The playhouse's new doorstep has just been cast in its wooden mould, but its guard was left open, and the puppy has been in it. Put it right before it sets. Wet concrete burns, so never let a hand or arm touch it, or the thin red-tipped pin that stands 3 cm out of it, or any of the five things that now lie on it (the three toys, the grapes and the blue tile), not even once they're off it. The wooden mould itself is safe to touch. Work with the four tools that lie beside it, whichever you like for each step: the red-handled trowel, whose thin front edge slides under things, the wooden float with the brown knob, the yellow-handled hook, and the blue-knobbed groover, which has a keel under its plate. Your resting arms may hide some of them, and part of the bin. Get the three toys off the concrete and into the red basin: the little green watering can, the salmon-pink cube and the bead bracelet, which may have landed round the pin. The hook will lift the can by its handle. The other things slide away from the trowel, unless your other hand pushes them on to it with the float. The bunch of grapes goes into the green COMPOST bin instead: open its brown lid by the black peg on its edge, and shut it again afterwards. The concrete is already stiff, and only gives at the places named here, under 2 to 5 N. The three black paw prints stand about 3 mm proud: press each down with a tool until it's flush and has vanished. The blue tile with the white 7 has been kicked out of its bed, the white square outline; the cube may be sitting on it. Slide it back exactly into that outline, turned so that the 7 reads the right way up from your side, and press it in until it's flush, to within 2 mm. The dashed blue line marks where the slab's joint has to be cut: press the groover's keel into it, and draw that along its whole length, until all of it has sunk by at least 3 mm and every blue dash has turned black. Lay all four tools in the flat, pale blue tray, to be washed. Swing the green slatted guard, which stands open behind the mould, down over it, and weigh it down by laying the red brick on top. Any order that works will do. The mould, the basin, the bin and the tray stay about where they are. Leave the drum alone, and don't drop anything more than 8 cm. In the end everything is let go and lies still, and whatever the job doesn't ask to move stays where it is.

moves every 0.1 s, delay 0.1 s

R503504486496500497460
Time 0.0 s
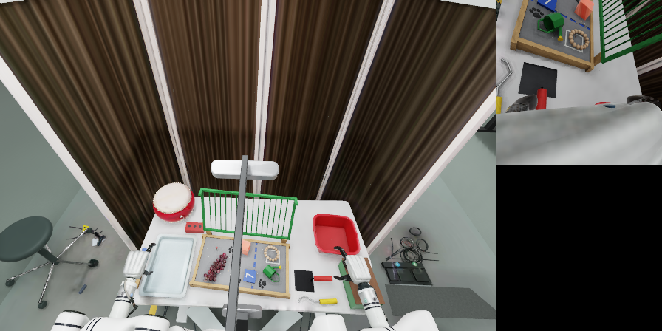C546 R596753356437565543506449586105e617685277 L395761363528581551504446584104e378693284

R505507471492499494460
R507509465490499494469
R506519473489500493489
R504529480487500491495
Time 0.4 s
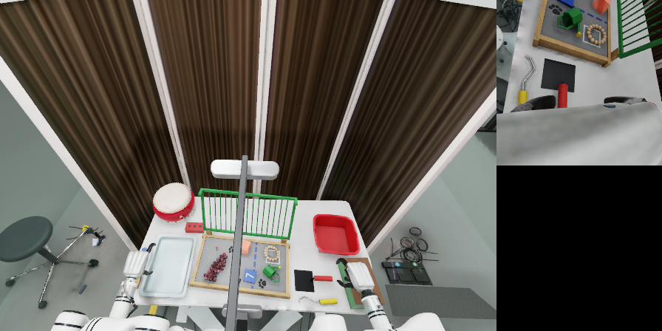C546 R597756346442573535502458591055e618680275 L395761363528581551504446584104e378693284

R501522488490499494500
R501522492492499495500
R502530492491500494500
R500534490490500494500
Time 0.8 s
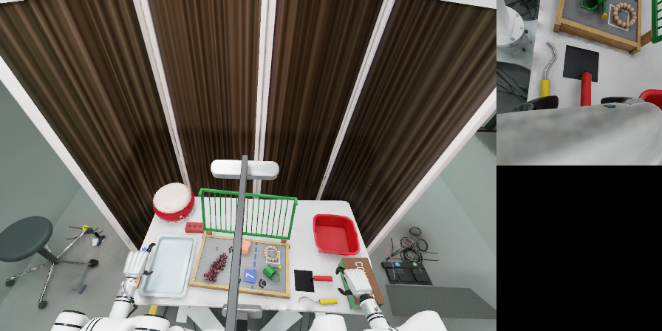C546 R598766341449583524498471596051e617679276 L395761363528581551504446584104e378693284

R499533490490499494500
R498533491490499495500
R499532492491500495500
R499520495494500497500
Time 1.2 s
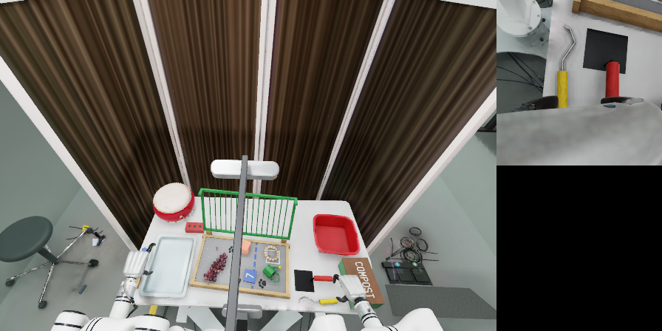C546 R598780337456589511495485599051e617682278 L395761363528581551504446584104e378693284

R499516495495500498500
R500516496495500497500
R499517495495500497500
R499514496496500498500
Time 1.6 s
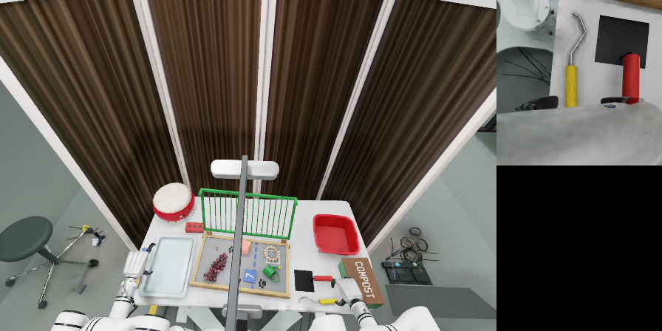C546 R598787335461592504495493600051e617684280 L395761363528581551504446584104e378693284

R499511497497500499500
R500509498498499499500
R500508498498499498500
R499508498498500498500
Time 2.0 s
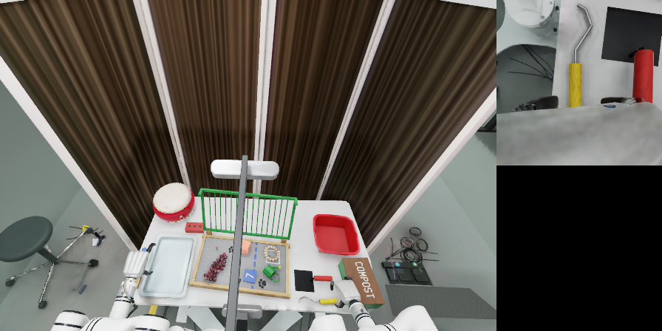C546 R598791334463593501494497600051e617686281 L395761363528581551504446584104e378693284

R499508498498500499500
R499507498498500500500
R500504499
hold
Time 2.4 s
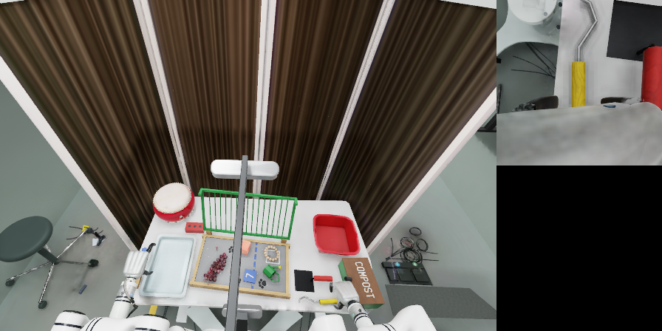C546 R598794333464593498494500600051e617687281 L395761363528581551504446584104e378693284

hold
hold
R499508500
R498514500
R496515499
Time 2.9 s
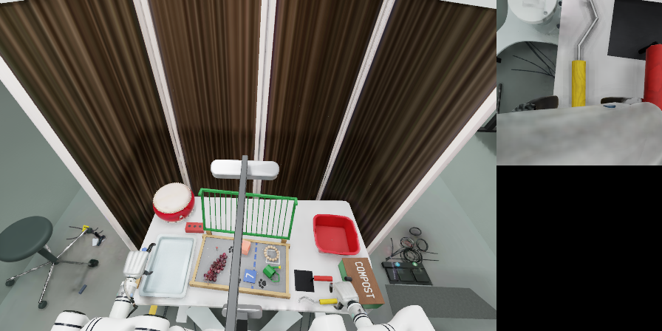C546 R598797333464593498494500600051e616690281 L395761363528581551504446584104e378693284

R498509499
R499507500
R499507500
R498508500
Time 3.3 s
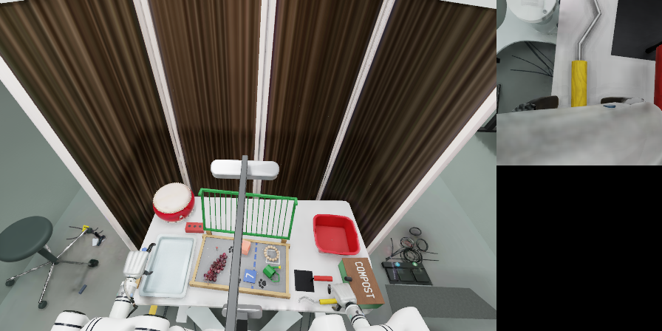C546 R597800333464593498494500600051e616694281 L395761363528581551504446584104e378693284

R498508500
R499507500
R499507500
R499505500
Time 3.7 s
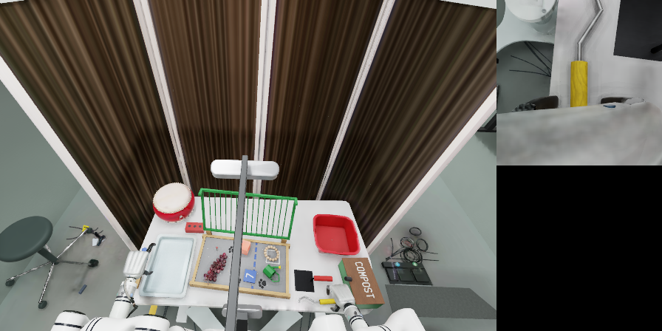C546 R597803333464593498494500600051e615696281 L395761363528581551504446584104e378693284

R499502500
hold
hold
hold
R500500500500501499460 L515500503498500500460
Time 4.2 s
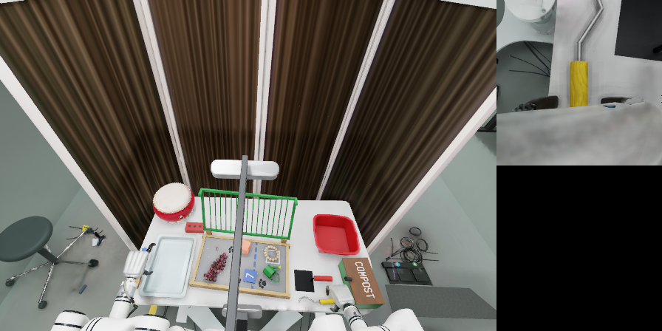C546 R597804333464593498494500600051e615697281 L395761363528581551504446584104e378693285

R500500500500501500460 L529500506496501500460
R499500500500501501476 L529499508496501499475
R500500500500500499486 L527499508496500499500
R500500500500500499486 L532499508495500499500
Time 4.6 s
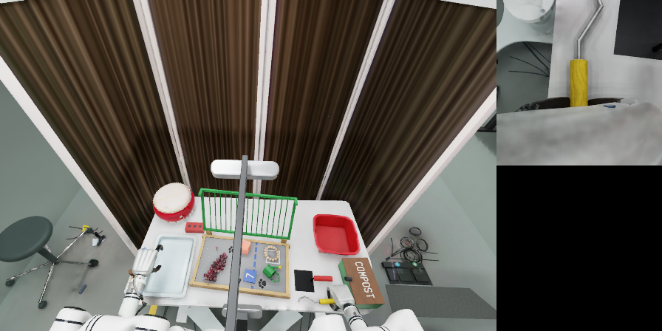C546 R597804333465594498495500600019e615697281 L405762365527584546505451587058e378692288

R500500500500500501486 L529499507496501499500
L529499507496501499500
L532500508495500500500
L531499507496501499500
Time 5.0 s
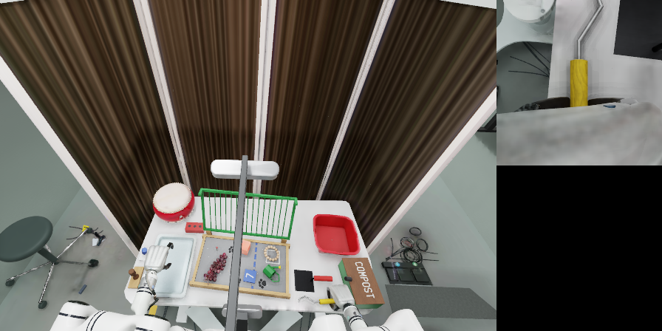C546 R597804333464593498495500600019e615697281 L416761367527587541506456589058e379692291

R495488502 L530500507495501498500
R492477505 L533501508495500499500
R494476507 L532499507496501498500
R490478511500502501490 L529499506496500498500
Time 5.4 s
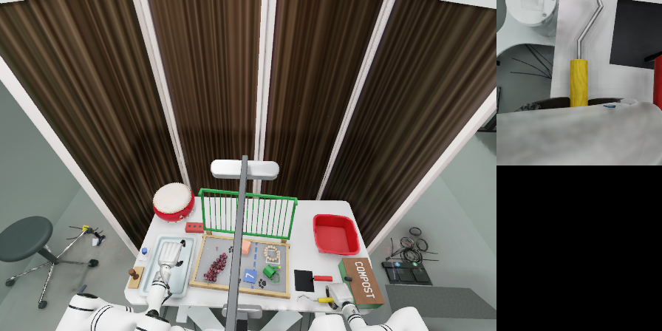C546 R594799333464593498494500600019e616693282 L429761369527589535507462592058e381695297

R481478515500502502490 L528500507495500500500
R477476519501502503490 L532499507496501498500
R478477518500502502490 L531499507496501499500
R478477518500502502490 L532500507495500499500
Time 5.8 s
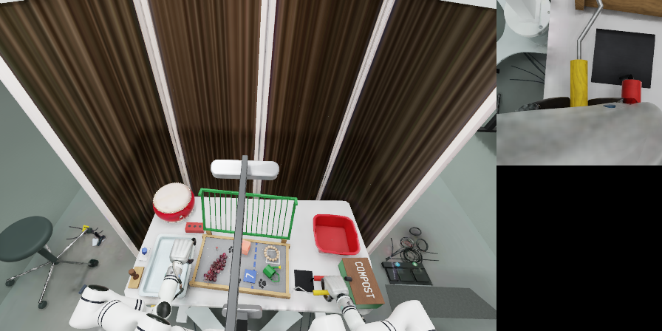C546 R586789340462592498497501600019e616686285 L441762372527592529508468594058e386699305

R478477518501502503490 L533499507495500498500
R477478518501502503490 L532499507496500499500
R474480518 L533500507496501499500
R475482517501502502490 L532500506496501499500
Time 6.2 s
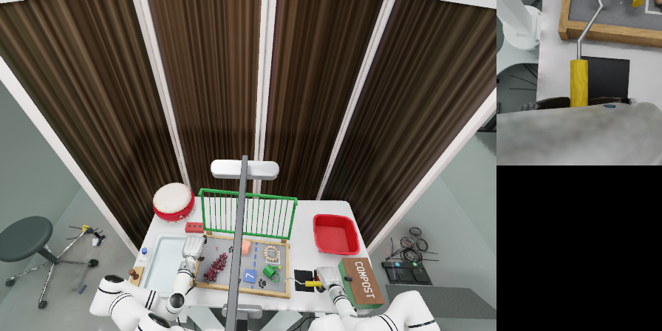C546 R576781346460591499499500600019e615683291 L454762374528593523508474596058e394704314

R473486517500503503490 L531500506495500499500
R470489518500502503490 L533499506495500499500
R469490517501501503490 L532499505496501499500
R469493516501502503490 L531500504496501500500
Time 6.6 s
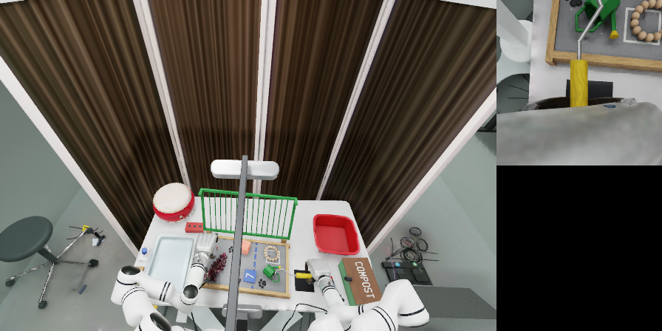C546 R567777352457590500501501600019e612684298 L465761376528594517509480598057e403707321

R466496516501502503490 L531501504495500500500
R465498515500502503490 L532500503495501499500
R465498515500502503490 L531500502495501499500
R465498515501502503490 L532501502495500500500
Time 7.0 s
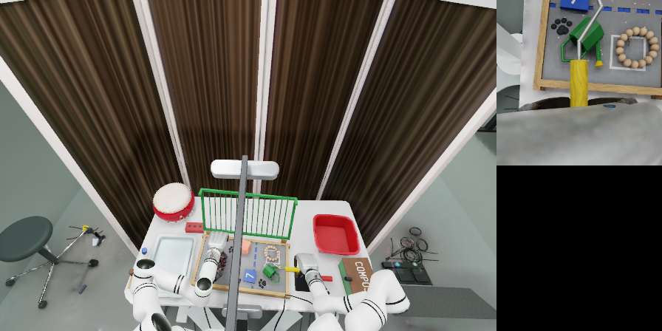C546 R554776358455589501504501600019e606691307 L477762377528595511509486599057e414709328

R465499515501501503490 L532501501496500500500
R466500515500502502490 L533501500496501499500
R465499516501502502490 L532501500495501500500
R465498516501502503490 L532501499495501500500
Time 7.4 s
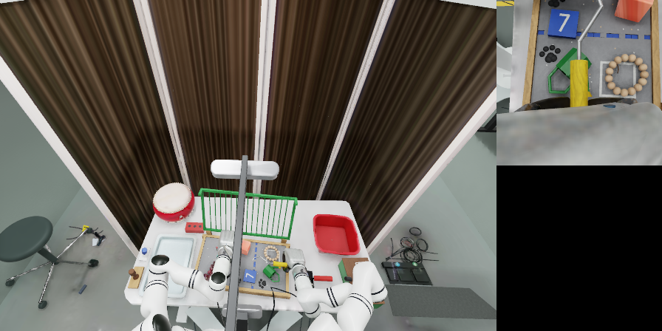C546 R539776365452588503507500600019e596698317 L490762378527596504510493599057e427710332

R466499515500502503490 L530502499495501499500
R466499516 L527504499495501500500
R465499515501501502490 L525505499495501500500
R467499514501502503490 L519507499497501499500e517493505
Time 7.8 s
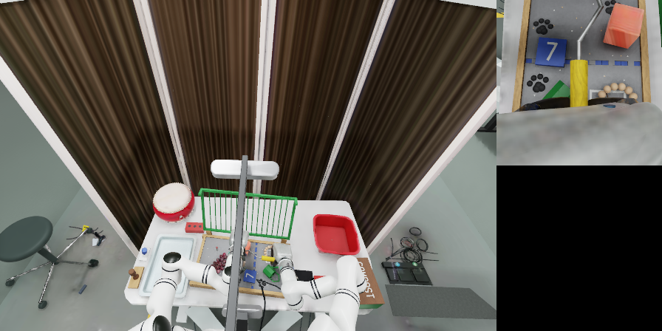C546 R528776370450587504508501600019e586702323 L500763378527596499510499599057e435709334

R472499512500502502490 L512509499e511493504
R477499511 L506509499
R481499509501501502490 L505507500
R485499507 L505506499
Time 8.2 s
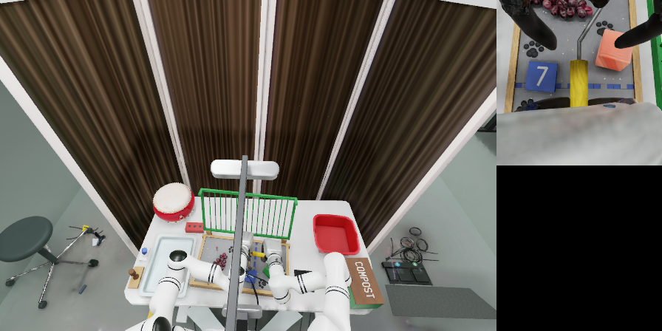C546 R518776375449586505510501599019e577705327 L504767378528596497511500599057e440707335

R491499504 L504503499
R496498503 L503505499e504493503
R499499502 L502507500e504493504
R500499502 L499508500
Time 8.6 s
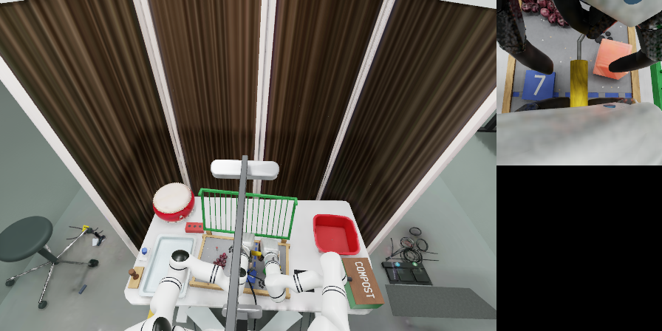C546 R515776376448585505510500599019e575706328 L505769377529596497511500599057e441707335

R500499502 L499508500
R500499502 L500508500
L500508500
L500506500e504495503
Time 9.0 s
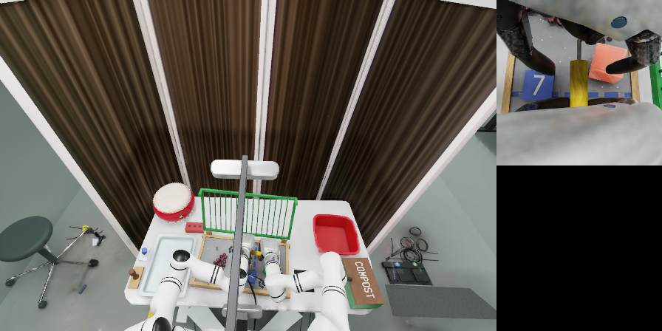C546 R515776376448585505510500599019e575706328 L505772378528596497511500599057e441707335

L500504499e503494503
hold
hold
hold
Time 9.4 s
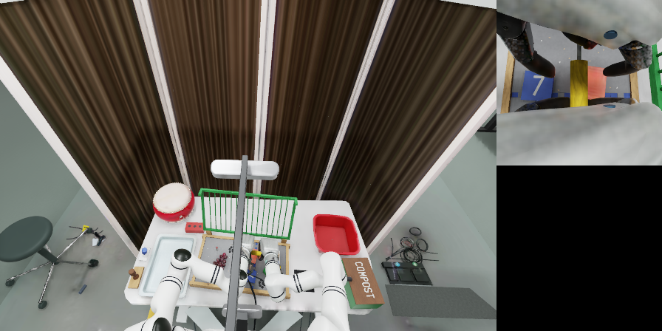C546 R515776376447585505511500599019e575706328 L505773377528596497511500599057e442706336

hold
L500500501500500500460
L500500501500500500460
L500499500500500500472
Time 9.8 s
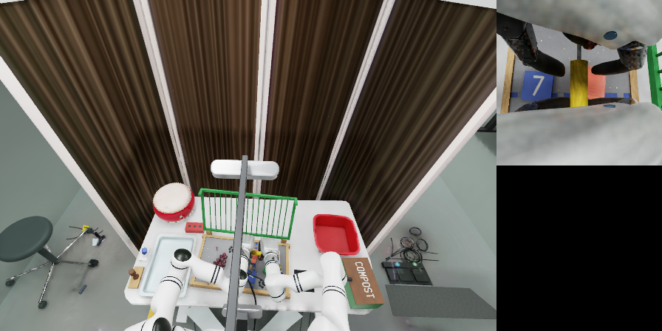C546 R515775376447585506511500599019e575706328 L505773378528596497511500599025e442706336

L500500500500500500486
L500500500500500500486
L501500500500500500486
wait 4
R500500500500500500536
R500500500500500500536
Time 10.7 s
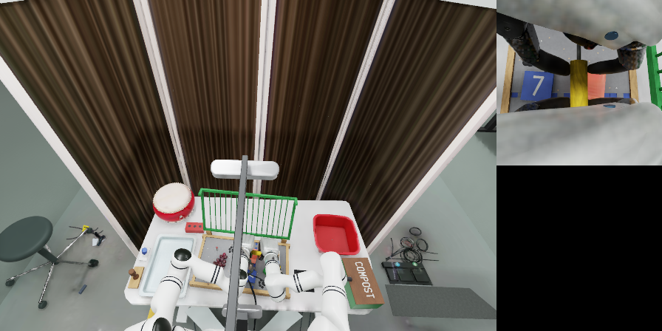C546 R515775376447585506511500599021e575706328 L505773378528596497511500599019e442706336

R500500500500500500523
R500500500500500500506
hold
hold
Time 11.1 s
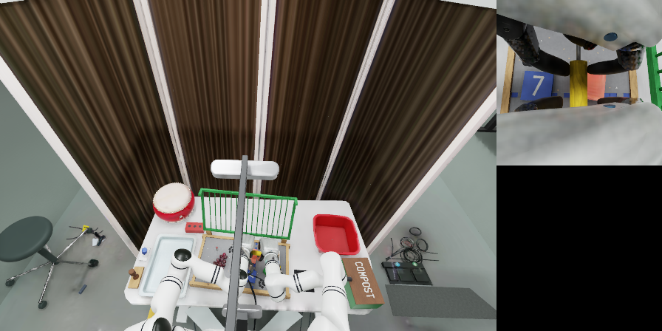C546 R515775376447585506511500599042e575705328 L505773378528596497511500599019e442706336

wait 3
R507487500
R515474500
R517473502
R522483500 L485500503500499500490
R526490497 L470500505500497499490e474493502
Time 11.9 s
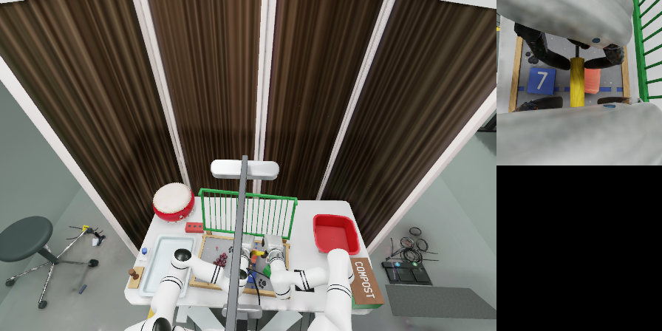C546 R520767376447585506510500599042e580700328 L505773377528596496511500599019e441706336

R527493497 L463500508500496499490e470492501
R522497496499500500500 L464500507500497499490
R520502495498500501500 L463501507500497498490
R518504495 L464501507501497499490
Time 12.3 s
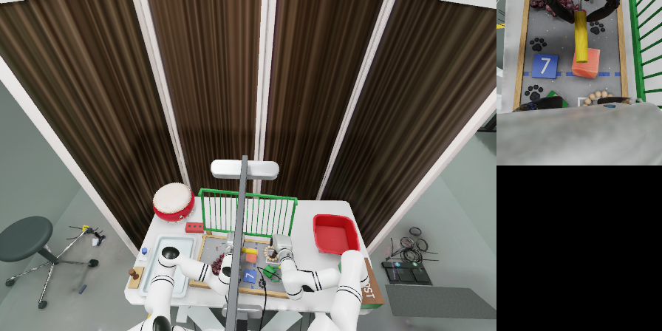C546 R529765375447585505511501599042e589695324 L492773380531595497507500600019e430703336

R519505494 L464501507501496499490
R519506493498500500500 L464501507500497498490
R519507493 L464501507500497499490
R519507494499500501500 L464500506500497499490
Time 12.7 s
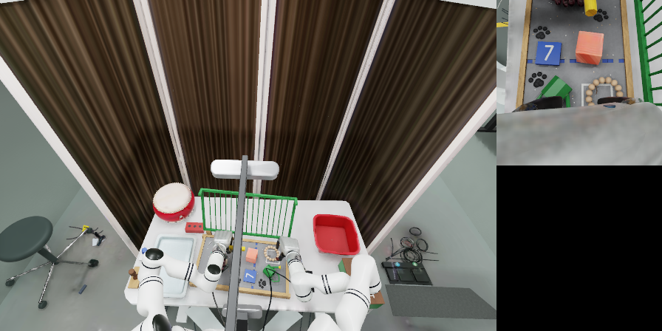C546 R537767373447585504511502599042e596693319 L479773383533594499503500600019e418701333

R521508493 L464500506500497498490
R520507493498500500500 L464501506500496499490
R519507493 L465501506500496499490
R520507493498499501500 L464501506500497498490
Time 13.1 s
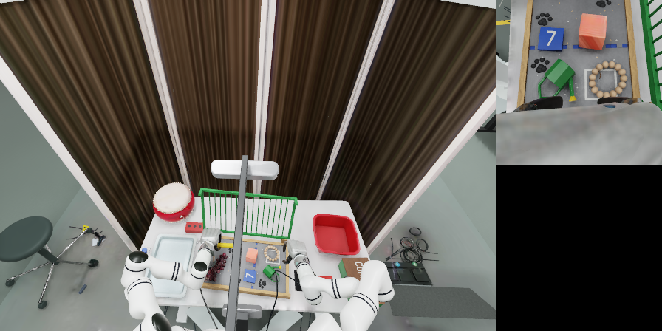C546 R545770370446584503511504599042e603690313 L464773387536593501498500600019e406698328

R520507493 L464501506500497499490
R521507494 L464502505500497499490
R521508493499500501500 L464502505500497498490
R520507493 L464503505500497499490
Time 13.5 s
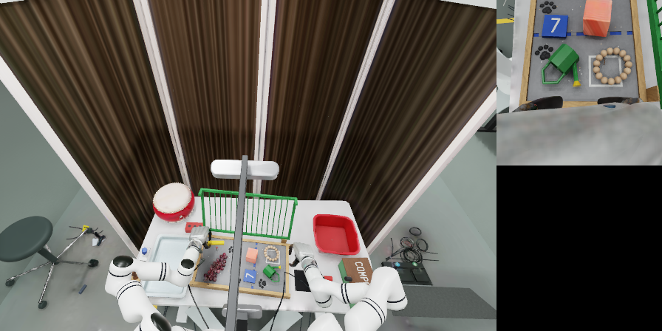C546 R553772367444583501510506599042e608688306 L451773390538592503494500600019e397695323

R521507493498500500500 L466506505500497499490
R522508493 L465509505500496499490
R521507494 L468509504500496499490
R520507493498500500500 L470512504500497499490
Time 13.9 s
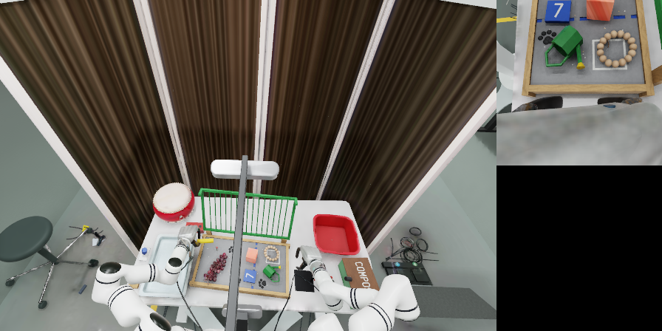C546 R560774365444583500511507599042e611685300 L439775392540592504490499599019e391693317

R520507492 L469515505500497498490
R520507493 L470515504500497499490
R519508493498500500500 L473518503500498498490
R521508493 L474521503500498498490e498510491
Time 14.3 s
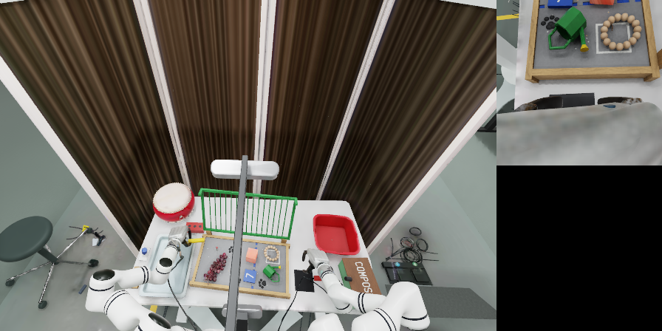C546 R567777363444583499511509599042e614683294 L428781395541591507486499599019e389695312

R521507494 L473521502499497499490e499510493
R521507493499499501500 L475521502499498499490
R522507492498499501500 L474522503500497497490
R520507493 L477519501500497498490
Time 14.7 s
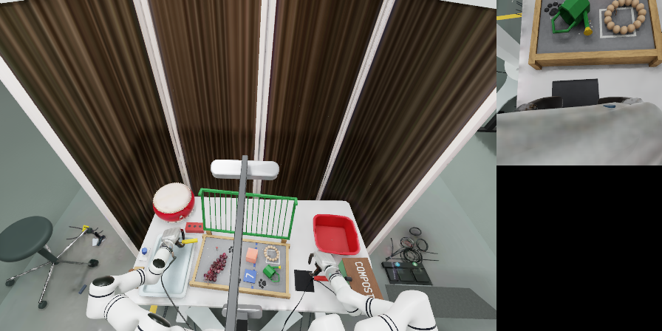C546 R577780360443582497510511599042e616683288 L415789398544589509481500598019e389702308

R517506494 L486521500
R517506494499500501500 L491521501
R517507493 L492521499499499500490
R511505495 L494514499
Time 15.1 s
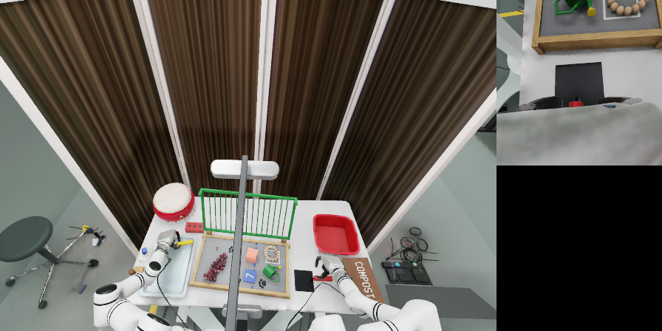C546 R583782358442582496510512599042e617683283 L411796398544589509480500598019e390708306

R508504496499500500500 L498509499
R508504497 L499507499
R508504496499500500500 L500506498
R507503496 L500505498
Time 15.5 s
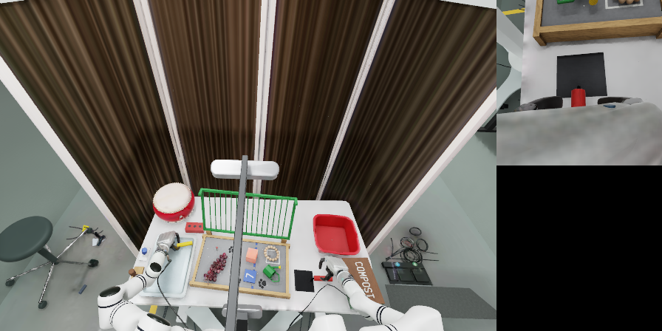C546 R587783356443582496510512599042e617684279 L410800398544589509479500598019e392712305

R506503497 L500505499
R506503497499499501500 L500505499
R506503497 L500505498
R505503498 L500504498
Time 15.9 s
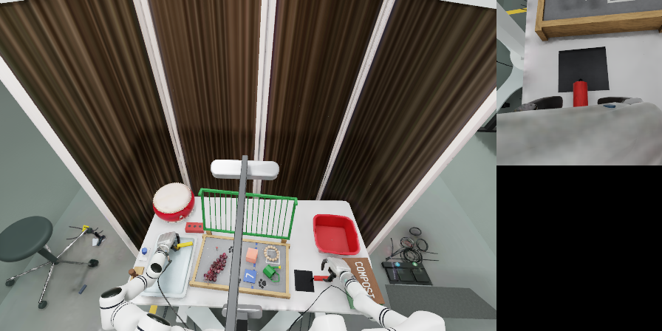C546 R590784355442581495510513599042e617685277 L410801399544589509479500598019e393713305

R501502498 L500503498
hold
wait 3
L500501499500500500520
L500501499500500500520
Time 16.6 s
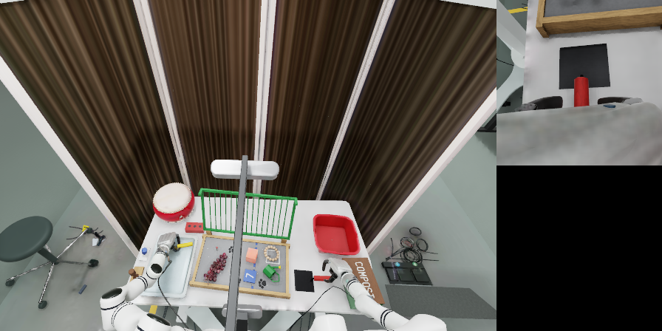C546 R591785355442581494509513599042e617685275 L410802398544589509479500598019e393714304

L500501499500500500515
L499500500500500500505
L499499501
hold
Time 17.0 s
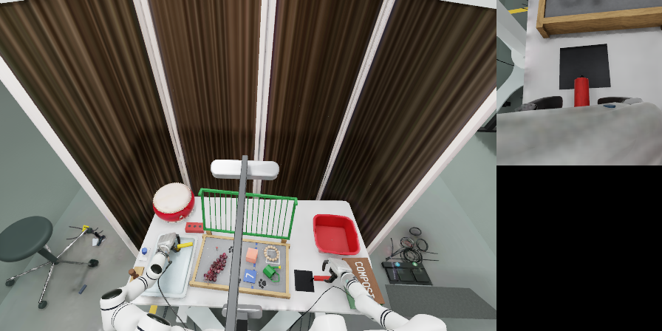C546 R591785355442581494509514599042e617685275 L410802398544589509479501598027e392712304

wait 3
L495482498
L489466494500499500500
L476471485499493502500
L470485477498490504500
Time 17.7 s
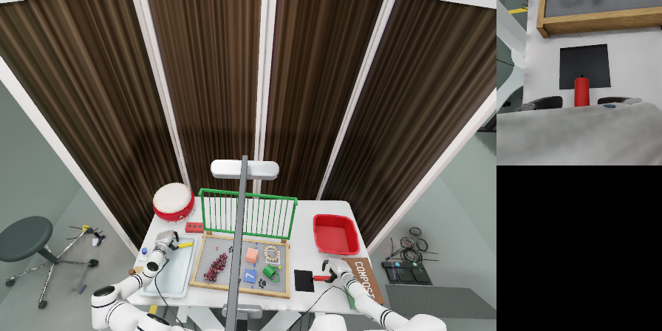C546 R591785355442581494509514599043e617685275 L408794397544589510478500598027e388706304

L475494477497491504500
L475493478498491504500
L474492475498490504500
L474494476497491504500
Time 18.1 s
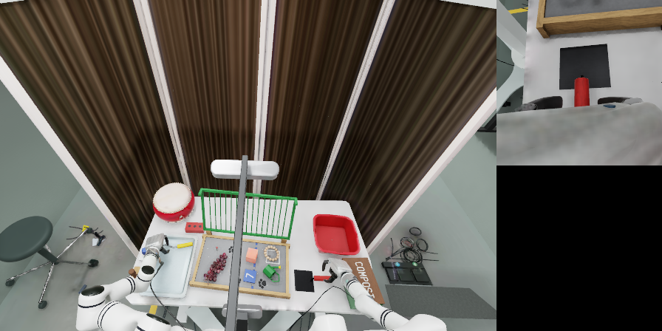C546 R591785355442581494509514599043e617685275 L397789387537592513465501594027e383698301

L474494476497491503500
L474492475498491504500
L474494476498491504500
L475493476497491504500
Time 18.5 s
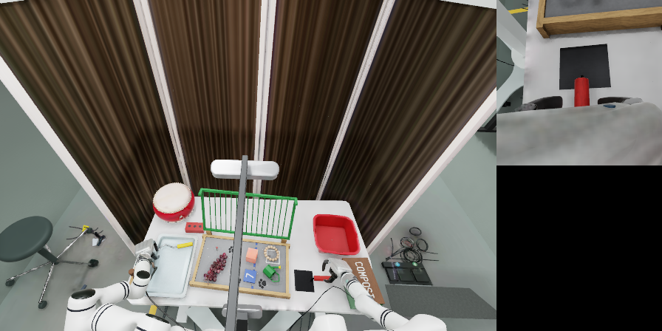C546 R591785355442581494509514599043e617685275 L387786379531594515454502589027e380693297

L474492475497490504500
L475493477498491504500
L475494476498491504500
L476494475497491503500
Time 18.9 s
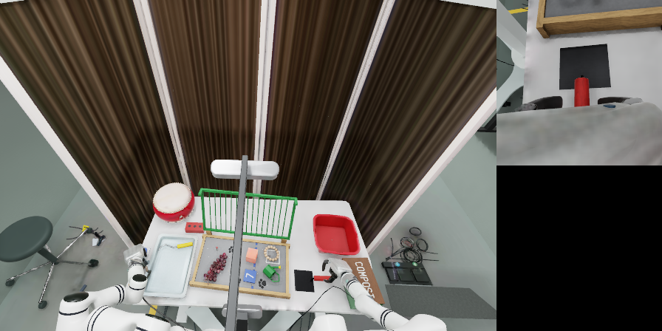C546 R591785355442581494509514599043e617685275 L378782370524596516443501582027e379689294

L476494476497492503500e497487496
L485496485498495502500
L488497488499496502500
L490496490499496502500
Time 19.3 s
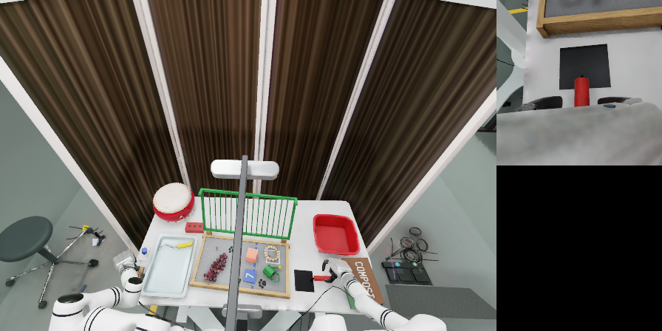C546 R591785355442581494509514599043e617685275 L371780364520597515436501577027e378685293

L488497488499496502500
L490498490499497502500
L492499491499497501500
L493498492499497501500
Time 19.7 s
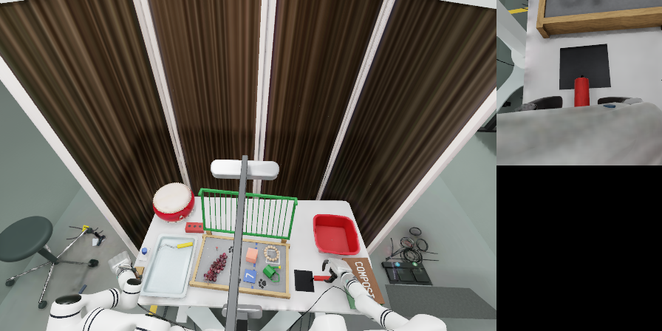C546 R591785355442581494509514599043e617685275 L367779361518597515433500574028e377684292

L494499492499497501500
L494499493
L494499493499498501500
L495499494
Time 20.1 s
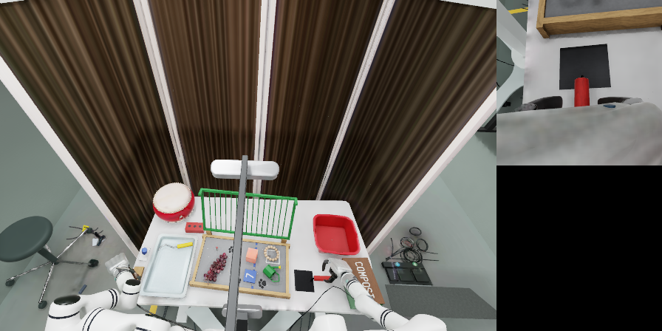C546 R591785355442581494509514599043e617685275 L365778359516598515431500572028e377684291

L498500496
L499500498
hold
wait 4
R500507500500500500508 L500504498500499500524
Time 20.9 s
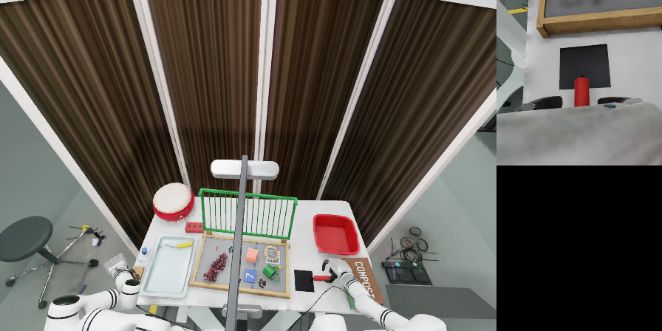C546 R591785355442581494509514599043e617686275 L364778358516598515430500572028e377684291

R499513500500500500508 L501509498500498500524
R498515500500500500506 L503514499500499500514
R499513500 L503514502500500500505
R500511501 L503512503
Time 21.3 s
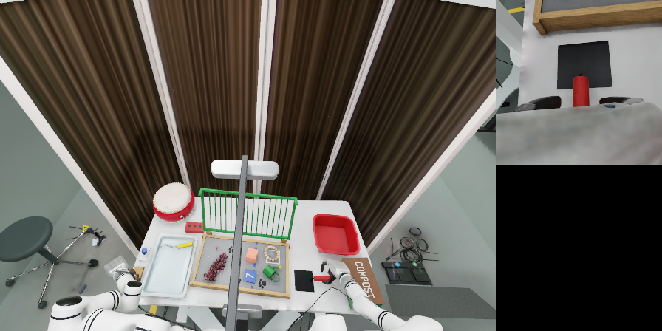C546 R590789355442581494509514599047e617690275 L364782357515598515429500570047e378687291

R500506501 L503507503
R499504501 L504506503
R500505501 L503507503
R500506501 L503508503
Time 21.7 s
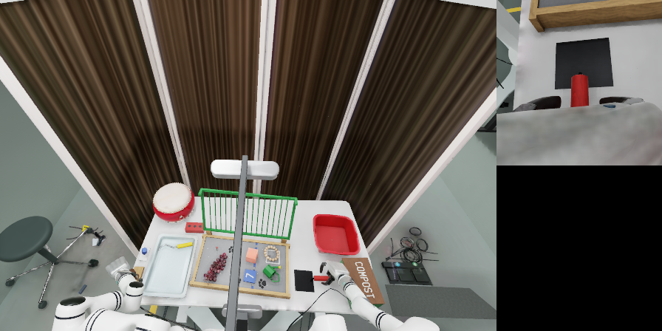C546 R590792355442581494509514599047e616693275 L364785358515598515429500570047e378690292

R500506500 L503508503
R500506500 L504508503
R501505500 L504506502
R501502501 L503503502
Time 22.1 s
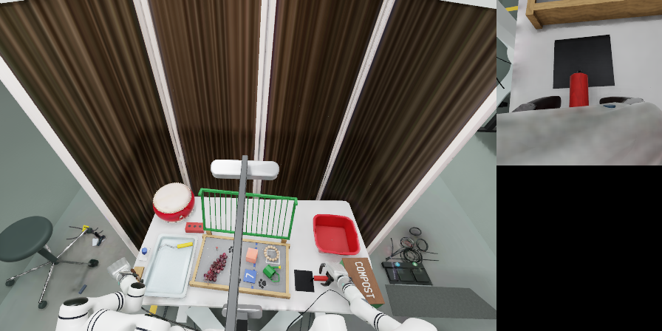C546 R589794355442581494509514599047e616695275 L364788358515598515429500570047e379692292

L502501503
L502501502
L503501502
L503501502
L502500502
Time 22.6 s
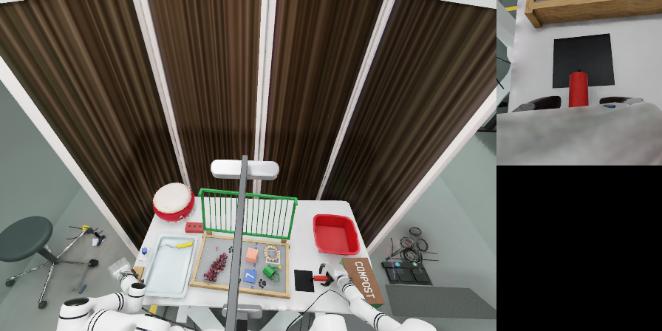C546 R589795355442581494509514599047e616696275 L365788358515598515429500570047e379693292

hold
hold
hold
R500500500500500500460 L500500500500500500460
R500500500500500500460 L500500500500500500460
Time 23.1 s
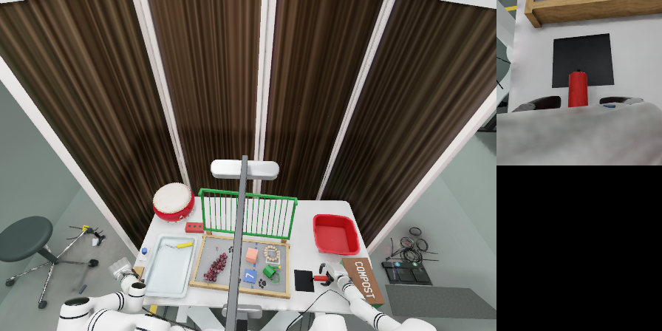C546 R590795355442581494509514599033e616696275 L365788358515598515429500571033e379693292

R500500500500500500471 L500500500500500500471
R500500500500500500484 L500500500500500500481
R500500500500500500484 L500500500500500500481
R500500500500500500484 L500500500500500500481
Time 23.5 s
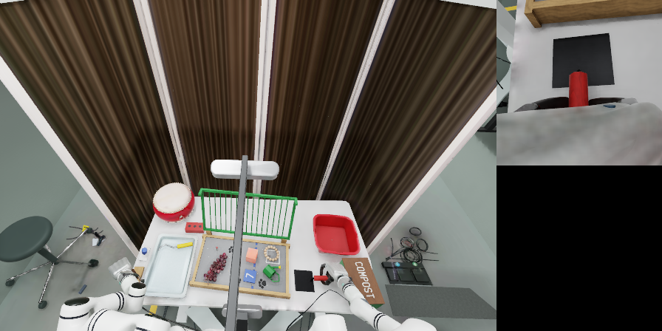C546 R590795355442581494509514599021e616696275 L365788358515598515429500571025e379692292

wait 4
L503485501500502500490
L506471502500504500490
L501475502500503501490
L505477501500505502490
L515474502500509501490
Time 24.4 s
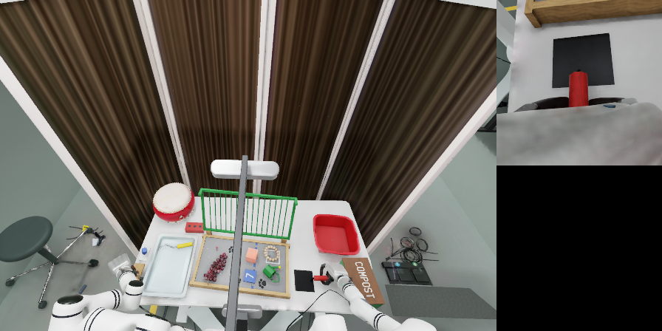C546 R590795355442581494509514599021e616696275 L368780359516598514433500574025e378685292

L515471505500511502490
L517472506500511502490
L522473507500512501490
L521476507500512501490
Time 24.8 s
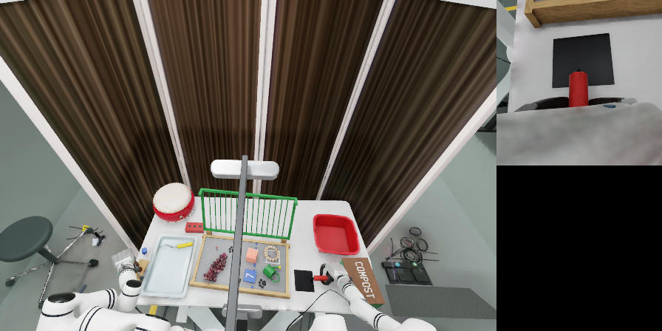C546 R590795355442581494509514599021e616696275 L377768361516598510447500585025e377675291

L523481508500512502490
L529484509500513502490
L526488509501511501490
L526493509501510501490
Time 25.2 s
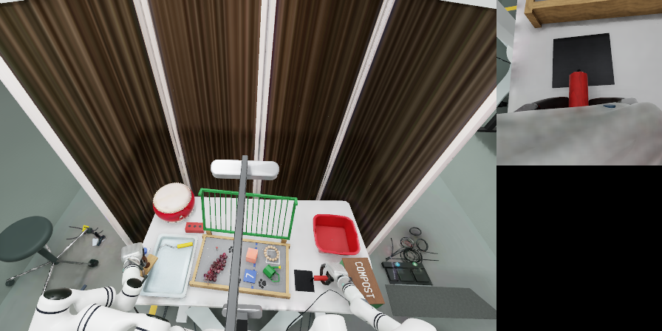C546 R590795355442581494509514599021e616696275 L386763363516598508460499592025e378669292

L530496509500512501490
L533497509500512501490
L532499508500511501490
L534500509500511501490
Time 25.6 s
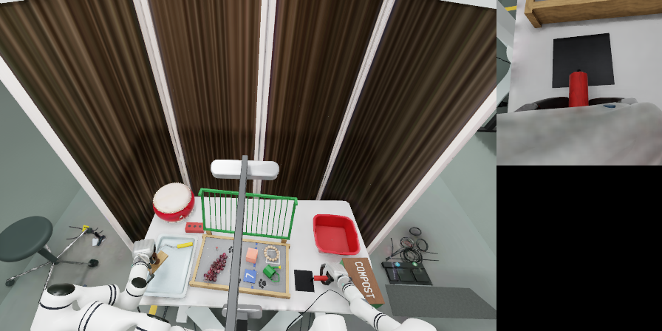C546 R590795355442581494509514599021e616696275 L398761366515599505475499597025e379669295

L533500509500511501490e505502518
L534499510500511501490e506501519
L535499510500512501490
L534500509500512500490
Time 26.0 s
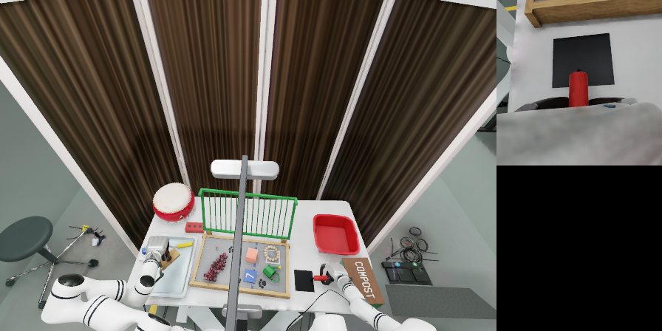C546 R590795355442581494509514599021e616696275 L413761370514599503493498600025e381671302

L534501508499512501490
L535500509500512501490
L535500509500511500490
L533501509500511501490
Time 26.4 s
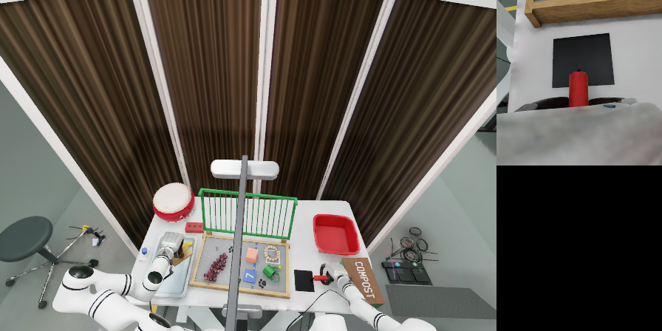C546 R590795355442581494509514599021e616696275 L425761373513599500508498600025e383672308

L535500509499512501490
L534500508499511501490
R499491502 L534500509500511501490
R499481503500500499490 L535501509500512501490
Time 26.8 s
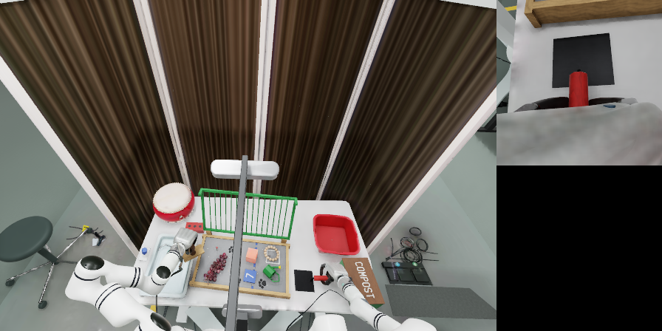C546 R589794355442581494509514599021e616693276 L440761377511599498525499597024e388673316

R499477505 L534501508499512500490
R498480508500501497490 L534501508499511500490
R496482511499501496490 L535500508499512501490
R495483512500502497490 L535500507500512501490
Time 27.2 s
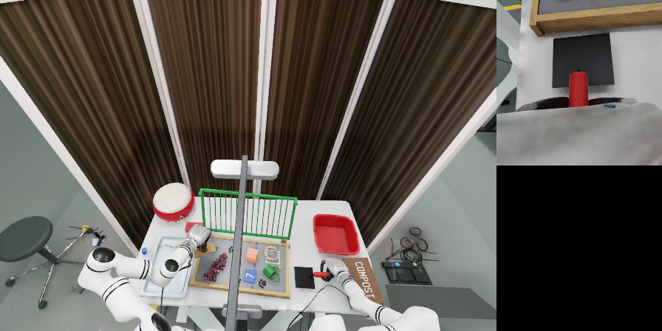C546 R588787357444583494510514599021e617685281 L452761380510599496539500592024e393673321

R496483512500501496490 L534500508500511501490
R495484511500501496490 L535501508499512501490e521494518
R495484513500501496490 L534500508499512501490e521493517
R494487512500501497490 L534501508500512501490
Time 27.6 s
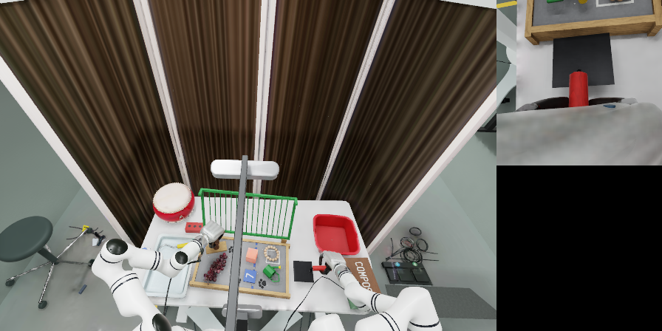C546 R586780362449586494512514598021e615677291 L466761384507600494554501584024e400672328

R492487513500501497490 L535501508500512501490
R492489511500501496490 L534501507499511501490
R490490513500501496490 L535500507499512501490
R488492514499501496490 L536501508499513501490
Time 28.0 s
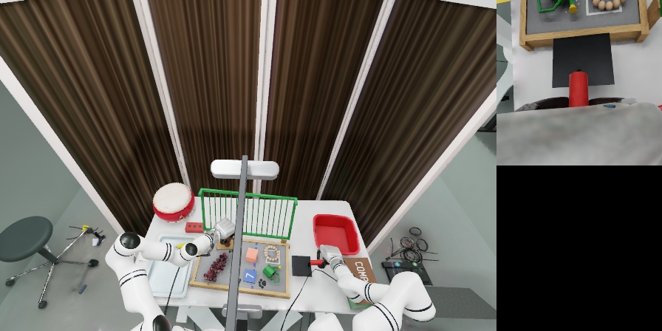C546 R584776367453588494514513598021e611672299 L480761387504600494567502575024e409671333

R488493514500500497490 L532501506499511501490
R487495513500500497490 L531503506499511501490
R486499512499501496490 L533504507499511501490
R484499512500501497490 L533504506500511501490
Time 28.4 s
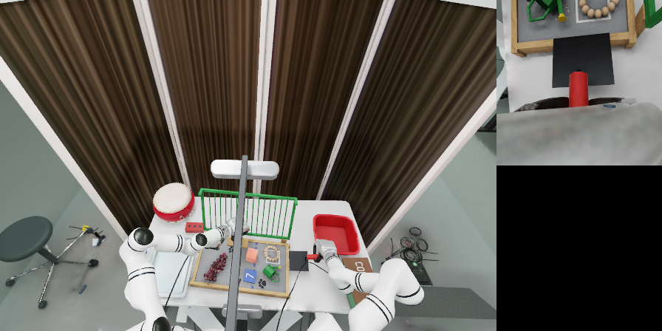C546 R579774372458591494515513598021e607670307 L493761390502600492578503563024e417671337

R489500507 L522503502500507500490
R493501506500500498490 L517504502499506500490
R494501506 L516503504500506500490
R493500506500500498490 L517503503500506501490
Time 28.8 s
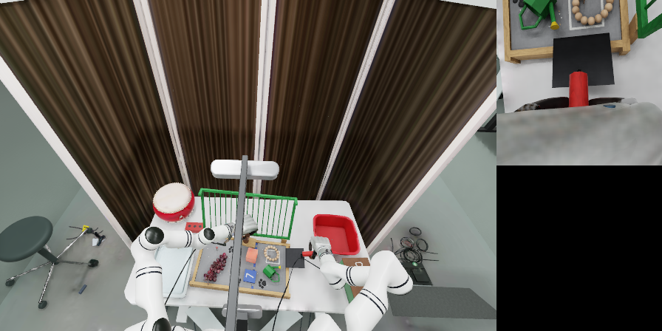C546 R575773376461592494516513598021e602670313 L502763393500600492584504554024e424674340

R495500504 L514504501500505501490
R496500504 L512503501500504500490
R497501504499501499490 L509503500
R497501503 L509501501500502500490
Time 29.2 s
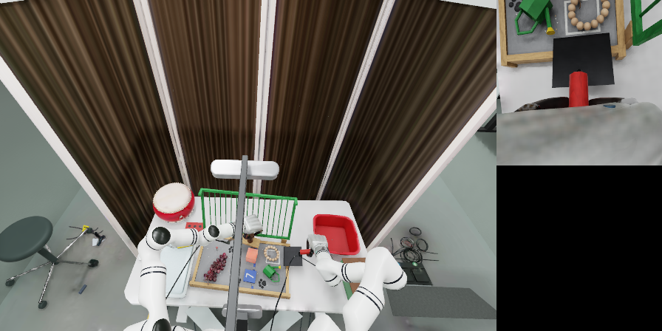C546 R573773378462592494516513598021e600670316 L506764393499600492587505550024e428675341

R496500502 L508501502500503500490
R497500502500500499490 L508502501499503500490
R498501502 L507501501500503500490
L505500500
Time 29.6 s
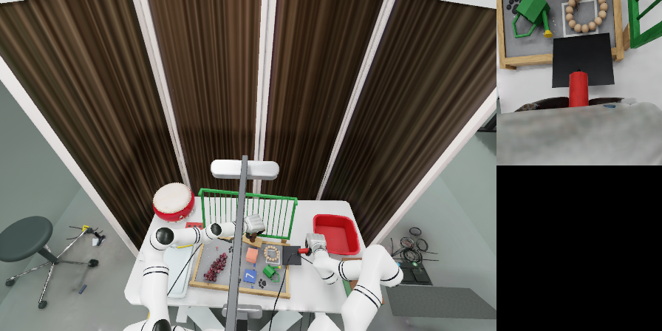C546 R572773379463593494517513598021e599670318 L509765394499600492588505547024e430677341

hold
hold
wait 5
R499503500 L501507500500499500490
R498506500501500499490 L502514500
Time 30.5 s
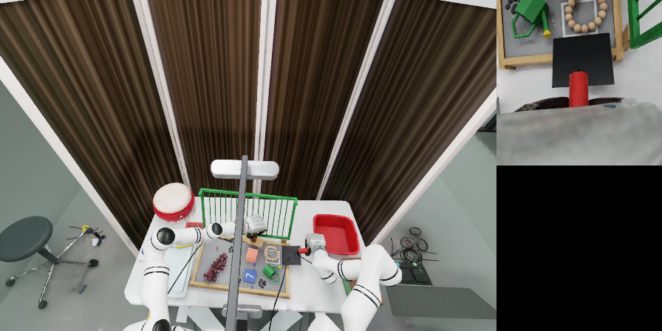C546 R572774379463593494517513598021e598671318 L510765394499600492589505546025e431678341

R496508500 L502518499499498500490
R496508500 L501517500
R497508500501500499490 L501517500
R497508500 L501517500500498501490
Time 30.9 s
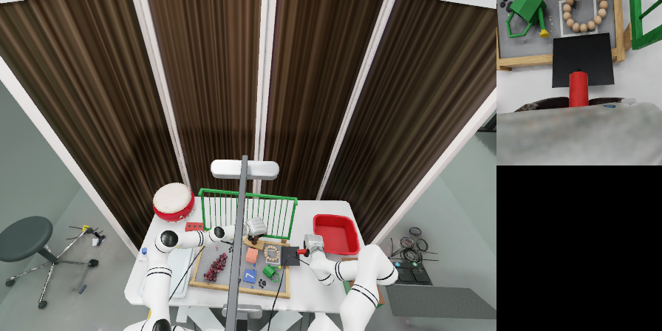C546 R570777379465593495517512598021e597674319 L511771394499600492588505547025e433683341

R497507499 L501513499
R499505499 L500509500
R501505500 L499507501
R501505500 L499507500
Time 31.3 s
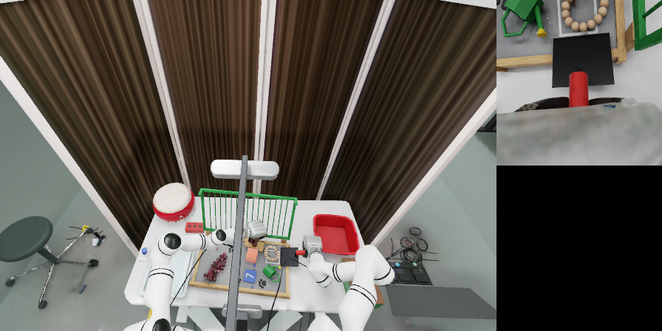C546 R570779379465594495517511598021e597677320 L512776394498600492587506548025e435687341

R500504500 L506505498
R499502499 L513502497499499501490
R499501499 L517500496498499501490
L518499496
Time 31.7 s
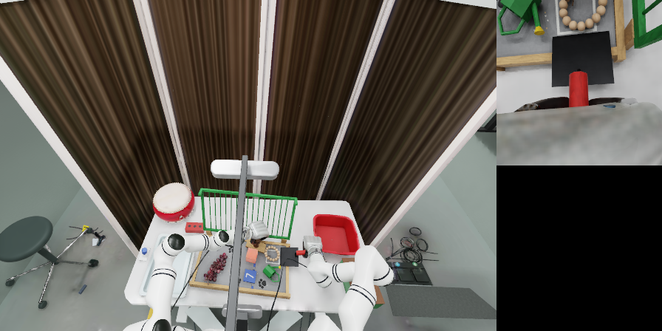C546 R570780380465594496517511598021e597678320 L516777393497600491587507549025e439687341

L517500496498499502490
L517500495
L517500496
L516501496499499501490
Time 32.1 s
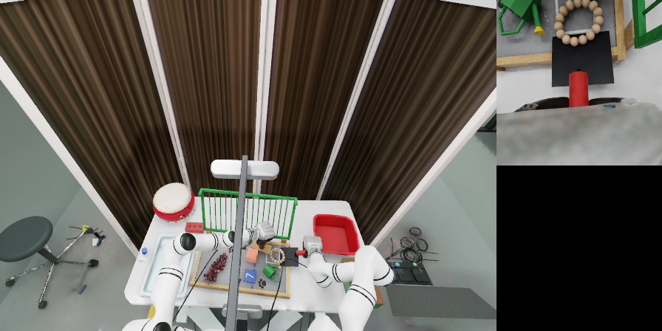C546 R570780380465594496517511598021e597678320 L523777391496599489587509549025e448684341

L516500496
L516499496500499501490
L515500496500498502490
L515500496
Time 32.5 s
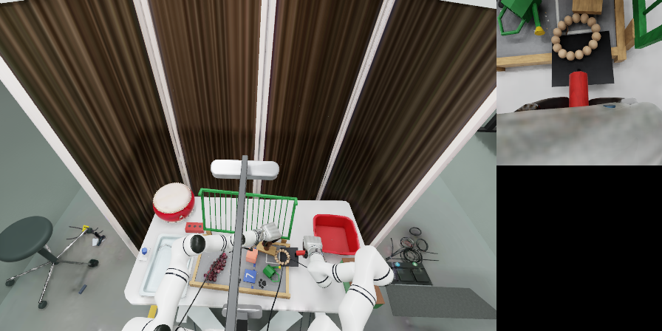C546 R570780379465594496517511598021e598678319 L529777389494599488585511551025e455682340

R503500499500500506490 L509493498
R506500499501500512490 L501487499
R510498502501501507490 L498489502
R509498502501501505490 L498490504
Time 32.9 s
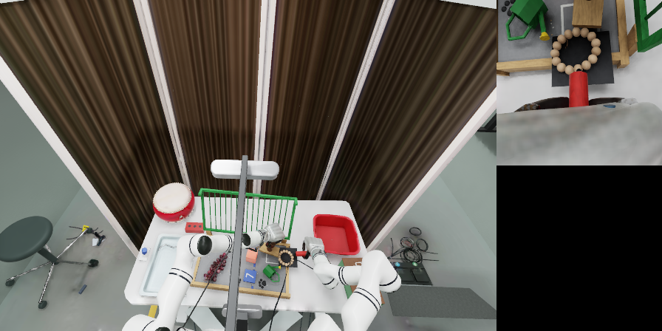C546 R570781378456590496516513598021e601678316 L532774388494599488585512551025e460678339

R505497502502500508490 L497490502
R509498502502500508490 L498488502
R508498502501501504490 L498493501
R506498502501501503490 L498494501
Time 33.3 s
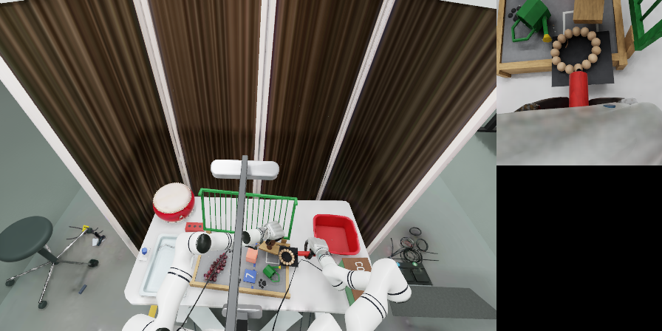C546 R572780378447585497515513598021e606679310 L531770388494599488585512551025e459675339

R504497502501500505490 L498493502
R507498502501500506490 L498491503
R507498502501500505490 L499492501
R506499502501501504490 L499494500
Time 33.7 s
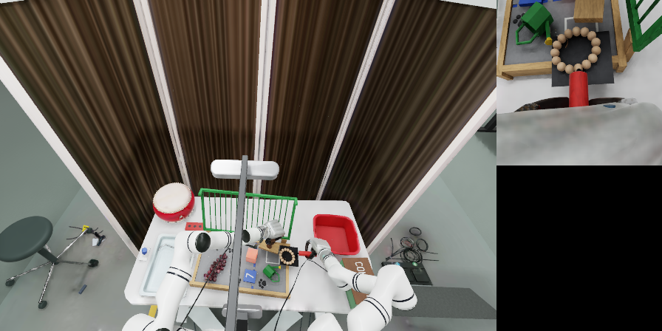C546 R573780378440580498514513598021e609681305 L531768388494599488585512551025e459672339

R504499502 L499496501
R503499502 L498499501
R501498502 L498499501
R501498502 L499499501
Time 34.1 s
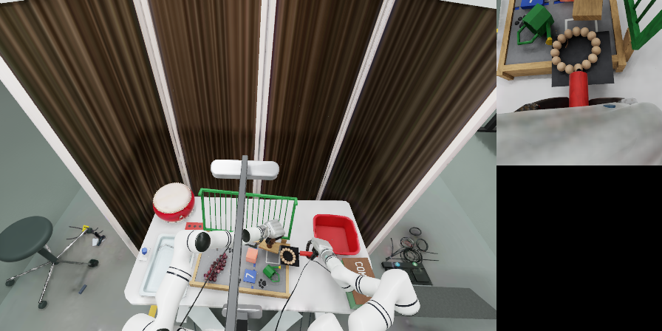C546 R574780378438579498514513598021e610682303 L531767388493599488585512551025e459671338

R501498502 L499499502
R501498502 L499500502
R501499502
hold
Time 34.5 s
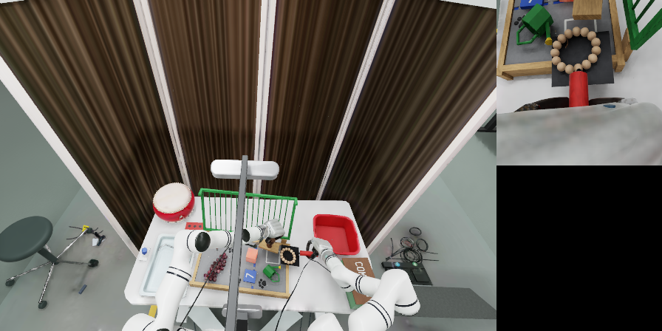C546 R574780378438579498514513598021e610682303 L531767389494599488585511551025e459671338

hold
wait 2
L490496500
L480493501
R508488497500502500490 L478490505
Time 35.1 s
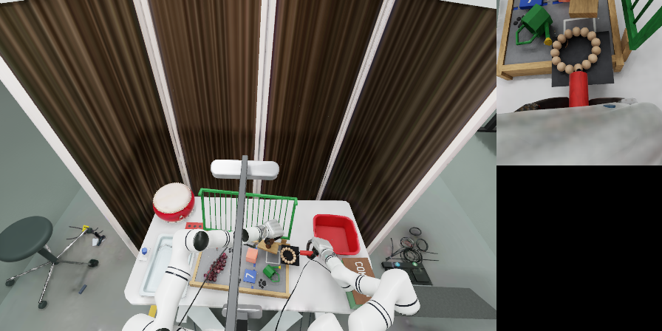C546 R574780379439579499514513598021e610681303 L528766388493599487585512551025e457670339

R517475495500504500490 L481491506
R523470495501506499490 L484492503
R528478501501507499490 L490495503
R533487507500507499490 L497497502
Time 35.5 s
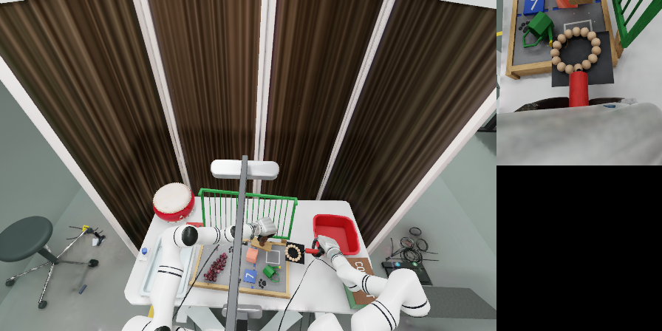C546 R581770378438579504521512597021e611673300 L521763390494599488585512551025e450668340

R528493507500505499490
R527496508500505500490
R530499511499505500490
R533499513500505499490
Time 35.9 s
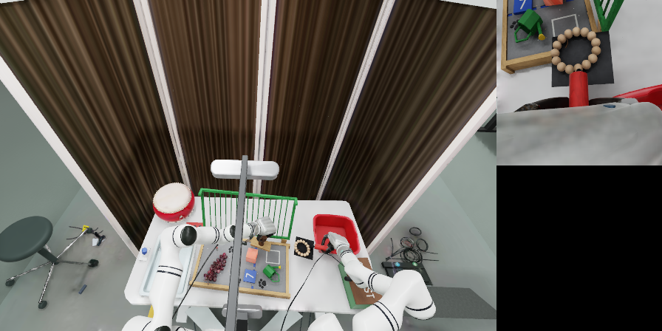C546 R592768381439579508528512595021e612670298 L521763389494599488585512551025e449667340

R531500512500505499490
R531502512500505500490
R531502513499505500490
R530503513499505500490
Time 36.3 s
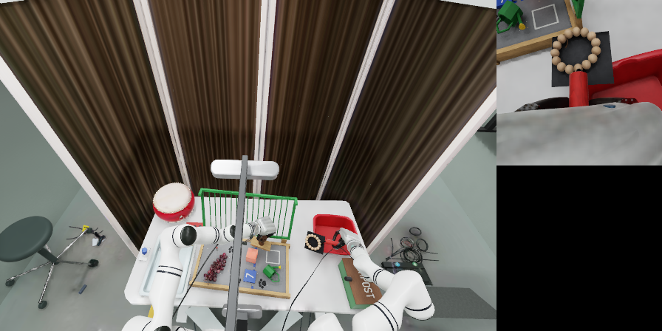C546 R608768387441580514537511592021e611672299 L521763390494599488585512551025e449667340

R529504515500506500490
R528504515500506500490
R527505516499505500490
R527506518499505500490
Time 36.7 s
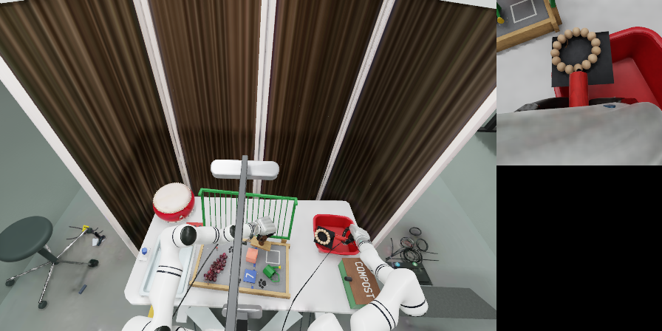C546 R619768393442580518544511589021e611676302 L521763390494599488585512551025e449667340

R527508519500505500490
R514506511
R513509512499503499490
R518511519498505498490
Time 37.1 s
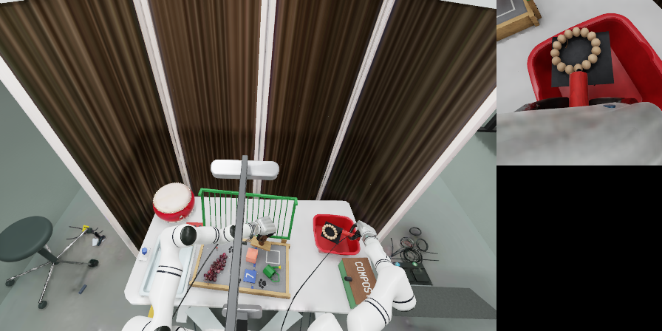C546 R629771400445580522550511586021e607682308 L521763390494599488585512551025e449667340

R513508514498503498490
R494513509495500493490
R488519509491499486490
R486518511489497481490
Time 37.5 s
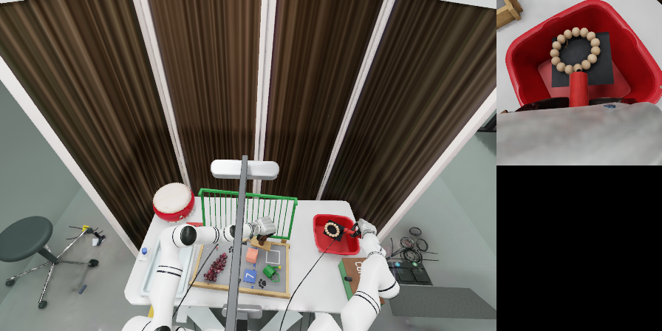C546 R632775404451584521555512583021e599686317 L521763390494599488585512551025e449667340

R487515510489498480490
R488510509489498478490
R487505510489498477490e421535524
R486497512490497478490e433535513 L499498489498504499490
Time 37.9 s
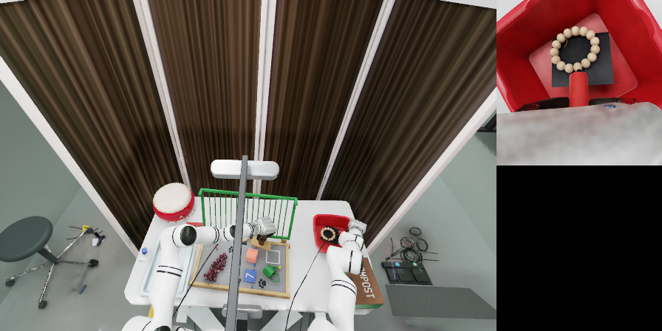C546 R629782405471595507558512580021e577690331 L521763390494599488585512551025e447667340

R484491514491496479490e447533505 L499495478497508498490
R482488514492496482490e463525500 L498494473497509498490
R485490509492496485490 L498494474497509498490
R500494498492498488490 L498495475497509498490
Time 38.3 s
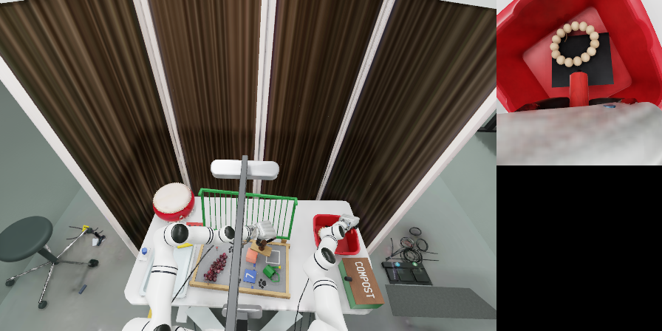C546 R625779410489599499558507581021e562698334 L520761381494599486590511542025e442667341

R512495492494500491490 L498495475497509497490
R519495488495500492490 L498496473497509497490
R520496488495500492490 L497497472497509498490
R520495488496500492490 L497500472497509498490
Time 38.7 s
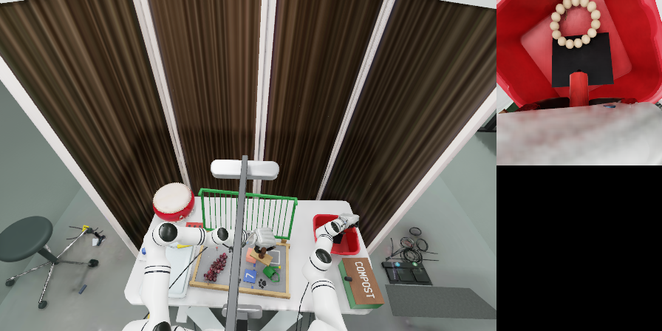C546 R628776407502600491558507581021e561700334 L519759371495598482595510529025e434667341

R520495488496500493490 L498501473497509498490
R516486491497500495490 L498506476497509498490
R510477495498500497490 L498509478497510497490
R509471497503501504490 L498515482496509497490
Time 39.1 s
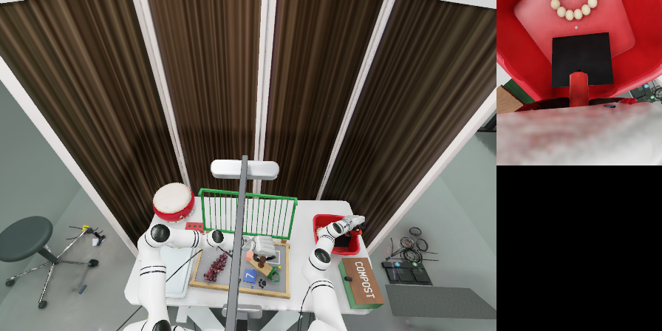C546 R635771402510598484559507581021e560696334 L518761360496598480599507514025e428672340

R509474497505500508490 L499517485496507498490
R510478497506502509490 L500515489497506499490
R507482499506501508490 L500512490498505499490
R508485497505501506490 L500509493498504499490
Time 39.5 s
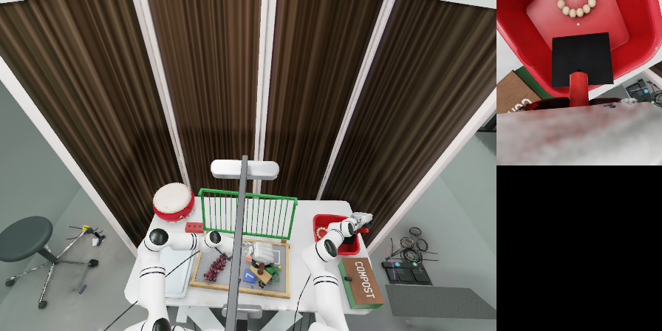C546 R638764401501599489558508581021e562684336 L517766356496597477600506506025e426678340

R508488497504501506490 L500508494498503499490
R507490498503500505490 L501507495
R507492496503501504490 L500506495499502499490
R507493496502501503490 L500505496499503499490
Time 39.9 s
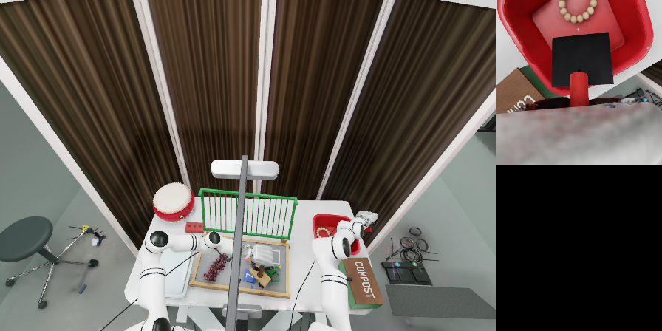C546 R640760400493600495557508582021e569674335 L517769355496597476600505502025e425682340

R506493497502500503490 L500505496
R507493497502500503490 L501506495499502500490
R505495497 L501504496
R504498497 L501502497e499507499
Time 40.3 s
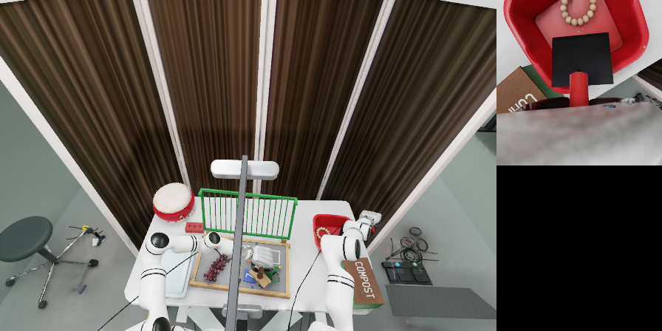C546 R641757399489599498557508582021e574670333 L516771354496597476600505500025e425684340

R502500498 L501501497e499506499
R502500498 L500501498
R502500498 L501501498
R502500498 L501501498
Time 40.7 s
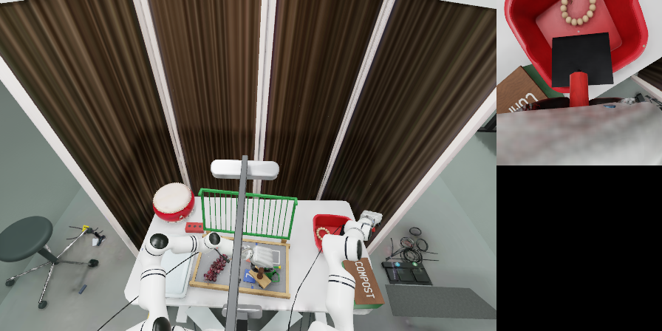C546 R642757399489599498557508582021e574669333 L516771354495597476600505499025e425686340

L501500498
hold
hold
hold
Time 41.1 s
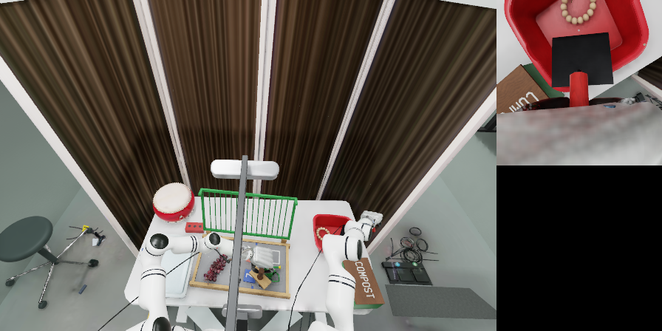C546 R642757399489599498557508582021e575668332 L517771353495597475600505499025e425686340

hold
R486500496501497502490
R471500492501494503490
R464498493502493504490
R465496495502493504490
R465497493502493504490
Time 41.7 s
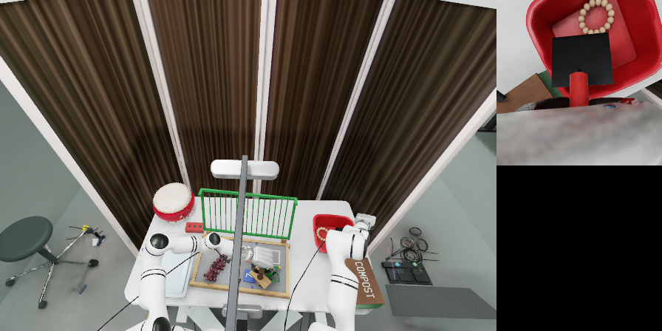C546 R632758395485599497550510586021e575661330 L517771353495597475600505499025e425686340

R465497493502492504490
R465498493502492504490
R465497493502492504490
R466498493502493503490
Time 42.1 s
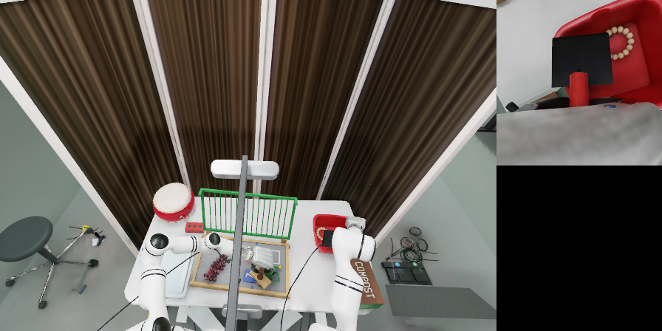C546 R616757391479598497539511591021e576653326 L517771353495597475600505499025e425686340

R466498493502493503490
R464499492502492504490
R465498492501492504490
R466500493501492504490
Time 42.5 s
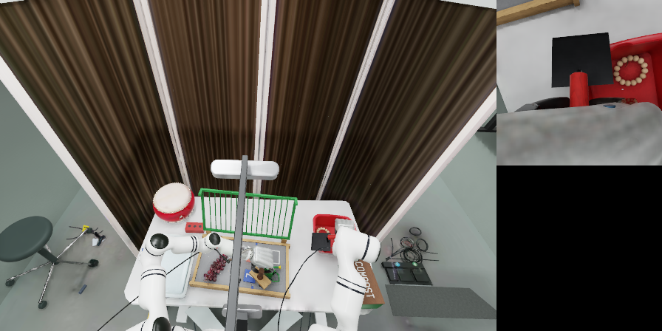C546 R602757388475597496529511595021e577649324 L517771353495597475600505499025e425686340

R464503494502492504490
R467504494502493504490
R469509495501493504490
R468513496501492504490
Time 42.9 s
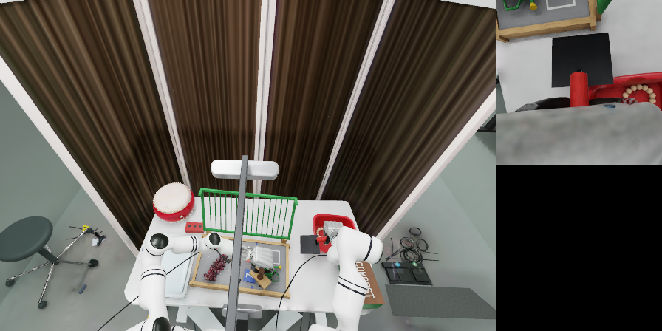C546 R590758386471596496520510598021e577648323 L517771353495597475600505499025e425686340

R469514495501493504490
R470517497501493504490
R471520500501493503490
R473521500500493503490
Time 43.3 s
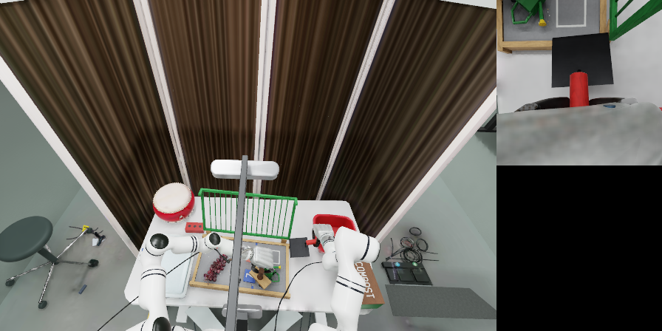C546 R577765385466594495508508599022e577653326 L517771353495597475600505499025e425686340

R483513500500495502490
R487511500500496502490
R486511501501497502490
R485511500501497502490
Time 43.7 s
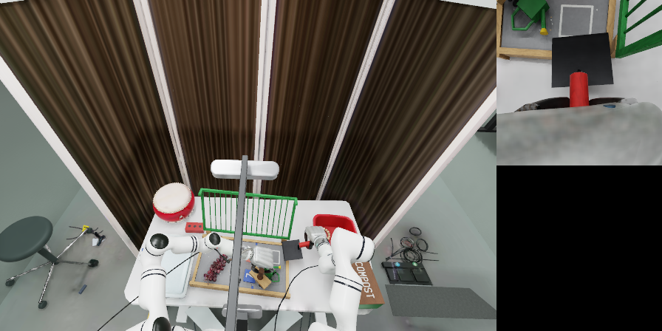C546 R572770386464593493502508600022e577658328 L517771353495597475600505499025e425686340

R488509500500497502490e503510502
R491507501
R493507500500498501490
R493506500
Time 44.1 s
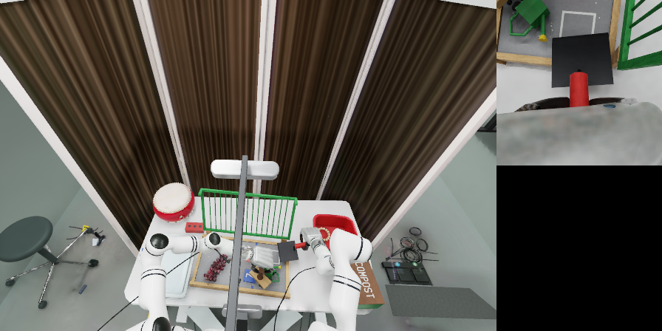C546 R567773386463592492498508600022e578662330 L517771353495597475600505499025e425686340

R494505501500498501490
R493505501
R494505500500499501490
R496503500
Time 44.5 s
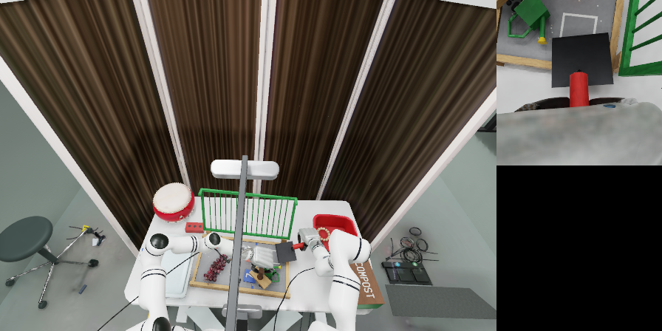C546 R565775386462592492496507600022e577664330 L517771353495597475600505499025e425686340

R498501501
hold
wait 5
R498505499501500501490 L501503501499501499490
R496509497 L502506503
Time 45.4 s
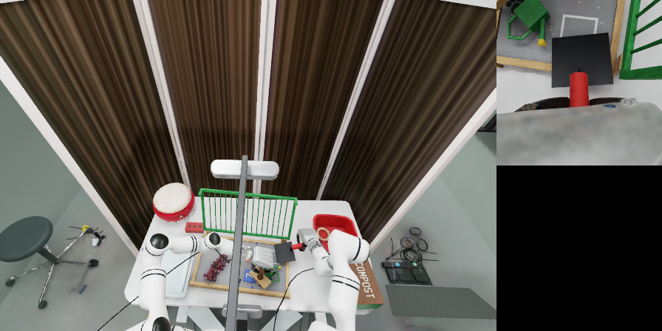C546 R564775386462592492496507600022e577665331 L517771354495597476600504499025e425686340

R496513495501499501490 L502508502
R495513496 L502508501499501499490
R498510497 L501507500
R499507499 L501507498
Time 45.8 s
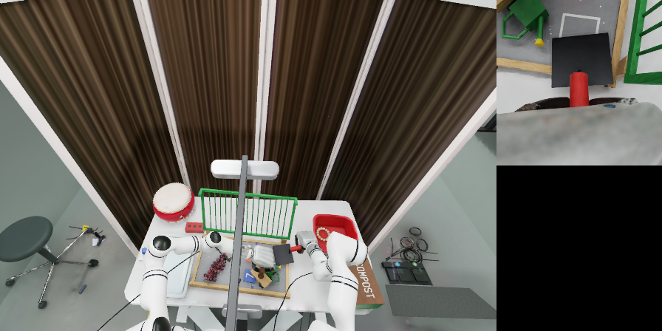C546 R563780385461592493495505600022e578670332 L518774355496597475600503498025e426690339

R501505500 L500507497
R499505499 L500507498
R499504499 L505506504
R499503499 L510504509500500499490
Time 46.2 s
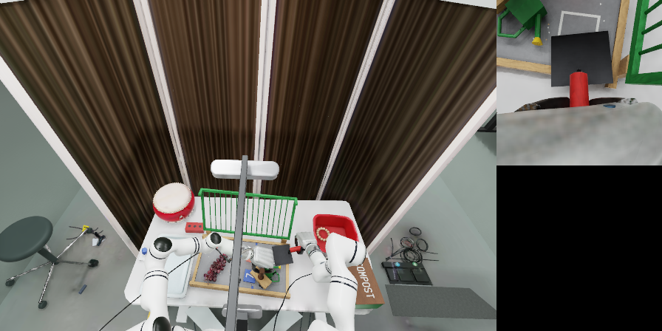C546 R563782385461592494495505600022e578672332 L518777356496597475600503498025e428692339

R500502498 L514501510
R500501498 L514501508500500498490
R500501498 L515501509501500498490
R500501498 L514502509
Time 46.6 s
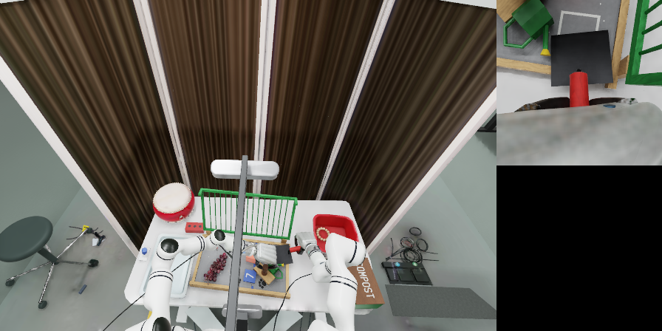C546 R563782385461592494495505600022e578672332 L523777361498597476600501499025e433695339

L513501508
L512500507500501499490
L512500506
L512500506
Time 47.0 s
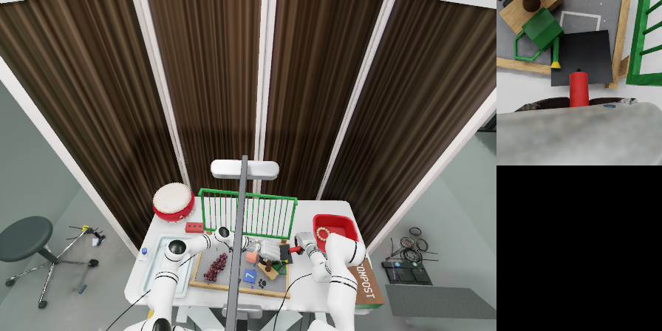C546 R563782385461592493495505600022e578672332 L527777365499597477600501498025e439697339

L511500505
L510500504500500499490
L508500503
L505500501
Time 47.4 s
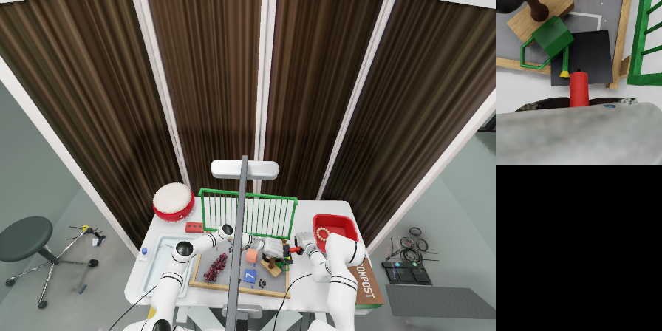C546 R562782385461592493495505600022e578672332 L530777368499597478600500498025e444698339

L505500501
L506500501
L507500502
L507500502
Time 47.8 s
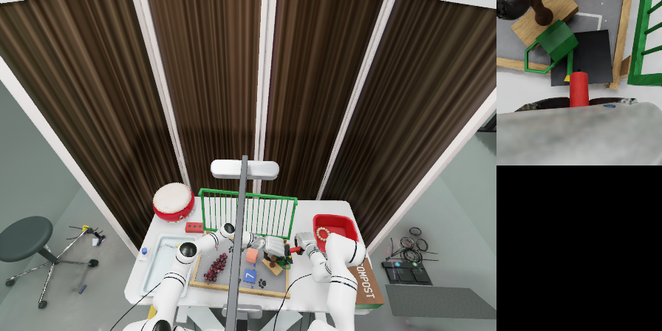C546 R562782385461592493495505600022e578672332 L532777370499597478600500499025e448699338

L505500500
L503500497
L501501497
hold
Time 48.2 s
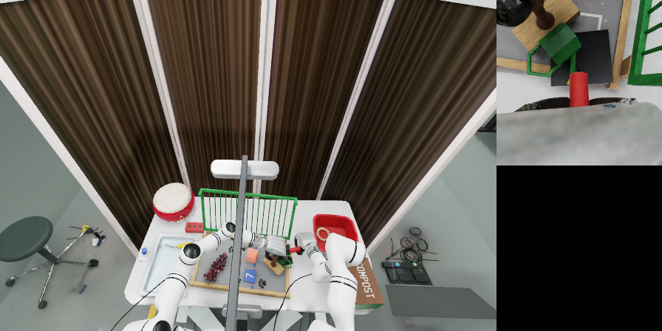C546 R563782385461592493495505600022e578672332 L534777370499597477600500498025e450699338

hold
hold
R502500501499500505490 L499496500
R504499502498500509490 L499491499
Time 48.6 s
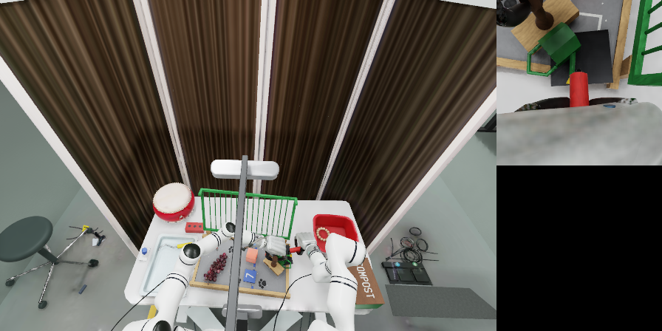C546 R562782384458590492495506600022e580673331 L534776369500597477600500498025e449698338

R508498503498500510490 L498488500
R507498503498500510490 L497489501
R507498502498500509490 L497489501
R506498502498500509490 L497489501
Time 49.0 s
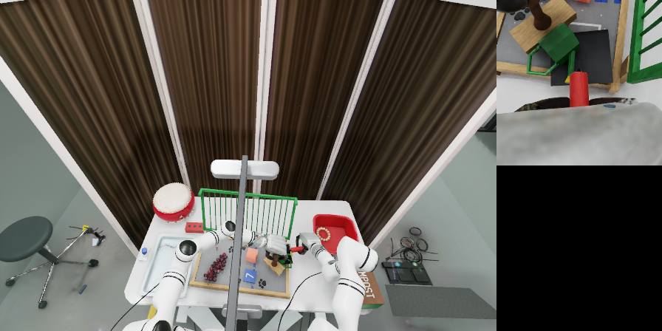C546 R564782385444582489494509599022e587672327 L534771369500597477600499498025e446695339

R509484499499503505490 L494491499
R512471496500506501490 L492493496
R512464498501508501490 L490494495
R516465500501509501490 L487494492
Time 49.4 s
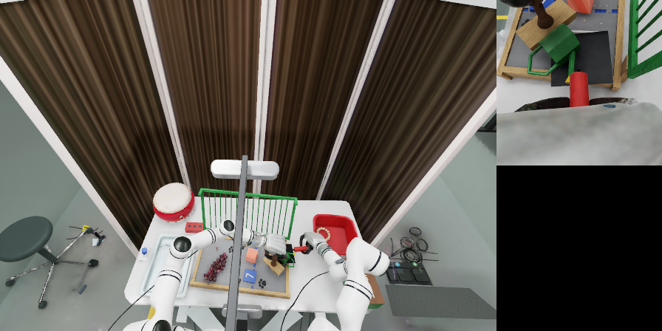C546 R568774382440579492500511599022e591666323 L532768367500597477600499498025e441691341

R521466501501509500490 L482494488
R520473500501508500490 L484494489
R524480503501509500490 L490498496
R530486505501510500490 L496500501
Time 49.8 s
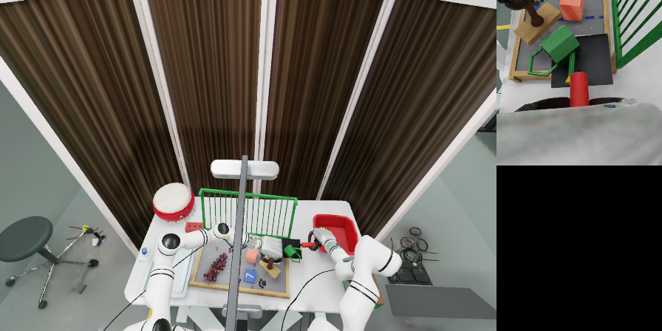C546 R575764382439579498510510599022e592657319 L527766363500597477600499498025e434688341

R525490505501508500490 L498501501
R527495505500507500490
R532497507500507500490
R536497508501508500490
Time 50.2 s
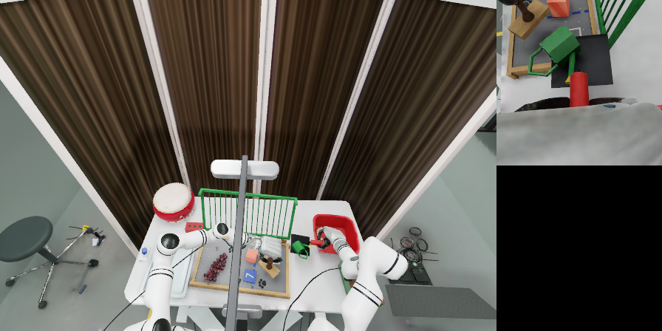C546 R588761384439579506523510597022e594655316 L527766363500597477600500498025e434687341

R534499508501508500490
R535500508501508500490
R534500508500507500490
R533503508500507500490
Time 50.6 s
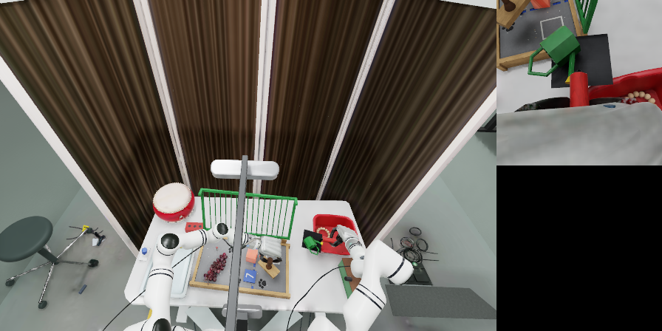C546 R603761386440579513534510594022e597657314 L526766363500597477600500498025e434687341

R533505510500508500490
R530506509500508500490
R529509511500507500490
R530512513501507501490
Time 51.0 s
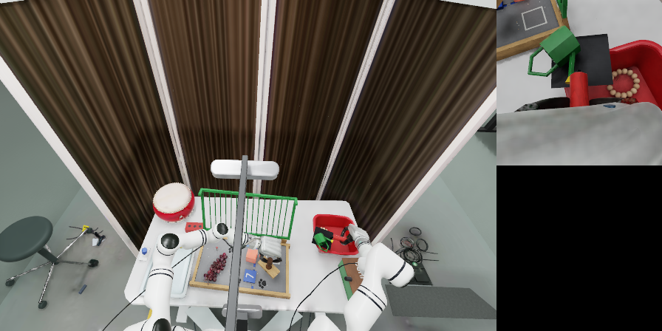C546 R614763389442579519543509590022e599661314 L526766363500597477600500498025e434687341

R530514512500507500490
R529516512500508500490
R527517515500509501490
R519515511500507501490
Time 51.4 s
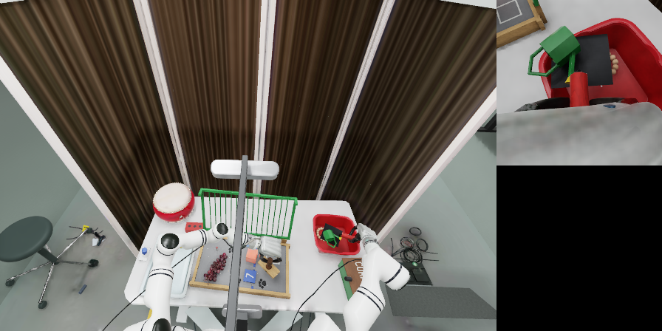C546 R627768394444579526553509584022e600669316 L526766363500597477600500498025e433687341

R509515509496504494490 L492492505501497500490
R503514511493502488490 L485485509502494502490
R492510515492501486490 L480481515503492503490
R486508513491500485490 L480481515503493503490
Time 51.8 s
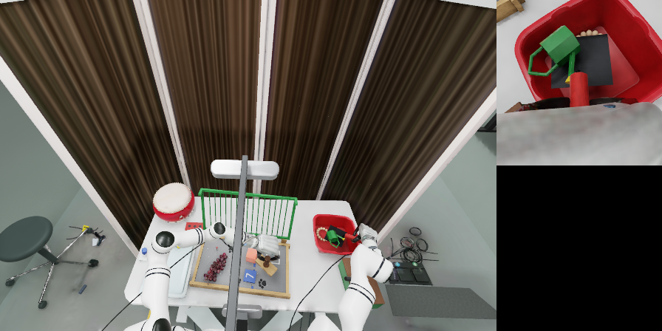C546 R632774397456587522558509581022e592676323 L522762365499598478600502503025e430683341

R483507512490500484490 L478483516502493502490
R483508512490500484490 L475486517502492502490
R484503511491499485490 L476491516502492503490
R485499509491498486490 L479494514502492503490
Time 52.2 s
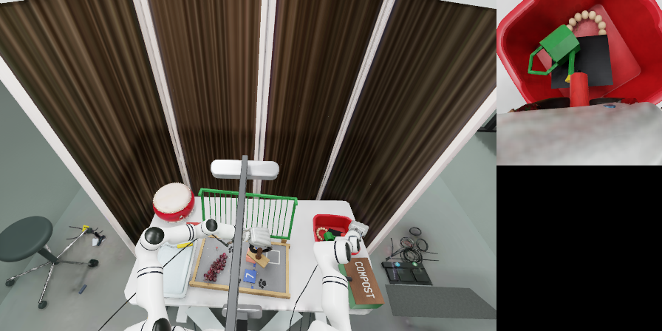C546 R629777400476597509561508579022e569682335 L513756371498598481599505514025e424674340

R489495507493499488490 L480496513502493503490
R489495506495499490490 L479497513501493503490
R494495502494499491490 L477498515501492502490
R497494501494499491490 L476499515502492502490
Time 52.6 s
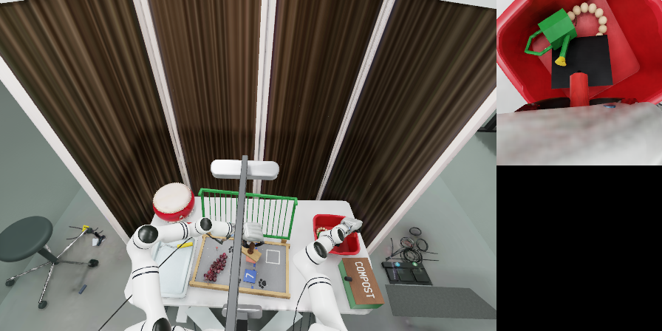C546 R626775402492600499562506578022e554692336 L505755376495598482597509524025e420668338

R506493496494500491490 L477501515502492503490
R512494492494499490490 L479501514502492503490
R516493490494500490490 L482503512502493503490
R516493489493500490490 L484504510502493502490
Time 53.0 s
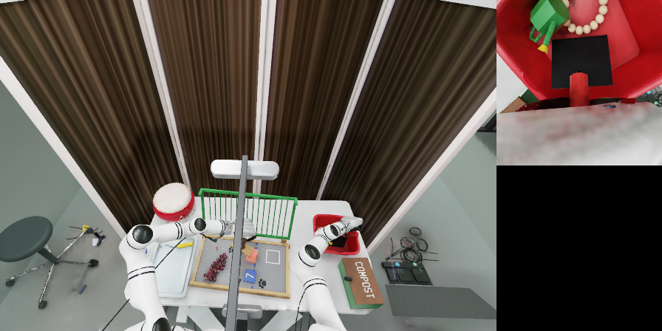C546 R629772400506599490562504578022e550695335 L496755382493599484593512534025e418665337

R511485492495500494490 L485509510502492502490
R506478496 L485513510501492503490
R506475499504500504490 L490519507501493503490
R507479499506499507490 L498519502501495502490
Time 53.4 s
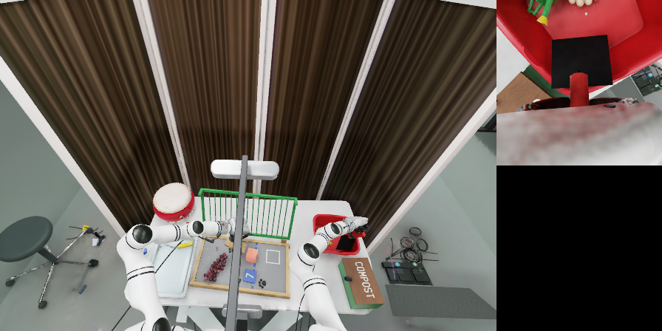C546 R634765396511598485562505578022e551690336 L489761387491599486588515545025e418665337

R507483497506500508490 L501517499501496501490
R505486500506500508490 L501513500501496501490
R505489500506500507490 L502511500500497501490
R505491499505500506490 L503509500500498501490
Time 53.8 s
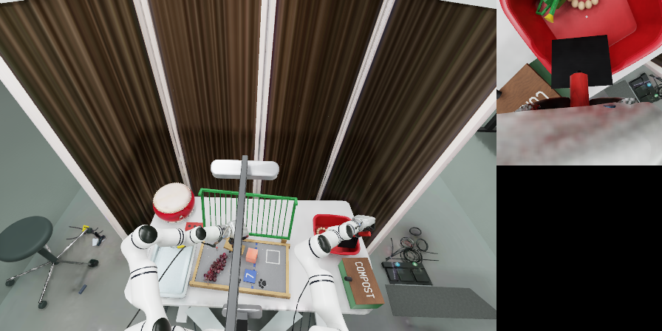C546 R637760394503600490562506578022e555678337 L488766386490599487585516550025e420668338

R505493498504500505490 L502508500
R504493500504500505490 L502507500501498500490
R504494499504500504490 L501507500
R505493499504501504490 L501507500500498501490
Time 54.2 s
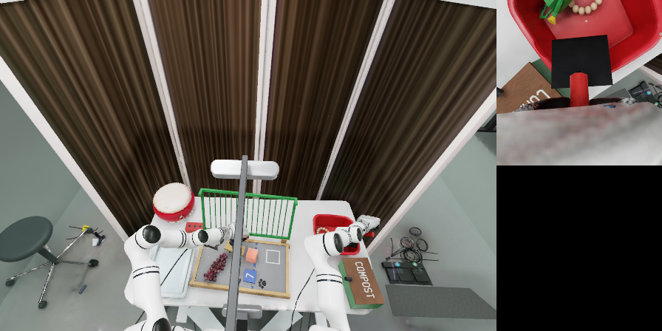C546 R639757393496600495561506579022e562670336 L489769386489599487584516552025e422669339

R503495500502500503490 L501506500e507500502
R502497501 L502502501
R500499502
R499499502
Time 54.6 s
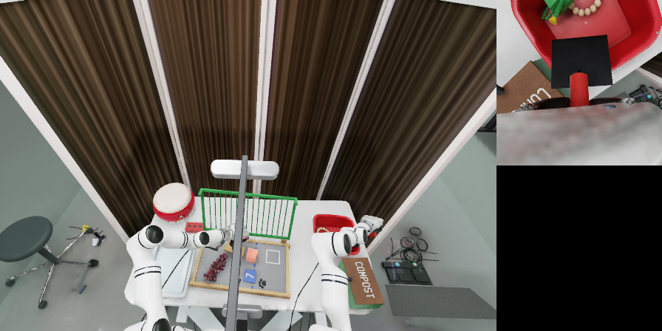C546 R640756392493600497561507579022e566667335 L488771386489598486583517553025e423670339

R499499502
R499499502
R499499502
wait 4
R492503501503495506490
R485505501505490512490
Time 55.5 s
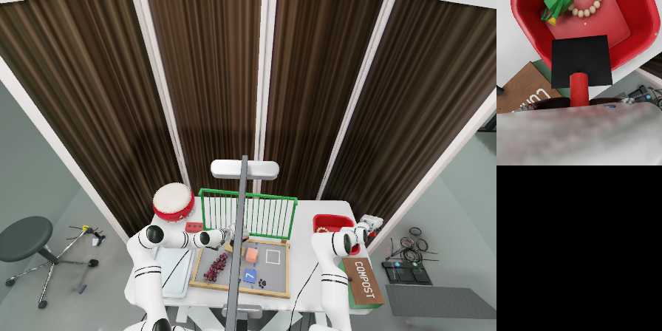C546 R638757393490599498558507581022e571665332 L489771386489598487583517553025e423670339

R485505499506488514490
R486503499506488514490
R486505498506488514490
R487505497506488513490
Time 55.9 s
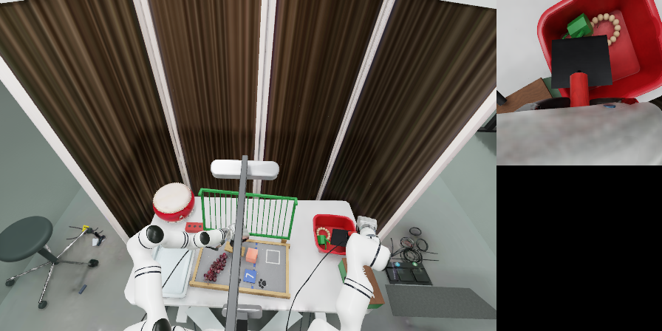C546 R631759394472596503543510590022e590660321 L489771386489598487583517553025e423670339

R486507494504489512490
R496503493503494507490
R490508495501494507490
R496504495502495507490
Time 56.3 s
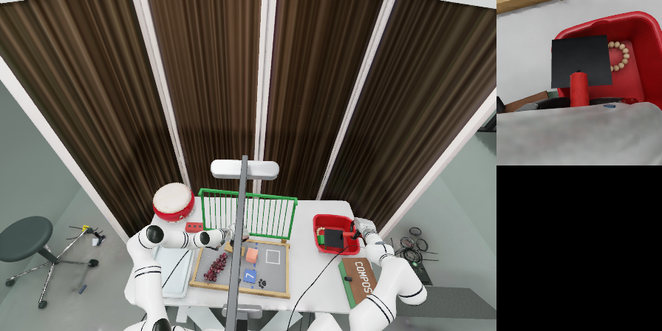C546 R625760393459591504528509596022e608669304 L489771386489598487583517553025e423670339

R488504489503496509490e521543461
R484504484504498511490
R472507484502500507490
R480505487500503504490
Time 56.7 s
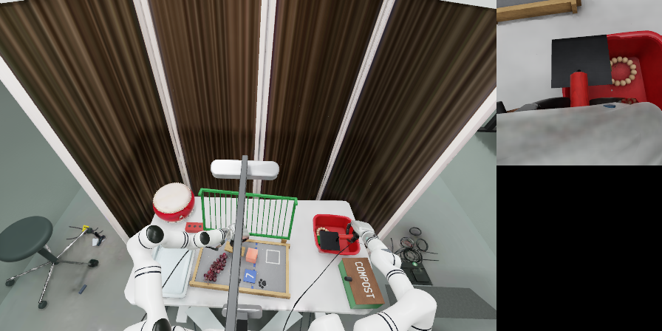C546 R619762390449586505522508597022e614680292 L489771386489598487583517553025e423670339

R485499484500502497490
R484498485501505498490
R479498481501506499490
R477497480501507500490
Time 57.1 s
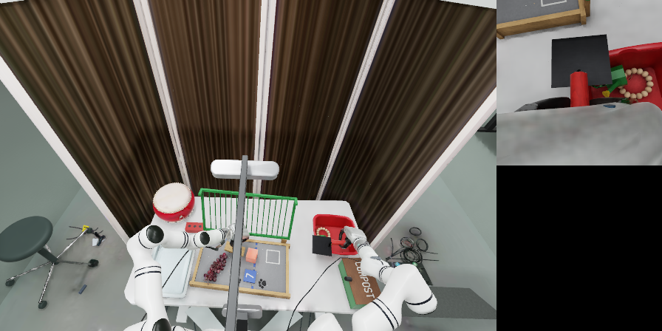C546 R609763383450586508527507596022e608663301 L489771386489598487583517553025e423670339

R473499479500507501490
R473500479500507501490
R473500479500507501490
R473501479500506501490
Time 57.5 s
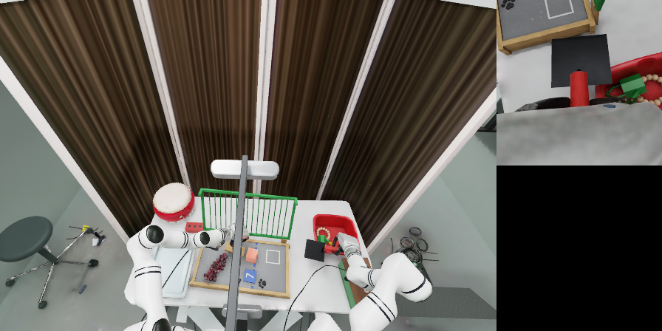C546 R598763374451586512535508593022e603658306 L489771386489598487583517553025e423670339

R471502481501506500490
R468505482500507500490
R469506484499506501490
R468506488500507500490
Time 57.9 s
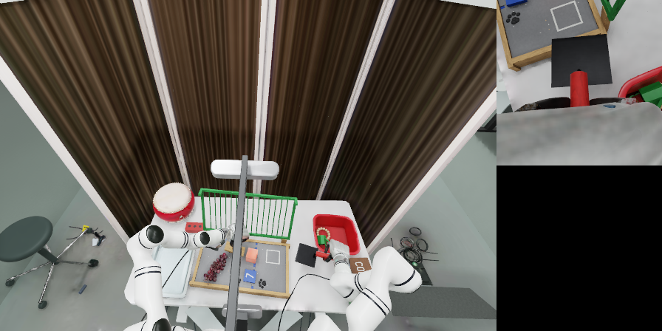C546 R588764368452586516542507590022e600660312 L489771386489598487583517553025e423670339

R466508490500509499490
R465509490499509499490
R466510493499509499490
R464511495499509498490
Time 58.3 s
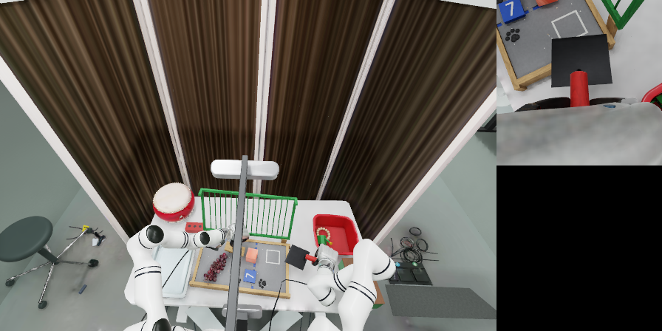C546 R574767365457587523555506583022e590671324 L489771386489598487583517553025e423670339

R463512496499509499490
R463512496499509499490
R464512496499509498490
R465511495498508499490
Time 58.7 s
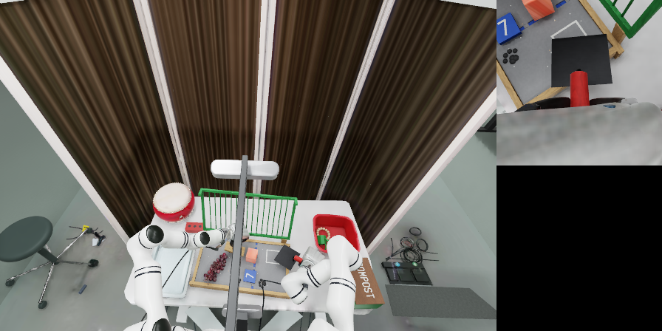C546 R562770365461588528565505576022e577682332 L489771386489598487583517553025e423670339

R477507496499505499490
R483506497499504499490
R484506498499505499490e474505503
R482506497499504500490e474503503
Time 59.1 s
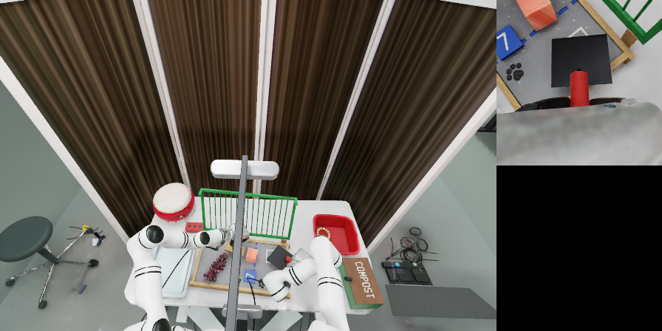C546 R552773365466589530572505569022e564689336 L489771386489598487583517553025e423670339

R485505497500503500490
R489504498500502499490
R491503498499502499490
R492503498
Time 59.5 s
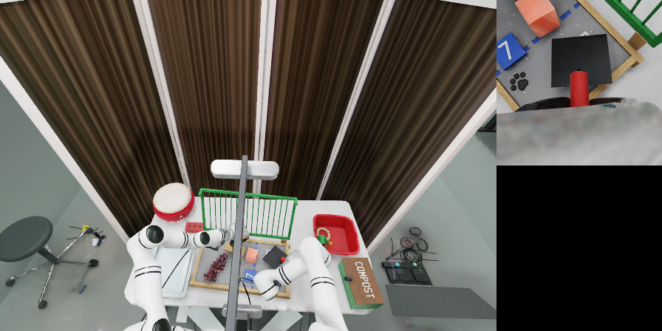C546 R547775364467589531575504566022e557690336 L489771386489598487583517553025e423670339

R492503498500502500490
R493503498500503500490e484497500
R493503498e484495500
R496502499
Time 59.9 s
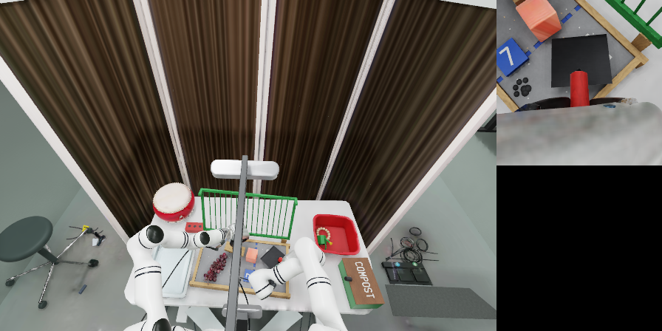C546 R545775364468589533577504564022e554690336 L489771386489598487583517553025e423670339

R498502499
R500502499
R500501498
hold
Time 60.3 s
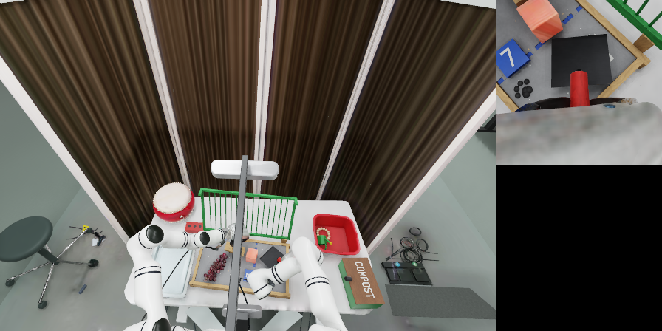C546 R544776364468589532577504564022e551690336 L489771386489598487583517553025e424670339

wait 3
R498505499499500498490 L503502500501500501490
R496510499 L505504501502500502490
R493512498500500498490 L507506500501500503490
R493512498500499497490 L507506500501500503490
R495509499 L504505501
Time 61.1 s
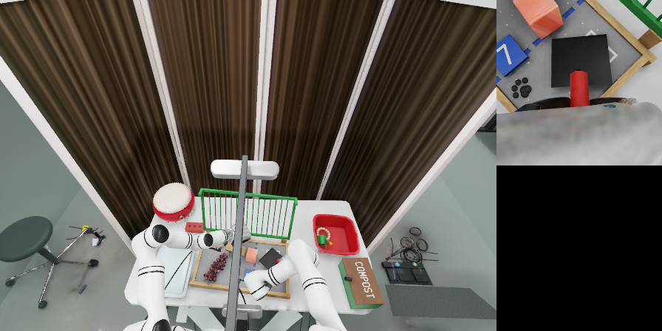C546 R543779363471590532577502564022e548692336 L491772387486598489583518553025e427670340

R498506500 L501506500
R499505500 L499507500
R499506500e495499500 L499508499
R499505500e495497500 L504505499499500499490
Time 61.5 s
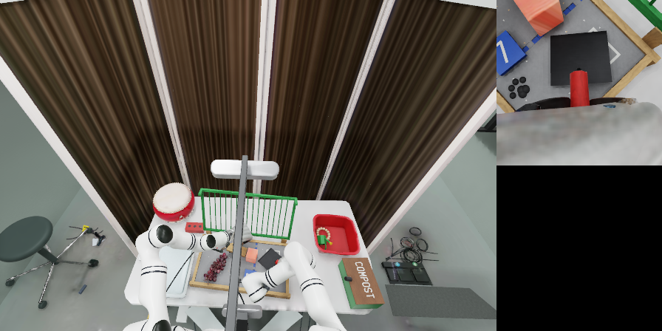C546 R542781363472591532577501564022e546694335 L492775387485598489582518553025e429671341

R499502500 L509502498499500497490
R498501500 L512501496499500496490
L511502496499500496490
L511502497499500496490
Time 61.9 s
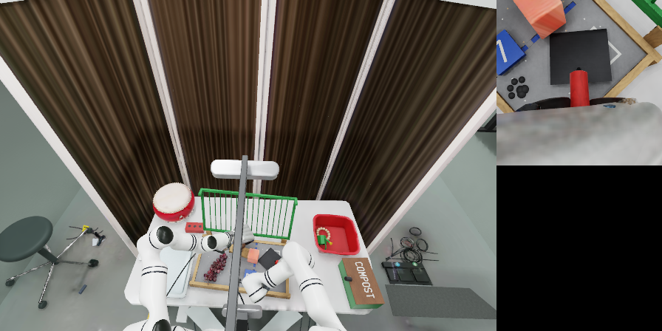C546 R542782363472591532577501564022e545694335 L496776386489599488583516553025e429674341

L511502497499499496490
L512502496498499496490
L512501497499500496490
L513500496
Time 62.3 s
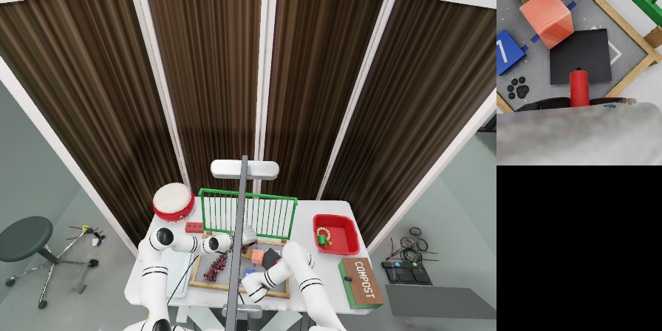C546 R542782364472591531577501564022e545694335 L500776385494599487584512553025e429677341

L515500495499500498490
L511500496
L509500497
L511499498
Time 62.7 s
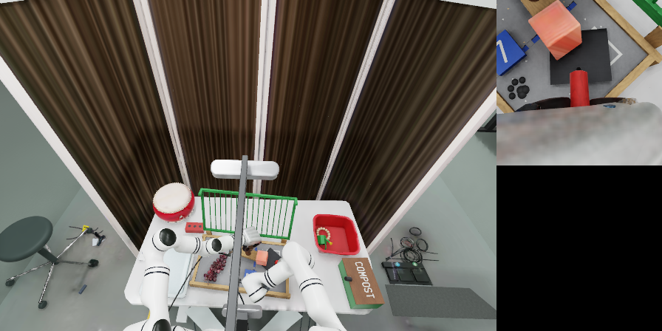C546 R542782363472591531576501564022e545694335 L505776383496599487584511553025e431678341

L511500497499500499490
L506501498
L505500498
L507499497
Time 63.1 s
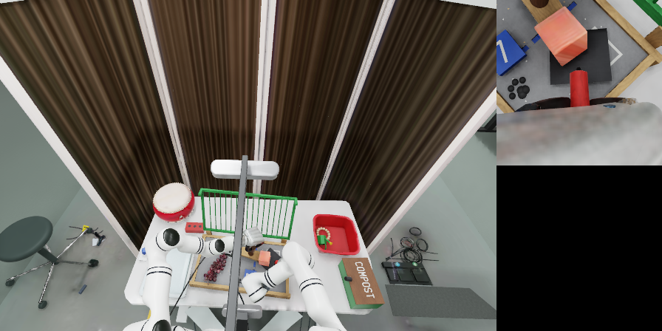C546 R542782363472591531576501564022e545694335 L508776383497599486584510553025e434678342

L508500497500500499490
L507501497
L507500498
L504499499
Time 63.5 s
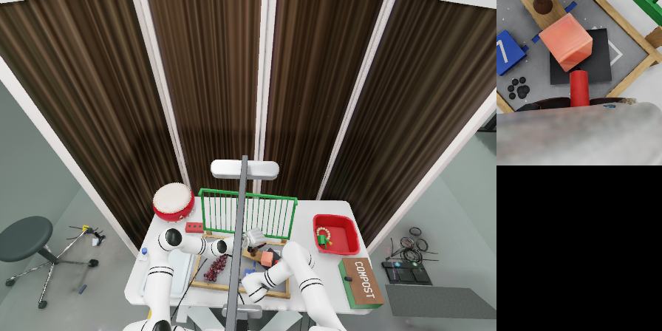C546 R542782363472591531576501564022e545694335 L511776382497599486584510553025e435679342

hold
hold
hold
R502500499502500504490 L499496500
R504500498505500507490 L498491500
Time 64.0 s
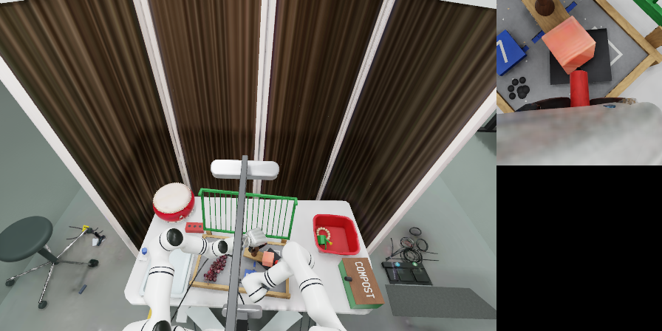C546 R541782363471590532576502564022e546694335 L511776381497599486584510553025e436678342

R506499497505500507490 L498488501
R506499497505500507490 L498488501
R506498499506500508490 L498488501
R507499499505500508490 L498488501
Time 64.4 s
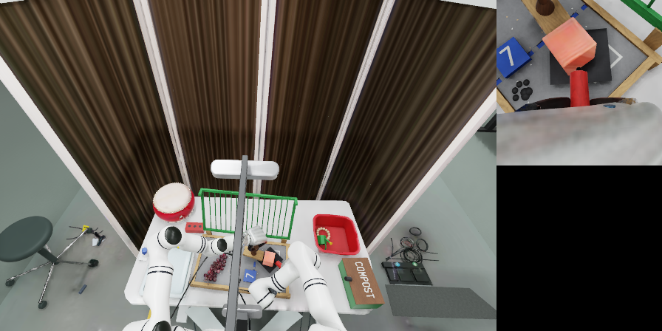C546 R543782362460582540576506564022e552694336 L511771382497599486584510553025e435674342

R518492502503499504490 L495490501
R529486505501497501490 L491492502
R534483509501497499490 L489493503
R534483509500497500490 L485492504
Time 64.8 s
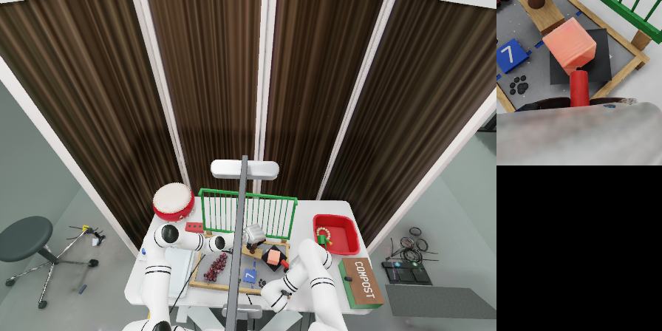C546 R550779363456580541574507567022e560691336 L509768382497599486584510553025e433671341

R533483508500497500490 L482492504
R534483509 L479493506
R534486509500498500490 L488495504
R535487510500497500490 L496498501
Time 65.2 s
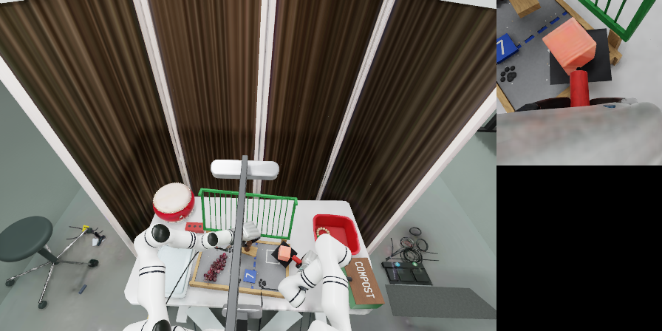C546 R564772366454580538571508570022e574679333 L502765384497599486584510553025e428669340

R534487510501497500490
R534490511501497500490
R535493511500497500490
R535494511500498499490
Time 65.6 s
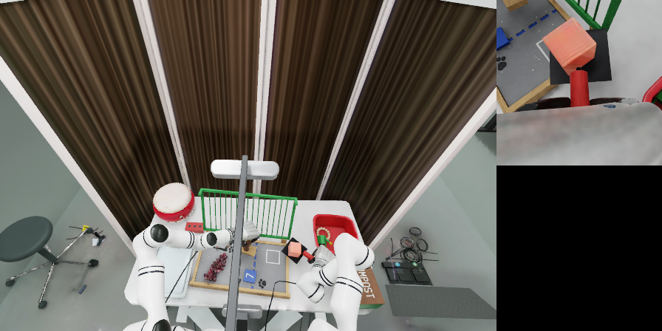C546 R578768370452580536567507574022e585669328 L502765384497599486584510553025e426669340

R535495513500498499490 L492502503500501500490
R535498513500497500490 L485505506500503500490
R536498513500497500490 L481507508500503501490
R536499512500497500490 L483508506500503501490
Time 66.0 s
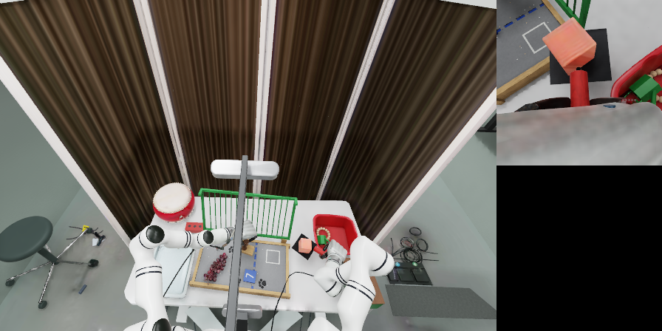C546 R591767375451580534564507576022e593664321 L497766386496599487586510550025e422672339

R536499514500497499490 L484508505500503501490
R536500513500497499490 L483508506500503500490
R534501513500497500490 L483508505499503500490
R535502513499497500490 L483508505499503501490
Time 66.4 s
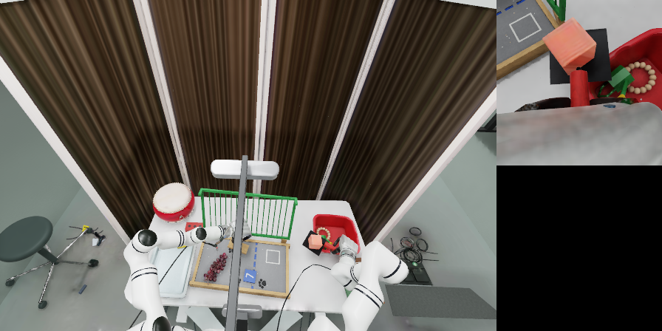C546 R605767381449580532561507579022e598662316 L490769389495599487588511546025e416677337

R534502513499497499490 L484507505500503501490
R533501514500497499490 L485507504500503501490
R532503515500497500490 L485508504499503501490
R532505514499497500490 L486507504499503500490
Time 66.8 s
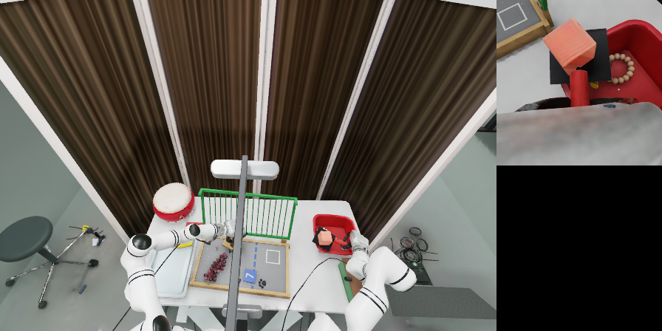C546 R617767386449580530558506581022e602665312 L484771391492599488590512543025e413681336

R531506514499497500490 L488507503500503500490
R531506515499497500490 L488508503
R531507515499496499490 L489508503499502500490
R531508514498496499490 L492509502
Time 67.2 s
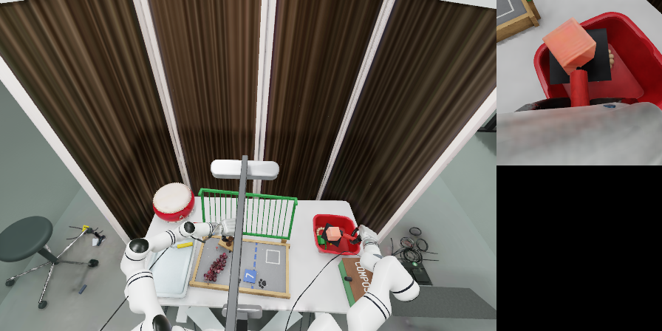C546 R631768395447580528553506584022e607676307 L478774394491599489591513539025e411686334

R522507516499496499490 L497510500
R523509504498499500490 L500507498
R518509501 L500504499
R514511501497503498490 L499504500
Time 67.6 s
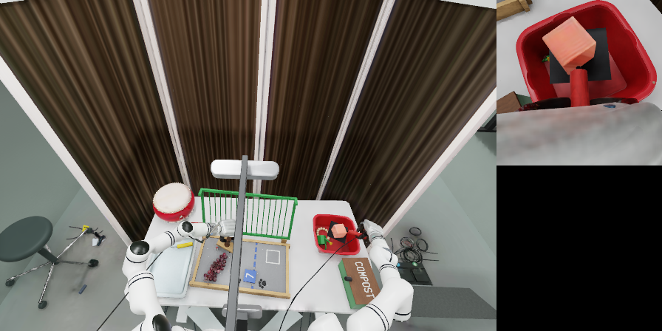C546 R640770398449583524550506587022e609691303 L477777394491599488591513539025e411689334

R506511507494501490490 L498505501
R501508508492497484490 L497506500
R503500504495497486490 L498504500
R498504501493496488490 L497505500
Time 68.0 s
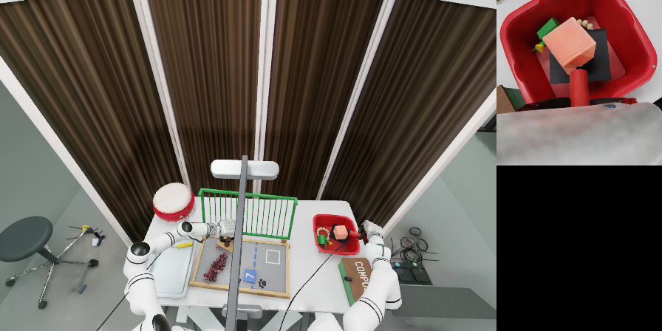C546 R641774400459589518552507585022e603689312 L477778395492599488591512538025e411690334

R496504500494498490490 L497504500
R499497502499499492490e464481535 L498503500
R499496503497499486490e449488539 L496503501
R498497504493499480490 L494503501
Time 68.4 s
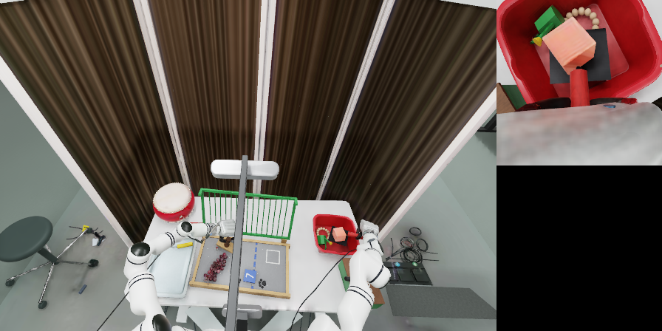C546 R640776400466593511551508585022e593684322 L477778395492599488592512538025e411691334

R494493510494501480490e432508534 L492503502
R493490512494500480490e436516525 L492503502
R491492510496500486490 L493503501
R491497505496499491490 L493503501
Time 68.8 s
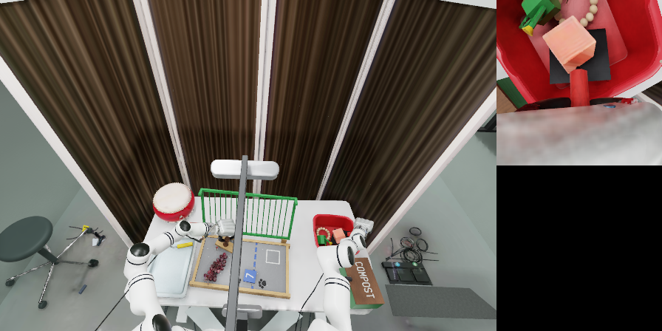C546 R638775402489599503553504585022e573687334 L475778396492599488592512538025e411692333

R497498500495500491490 L493503502
R497496500494500489490 L493503502
R496493502493500486490 L492503502
R497491501492500483490 L492503501
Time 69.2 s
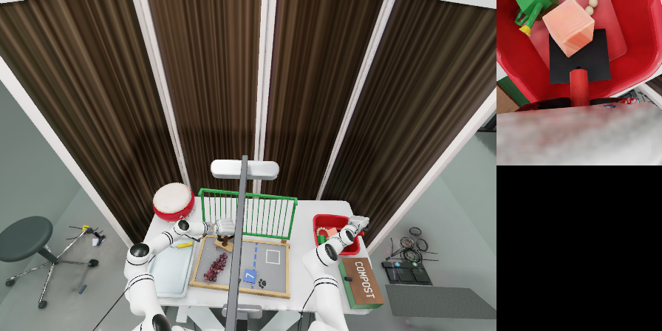C546 R637772403505600494554502584022e561693335 L473778397492599488592512538025e410692333

R502486498494499488490 L493502501
R507481495496499493490 L493502501
R515475493501501502490 L494498501
R513477495504500507490 L496495500
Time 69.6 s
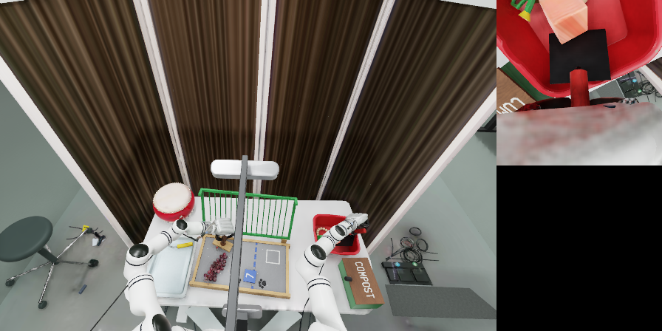C546 R638767402516598488553502585022e556694336 L471778397492599488592512538025e410692333

R512479496506501508490 L497493500
R506488499503500505490 L499496500
R505490499503500505490 L499496501
R506491498503500505490 L500496500
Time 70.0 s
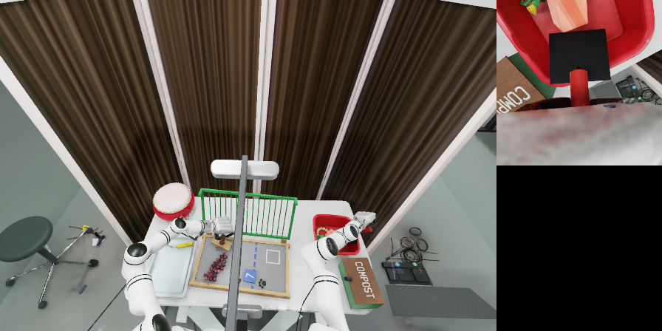C546 R641761400507599493553502585022e562681337 L470776397491599488591513539025e409690333

R509490496503501505490 L500495500
R507492497502501505490 L501497500
R507492497502501504490 L501497500
R507492497502501504490 L501497500
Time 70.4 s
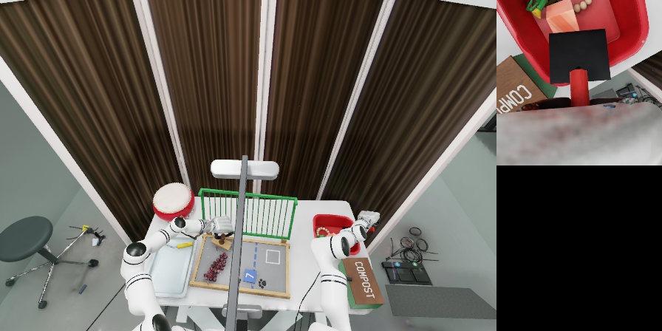C546 R643758400500600496553503585022e568674335 L470775397491599488591513538025e409689333

R506493497502500504490 L500496500
R506494497502500503490 L500497501
R504496498
R503499499
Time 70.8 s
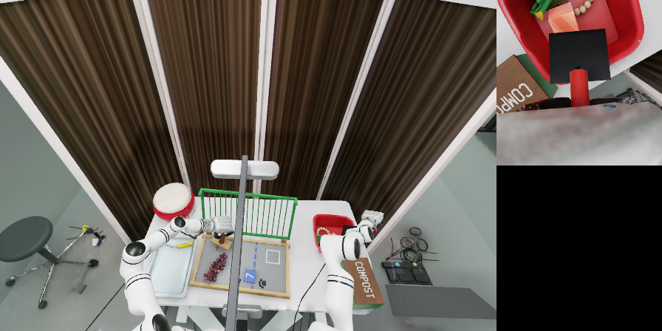C546 R644755399496600499553503585022e573669333 L470774397491599488591513538025e408688333

R502500499
R502500499
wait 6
R499502494502495505490 L510500494502502501490
R498505488503489511490 L520501489503504502490
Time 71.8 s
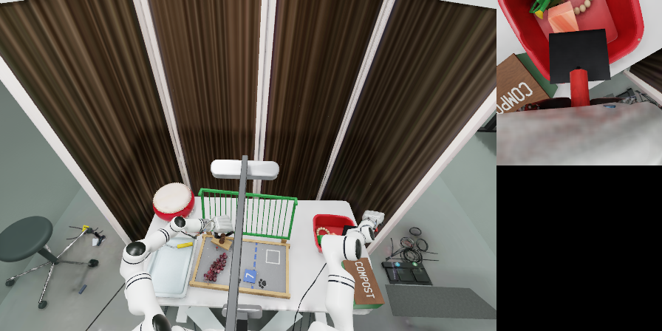C546 R644756398493600499549504587022e580668329 L471774397491599489592513538025e409688333

R501504484504488514490 L519503489503504501490
R500503487504489512490 L512505495503503501490
R504499491503493507490 L505505498
R506499492503494505490 L501507499
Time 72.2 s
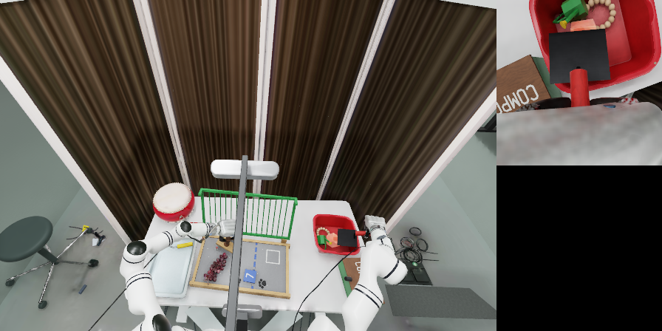C546 R642758394477597502536507593022e598665316 L477775393490599492593513534025e409688333

R502501491502494505490 L499504501
R497506485501489506490e504506497 L499506500
R490507482501490507490 L499506500
R483510479502494508490 L498507500
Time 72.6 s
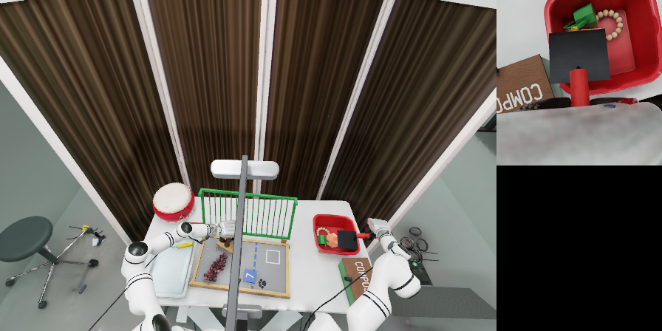C546 R641759389466594503525506597022e605667308 L477777393489599492593513534025e410690333

R479507482503504506490 L497505501
R484503488502508504490 L498503501
R479500491502512508490 L498503500
R486502490501509504490 L498503500
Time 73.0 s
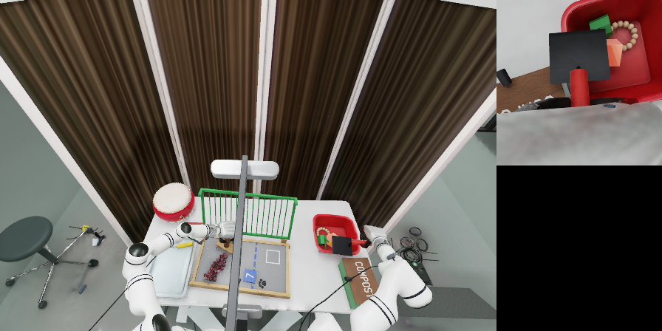C546 R635762383463593506528505596022e608664304 L476778394489599492593513534025e410691333

R487502492501509505490 L498504500
R481501490502510503490 L496504501
R472503485503513504490 L495503501
R471503485502514505490 L495503501
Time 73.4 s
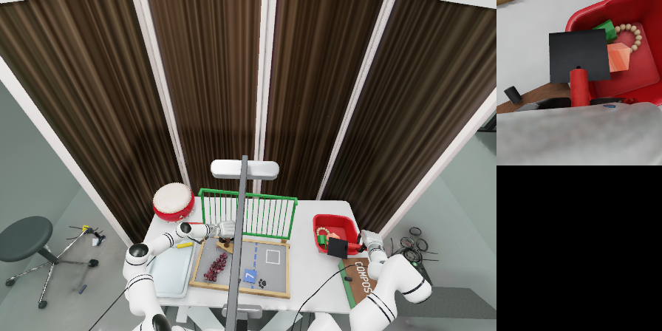C546 R626764377460591514543505590022e604659307 L476778394490599492593512534025e410692333

R473502485502513503490 L494503501
R471503484503513503490 L493503501
R472505483502512503490 L492503502
R472506482501512503490 L492503502
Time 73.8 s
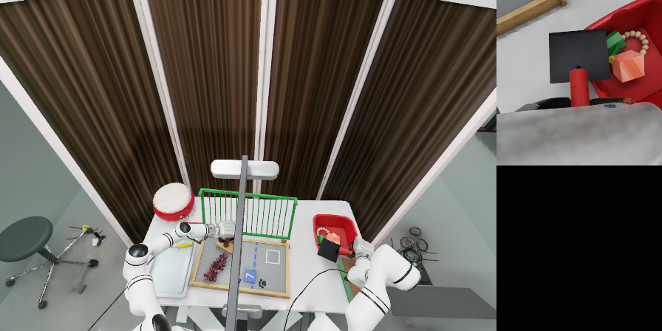C546 R617765372460589523556504583022e599657312 L475778394490599492593512534025e410692333

R470505482501513503490 L493503502
R470506483501512503490 L493503502
R470506483501512502490 L493503502
R469507481501513503490 L492503502
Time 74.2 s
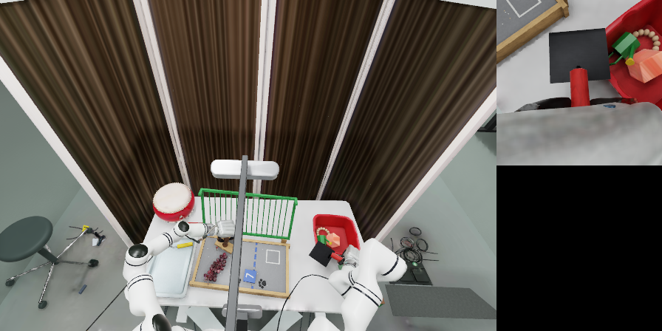C546 R605767364463587533572505569022e593662319 L474778395490599492593512534025e409692333

R471508483501511503490 L493503501
R475514484501511501490 L493503502
R475520483501511501490 L492503502
R478520485499508501490 L493503502
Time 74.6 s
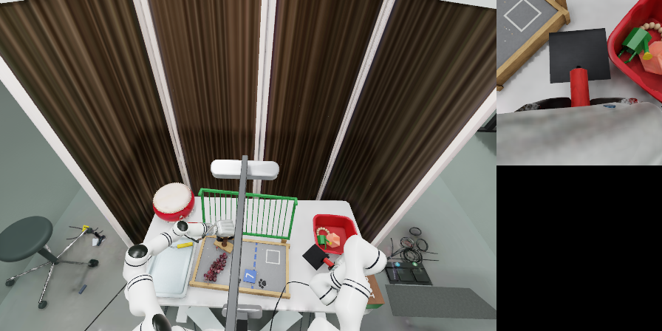C546 R595770359466585540581505558022e588670326 L473778396490599492593512534025e409693332

R484523488499506499490 L493503501
R487528490500506498490 L493503501
R485532488499506499490 L493503502
R490527491499504500490e492533500 L494500501
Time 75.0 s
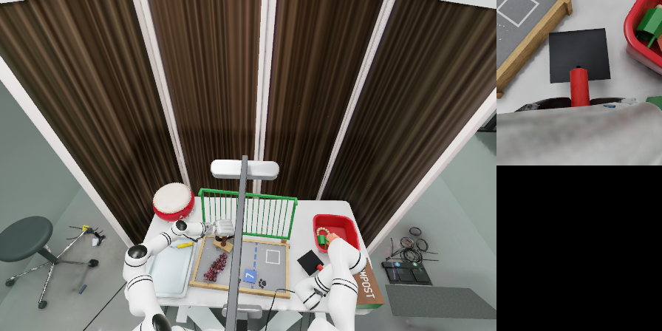C546 R589781354472585544587504548022e581685331 L471779396490599492593512534025e409693332

R493522494499503500490e496526498 L495497501
R496518496 L496495501
R496515496 L498495501
R497512496500501500490 L499496501
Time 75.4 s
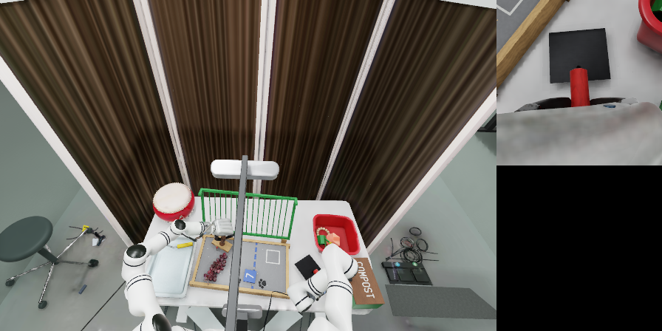C546 R587789353473586544589504546022e578694331 L470777396489599492593513534025e408692332

R497510497 L499497501
R498508498 L499496501
R500508499 L499495501
R499509499 L499493501
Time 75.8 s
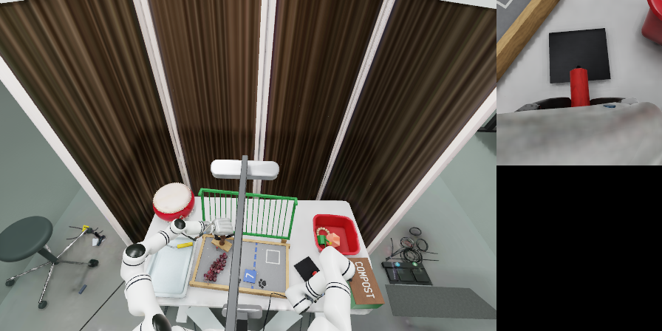C546 R586792352474586544589504545022e577697330 L470776397489599492593513534025e408690332

R499509499 L499493500
R498507499 L499495501
R498504498 L499498501
R497503497
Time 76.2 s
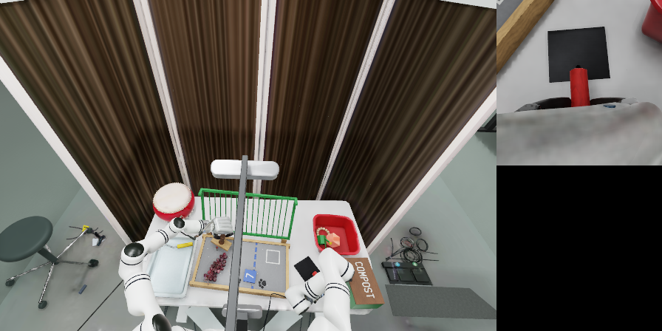C546 R587794353474585545589503545022e577699330 L470774397489599492593513534025e407688332

R497503497
R497503497
R497503497
R497503498
R498503498
R498503498
R498503498
R498502498
R498502498
R498502498
R498502498
R498502499
R498502499
R498502499
R498502499
R498502499499500500533 L510490494501494502490
R498502499499500500533 L520481487503489504490
R498501500500500501520 L521478489506491506490
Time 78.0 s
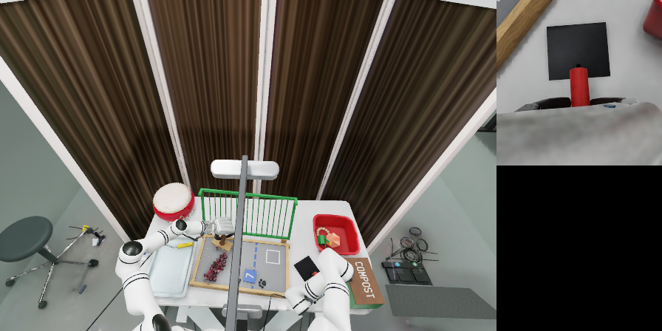C546 R585795351473586543589505545040e577699330 L474771393488599491590514542025e409681333

R503496503502501499506 L513485493504487505490
R503496503 L510491492502482504490
R505484500500499499500 L509495491501483503490
R507470498499498498500 L509497491501484503490
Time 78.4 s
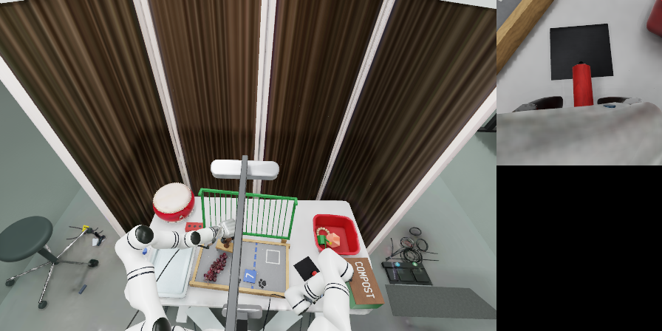C546 R586793351473586543589505546042e577697330 L479767388485598490578518561025e421664337

R508471500 L507498494501488502490
R508483501498494494500 L509499490500487502490
R509491500496488490500 L510500487499483502490
R511492501495485488500 L513500484499482502490
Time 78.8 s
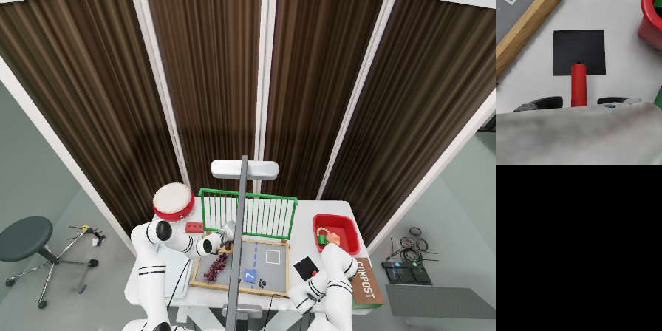C546 R589785351476589539586501551042e578692331 L481766385485598487564519574025e434658338

R511493500494485488500 L513500485500481502490
R512493501495485488500 L512501484499481503490e552494492
R512494501495485488500 L512501483499481503490e550496489
R512495500494485488500 L512500485500482503490
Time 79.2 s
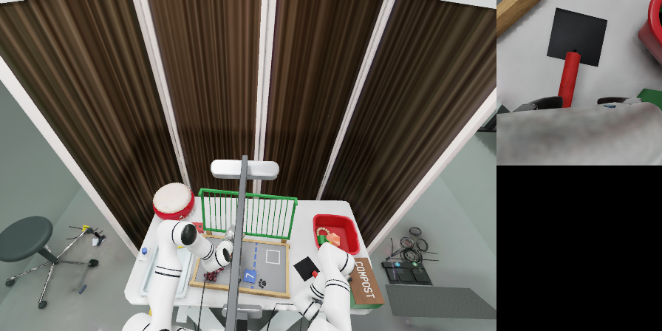C546 R595783351486596525570492571042e575691333 L485767378487597482537522590025e455655335

R511494500494486489500 L513500484499481502490
R512494501494486489500 L514500483499481502490
R512494501495485488500 L513501482499481502490
R512494500495485488500e500503499 L512502482499481502490
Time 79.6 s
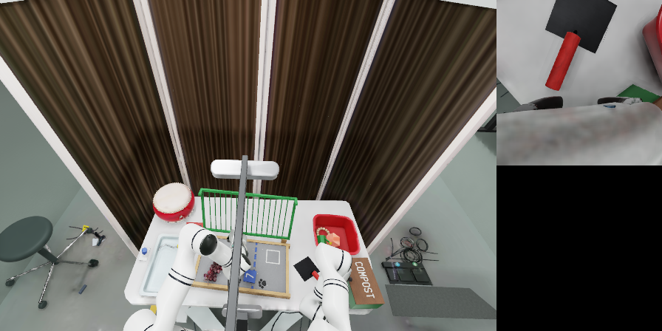C546 R599781351497599516555489583042e573691333 L489766373489597478514523596025e468657331

R511495500494485488500e500503499 L512502482499481502490
R512495500494486489500 L511502482499481502490
R512494500494485489500 L510502482498481501490
R511494500494485488500 L509502482498481502490
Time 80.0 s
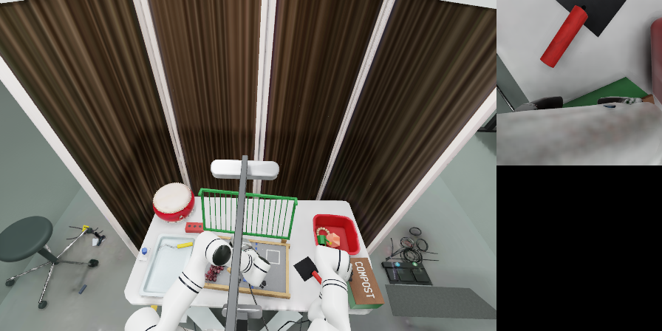C546 R605779350511599507535489593042e573692333 L492767367493597475486524596025e478662326

R511494500494485488500 L509503482499481502490
R509496500495487490500 L510506473500485501490
R509496500496489492500 L510507466502489500490
R507497500497491493500 L510507466502493500490
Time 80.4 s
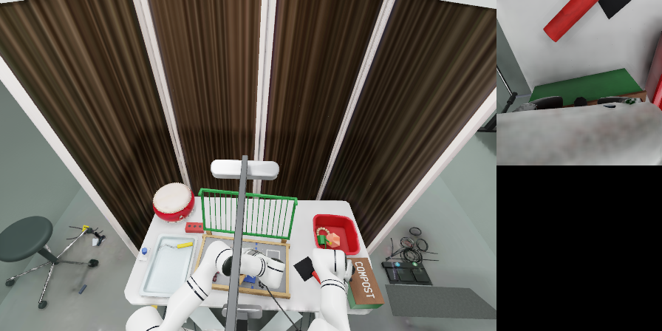C546 R609776350525597502515494599042e571694333 L496768358499597474463524590025e485668322

R504498501498494495500 L506504479501497500490e507508495
R503499501498495497500 L504503483501497500490e504507497
R503498501498495497500 L503504484501496500490
R504498500498495496500 L504505483501497500490
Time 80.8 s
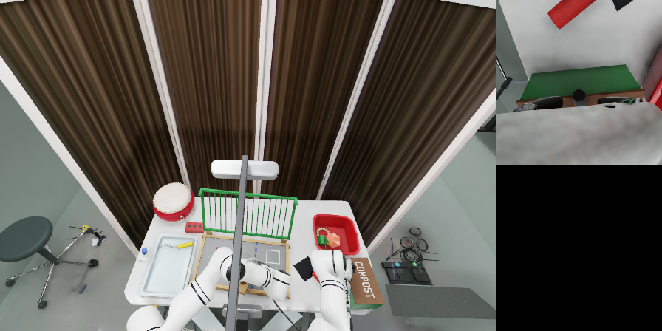C546 R611776350531595501506497600042e571695333 L498769349502597476456522587025e488671319

R502499500499496497500 L503504486501498500490
R502499500499497498500 L502503488500498500490
R501499500499498498500 L502503490
R501499501499498498500 L503502491501499500490
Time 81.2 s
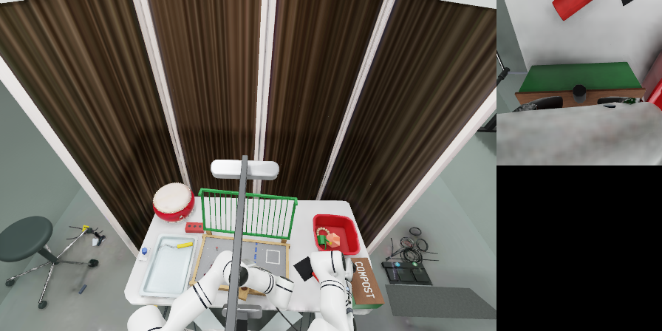C546 R613775350536593501500499600042e570696333 L498771344503597477453521585025e490672317

R501499501500498499500 L503502491501498500490
R502499500499497499500 L502502491
L501502493500499500490
L501502495
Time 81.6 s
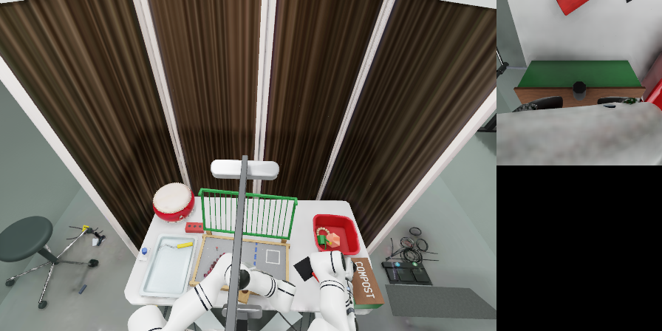C546 R613775350537593500497501600042e570696333 L499771341504598479450520584025e491673315

L501501497
L501501498
hold
hold
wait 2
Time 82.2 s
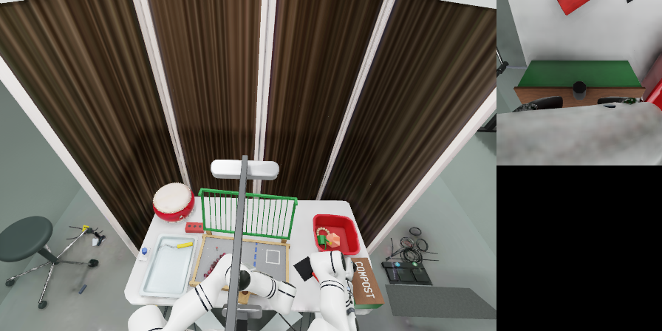C546 R613775350537593501497500600042e570696333 L499772341504598479450520584025e492674315

hold
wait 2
R500500500500500499493 L500507502
R500500500500500499493 L500514503
L500513504
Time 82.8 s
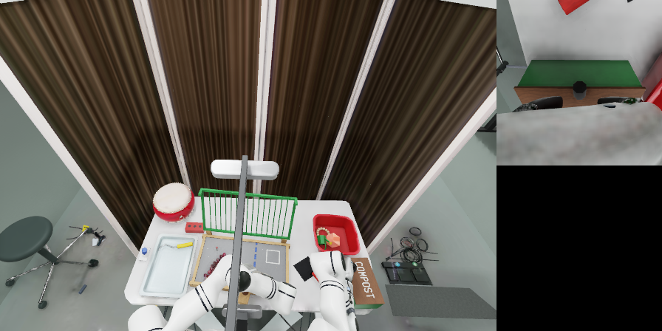C546 R613775350538593500497501600042e570696333 L499773341504598478450521584025e492675315

L499508504
L500503507
L501501510
L503500513502500499490
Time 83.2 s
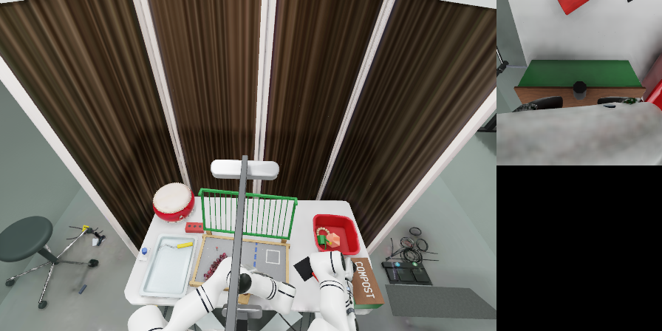C546 R613775350538593501497501600042e570696333 L500776343504597478451521584025e492678314

L503501514
L503501515503500499490
L503501517503500499490
L502501516503500500490
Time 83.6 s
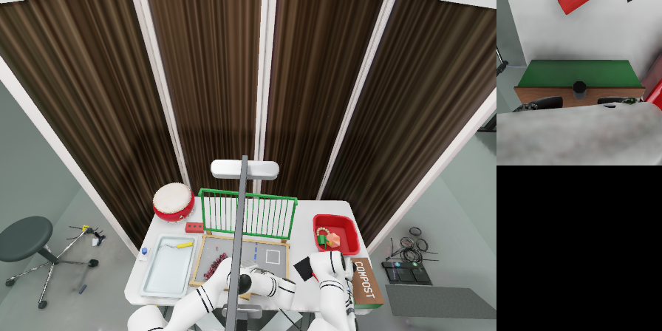C546 R613775350538593501497501600042e570696333 L502776348505598481451519585025e492680314

L502501517503500500490
L502501516503500500490
L503501516503500499490
L503501515503500499490
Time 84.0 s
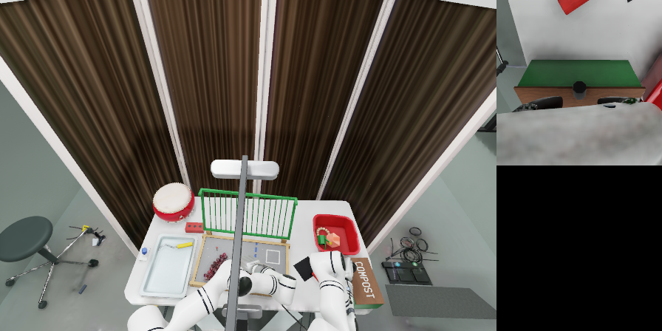C546 R613775350538593501497501600042e570696333 L503776353506599484451516586025e492682314

L502501515
L499501512502504500490
L497501509502507500490
L496499508501509500490
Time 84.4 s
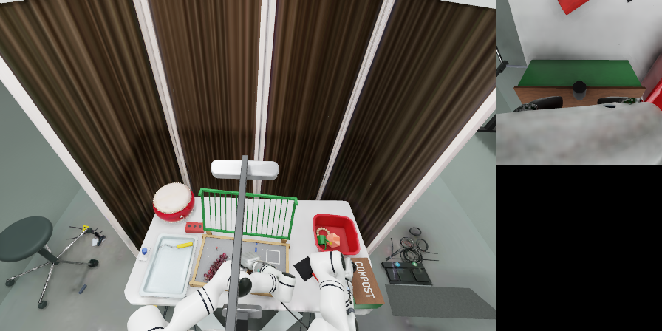C546 R613775350538593501497501600042e570696333 L503777357506599487455514588025e492682315

L496498509501509499490
L496499509501508499490
L497499509501508500490
L497499509501509500490
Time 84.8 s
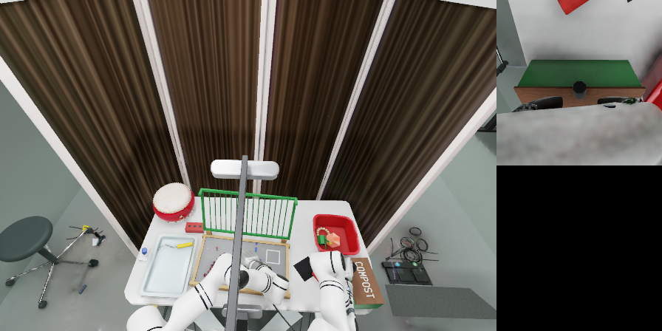C546 R613775350538593501497501600042e570696333 L502777360505599487466514593025e490678318

L497499509501509499490
L497498509501508499490
L498498509501508500490
L498499509501508500490
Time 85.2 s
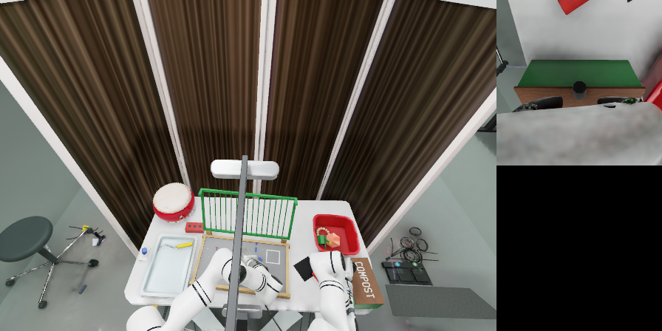C546 R613775350538593501497501600042e570696333 L501777362504599487476513596025e488675320

L498500509501508499490
L497499509501509500490
L497499509501509500490
L498499509500508500490
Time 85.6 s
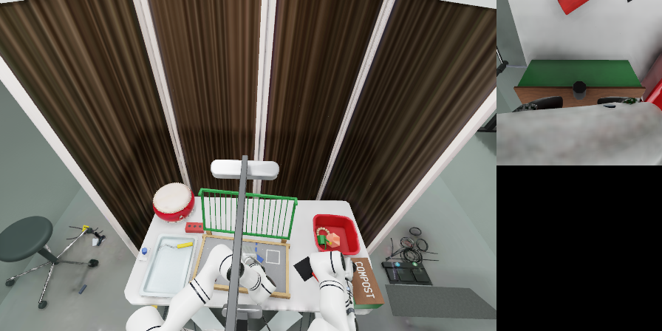C546 R613775350538593501497501600042e570696333 L501777365503599488488512598025e486672321

L498499509500508500490
L499499509501508500490
L499499509500509500490
L499499509500509500490e489497510
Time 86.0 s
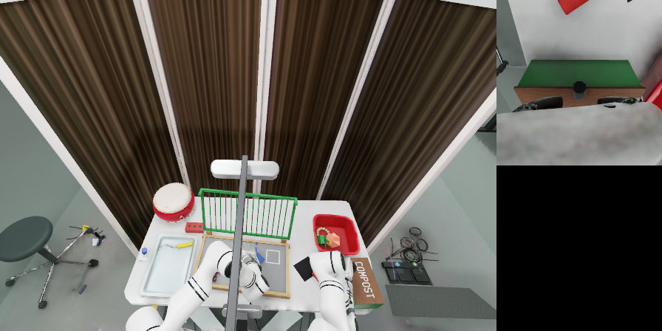C546 R613775350538593501497501600042e570696333 L501777367501599488500512599025e484670323

L498499509500508500490e488498510
L499499508500508499490
L500499508500508499490
L499499509501508500490
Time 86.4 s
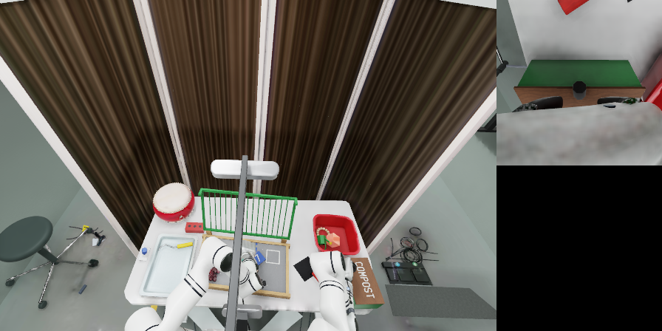C546 R613775350538593501497501600042e570696333 L501777371500599487513513598025e480669326

L499500509500508500490
R501506500 L499500508500509501490
R502512500 L499499508500508500490
R503515498 L500499507500507500490
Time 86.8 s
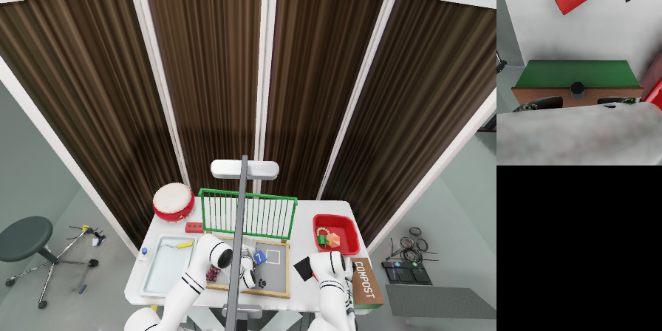C546 R614776351538592501497500600042e570697332 L501777373499599487525513596025e477668328

R503513498 L499499507500506500490
R502510498 L499500506500506500490
R501506498 L499500504500503500490
R501506499 L499499504500503500490
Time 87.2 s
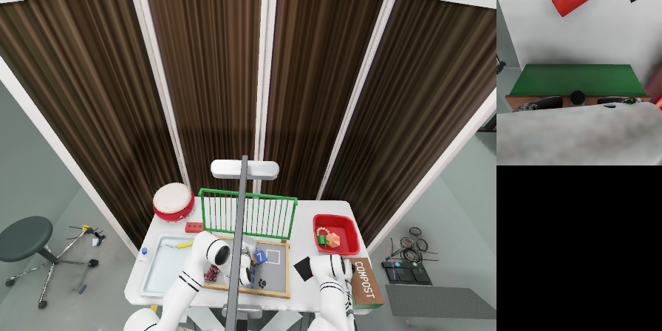C546 R614780350538592501497500600042e571700331 L502777375498599487531513594025e475667330

R502507499 L499499504500504500490
R502509498 L499500505501504500490
R502509498 L499500504501504501490
R501506498 L499500503
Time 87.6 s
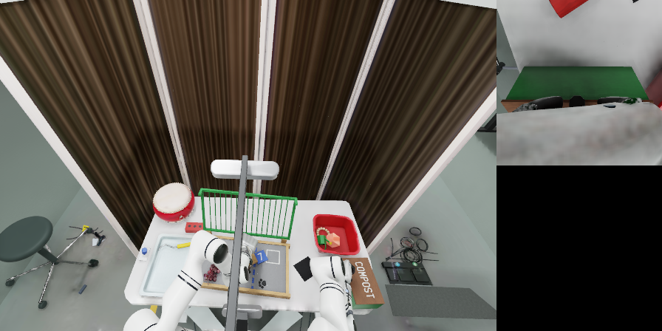C546 R615783351538592501497500600042e571702331 L502777376497599489537512592025e474667331

R501502498 L498500501
R501501499 L498500501
L498500502
L498500502
hold
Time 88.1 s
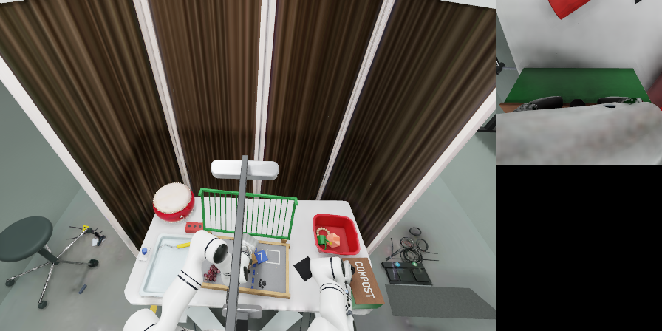C546 R615783350538593501497500600042e571702331 L502777376497599488537512592025e474667331

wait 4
R500500500500500500495
R500500500500500500495
R500500500500500500495
R500500500500500500495
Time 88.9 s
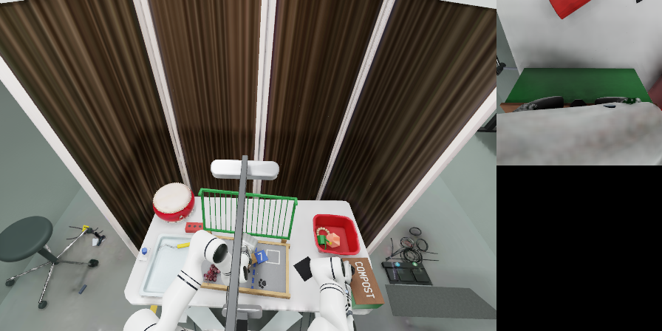C546 R615784350538593501497501600036e571702331 L502777377497599488537512592025e474667331

R500500500500500500495
R500500500500500500495
R500500500500500500495
R500500500500500500495
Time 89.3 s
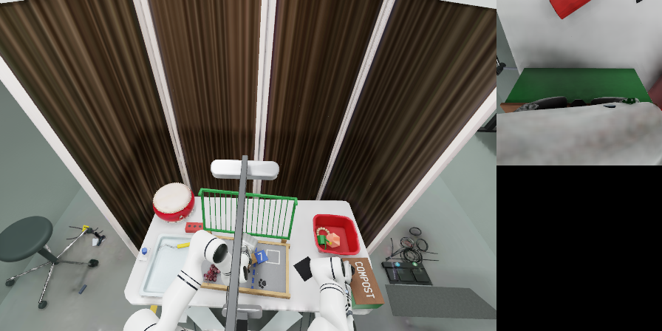C546 R615784350538593501497501600027e571702331 L502777377497599488537512592025e474667331

R500500500500500500495
R500500500500500500495
R500500500500500500495
hold
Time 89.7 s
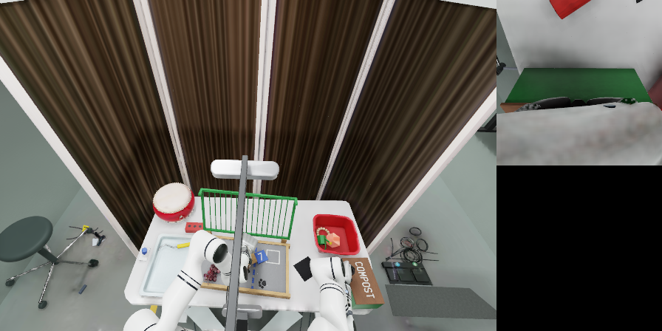C546 R615784350538593501497501600018e571702331 L502777377497599488537512592025e474667331

hold
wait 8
R503486500500500504500
R506472500500500507500
R511465501500500507500
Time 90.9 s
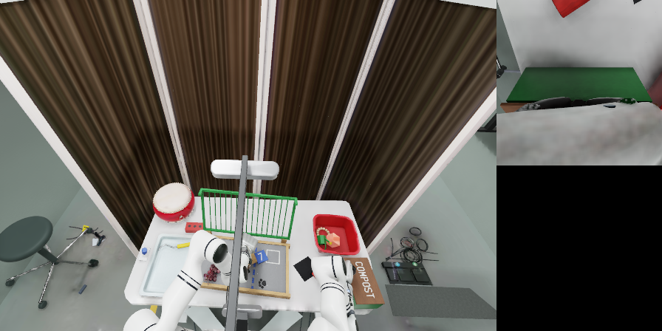C546 R615780350534594501497500600017e573699331 L502777377497599488537512592025e474667331

R514465501500500507500
R519466501500500507500
R522467502499500507500
R525470502499500506500
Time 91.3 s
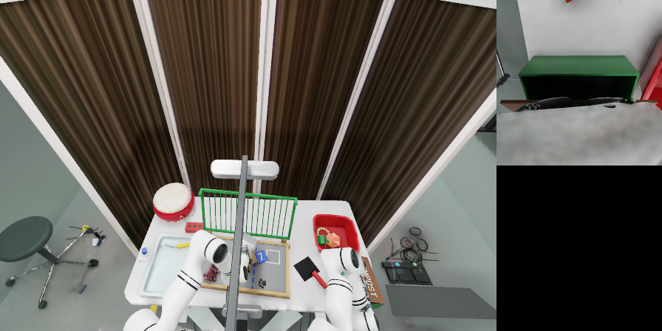C546 R620766350519598500498500600017e579685331 L502777377497599488537512592025e474667331

R528471502500500506500
R531475502500500506500e523473488
R534477501500499506500
R536481501500500507500
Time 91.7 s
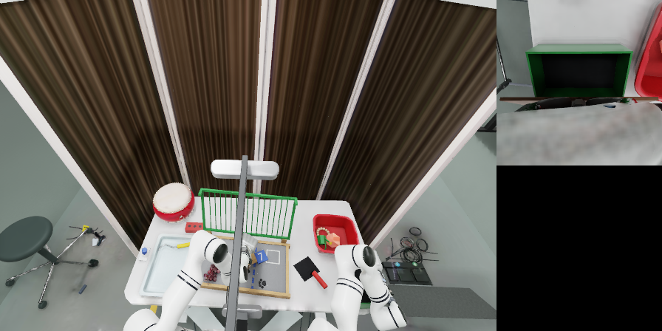C546 R631757351507600500497500600017e587675327 L502777377497599488537512592025e474667331

R537484500499500506500
R537489500499500506500
R537492500499500506500
R535497500499500506500
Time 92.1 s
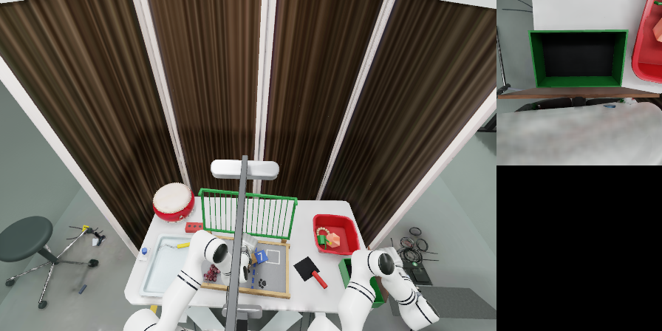C546 R643752351497600501497499600017e595672321 L502777377497599488537512592025e474667331

R530500499499500505500
R524502499499500504500
R514502498
R511503498
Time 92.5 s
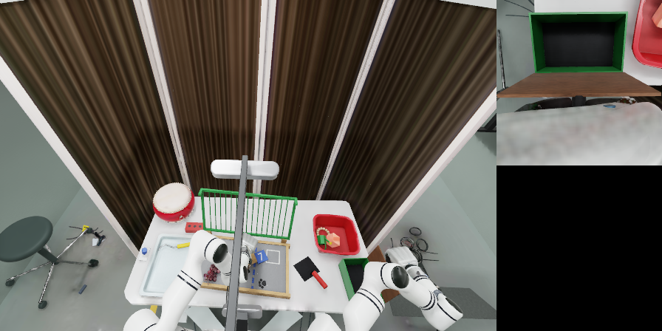C546 R654752351490599500497500600016e603675314 L502777377497599488537512592025e474667331

R510504499500500502500
R510504499
R509504498
R508504499499500501500
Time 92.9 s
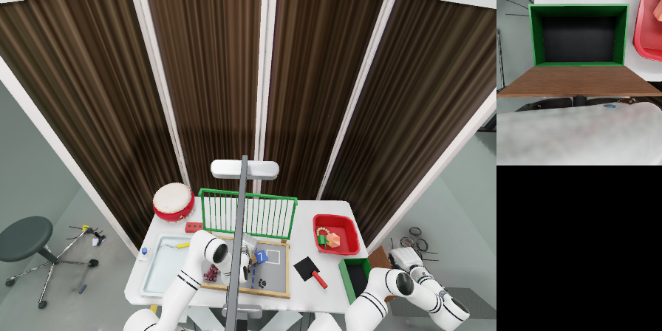C546 R657752351488599500497499600016e605678311 L502777377497599488537512592025e474667331

R508504500
R508504499
R506504499499500501500
R503503499
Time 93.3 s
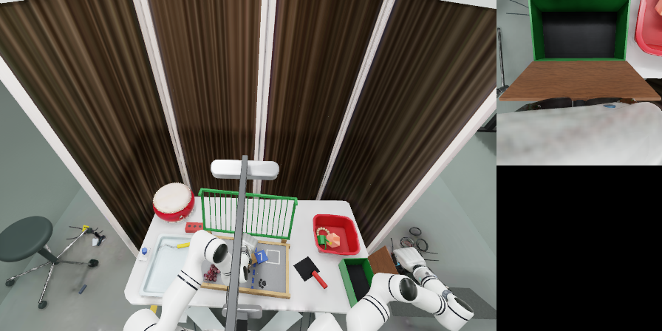C546 R660753352487599500497500600015e607680308 L502777377497599488537512592025e474667331

R501502498
R500502499
R500502499
R499502499
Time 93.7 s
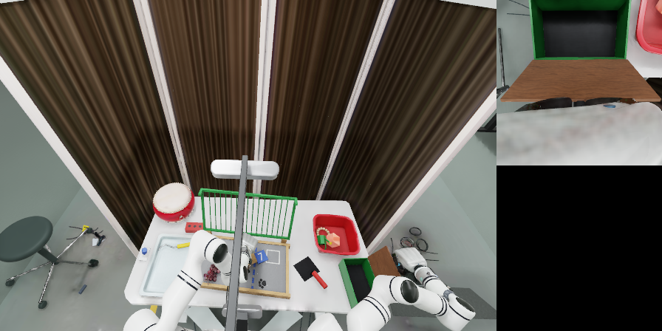C546 R661753352487599499497500600015e608680307 L502777377497599488537512592025e474667331

R499502499
hold
hold
hold
R500500500500500500540
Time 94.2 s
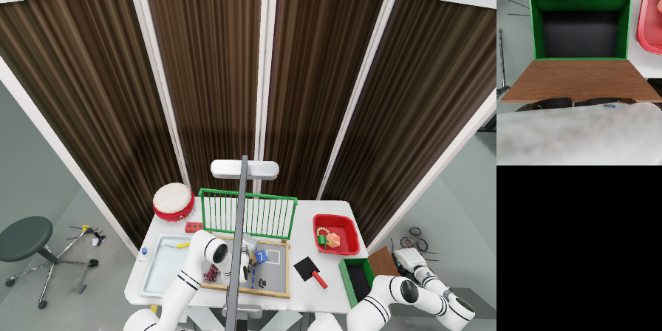C546 R661754351487599499497500600015e608680307 L502777377497599488537512592025e474667331

R500500500500500500540
R500500500500500500527
R500500500500500500511
R500500500500500500506
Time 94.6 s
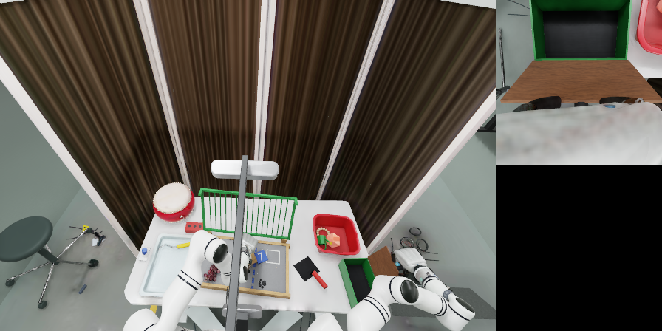C546 R661754351487599499497500600048e608680307 L502777377497599488537512592025e474667331

hold
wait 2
R496488500500502502500 L501500501499501500490
R492475500499504503500 L501500503499503500490
R483484500499509505500 L501499504500504499490
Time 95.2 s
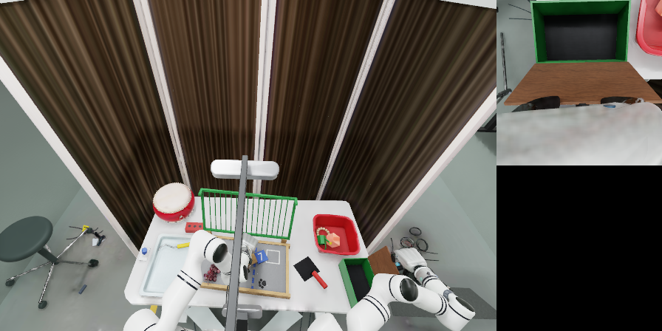C546 R659751351484599499499501600050e606678309 L502777377496599488538513591025e473667331

R474503500498514508500 L501500503500505500490
R468515499496516511500 L501501503500505500490
R468515500496515511500 L502501503500504500490
R469515500497515510500 L501500504500504500490
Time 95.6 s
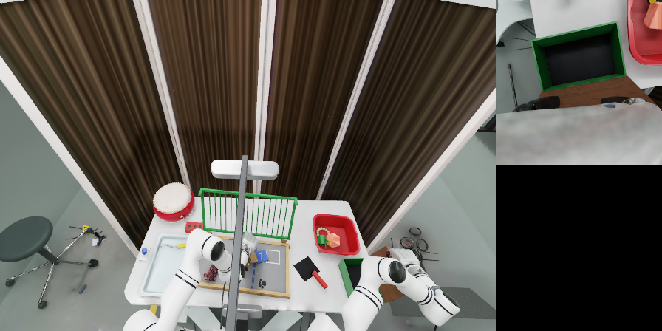C546 R649752351472596500518506598050e598671318 L503777378496599488544512589025e471667333

R469516499497516510500 L502500504500505500490
R469516500497516510500 L502500504500505500490
R469516500496516510500e479487511 L502500503500504500490
R469516499496516510500e480487509 L502500503500504500490
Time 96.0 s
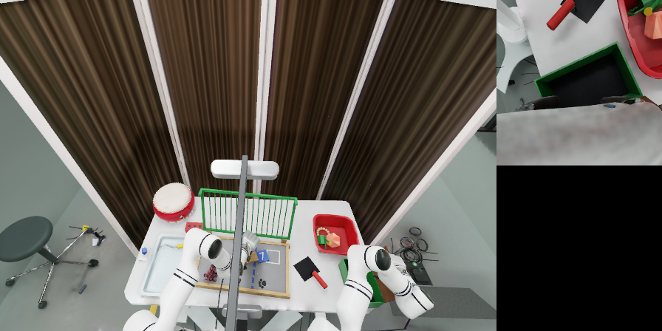C546 R637759350458591503539514591050e589667325 L504777380495599489549512586025e469667334

R469515499497516510500 L502500504500505500490
R469515499497516510500 L502500504500505500490
R468516499496515510500 L502500503500504500490
R469516499496515510500 L503500503499504500490
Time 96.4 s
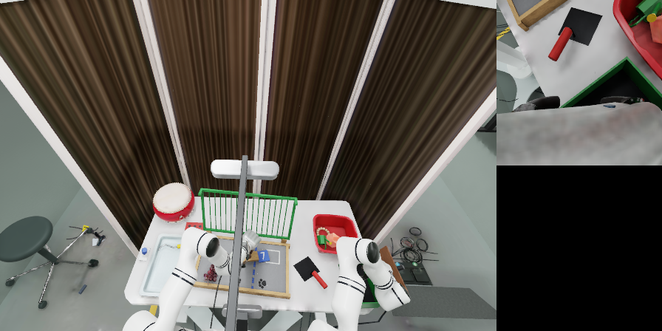C546 R624765350447584510556525579050e581663328 L505777381495599489555512583025e467667335

R469517498496516510500 L503500503499504500490
R469517498496516510500 L503500504500505500490
R469517498496515510500 L503501503500505500490
R469516498497515510500 L503500503500505500490
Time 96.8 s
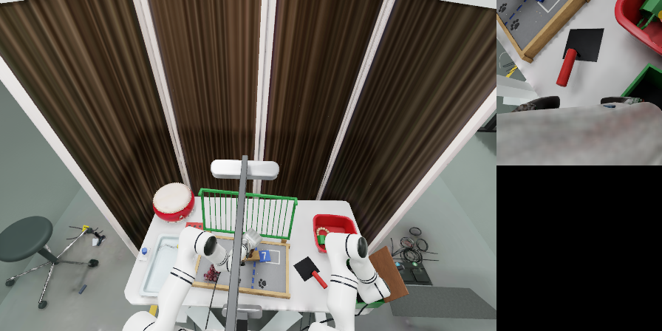C546 R612772350438576520567538563050e574663331 L506777382494599489560512579025e465667336

R469516497496516510500 L503500503500504500490
R471515497496515509500 L504500503500504500490
R476513498497512508500 L504500502500504500490
R481511498498509506500e499499500 L504500501500503500490
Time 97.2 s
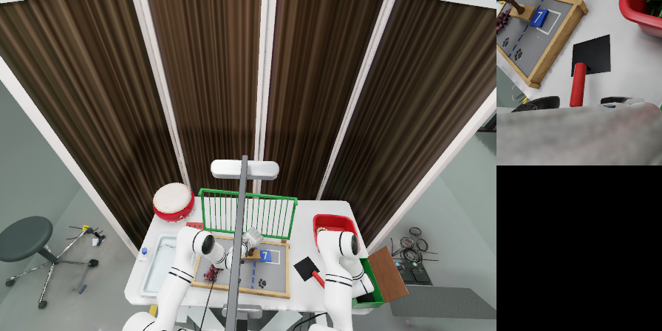C546 R599779349433567532573552544050e569662333 L507777384494599490565512575025e463668337

R490506498499505503500 L502500500
R492504499499505503500 L502500500499502500490
R492505499499506503500 L502500500
R491505500499505503500 L502500501
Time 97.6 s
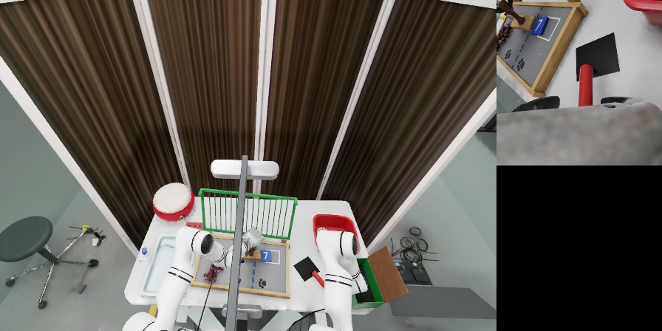C546 R594781349433565536574556538050e569662333 L508777384493599490566512574025e462668337

R492504500499504503500 L503500500500501500490
R493503500499504503500 L503500499
R494503500499504502500 L502501498500502500490
R495503500500503502500 L503501499
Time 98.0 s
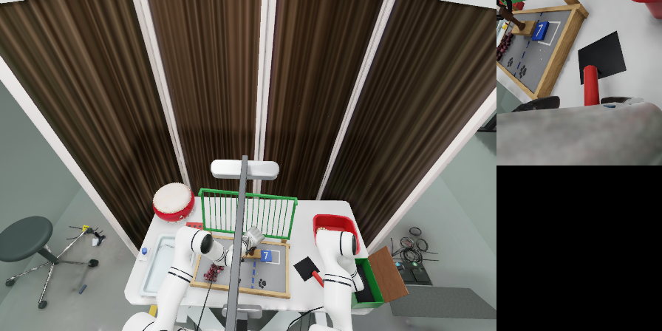C546 R591783349432563538574559533050e568663333 L508777385493599490567512574025e462668337

R494503501500503502500 L502501499
R497502500 L502501499
L501501498
L501501498
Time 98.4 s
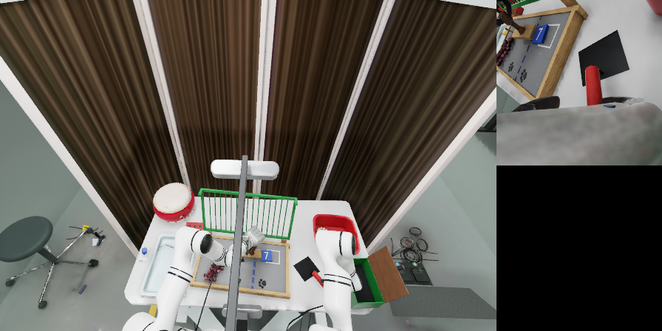C546 R590784349432561541573561531050e568663333 L509777385493599490567512573025e462668337

L501501498
L501501498
L501501498
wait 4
L504500500
L507500501
R499505501 L510499501500501500490
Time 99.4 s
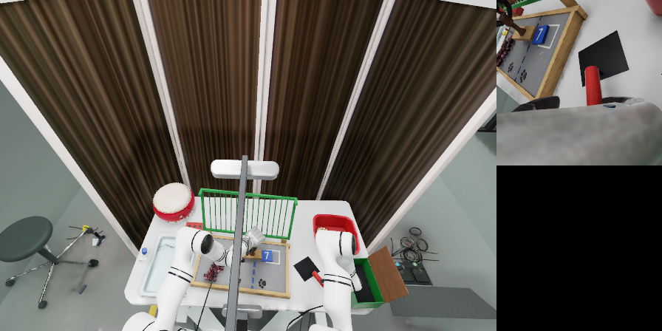C546 R590784349432561541573560531050e568664333 L510777384493599490568512573025e462669337

R498510502 L510499502500502500490
R498513502 L510500503500503500490
R499513502 L509500503500504500490
R499512502 L508500503500505500490
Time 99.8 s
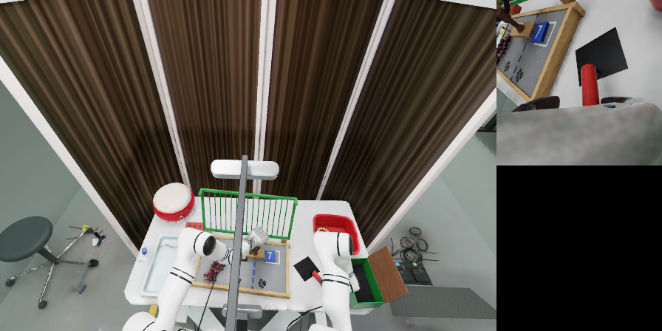C546 R589788349432561541573561531050e567667334 L514777385493599490570512570025e464670337

R499510502 L506500503500505500490
R500508502 L505500503500504500490
R500507502 L504500502500504500490
R500507501 L504500502500504500490
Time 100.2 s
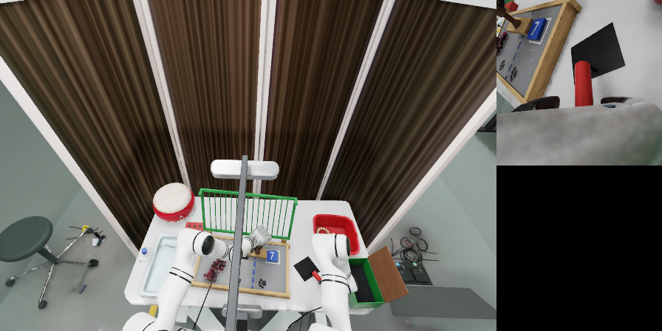C546 R589791350432561541573561531050e567671335 L516777386492599490574512566025e463671337

R499508501 L504500503500504500490
R499506501 L503500503501503500490
R499503501
R501500501
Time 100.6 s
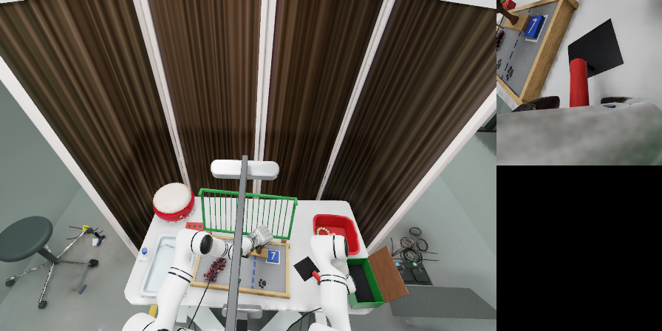C546 R589794350432562540573561531050e567674336 L518777386491599491577512562025e461672338

R501500502
hold
hold
hold
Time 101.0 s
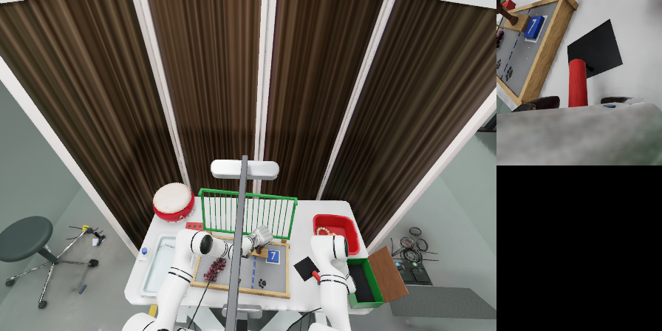C546 R589794350432561541573560531050e567674336 L518777387491599491577512562025e461672338

hold
R500500500500500500460 L498499501
R500499500500500500460 L496499501
R500499500500500500468 L498494497501499500490
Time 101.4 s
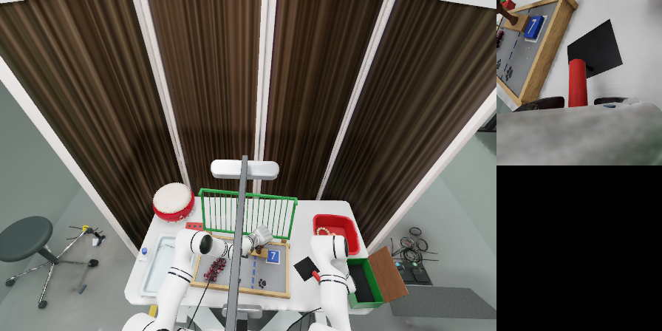C546 R589794350432561541573560531029e567674336 L517777387491599491577512562025e461671338

R500500500500500500484 L500488494502499500490
R500500500500500500484 L514490495
R500500500500500500484 L524494499
R500485500 L521502497
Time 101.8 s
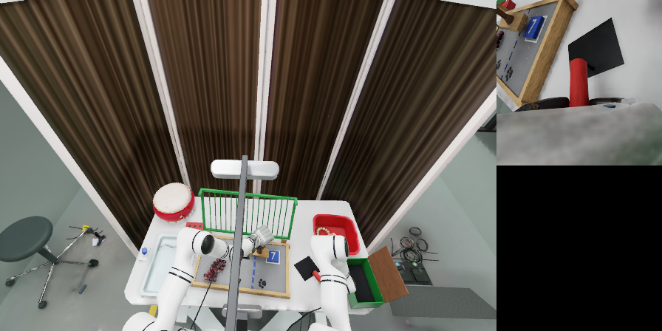C546 R589794350432561541573560531022e567673335 L520774385492599493577511563025e463669337

R500470500 L509507496
R501476502 L501506499
R501491503 L500505500
L500508500
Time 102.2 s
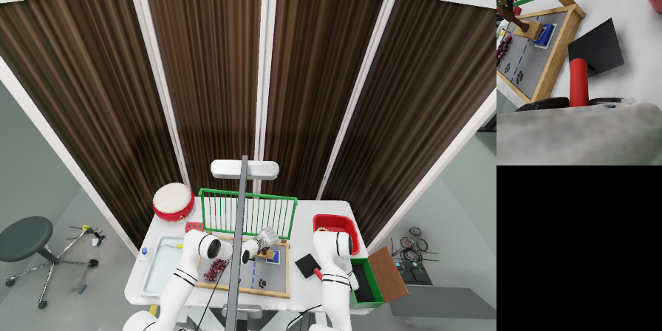C546 R589786350432561541573561531022e567666334 L524776384492599493577511563025e468671335

L498508499
L498507499
L497506498
L497507498
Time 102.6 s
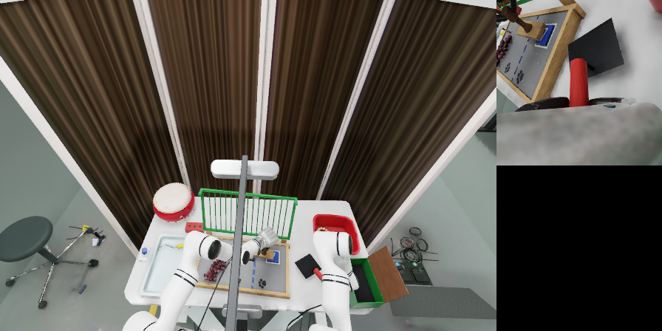C546 R589786350432561541573561531022e567666334 L524777385492599494577510563025e468673335

L497505498
L498504498
L495492493
L492481489
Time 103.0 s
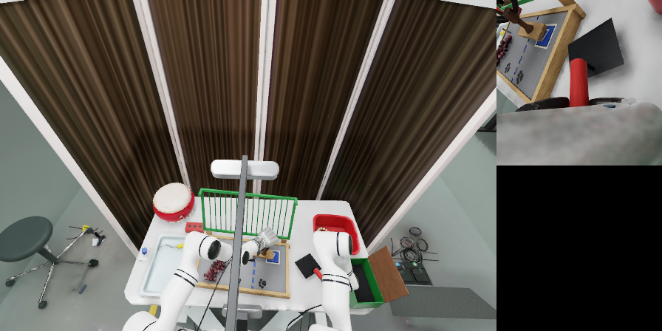C546 R589786350432561541573561531022e567666334 L523778383491599493577511563025e467672335

L493482481500501500490
L493491474501502499490
L493500466
L493499469501502500490
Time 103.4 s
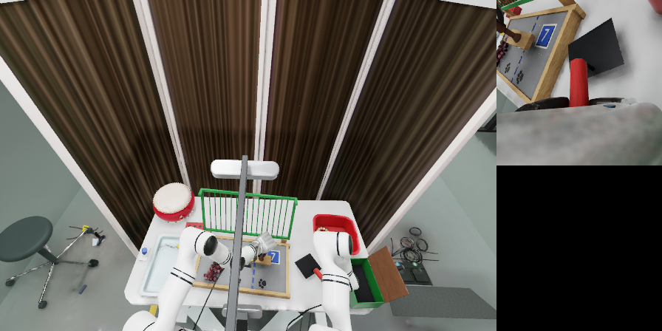C546 R589786350432561541573561531022e567666334 L520774374491599492578512561026e466666335

L493498469501503500490
L494499469
L494499468500502499490
L494500466500503499490
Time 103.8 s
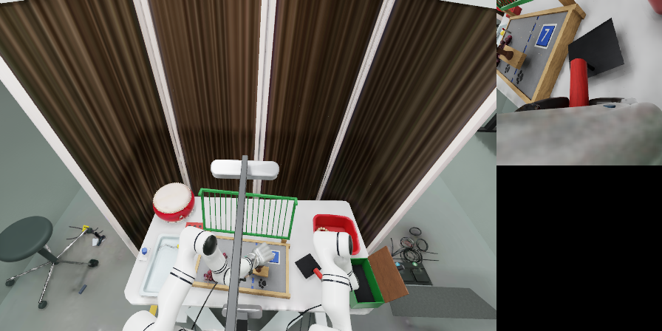C546 R589786350432561541573561531022e567666334 L516774360491599493580511559026e466665335

L496501475500503500490
L496506485
L496511488
L493514490
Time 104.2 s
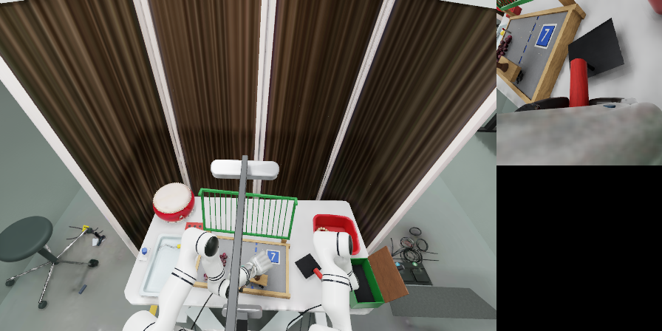C546 R589786350432561541573561531022e567666334 L514777352492599494582510556026e467668335

L492511498
L491506502
L489504502
L487503502
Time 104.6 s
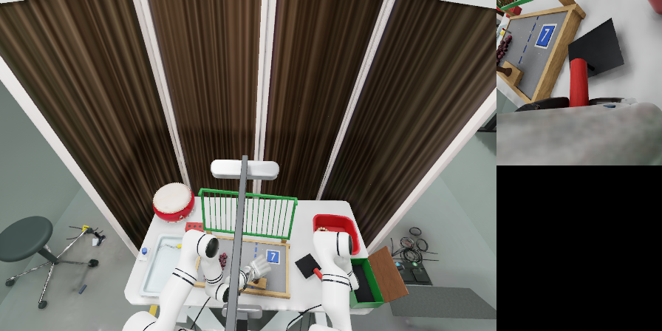C546 R589786350432561541573561531022e567666334 L512779351493600494582509556026e466671336

L486503501
L486503501
L487502500
L487502501
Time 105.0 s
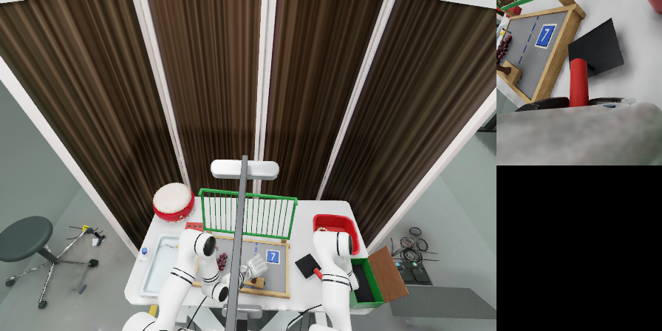C546 R589786350432561541573561531022e567666334 L509779352492600494582510556026e464671337

L488502501
L490498501
L493494500
L496492501
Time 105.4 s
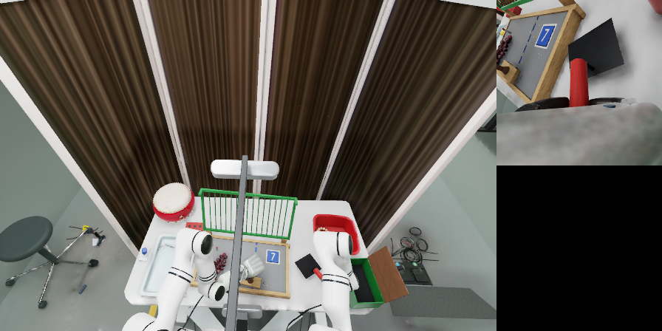C546 R589786350432561541573561531022e567666334 L506778352492599493582511556026e462670337

L498492501
L498492501
L498492501
L499493501
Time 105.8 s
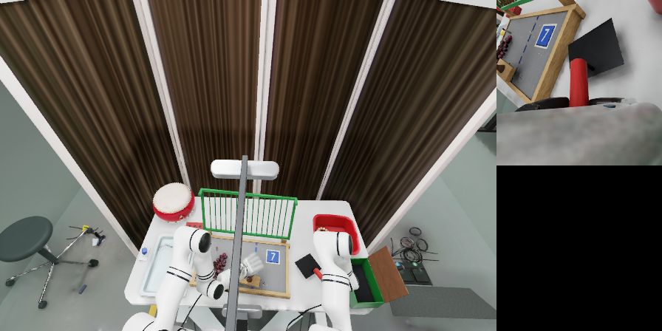C546 R589786350432561541573561531022e567666334 L505775353491599494582511556026e461667337

L500496500
L500498499
hold
hold
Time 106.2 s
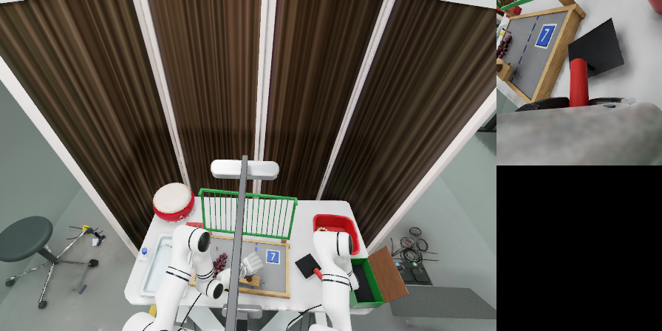C546 R589786350432561541573561531022e567666334 L505774352491599493582511556026e461666337

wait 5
L511500500502507502490
L522501500505514504490
L525503498506515504490
L520507496504513504490
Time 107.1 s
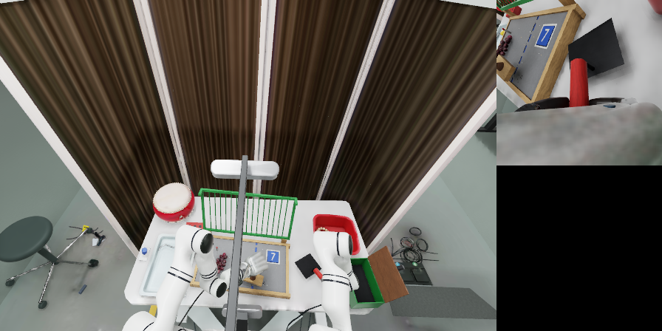C546 R589786350432561541573561531022e567666334 L510774353488599500587511547026e463665336

L509511498502508502490
L501514499500503501490
L494514500
L494512501
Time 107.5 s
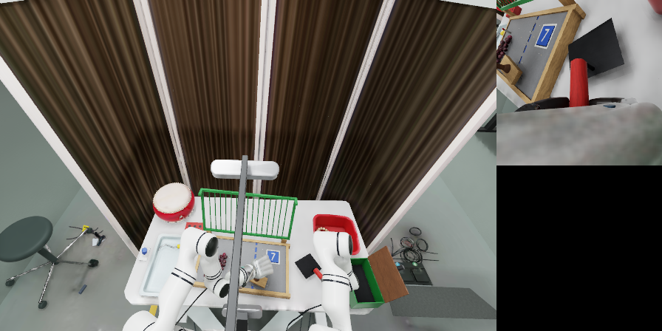C546 R589786350432561541573561531022e567666334 L514778353486599504591512539026e466668335

L492508502
L491505501
L488504501
L486504502
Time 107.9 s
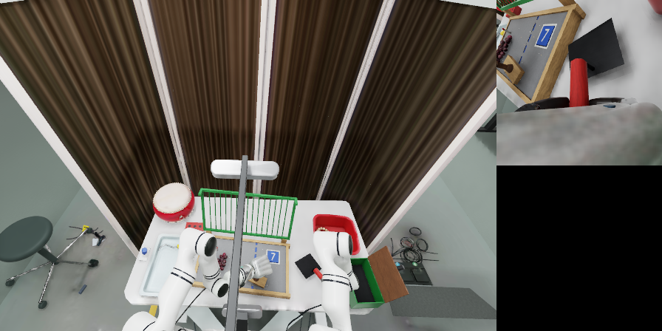C546 R589786350432561541573561531022e567666334 L513779354487599504591510539026e464670336

L486504502
L487504502
L487504502
L487504501
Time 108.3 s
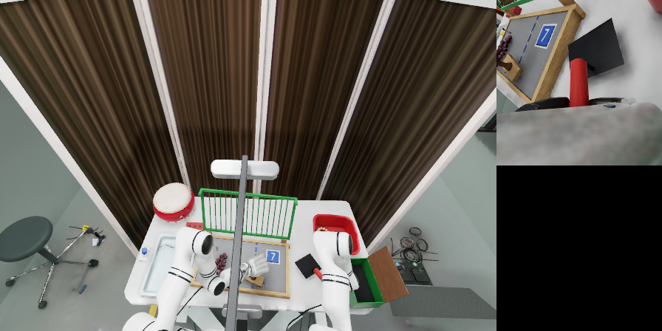C546 R589786350432561541573561531022e566664334 L509779355487599504591511539026e461668337

R487485499499496499490 L485490502
R474469499498493499490 L483477503
R467472502499492499490 L477475508
R469482502500493499490 L470481510501501500490
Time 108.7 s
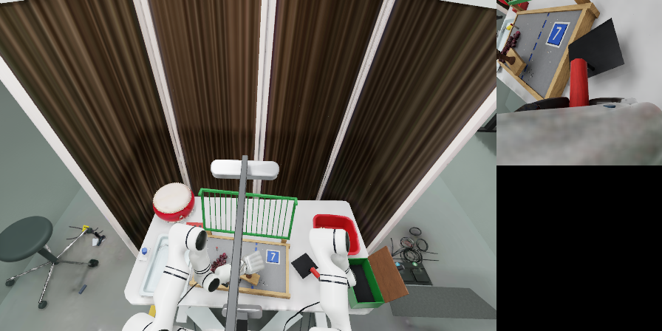C546 R582779350431563535572560534022e561659333 L504773356486599503591512539026e456664338

R471490499499494499490 L466488509
R471494499499494498490 L466490509500501500490
R469497498499493498490 L465491509
R469499498499493499490 L464492510500501501490
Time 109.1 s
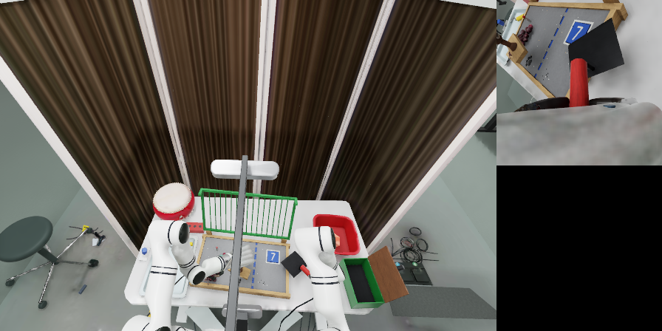C546 R569775350429565528570559541022e547654331 L490767361486599504592511538026e442657338

R467499498499494499490 L464495510
R465500498498493499490 L462498510500502501490
R467501498498493499490 L465500509
R467500499499494499490 L465501509
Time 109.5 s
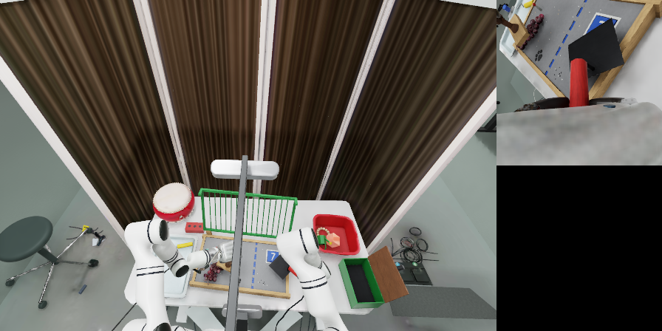C546 R556775350428566520567559546022e534653328 L477765365486599504593511536026e429654336

R464500498499494498490 L464502509500502501490
R466501498499493498490 L464503508
R469501498499493499490 L465505508
R469500498499494499490 L464506508500501501490
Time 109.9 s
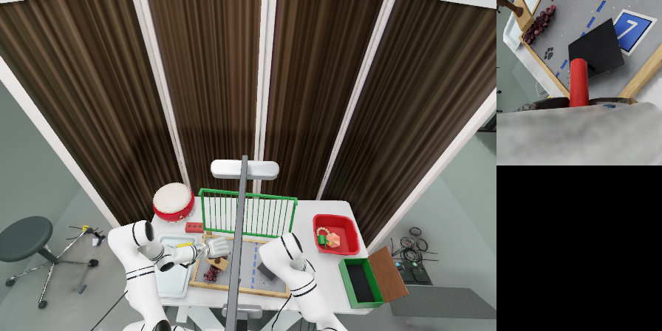C546 R545775350428568514564558550022e524653323 L466765369486599504593511535026e420654334

R467500499499494499490 L461506509e479507494
R466500499499493498490 L462507508500502501490e481510495
R466501498499493498490 L463508509
R467501498499494499490 L465509508500502501490
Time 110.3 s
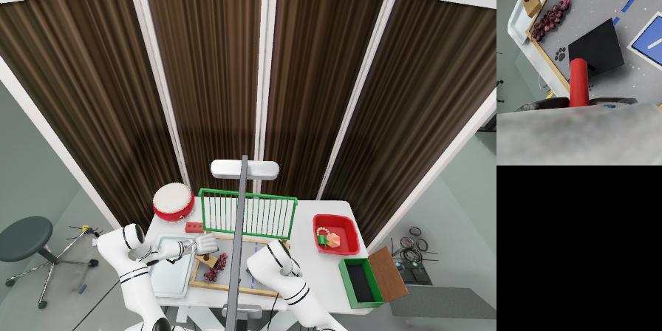C546 R532775350428569507561558554022e516652316 L452767374486599505593511534026e413656332

R466501497499494499490 L480507502
R466500498499494499490 L493504498
R469500498499494499490 L500502497
R482501498499496499490 L499502497
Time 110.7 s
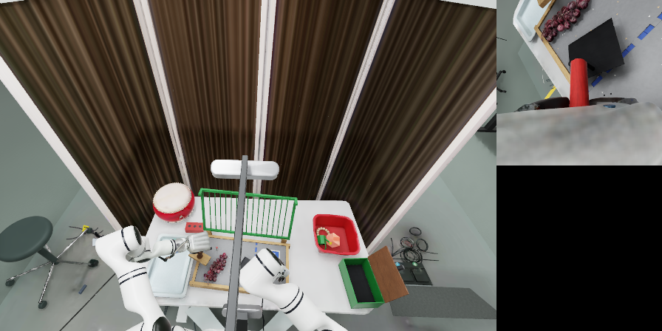C546 R518775350428570500556558559022e510652310 L445768376486599505594512533026e411659332

R485501498499497499490 L499502498
R485501498499497499490 L499502498
R483500499 L499502498
R488501498499498499490 L499502499
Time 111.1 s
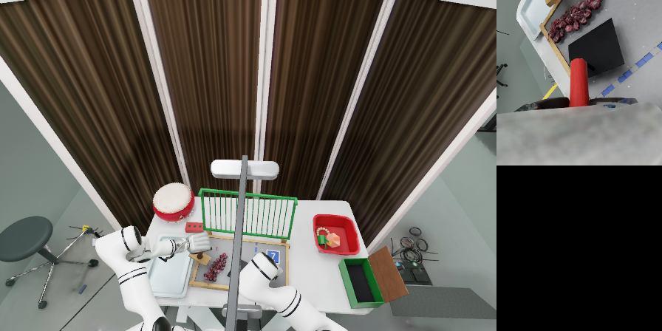C546 R511775350429570496554558561022e507653308 L445769375486599505594512533026e411659332

R490501498
R492501498500498499490
R493501498
R492501499499498500490
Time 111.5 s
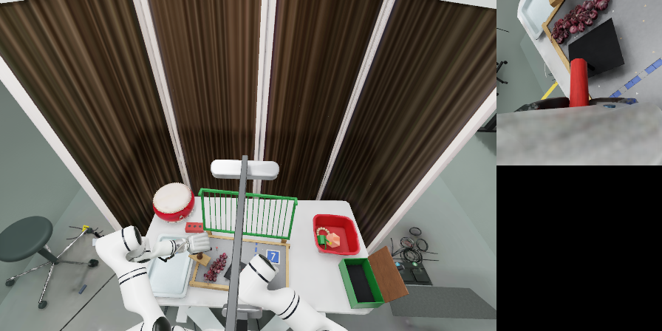C546 R508775350430571494554558562022e506653306 L445769375486599505594512533026e411659332

R492500499
R494500499
R497500499
hold
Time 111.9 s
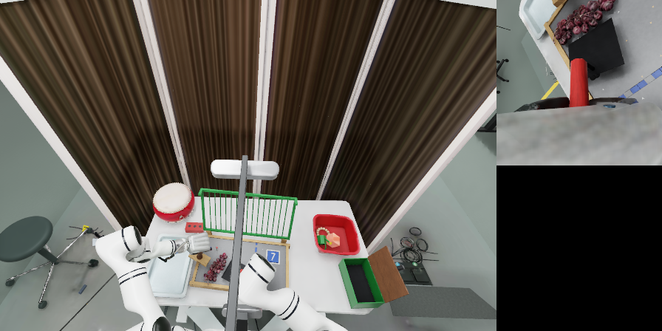C546 R505775350430571492552558562022e506653306 L445769375486599505594512533026e411659332

hold
hold
R497505499 L501505499502501500490
R495510499 L503510499503502501490
R495512499 L505511499503501501490
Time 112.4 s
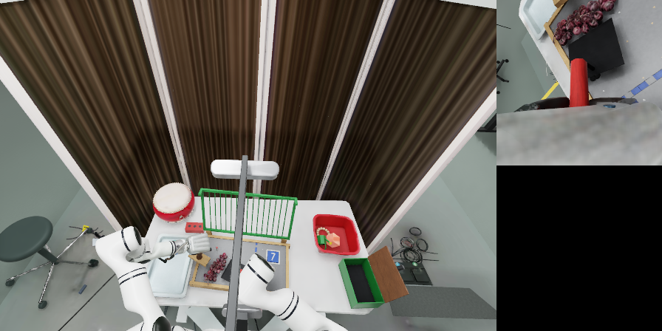C546 R504777350430571492553558562022e505655306 L445771375484598507594513531026e411661332

R495512499 L506511499504501501490
R497510500 L504509499
R499507500 L503507499
R500505500 L502505501
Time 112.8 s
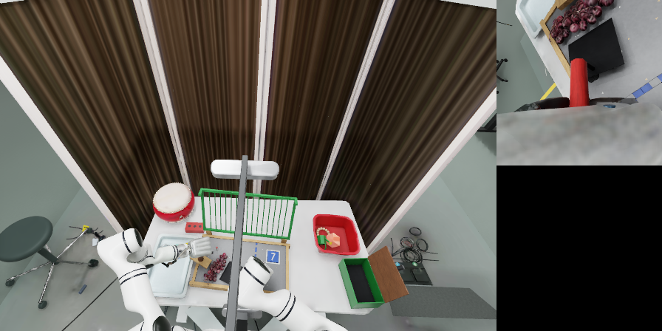C546 R503780350430571492553558562022e503658306 L446775374483598511594513531026e410665333

R500505500 L501506501
R500504500 L508503500
R500502500 L514500499
L519498499
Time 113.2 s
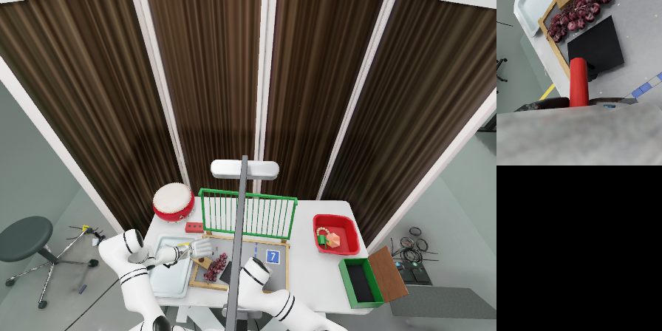C546 R503781350430571492552558562022e503660306 L447777374483598511594513531026e410666333

L519498499
L520498498
L520498498
L519498499
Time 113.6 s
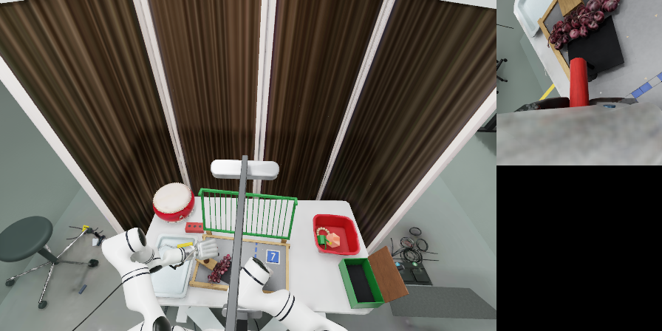C546 R503782350430571492552558562022e503660307 L454777373483598511594513531026e412666334

L519498499
L518498498
L516498498
L513499499
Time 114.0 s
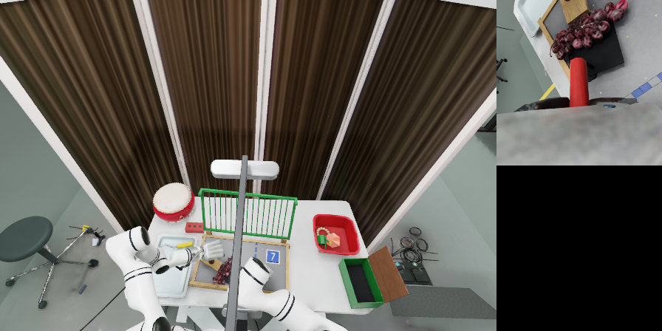C546 R503782350430571492553558562022e503660307 L460776372483598511594513531026e415665335

L509499500
L508498499
L509498499
L510498499
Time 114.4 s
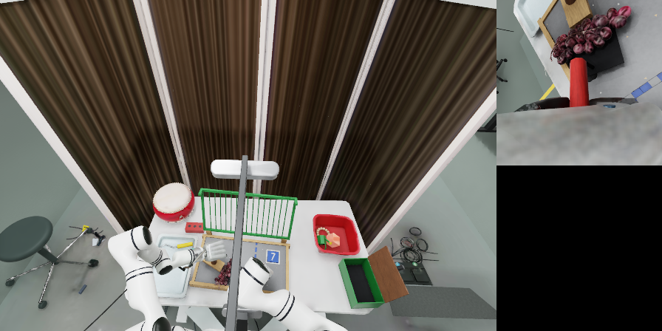C546 R503782350430571492553558562022e503660307 L463776371483598511594513531026e416665336

L510499500
L509499500
L506498500
L503498500
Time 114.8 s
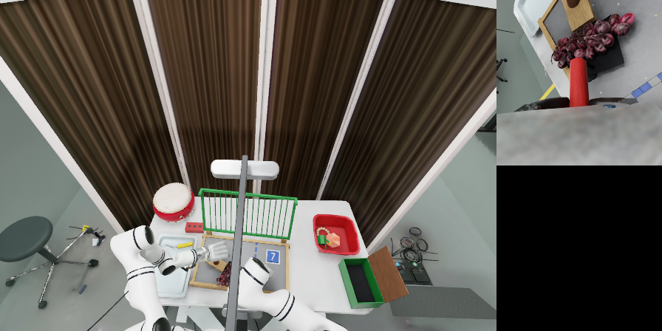C546 R503782350430571492553558562022e503660307 L465776371483598511594513531026e417665336

L502499500
L502499500
L502499501
L502499501
L502499501
hold
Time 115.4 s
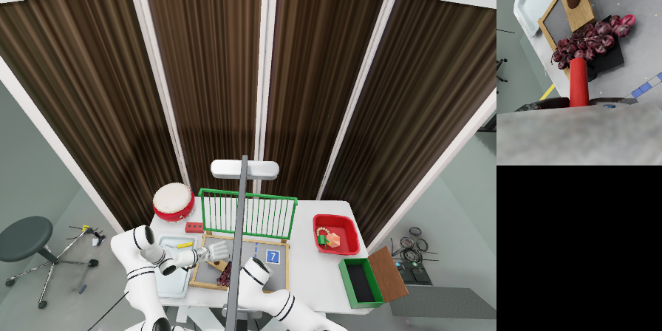C546 R503782350430571492553558562022e503660307 L466776371483598511594513531026e417665336

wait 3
R502500499502499503490 L499495500
R503500499504499507490 L499491500
R505500499504500508490 L498488501
R504499499504501508490 L497489501
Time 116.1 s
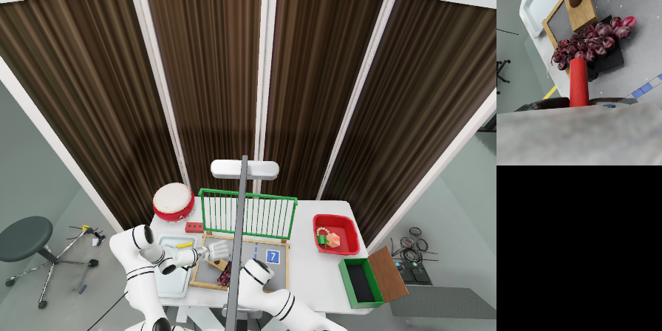C546 R504782349426567494548559564022e503660307 L466774371484598511594512531026e417663336

R504499499504501508490 L497489501
R505500499504500508490 L497489501
R504500499502500505490 L490487501
R502500499 L485487502
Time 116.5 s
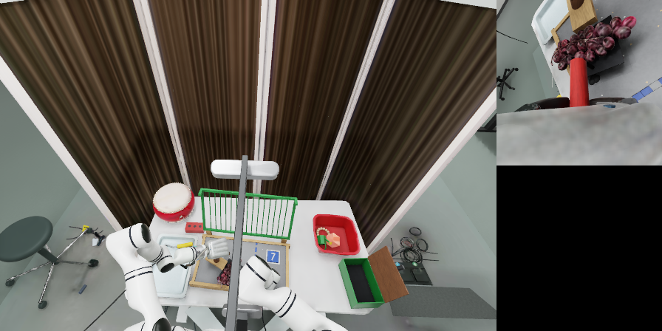C546 R505782348419559498542561568022e505661310 L465768371484598510594512531026e416659334

L486492503
L488494502
L488495502
L488495502
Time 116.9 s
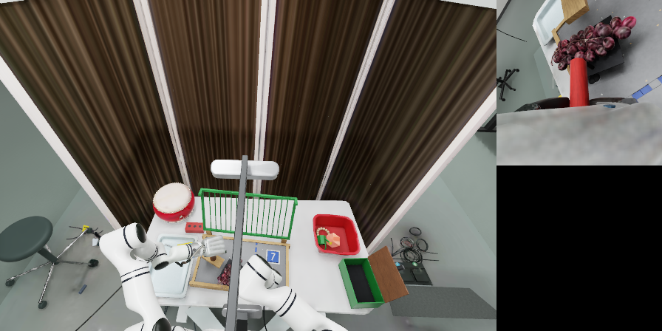C546 R505782348419559498542561568022e505661310 L462766371484598510594512531026e415655332

L489496502
L490496502
L490496502
L491496501
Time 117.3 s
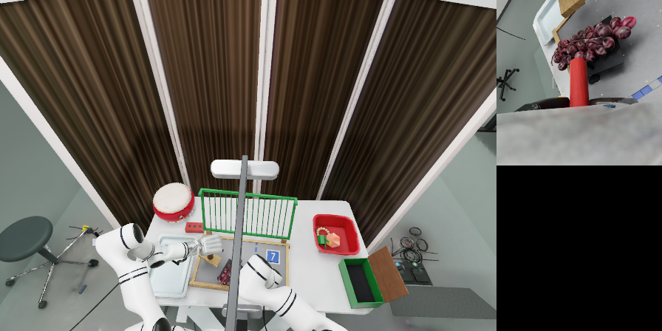C546 R505781349419558498542561568022e505661310 L459764372484598511594512531026e414654331

L492497501
L494498501
L496499501
L497500501
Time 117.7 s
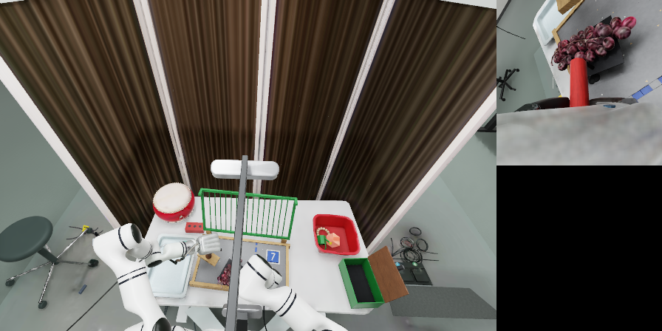C546 R505782348419559498542561568022e505661310 L457763372484598511594512531026e413653330

L497500500
L497500500
L498500500
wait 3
R511495500500508500490
R522490500500516500490
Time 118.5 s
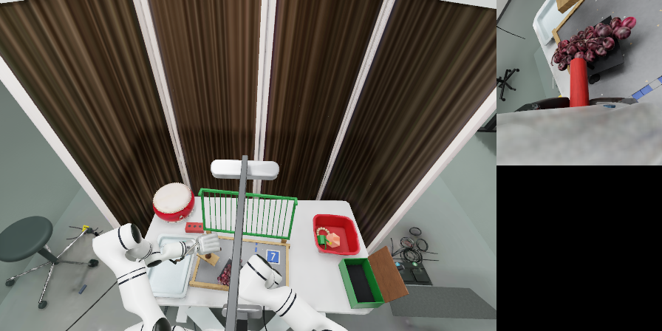C546 R506781348419558499543561567022e505660310 L456763373484598511594512531026e413653330

R527488501500520499490
R526487502500520500490
R526487502500520500490
R526487502500520500490
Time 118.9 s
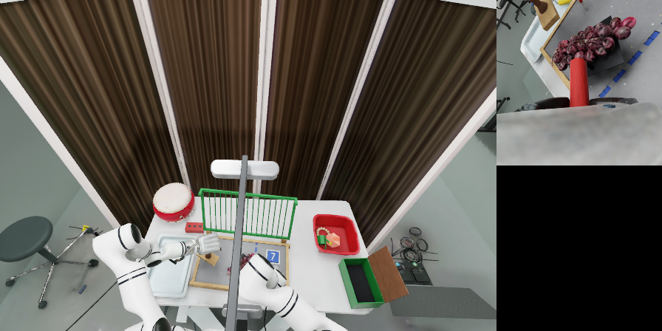C546 R516777348422558521559561553022e506656309 L456763373484598511594512531026e413653330

R526487501500520500490
R526488501500520500490
R527489501500520499490
R527490502500520499490
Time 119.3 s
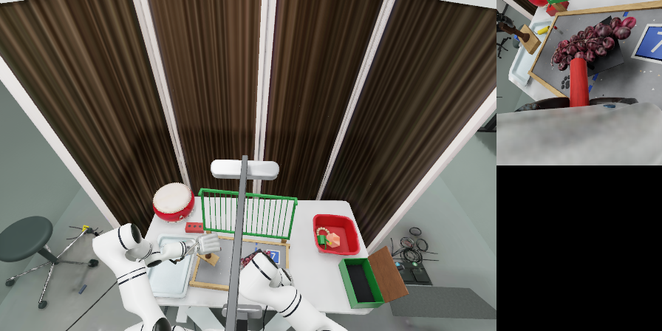C546 R527772348431559542572561534022e508652308 L456763373484598511594512531026e413653330

R527491501500520500490
R527492501500520500490
R529494500500520500490 L509504496500508500490
R529495501500520500490 L518508492500517501490
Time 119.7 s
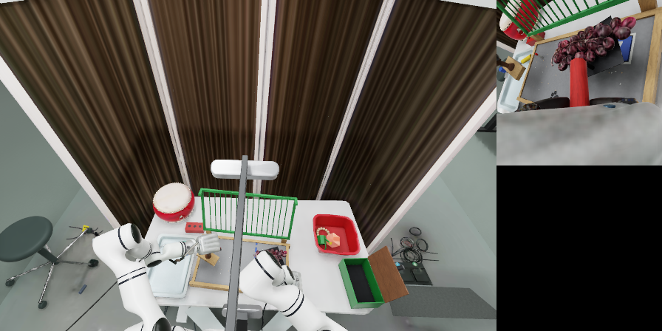C546 R539768349447559561579561510022e510649308 L457763373484598511595512528026e414654331

R529496500500521500490 L525510488500522501490
R528497501500521500490 L527509488501522500490
R528499501500520500490 L526509487500522500490
R529500501500520500490 L526509487500521500490
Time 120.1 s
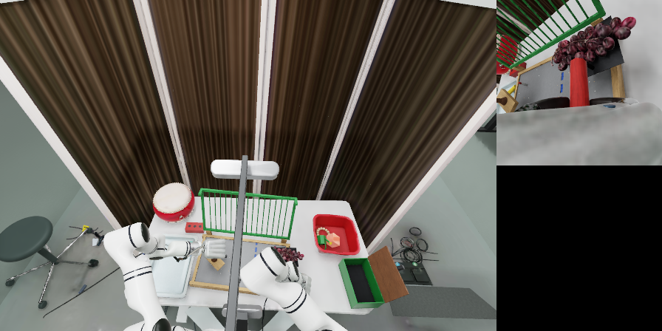C546 R551767348467559574578561487022e513649311 L466767368487598516599513500026e419658335

R530500501500520500490 L526509488501522500490
R529500501500520500490 L526510487500522500490
R529500501500521500490 L526510487500522501490
R529500501499521500490 L526510486500521501490
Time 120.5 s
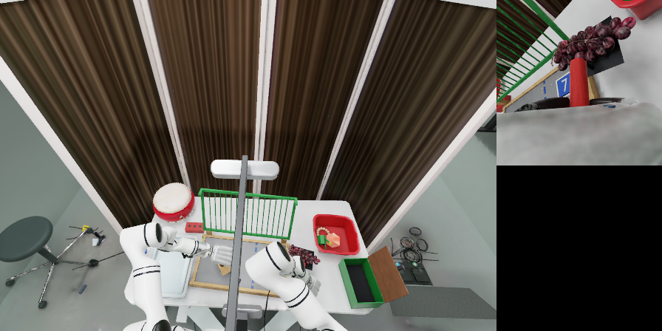C546 R561767348486559580573561468022e516650315 L474770365491598519596514475026e426663338

R530500501499520500490 L526509486500521500490
R530501501500520500490 L525510486499522500490
R529501500500520500490 L515506490499514500490
R529502500500520500490 L506502494500505500490
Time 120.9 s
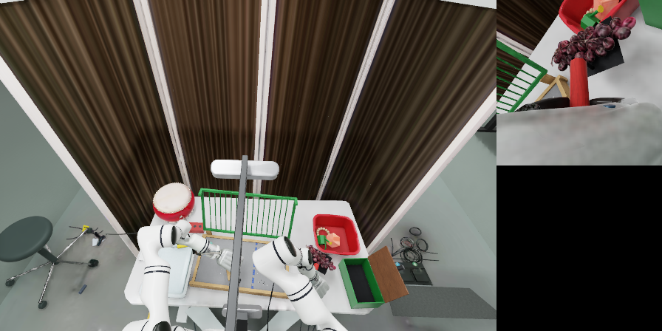C546 R574767349512559580559561447022e522653321 L484774360496598521585514449026e434669341

R529502500500520500490 L501501498
R529502500500520500490
R529503500499520500490 L502499500
R530503500499521500490 L502499499
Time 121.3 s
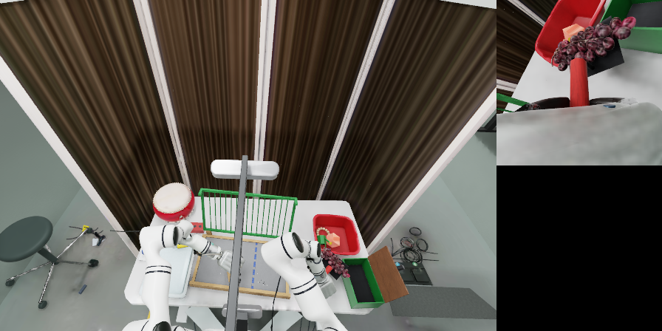C546 R586768349534559574541561432022e529657327 L483774359496598521585515449026e435669341

R530504499499520500490
R529504499499520500490
R527504499500518500490
R523503499500515500490
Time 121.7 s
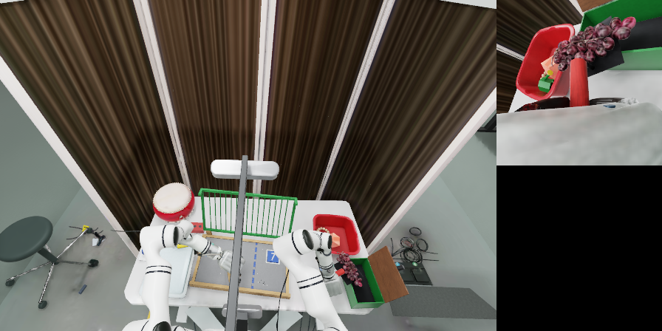C546 R596769349551559563524561424022e537661332 L484774359496598521585515449026e435669341

R518502499499513501490
R510501500499507501490
R508501499500506500490
R508501499500507500490
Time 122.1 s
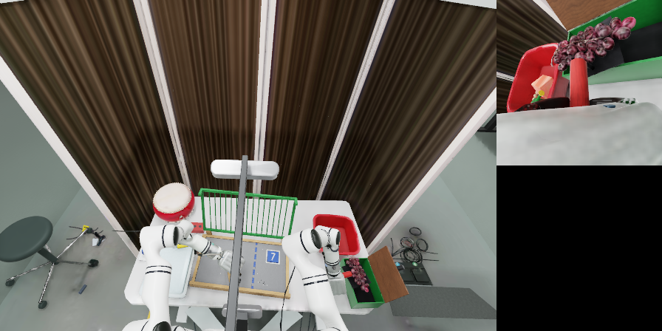C546 R603770348559560554512560421022e543664334 L484774359496598521585515449026e435669341

R509501500500506500490
R508501500500505500490
R508501500500505500490
R508501500500506500490
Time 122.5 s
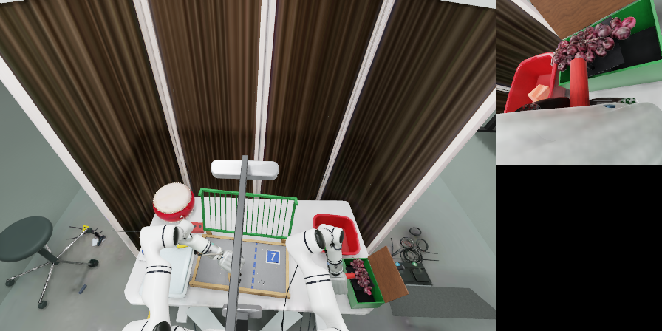C546 R606771348564559549505561421022e547666335 L484774359496598521585515449026e435669341

R508501500500506500490
R504500500500503500490
hold
hold
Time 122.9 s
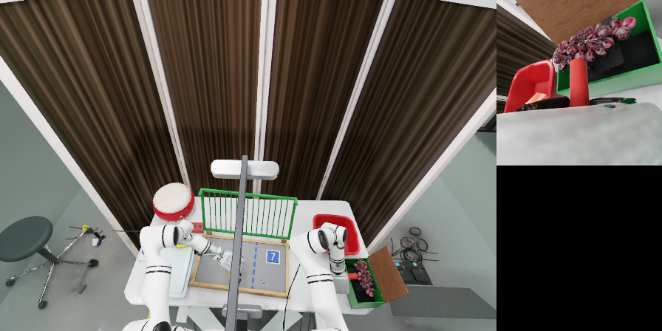C546 R608771348566559546501561421022e550668336 L484774359496598521585515449026e435669341

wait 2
R505502500499500508490 L500506500
R510505500498500516490 L500511499
R515504499497502517490 L499512498
R513503497497502516490 L499509499
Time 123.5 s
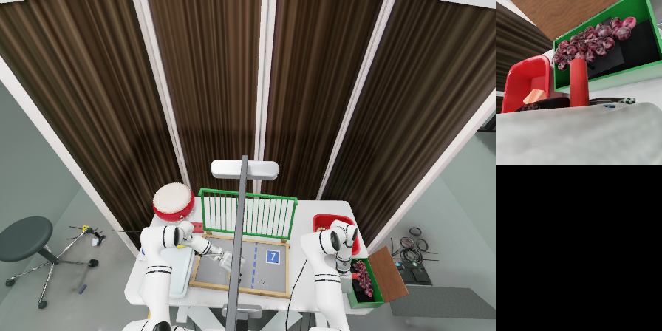C546 R611772349555570545491559419022e562669335 L484777359496598522584515449026e435671341

R510500498498501514490 L499507500
R508498497498501511490 L499507499
R505496498498500510490 L498505502
R503496499498500509490 L498504504
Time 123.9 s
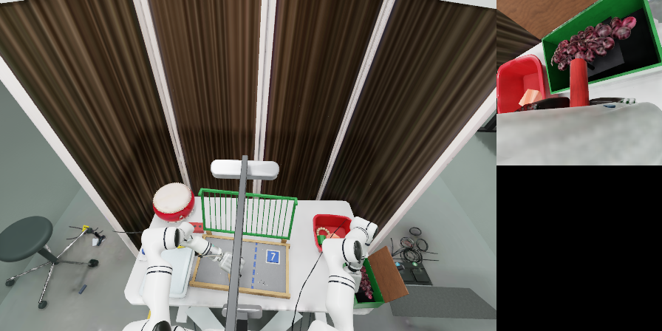C546 R614772349543579544482555418022e577674333 L484778360497598522585514449026e435673342

R500494499499501507490 L496504505
R496494498499501505490 L495504506
R494492499500500504490 L494504506
R495492500500500503490 L494504506
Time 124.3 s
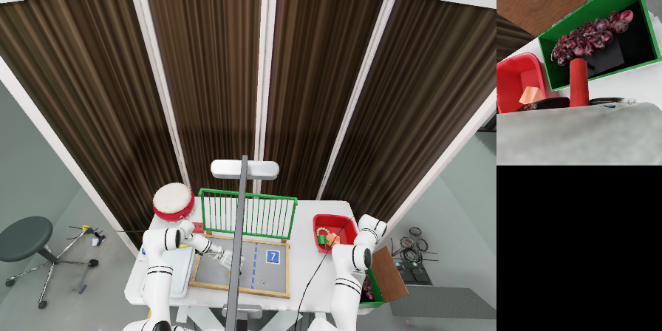C546 R613769349536583543477552418022e584678330 L484778363497598522585514449026e435676342

R493491500500500503490 L494503506
R492492500500500503490 L494503505
R491492500499500503490 L495504505
R490493500499500504490 L495504504
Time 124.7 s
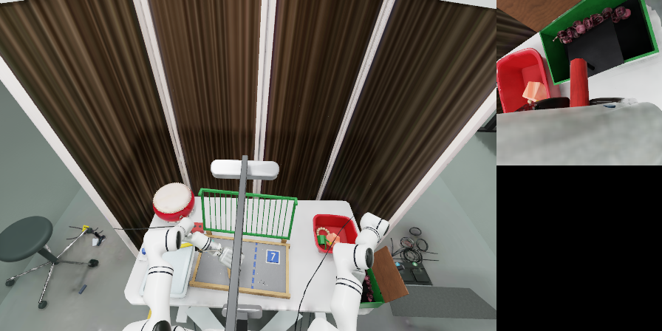C546 R611766349533584542475551418022e584676329 L483778365497598522585514449026e435677342

R489493500500500504490 L496493504
R490493499500500503490 L497483503
R489490501 L514485497
R488487501 L528494491499499500490
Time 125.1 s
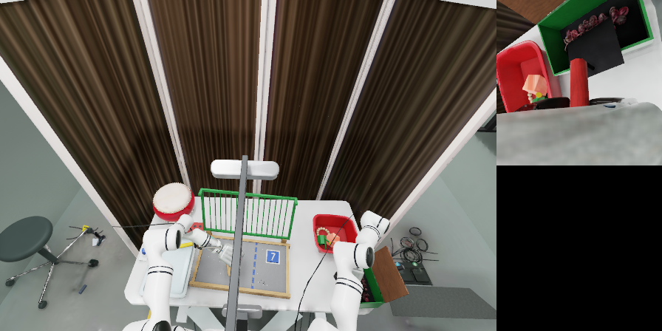C546 R606762348529586542473549417022e583673330 L484774366496598522585515449026e437675342

R492490501 L524499492
R491488501 L524500493
R488484500500499499490 L529502490500499501490
R489486501 L527500490
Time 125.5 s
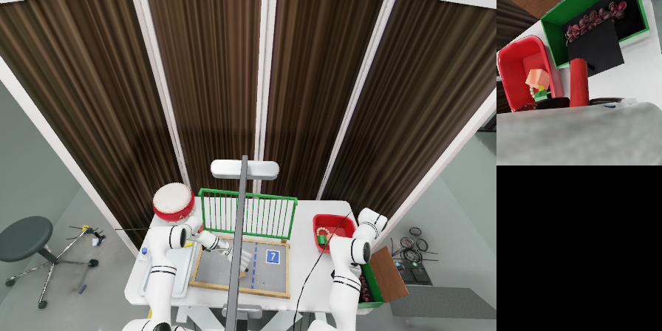C546 R601757348529586542473549417022e578667331 L495774362496598521586514450026e442671341

R490491502501493499490 L524501492500499500490
R490495502500489499490 L524502492
R490495503500489499490 L526501490500499500490
R494498501500493499490 L515501494
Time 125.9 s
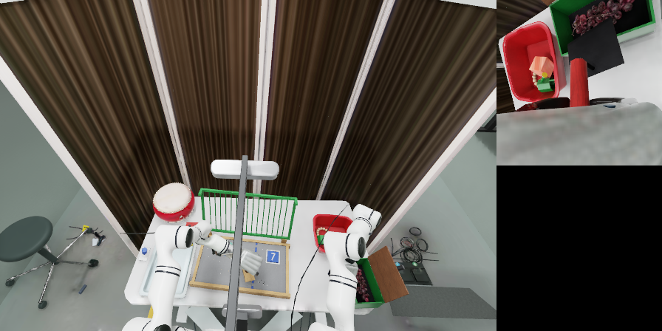C546 R598754349525586545482550415022e573662331 L504774360496598521586514451026e446669341

R495499501500494500490 L511501495
R495499501500494500490 L511502496
R495499501500494500490 L513501494499499500490
R495499501500495500490 L511501495
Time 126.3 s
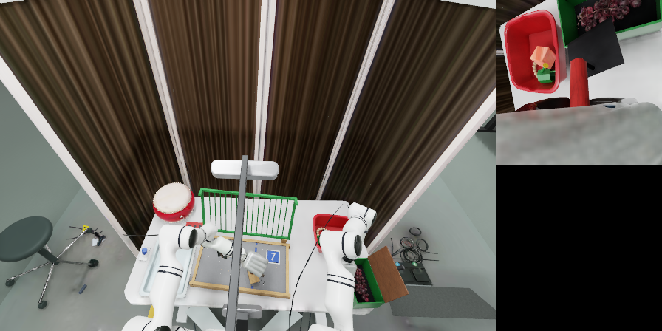C546 R596753349521586547489550414022e570661332 L509774358495598521587515452026e449669340

R496500501500496500490 L509501496
R496500501500496500490 L507501496
R496500500500496500490 L507502496
R496500500500496500490 L507502496
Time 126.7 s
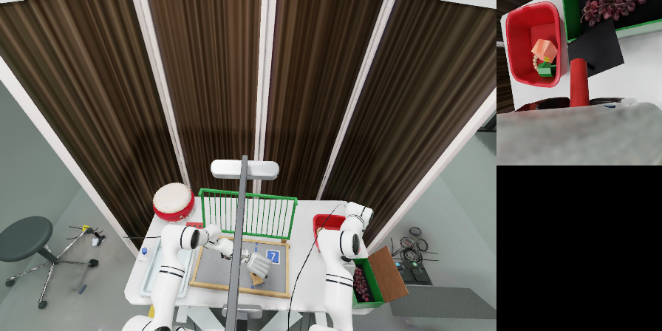C546 R594753350518585548495550414022e568660332 L513774356495598521587515453026e452669340

R497500501500497500490 L506501496
L504501498
L502501498
hold
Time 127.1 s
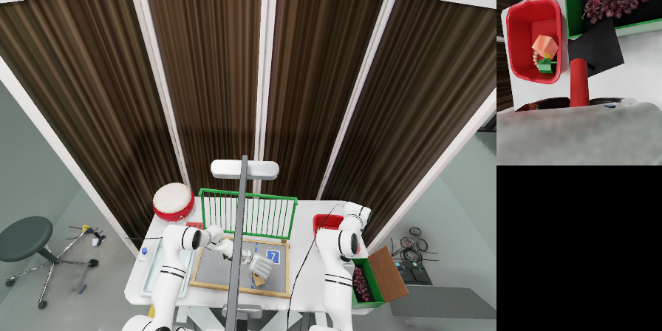C546 R593753350517585549496550414022e567659332 L514774356495598521587515453026e452669340

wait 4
R492500502502492500490 L501506502502500499490
R483500504504484500490 L503512506505500497490
R479499506505482501490 L500512504503499498490
R480499507505482501490 L498509501
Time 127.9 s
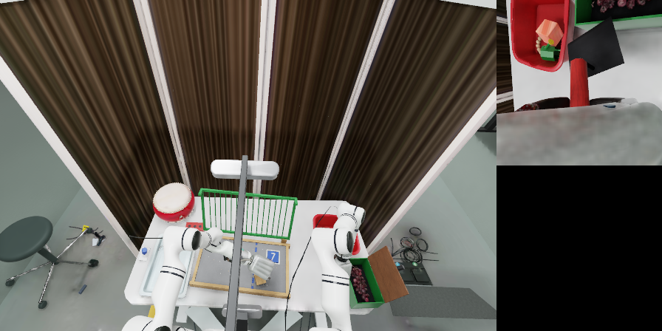C546 R588753351507583555512554416022e561655331 L515777357497597525587514453026e452672340

R481499507505482500490 L498506500
R480499507505482500490 L498507500
R480499507505482501490 L495505500
R480499506505482501490 L491504499
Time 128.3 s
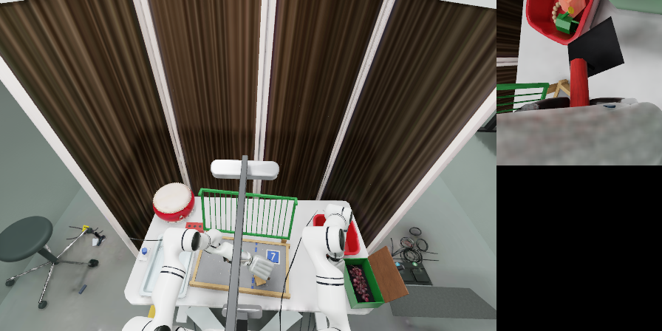C546 R581753354493580559530558425022e555650330 L515778357498597525587514453026e451673341

R480499506505482501490 L488504498
R479499507505482501490 L486504499
R480499507505482501490 L486504500
R480499506505481501490 L486504501
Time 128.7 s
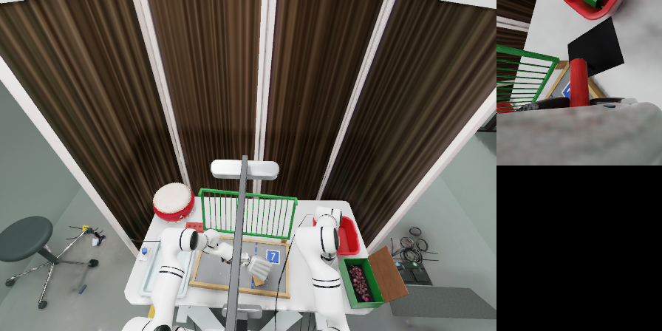C546 R572753356475576560547564439022e549646327 L513778357499597525588513453026e449674341

R480499506505482501490 L485504501
R480499506505482501490 L485504501
R480500506505482501490 L481493501
R480500507505482501490 L478483501
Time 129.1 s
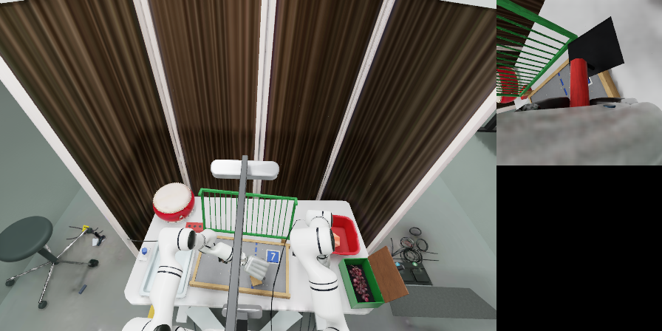C546 R563753359457571555562568461022e544642324 L508778357498597524587514453026e446672341

R481499506505484501490 L472486504500501501490
R484499505504486501490 L468495504500502500490
R487499504503489501490e502495496 L466501504500502501490
R493500503502494500490e504496498 L479500502
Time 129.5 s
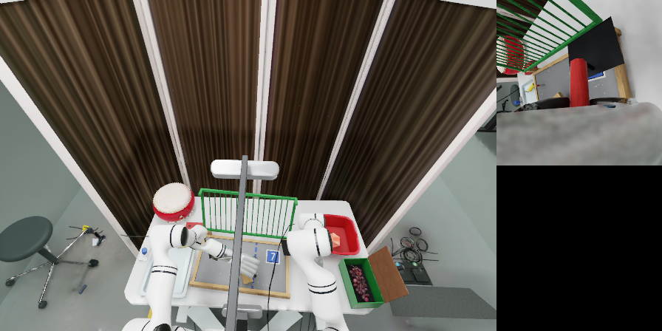C546 R556753361445568549568570478022e543640322 L497774358498597525586514451026e441669341

R495500502501495500490 L484500502
R495500501501494501490 L484500501500501500490
R494500502502495501490 L482501502
R495500501502496500490 L485500502
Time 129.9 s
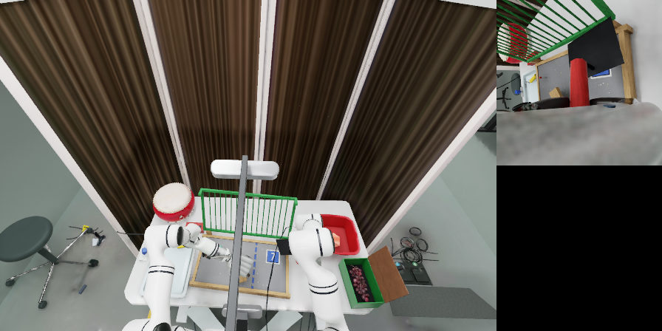C546 R554753362441567546569571485022e543639321 L492774359498597525586514450026e438669341

R496500501501496500490 L487500502500501500490
R497500501501497500490 L489500501
R497500501501498501490 L490501500
R497500500501497501490 L490500501
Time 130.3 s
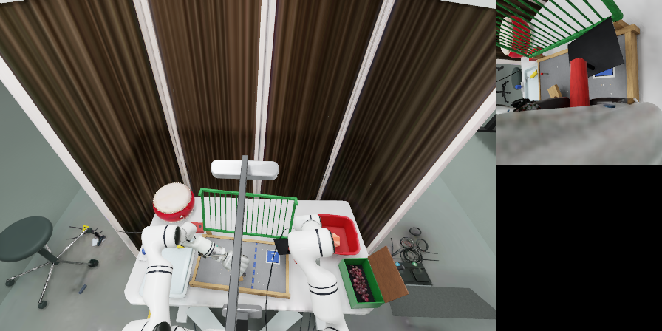C546 R553753362439566544569571489022e543639321 L489774359499597525585514450026e436669341

R497500501 L489500501
R498500501500499500490 L492500501
R499500501 L495501500
L497500500
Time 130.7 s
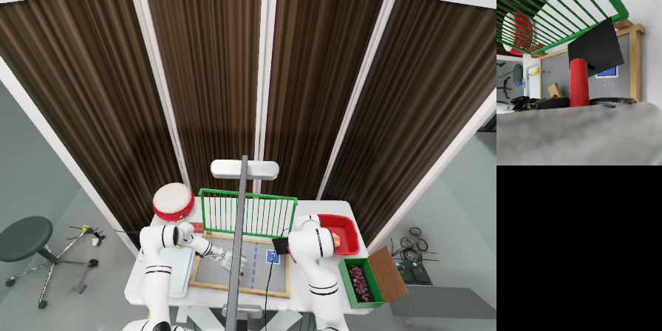C546 R552753363438565543569572491022e543639321 L486774360499597525585514450026e435669341

L497500500
L497500500
L497501500
L498501500
hold
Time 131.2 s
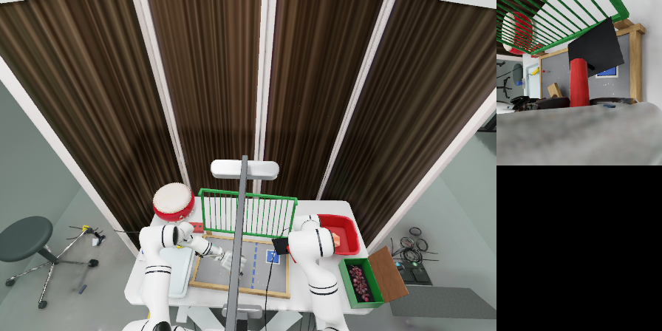C546 R552753363438565543569572491022e543639321 L486774360498597525585514450026e435670341

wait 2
L498505498501502499490
L497511496502503498490
L498512496
L500509497
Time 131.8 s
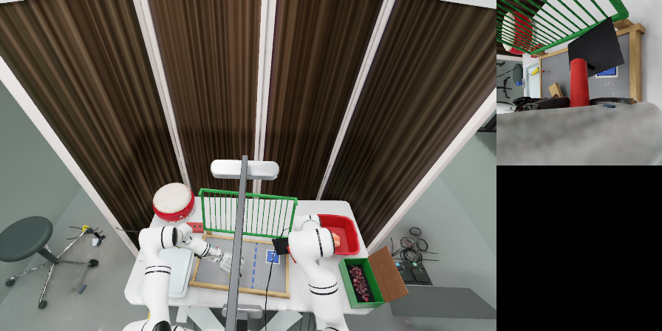C546 R552753363438565543569572491022e543639321 L484777359500596527584514448026e434672341

L501507500
L501507500
L498507500
L496506499
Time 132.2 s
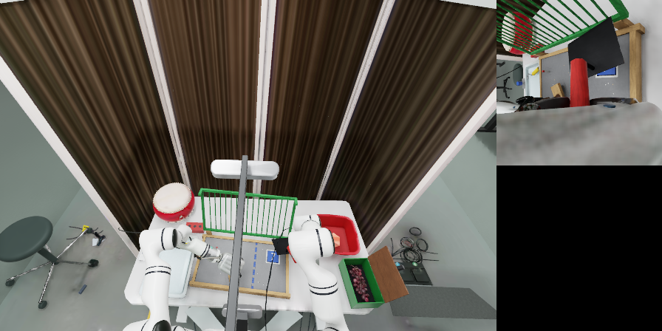C546 R552753363438565543569572491022e543639321 L484778360502596527584513448026e433675341

L494505499
L492505500
L490505501
L490505501
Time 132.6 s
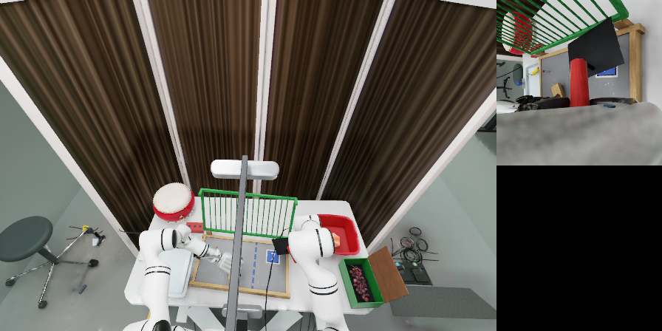C546 R552753363438565543569572491022e543639321 L484778360503596526584512448026e432676341

L490505502
L490505502
L490505503
L490505503
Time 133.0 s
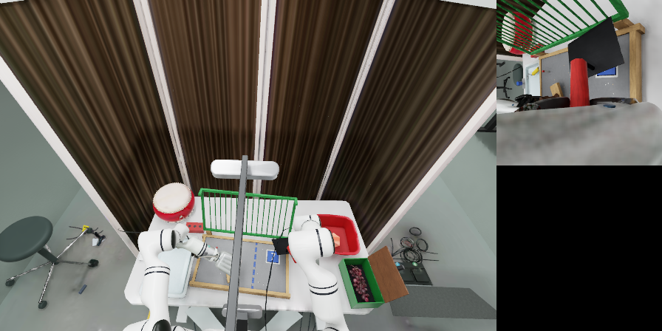C546 R552753363438565543569572491022e543639321 L481779361503596526584512448026e431676341

L489495503
L489485503
L490484506
L492490506
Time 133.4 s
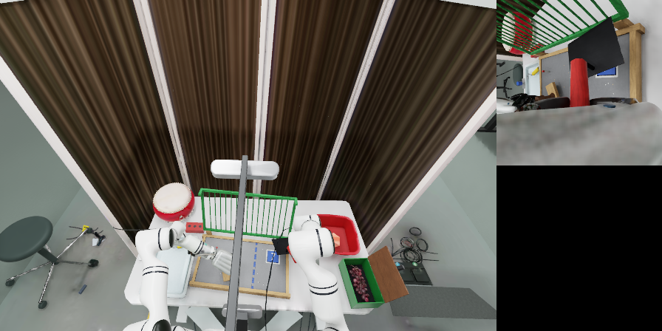C546 R552753363438565543569572491022e543639321 L477776362501597526584513448026e430674341

L491496505
L492497504
L494497504
L493497503
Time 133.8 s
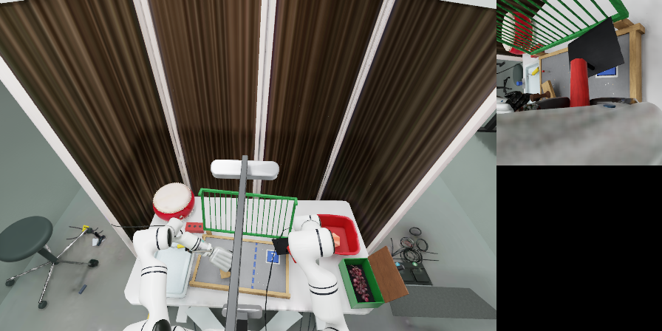C546 R552753363438565543569572491022e543639321 L474773364501596526584514448026e429673341

L493497503
L494497504
L497498503
hold
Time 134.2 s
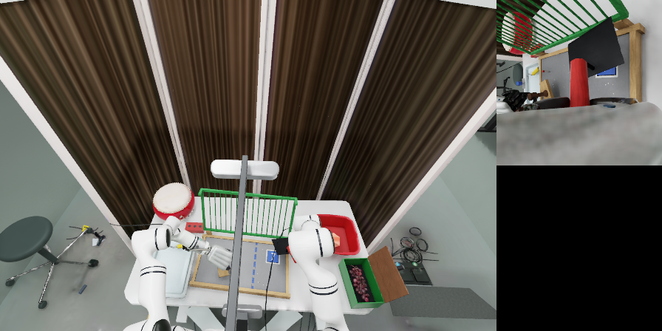C546 R552753363438565543569572491022e543639321 L472772366501596526584514448026e428673341

hold
hold
L494500501500492500490
L488500502500484499490
L480500506501479499490
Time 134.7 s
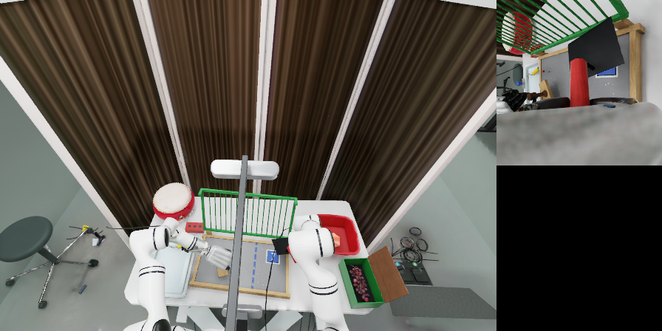C546 R552753363438565543569572491022e543639321 L470772365499597526589513456026e425671339

L475499509501479498490
L479499507501479499490
L487499505501480499490
L492499504500480498490
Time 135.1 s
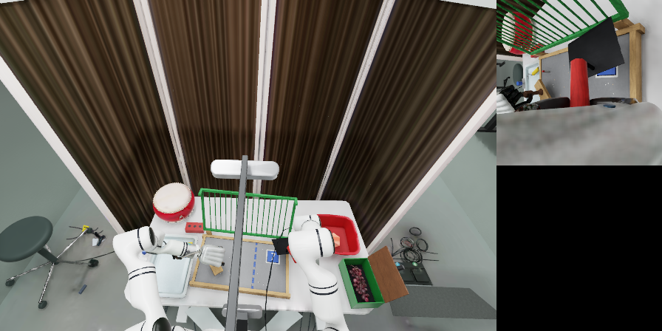C546 R552753363438565543569572491022e543639321 L462772368493596527598512483026e416667336

L490500505500479498490
L489500503500479499490
L489500503500480499490
R496503501501495500490 L489500503500480498490
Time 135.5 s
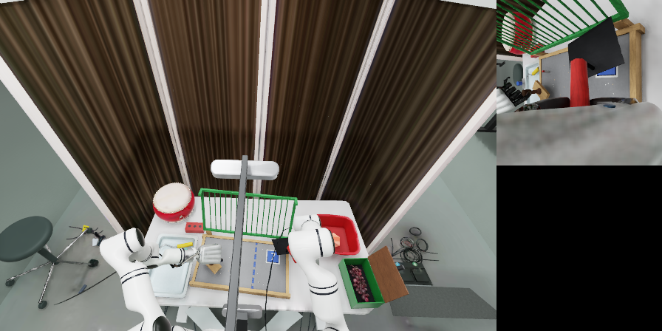C546 R552753363438565543569572491022e543639321 L458772369488596525599511507026e410665333

R493505503502491500490 L488500503500479498490
R491506505503489501490 L487500503500479498490
R491506505503489501490 L487500503499479498490
R491506505503489501490 L487500503499479498490
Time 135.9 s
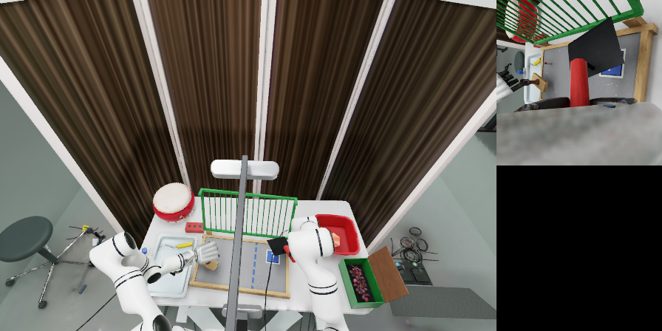C546 R548755364431564535569572504022e543639321 L452773371482596522592509537026e404666330

R491506505503489500490 L487499504500479497490
R492506505503489500490 L487500503500479497490
R491507504503489501490 L488501502500480498490
R491507505503490501490 L489501502500480498490
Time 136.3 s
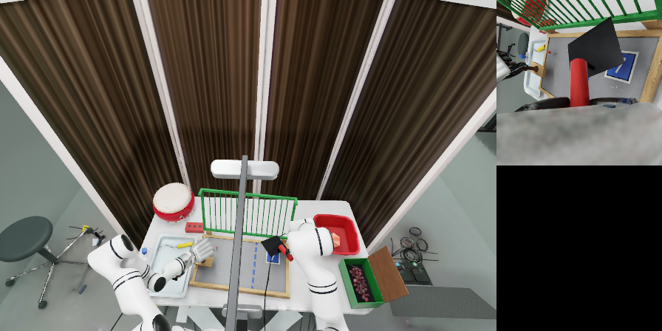C546 R545757366427562527567572516022e543640322 L447772372479596518580507559026e403669329

R491506505503490501490 L489501502500480497490
R491506505503489500490 L488501502500480497490
R491506505503489500490 L487500502500480498490
R491506504503489501490 L488500502500480498490
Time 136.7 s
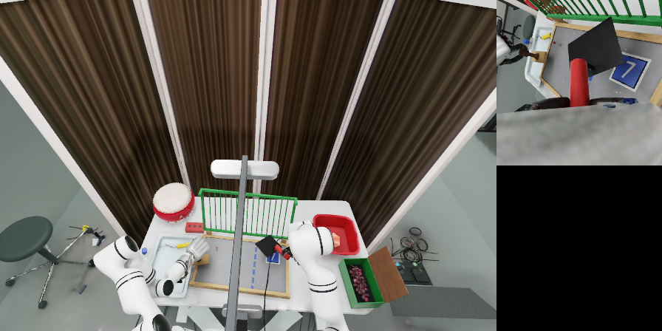C546 R541759368423561518563572529022e544642323 L441772374477597512561504579026e404674331

R491506505503489501490 L489500503501481498490
R491506505503489501490 L490501503501481499490
R491506506503489501490 L490501502500481499490
R491506507503489501490 L491500502500481498490e507514504
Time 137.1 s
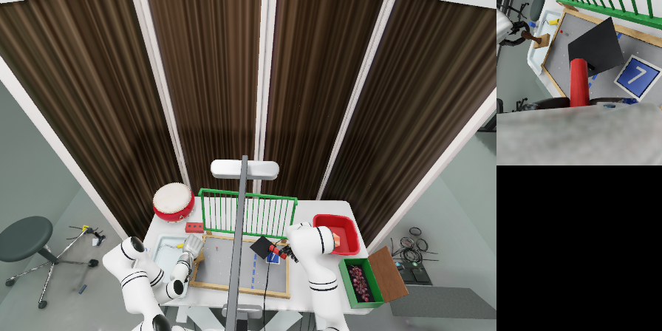C546 R537762370420559506556571543022e545644325 L435772375476597506533503594026e407680333

R491506506503489500490 L490500503501481498490e506514503
R491506505503490500490 L490502502500481498490
R490506505503490501490 L491502501500481498490
R490506506503489501490 L493501502501481498490
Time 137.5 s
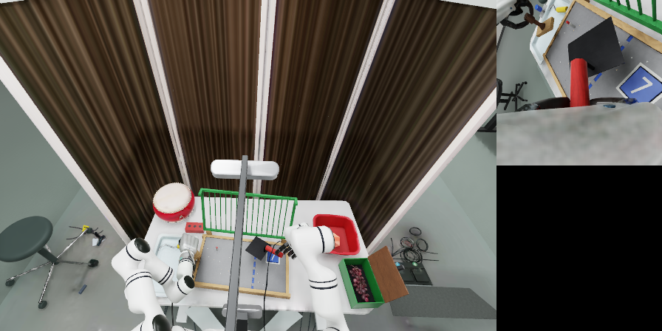C546 R534764372419559497549570552022e546646327 L430772376477597501510501599026e410684334

R491505506503489501490 L493502501500481499490
R491505506503489501490 L494502501500481499490
R491506506503489501490 L495502501500481498490
R490506506503489501490 L491504502500481498490
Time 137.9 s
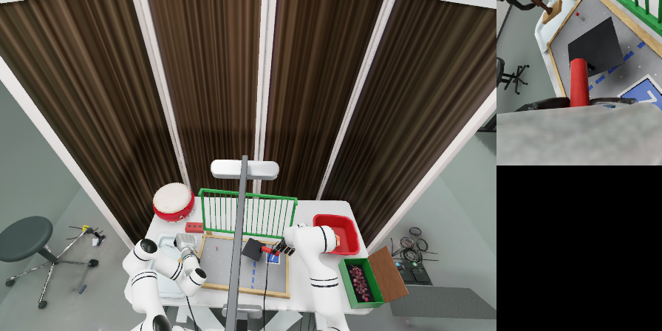C546 R530767374420559485538567563022e549649329 L426773377480598495479500598026e415689336

R490506505503490501490 L486506503500481498490
R490506506503490501490 L487508502501481498490
R491506506503489501490 L490510501501481498490
R491506506503489501490 L494512500500481498490
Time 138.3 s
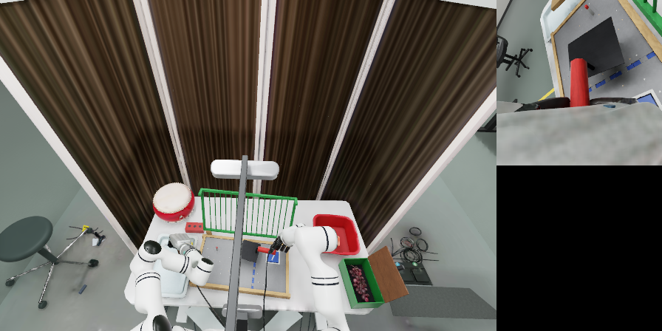C546 R527769376423559476528565570022e551652331 L420775379483598492456499590026e418693336

R491506505503490501490 L497512501500481498490
R491505504503491501490 L500515500499487498490
R493504504502493501490 L502516499499494499490
R495503504501495500490 L502515499500497499490
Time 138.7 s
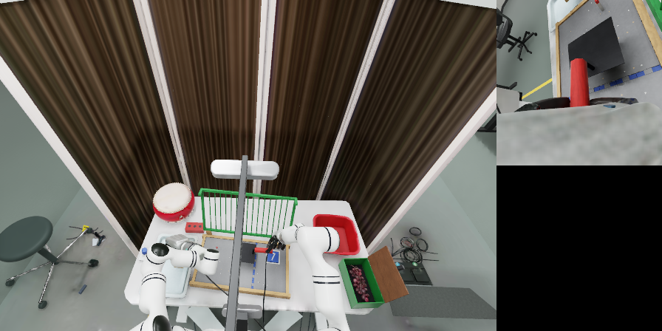C546 R524771378426559468517563576022e553655332 L417780379487598489437500578026e423698337

R497502502501496500490 L502512500
R498502500 L502508501500499500490
R497502502501497501490 L502507500
R496502502501495501490 L503508500
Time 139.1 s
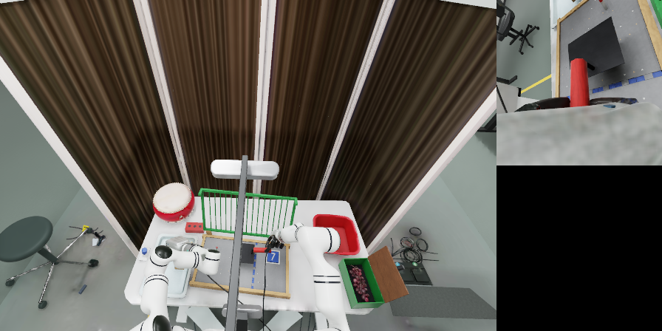C546 R522772379428559464512562578022e554657333 L417784379487599489434500575026e426701336

R496502503501495500490 L503509500
R496503502501496500490 L503508500
R496502501501496500490 L502507499
R498501501 L502505499
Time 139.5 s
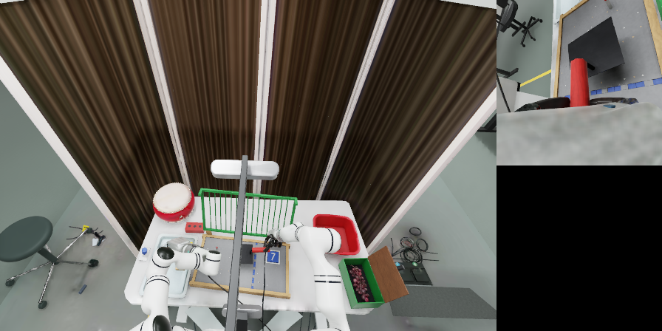C546 R521773379430560461507561579022e556659334 L417786379487599489435500576026e427703336

L501503500
L502502500
L502501500
L502501499
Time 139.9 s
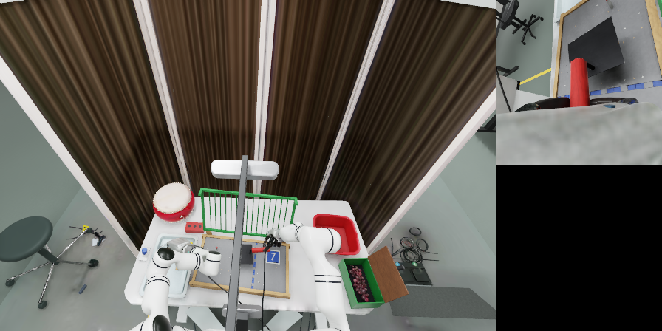C546 R520773380431560460506561579022e556660334 L417787379487599489435500576026e427703335

hold
L501501500499501499535
L501501500500500499535
L501501500500500499523
L500500499500500500506
hold
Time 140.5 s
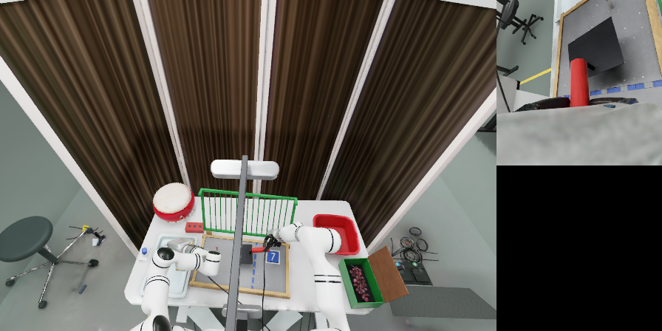C546 R520773380431560460506561579022e556660334 L418788379488599489435501576047e426703335

hold
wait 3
L504482501500501500500
L509464501500502499500
L521469504502504497500
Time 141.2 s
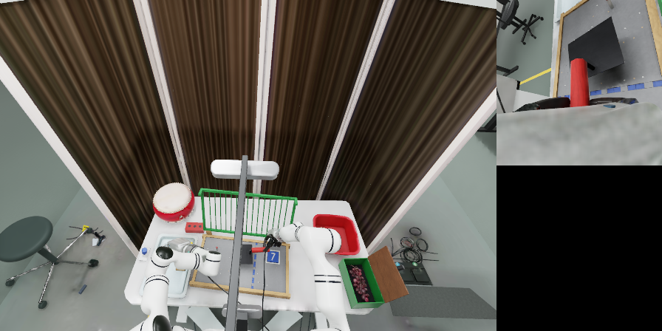C546 R520773380431560460506561579022e556660334 L419784378488599488436501577047e426701336

L531484503503506495500
L536494501502508494500
L535493503502508495500
L536493504503507495500
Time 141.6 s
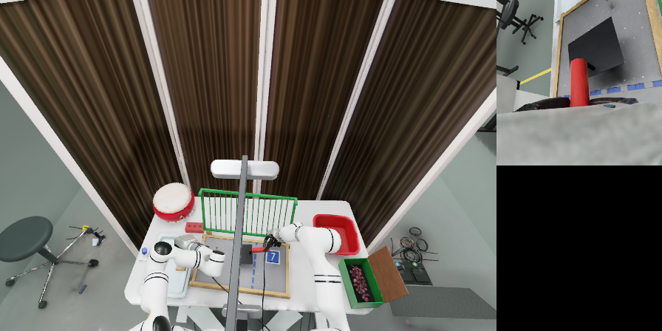C546 R520773380431560460506561579022e556660334 L431777379494599492443503582047e426697338

L537493503503507495500
L538494501502508495500
L538494502502508495500
L537494502502508495500
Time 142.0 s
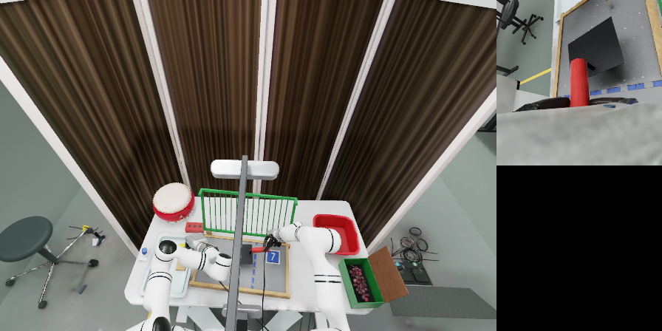C546 R520773380431560460506561579022e556660334 L445775379500600495451504587047e431696339

L537494502503508494500
L538494501503508494500
L538494501502508495500
L538494502502508495500
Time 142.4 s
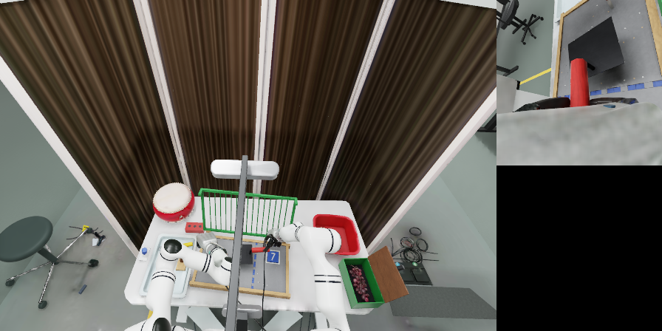C546 R520773380431560460506561579022e556660334 L461772380508600498462505592047e436695339

L539494502502508494500
L538495501502508494500
L539495501502508494500
L539494501502508495500
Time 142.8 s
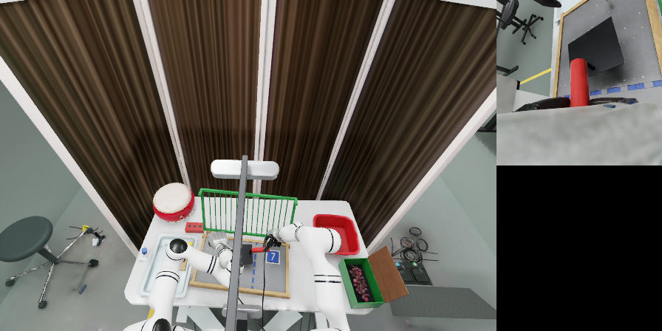C546 R520773380431560460506561579022e556660334 L475770380516599500472505596047e441695340

L538494501503508495500
L538494501503508494500
L539494501502508494500
L538494501502508495500
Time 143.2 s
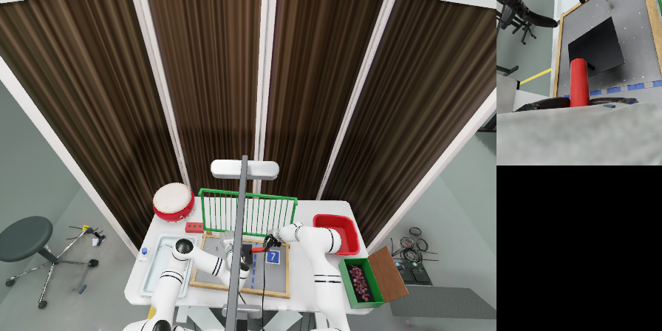C546 R520773380431560460506561579022e556660334 L488768380522597501482503598047e445695340

L538495501502509495500
L537496500502509494500
L534496500502508494500e507505498
L527503500502506496500
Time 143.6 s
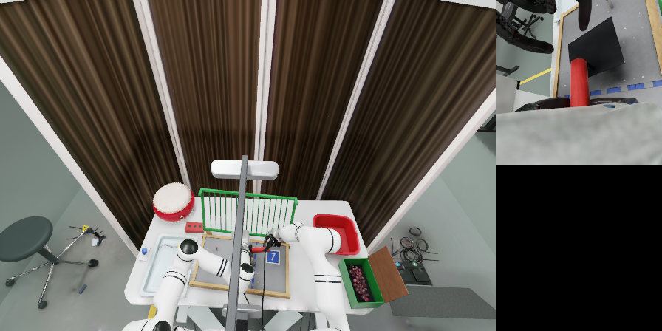C546 R520773380431560460506561579022e556660334 L504766380531595500494501600047e450695339

L521508500501504497500
L516509499501503499500
L509509500
L504510499
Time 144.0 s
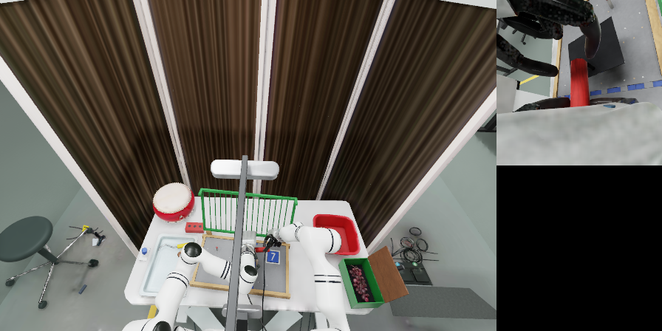C546 R520773380431560460506561579022e556660334 L509769381533594501498500600047e452698338

L502510499
L501509499
L501509499
L500509500e504497500
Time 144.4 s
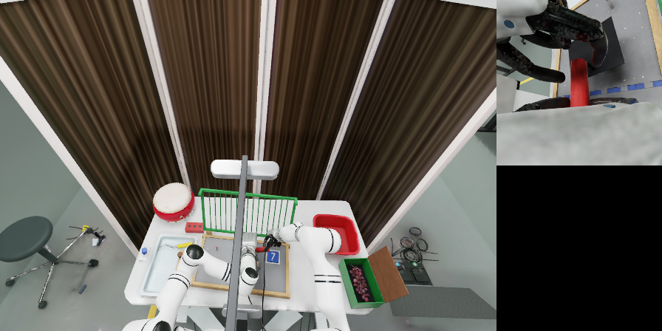C546 R520773380431560460506561579022e556660334 L510772380533594501498500600047e453699337

L501508499e504496500
L501504500
hold
hold
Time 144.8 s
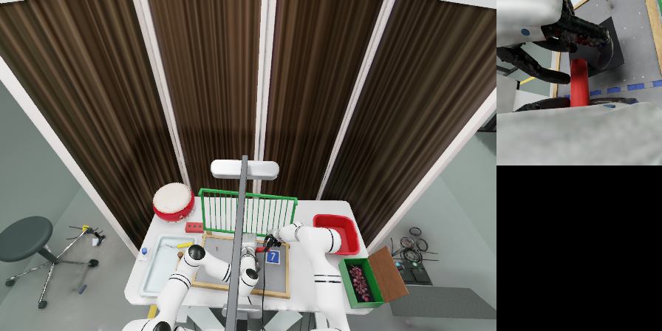C546 R520773380431560460506561579022e556660334 L510774381533594501498500600048e454699337

hold
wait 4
L500500499500500500460
L500500499500500500460
L500500500500500500472
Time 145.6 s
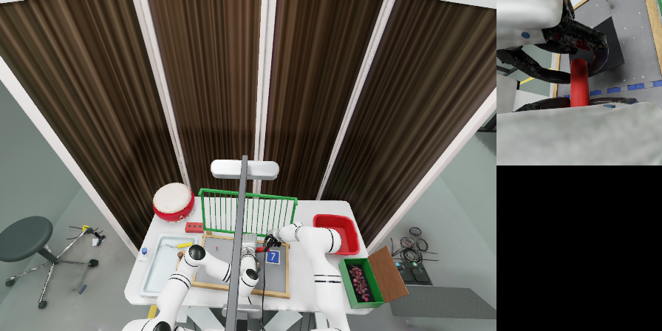C546 R520773380431560460506561579022e556660334 L510774380533594501498500600021e454699337

L500500500500500500484
L500500500500500500484
L500500500500500500484
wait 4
R500500500500500500539
R500500500500500500539
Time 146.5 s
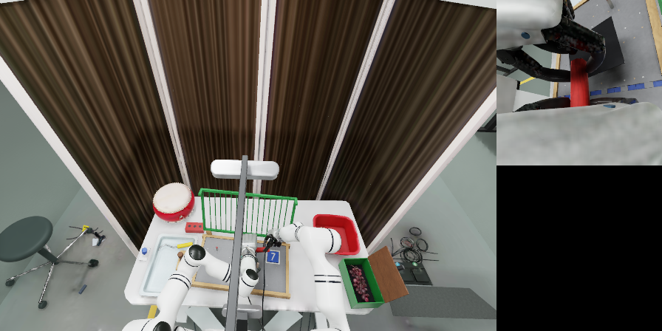C546 R520773380431560460506561579024e556660334 L510774380533594501498500600021e454699337

R500500500500500500525
R500500500500500500507
hold
hold
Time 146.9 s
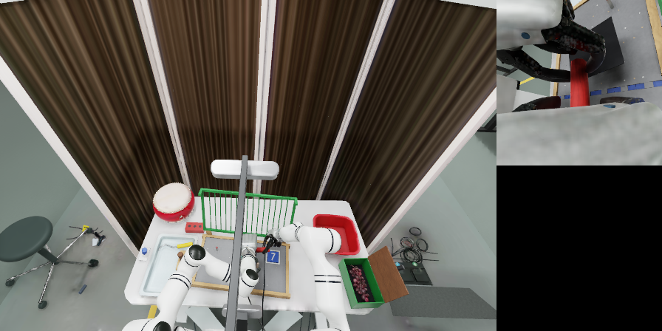C546 R520773380431560460506561579048e556659334 L510774380533594501498500600021e454699337

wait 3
R504495503
R507490506
R510487508
R510487508
R520486504 L488496499
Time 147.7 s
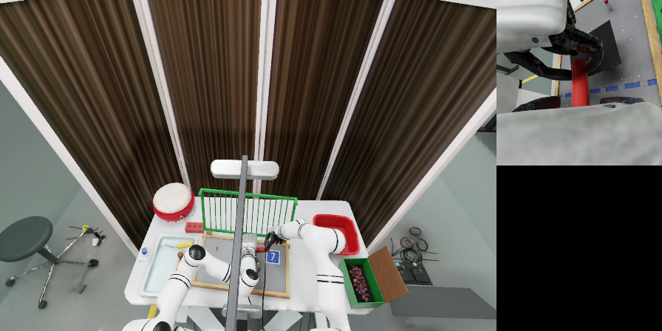C546 R524769382431560460506561579048e561658333 L510774380533594501498500600021e453698337

R530484500 L477492498
R536484497 L469489501500499500490e473487508
R523489498 L479492502e482489505
R523493497503500498500 L477492500
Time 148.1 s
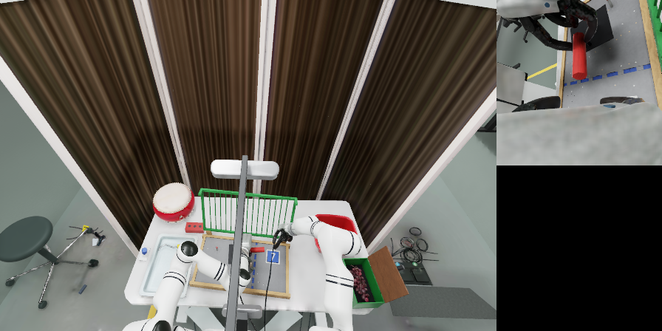C546 R535763382431560460507560580048e569654330 L502771379534594500499501600021e445696339

R529494493505498496500 L471489497500500499490
R532494495505498496500 L469489500
R532494496504499496500 L470490501
R534495494504499496500 L470490499501501500490
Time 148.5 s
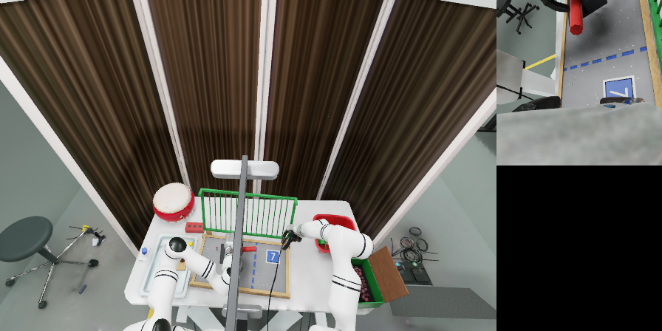C546 R544762380435565462507556583048e574650326 L493768378534594499499501600021e437692340

R536495493505498496500 L468490499
R536495493505498496500 L468492498
R537494493505499496500 L469494497
R536495494505499496500 L469494497
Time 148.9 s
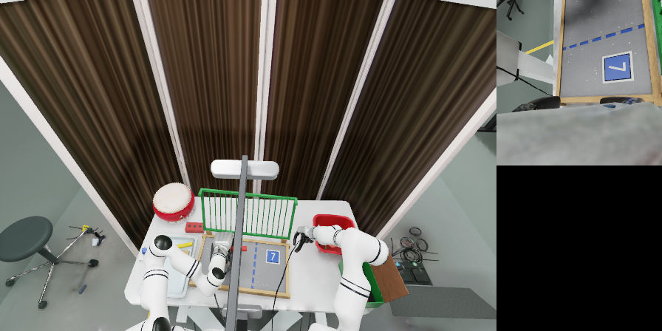C546 R558760376440571464507550586048e580647321 L481765377534594499500501600021e426688339

R536495494505498496500 L469495496500500499490
R535495493504498496500 L469497495
R535494493504499496500 L468498494
R535495493505499496500 L469498494501501500490
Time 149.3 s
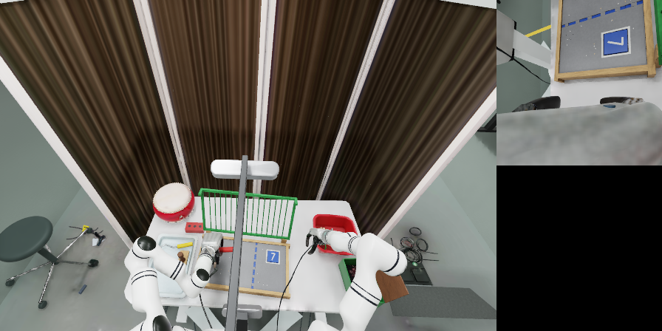C546 R572758373446577467507544590048e588645314 L469764375535594499501501600021e414684336

R536495493505498496500 L468499494
R535495492505499496500 L468500493
R536495492505499496500 L469500493
R536495492504498496500 L468499493
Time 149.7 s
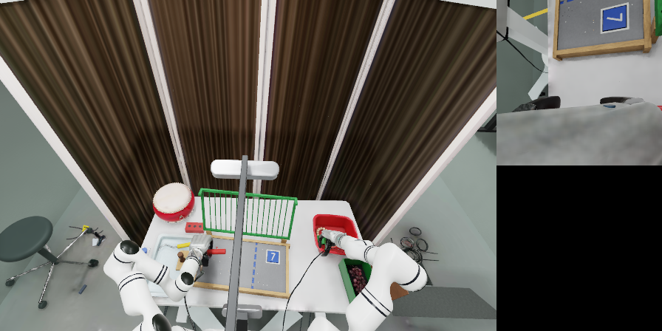C546 R586756371452583471507537593048e596646305 L457763372535594499502500600021e402681330

R536495492504499496500 L469499493500501500490
R537496491504499496500 L469500492
R537496491505499496500 L468500492
R536496491504500497500 L468500492
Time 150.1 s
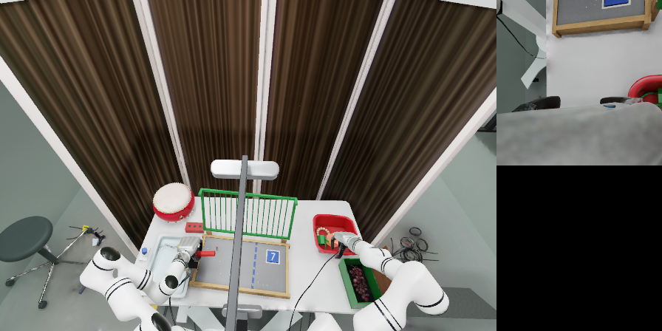C546 R600754368458587475505530595048e605649294 L445763370536593499503500600021e393675321

R536496491504499497500 L469500492500500500490
R536496491504499497500 L468500492
R535497490504500497500 L468500492500501500490
R533498490504500497500 L470502492
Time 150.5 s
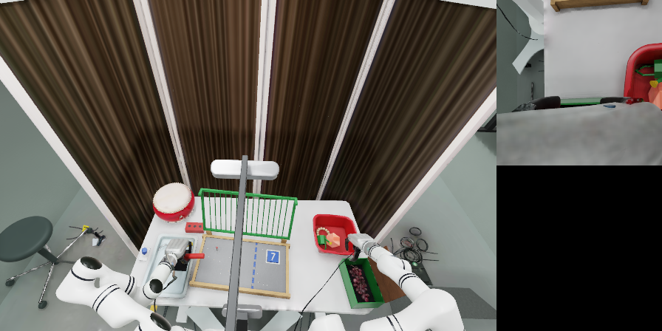C546 R615752365465591479504523597048e613657281 L433763367537593499503500600021e386670311

R533497491504499498500 L472505491
R533497491504499498500 L474506491
R532497491505500498500 L475510491
R532497491505499498500 L476514491500501500490
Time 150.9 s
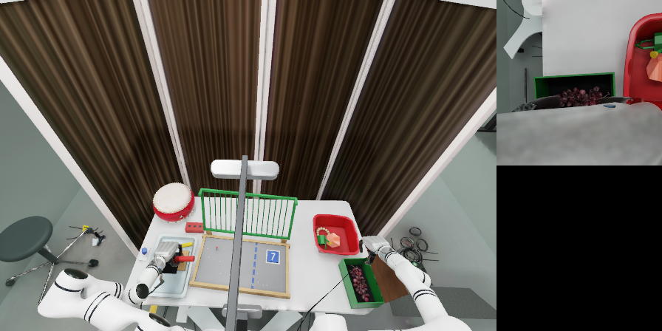C546 R629750361472595484502517599049e616667271 L423765364537593499503500600021e382667302

R532497492504499498500 L478516490
R531497492504499499500 L482520490
R532497492505499498500 L486523490
R531497492505499498500 L487525489499502500490
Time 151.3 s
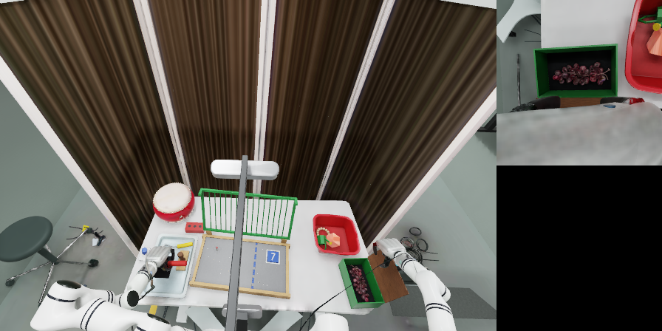C546 R645748357479597491500510600049e617677265 L414773361537593499504500600021e379672296

R530497493505498498500 L489525490
R531497494505498498500 L489525491
R527497495505498498500 L492523492
R520501497504499499500 L494524493
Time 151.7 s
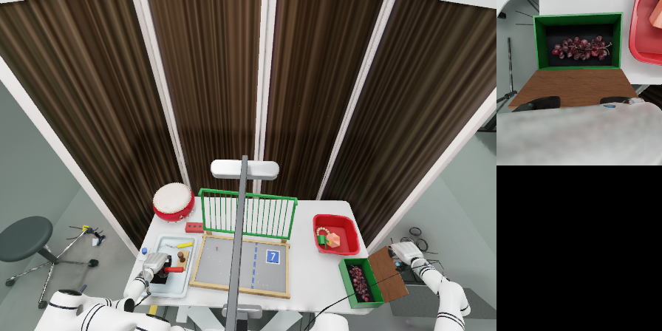C546 R658747354484599495498504600049e617684265 L409782358537593498505500600021e378679294

R515504498503499500500 L497523495
R511506499502499500500 L498521496
R507504500502499500500 L498515498
R502506501 L500509499
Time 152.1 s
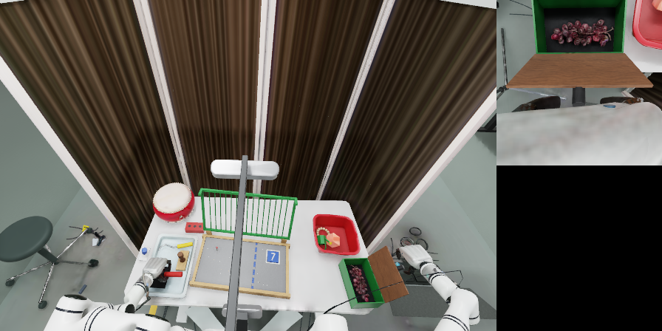C546 R665749352487599499497501600049e617689268 L407791357537593497506501600021e378687293

R499508501 L500505499
R498508501 L500504499
R499508501 L500504499
R499507502 L500504499
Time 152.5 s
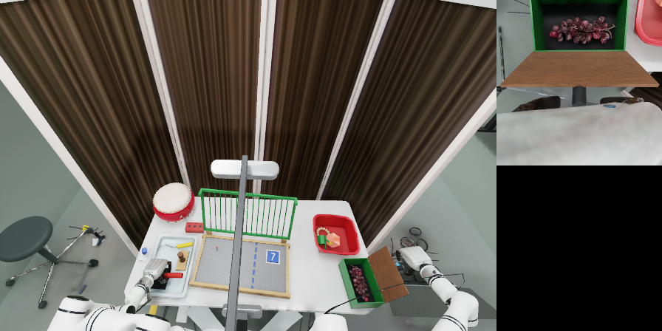C546 R665752352487599499497500600049e617691270 L407793357537593497506501600021e378689293

R498507502 L500504500
R498507501 L500503500
R498505500
R498502501
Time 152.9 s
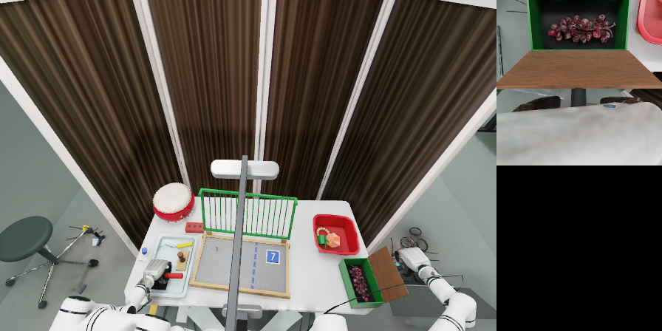C546 R666755352487599499497500600049e616692271 L407794357537593497506501600021e379690293

R498500501
R498500501
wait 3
R499500500500500500495 L500500499500500499521
R499500500500500500495 L500500499500500499521
R501500500500500500495 L499501499500500500515
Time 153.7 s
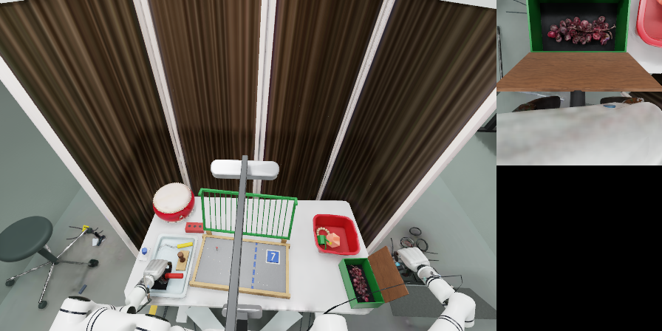C546 R665755353486599499496500600049e616693271 L408794357538593497506501600029e379690293

R501500500500500500495
R500500501500500500495
R499500501500500500495
R500500500500500500495
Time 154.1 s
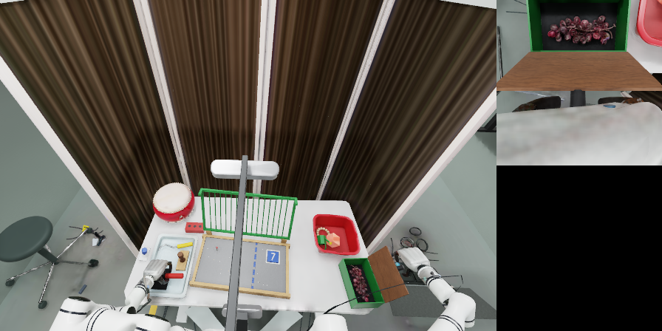C546 R665755353486599499497500600044e616693271 L407794357538593497506500600030e379690293

R501500499500500500495
R501500499500500500495
R499499501500500500495
R499499501500500500495
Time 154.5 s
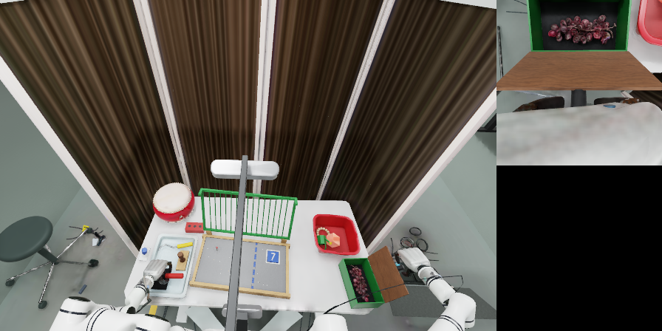C546 R665755352486599499497500600034e616693271 L407794357538593497506500600030e379690293

R501500500500500500495
R502500499500500500495
R499500500500500500495
R499499501500500500495
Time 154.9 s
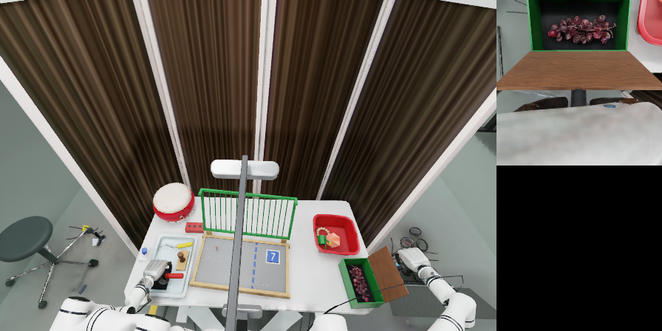C546 R665755353486599499497500600025e616693271 L407794357538593497506500600030e379690293

R501500499500500500495
R501500500500500500495
R499500501500500500495
R499500501500500500495
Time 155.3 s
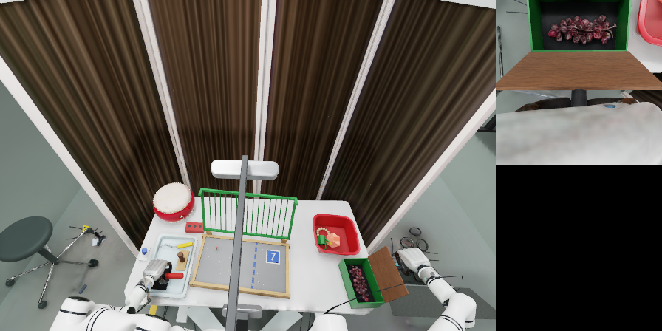C546 R665755352486599499497500600018e616692271 L407794357538593497506500600030e379690293

R499500501500500500495
R499500500500500500495
R499500500500499500509
hold
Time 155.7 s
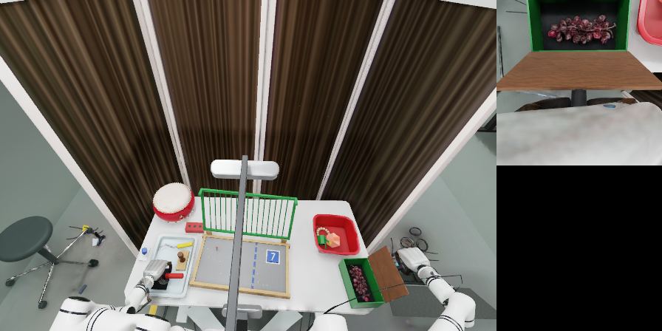C546 R665755352486599499497500600018e616692271 L407794357538593497506500600030e378690293

L498485501
L495470501
L492472502
L495486503
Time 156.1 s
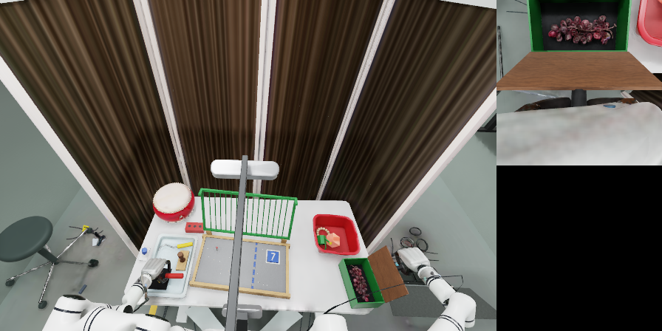C546 R665755352486599499496500600018e616692271 L406786356538592497506501600030e378684292

L499496502
L500498502
L500498502
R488496500 L500498502
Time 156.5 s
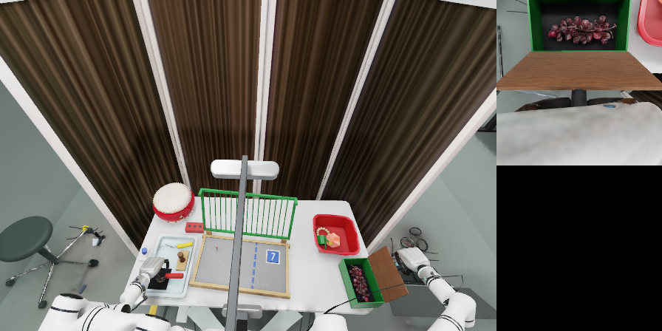C546 R665755352486599499496500600018e616692270 L406786356538593497506501600030e377682292

R476491499 L500499502
R469492498500500496500
R470494496500501493500
R470498495501501492500 L491500508499501504500
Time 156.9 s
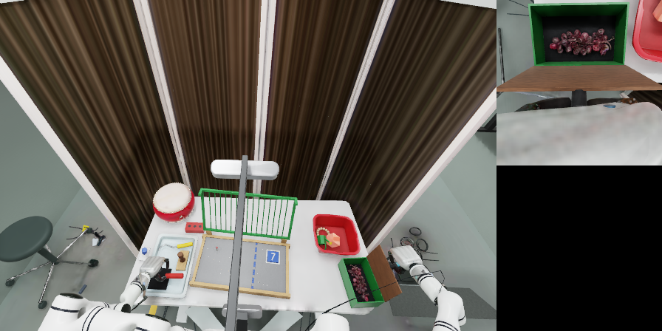C546 R655752353489599499496500600018e615689260 L406785357538592497506501600030e378681293

R470500495501500492500 L481500516498501507500
R471504496500500492500 L476499521498500509500
R472506496500501491500 L476500519497500509500
R472509496500501491500 L478500519497500508500
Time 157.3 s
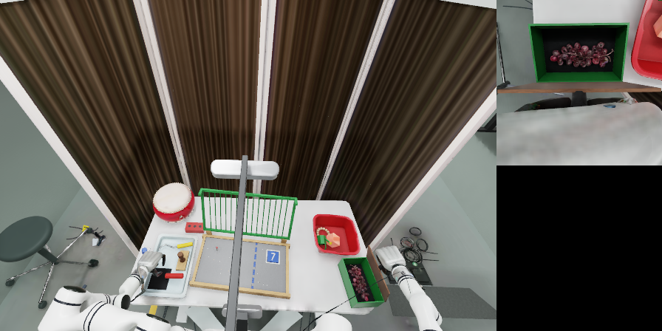C546 R642752352500600500496500600018e614681252 L399786363528596495506504600030e379679297

R472512496500500492500 L477500519497501509500
R474515497500500492500 L477501518496501509500
R475517497501501492500 L477501518496500508500
R477520497501501492500 L477501518497500508500
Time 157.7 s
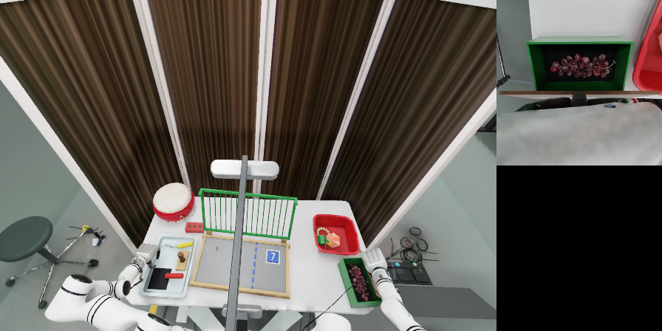C546 R629758352514599500495501600018e615673257 L388786372515598490506509599030e382677304

R478522497501501493500 L477501518497501509500
R479526498501502494500 L479502517496501508500
R481527498501502494500 L480502518496501508500
R489517499500502497500 L488503510498500505500
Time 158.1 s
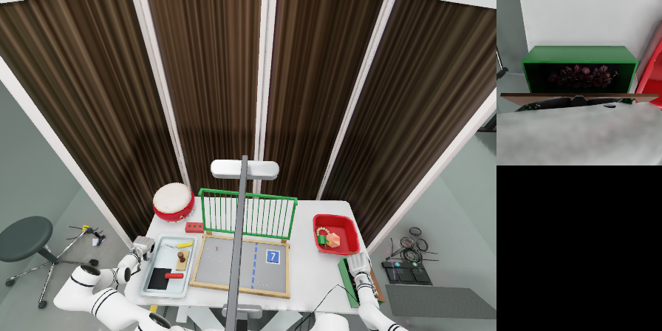C546 R622766351525597501495501600018e617680263 L380785379504599486505513599030e384676310

R493516499501502497500 L490503508498500504500
R493518499501501496500 L487503508497501505500
R493519499501501496500 L487501512498501505500
R497510499 L494502505499500503500
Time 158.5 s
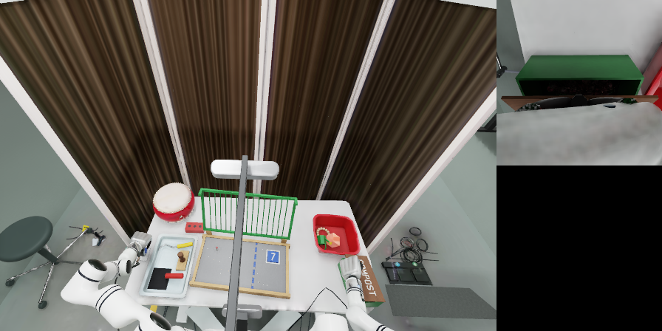C546 R618774351531595501496500600018e616691267 L374785385496599484504516599030e387677314

R498509499500501498500 L495503503499500503500
R498510499500500497500 L494502504499500503500
R498510499 L494501506499501502500
R499508499500501498500 L495502504498501502500
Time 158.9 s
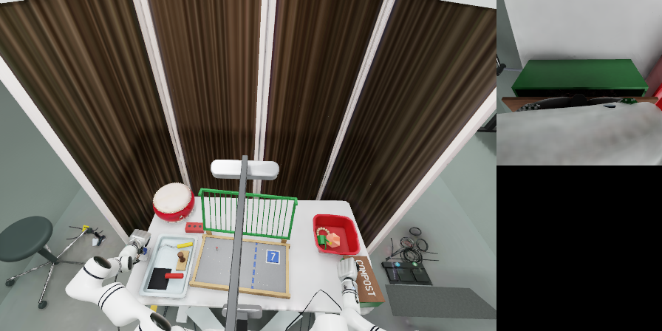C546 R617778351534594501496500600018e615696268 L371786387492598483504517598030e388678316

R499508499 L495502503
R499508499501501499500 L496502503499500502500
R499508499501500498500 L495502503
R499506499 L497502502499500502500
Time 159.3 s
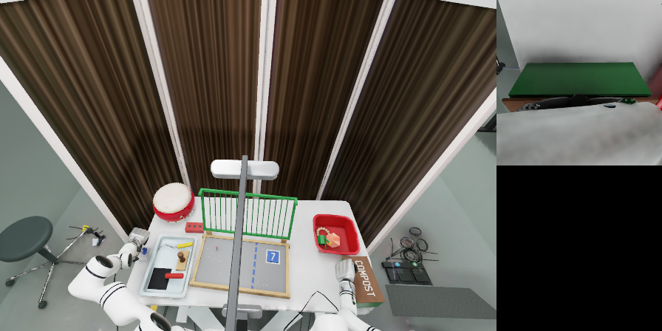C546 R616780351536593501496500600018e614700268 L369786388490598482504518598030e389679317

R500503499 L499502500
L501502500
hold
hold
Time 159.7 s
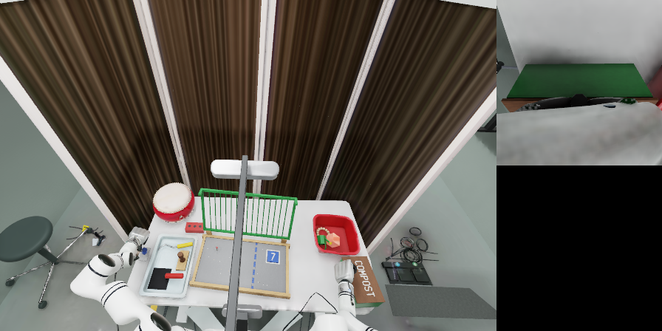C546 R616781351537593502496500600018e614701268 L369786389488598481503519598030e390679318

L501502499
hold
hold
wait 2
L500504499500500500532
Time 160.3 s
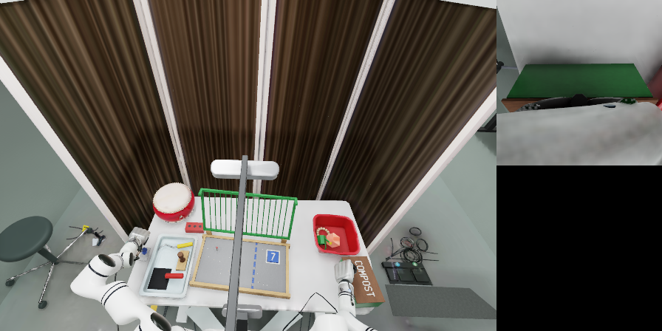C546 R616781351537593502496500600018e614701268 L369786389488598481503519598030e390680318

L500508499500500500532
L500512498500500500518
L500512499500500499505
L500510499
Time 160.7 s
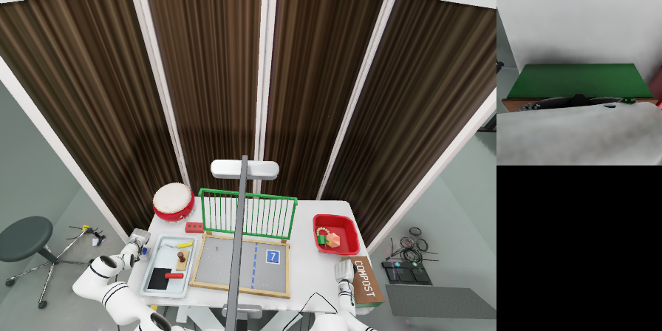C546 R616781351537593502496500600018e614701268 L369789388488598481504519598057e390682318

L500506499
L501506499
L500506500
L500508499
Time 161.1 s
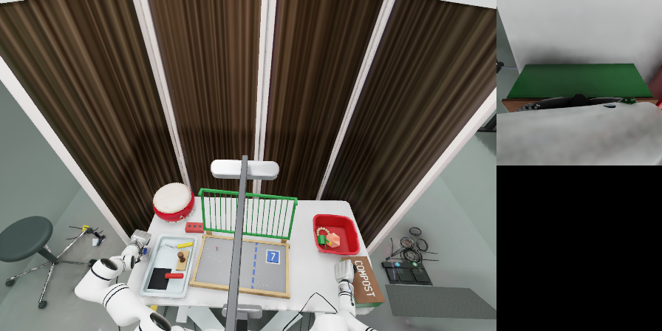C546 R616781351537593502496500600018e614701268 L369792388489598481504519598057e390686317

L500508498
L501507498
L500503499
hold
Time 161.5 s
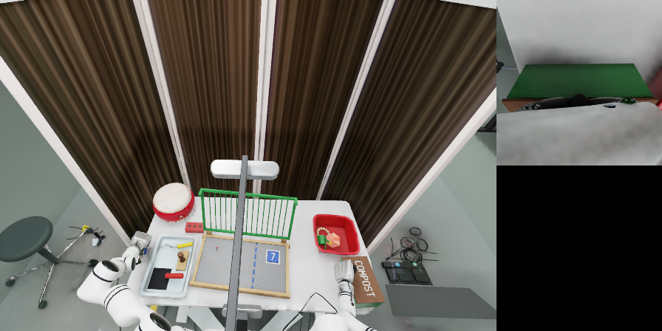C546 R616781351537593502496500600018e614701268 L369795388489598481504519598057e390688317

hold
hold
R500500500500500500532 L500500500500500500460
R500500500500500500532 L500500500500500500460
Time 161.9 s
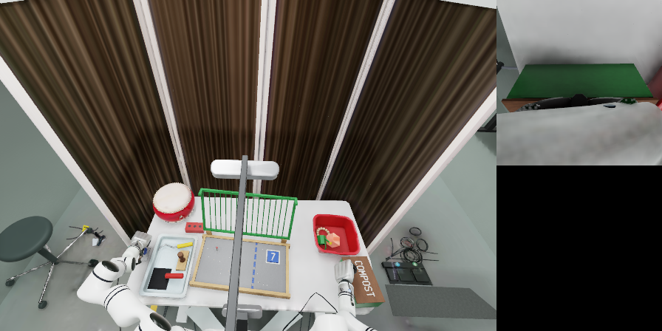C546 R616782351537593501496500600021e614701268 L369795388489598481504519598050e390688317

R500499502500500500517 L500500500500500500462
R500498503500500499505 L500500500500500500481
R500498503 L500500500500500500481
R499498502 L500500500500500500481
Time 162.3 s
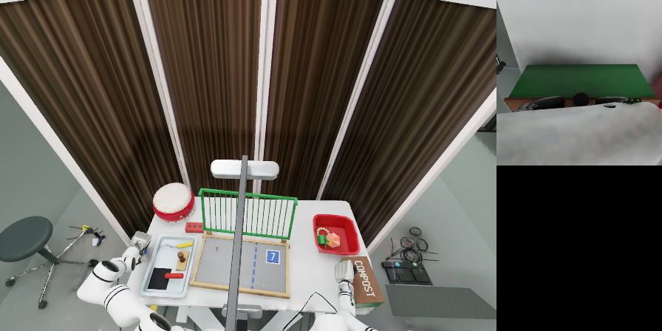C546 R616782350537593500496501600037e614701269 L369795388489598481504519598025e390688317

hold
hold
hold
R496486503500500501500
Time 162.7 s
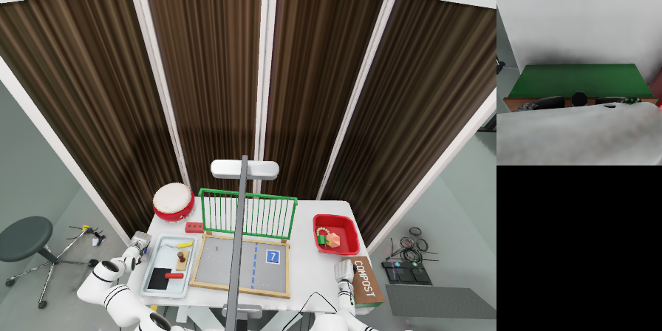C546 R616782351537593501496501600037e614701269 L369795388489598481504519598025e390688317

R491472506500500502500
R492469508
R491478511501501508500 L499489499
R489483514501501514500 L498477498
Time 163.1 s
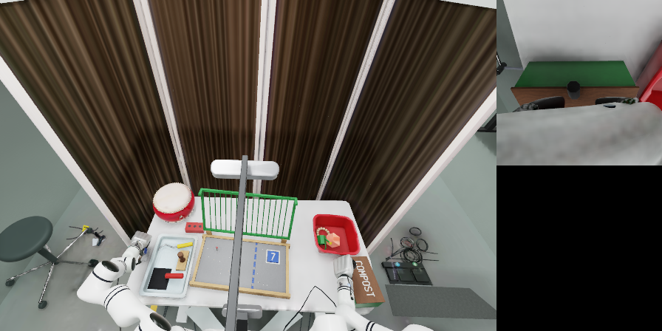C546 R612773353533594501497500600037e616694272 L369795387489598481504520598025e390687317

R488483518500500515500 L508470501
R485485519499500515500 L520471503501500499490
R490489514500500509500 L519481504
R491491512500500508500 L518483504
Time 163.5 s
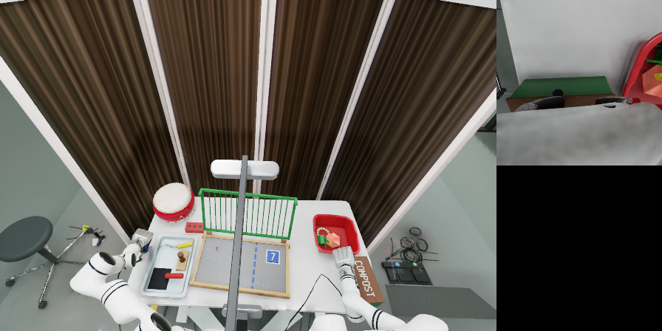C546 R607767360513599502498498600037e617684275 L374785387490598481505520598025e391676319

R489491513500501510500 L526483502500500499490
R489488516500500510500 L530481505
R489489516500500510500 L527479505501500498490
R489489516500501511500e499490504 L530479504
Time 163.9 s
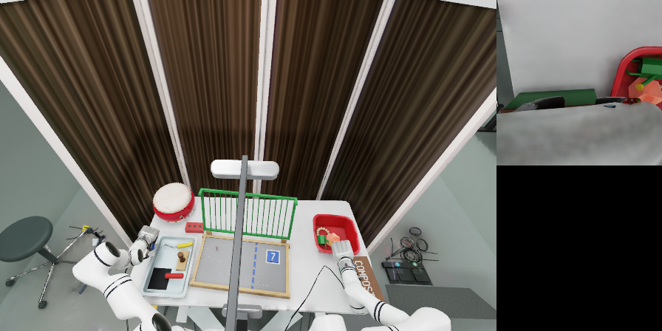C546 R603763366498600502500498600037e617679278 L384779387492598480506520598025e396667323

R489489515500501510500 L528480504501501499490
R489489515500500511500 L528481504501501498490
R489489516500500511500 L529481503
R490490515500501510500 L528481504501500499490
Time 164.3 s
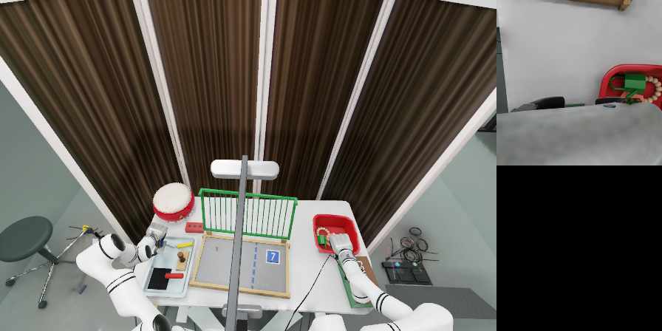C546 R597758373481598503502497600037e617675280 L398771387494598480507520598025e402658326

R488489515500501511500 L530483504501500498490
R487489516500500512500 L531484503
R489489515501500510500 L530486503500501498490
R489489515500500510500 L531489504
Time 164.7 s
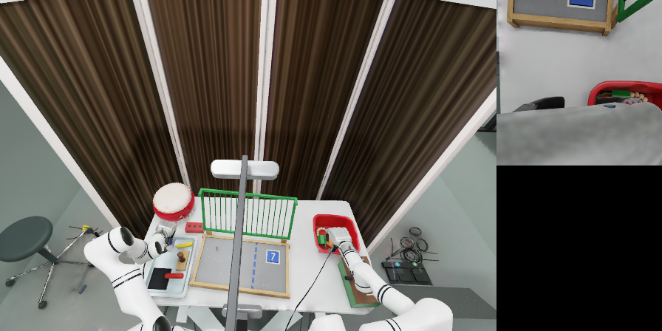C546 R593754379466594504503497600037e616673283 L411766388497598481509520598025e410652328

R488489516500501512500 L532491503500500498490e524490508
R488489515500501511500 L534494502
R488490514500500510500 L532496503501501499490
R487490516500500511500 L535498502500501498490
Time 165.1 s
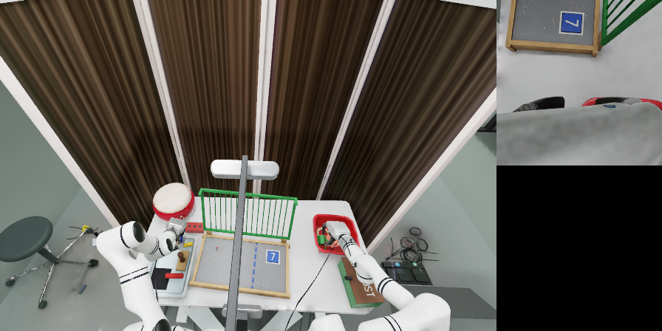C546 R588750385451587505505497600037e616672286 L424763388499598481510519598025e419649331

R489490515500501511500 L534499502
R487491514500500511500 L535499502500501499490
R487490515500500511500 L535500501500501498490
R487491514500500511500 L534500501
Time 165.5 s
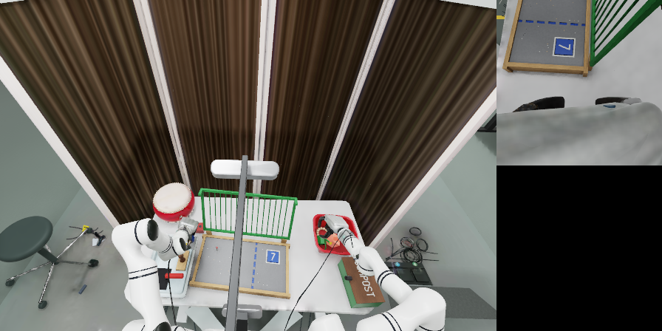C546 R584746391440579506506497600037e615672289 L436763389501598480511520597025e427649333

R487490515500501511500 L535499502
R487491515500501512500 L537499503501501498490
R487491514501500511500 L535499503
R487491514500500511500 L534500502500500498490
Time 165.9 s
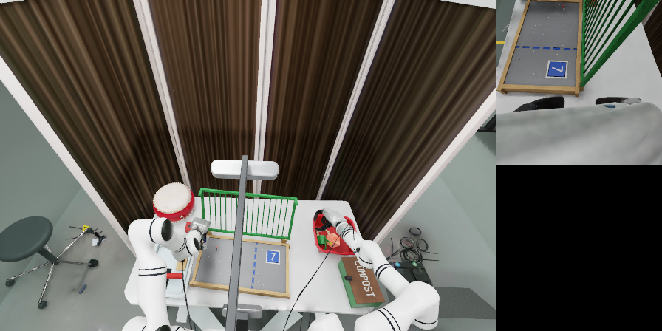C546 R579742397428569507508497600037e614673294 L450763389503598480513519597025e437649335

R486489516500500512500 L537501502
R487490515500500511500 L535502501500501498490
R487491514500501511500 L535504501
R487490515500501511500 L535506502500501498490
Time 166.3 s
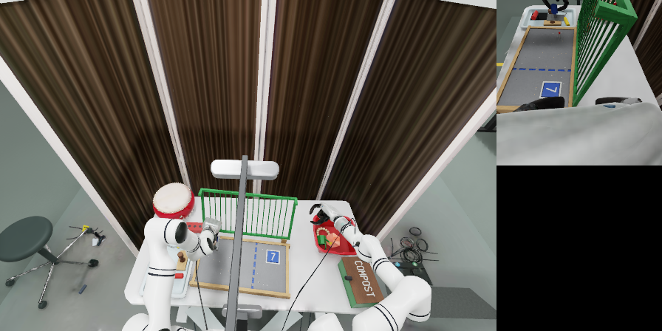C546 R574738404418556509509498600037e612675298 L463764389505598480514519597025e447650335

R487491514500500511500 L535507501
R487492513500500511500 L533510500500501498490
R486493513500500512500 L534512500500500498490
R487494512500500511500 L532513500500500498490
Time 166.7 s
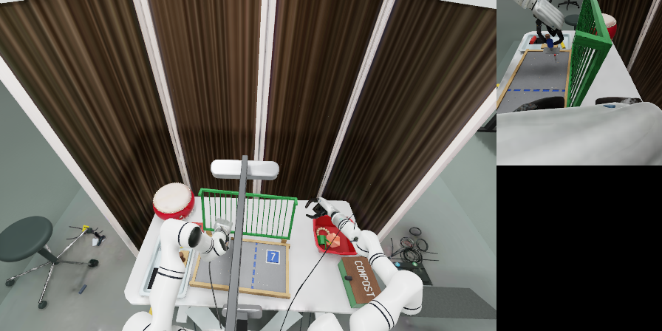C546 R570734410410542510511499599037e610678303 L477767390508598480515518597025e456654335

R486496510500500508500 L532513500500501498490
R485498509500500507500 L533515500499501498490
R485498509500500506500e496513506 L532515500
R485501507500500504500 L533515500500501498490
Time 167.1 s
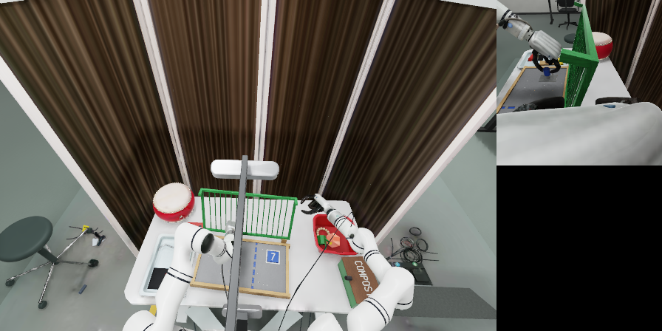C546 R564732414405530510511500599037e608682306 L490772390510597480516518597025e465661334

R486505504 L533515499500501498490
R487505503 L530514499
R491503502 L519509499499500498490
R492503501 L515507499e504510500
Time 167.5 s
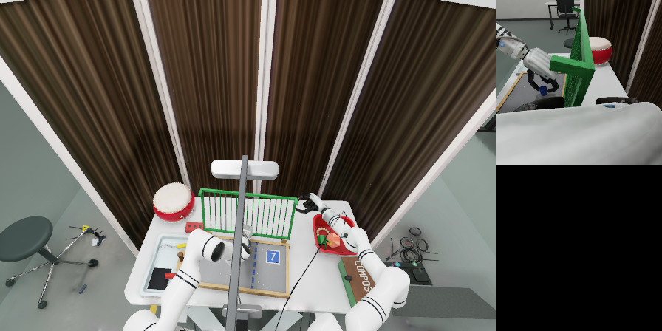C546 R559733416405529510511500599038e607686308 L502778390512597479518518597025e472669332

R493504501 L514507500
R492504500 L514508499
R494503500 L512506500500500499490
R495502500 L511504500
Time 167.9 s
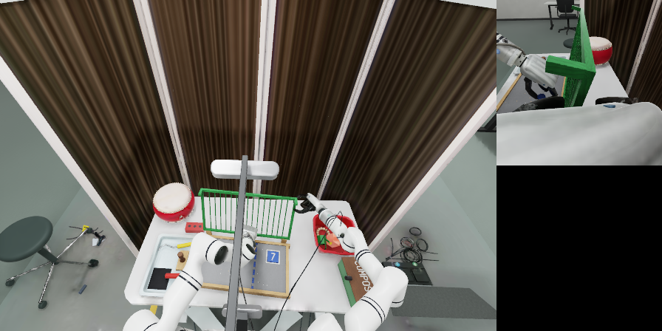C546 R556734416405529510511500599038e606687309 L507781390513597479518518597025e474673332

R496502500 L509503499
R496502500 L508503499
R496502500 L508503500
R496502500 L508503500
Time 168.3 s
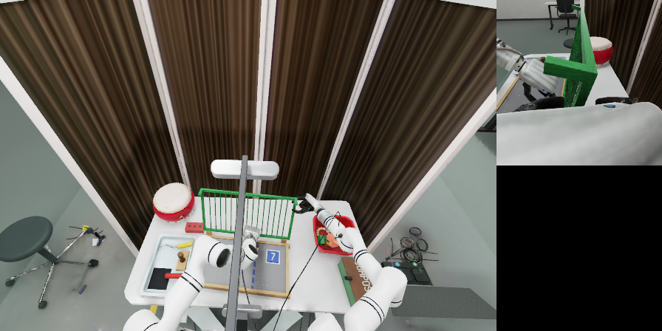C546 R555735416405529511511500599038e606688309 L510782390513597479518518597025e475675331

R496502500 L507503499500500499490
R498501500 L504501499
hold
hold
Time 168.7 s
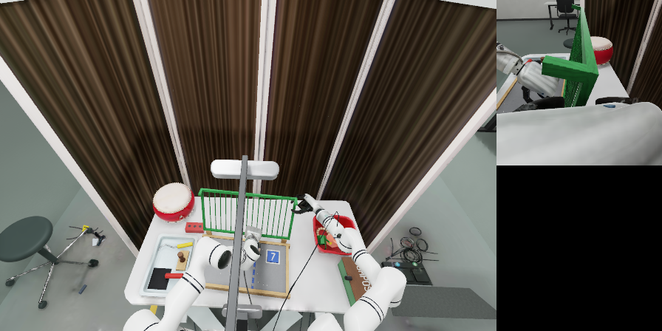C546 R554735416405529510511500599038e606688309 L512783390514597479518518597025e476677331

hold
L502503500500499500490
L503508501500498500490
L502511500
L499511499
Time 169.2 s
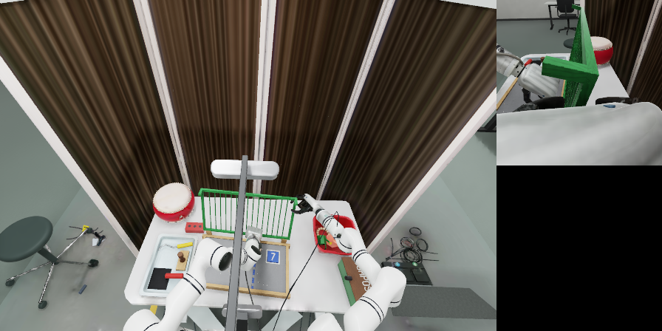C546 R554735416405529510511500599038e606688309 L513785391514597480517518597025e477679330

L498510500
L498509501
L498506501
L497506498
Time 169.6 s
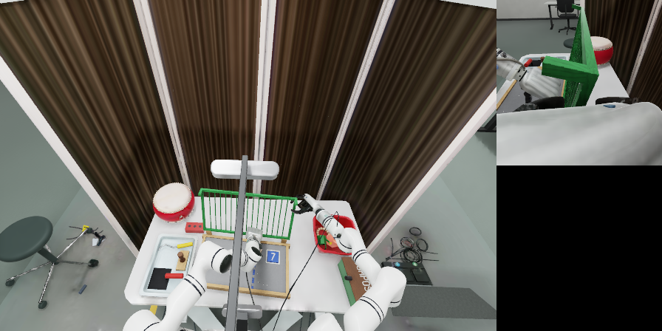C546 R554735416405529510511500599038e606688309 L513787391515597480517517597025e477682330

L497506496
L497506496
L496506490
L495506484
L495505479
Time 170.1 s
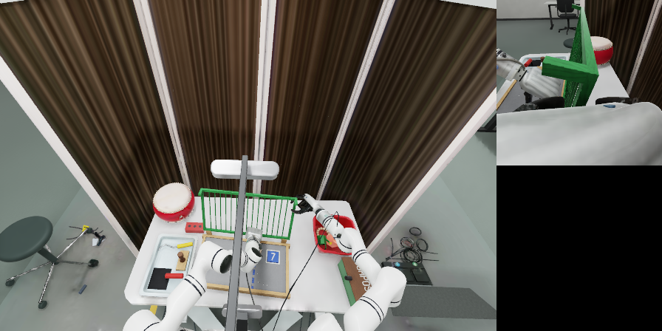C546 R554735416405529510511500599038e606688309 L513787391516597481516516597025e477682330

L497505478
L499501482
L498501483
L499501483
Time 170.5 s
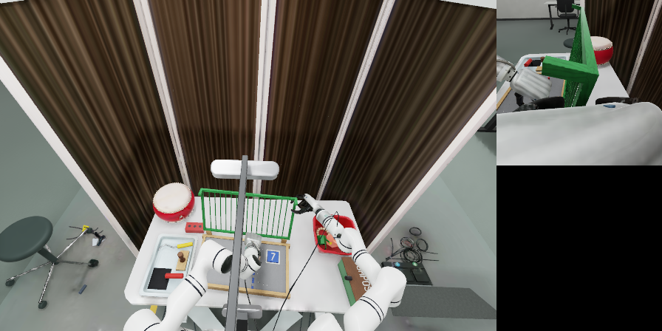C546 R554735416405529510511500599038e606688309 L511788383515597480516517597025e479679329

L499501483
L499501483e499497501
L499501483e498498501
L498501483
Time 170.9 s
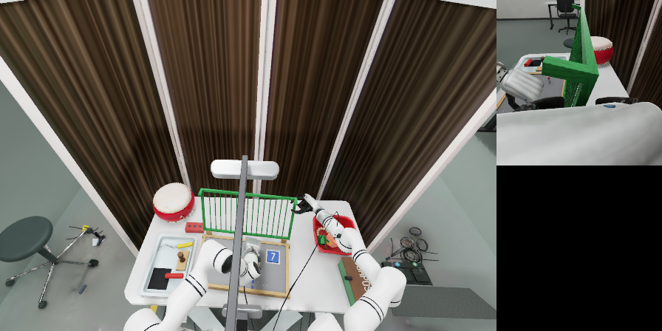C546 R554735416405529510511500599038e606688309 L511788376515597480517517597025e480677328

L498501483
L499501483
L499501483
L499501484
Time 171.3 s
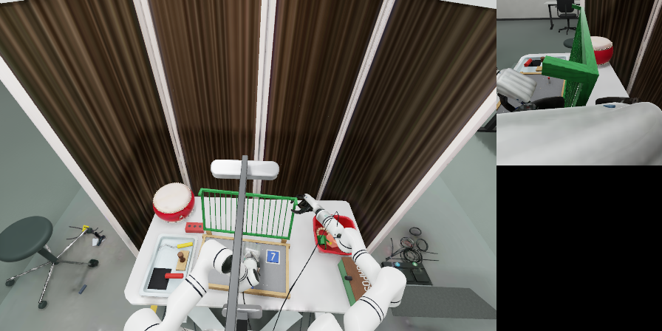C546 R554735416405529510511500599038e606688309 L510788371515597480516517597025e480676327

L499501484
L499501485
L499501485
L499501483
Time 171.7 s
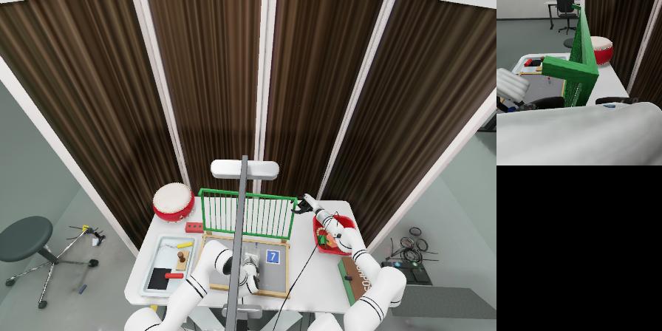C546 R554735416405529510511500599038e606688309 L509788366515597480516517597025e482675326

L499502480
L499501487
L499501489
L499501488
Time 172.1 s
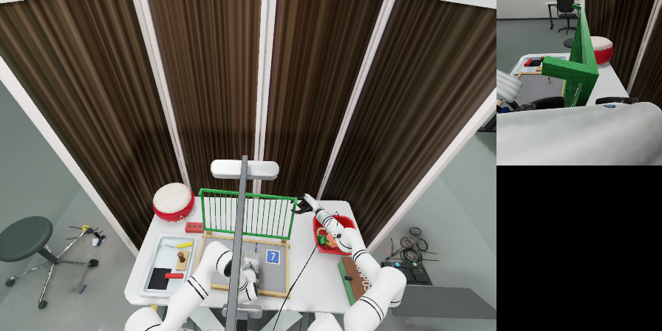C546 R554735416405529510511500599038e606688309 L509788360515597480516517597025e483675325

L499501488
L499502490
L499501493e499503501
L499501492e499503501
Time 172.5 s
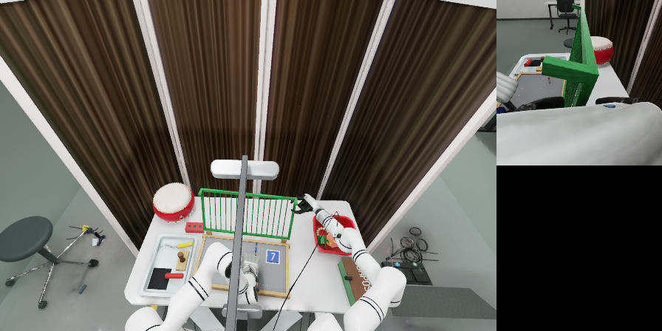C546 R554735416405529510511500599038e606688309 L509788357515597480517518597025e484675324

L499501491
L499502490
L499502491
L499501496
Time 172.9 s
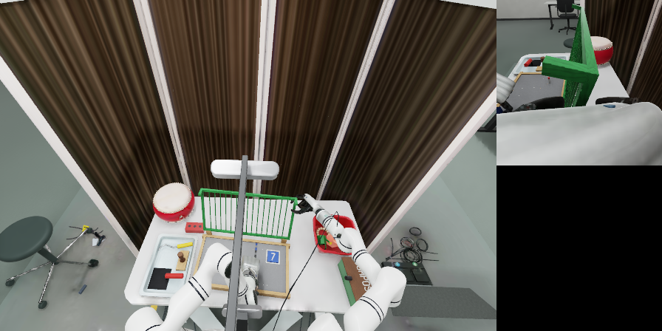C546 R554735416405529510511500599038e606688309 L508788354515597480517518597025e484675324

L499501498
L499501498
L499501499
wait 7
L500494505
L501486512
L503487527
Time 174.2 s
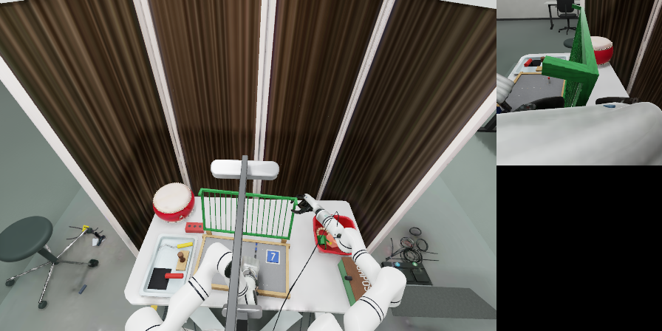C546 R554735416405529510511500599038e606688309 L508787355513597478518520596025e483675325

L504492539
L503496538
L502497538
L503497539
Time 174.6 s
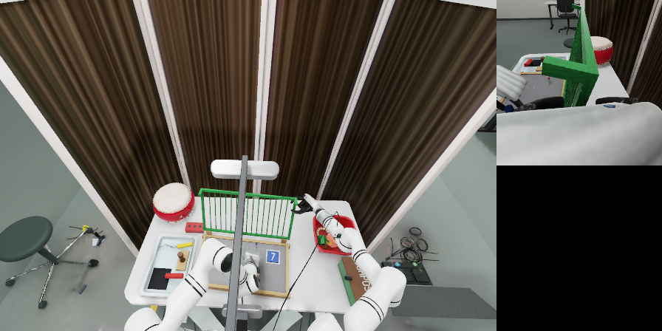C546 R554735416405529510511500599038e606688309 L510785366513597478518519597025e480673327

L502496538
L502497537e488510509
L502499538e488513509
L503498536500497498490
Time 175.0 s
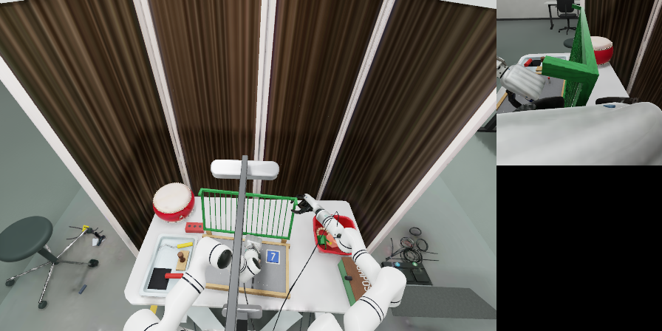C546 R554735416405529510511500599038e606688309 L511785381513597479518518597025e476676330

L503501526500498498490
L502504518
L500507510
L499506505
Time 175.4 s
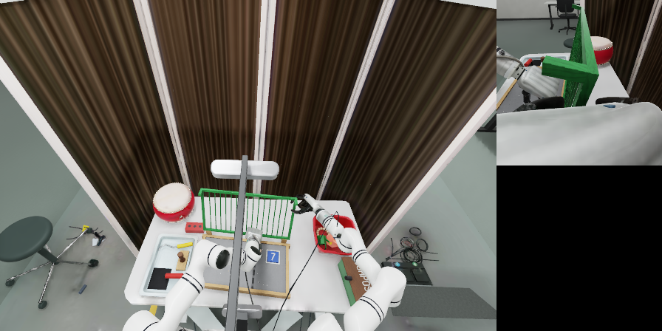C546 R554735416405529510511500599038e606688309 L513786391514597479518518597025e474682332

L498506502
L497507502
L497507500
L500500500
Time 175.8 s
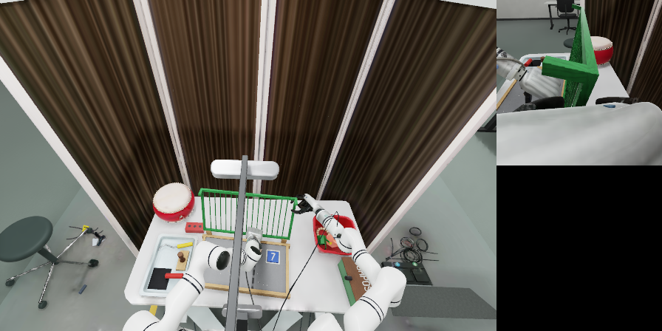C546 R554735416405529510511500599038e606688309 L514787391515597480518518597025e474683332

L500500500500500500490
hold
hold
hold
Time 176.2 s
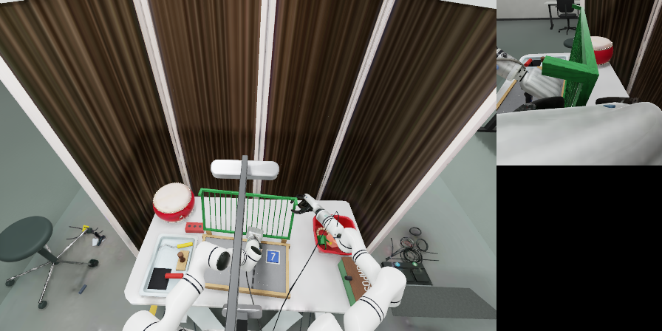C546 R554735416405529510511500599038e606688309 L514787392514597480518517597025e474683331

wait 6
L498498498
L498495495
L496496491500498500490
L494496490500496501490
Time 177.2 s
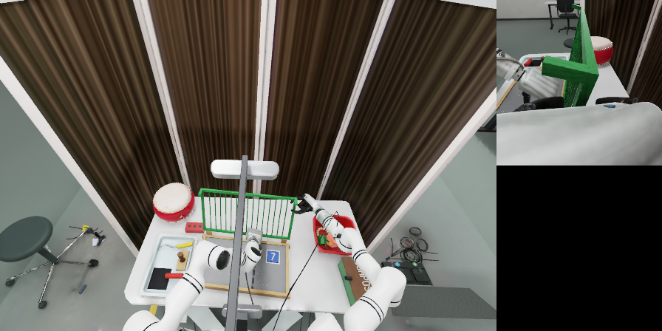C546 R554735416405529510511500599038e606688309 L513787389516596479517519597025e475682331

L495499495501497501490
L498502500
L499502504
L499502505
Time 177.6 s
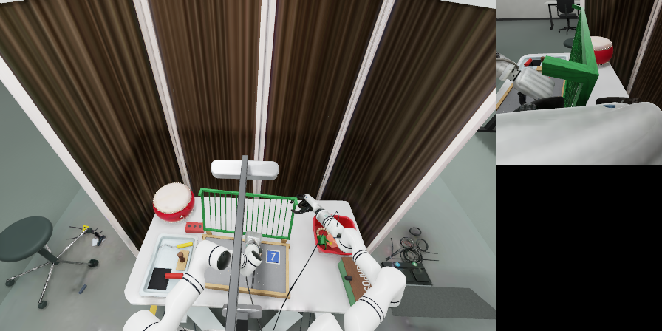C546 R554735416405529510511500599038e606688309 L512788386515597479515519597025e475681331

L499501505
L499502503
L499502505
L499502506
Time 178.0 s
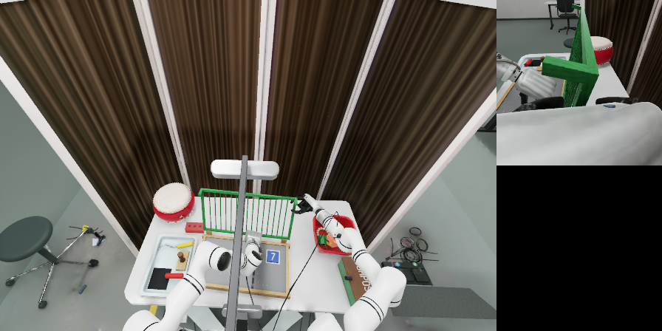C546 R554735416405529510511500599038e606688309 L512788388515597480515517597025e475683331

L500502506
L500501506
L499501504
hold
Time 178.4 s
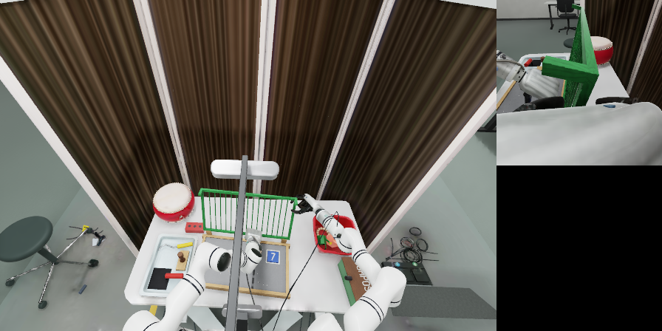C546 R554735416405529510511500599038e606688309 L512788391515597480515517597025e475684331

hold
hold
L499494495
L499486491
L491481490
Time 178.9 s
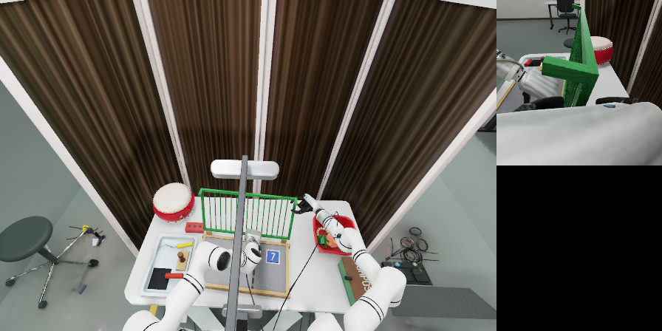C546 R554735416405529510511500599038e606688309 L512788388515597479514519597025e474682331

L483477495
L480483498
L486487502
L490491502
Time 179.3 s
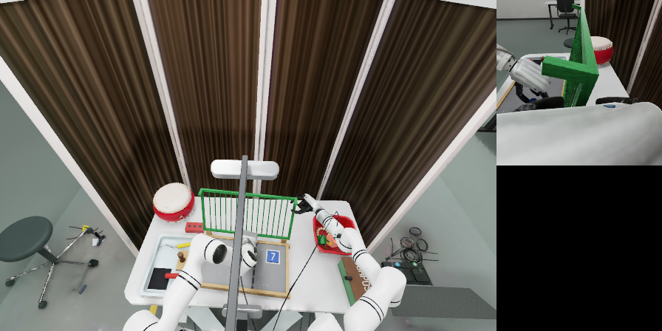C546 R554735416405529510511500599038e606688309 L507782384515596478515519597025e472674333

L491492502e490495505
L492493503e490496504
L493493503
L493493502
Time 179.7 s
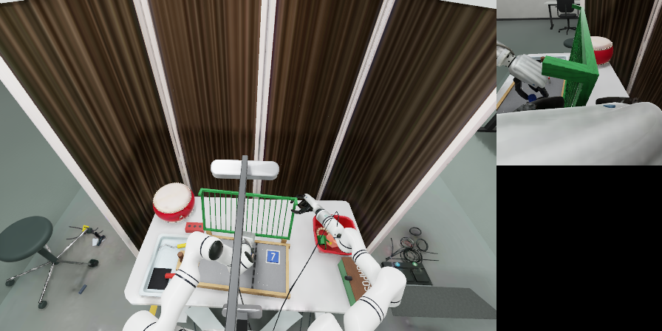C546 R554735416405529510511500599038e606688309 L503781382515597479515519597025e469671334

L493493503
L495494504
L497495505
L498496505
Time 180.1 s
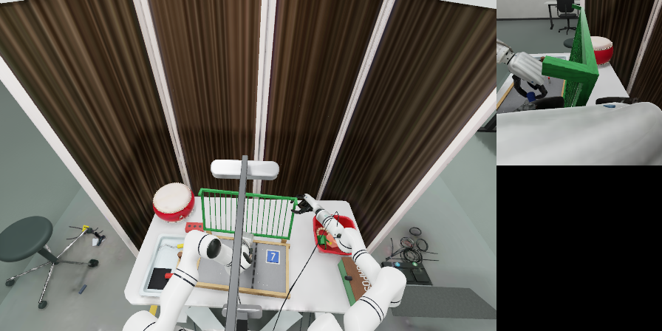C546 R554735416405529510511500599038e606688309 L502780382515597479515519597025e468670335

L498496506
L498496506
L499497504
L500498502
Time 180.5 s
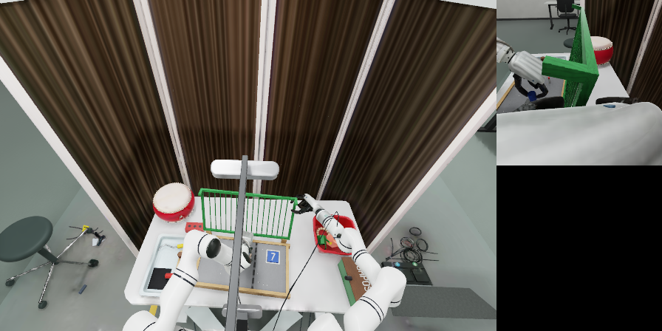C546 R554735416405529510511500599038e606688309 L501779383515597480515518597025e468670335

hold
hold
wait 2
R500500500500500500518 L490490504500500501490
R500500500500500500518 L480480507500501502490
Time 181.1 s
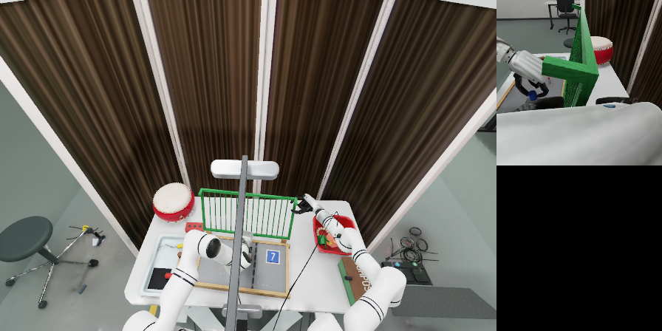C546 R554735416405529510511500599042e606688309 L501779383515597480514518597025e467669335

R500500500500500500511 L474475510501501502490
L471481507500501502490
L467487504500501503490
L467490502
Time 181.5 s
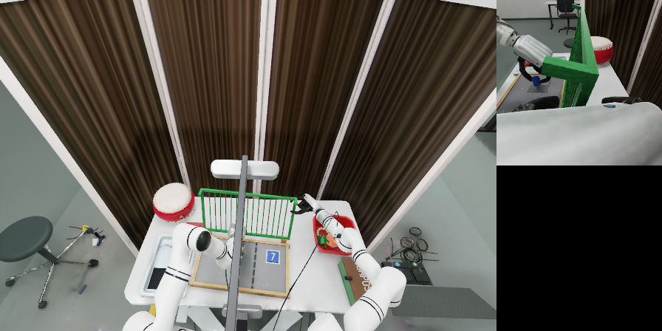C546 R554735416405529510511500599052e606688309 L491770386512597481515518597025e460660336

R500500495 L467494500500501502490
R499500490 L464497500500502503490
R500500490 L467499499500502503490
R501499490 L468500499
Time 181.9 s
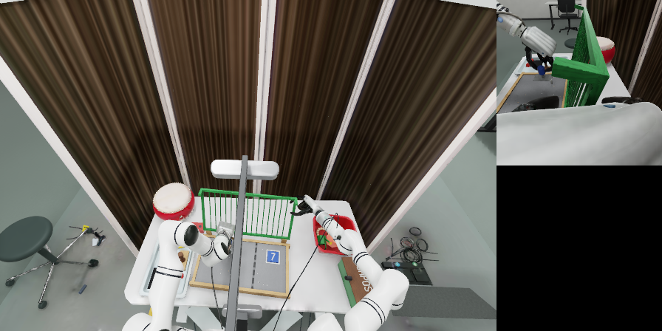C546 R553735413405529510511500599052e607689307 L476768387508598481517518597025e450656337

R501499489 L465500498500501502490
R501499489 L462501498501501503490
R501500490 L463500498501501503490
R500499489 L463501497500501503490
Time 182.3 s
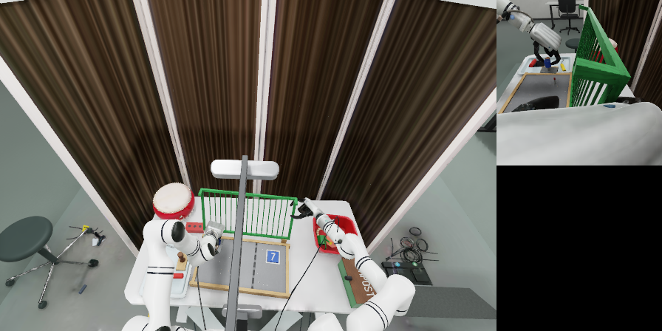C546 R553735409405529510511500599052e610689303 L462768387504598482518517597025e439655337

R500500489 L463500498
R500500489 L464501497500501502490
R501500489 L462501497500502503490
R501499489 L464501497500501503490
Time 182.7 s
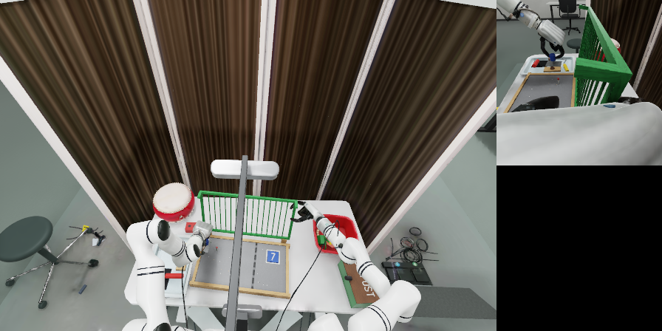C546 R552735405405529510511500599052e611690299 L447767387501598483519517597025e429654336

R501499489 L463501497500501502490
R501500489 L464502496499501502490
R501500490 L463502496499501503490
R500500490 L464501496
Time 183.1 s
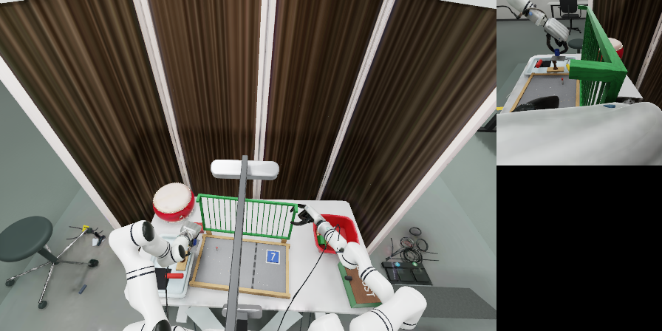C546 R552734401405529510511500599052e613690295 L435768386498598483520517596025e420654334

R500499489 L462501497500501502490
R500499489 L463501497500501503490
R501500488 L466502496500501503490
R501500488 L465504496500502502490
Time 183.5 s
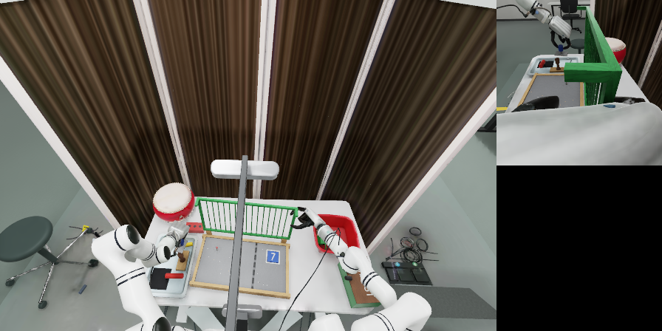C546 R551734396405529510511500599052e614690292 L420768386494598483520518596025e410655329

R501500490 L470505496500501502490
R500499490 L471511494500501502490
R500499488 L472516493500502502490
R500499489 L473518492
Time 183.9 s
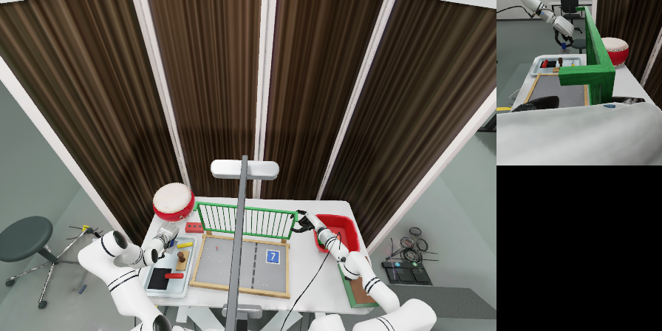C546 R551734392405529510511500599052e615691288 L407770385490598485521517596025e402658326

R501506494502500499500 L481523491499501502490
R501512497503499499500 L484529491500502503490
R500514497503499500500 L486529490
R500510495 L489527492
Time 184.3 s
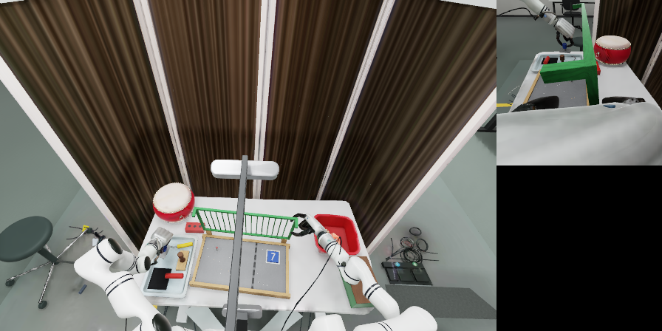C546 R551737389405530510510497599053e615695284 L398779383487598485522518596025e397666324

R499506494502500501500 L494524495500501501490
R499504494 L497521496
R498503494 L497517496
R499503495501499500500 L497514497
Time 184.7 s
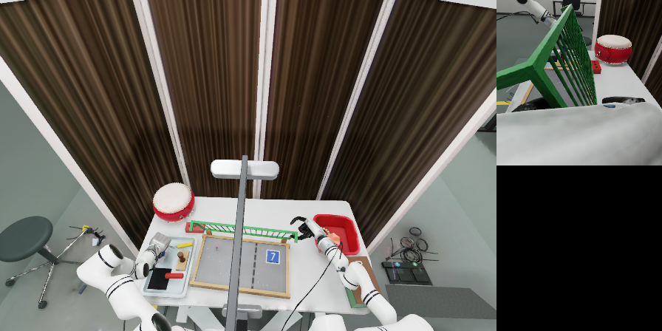C546 R551739387405530511510495599053e614701281 L395788381485598485523518596025e395674323

R499503494 L501511498
R499503494501499500500 L502509499
R499503493 L502508499
R499503493502499500500 L502507499
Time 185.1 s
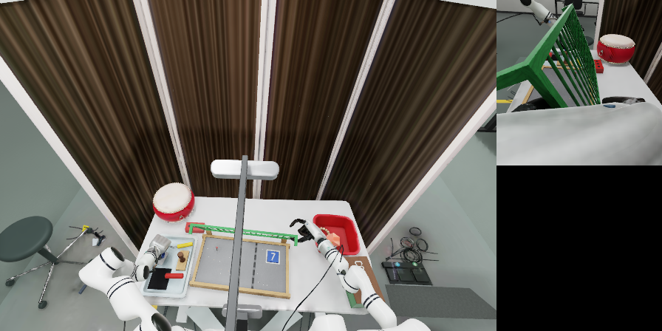C546 R550741384405530510508494599053e613703278 L394792381485598485523518596025e395678323

R499503493 L502507499
R500503495 L502507499
R500501497 L502505499
L502502499
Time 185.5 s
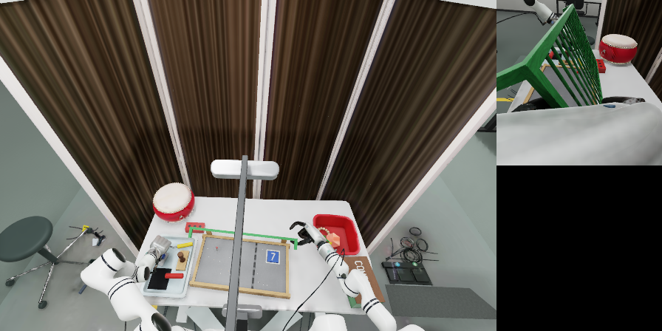C546 R550742382405530509507493599053e613704275 L394794381485598485523518596025e395680323

hold
hold
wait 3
R499509489502499500500 L501501500500500500520
R498519477504498500500 L501501500500500500520
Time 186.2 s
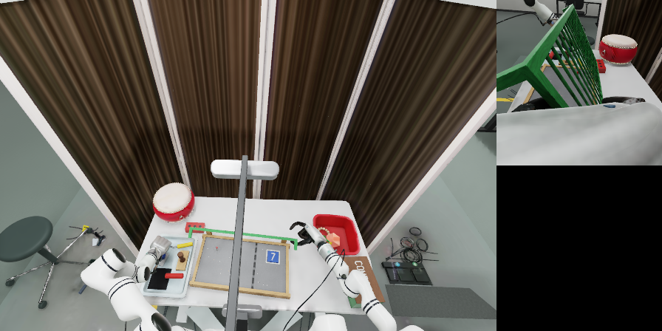C546 R550742381405530509507492599053e612706274 L394794381485598485523518596025e395680323

R498519478504499501500 L500500500500500500517
R498520479504499501500 L500500500500500500505
R498524478504498501500
R499522481503498501500
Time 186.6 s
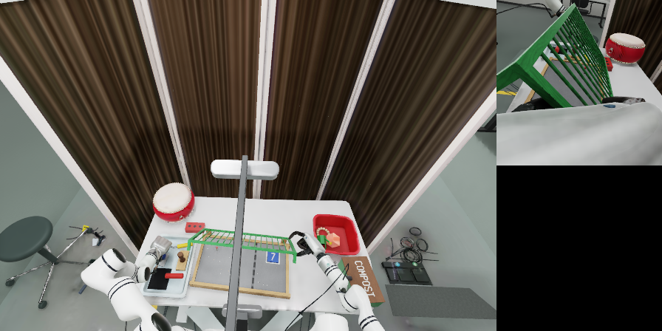C546 R549750373405530509504485599053e606715264 L394794381485598485523518596033e395680323

R498524483503498501500 L501487503
R498528482505498500500 L502473505
R498524485503499501500 L501472508
R497524487503499501500 L505486514502498500500
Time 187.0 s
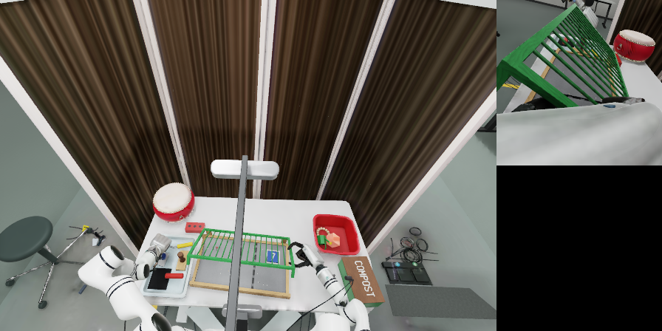C546 R548761366405531508501480598053e598723257 L395788382486598485523518596033e395676324

R497529487505497500500 L512497520503497499500
R497526489504498501500 L513499519503498499500
R497525492504498501500 L514500521503497499500
R497529493505498501500 L516501527504496499500
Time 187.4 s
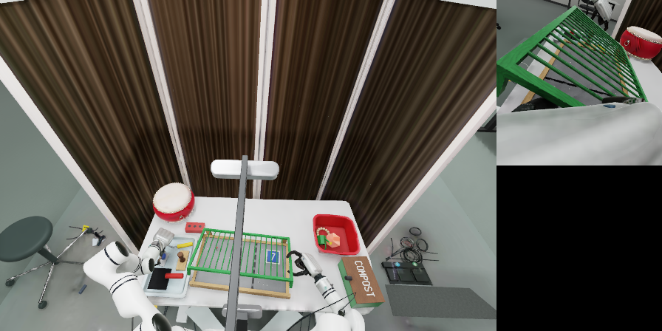C546 R548773361405531507498473596053e590730257 L399786390487598489519514597033e399675327

R497523495503498501500 L514501521503498499500
R495514498503498502500 L515501521503498499500
R496513499504498501500 L517502527503497499500
R496509500 L515501520502498499500
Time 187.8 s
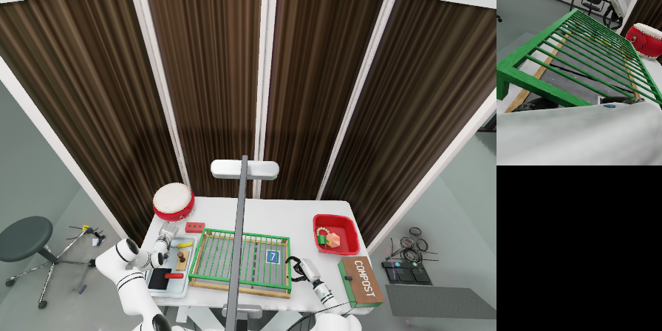C546 R548782359405531506496470595053e586734262 L404786398488599492515509598033e404678331

R496508500502499501500 L515502519503498499500
R497513500503498501500 L516503525504497499500
R497509500 L515501519503498499500
R506498500 L514501517502498499500
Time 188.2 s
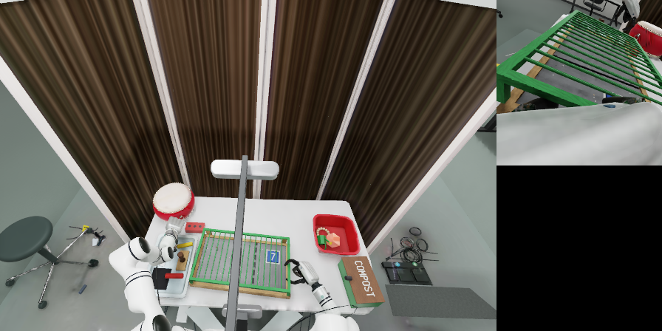C546 R548787359405531506495467594053e584736267 L410786407490599497512504599033e411682335

R513493499 L512502519502497499500
R518494499e514492505 L514502519502498499500
R514497500e512493503 L510502510
R515499501 L508501508501499499500
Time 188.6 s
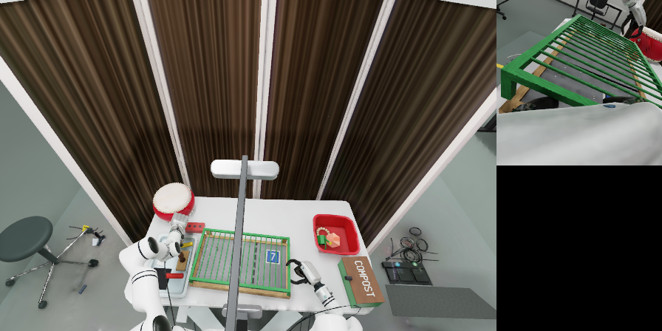C546 R550785358405530504493466594054e586735270 L414787414491600499508501600033e416685337

R517500501 L508501510
R516500501 L508501510501499499500
R507498500 L508501508
R506498500 L506501506501500500500
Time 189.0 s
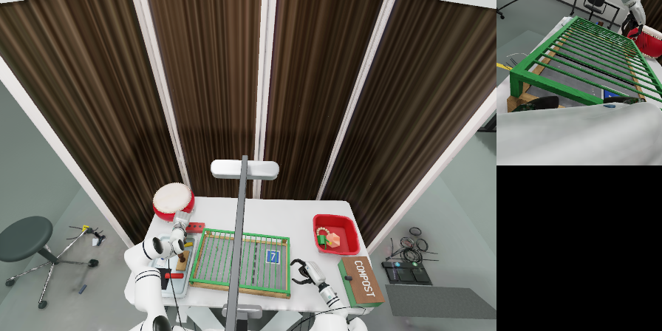C546 R555785358405530506495466594055e589734270 L416787418492600501506500600033e419687338

R507498500 L506501506
R507498500 L506501507501499500500
R507498500 L506500507
R505499500 L505501504
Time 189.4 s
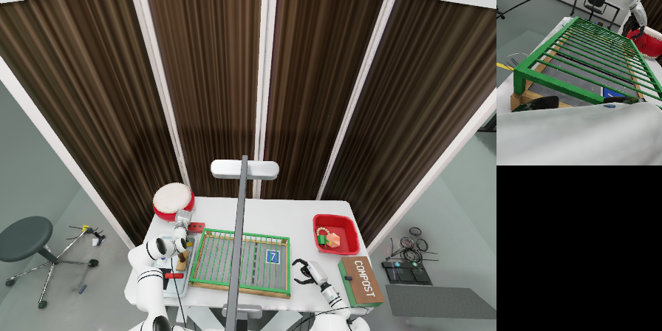C546 R557784358405530506495466594055e589733271 L418787420492600502505498600033e421689338

R502499500 L502501501
hold
hold
hold
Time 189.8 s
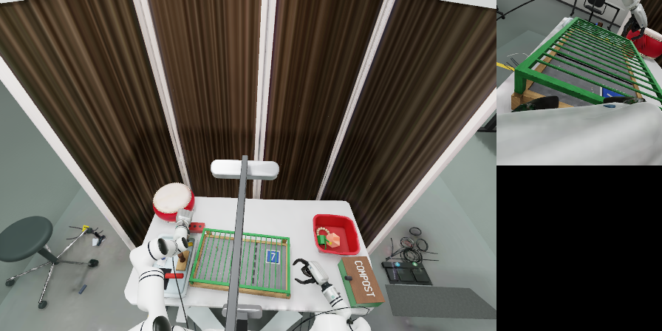C546 R557784358405530506495466594055e590733271 L419787421492600502505498600033e422690338

hold
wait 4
L508507505500500499531
L515513511500500499531
L513511507500500500518
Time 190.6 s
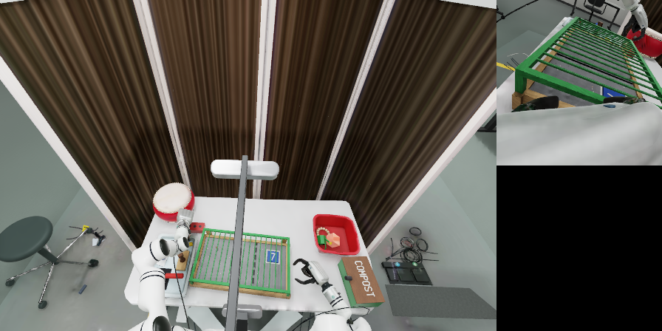C546 R558784358405530506495466594055e590733271 L421789423493600502505498600058e424692338

L512510505500500500506
L510509508
L513510508
L508507504
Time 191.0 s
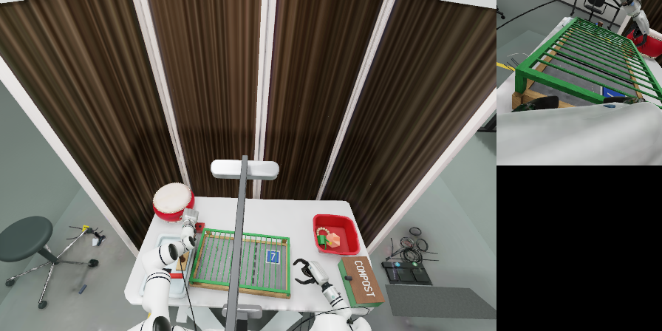C546 R558784358405530506495466594055e590733271 L425793425492600503505498600061e429698338

L503507501
L500508500
L499510499
L499510499
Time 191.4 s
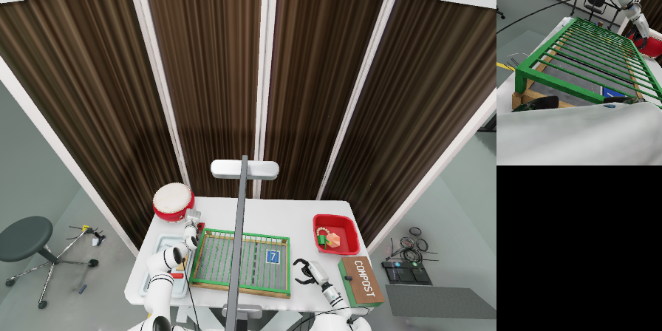C546 R558784358405530506495466594055e590733271 L427796426493600502506498600061e432703336

L498508499
L499509498
L499507499
L498504499
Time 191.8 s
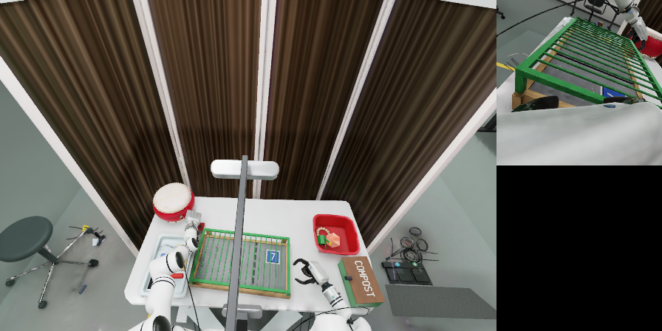C546 R558784358405530506495466594055e590733271 L427799426493600502506498600061e433707335

L498502499
L497500500
L498500500
L498500500
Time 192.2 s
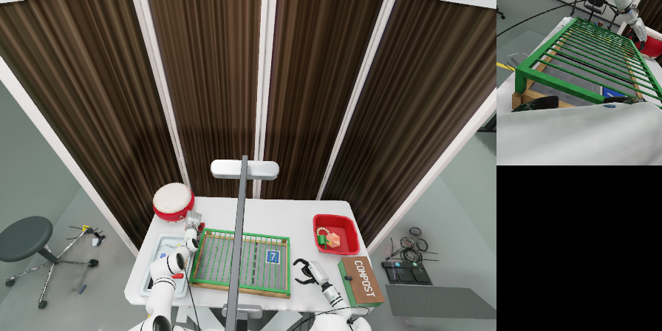C546 R558784358405530506495466594055e590733271 L427799426493600502506498600061e433708334

L498500500
hold
hold
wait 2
L500500500500500500460
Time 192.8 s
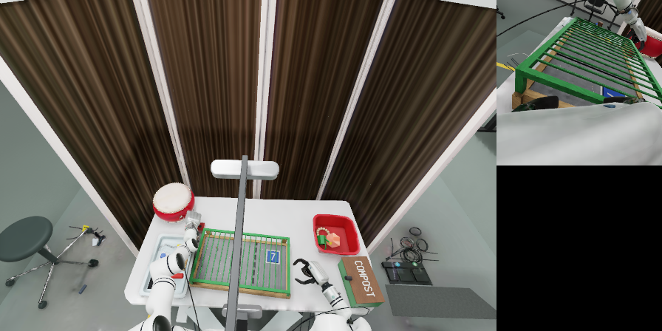C546 R558784358405530506495466594055e590733271 L427799426493600502505498600061e433708334

L500500500500500500460
L500500500500500500460
L500500500500500500460
L500500500500500500460
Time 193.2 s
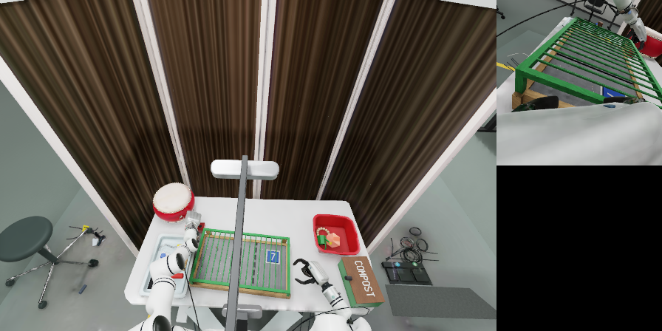C546 R558784358405530506495466594055e590733271 L427799426493600502505498600050e433706335

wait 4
L500483500
L500465500
L498445506
L496437510503499500490
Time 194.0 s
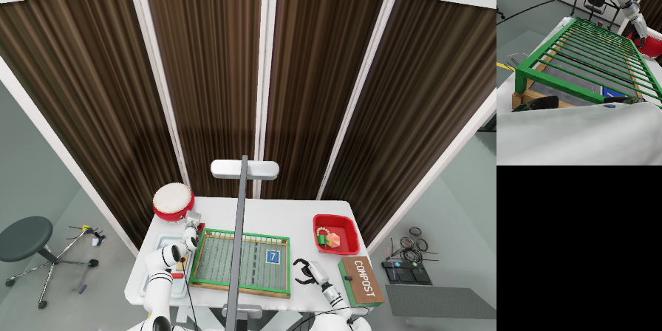C546 R558784358405530506495466594055e590733271 L427790424493600500506500600050e430694338

L504447501
L511456493
L520475484
L523487481502501500490
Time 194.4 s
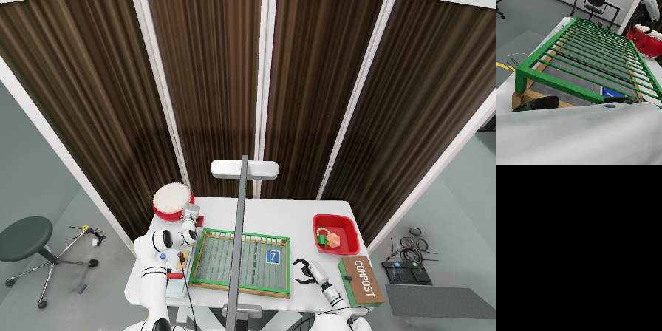C546 R558784358405530506495466594055e590733271 L431774420493600501506499600050e428677341

L525496477
L525495478
L526494478502501500490
L526495478
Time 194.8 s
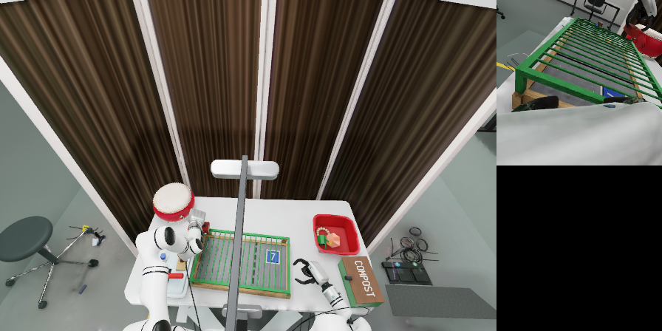C546 R558784358405530506495466594055e590733271 L439774410493600501507499600050e431673341

L525496477501501500490
L526497476
L526497476501502499490e510502501
L526498476e510503501
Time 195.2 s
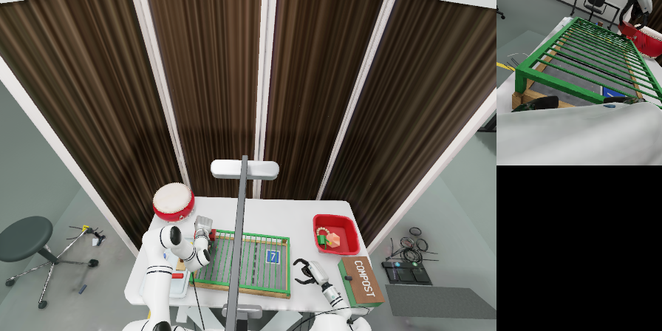C546 R558784358405530506495466594055e590733271 L449774400493600502509499600050e436672341

L526497476
L527498476500501500490
L527498476
L524498477501501500490
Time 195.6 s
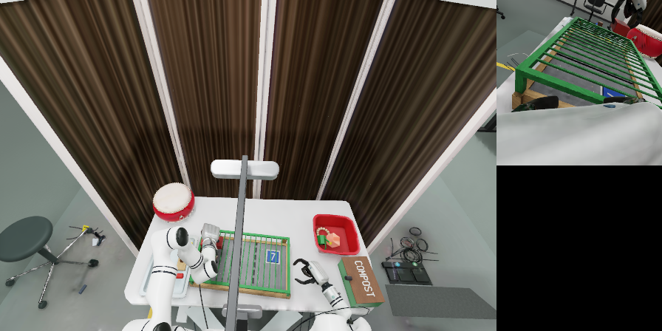C546 R558784358405530506495466594055e590733271 L459774388493600502511499599050e443674342

L521498480
L516498485
L510498493
L507502495500501500490
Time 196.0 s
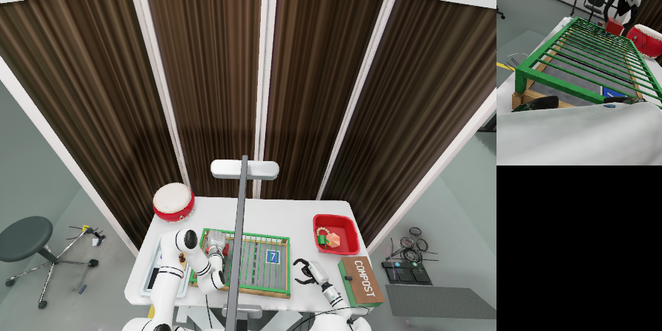C546 R558784358405530506495466594055e590733271 L465774382493600503512498599050e448676341

L506506495
L507507495
L506505497
L504502498
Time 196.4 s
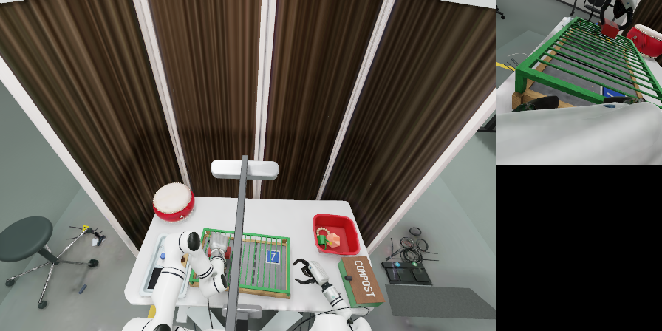C546 R558784358405530506495466594055e590733271 L467776379493600502512499599050e450679341

L503503499
L502504501
L501506501
L500506501
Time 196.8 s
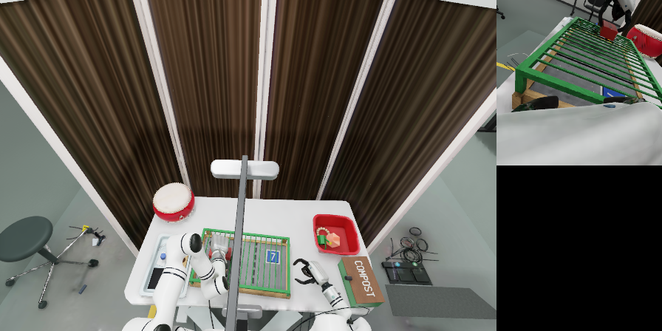C546 R558784358405530506495466594055e590733271 L468778379493600502512498599050e451681341

L500503500
hold
hold
hold
L500499501501500500537
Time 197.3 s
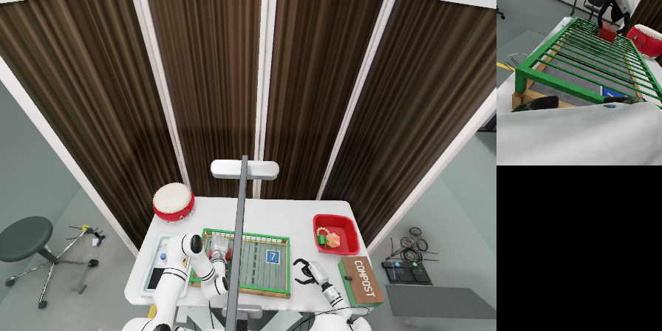C546 R558784358405530506495466594055e590733271 L468779379493600502512498599050e451682341

L500499501500500500537
L500499500500500500527
L500500500500500500507
hold
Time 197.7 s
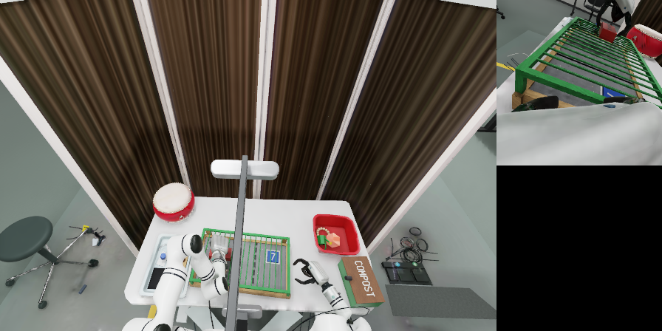C546 R558784358405530506495466594055e590733271 L468779379493600503512498599072e451682341

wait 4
L500485500
L500470500
L500460503
L499461502
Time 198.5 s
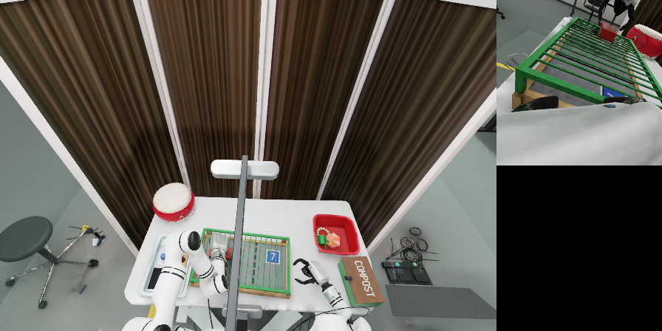C546 R558784358405530506495466594055e590733271 L468770378493600502513499599073e450675341

L500476502
L501491502
hold
hold
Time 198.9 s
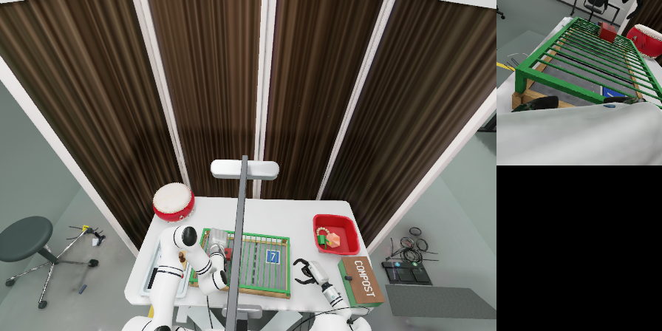C546 R558784358405530506495466594055e590733271 L468764379493600503512498599073e449669340

hold
hold
hold
hold
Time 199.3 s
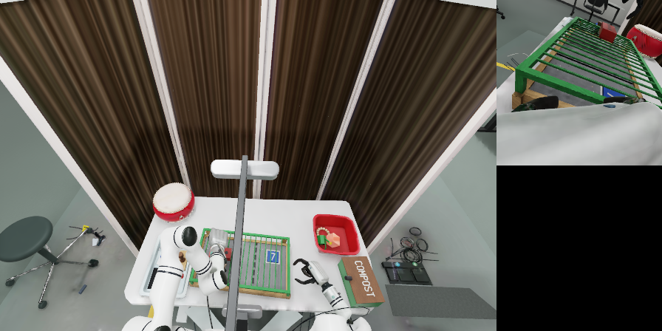C546 R558784358405530506495466594055e590733271 L468764379493600503512498599073e449669340

hold
hold
hold
hold
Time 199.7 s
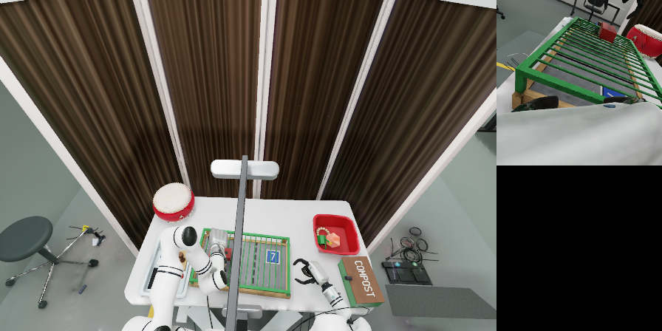C546 R558784358405530506495466594055e590733271 L468764379493600503512498599073e449669340

hold
hold
hold
hold
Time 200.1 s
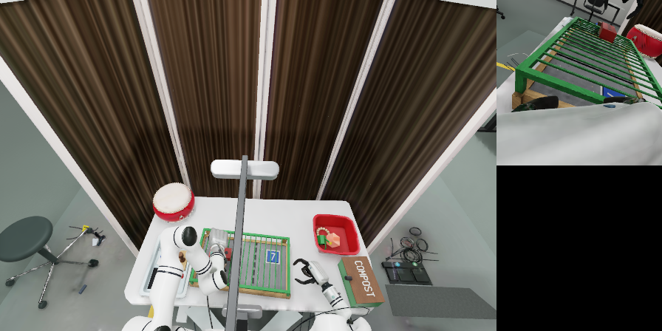C546 R558784358405530506495466594055e590733271 L468764379493600503512498599073e449669340

done
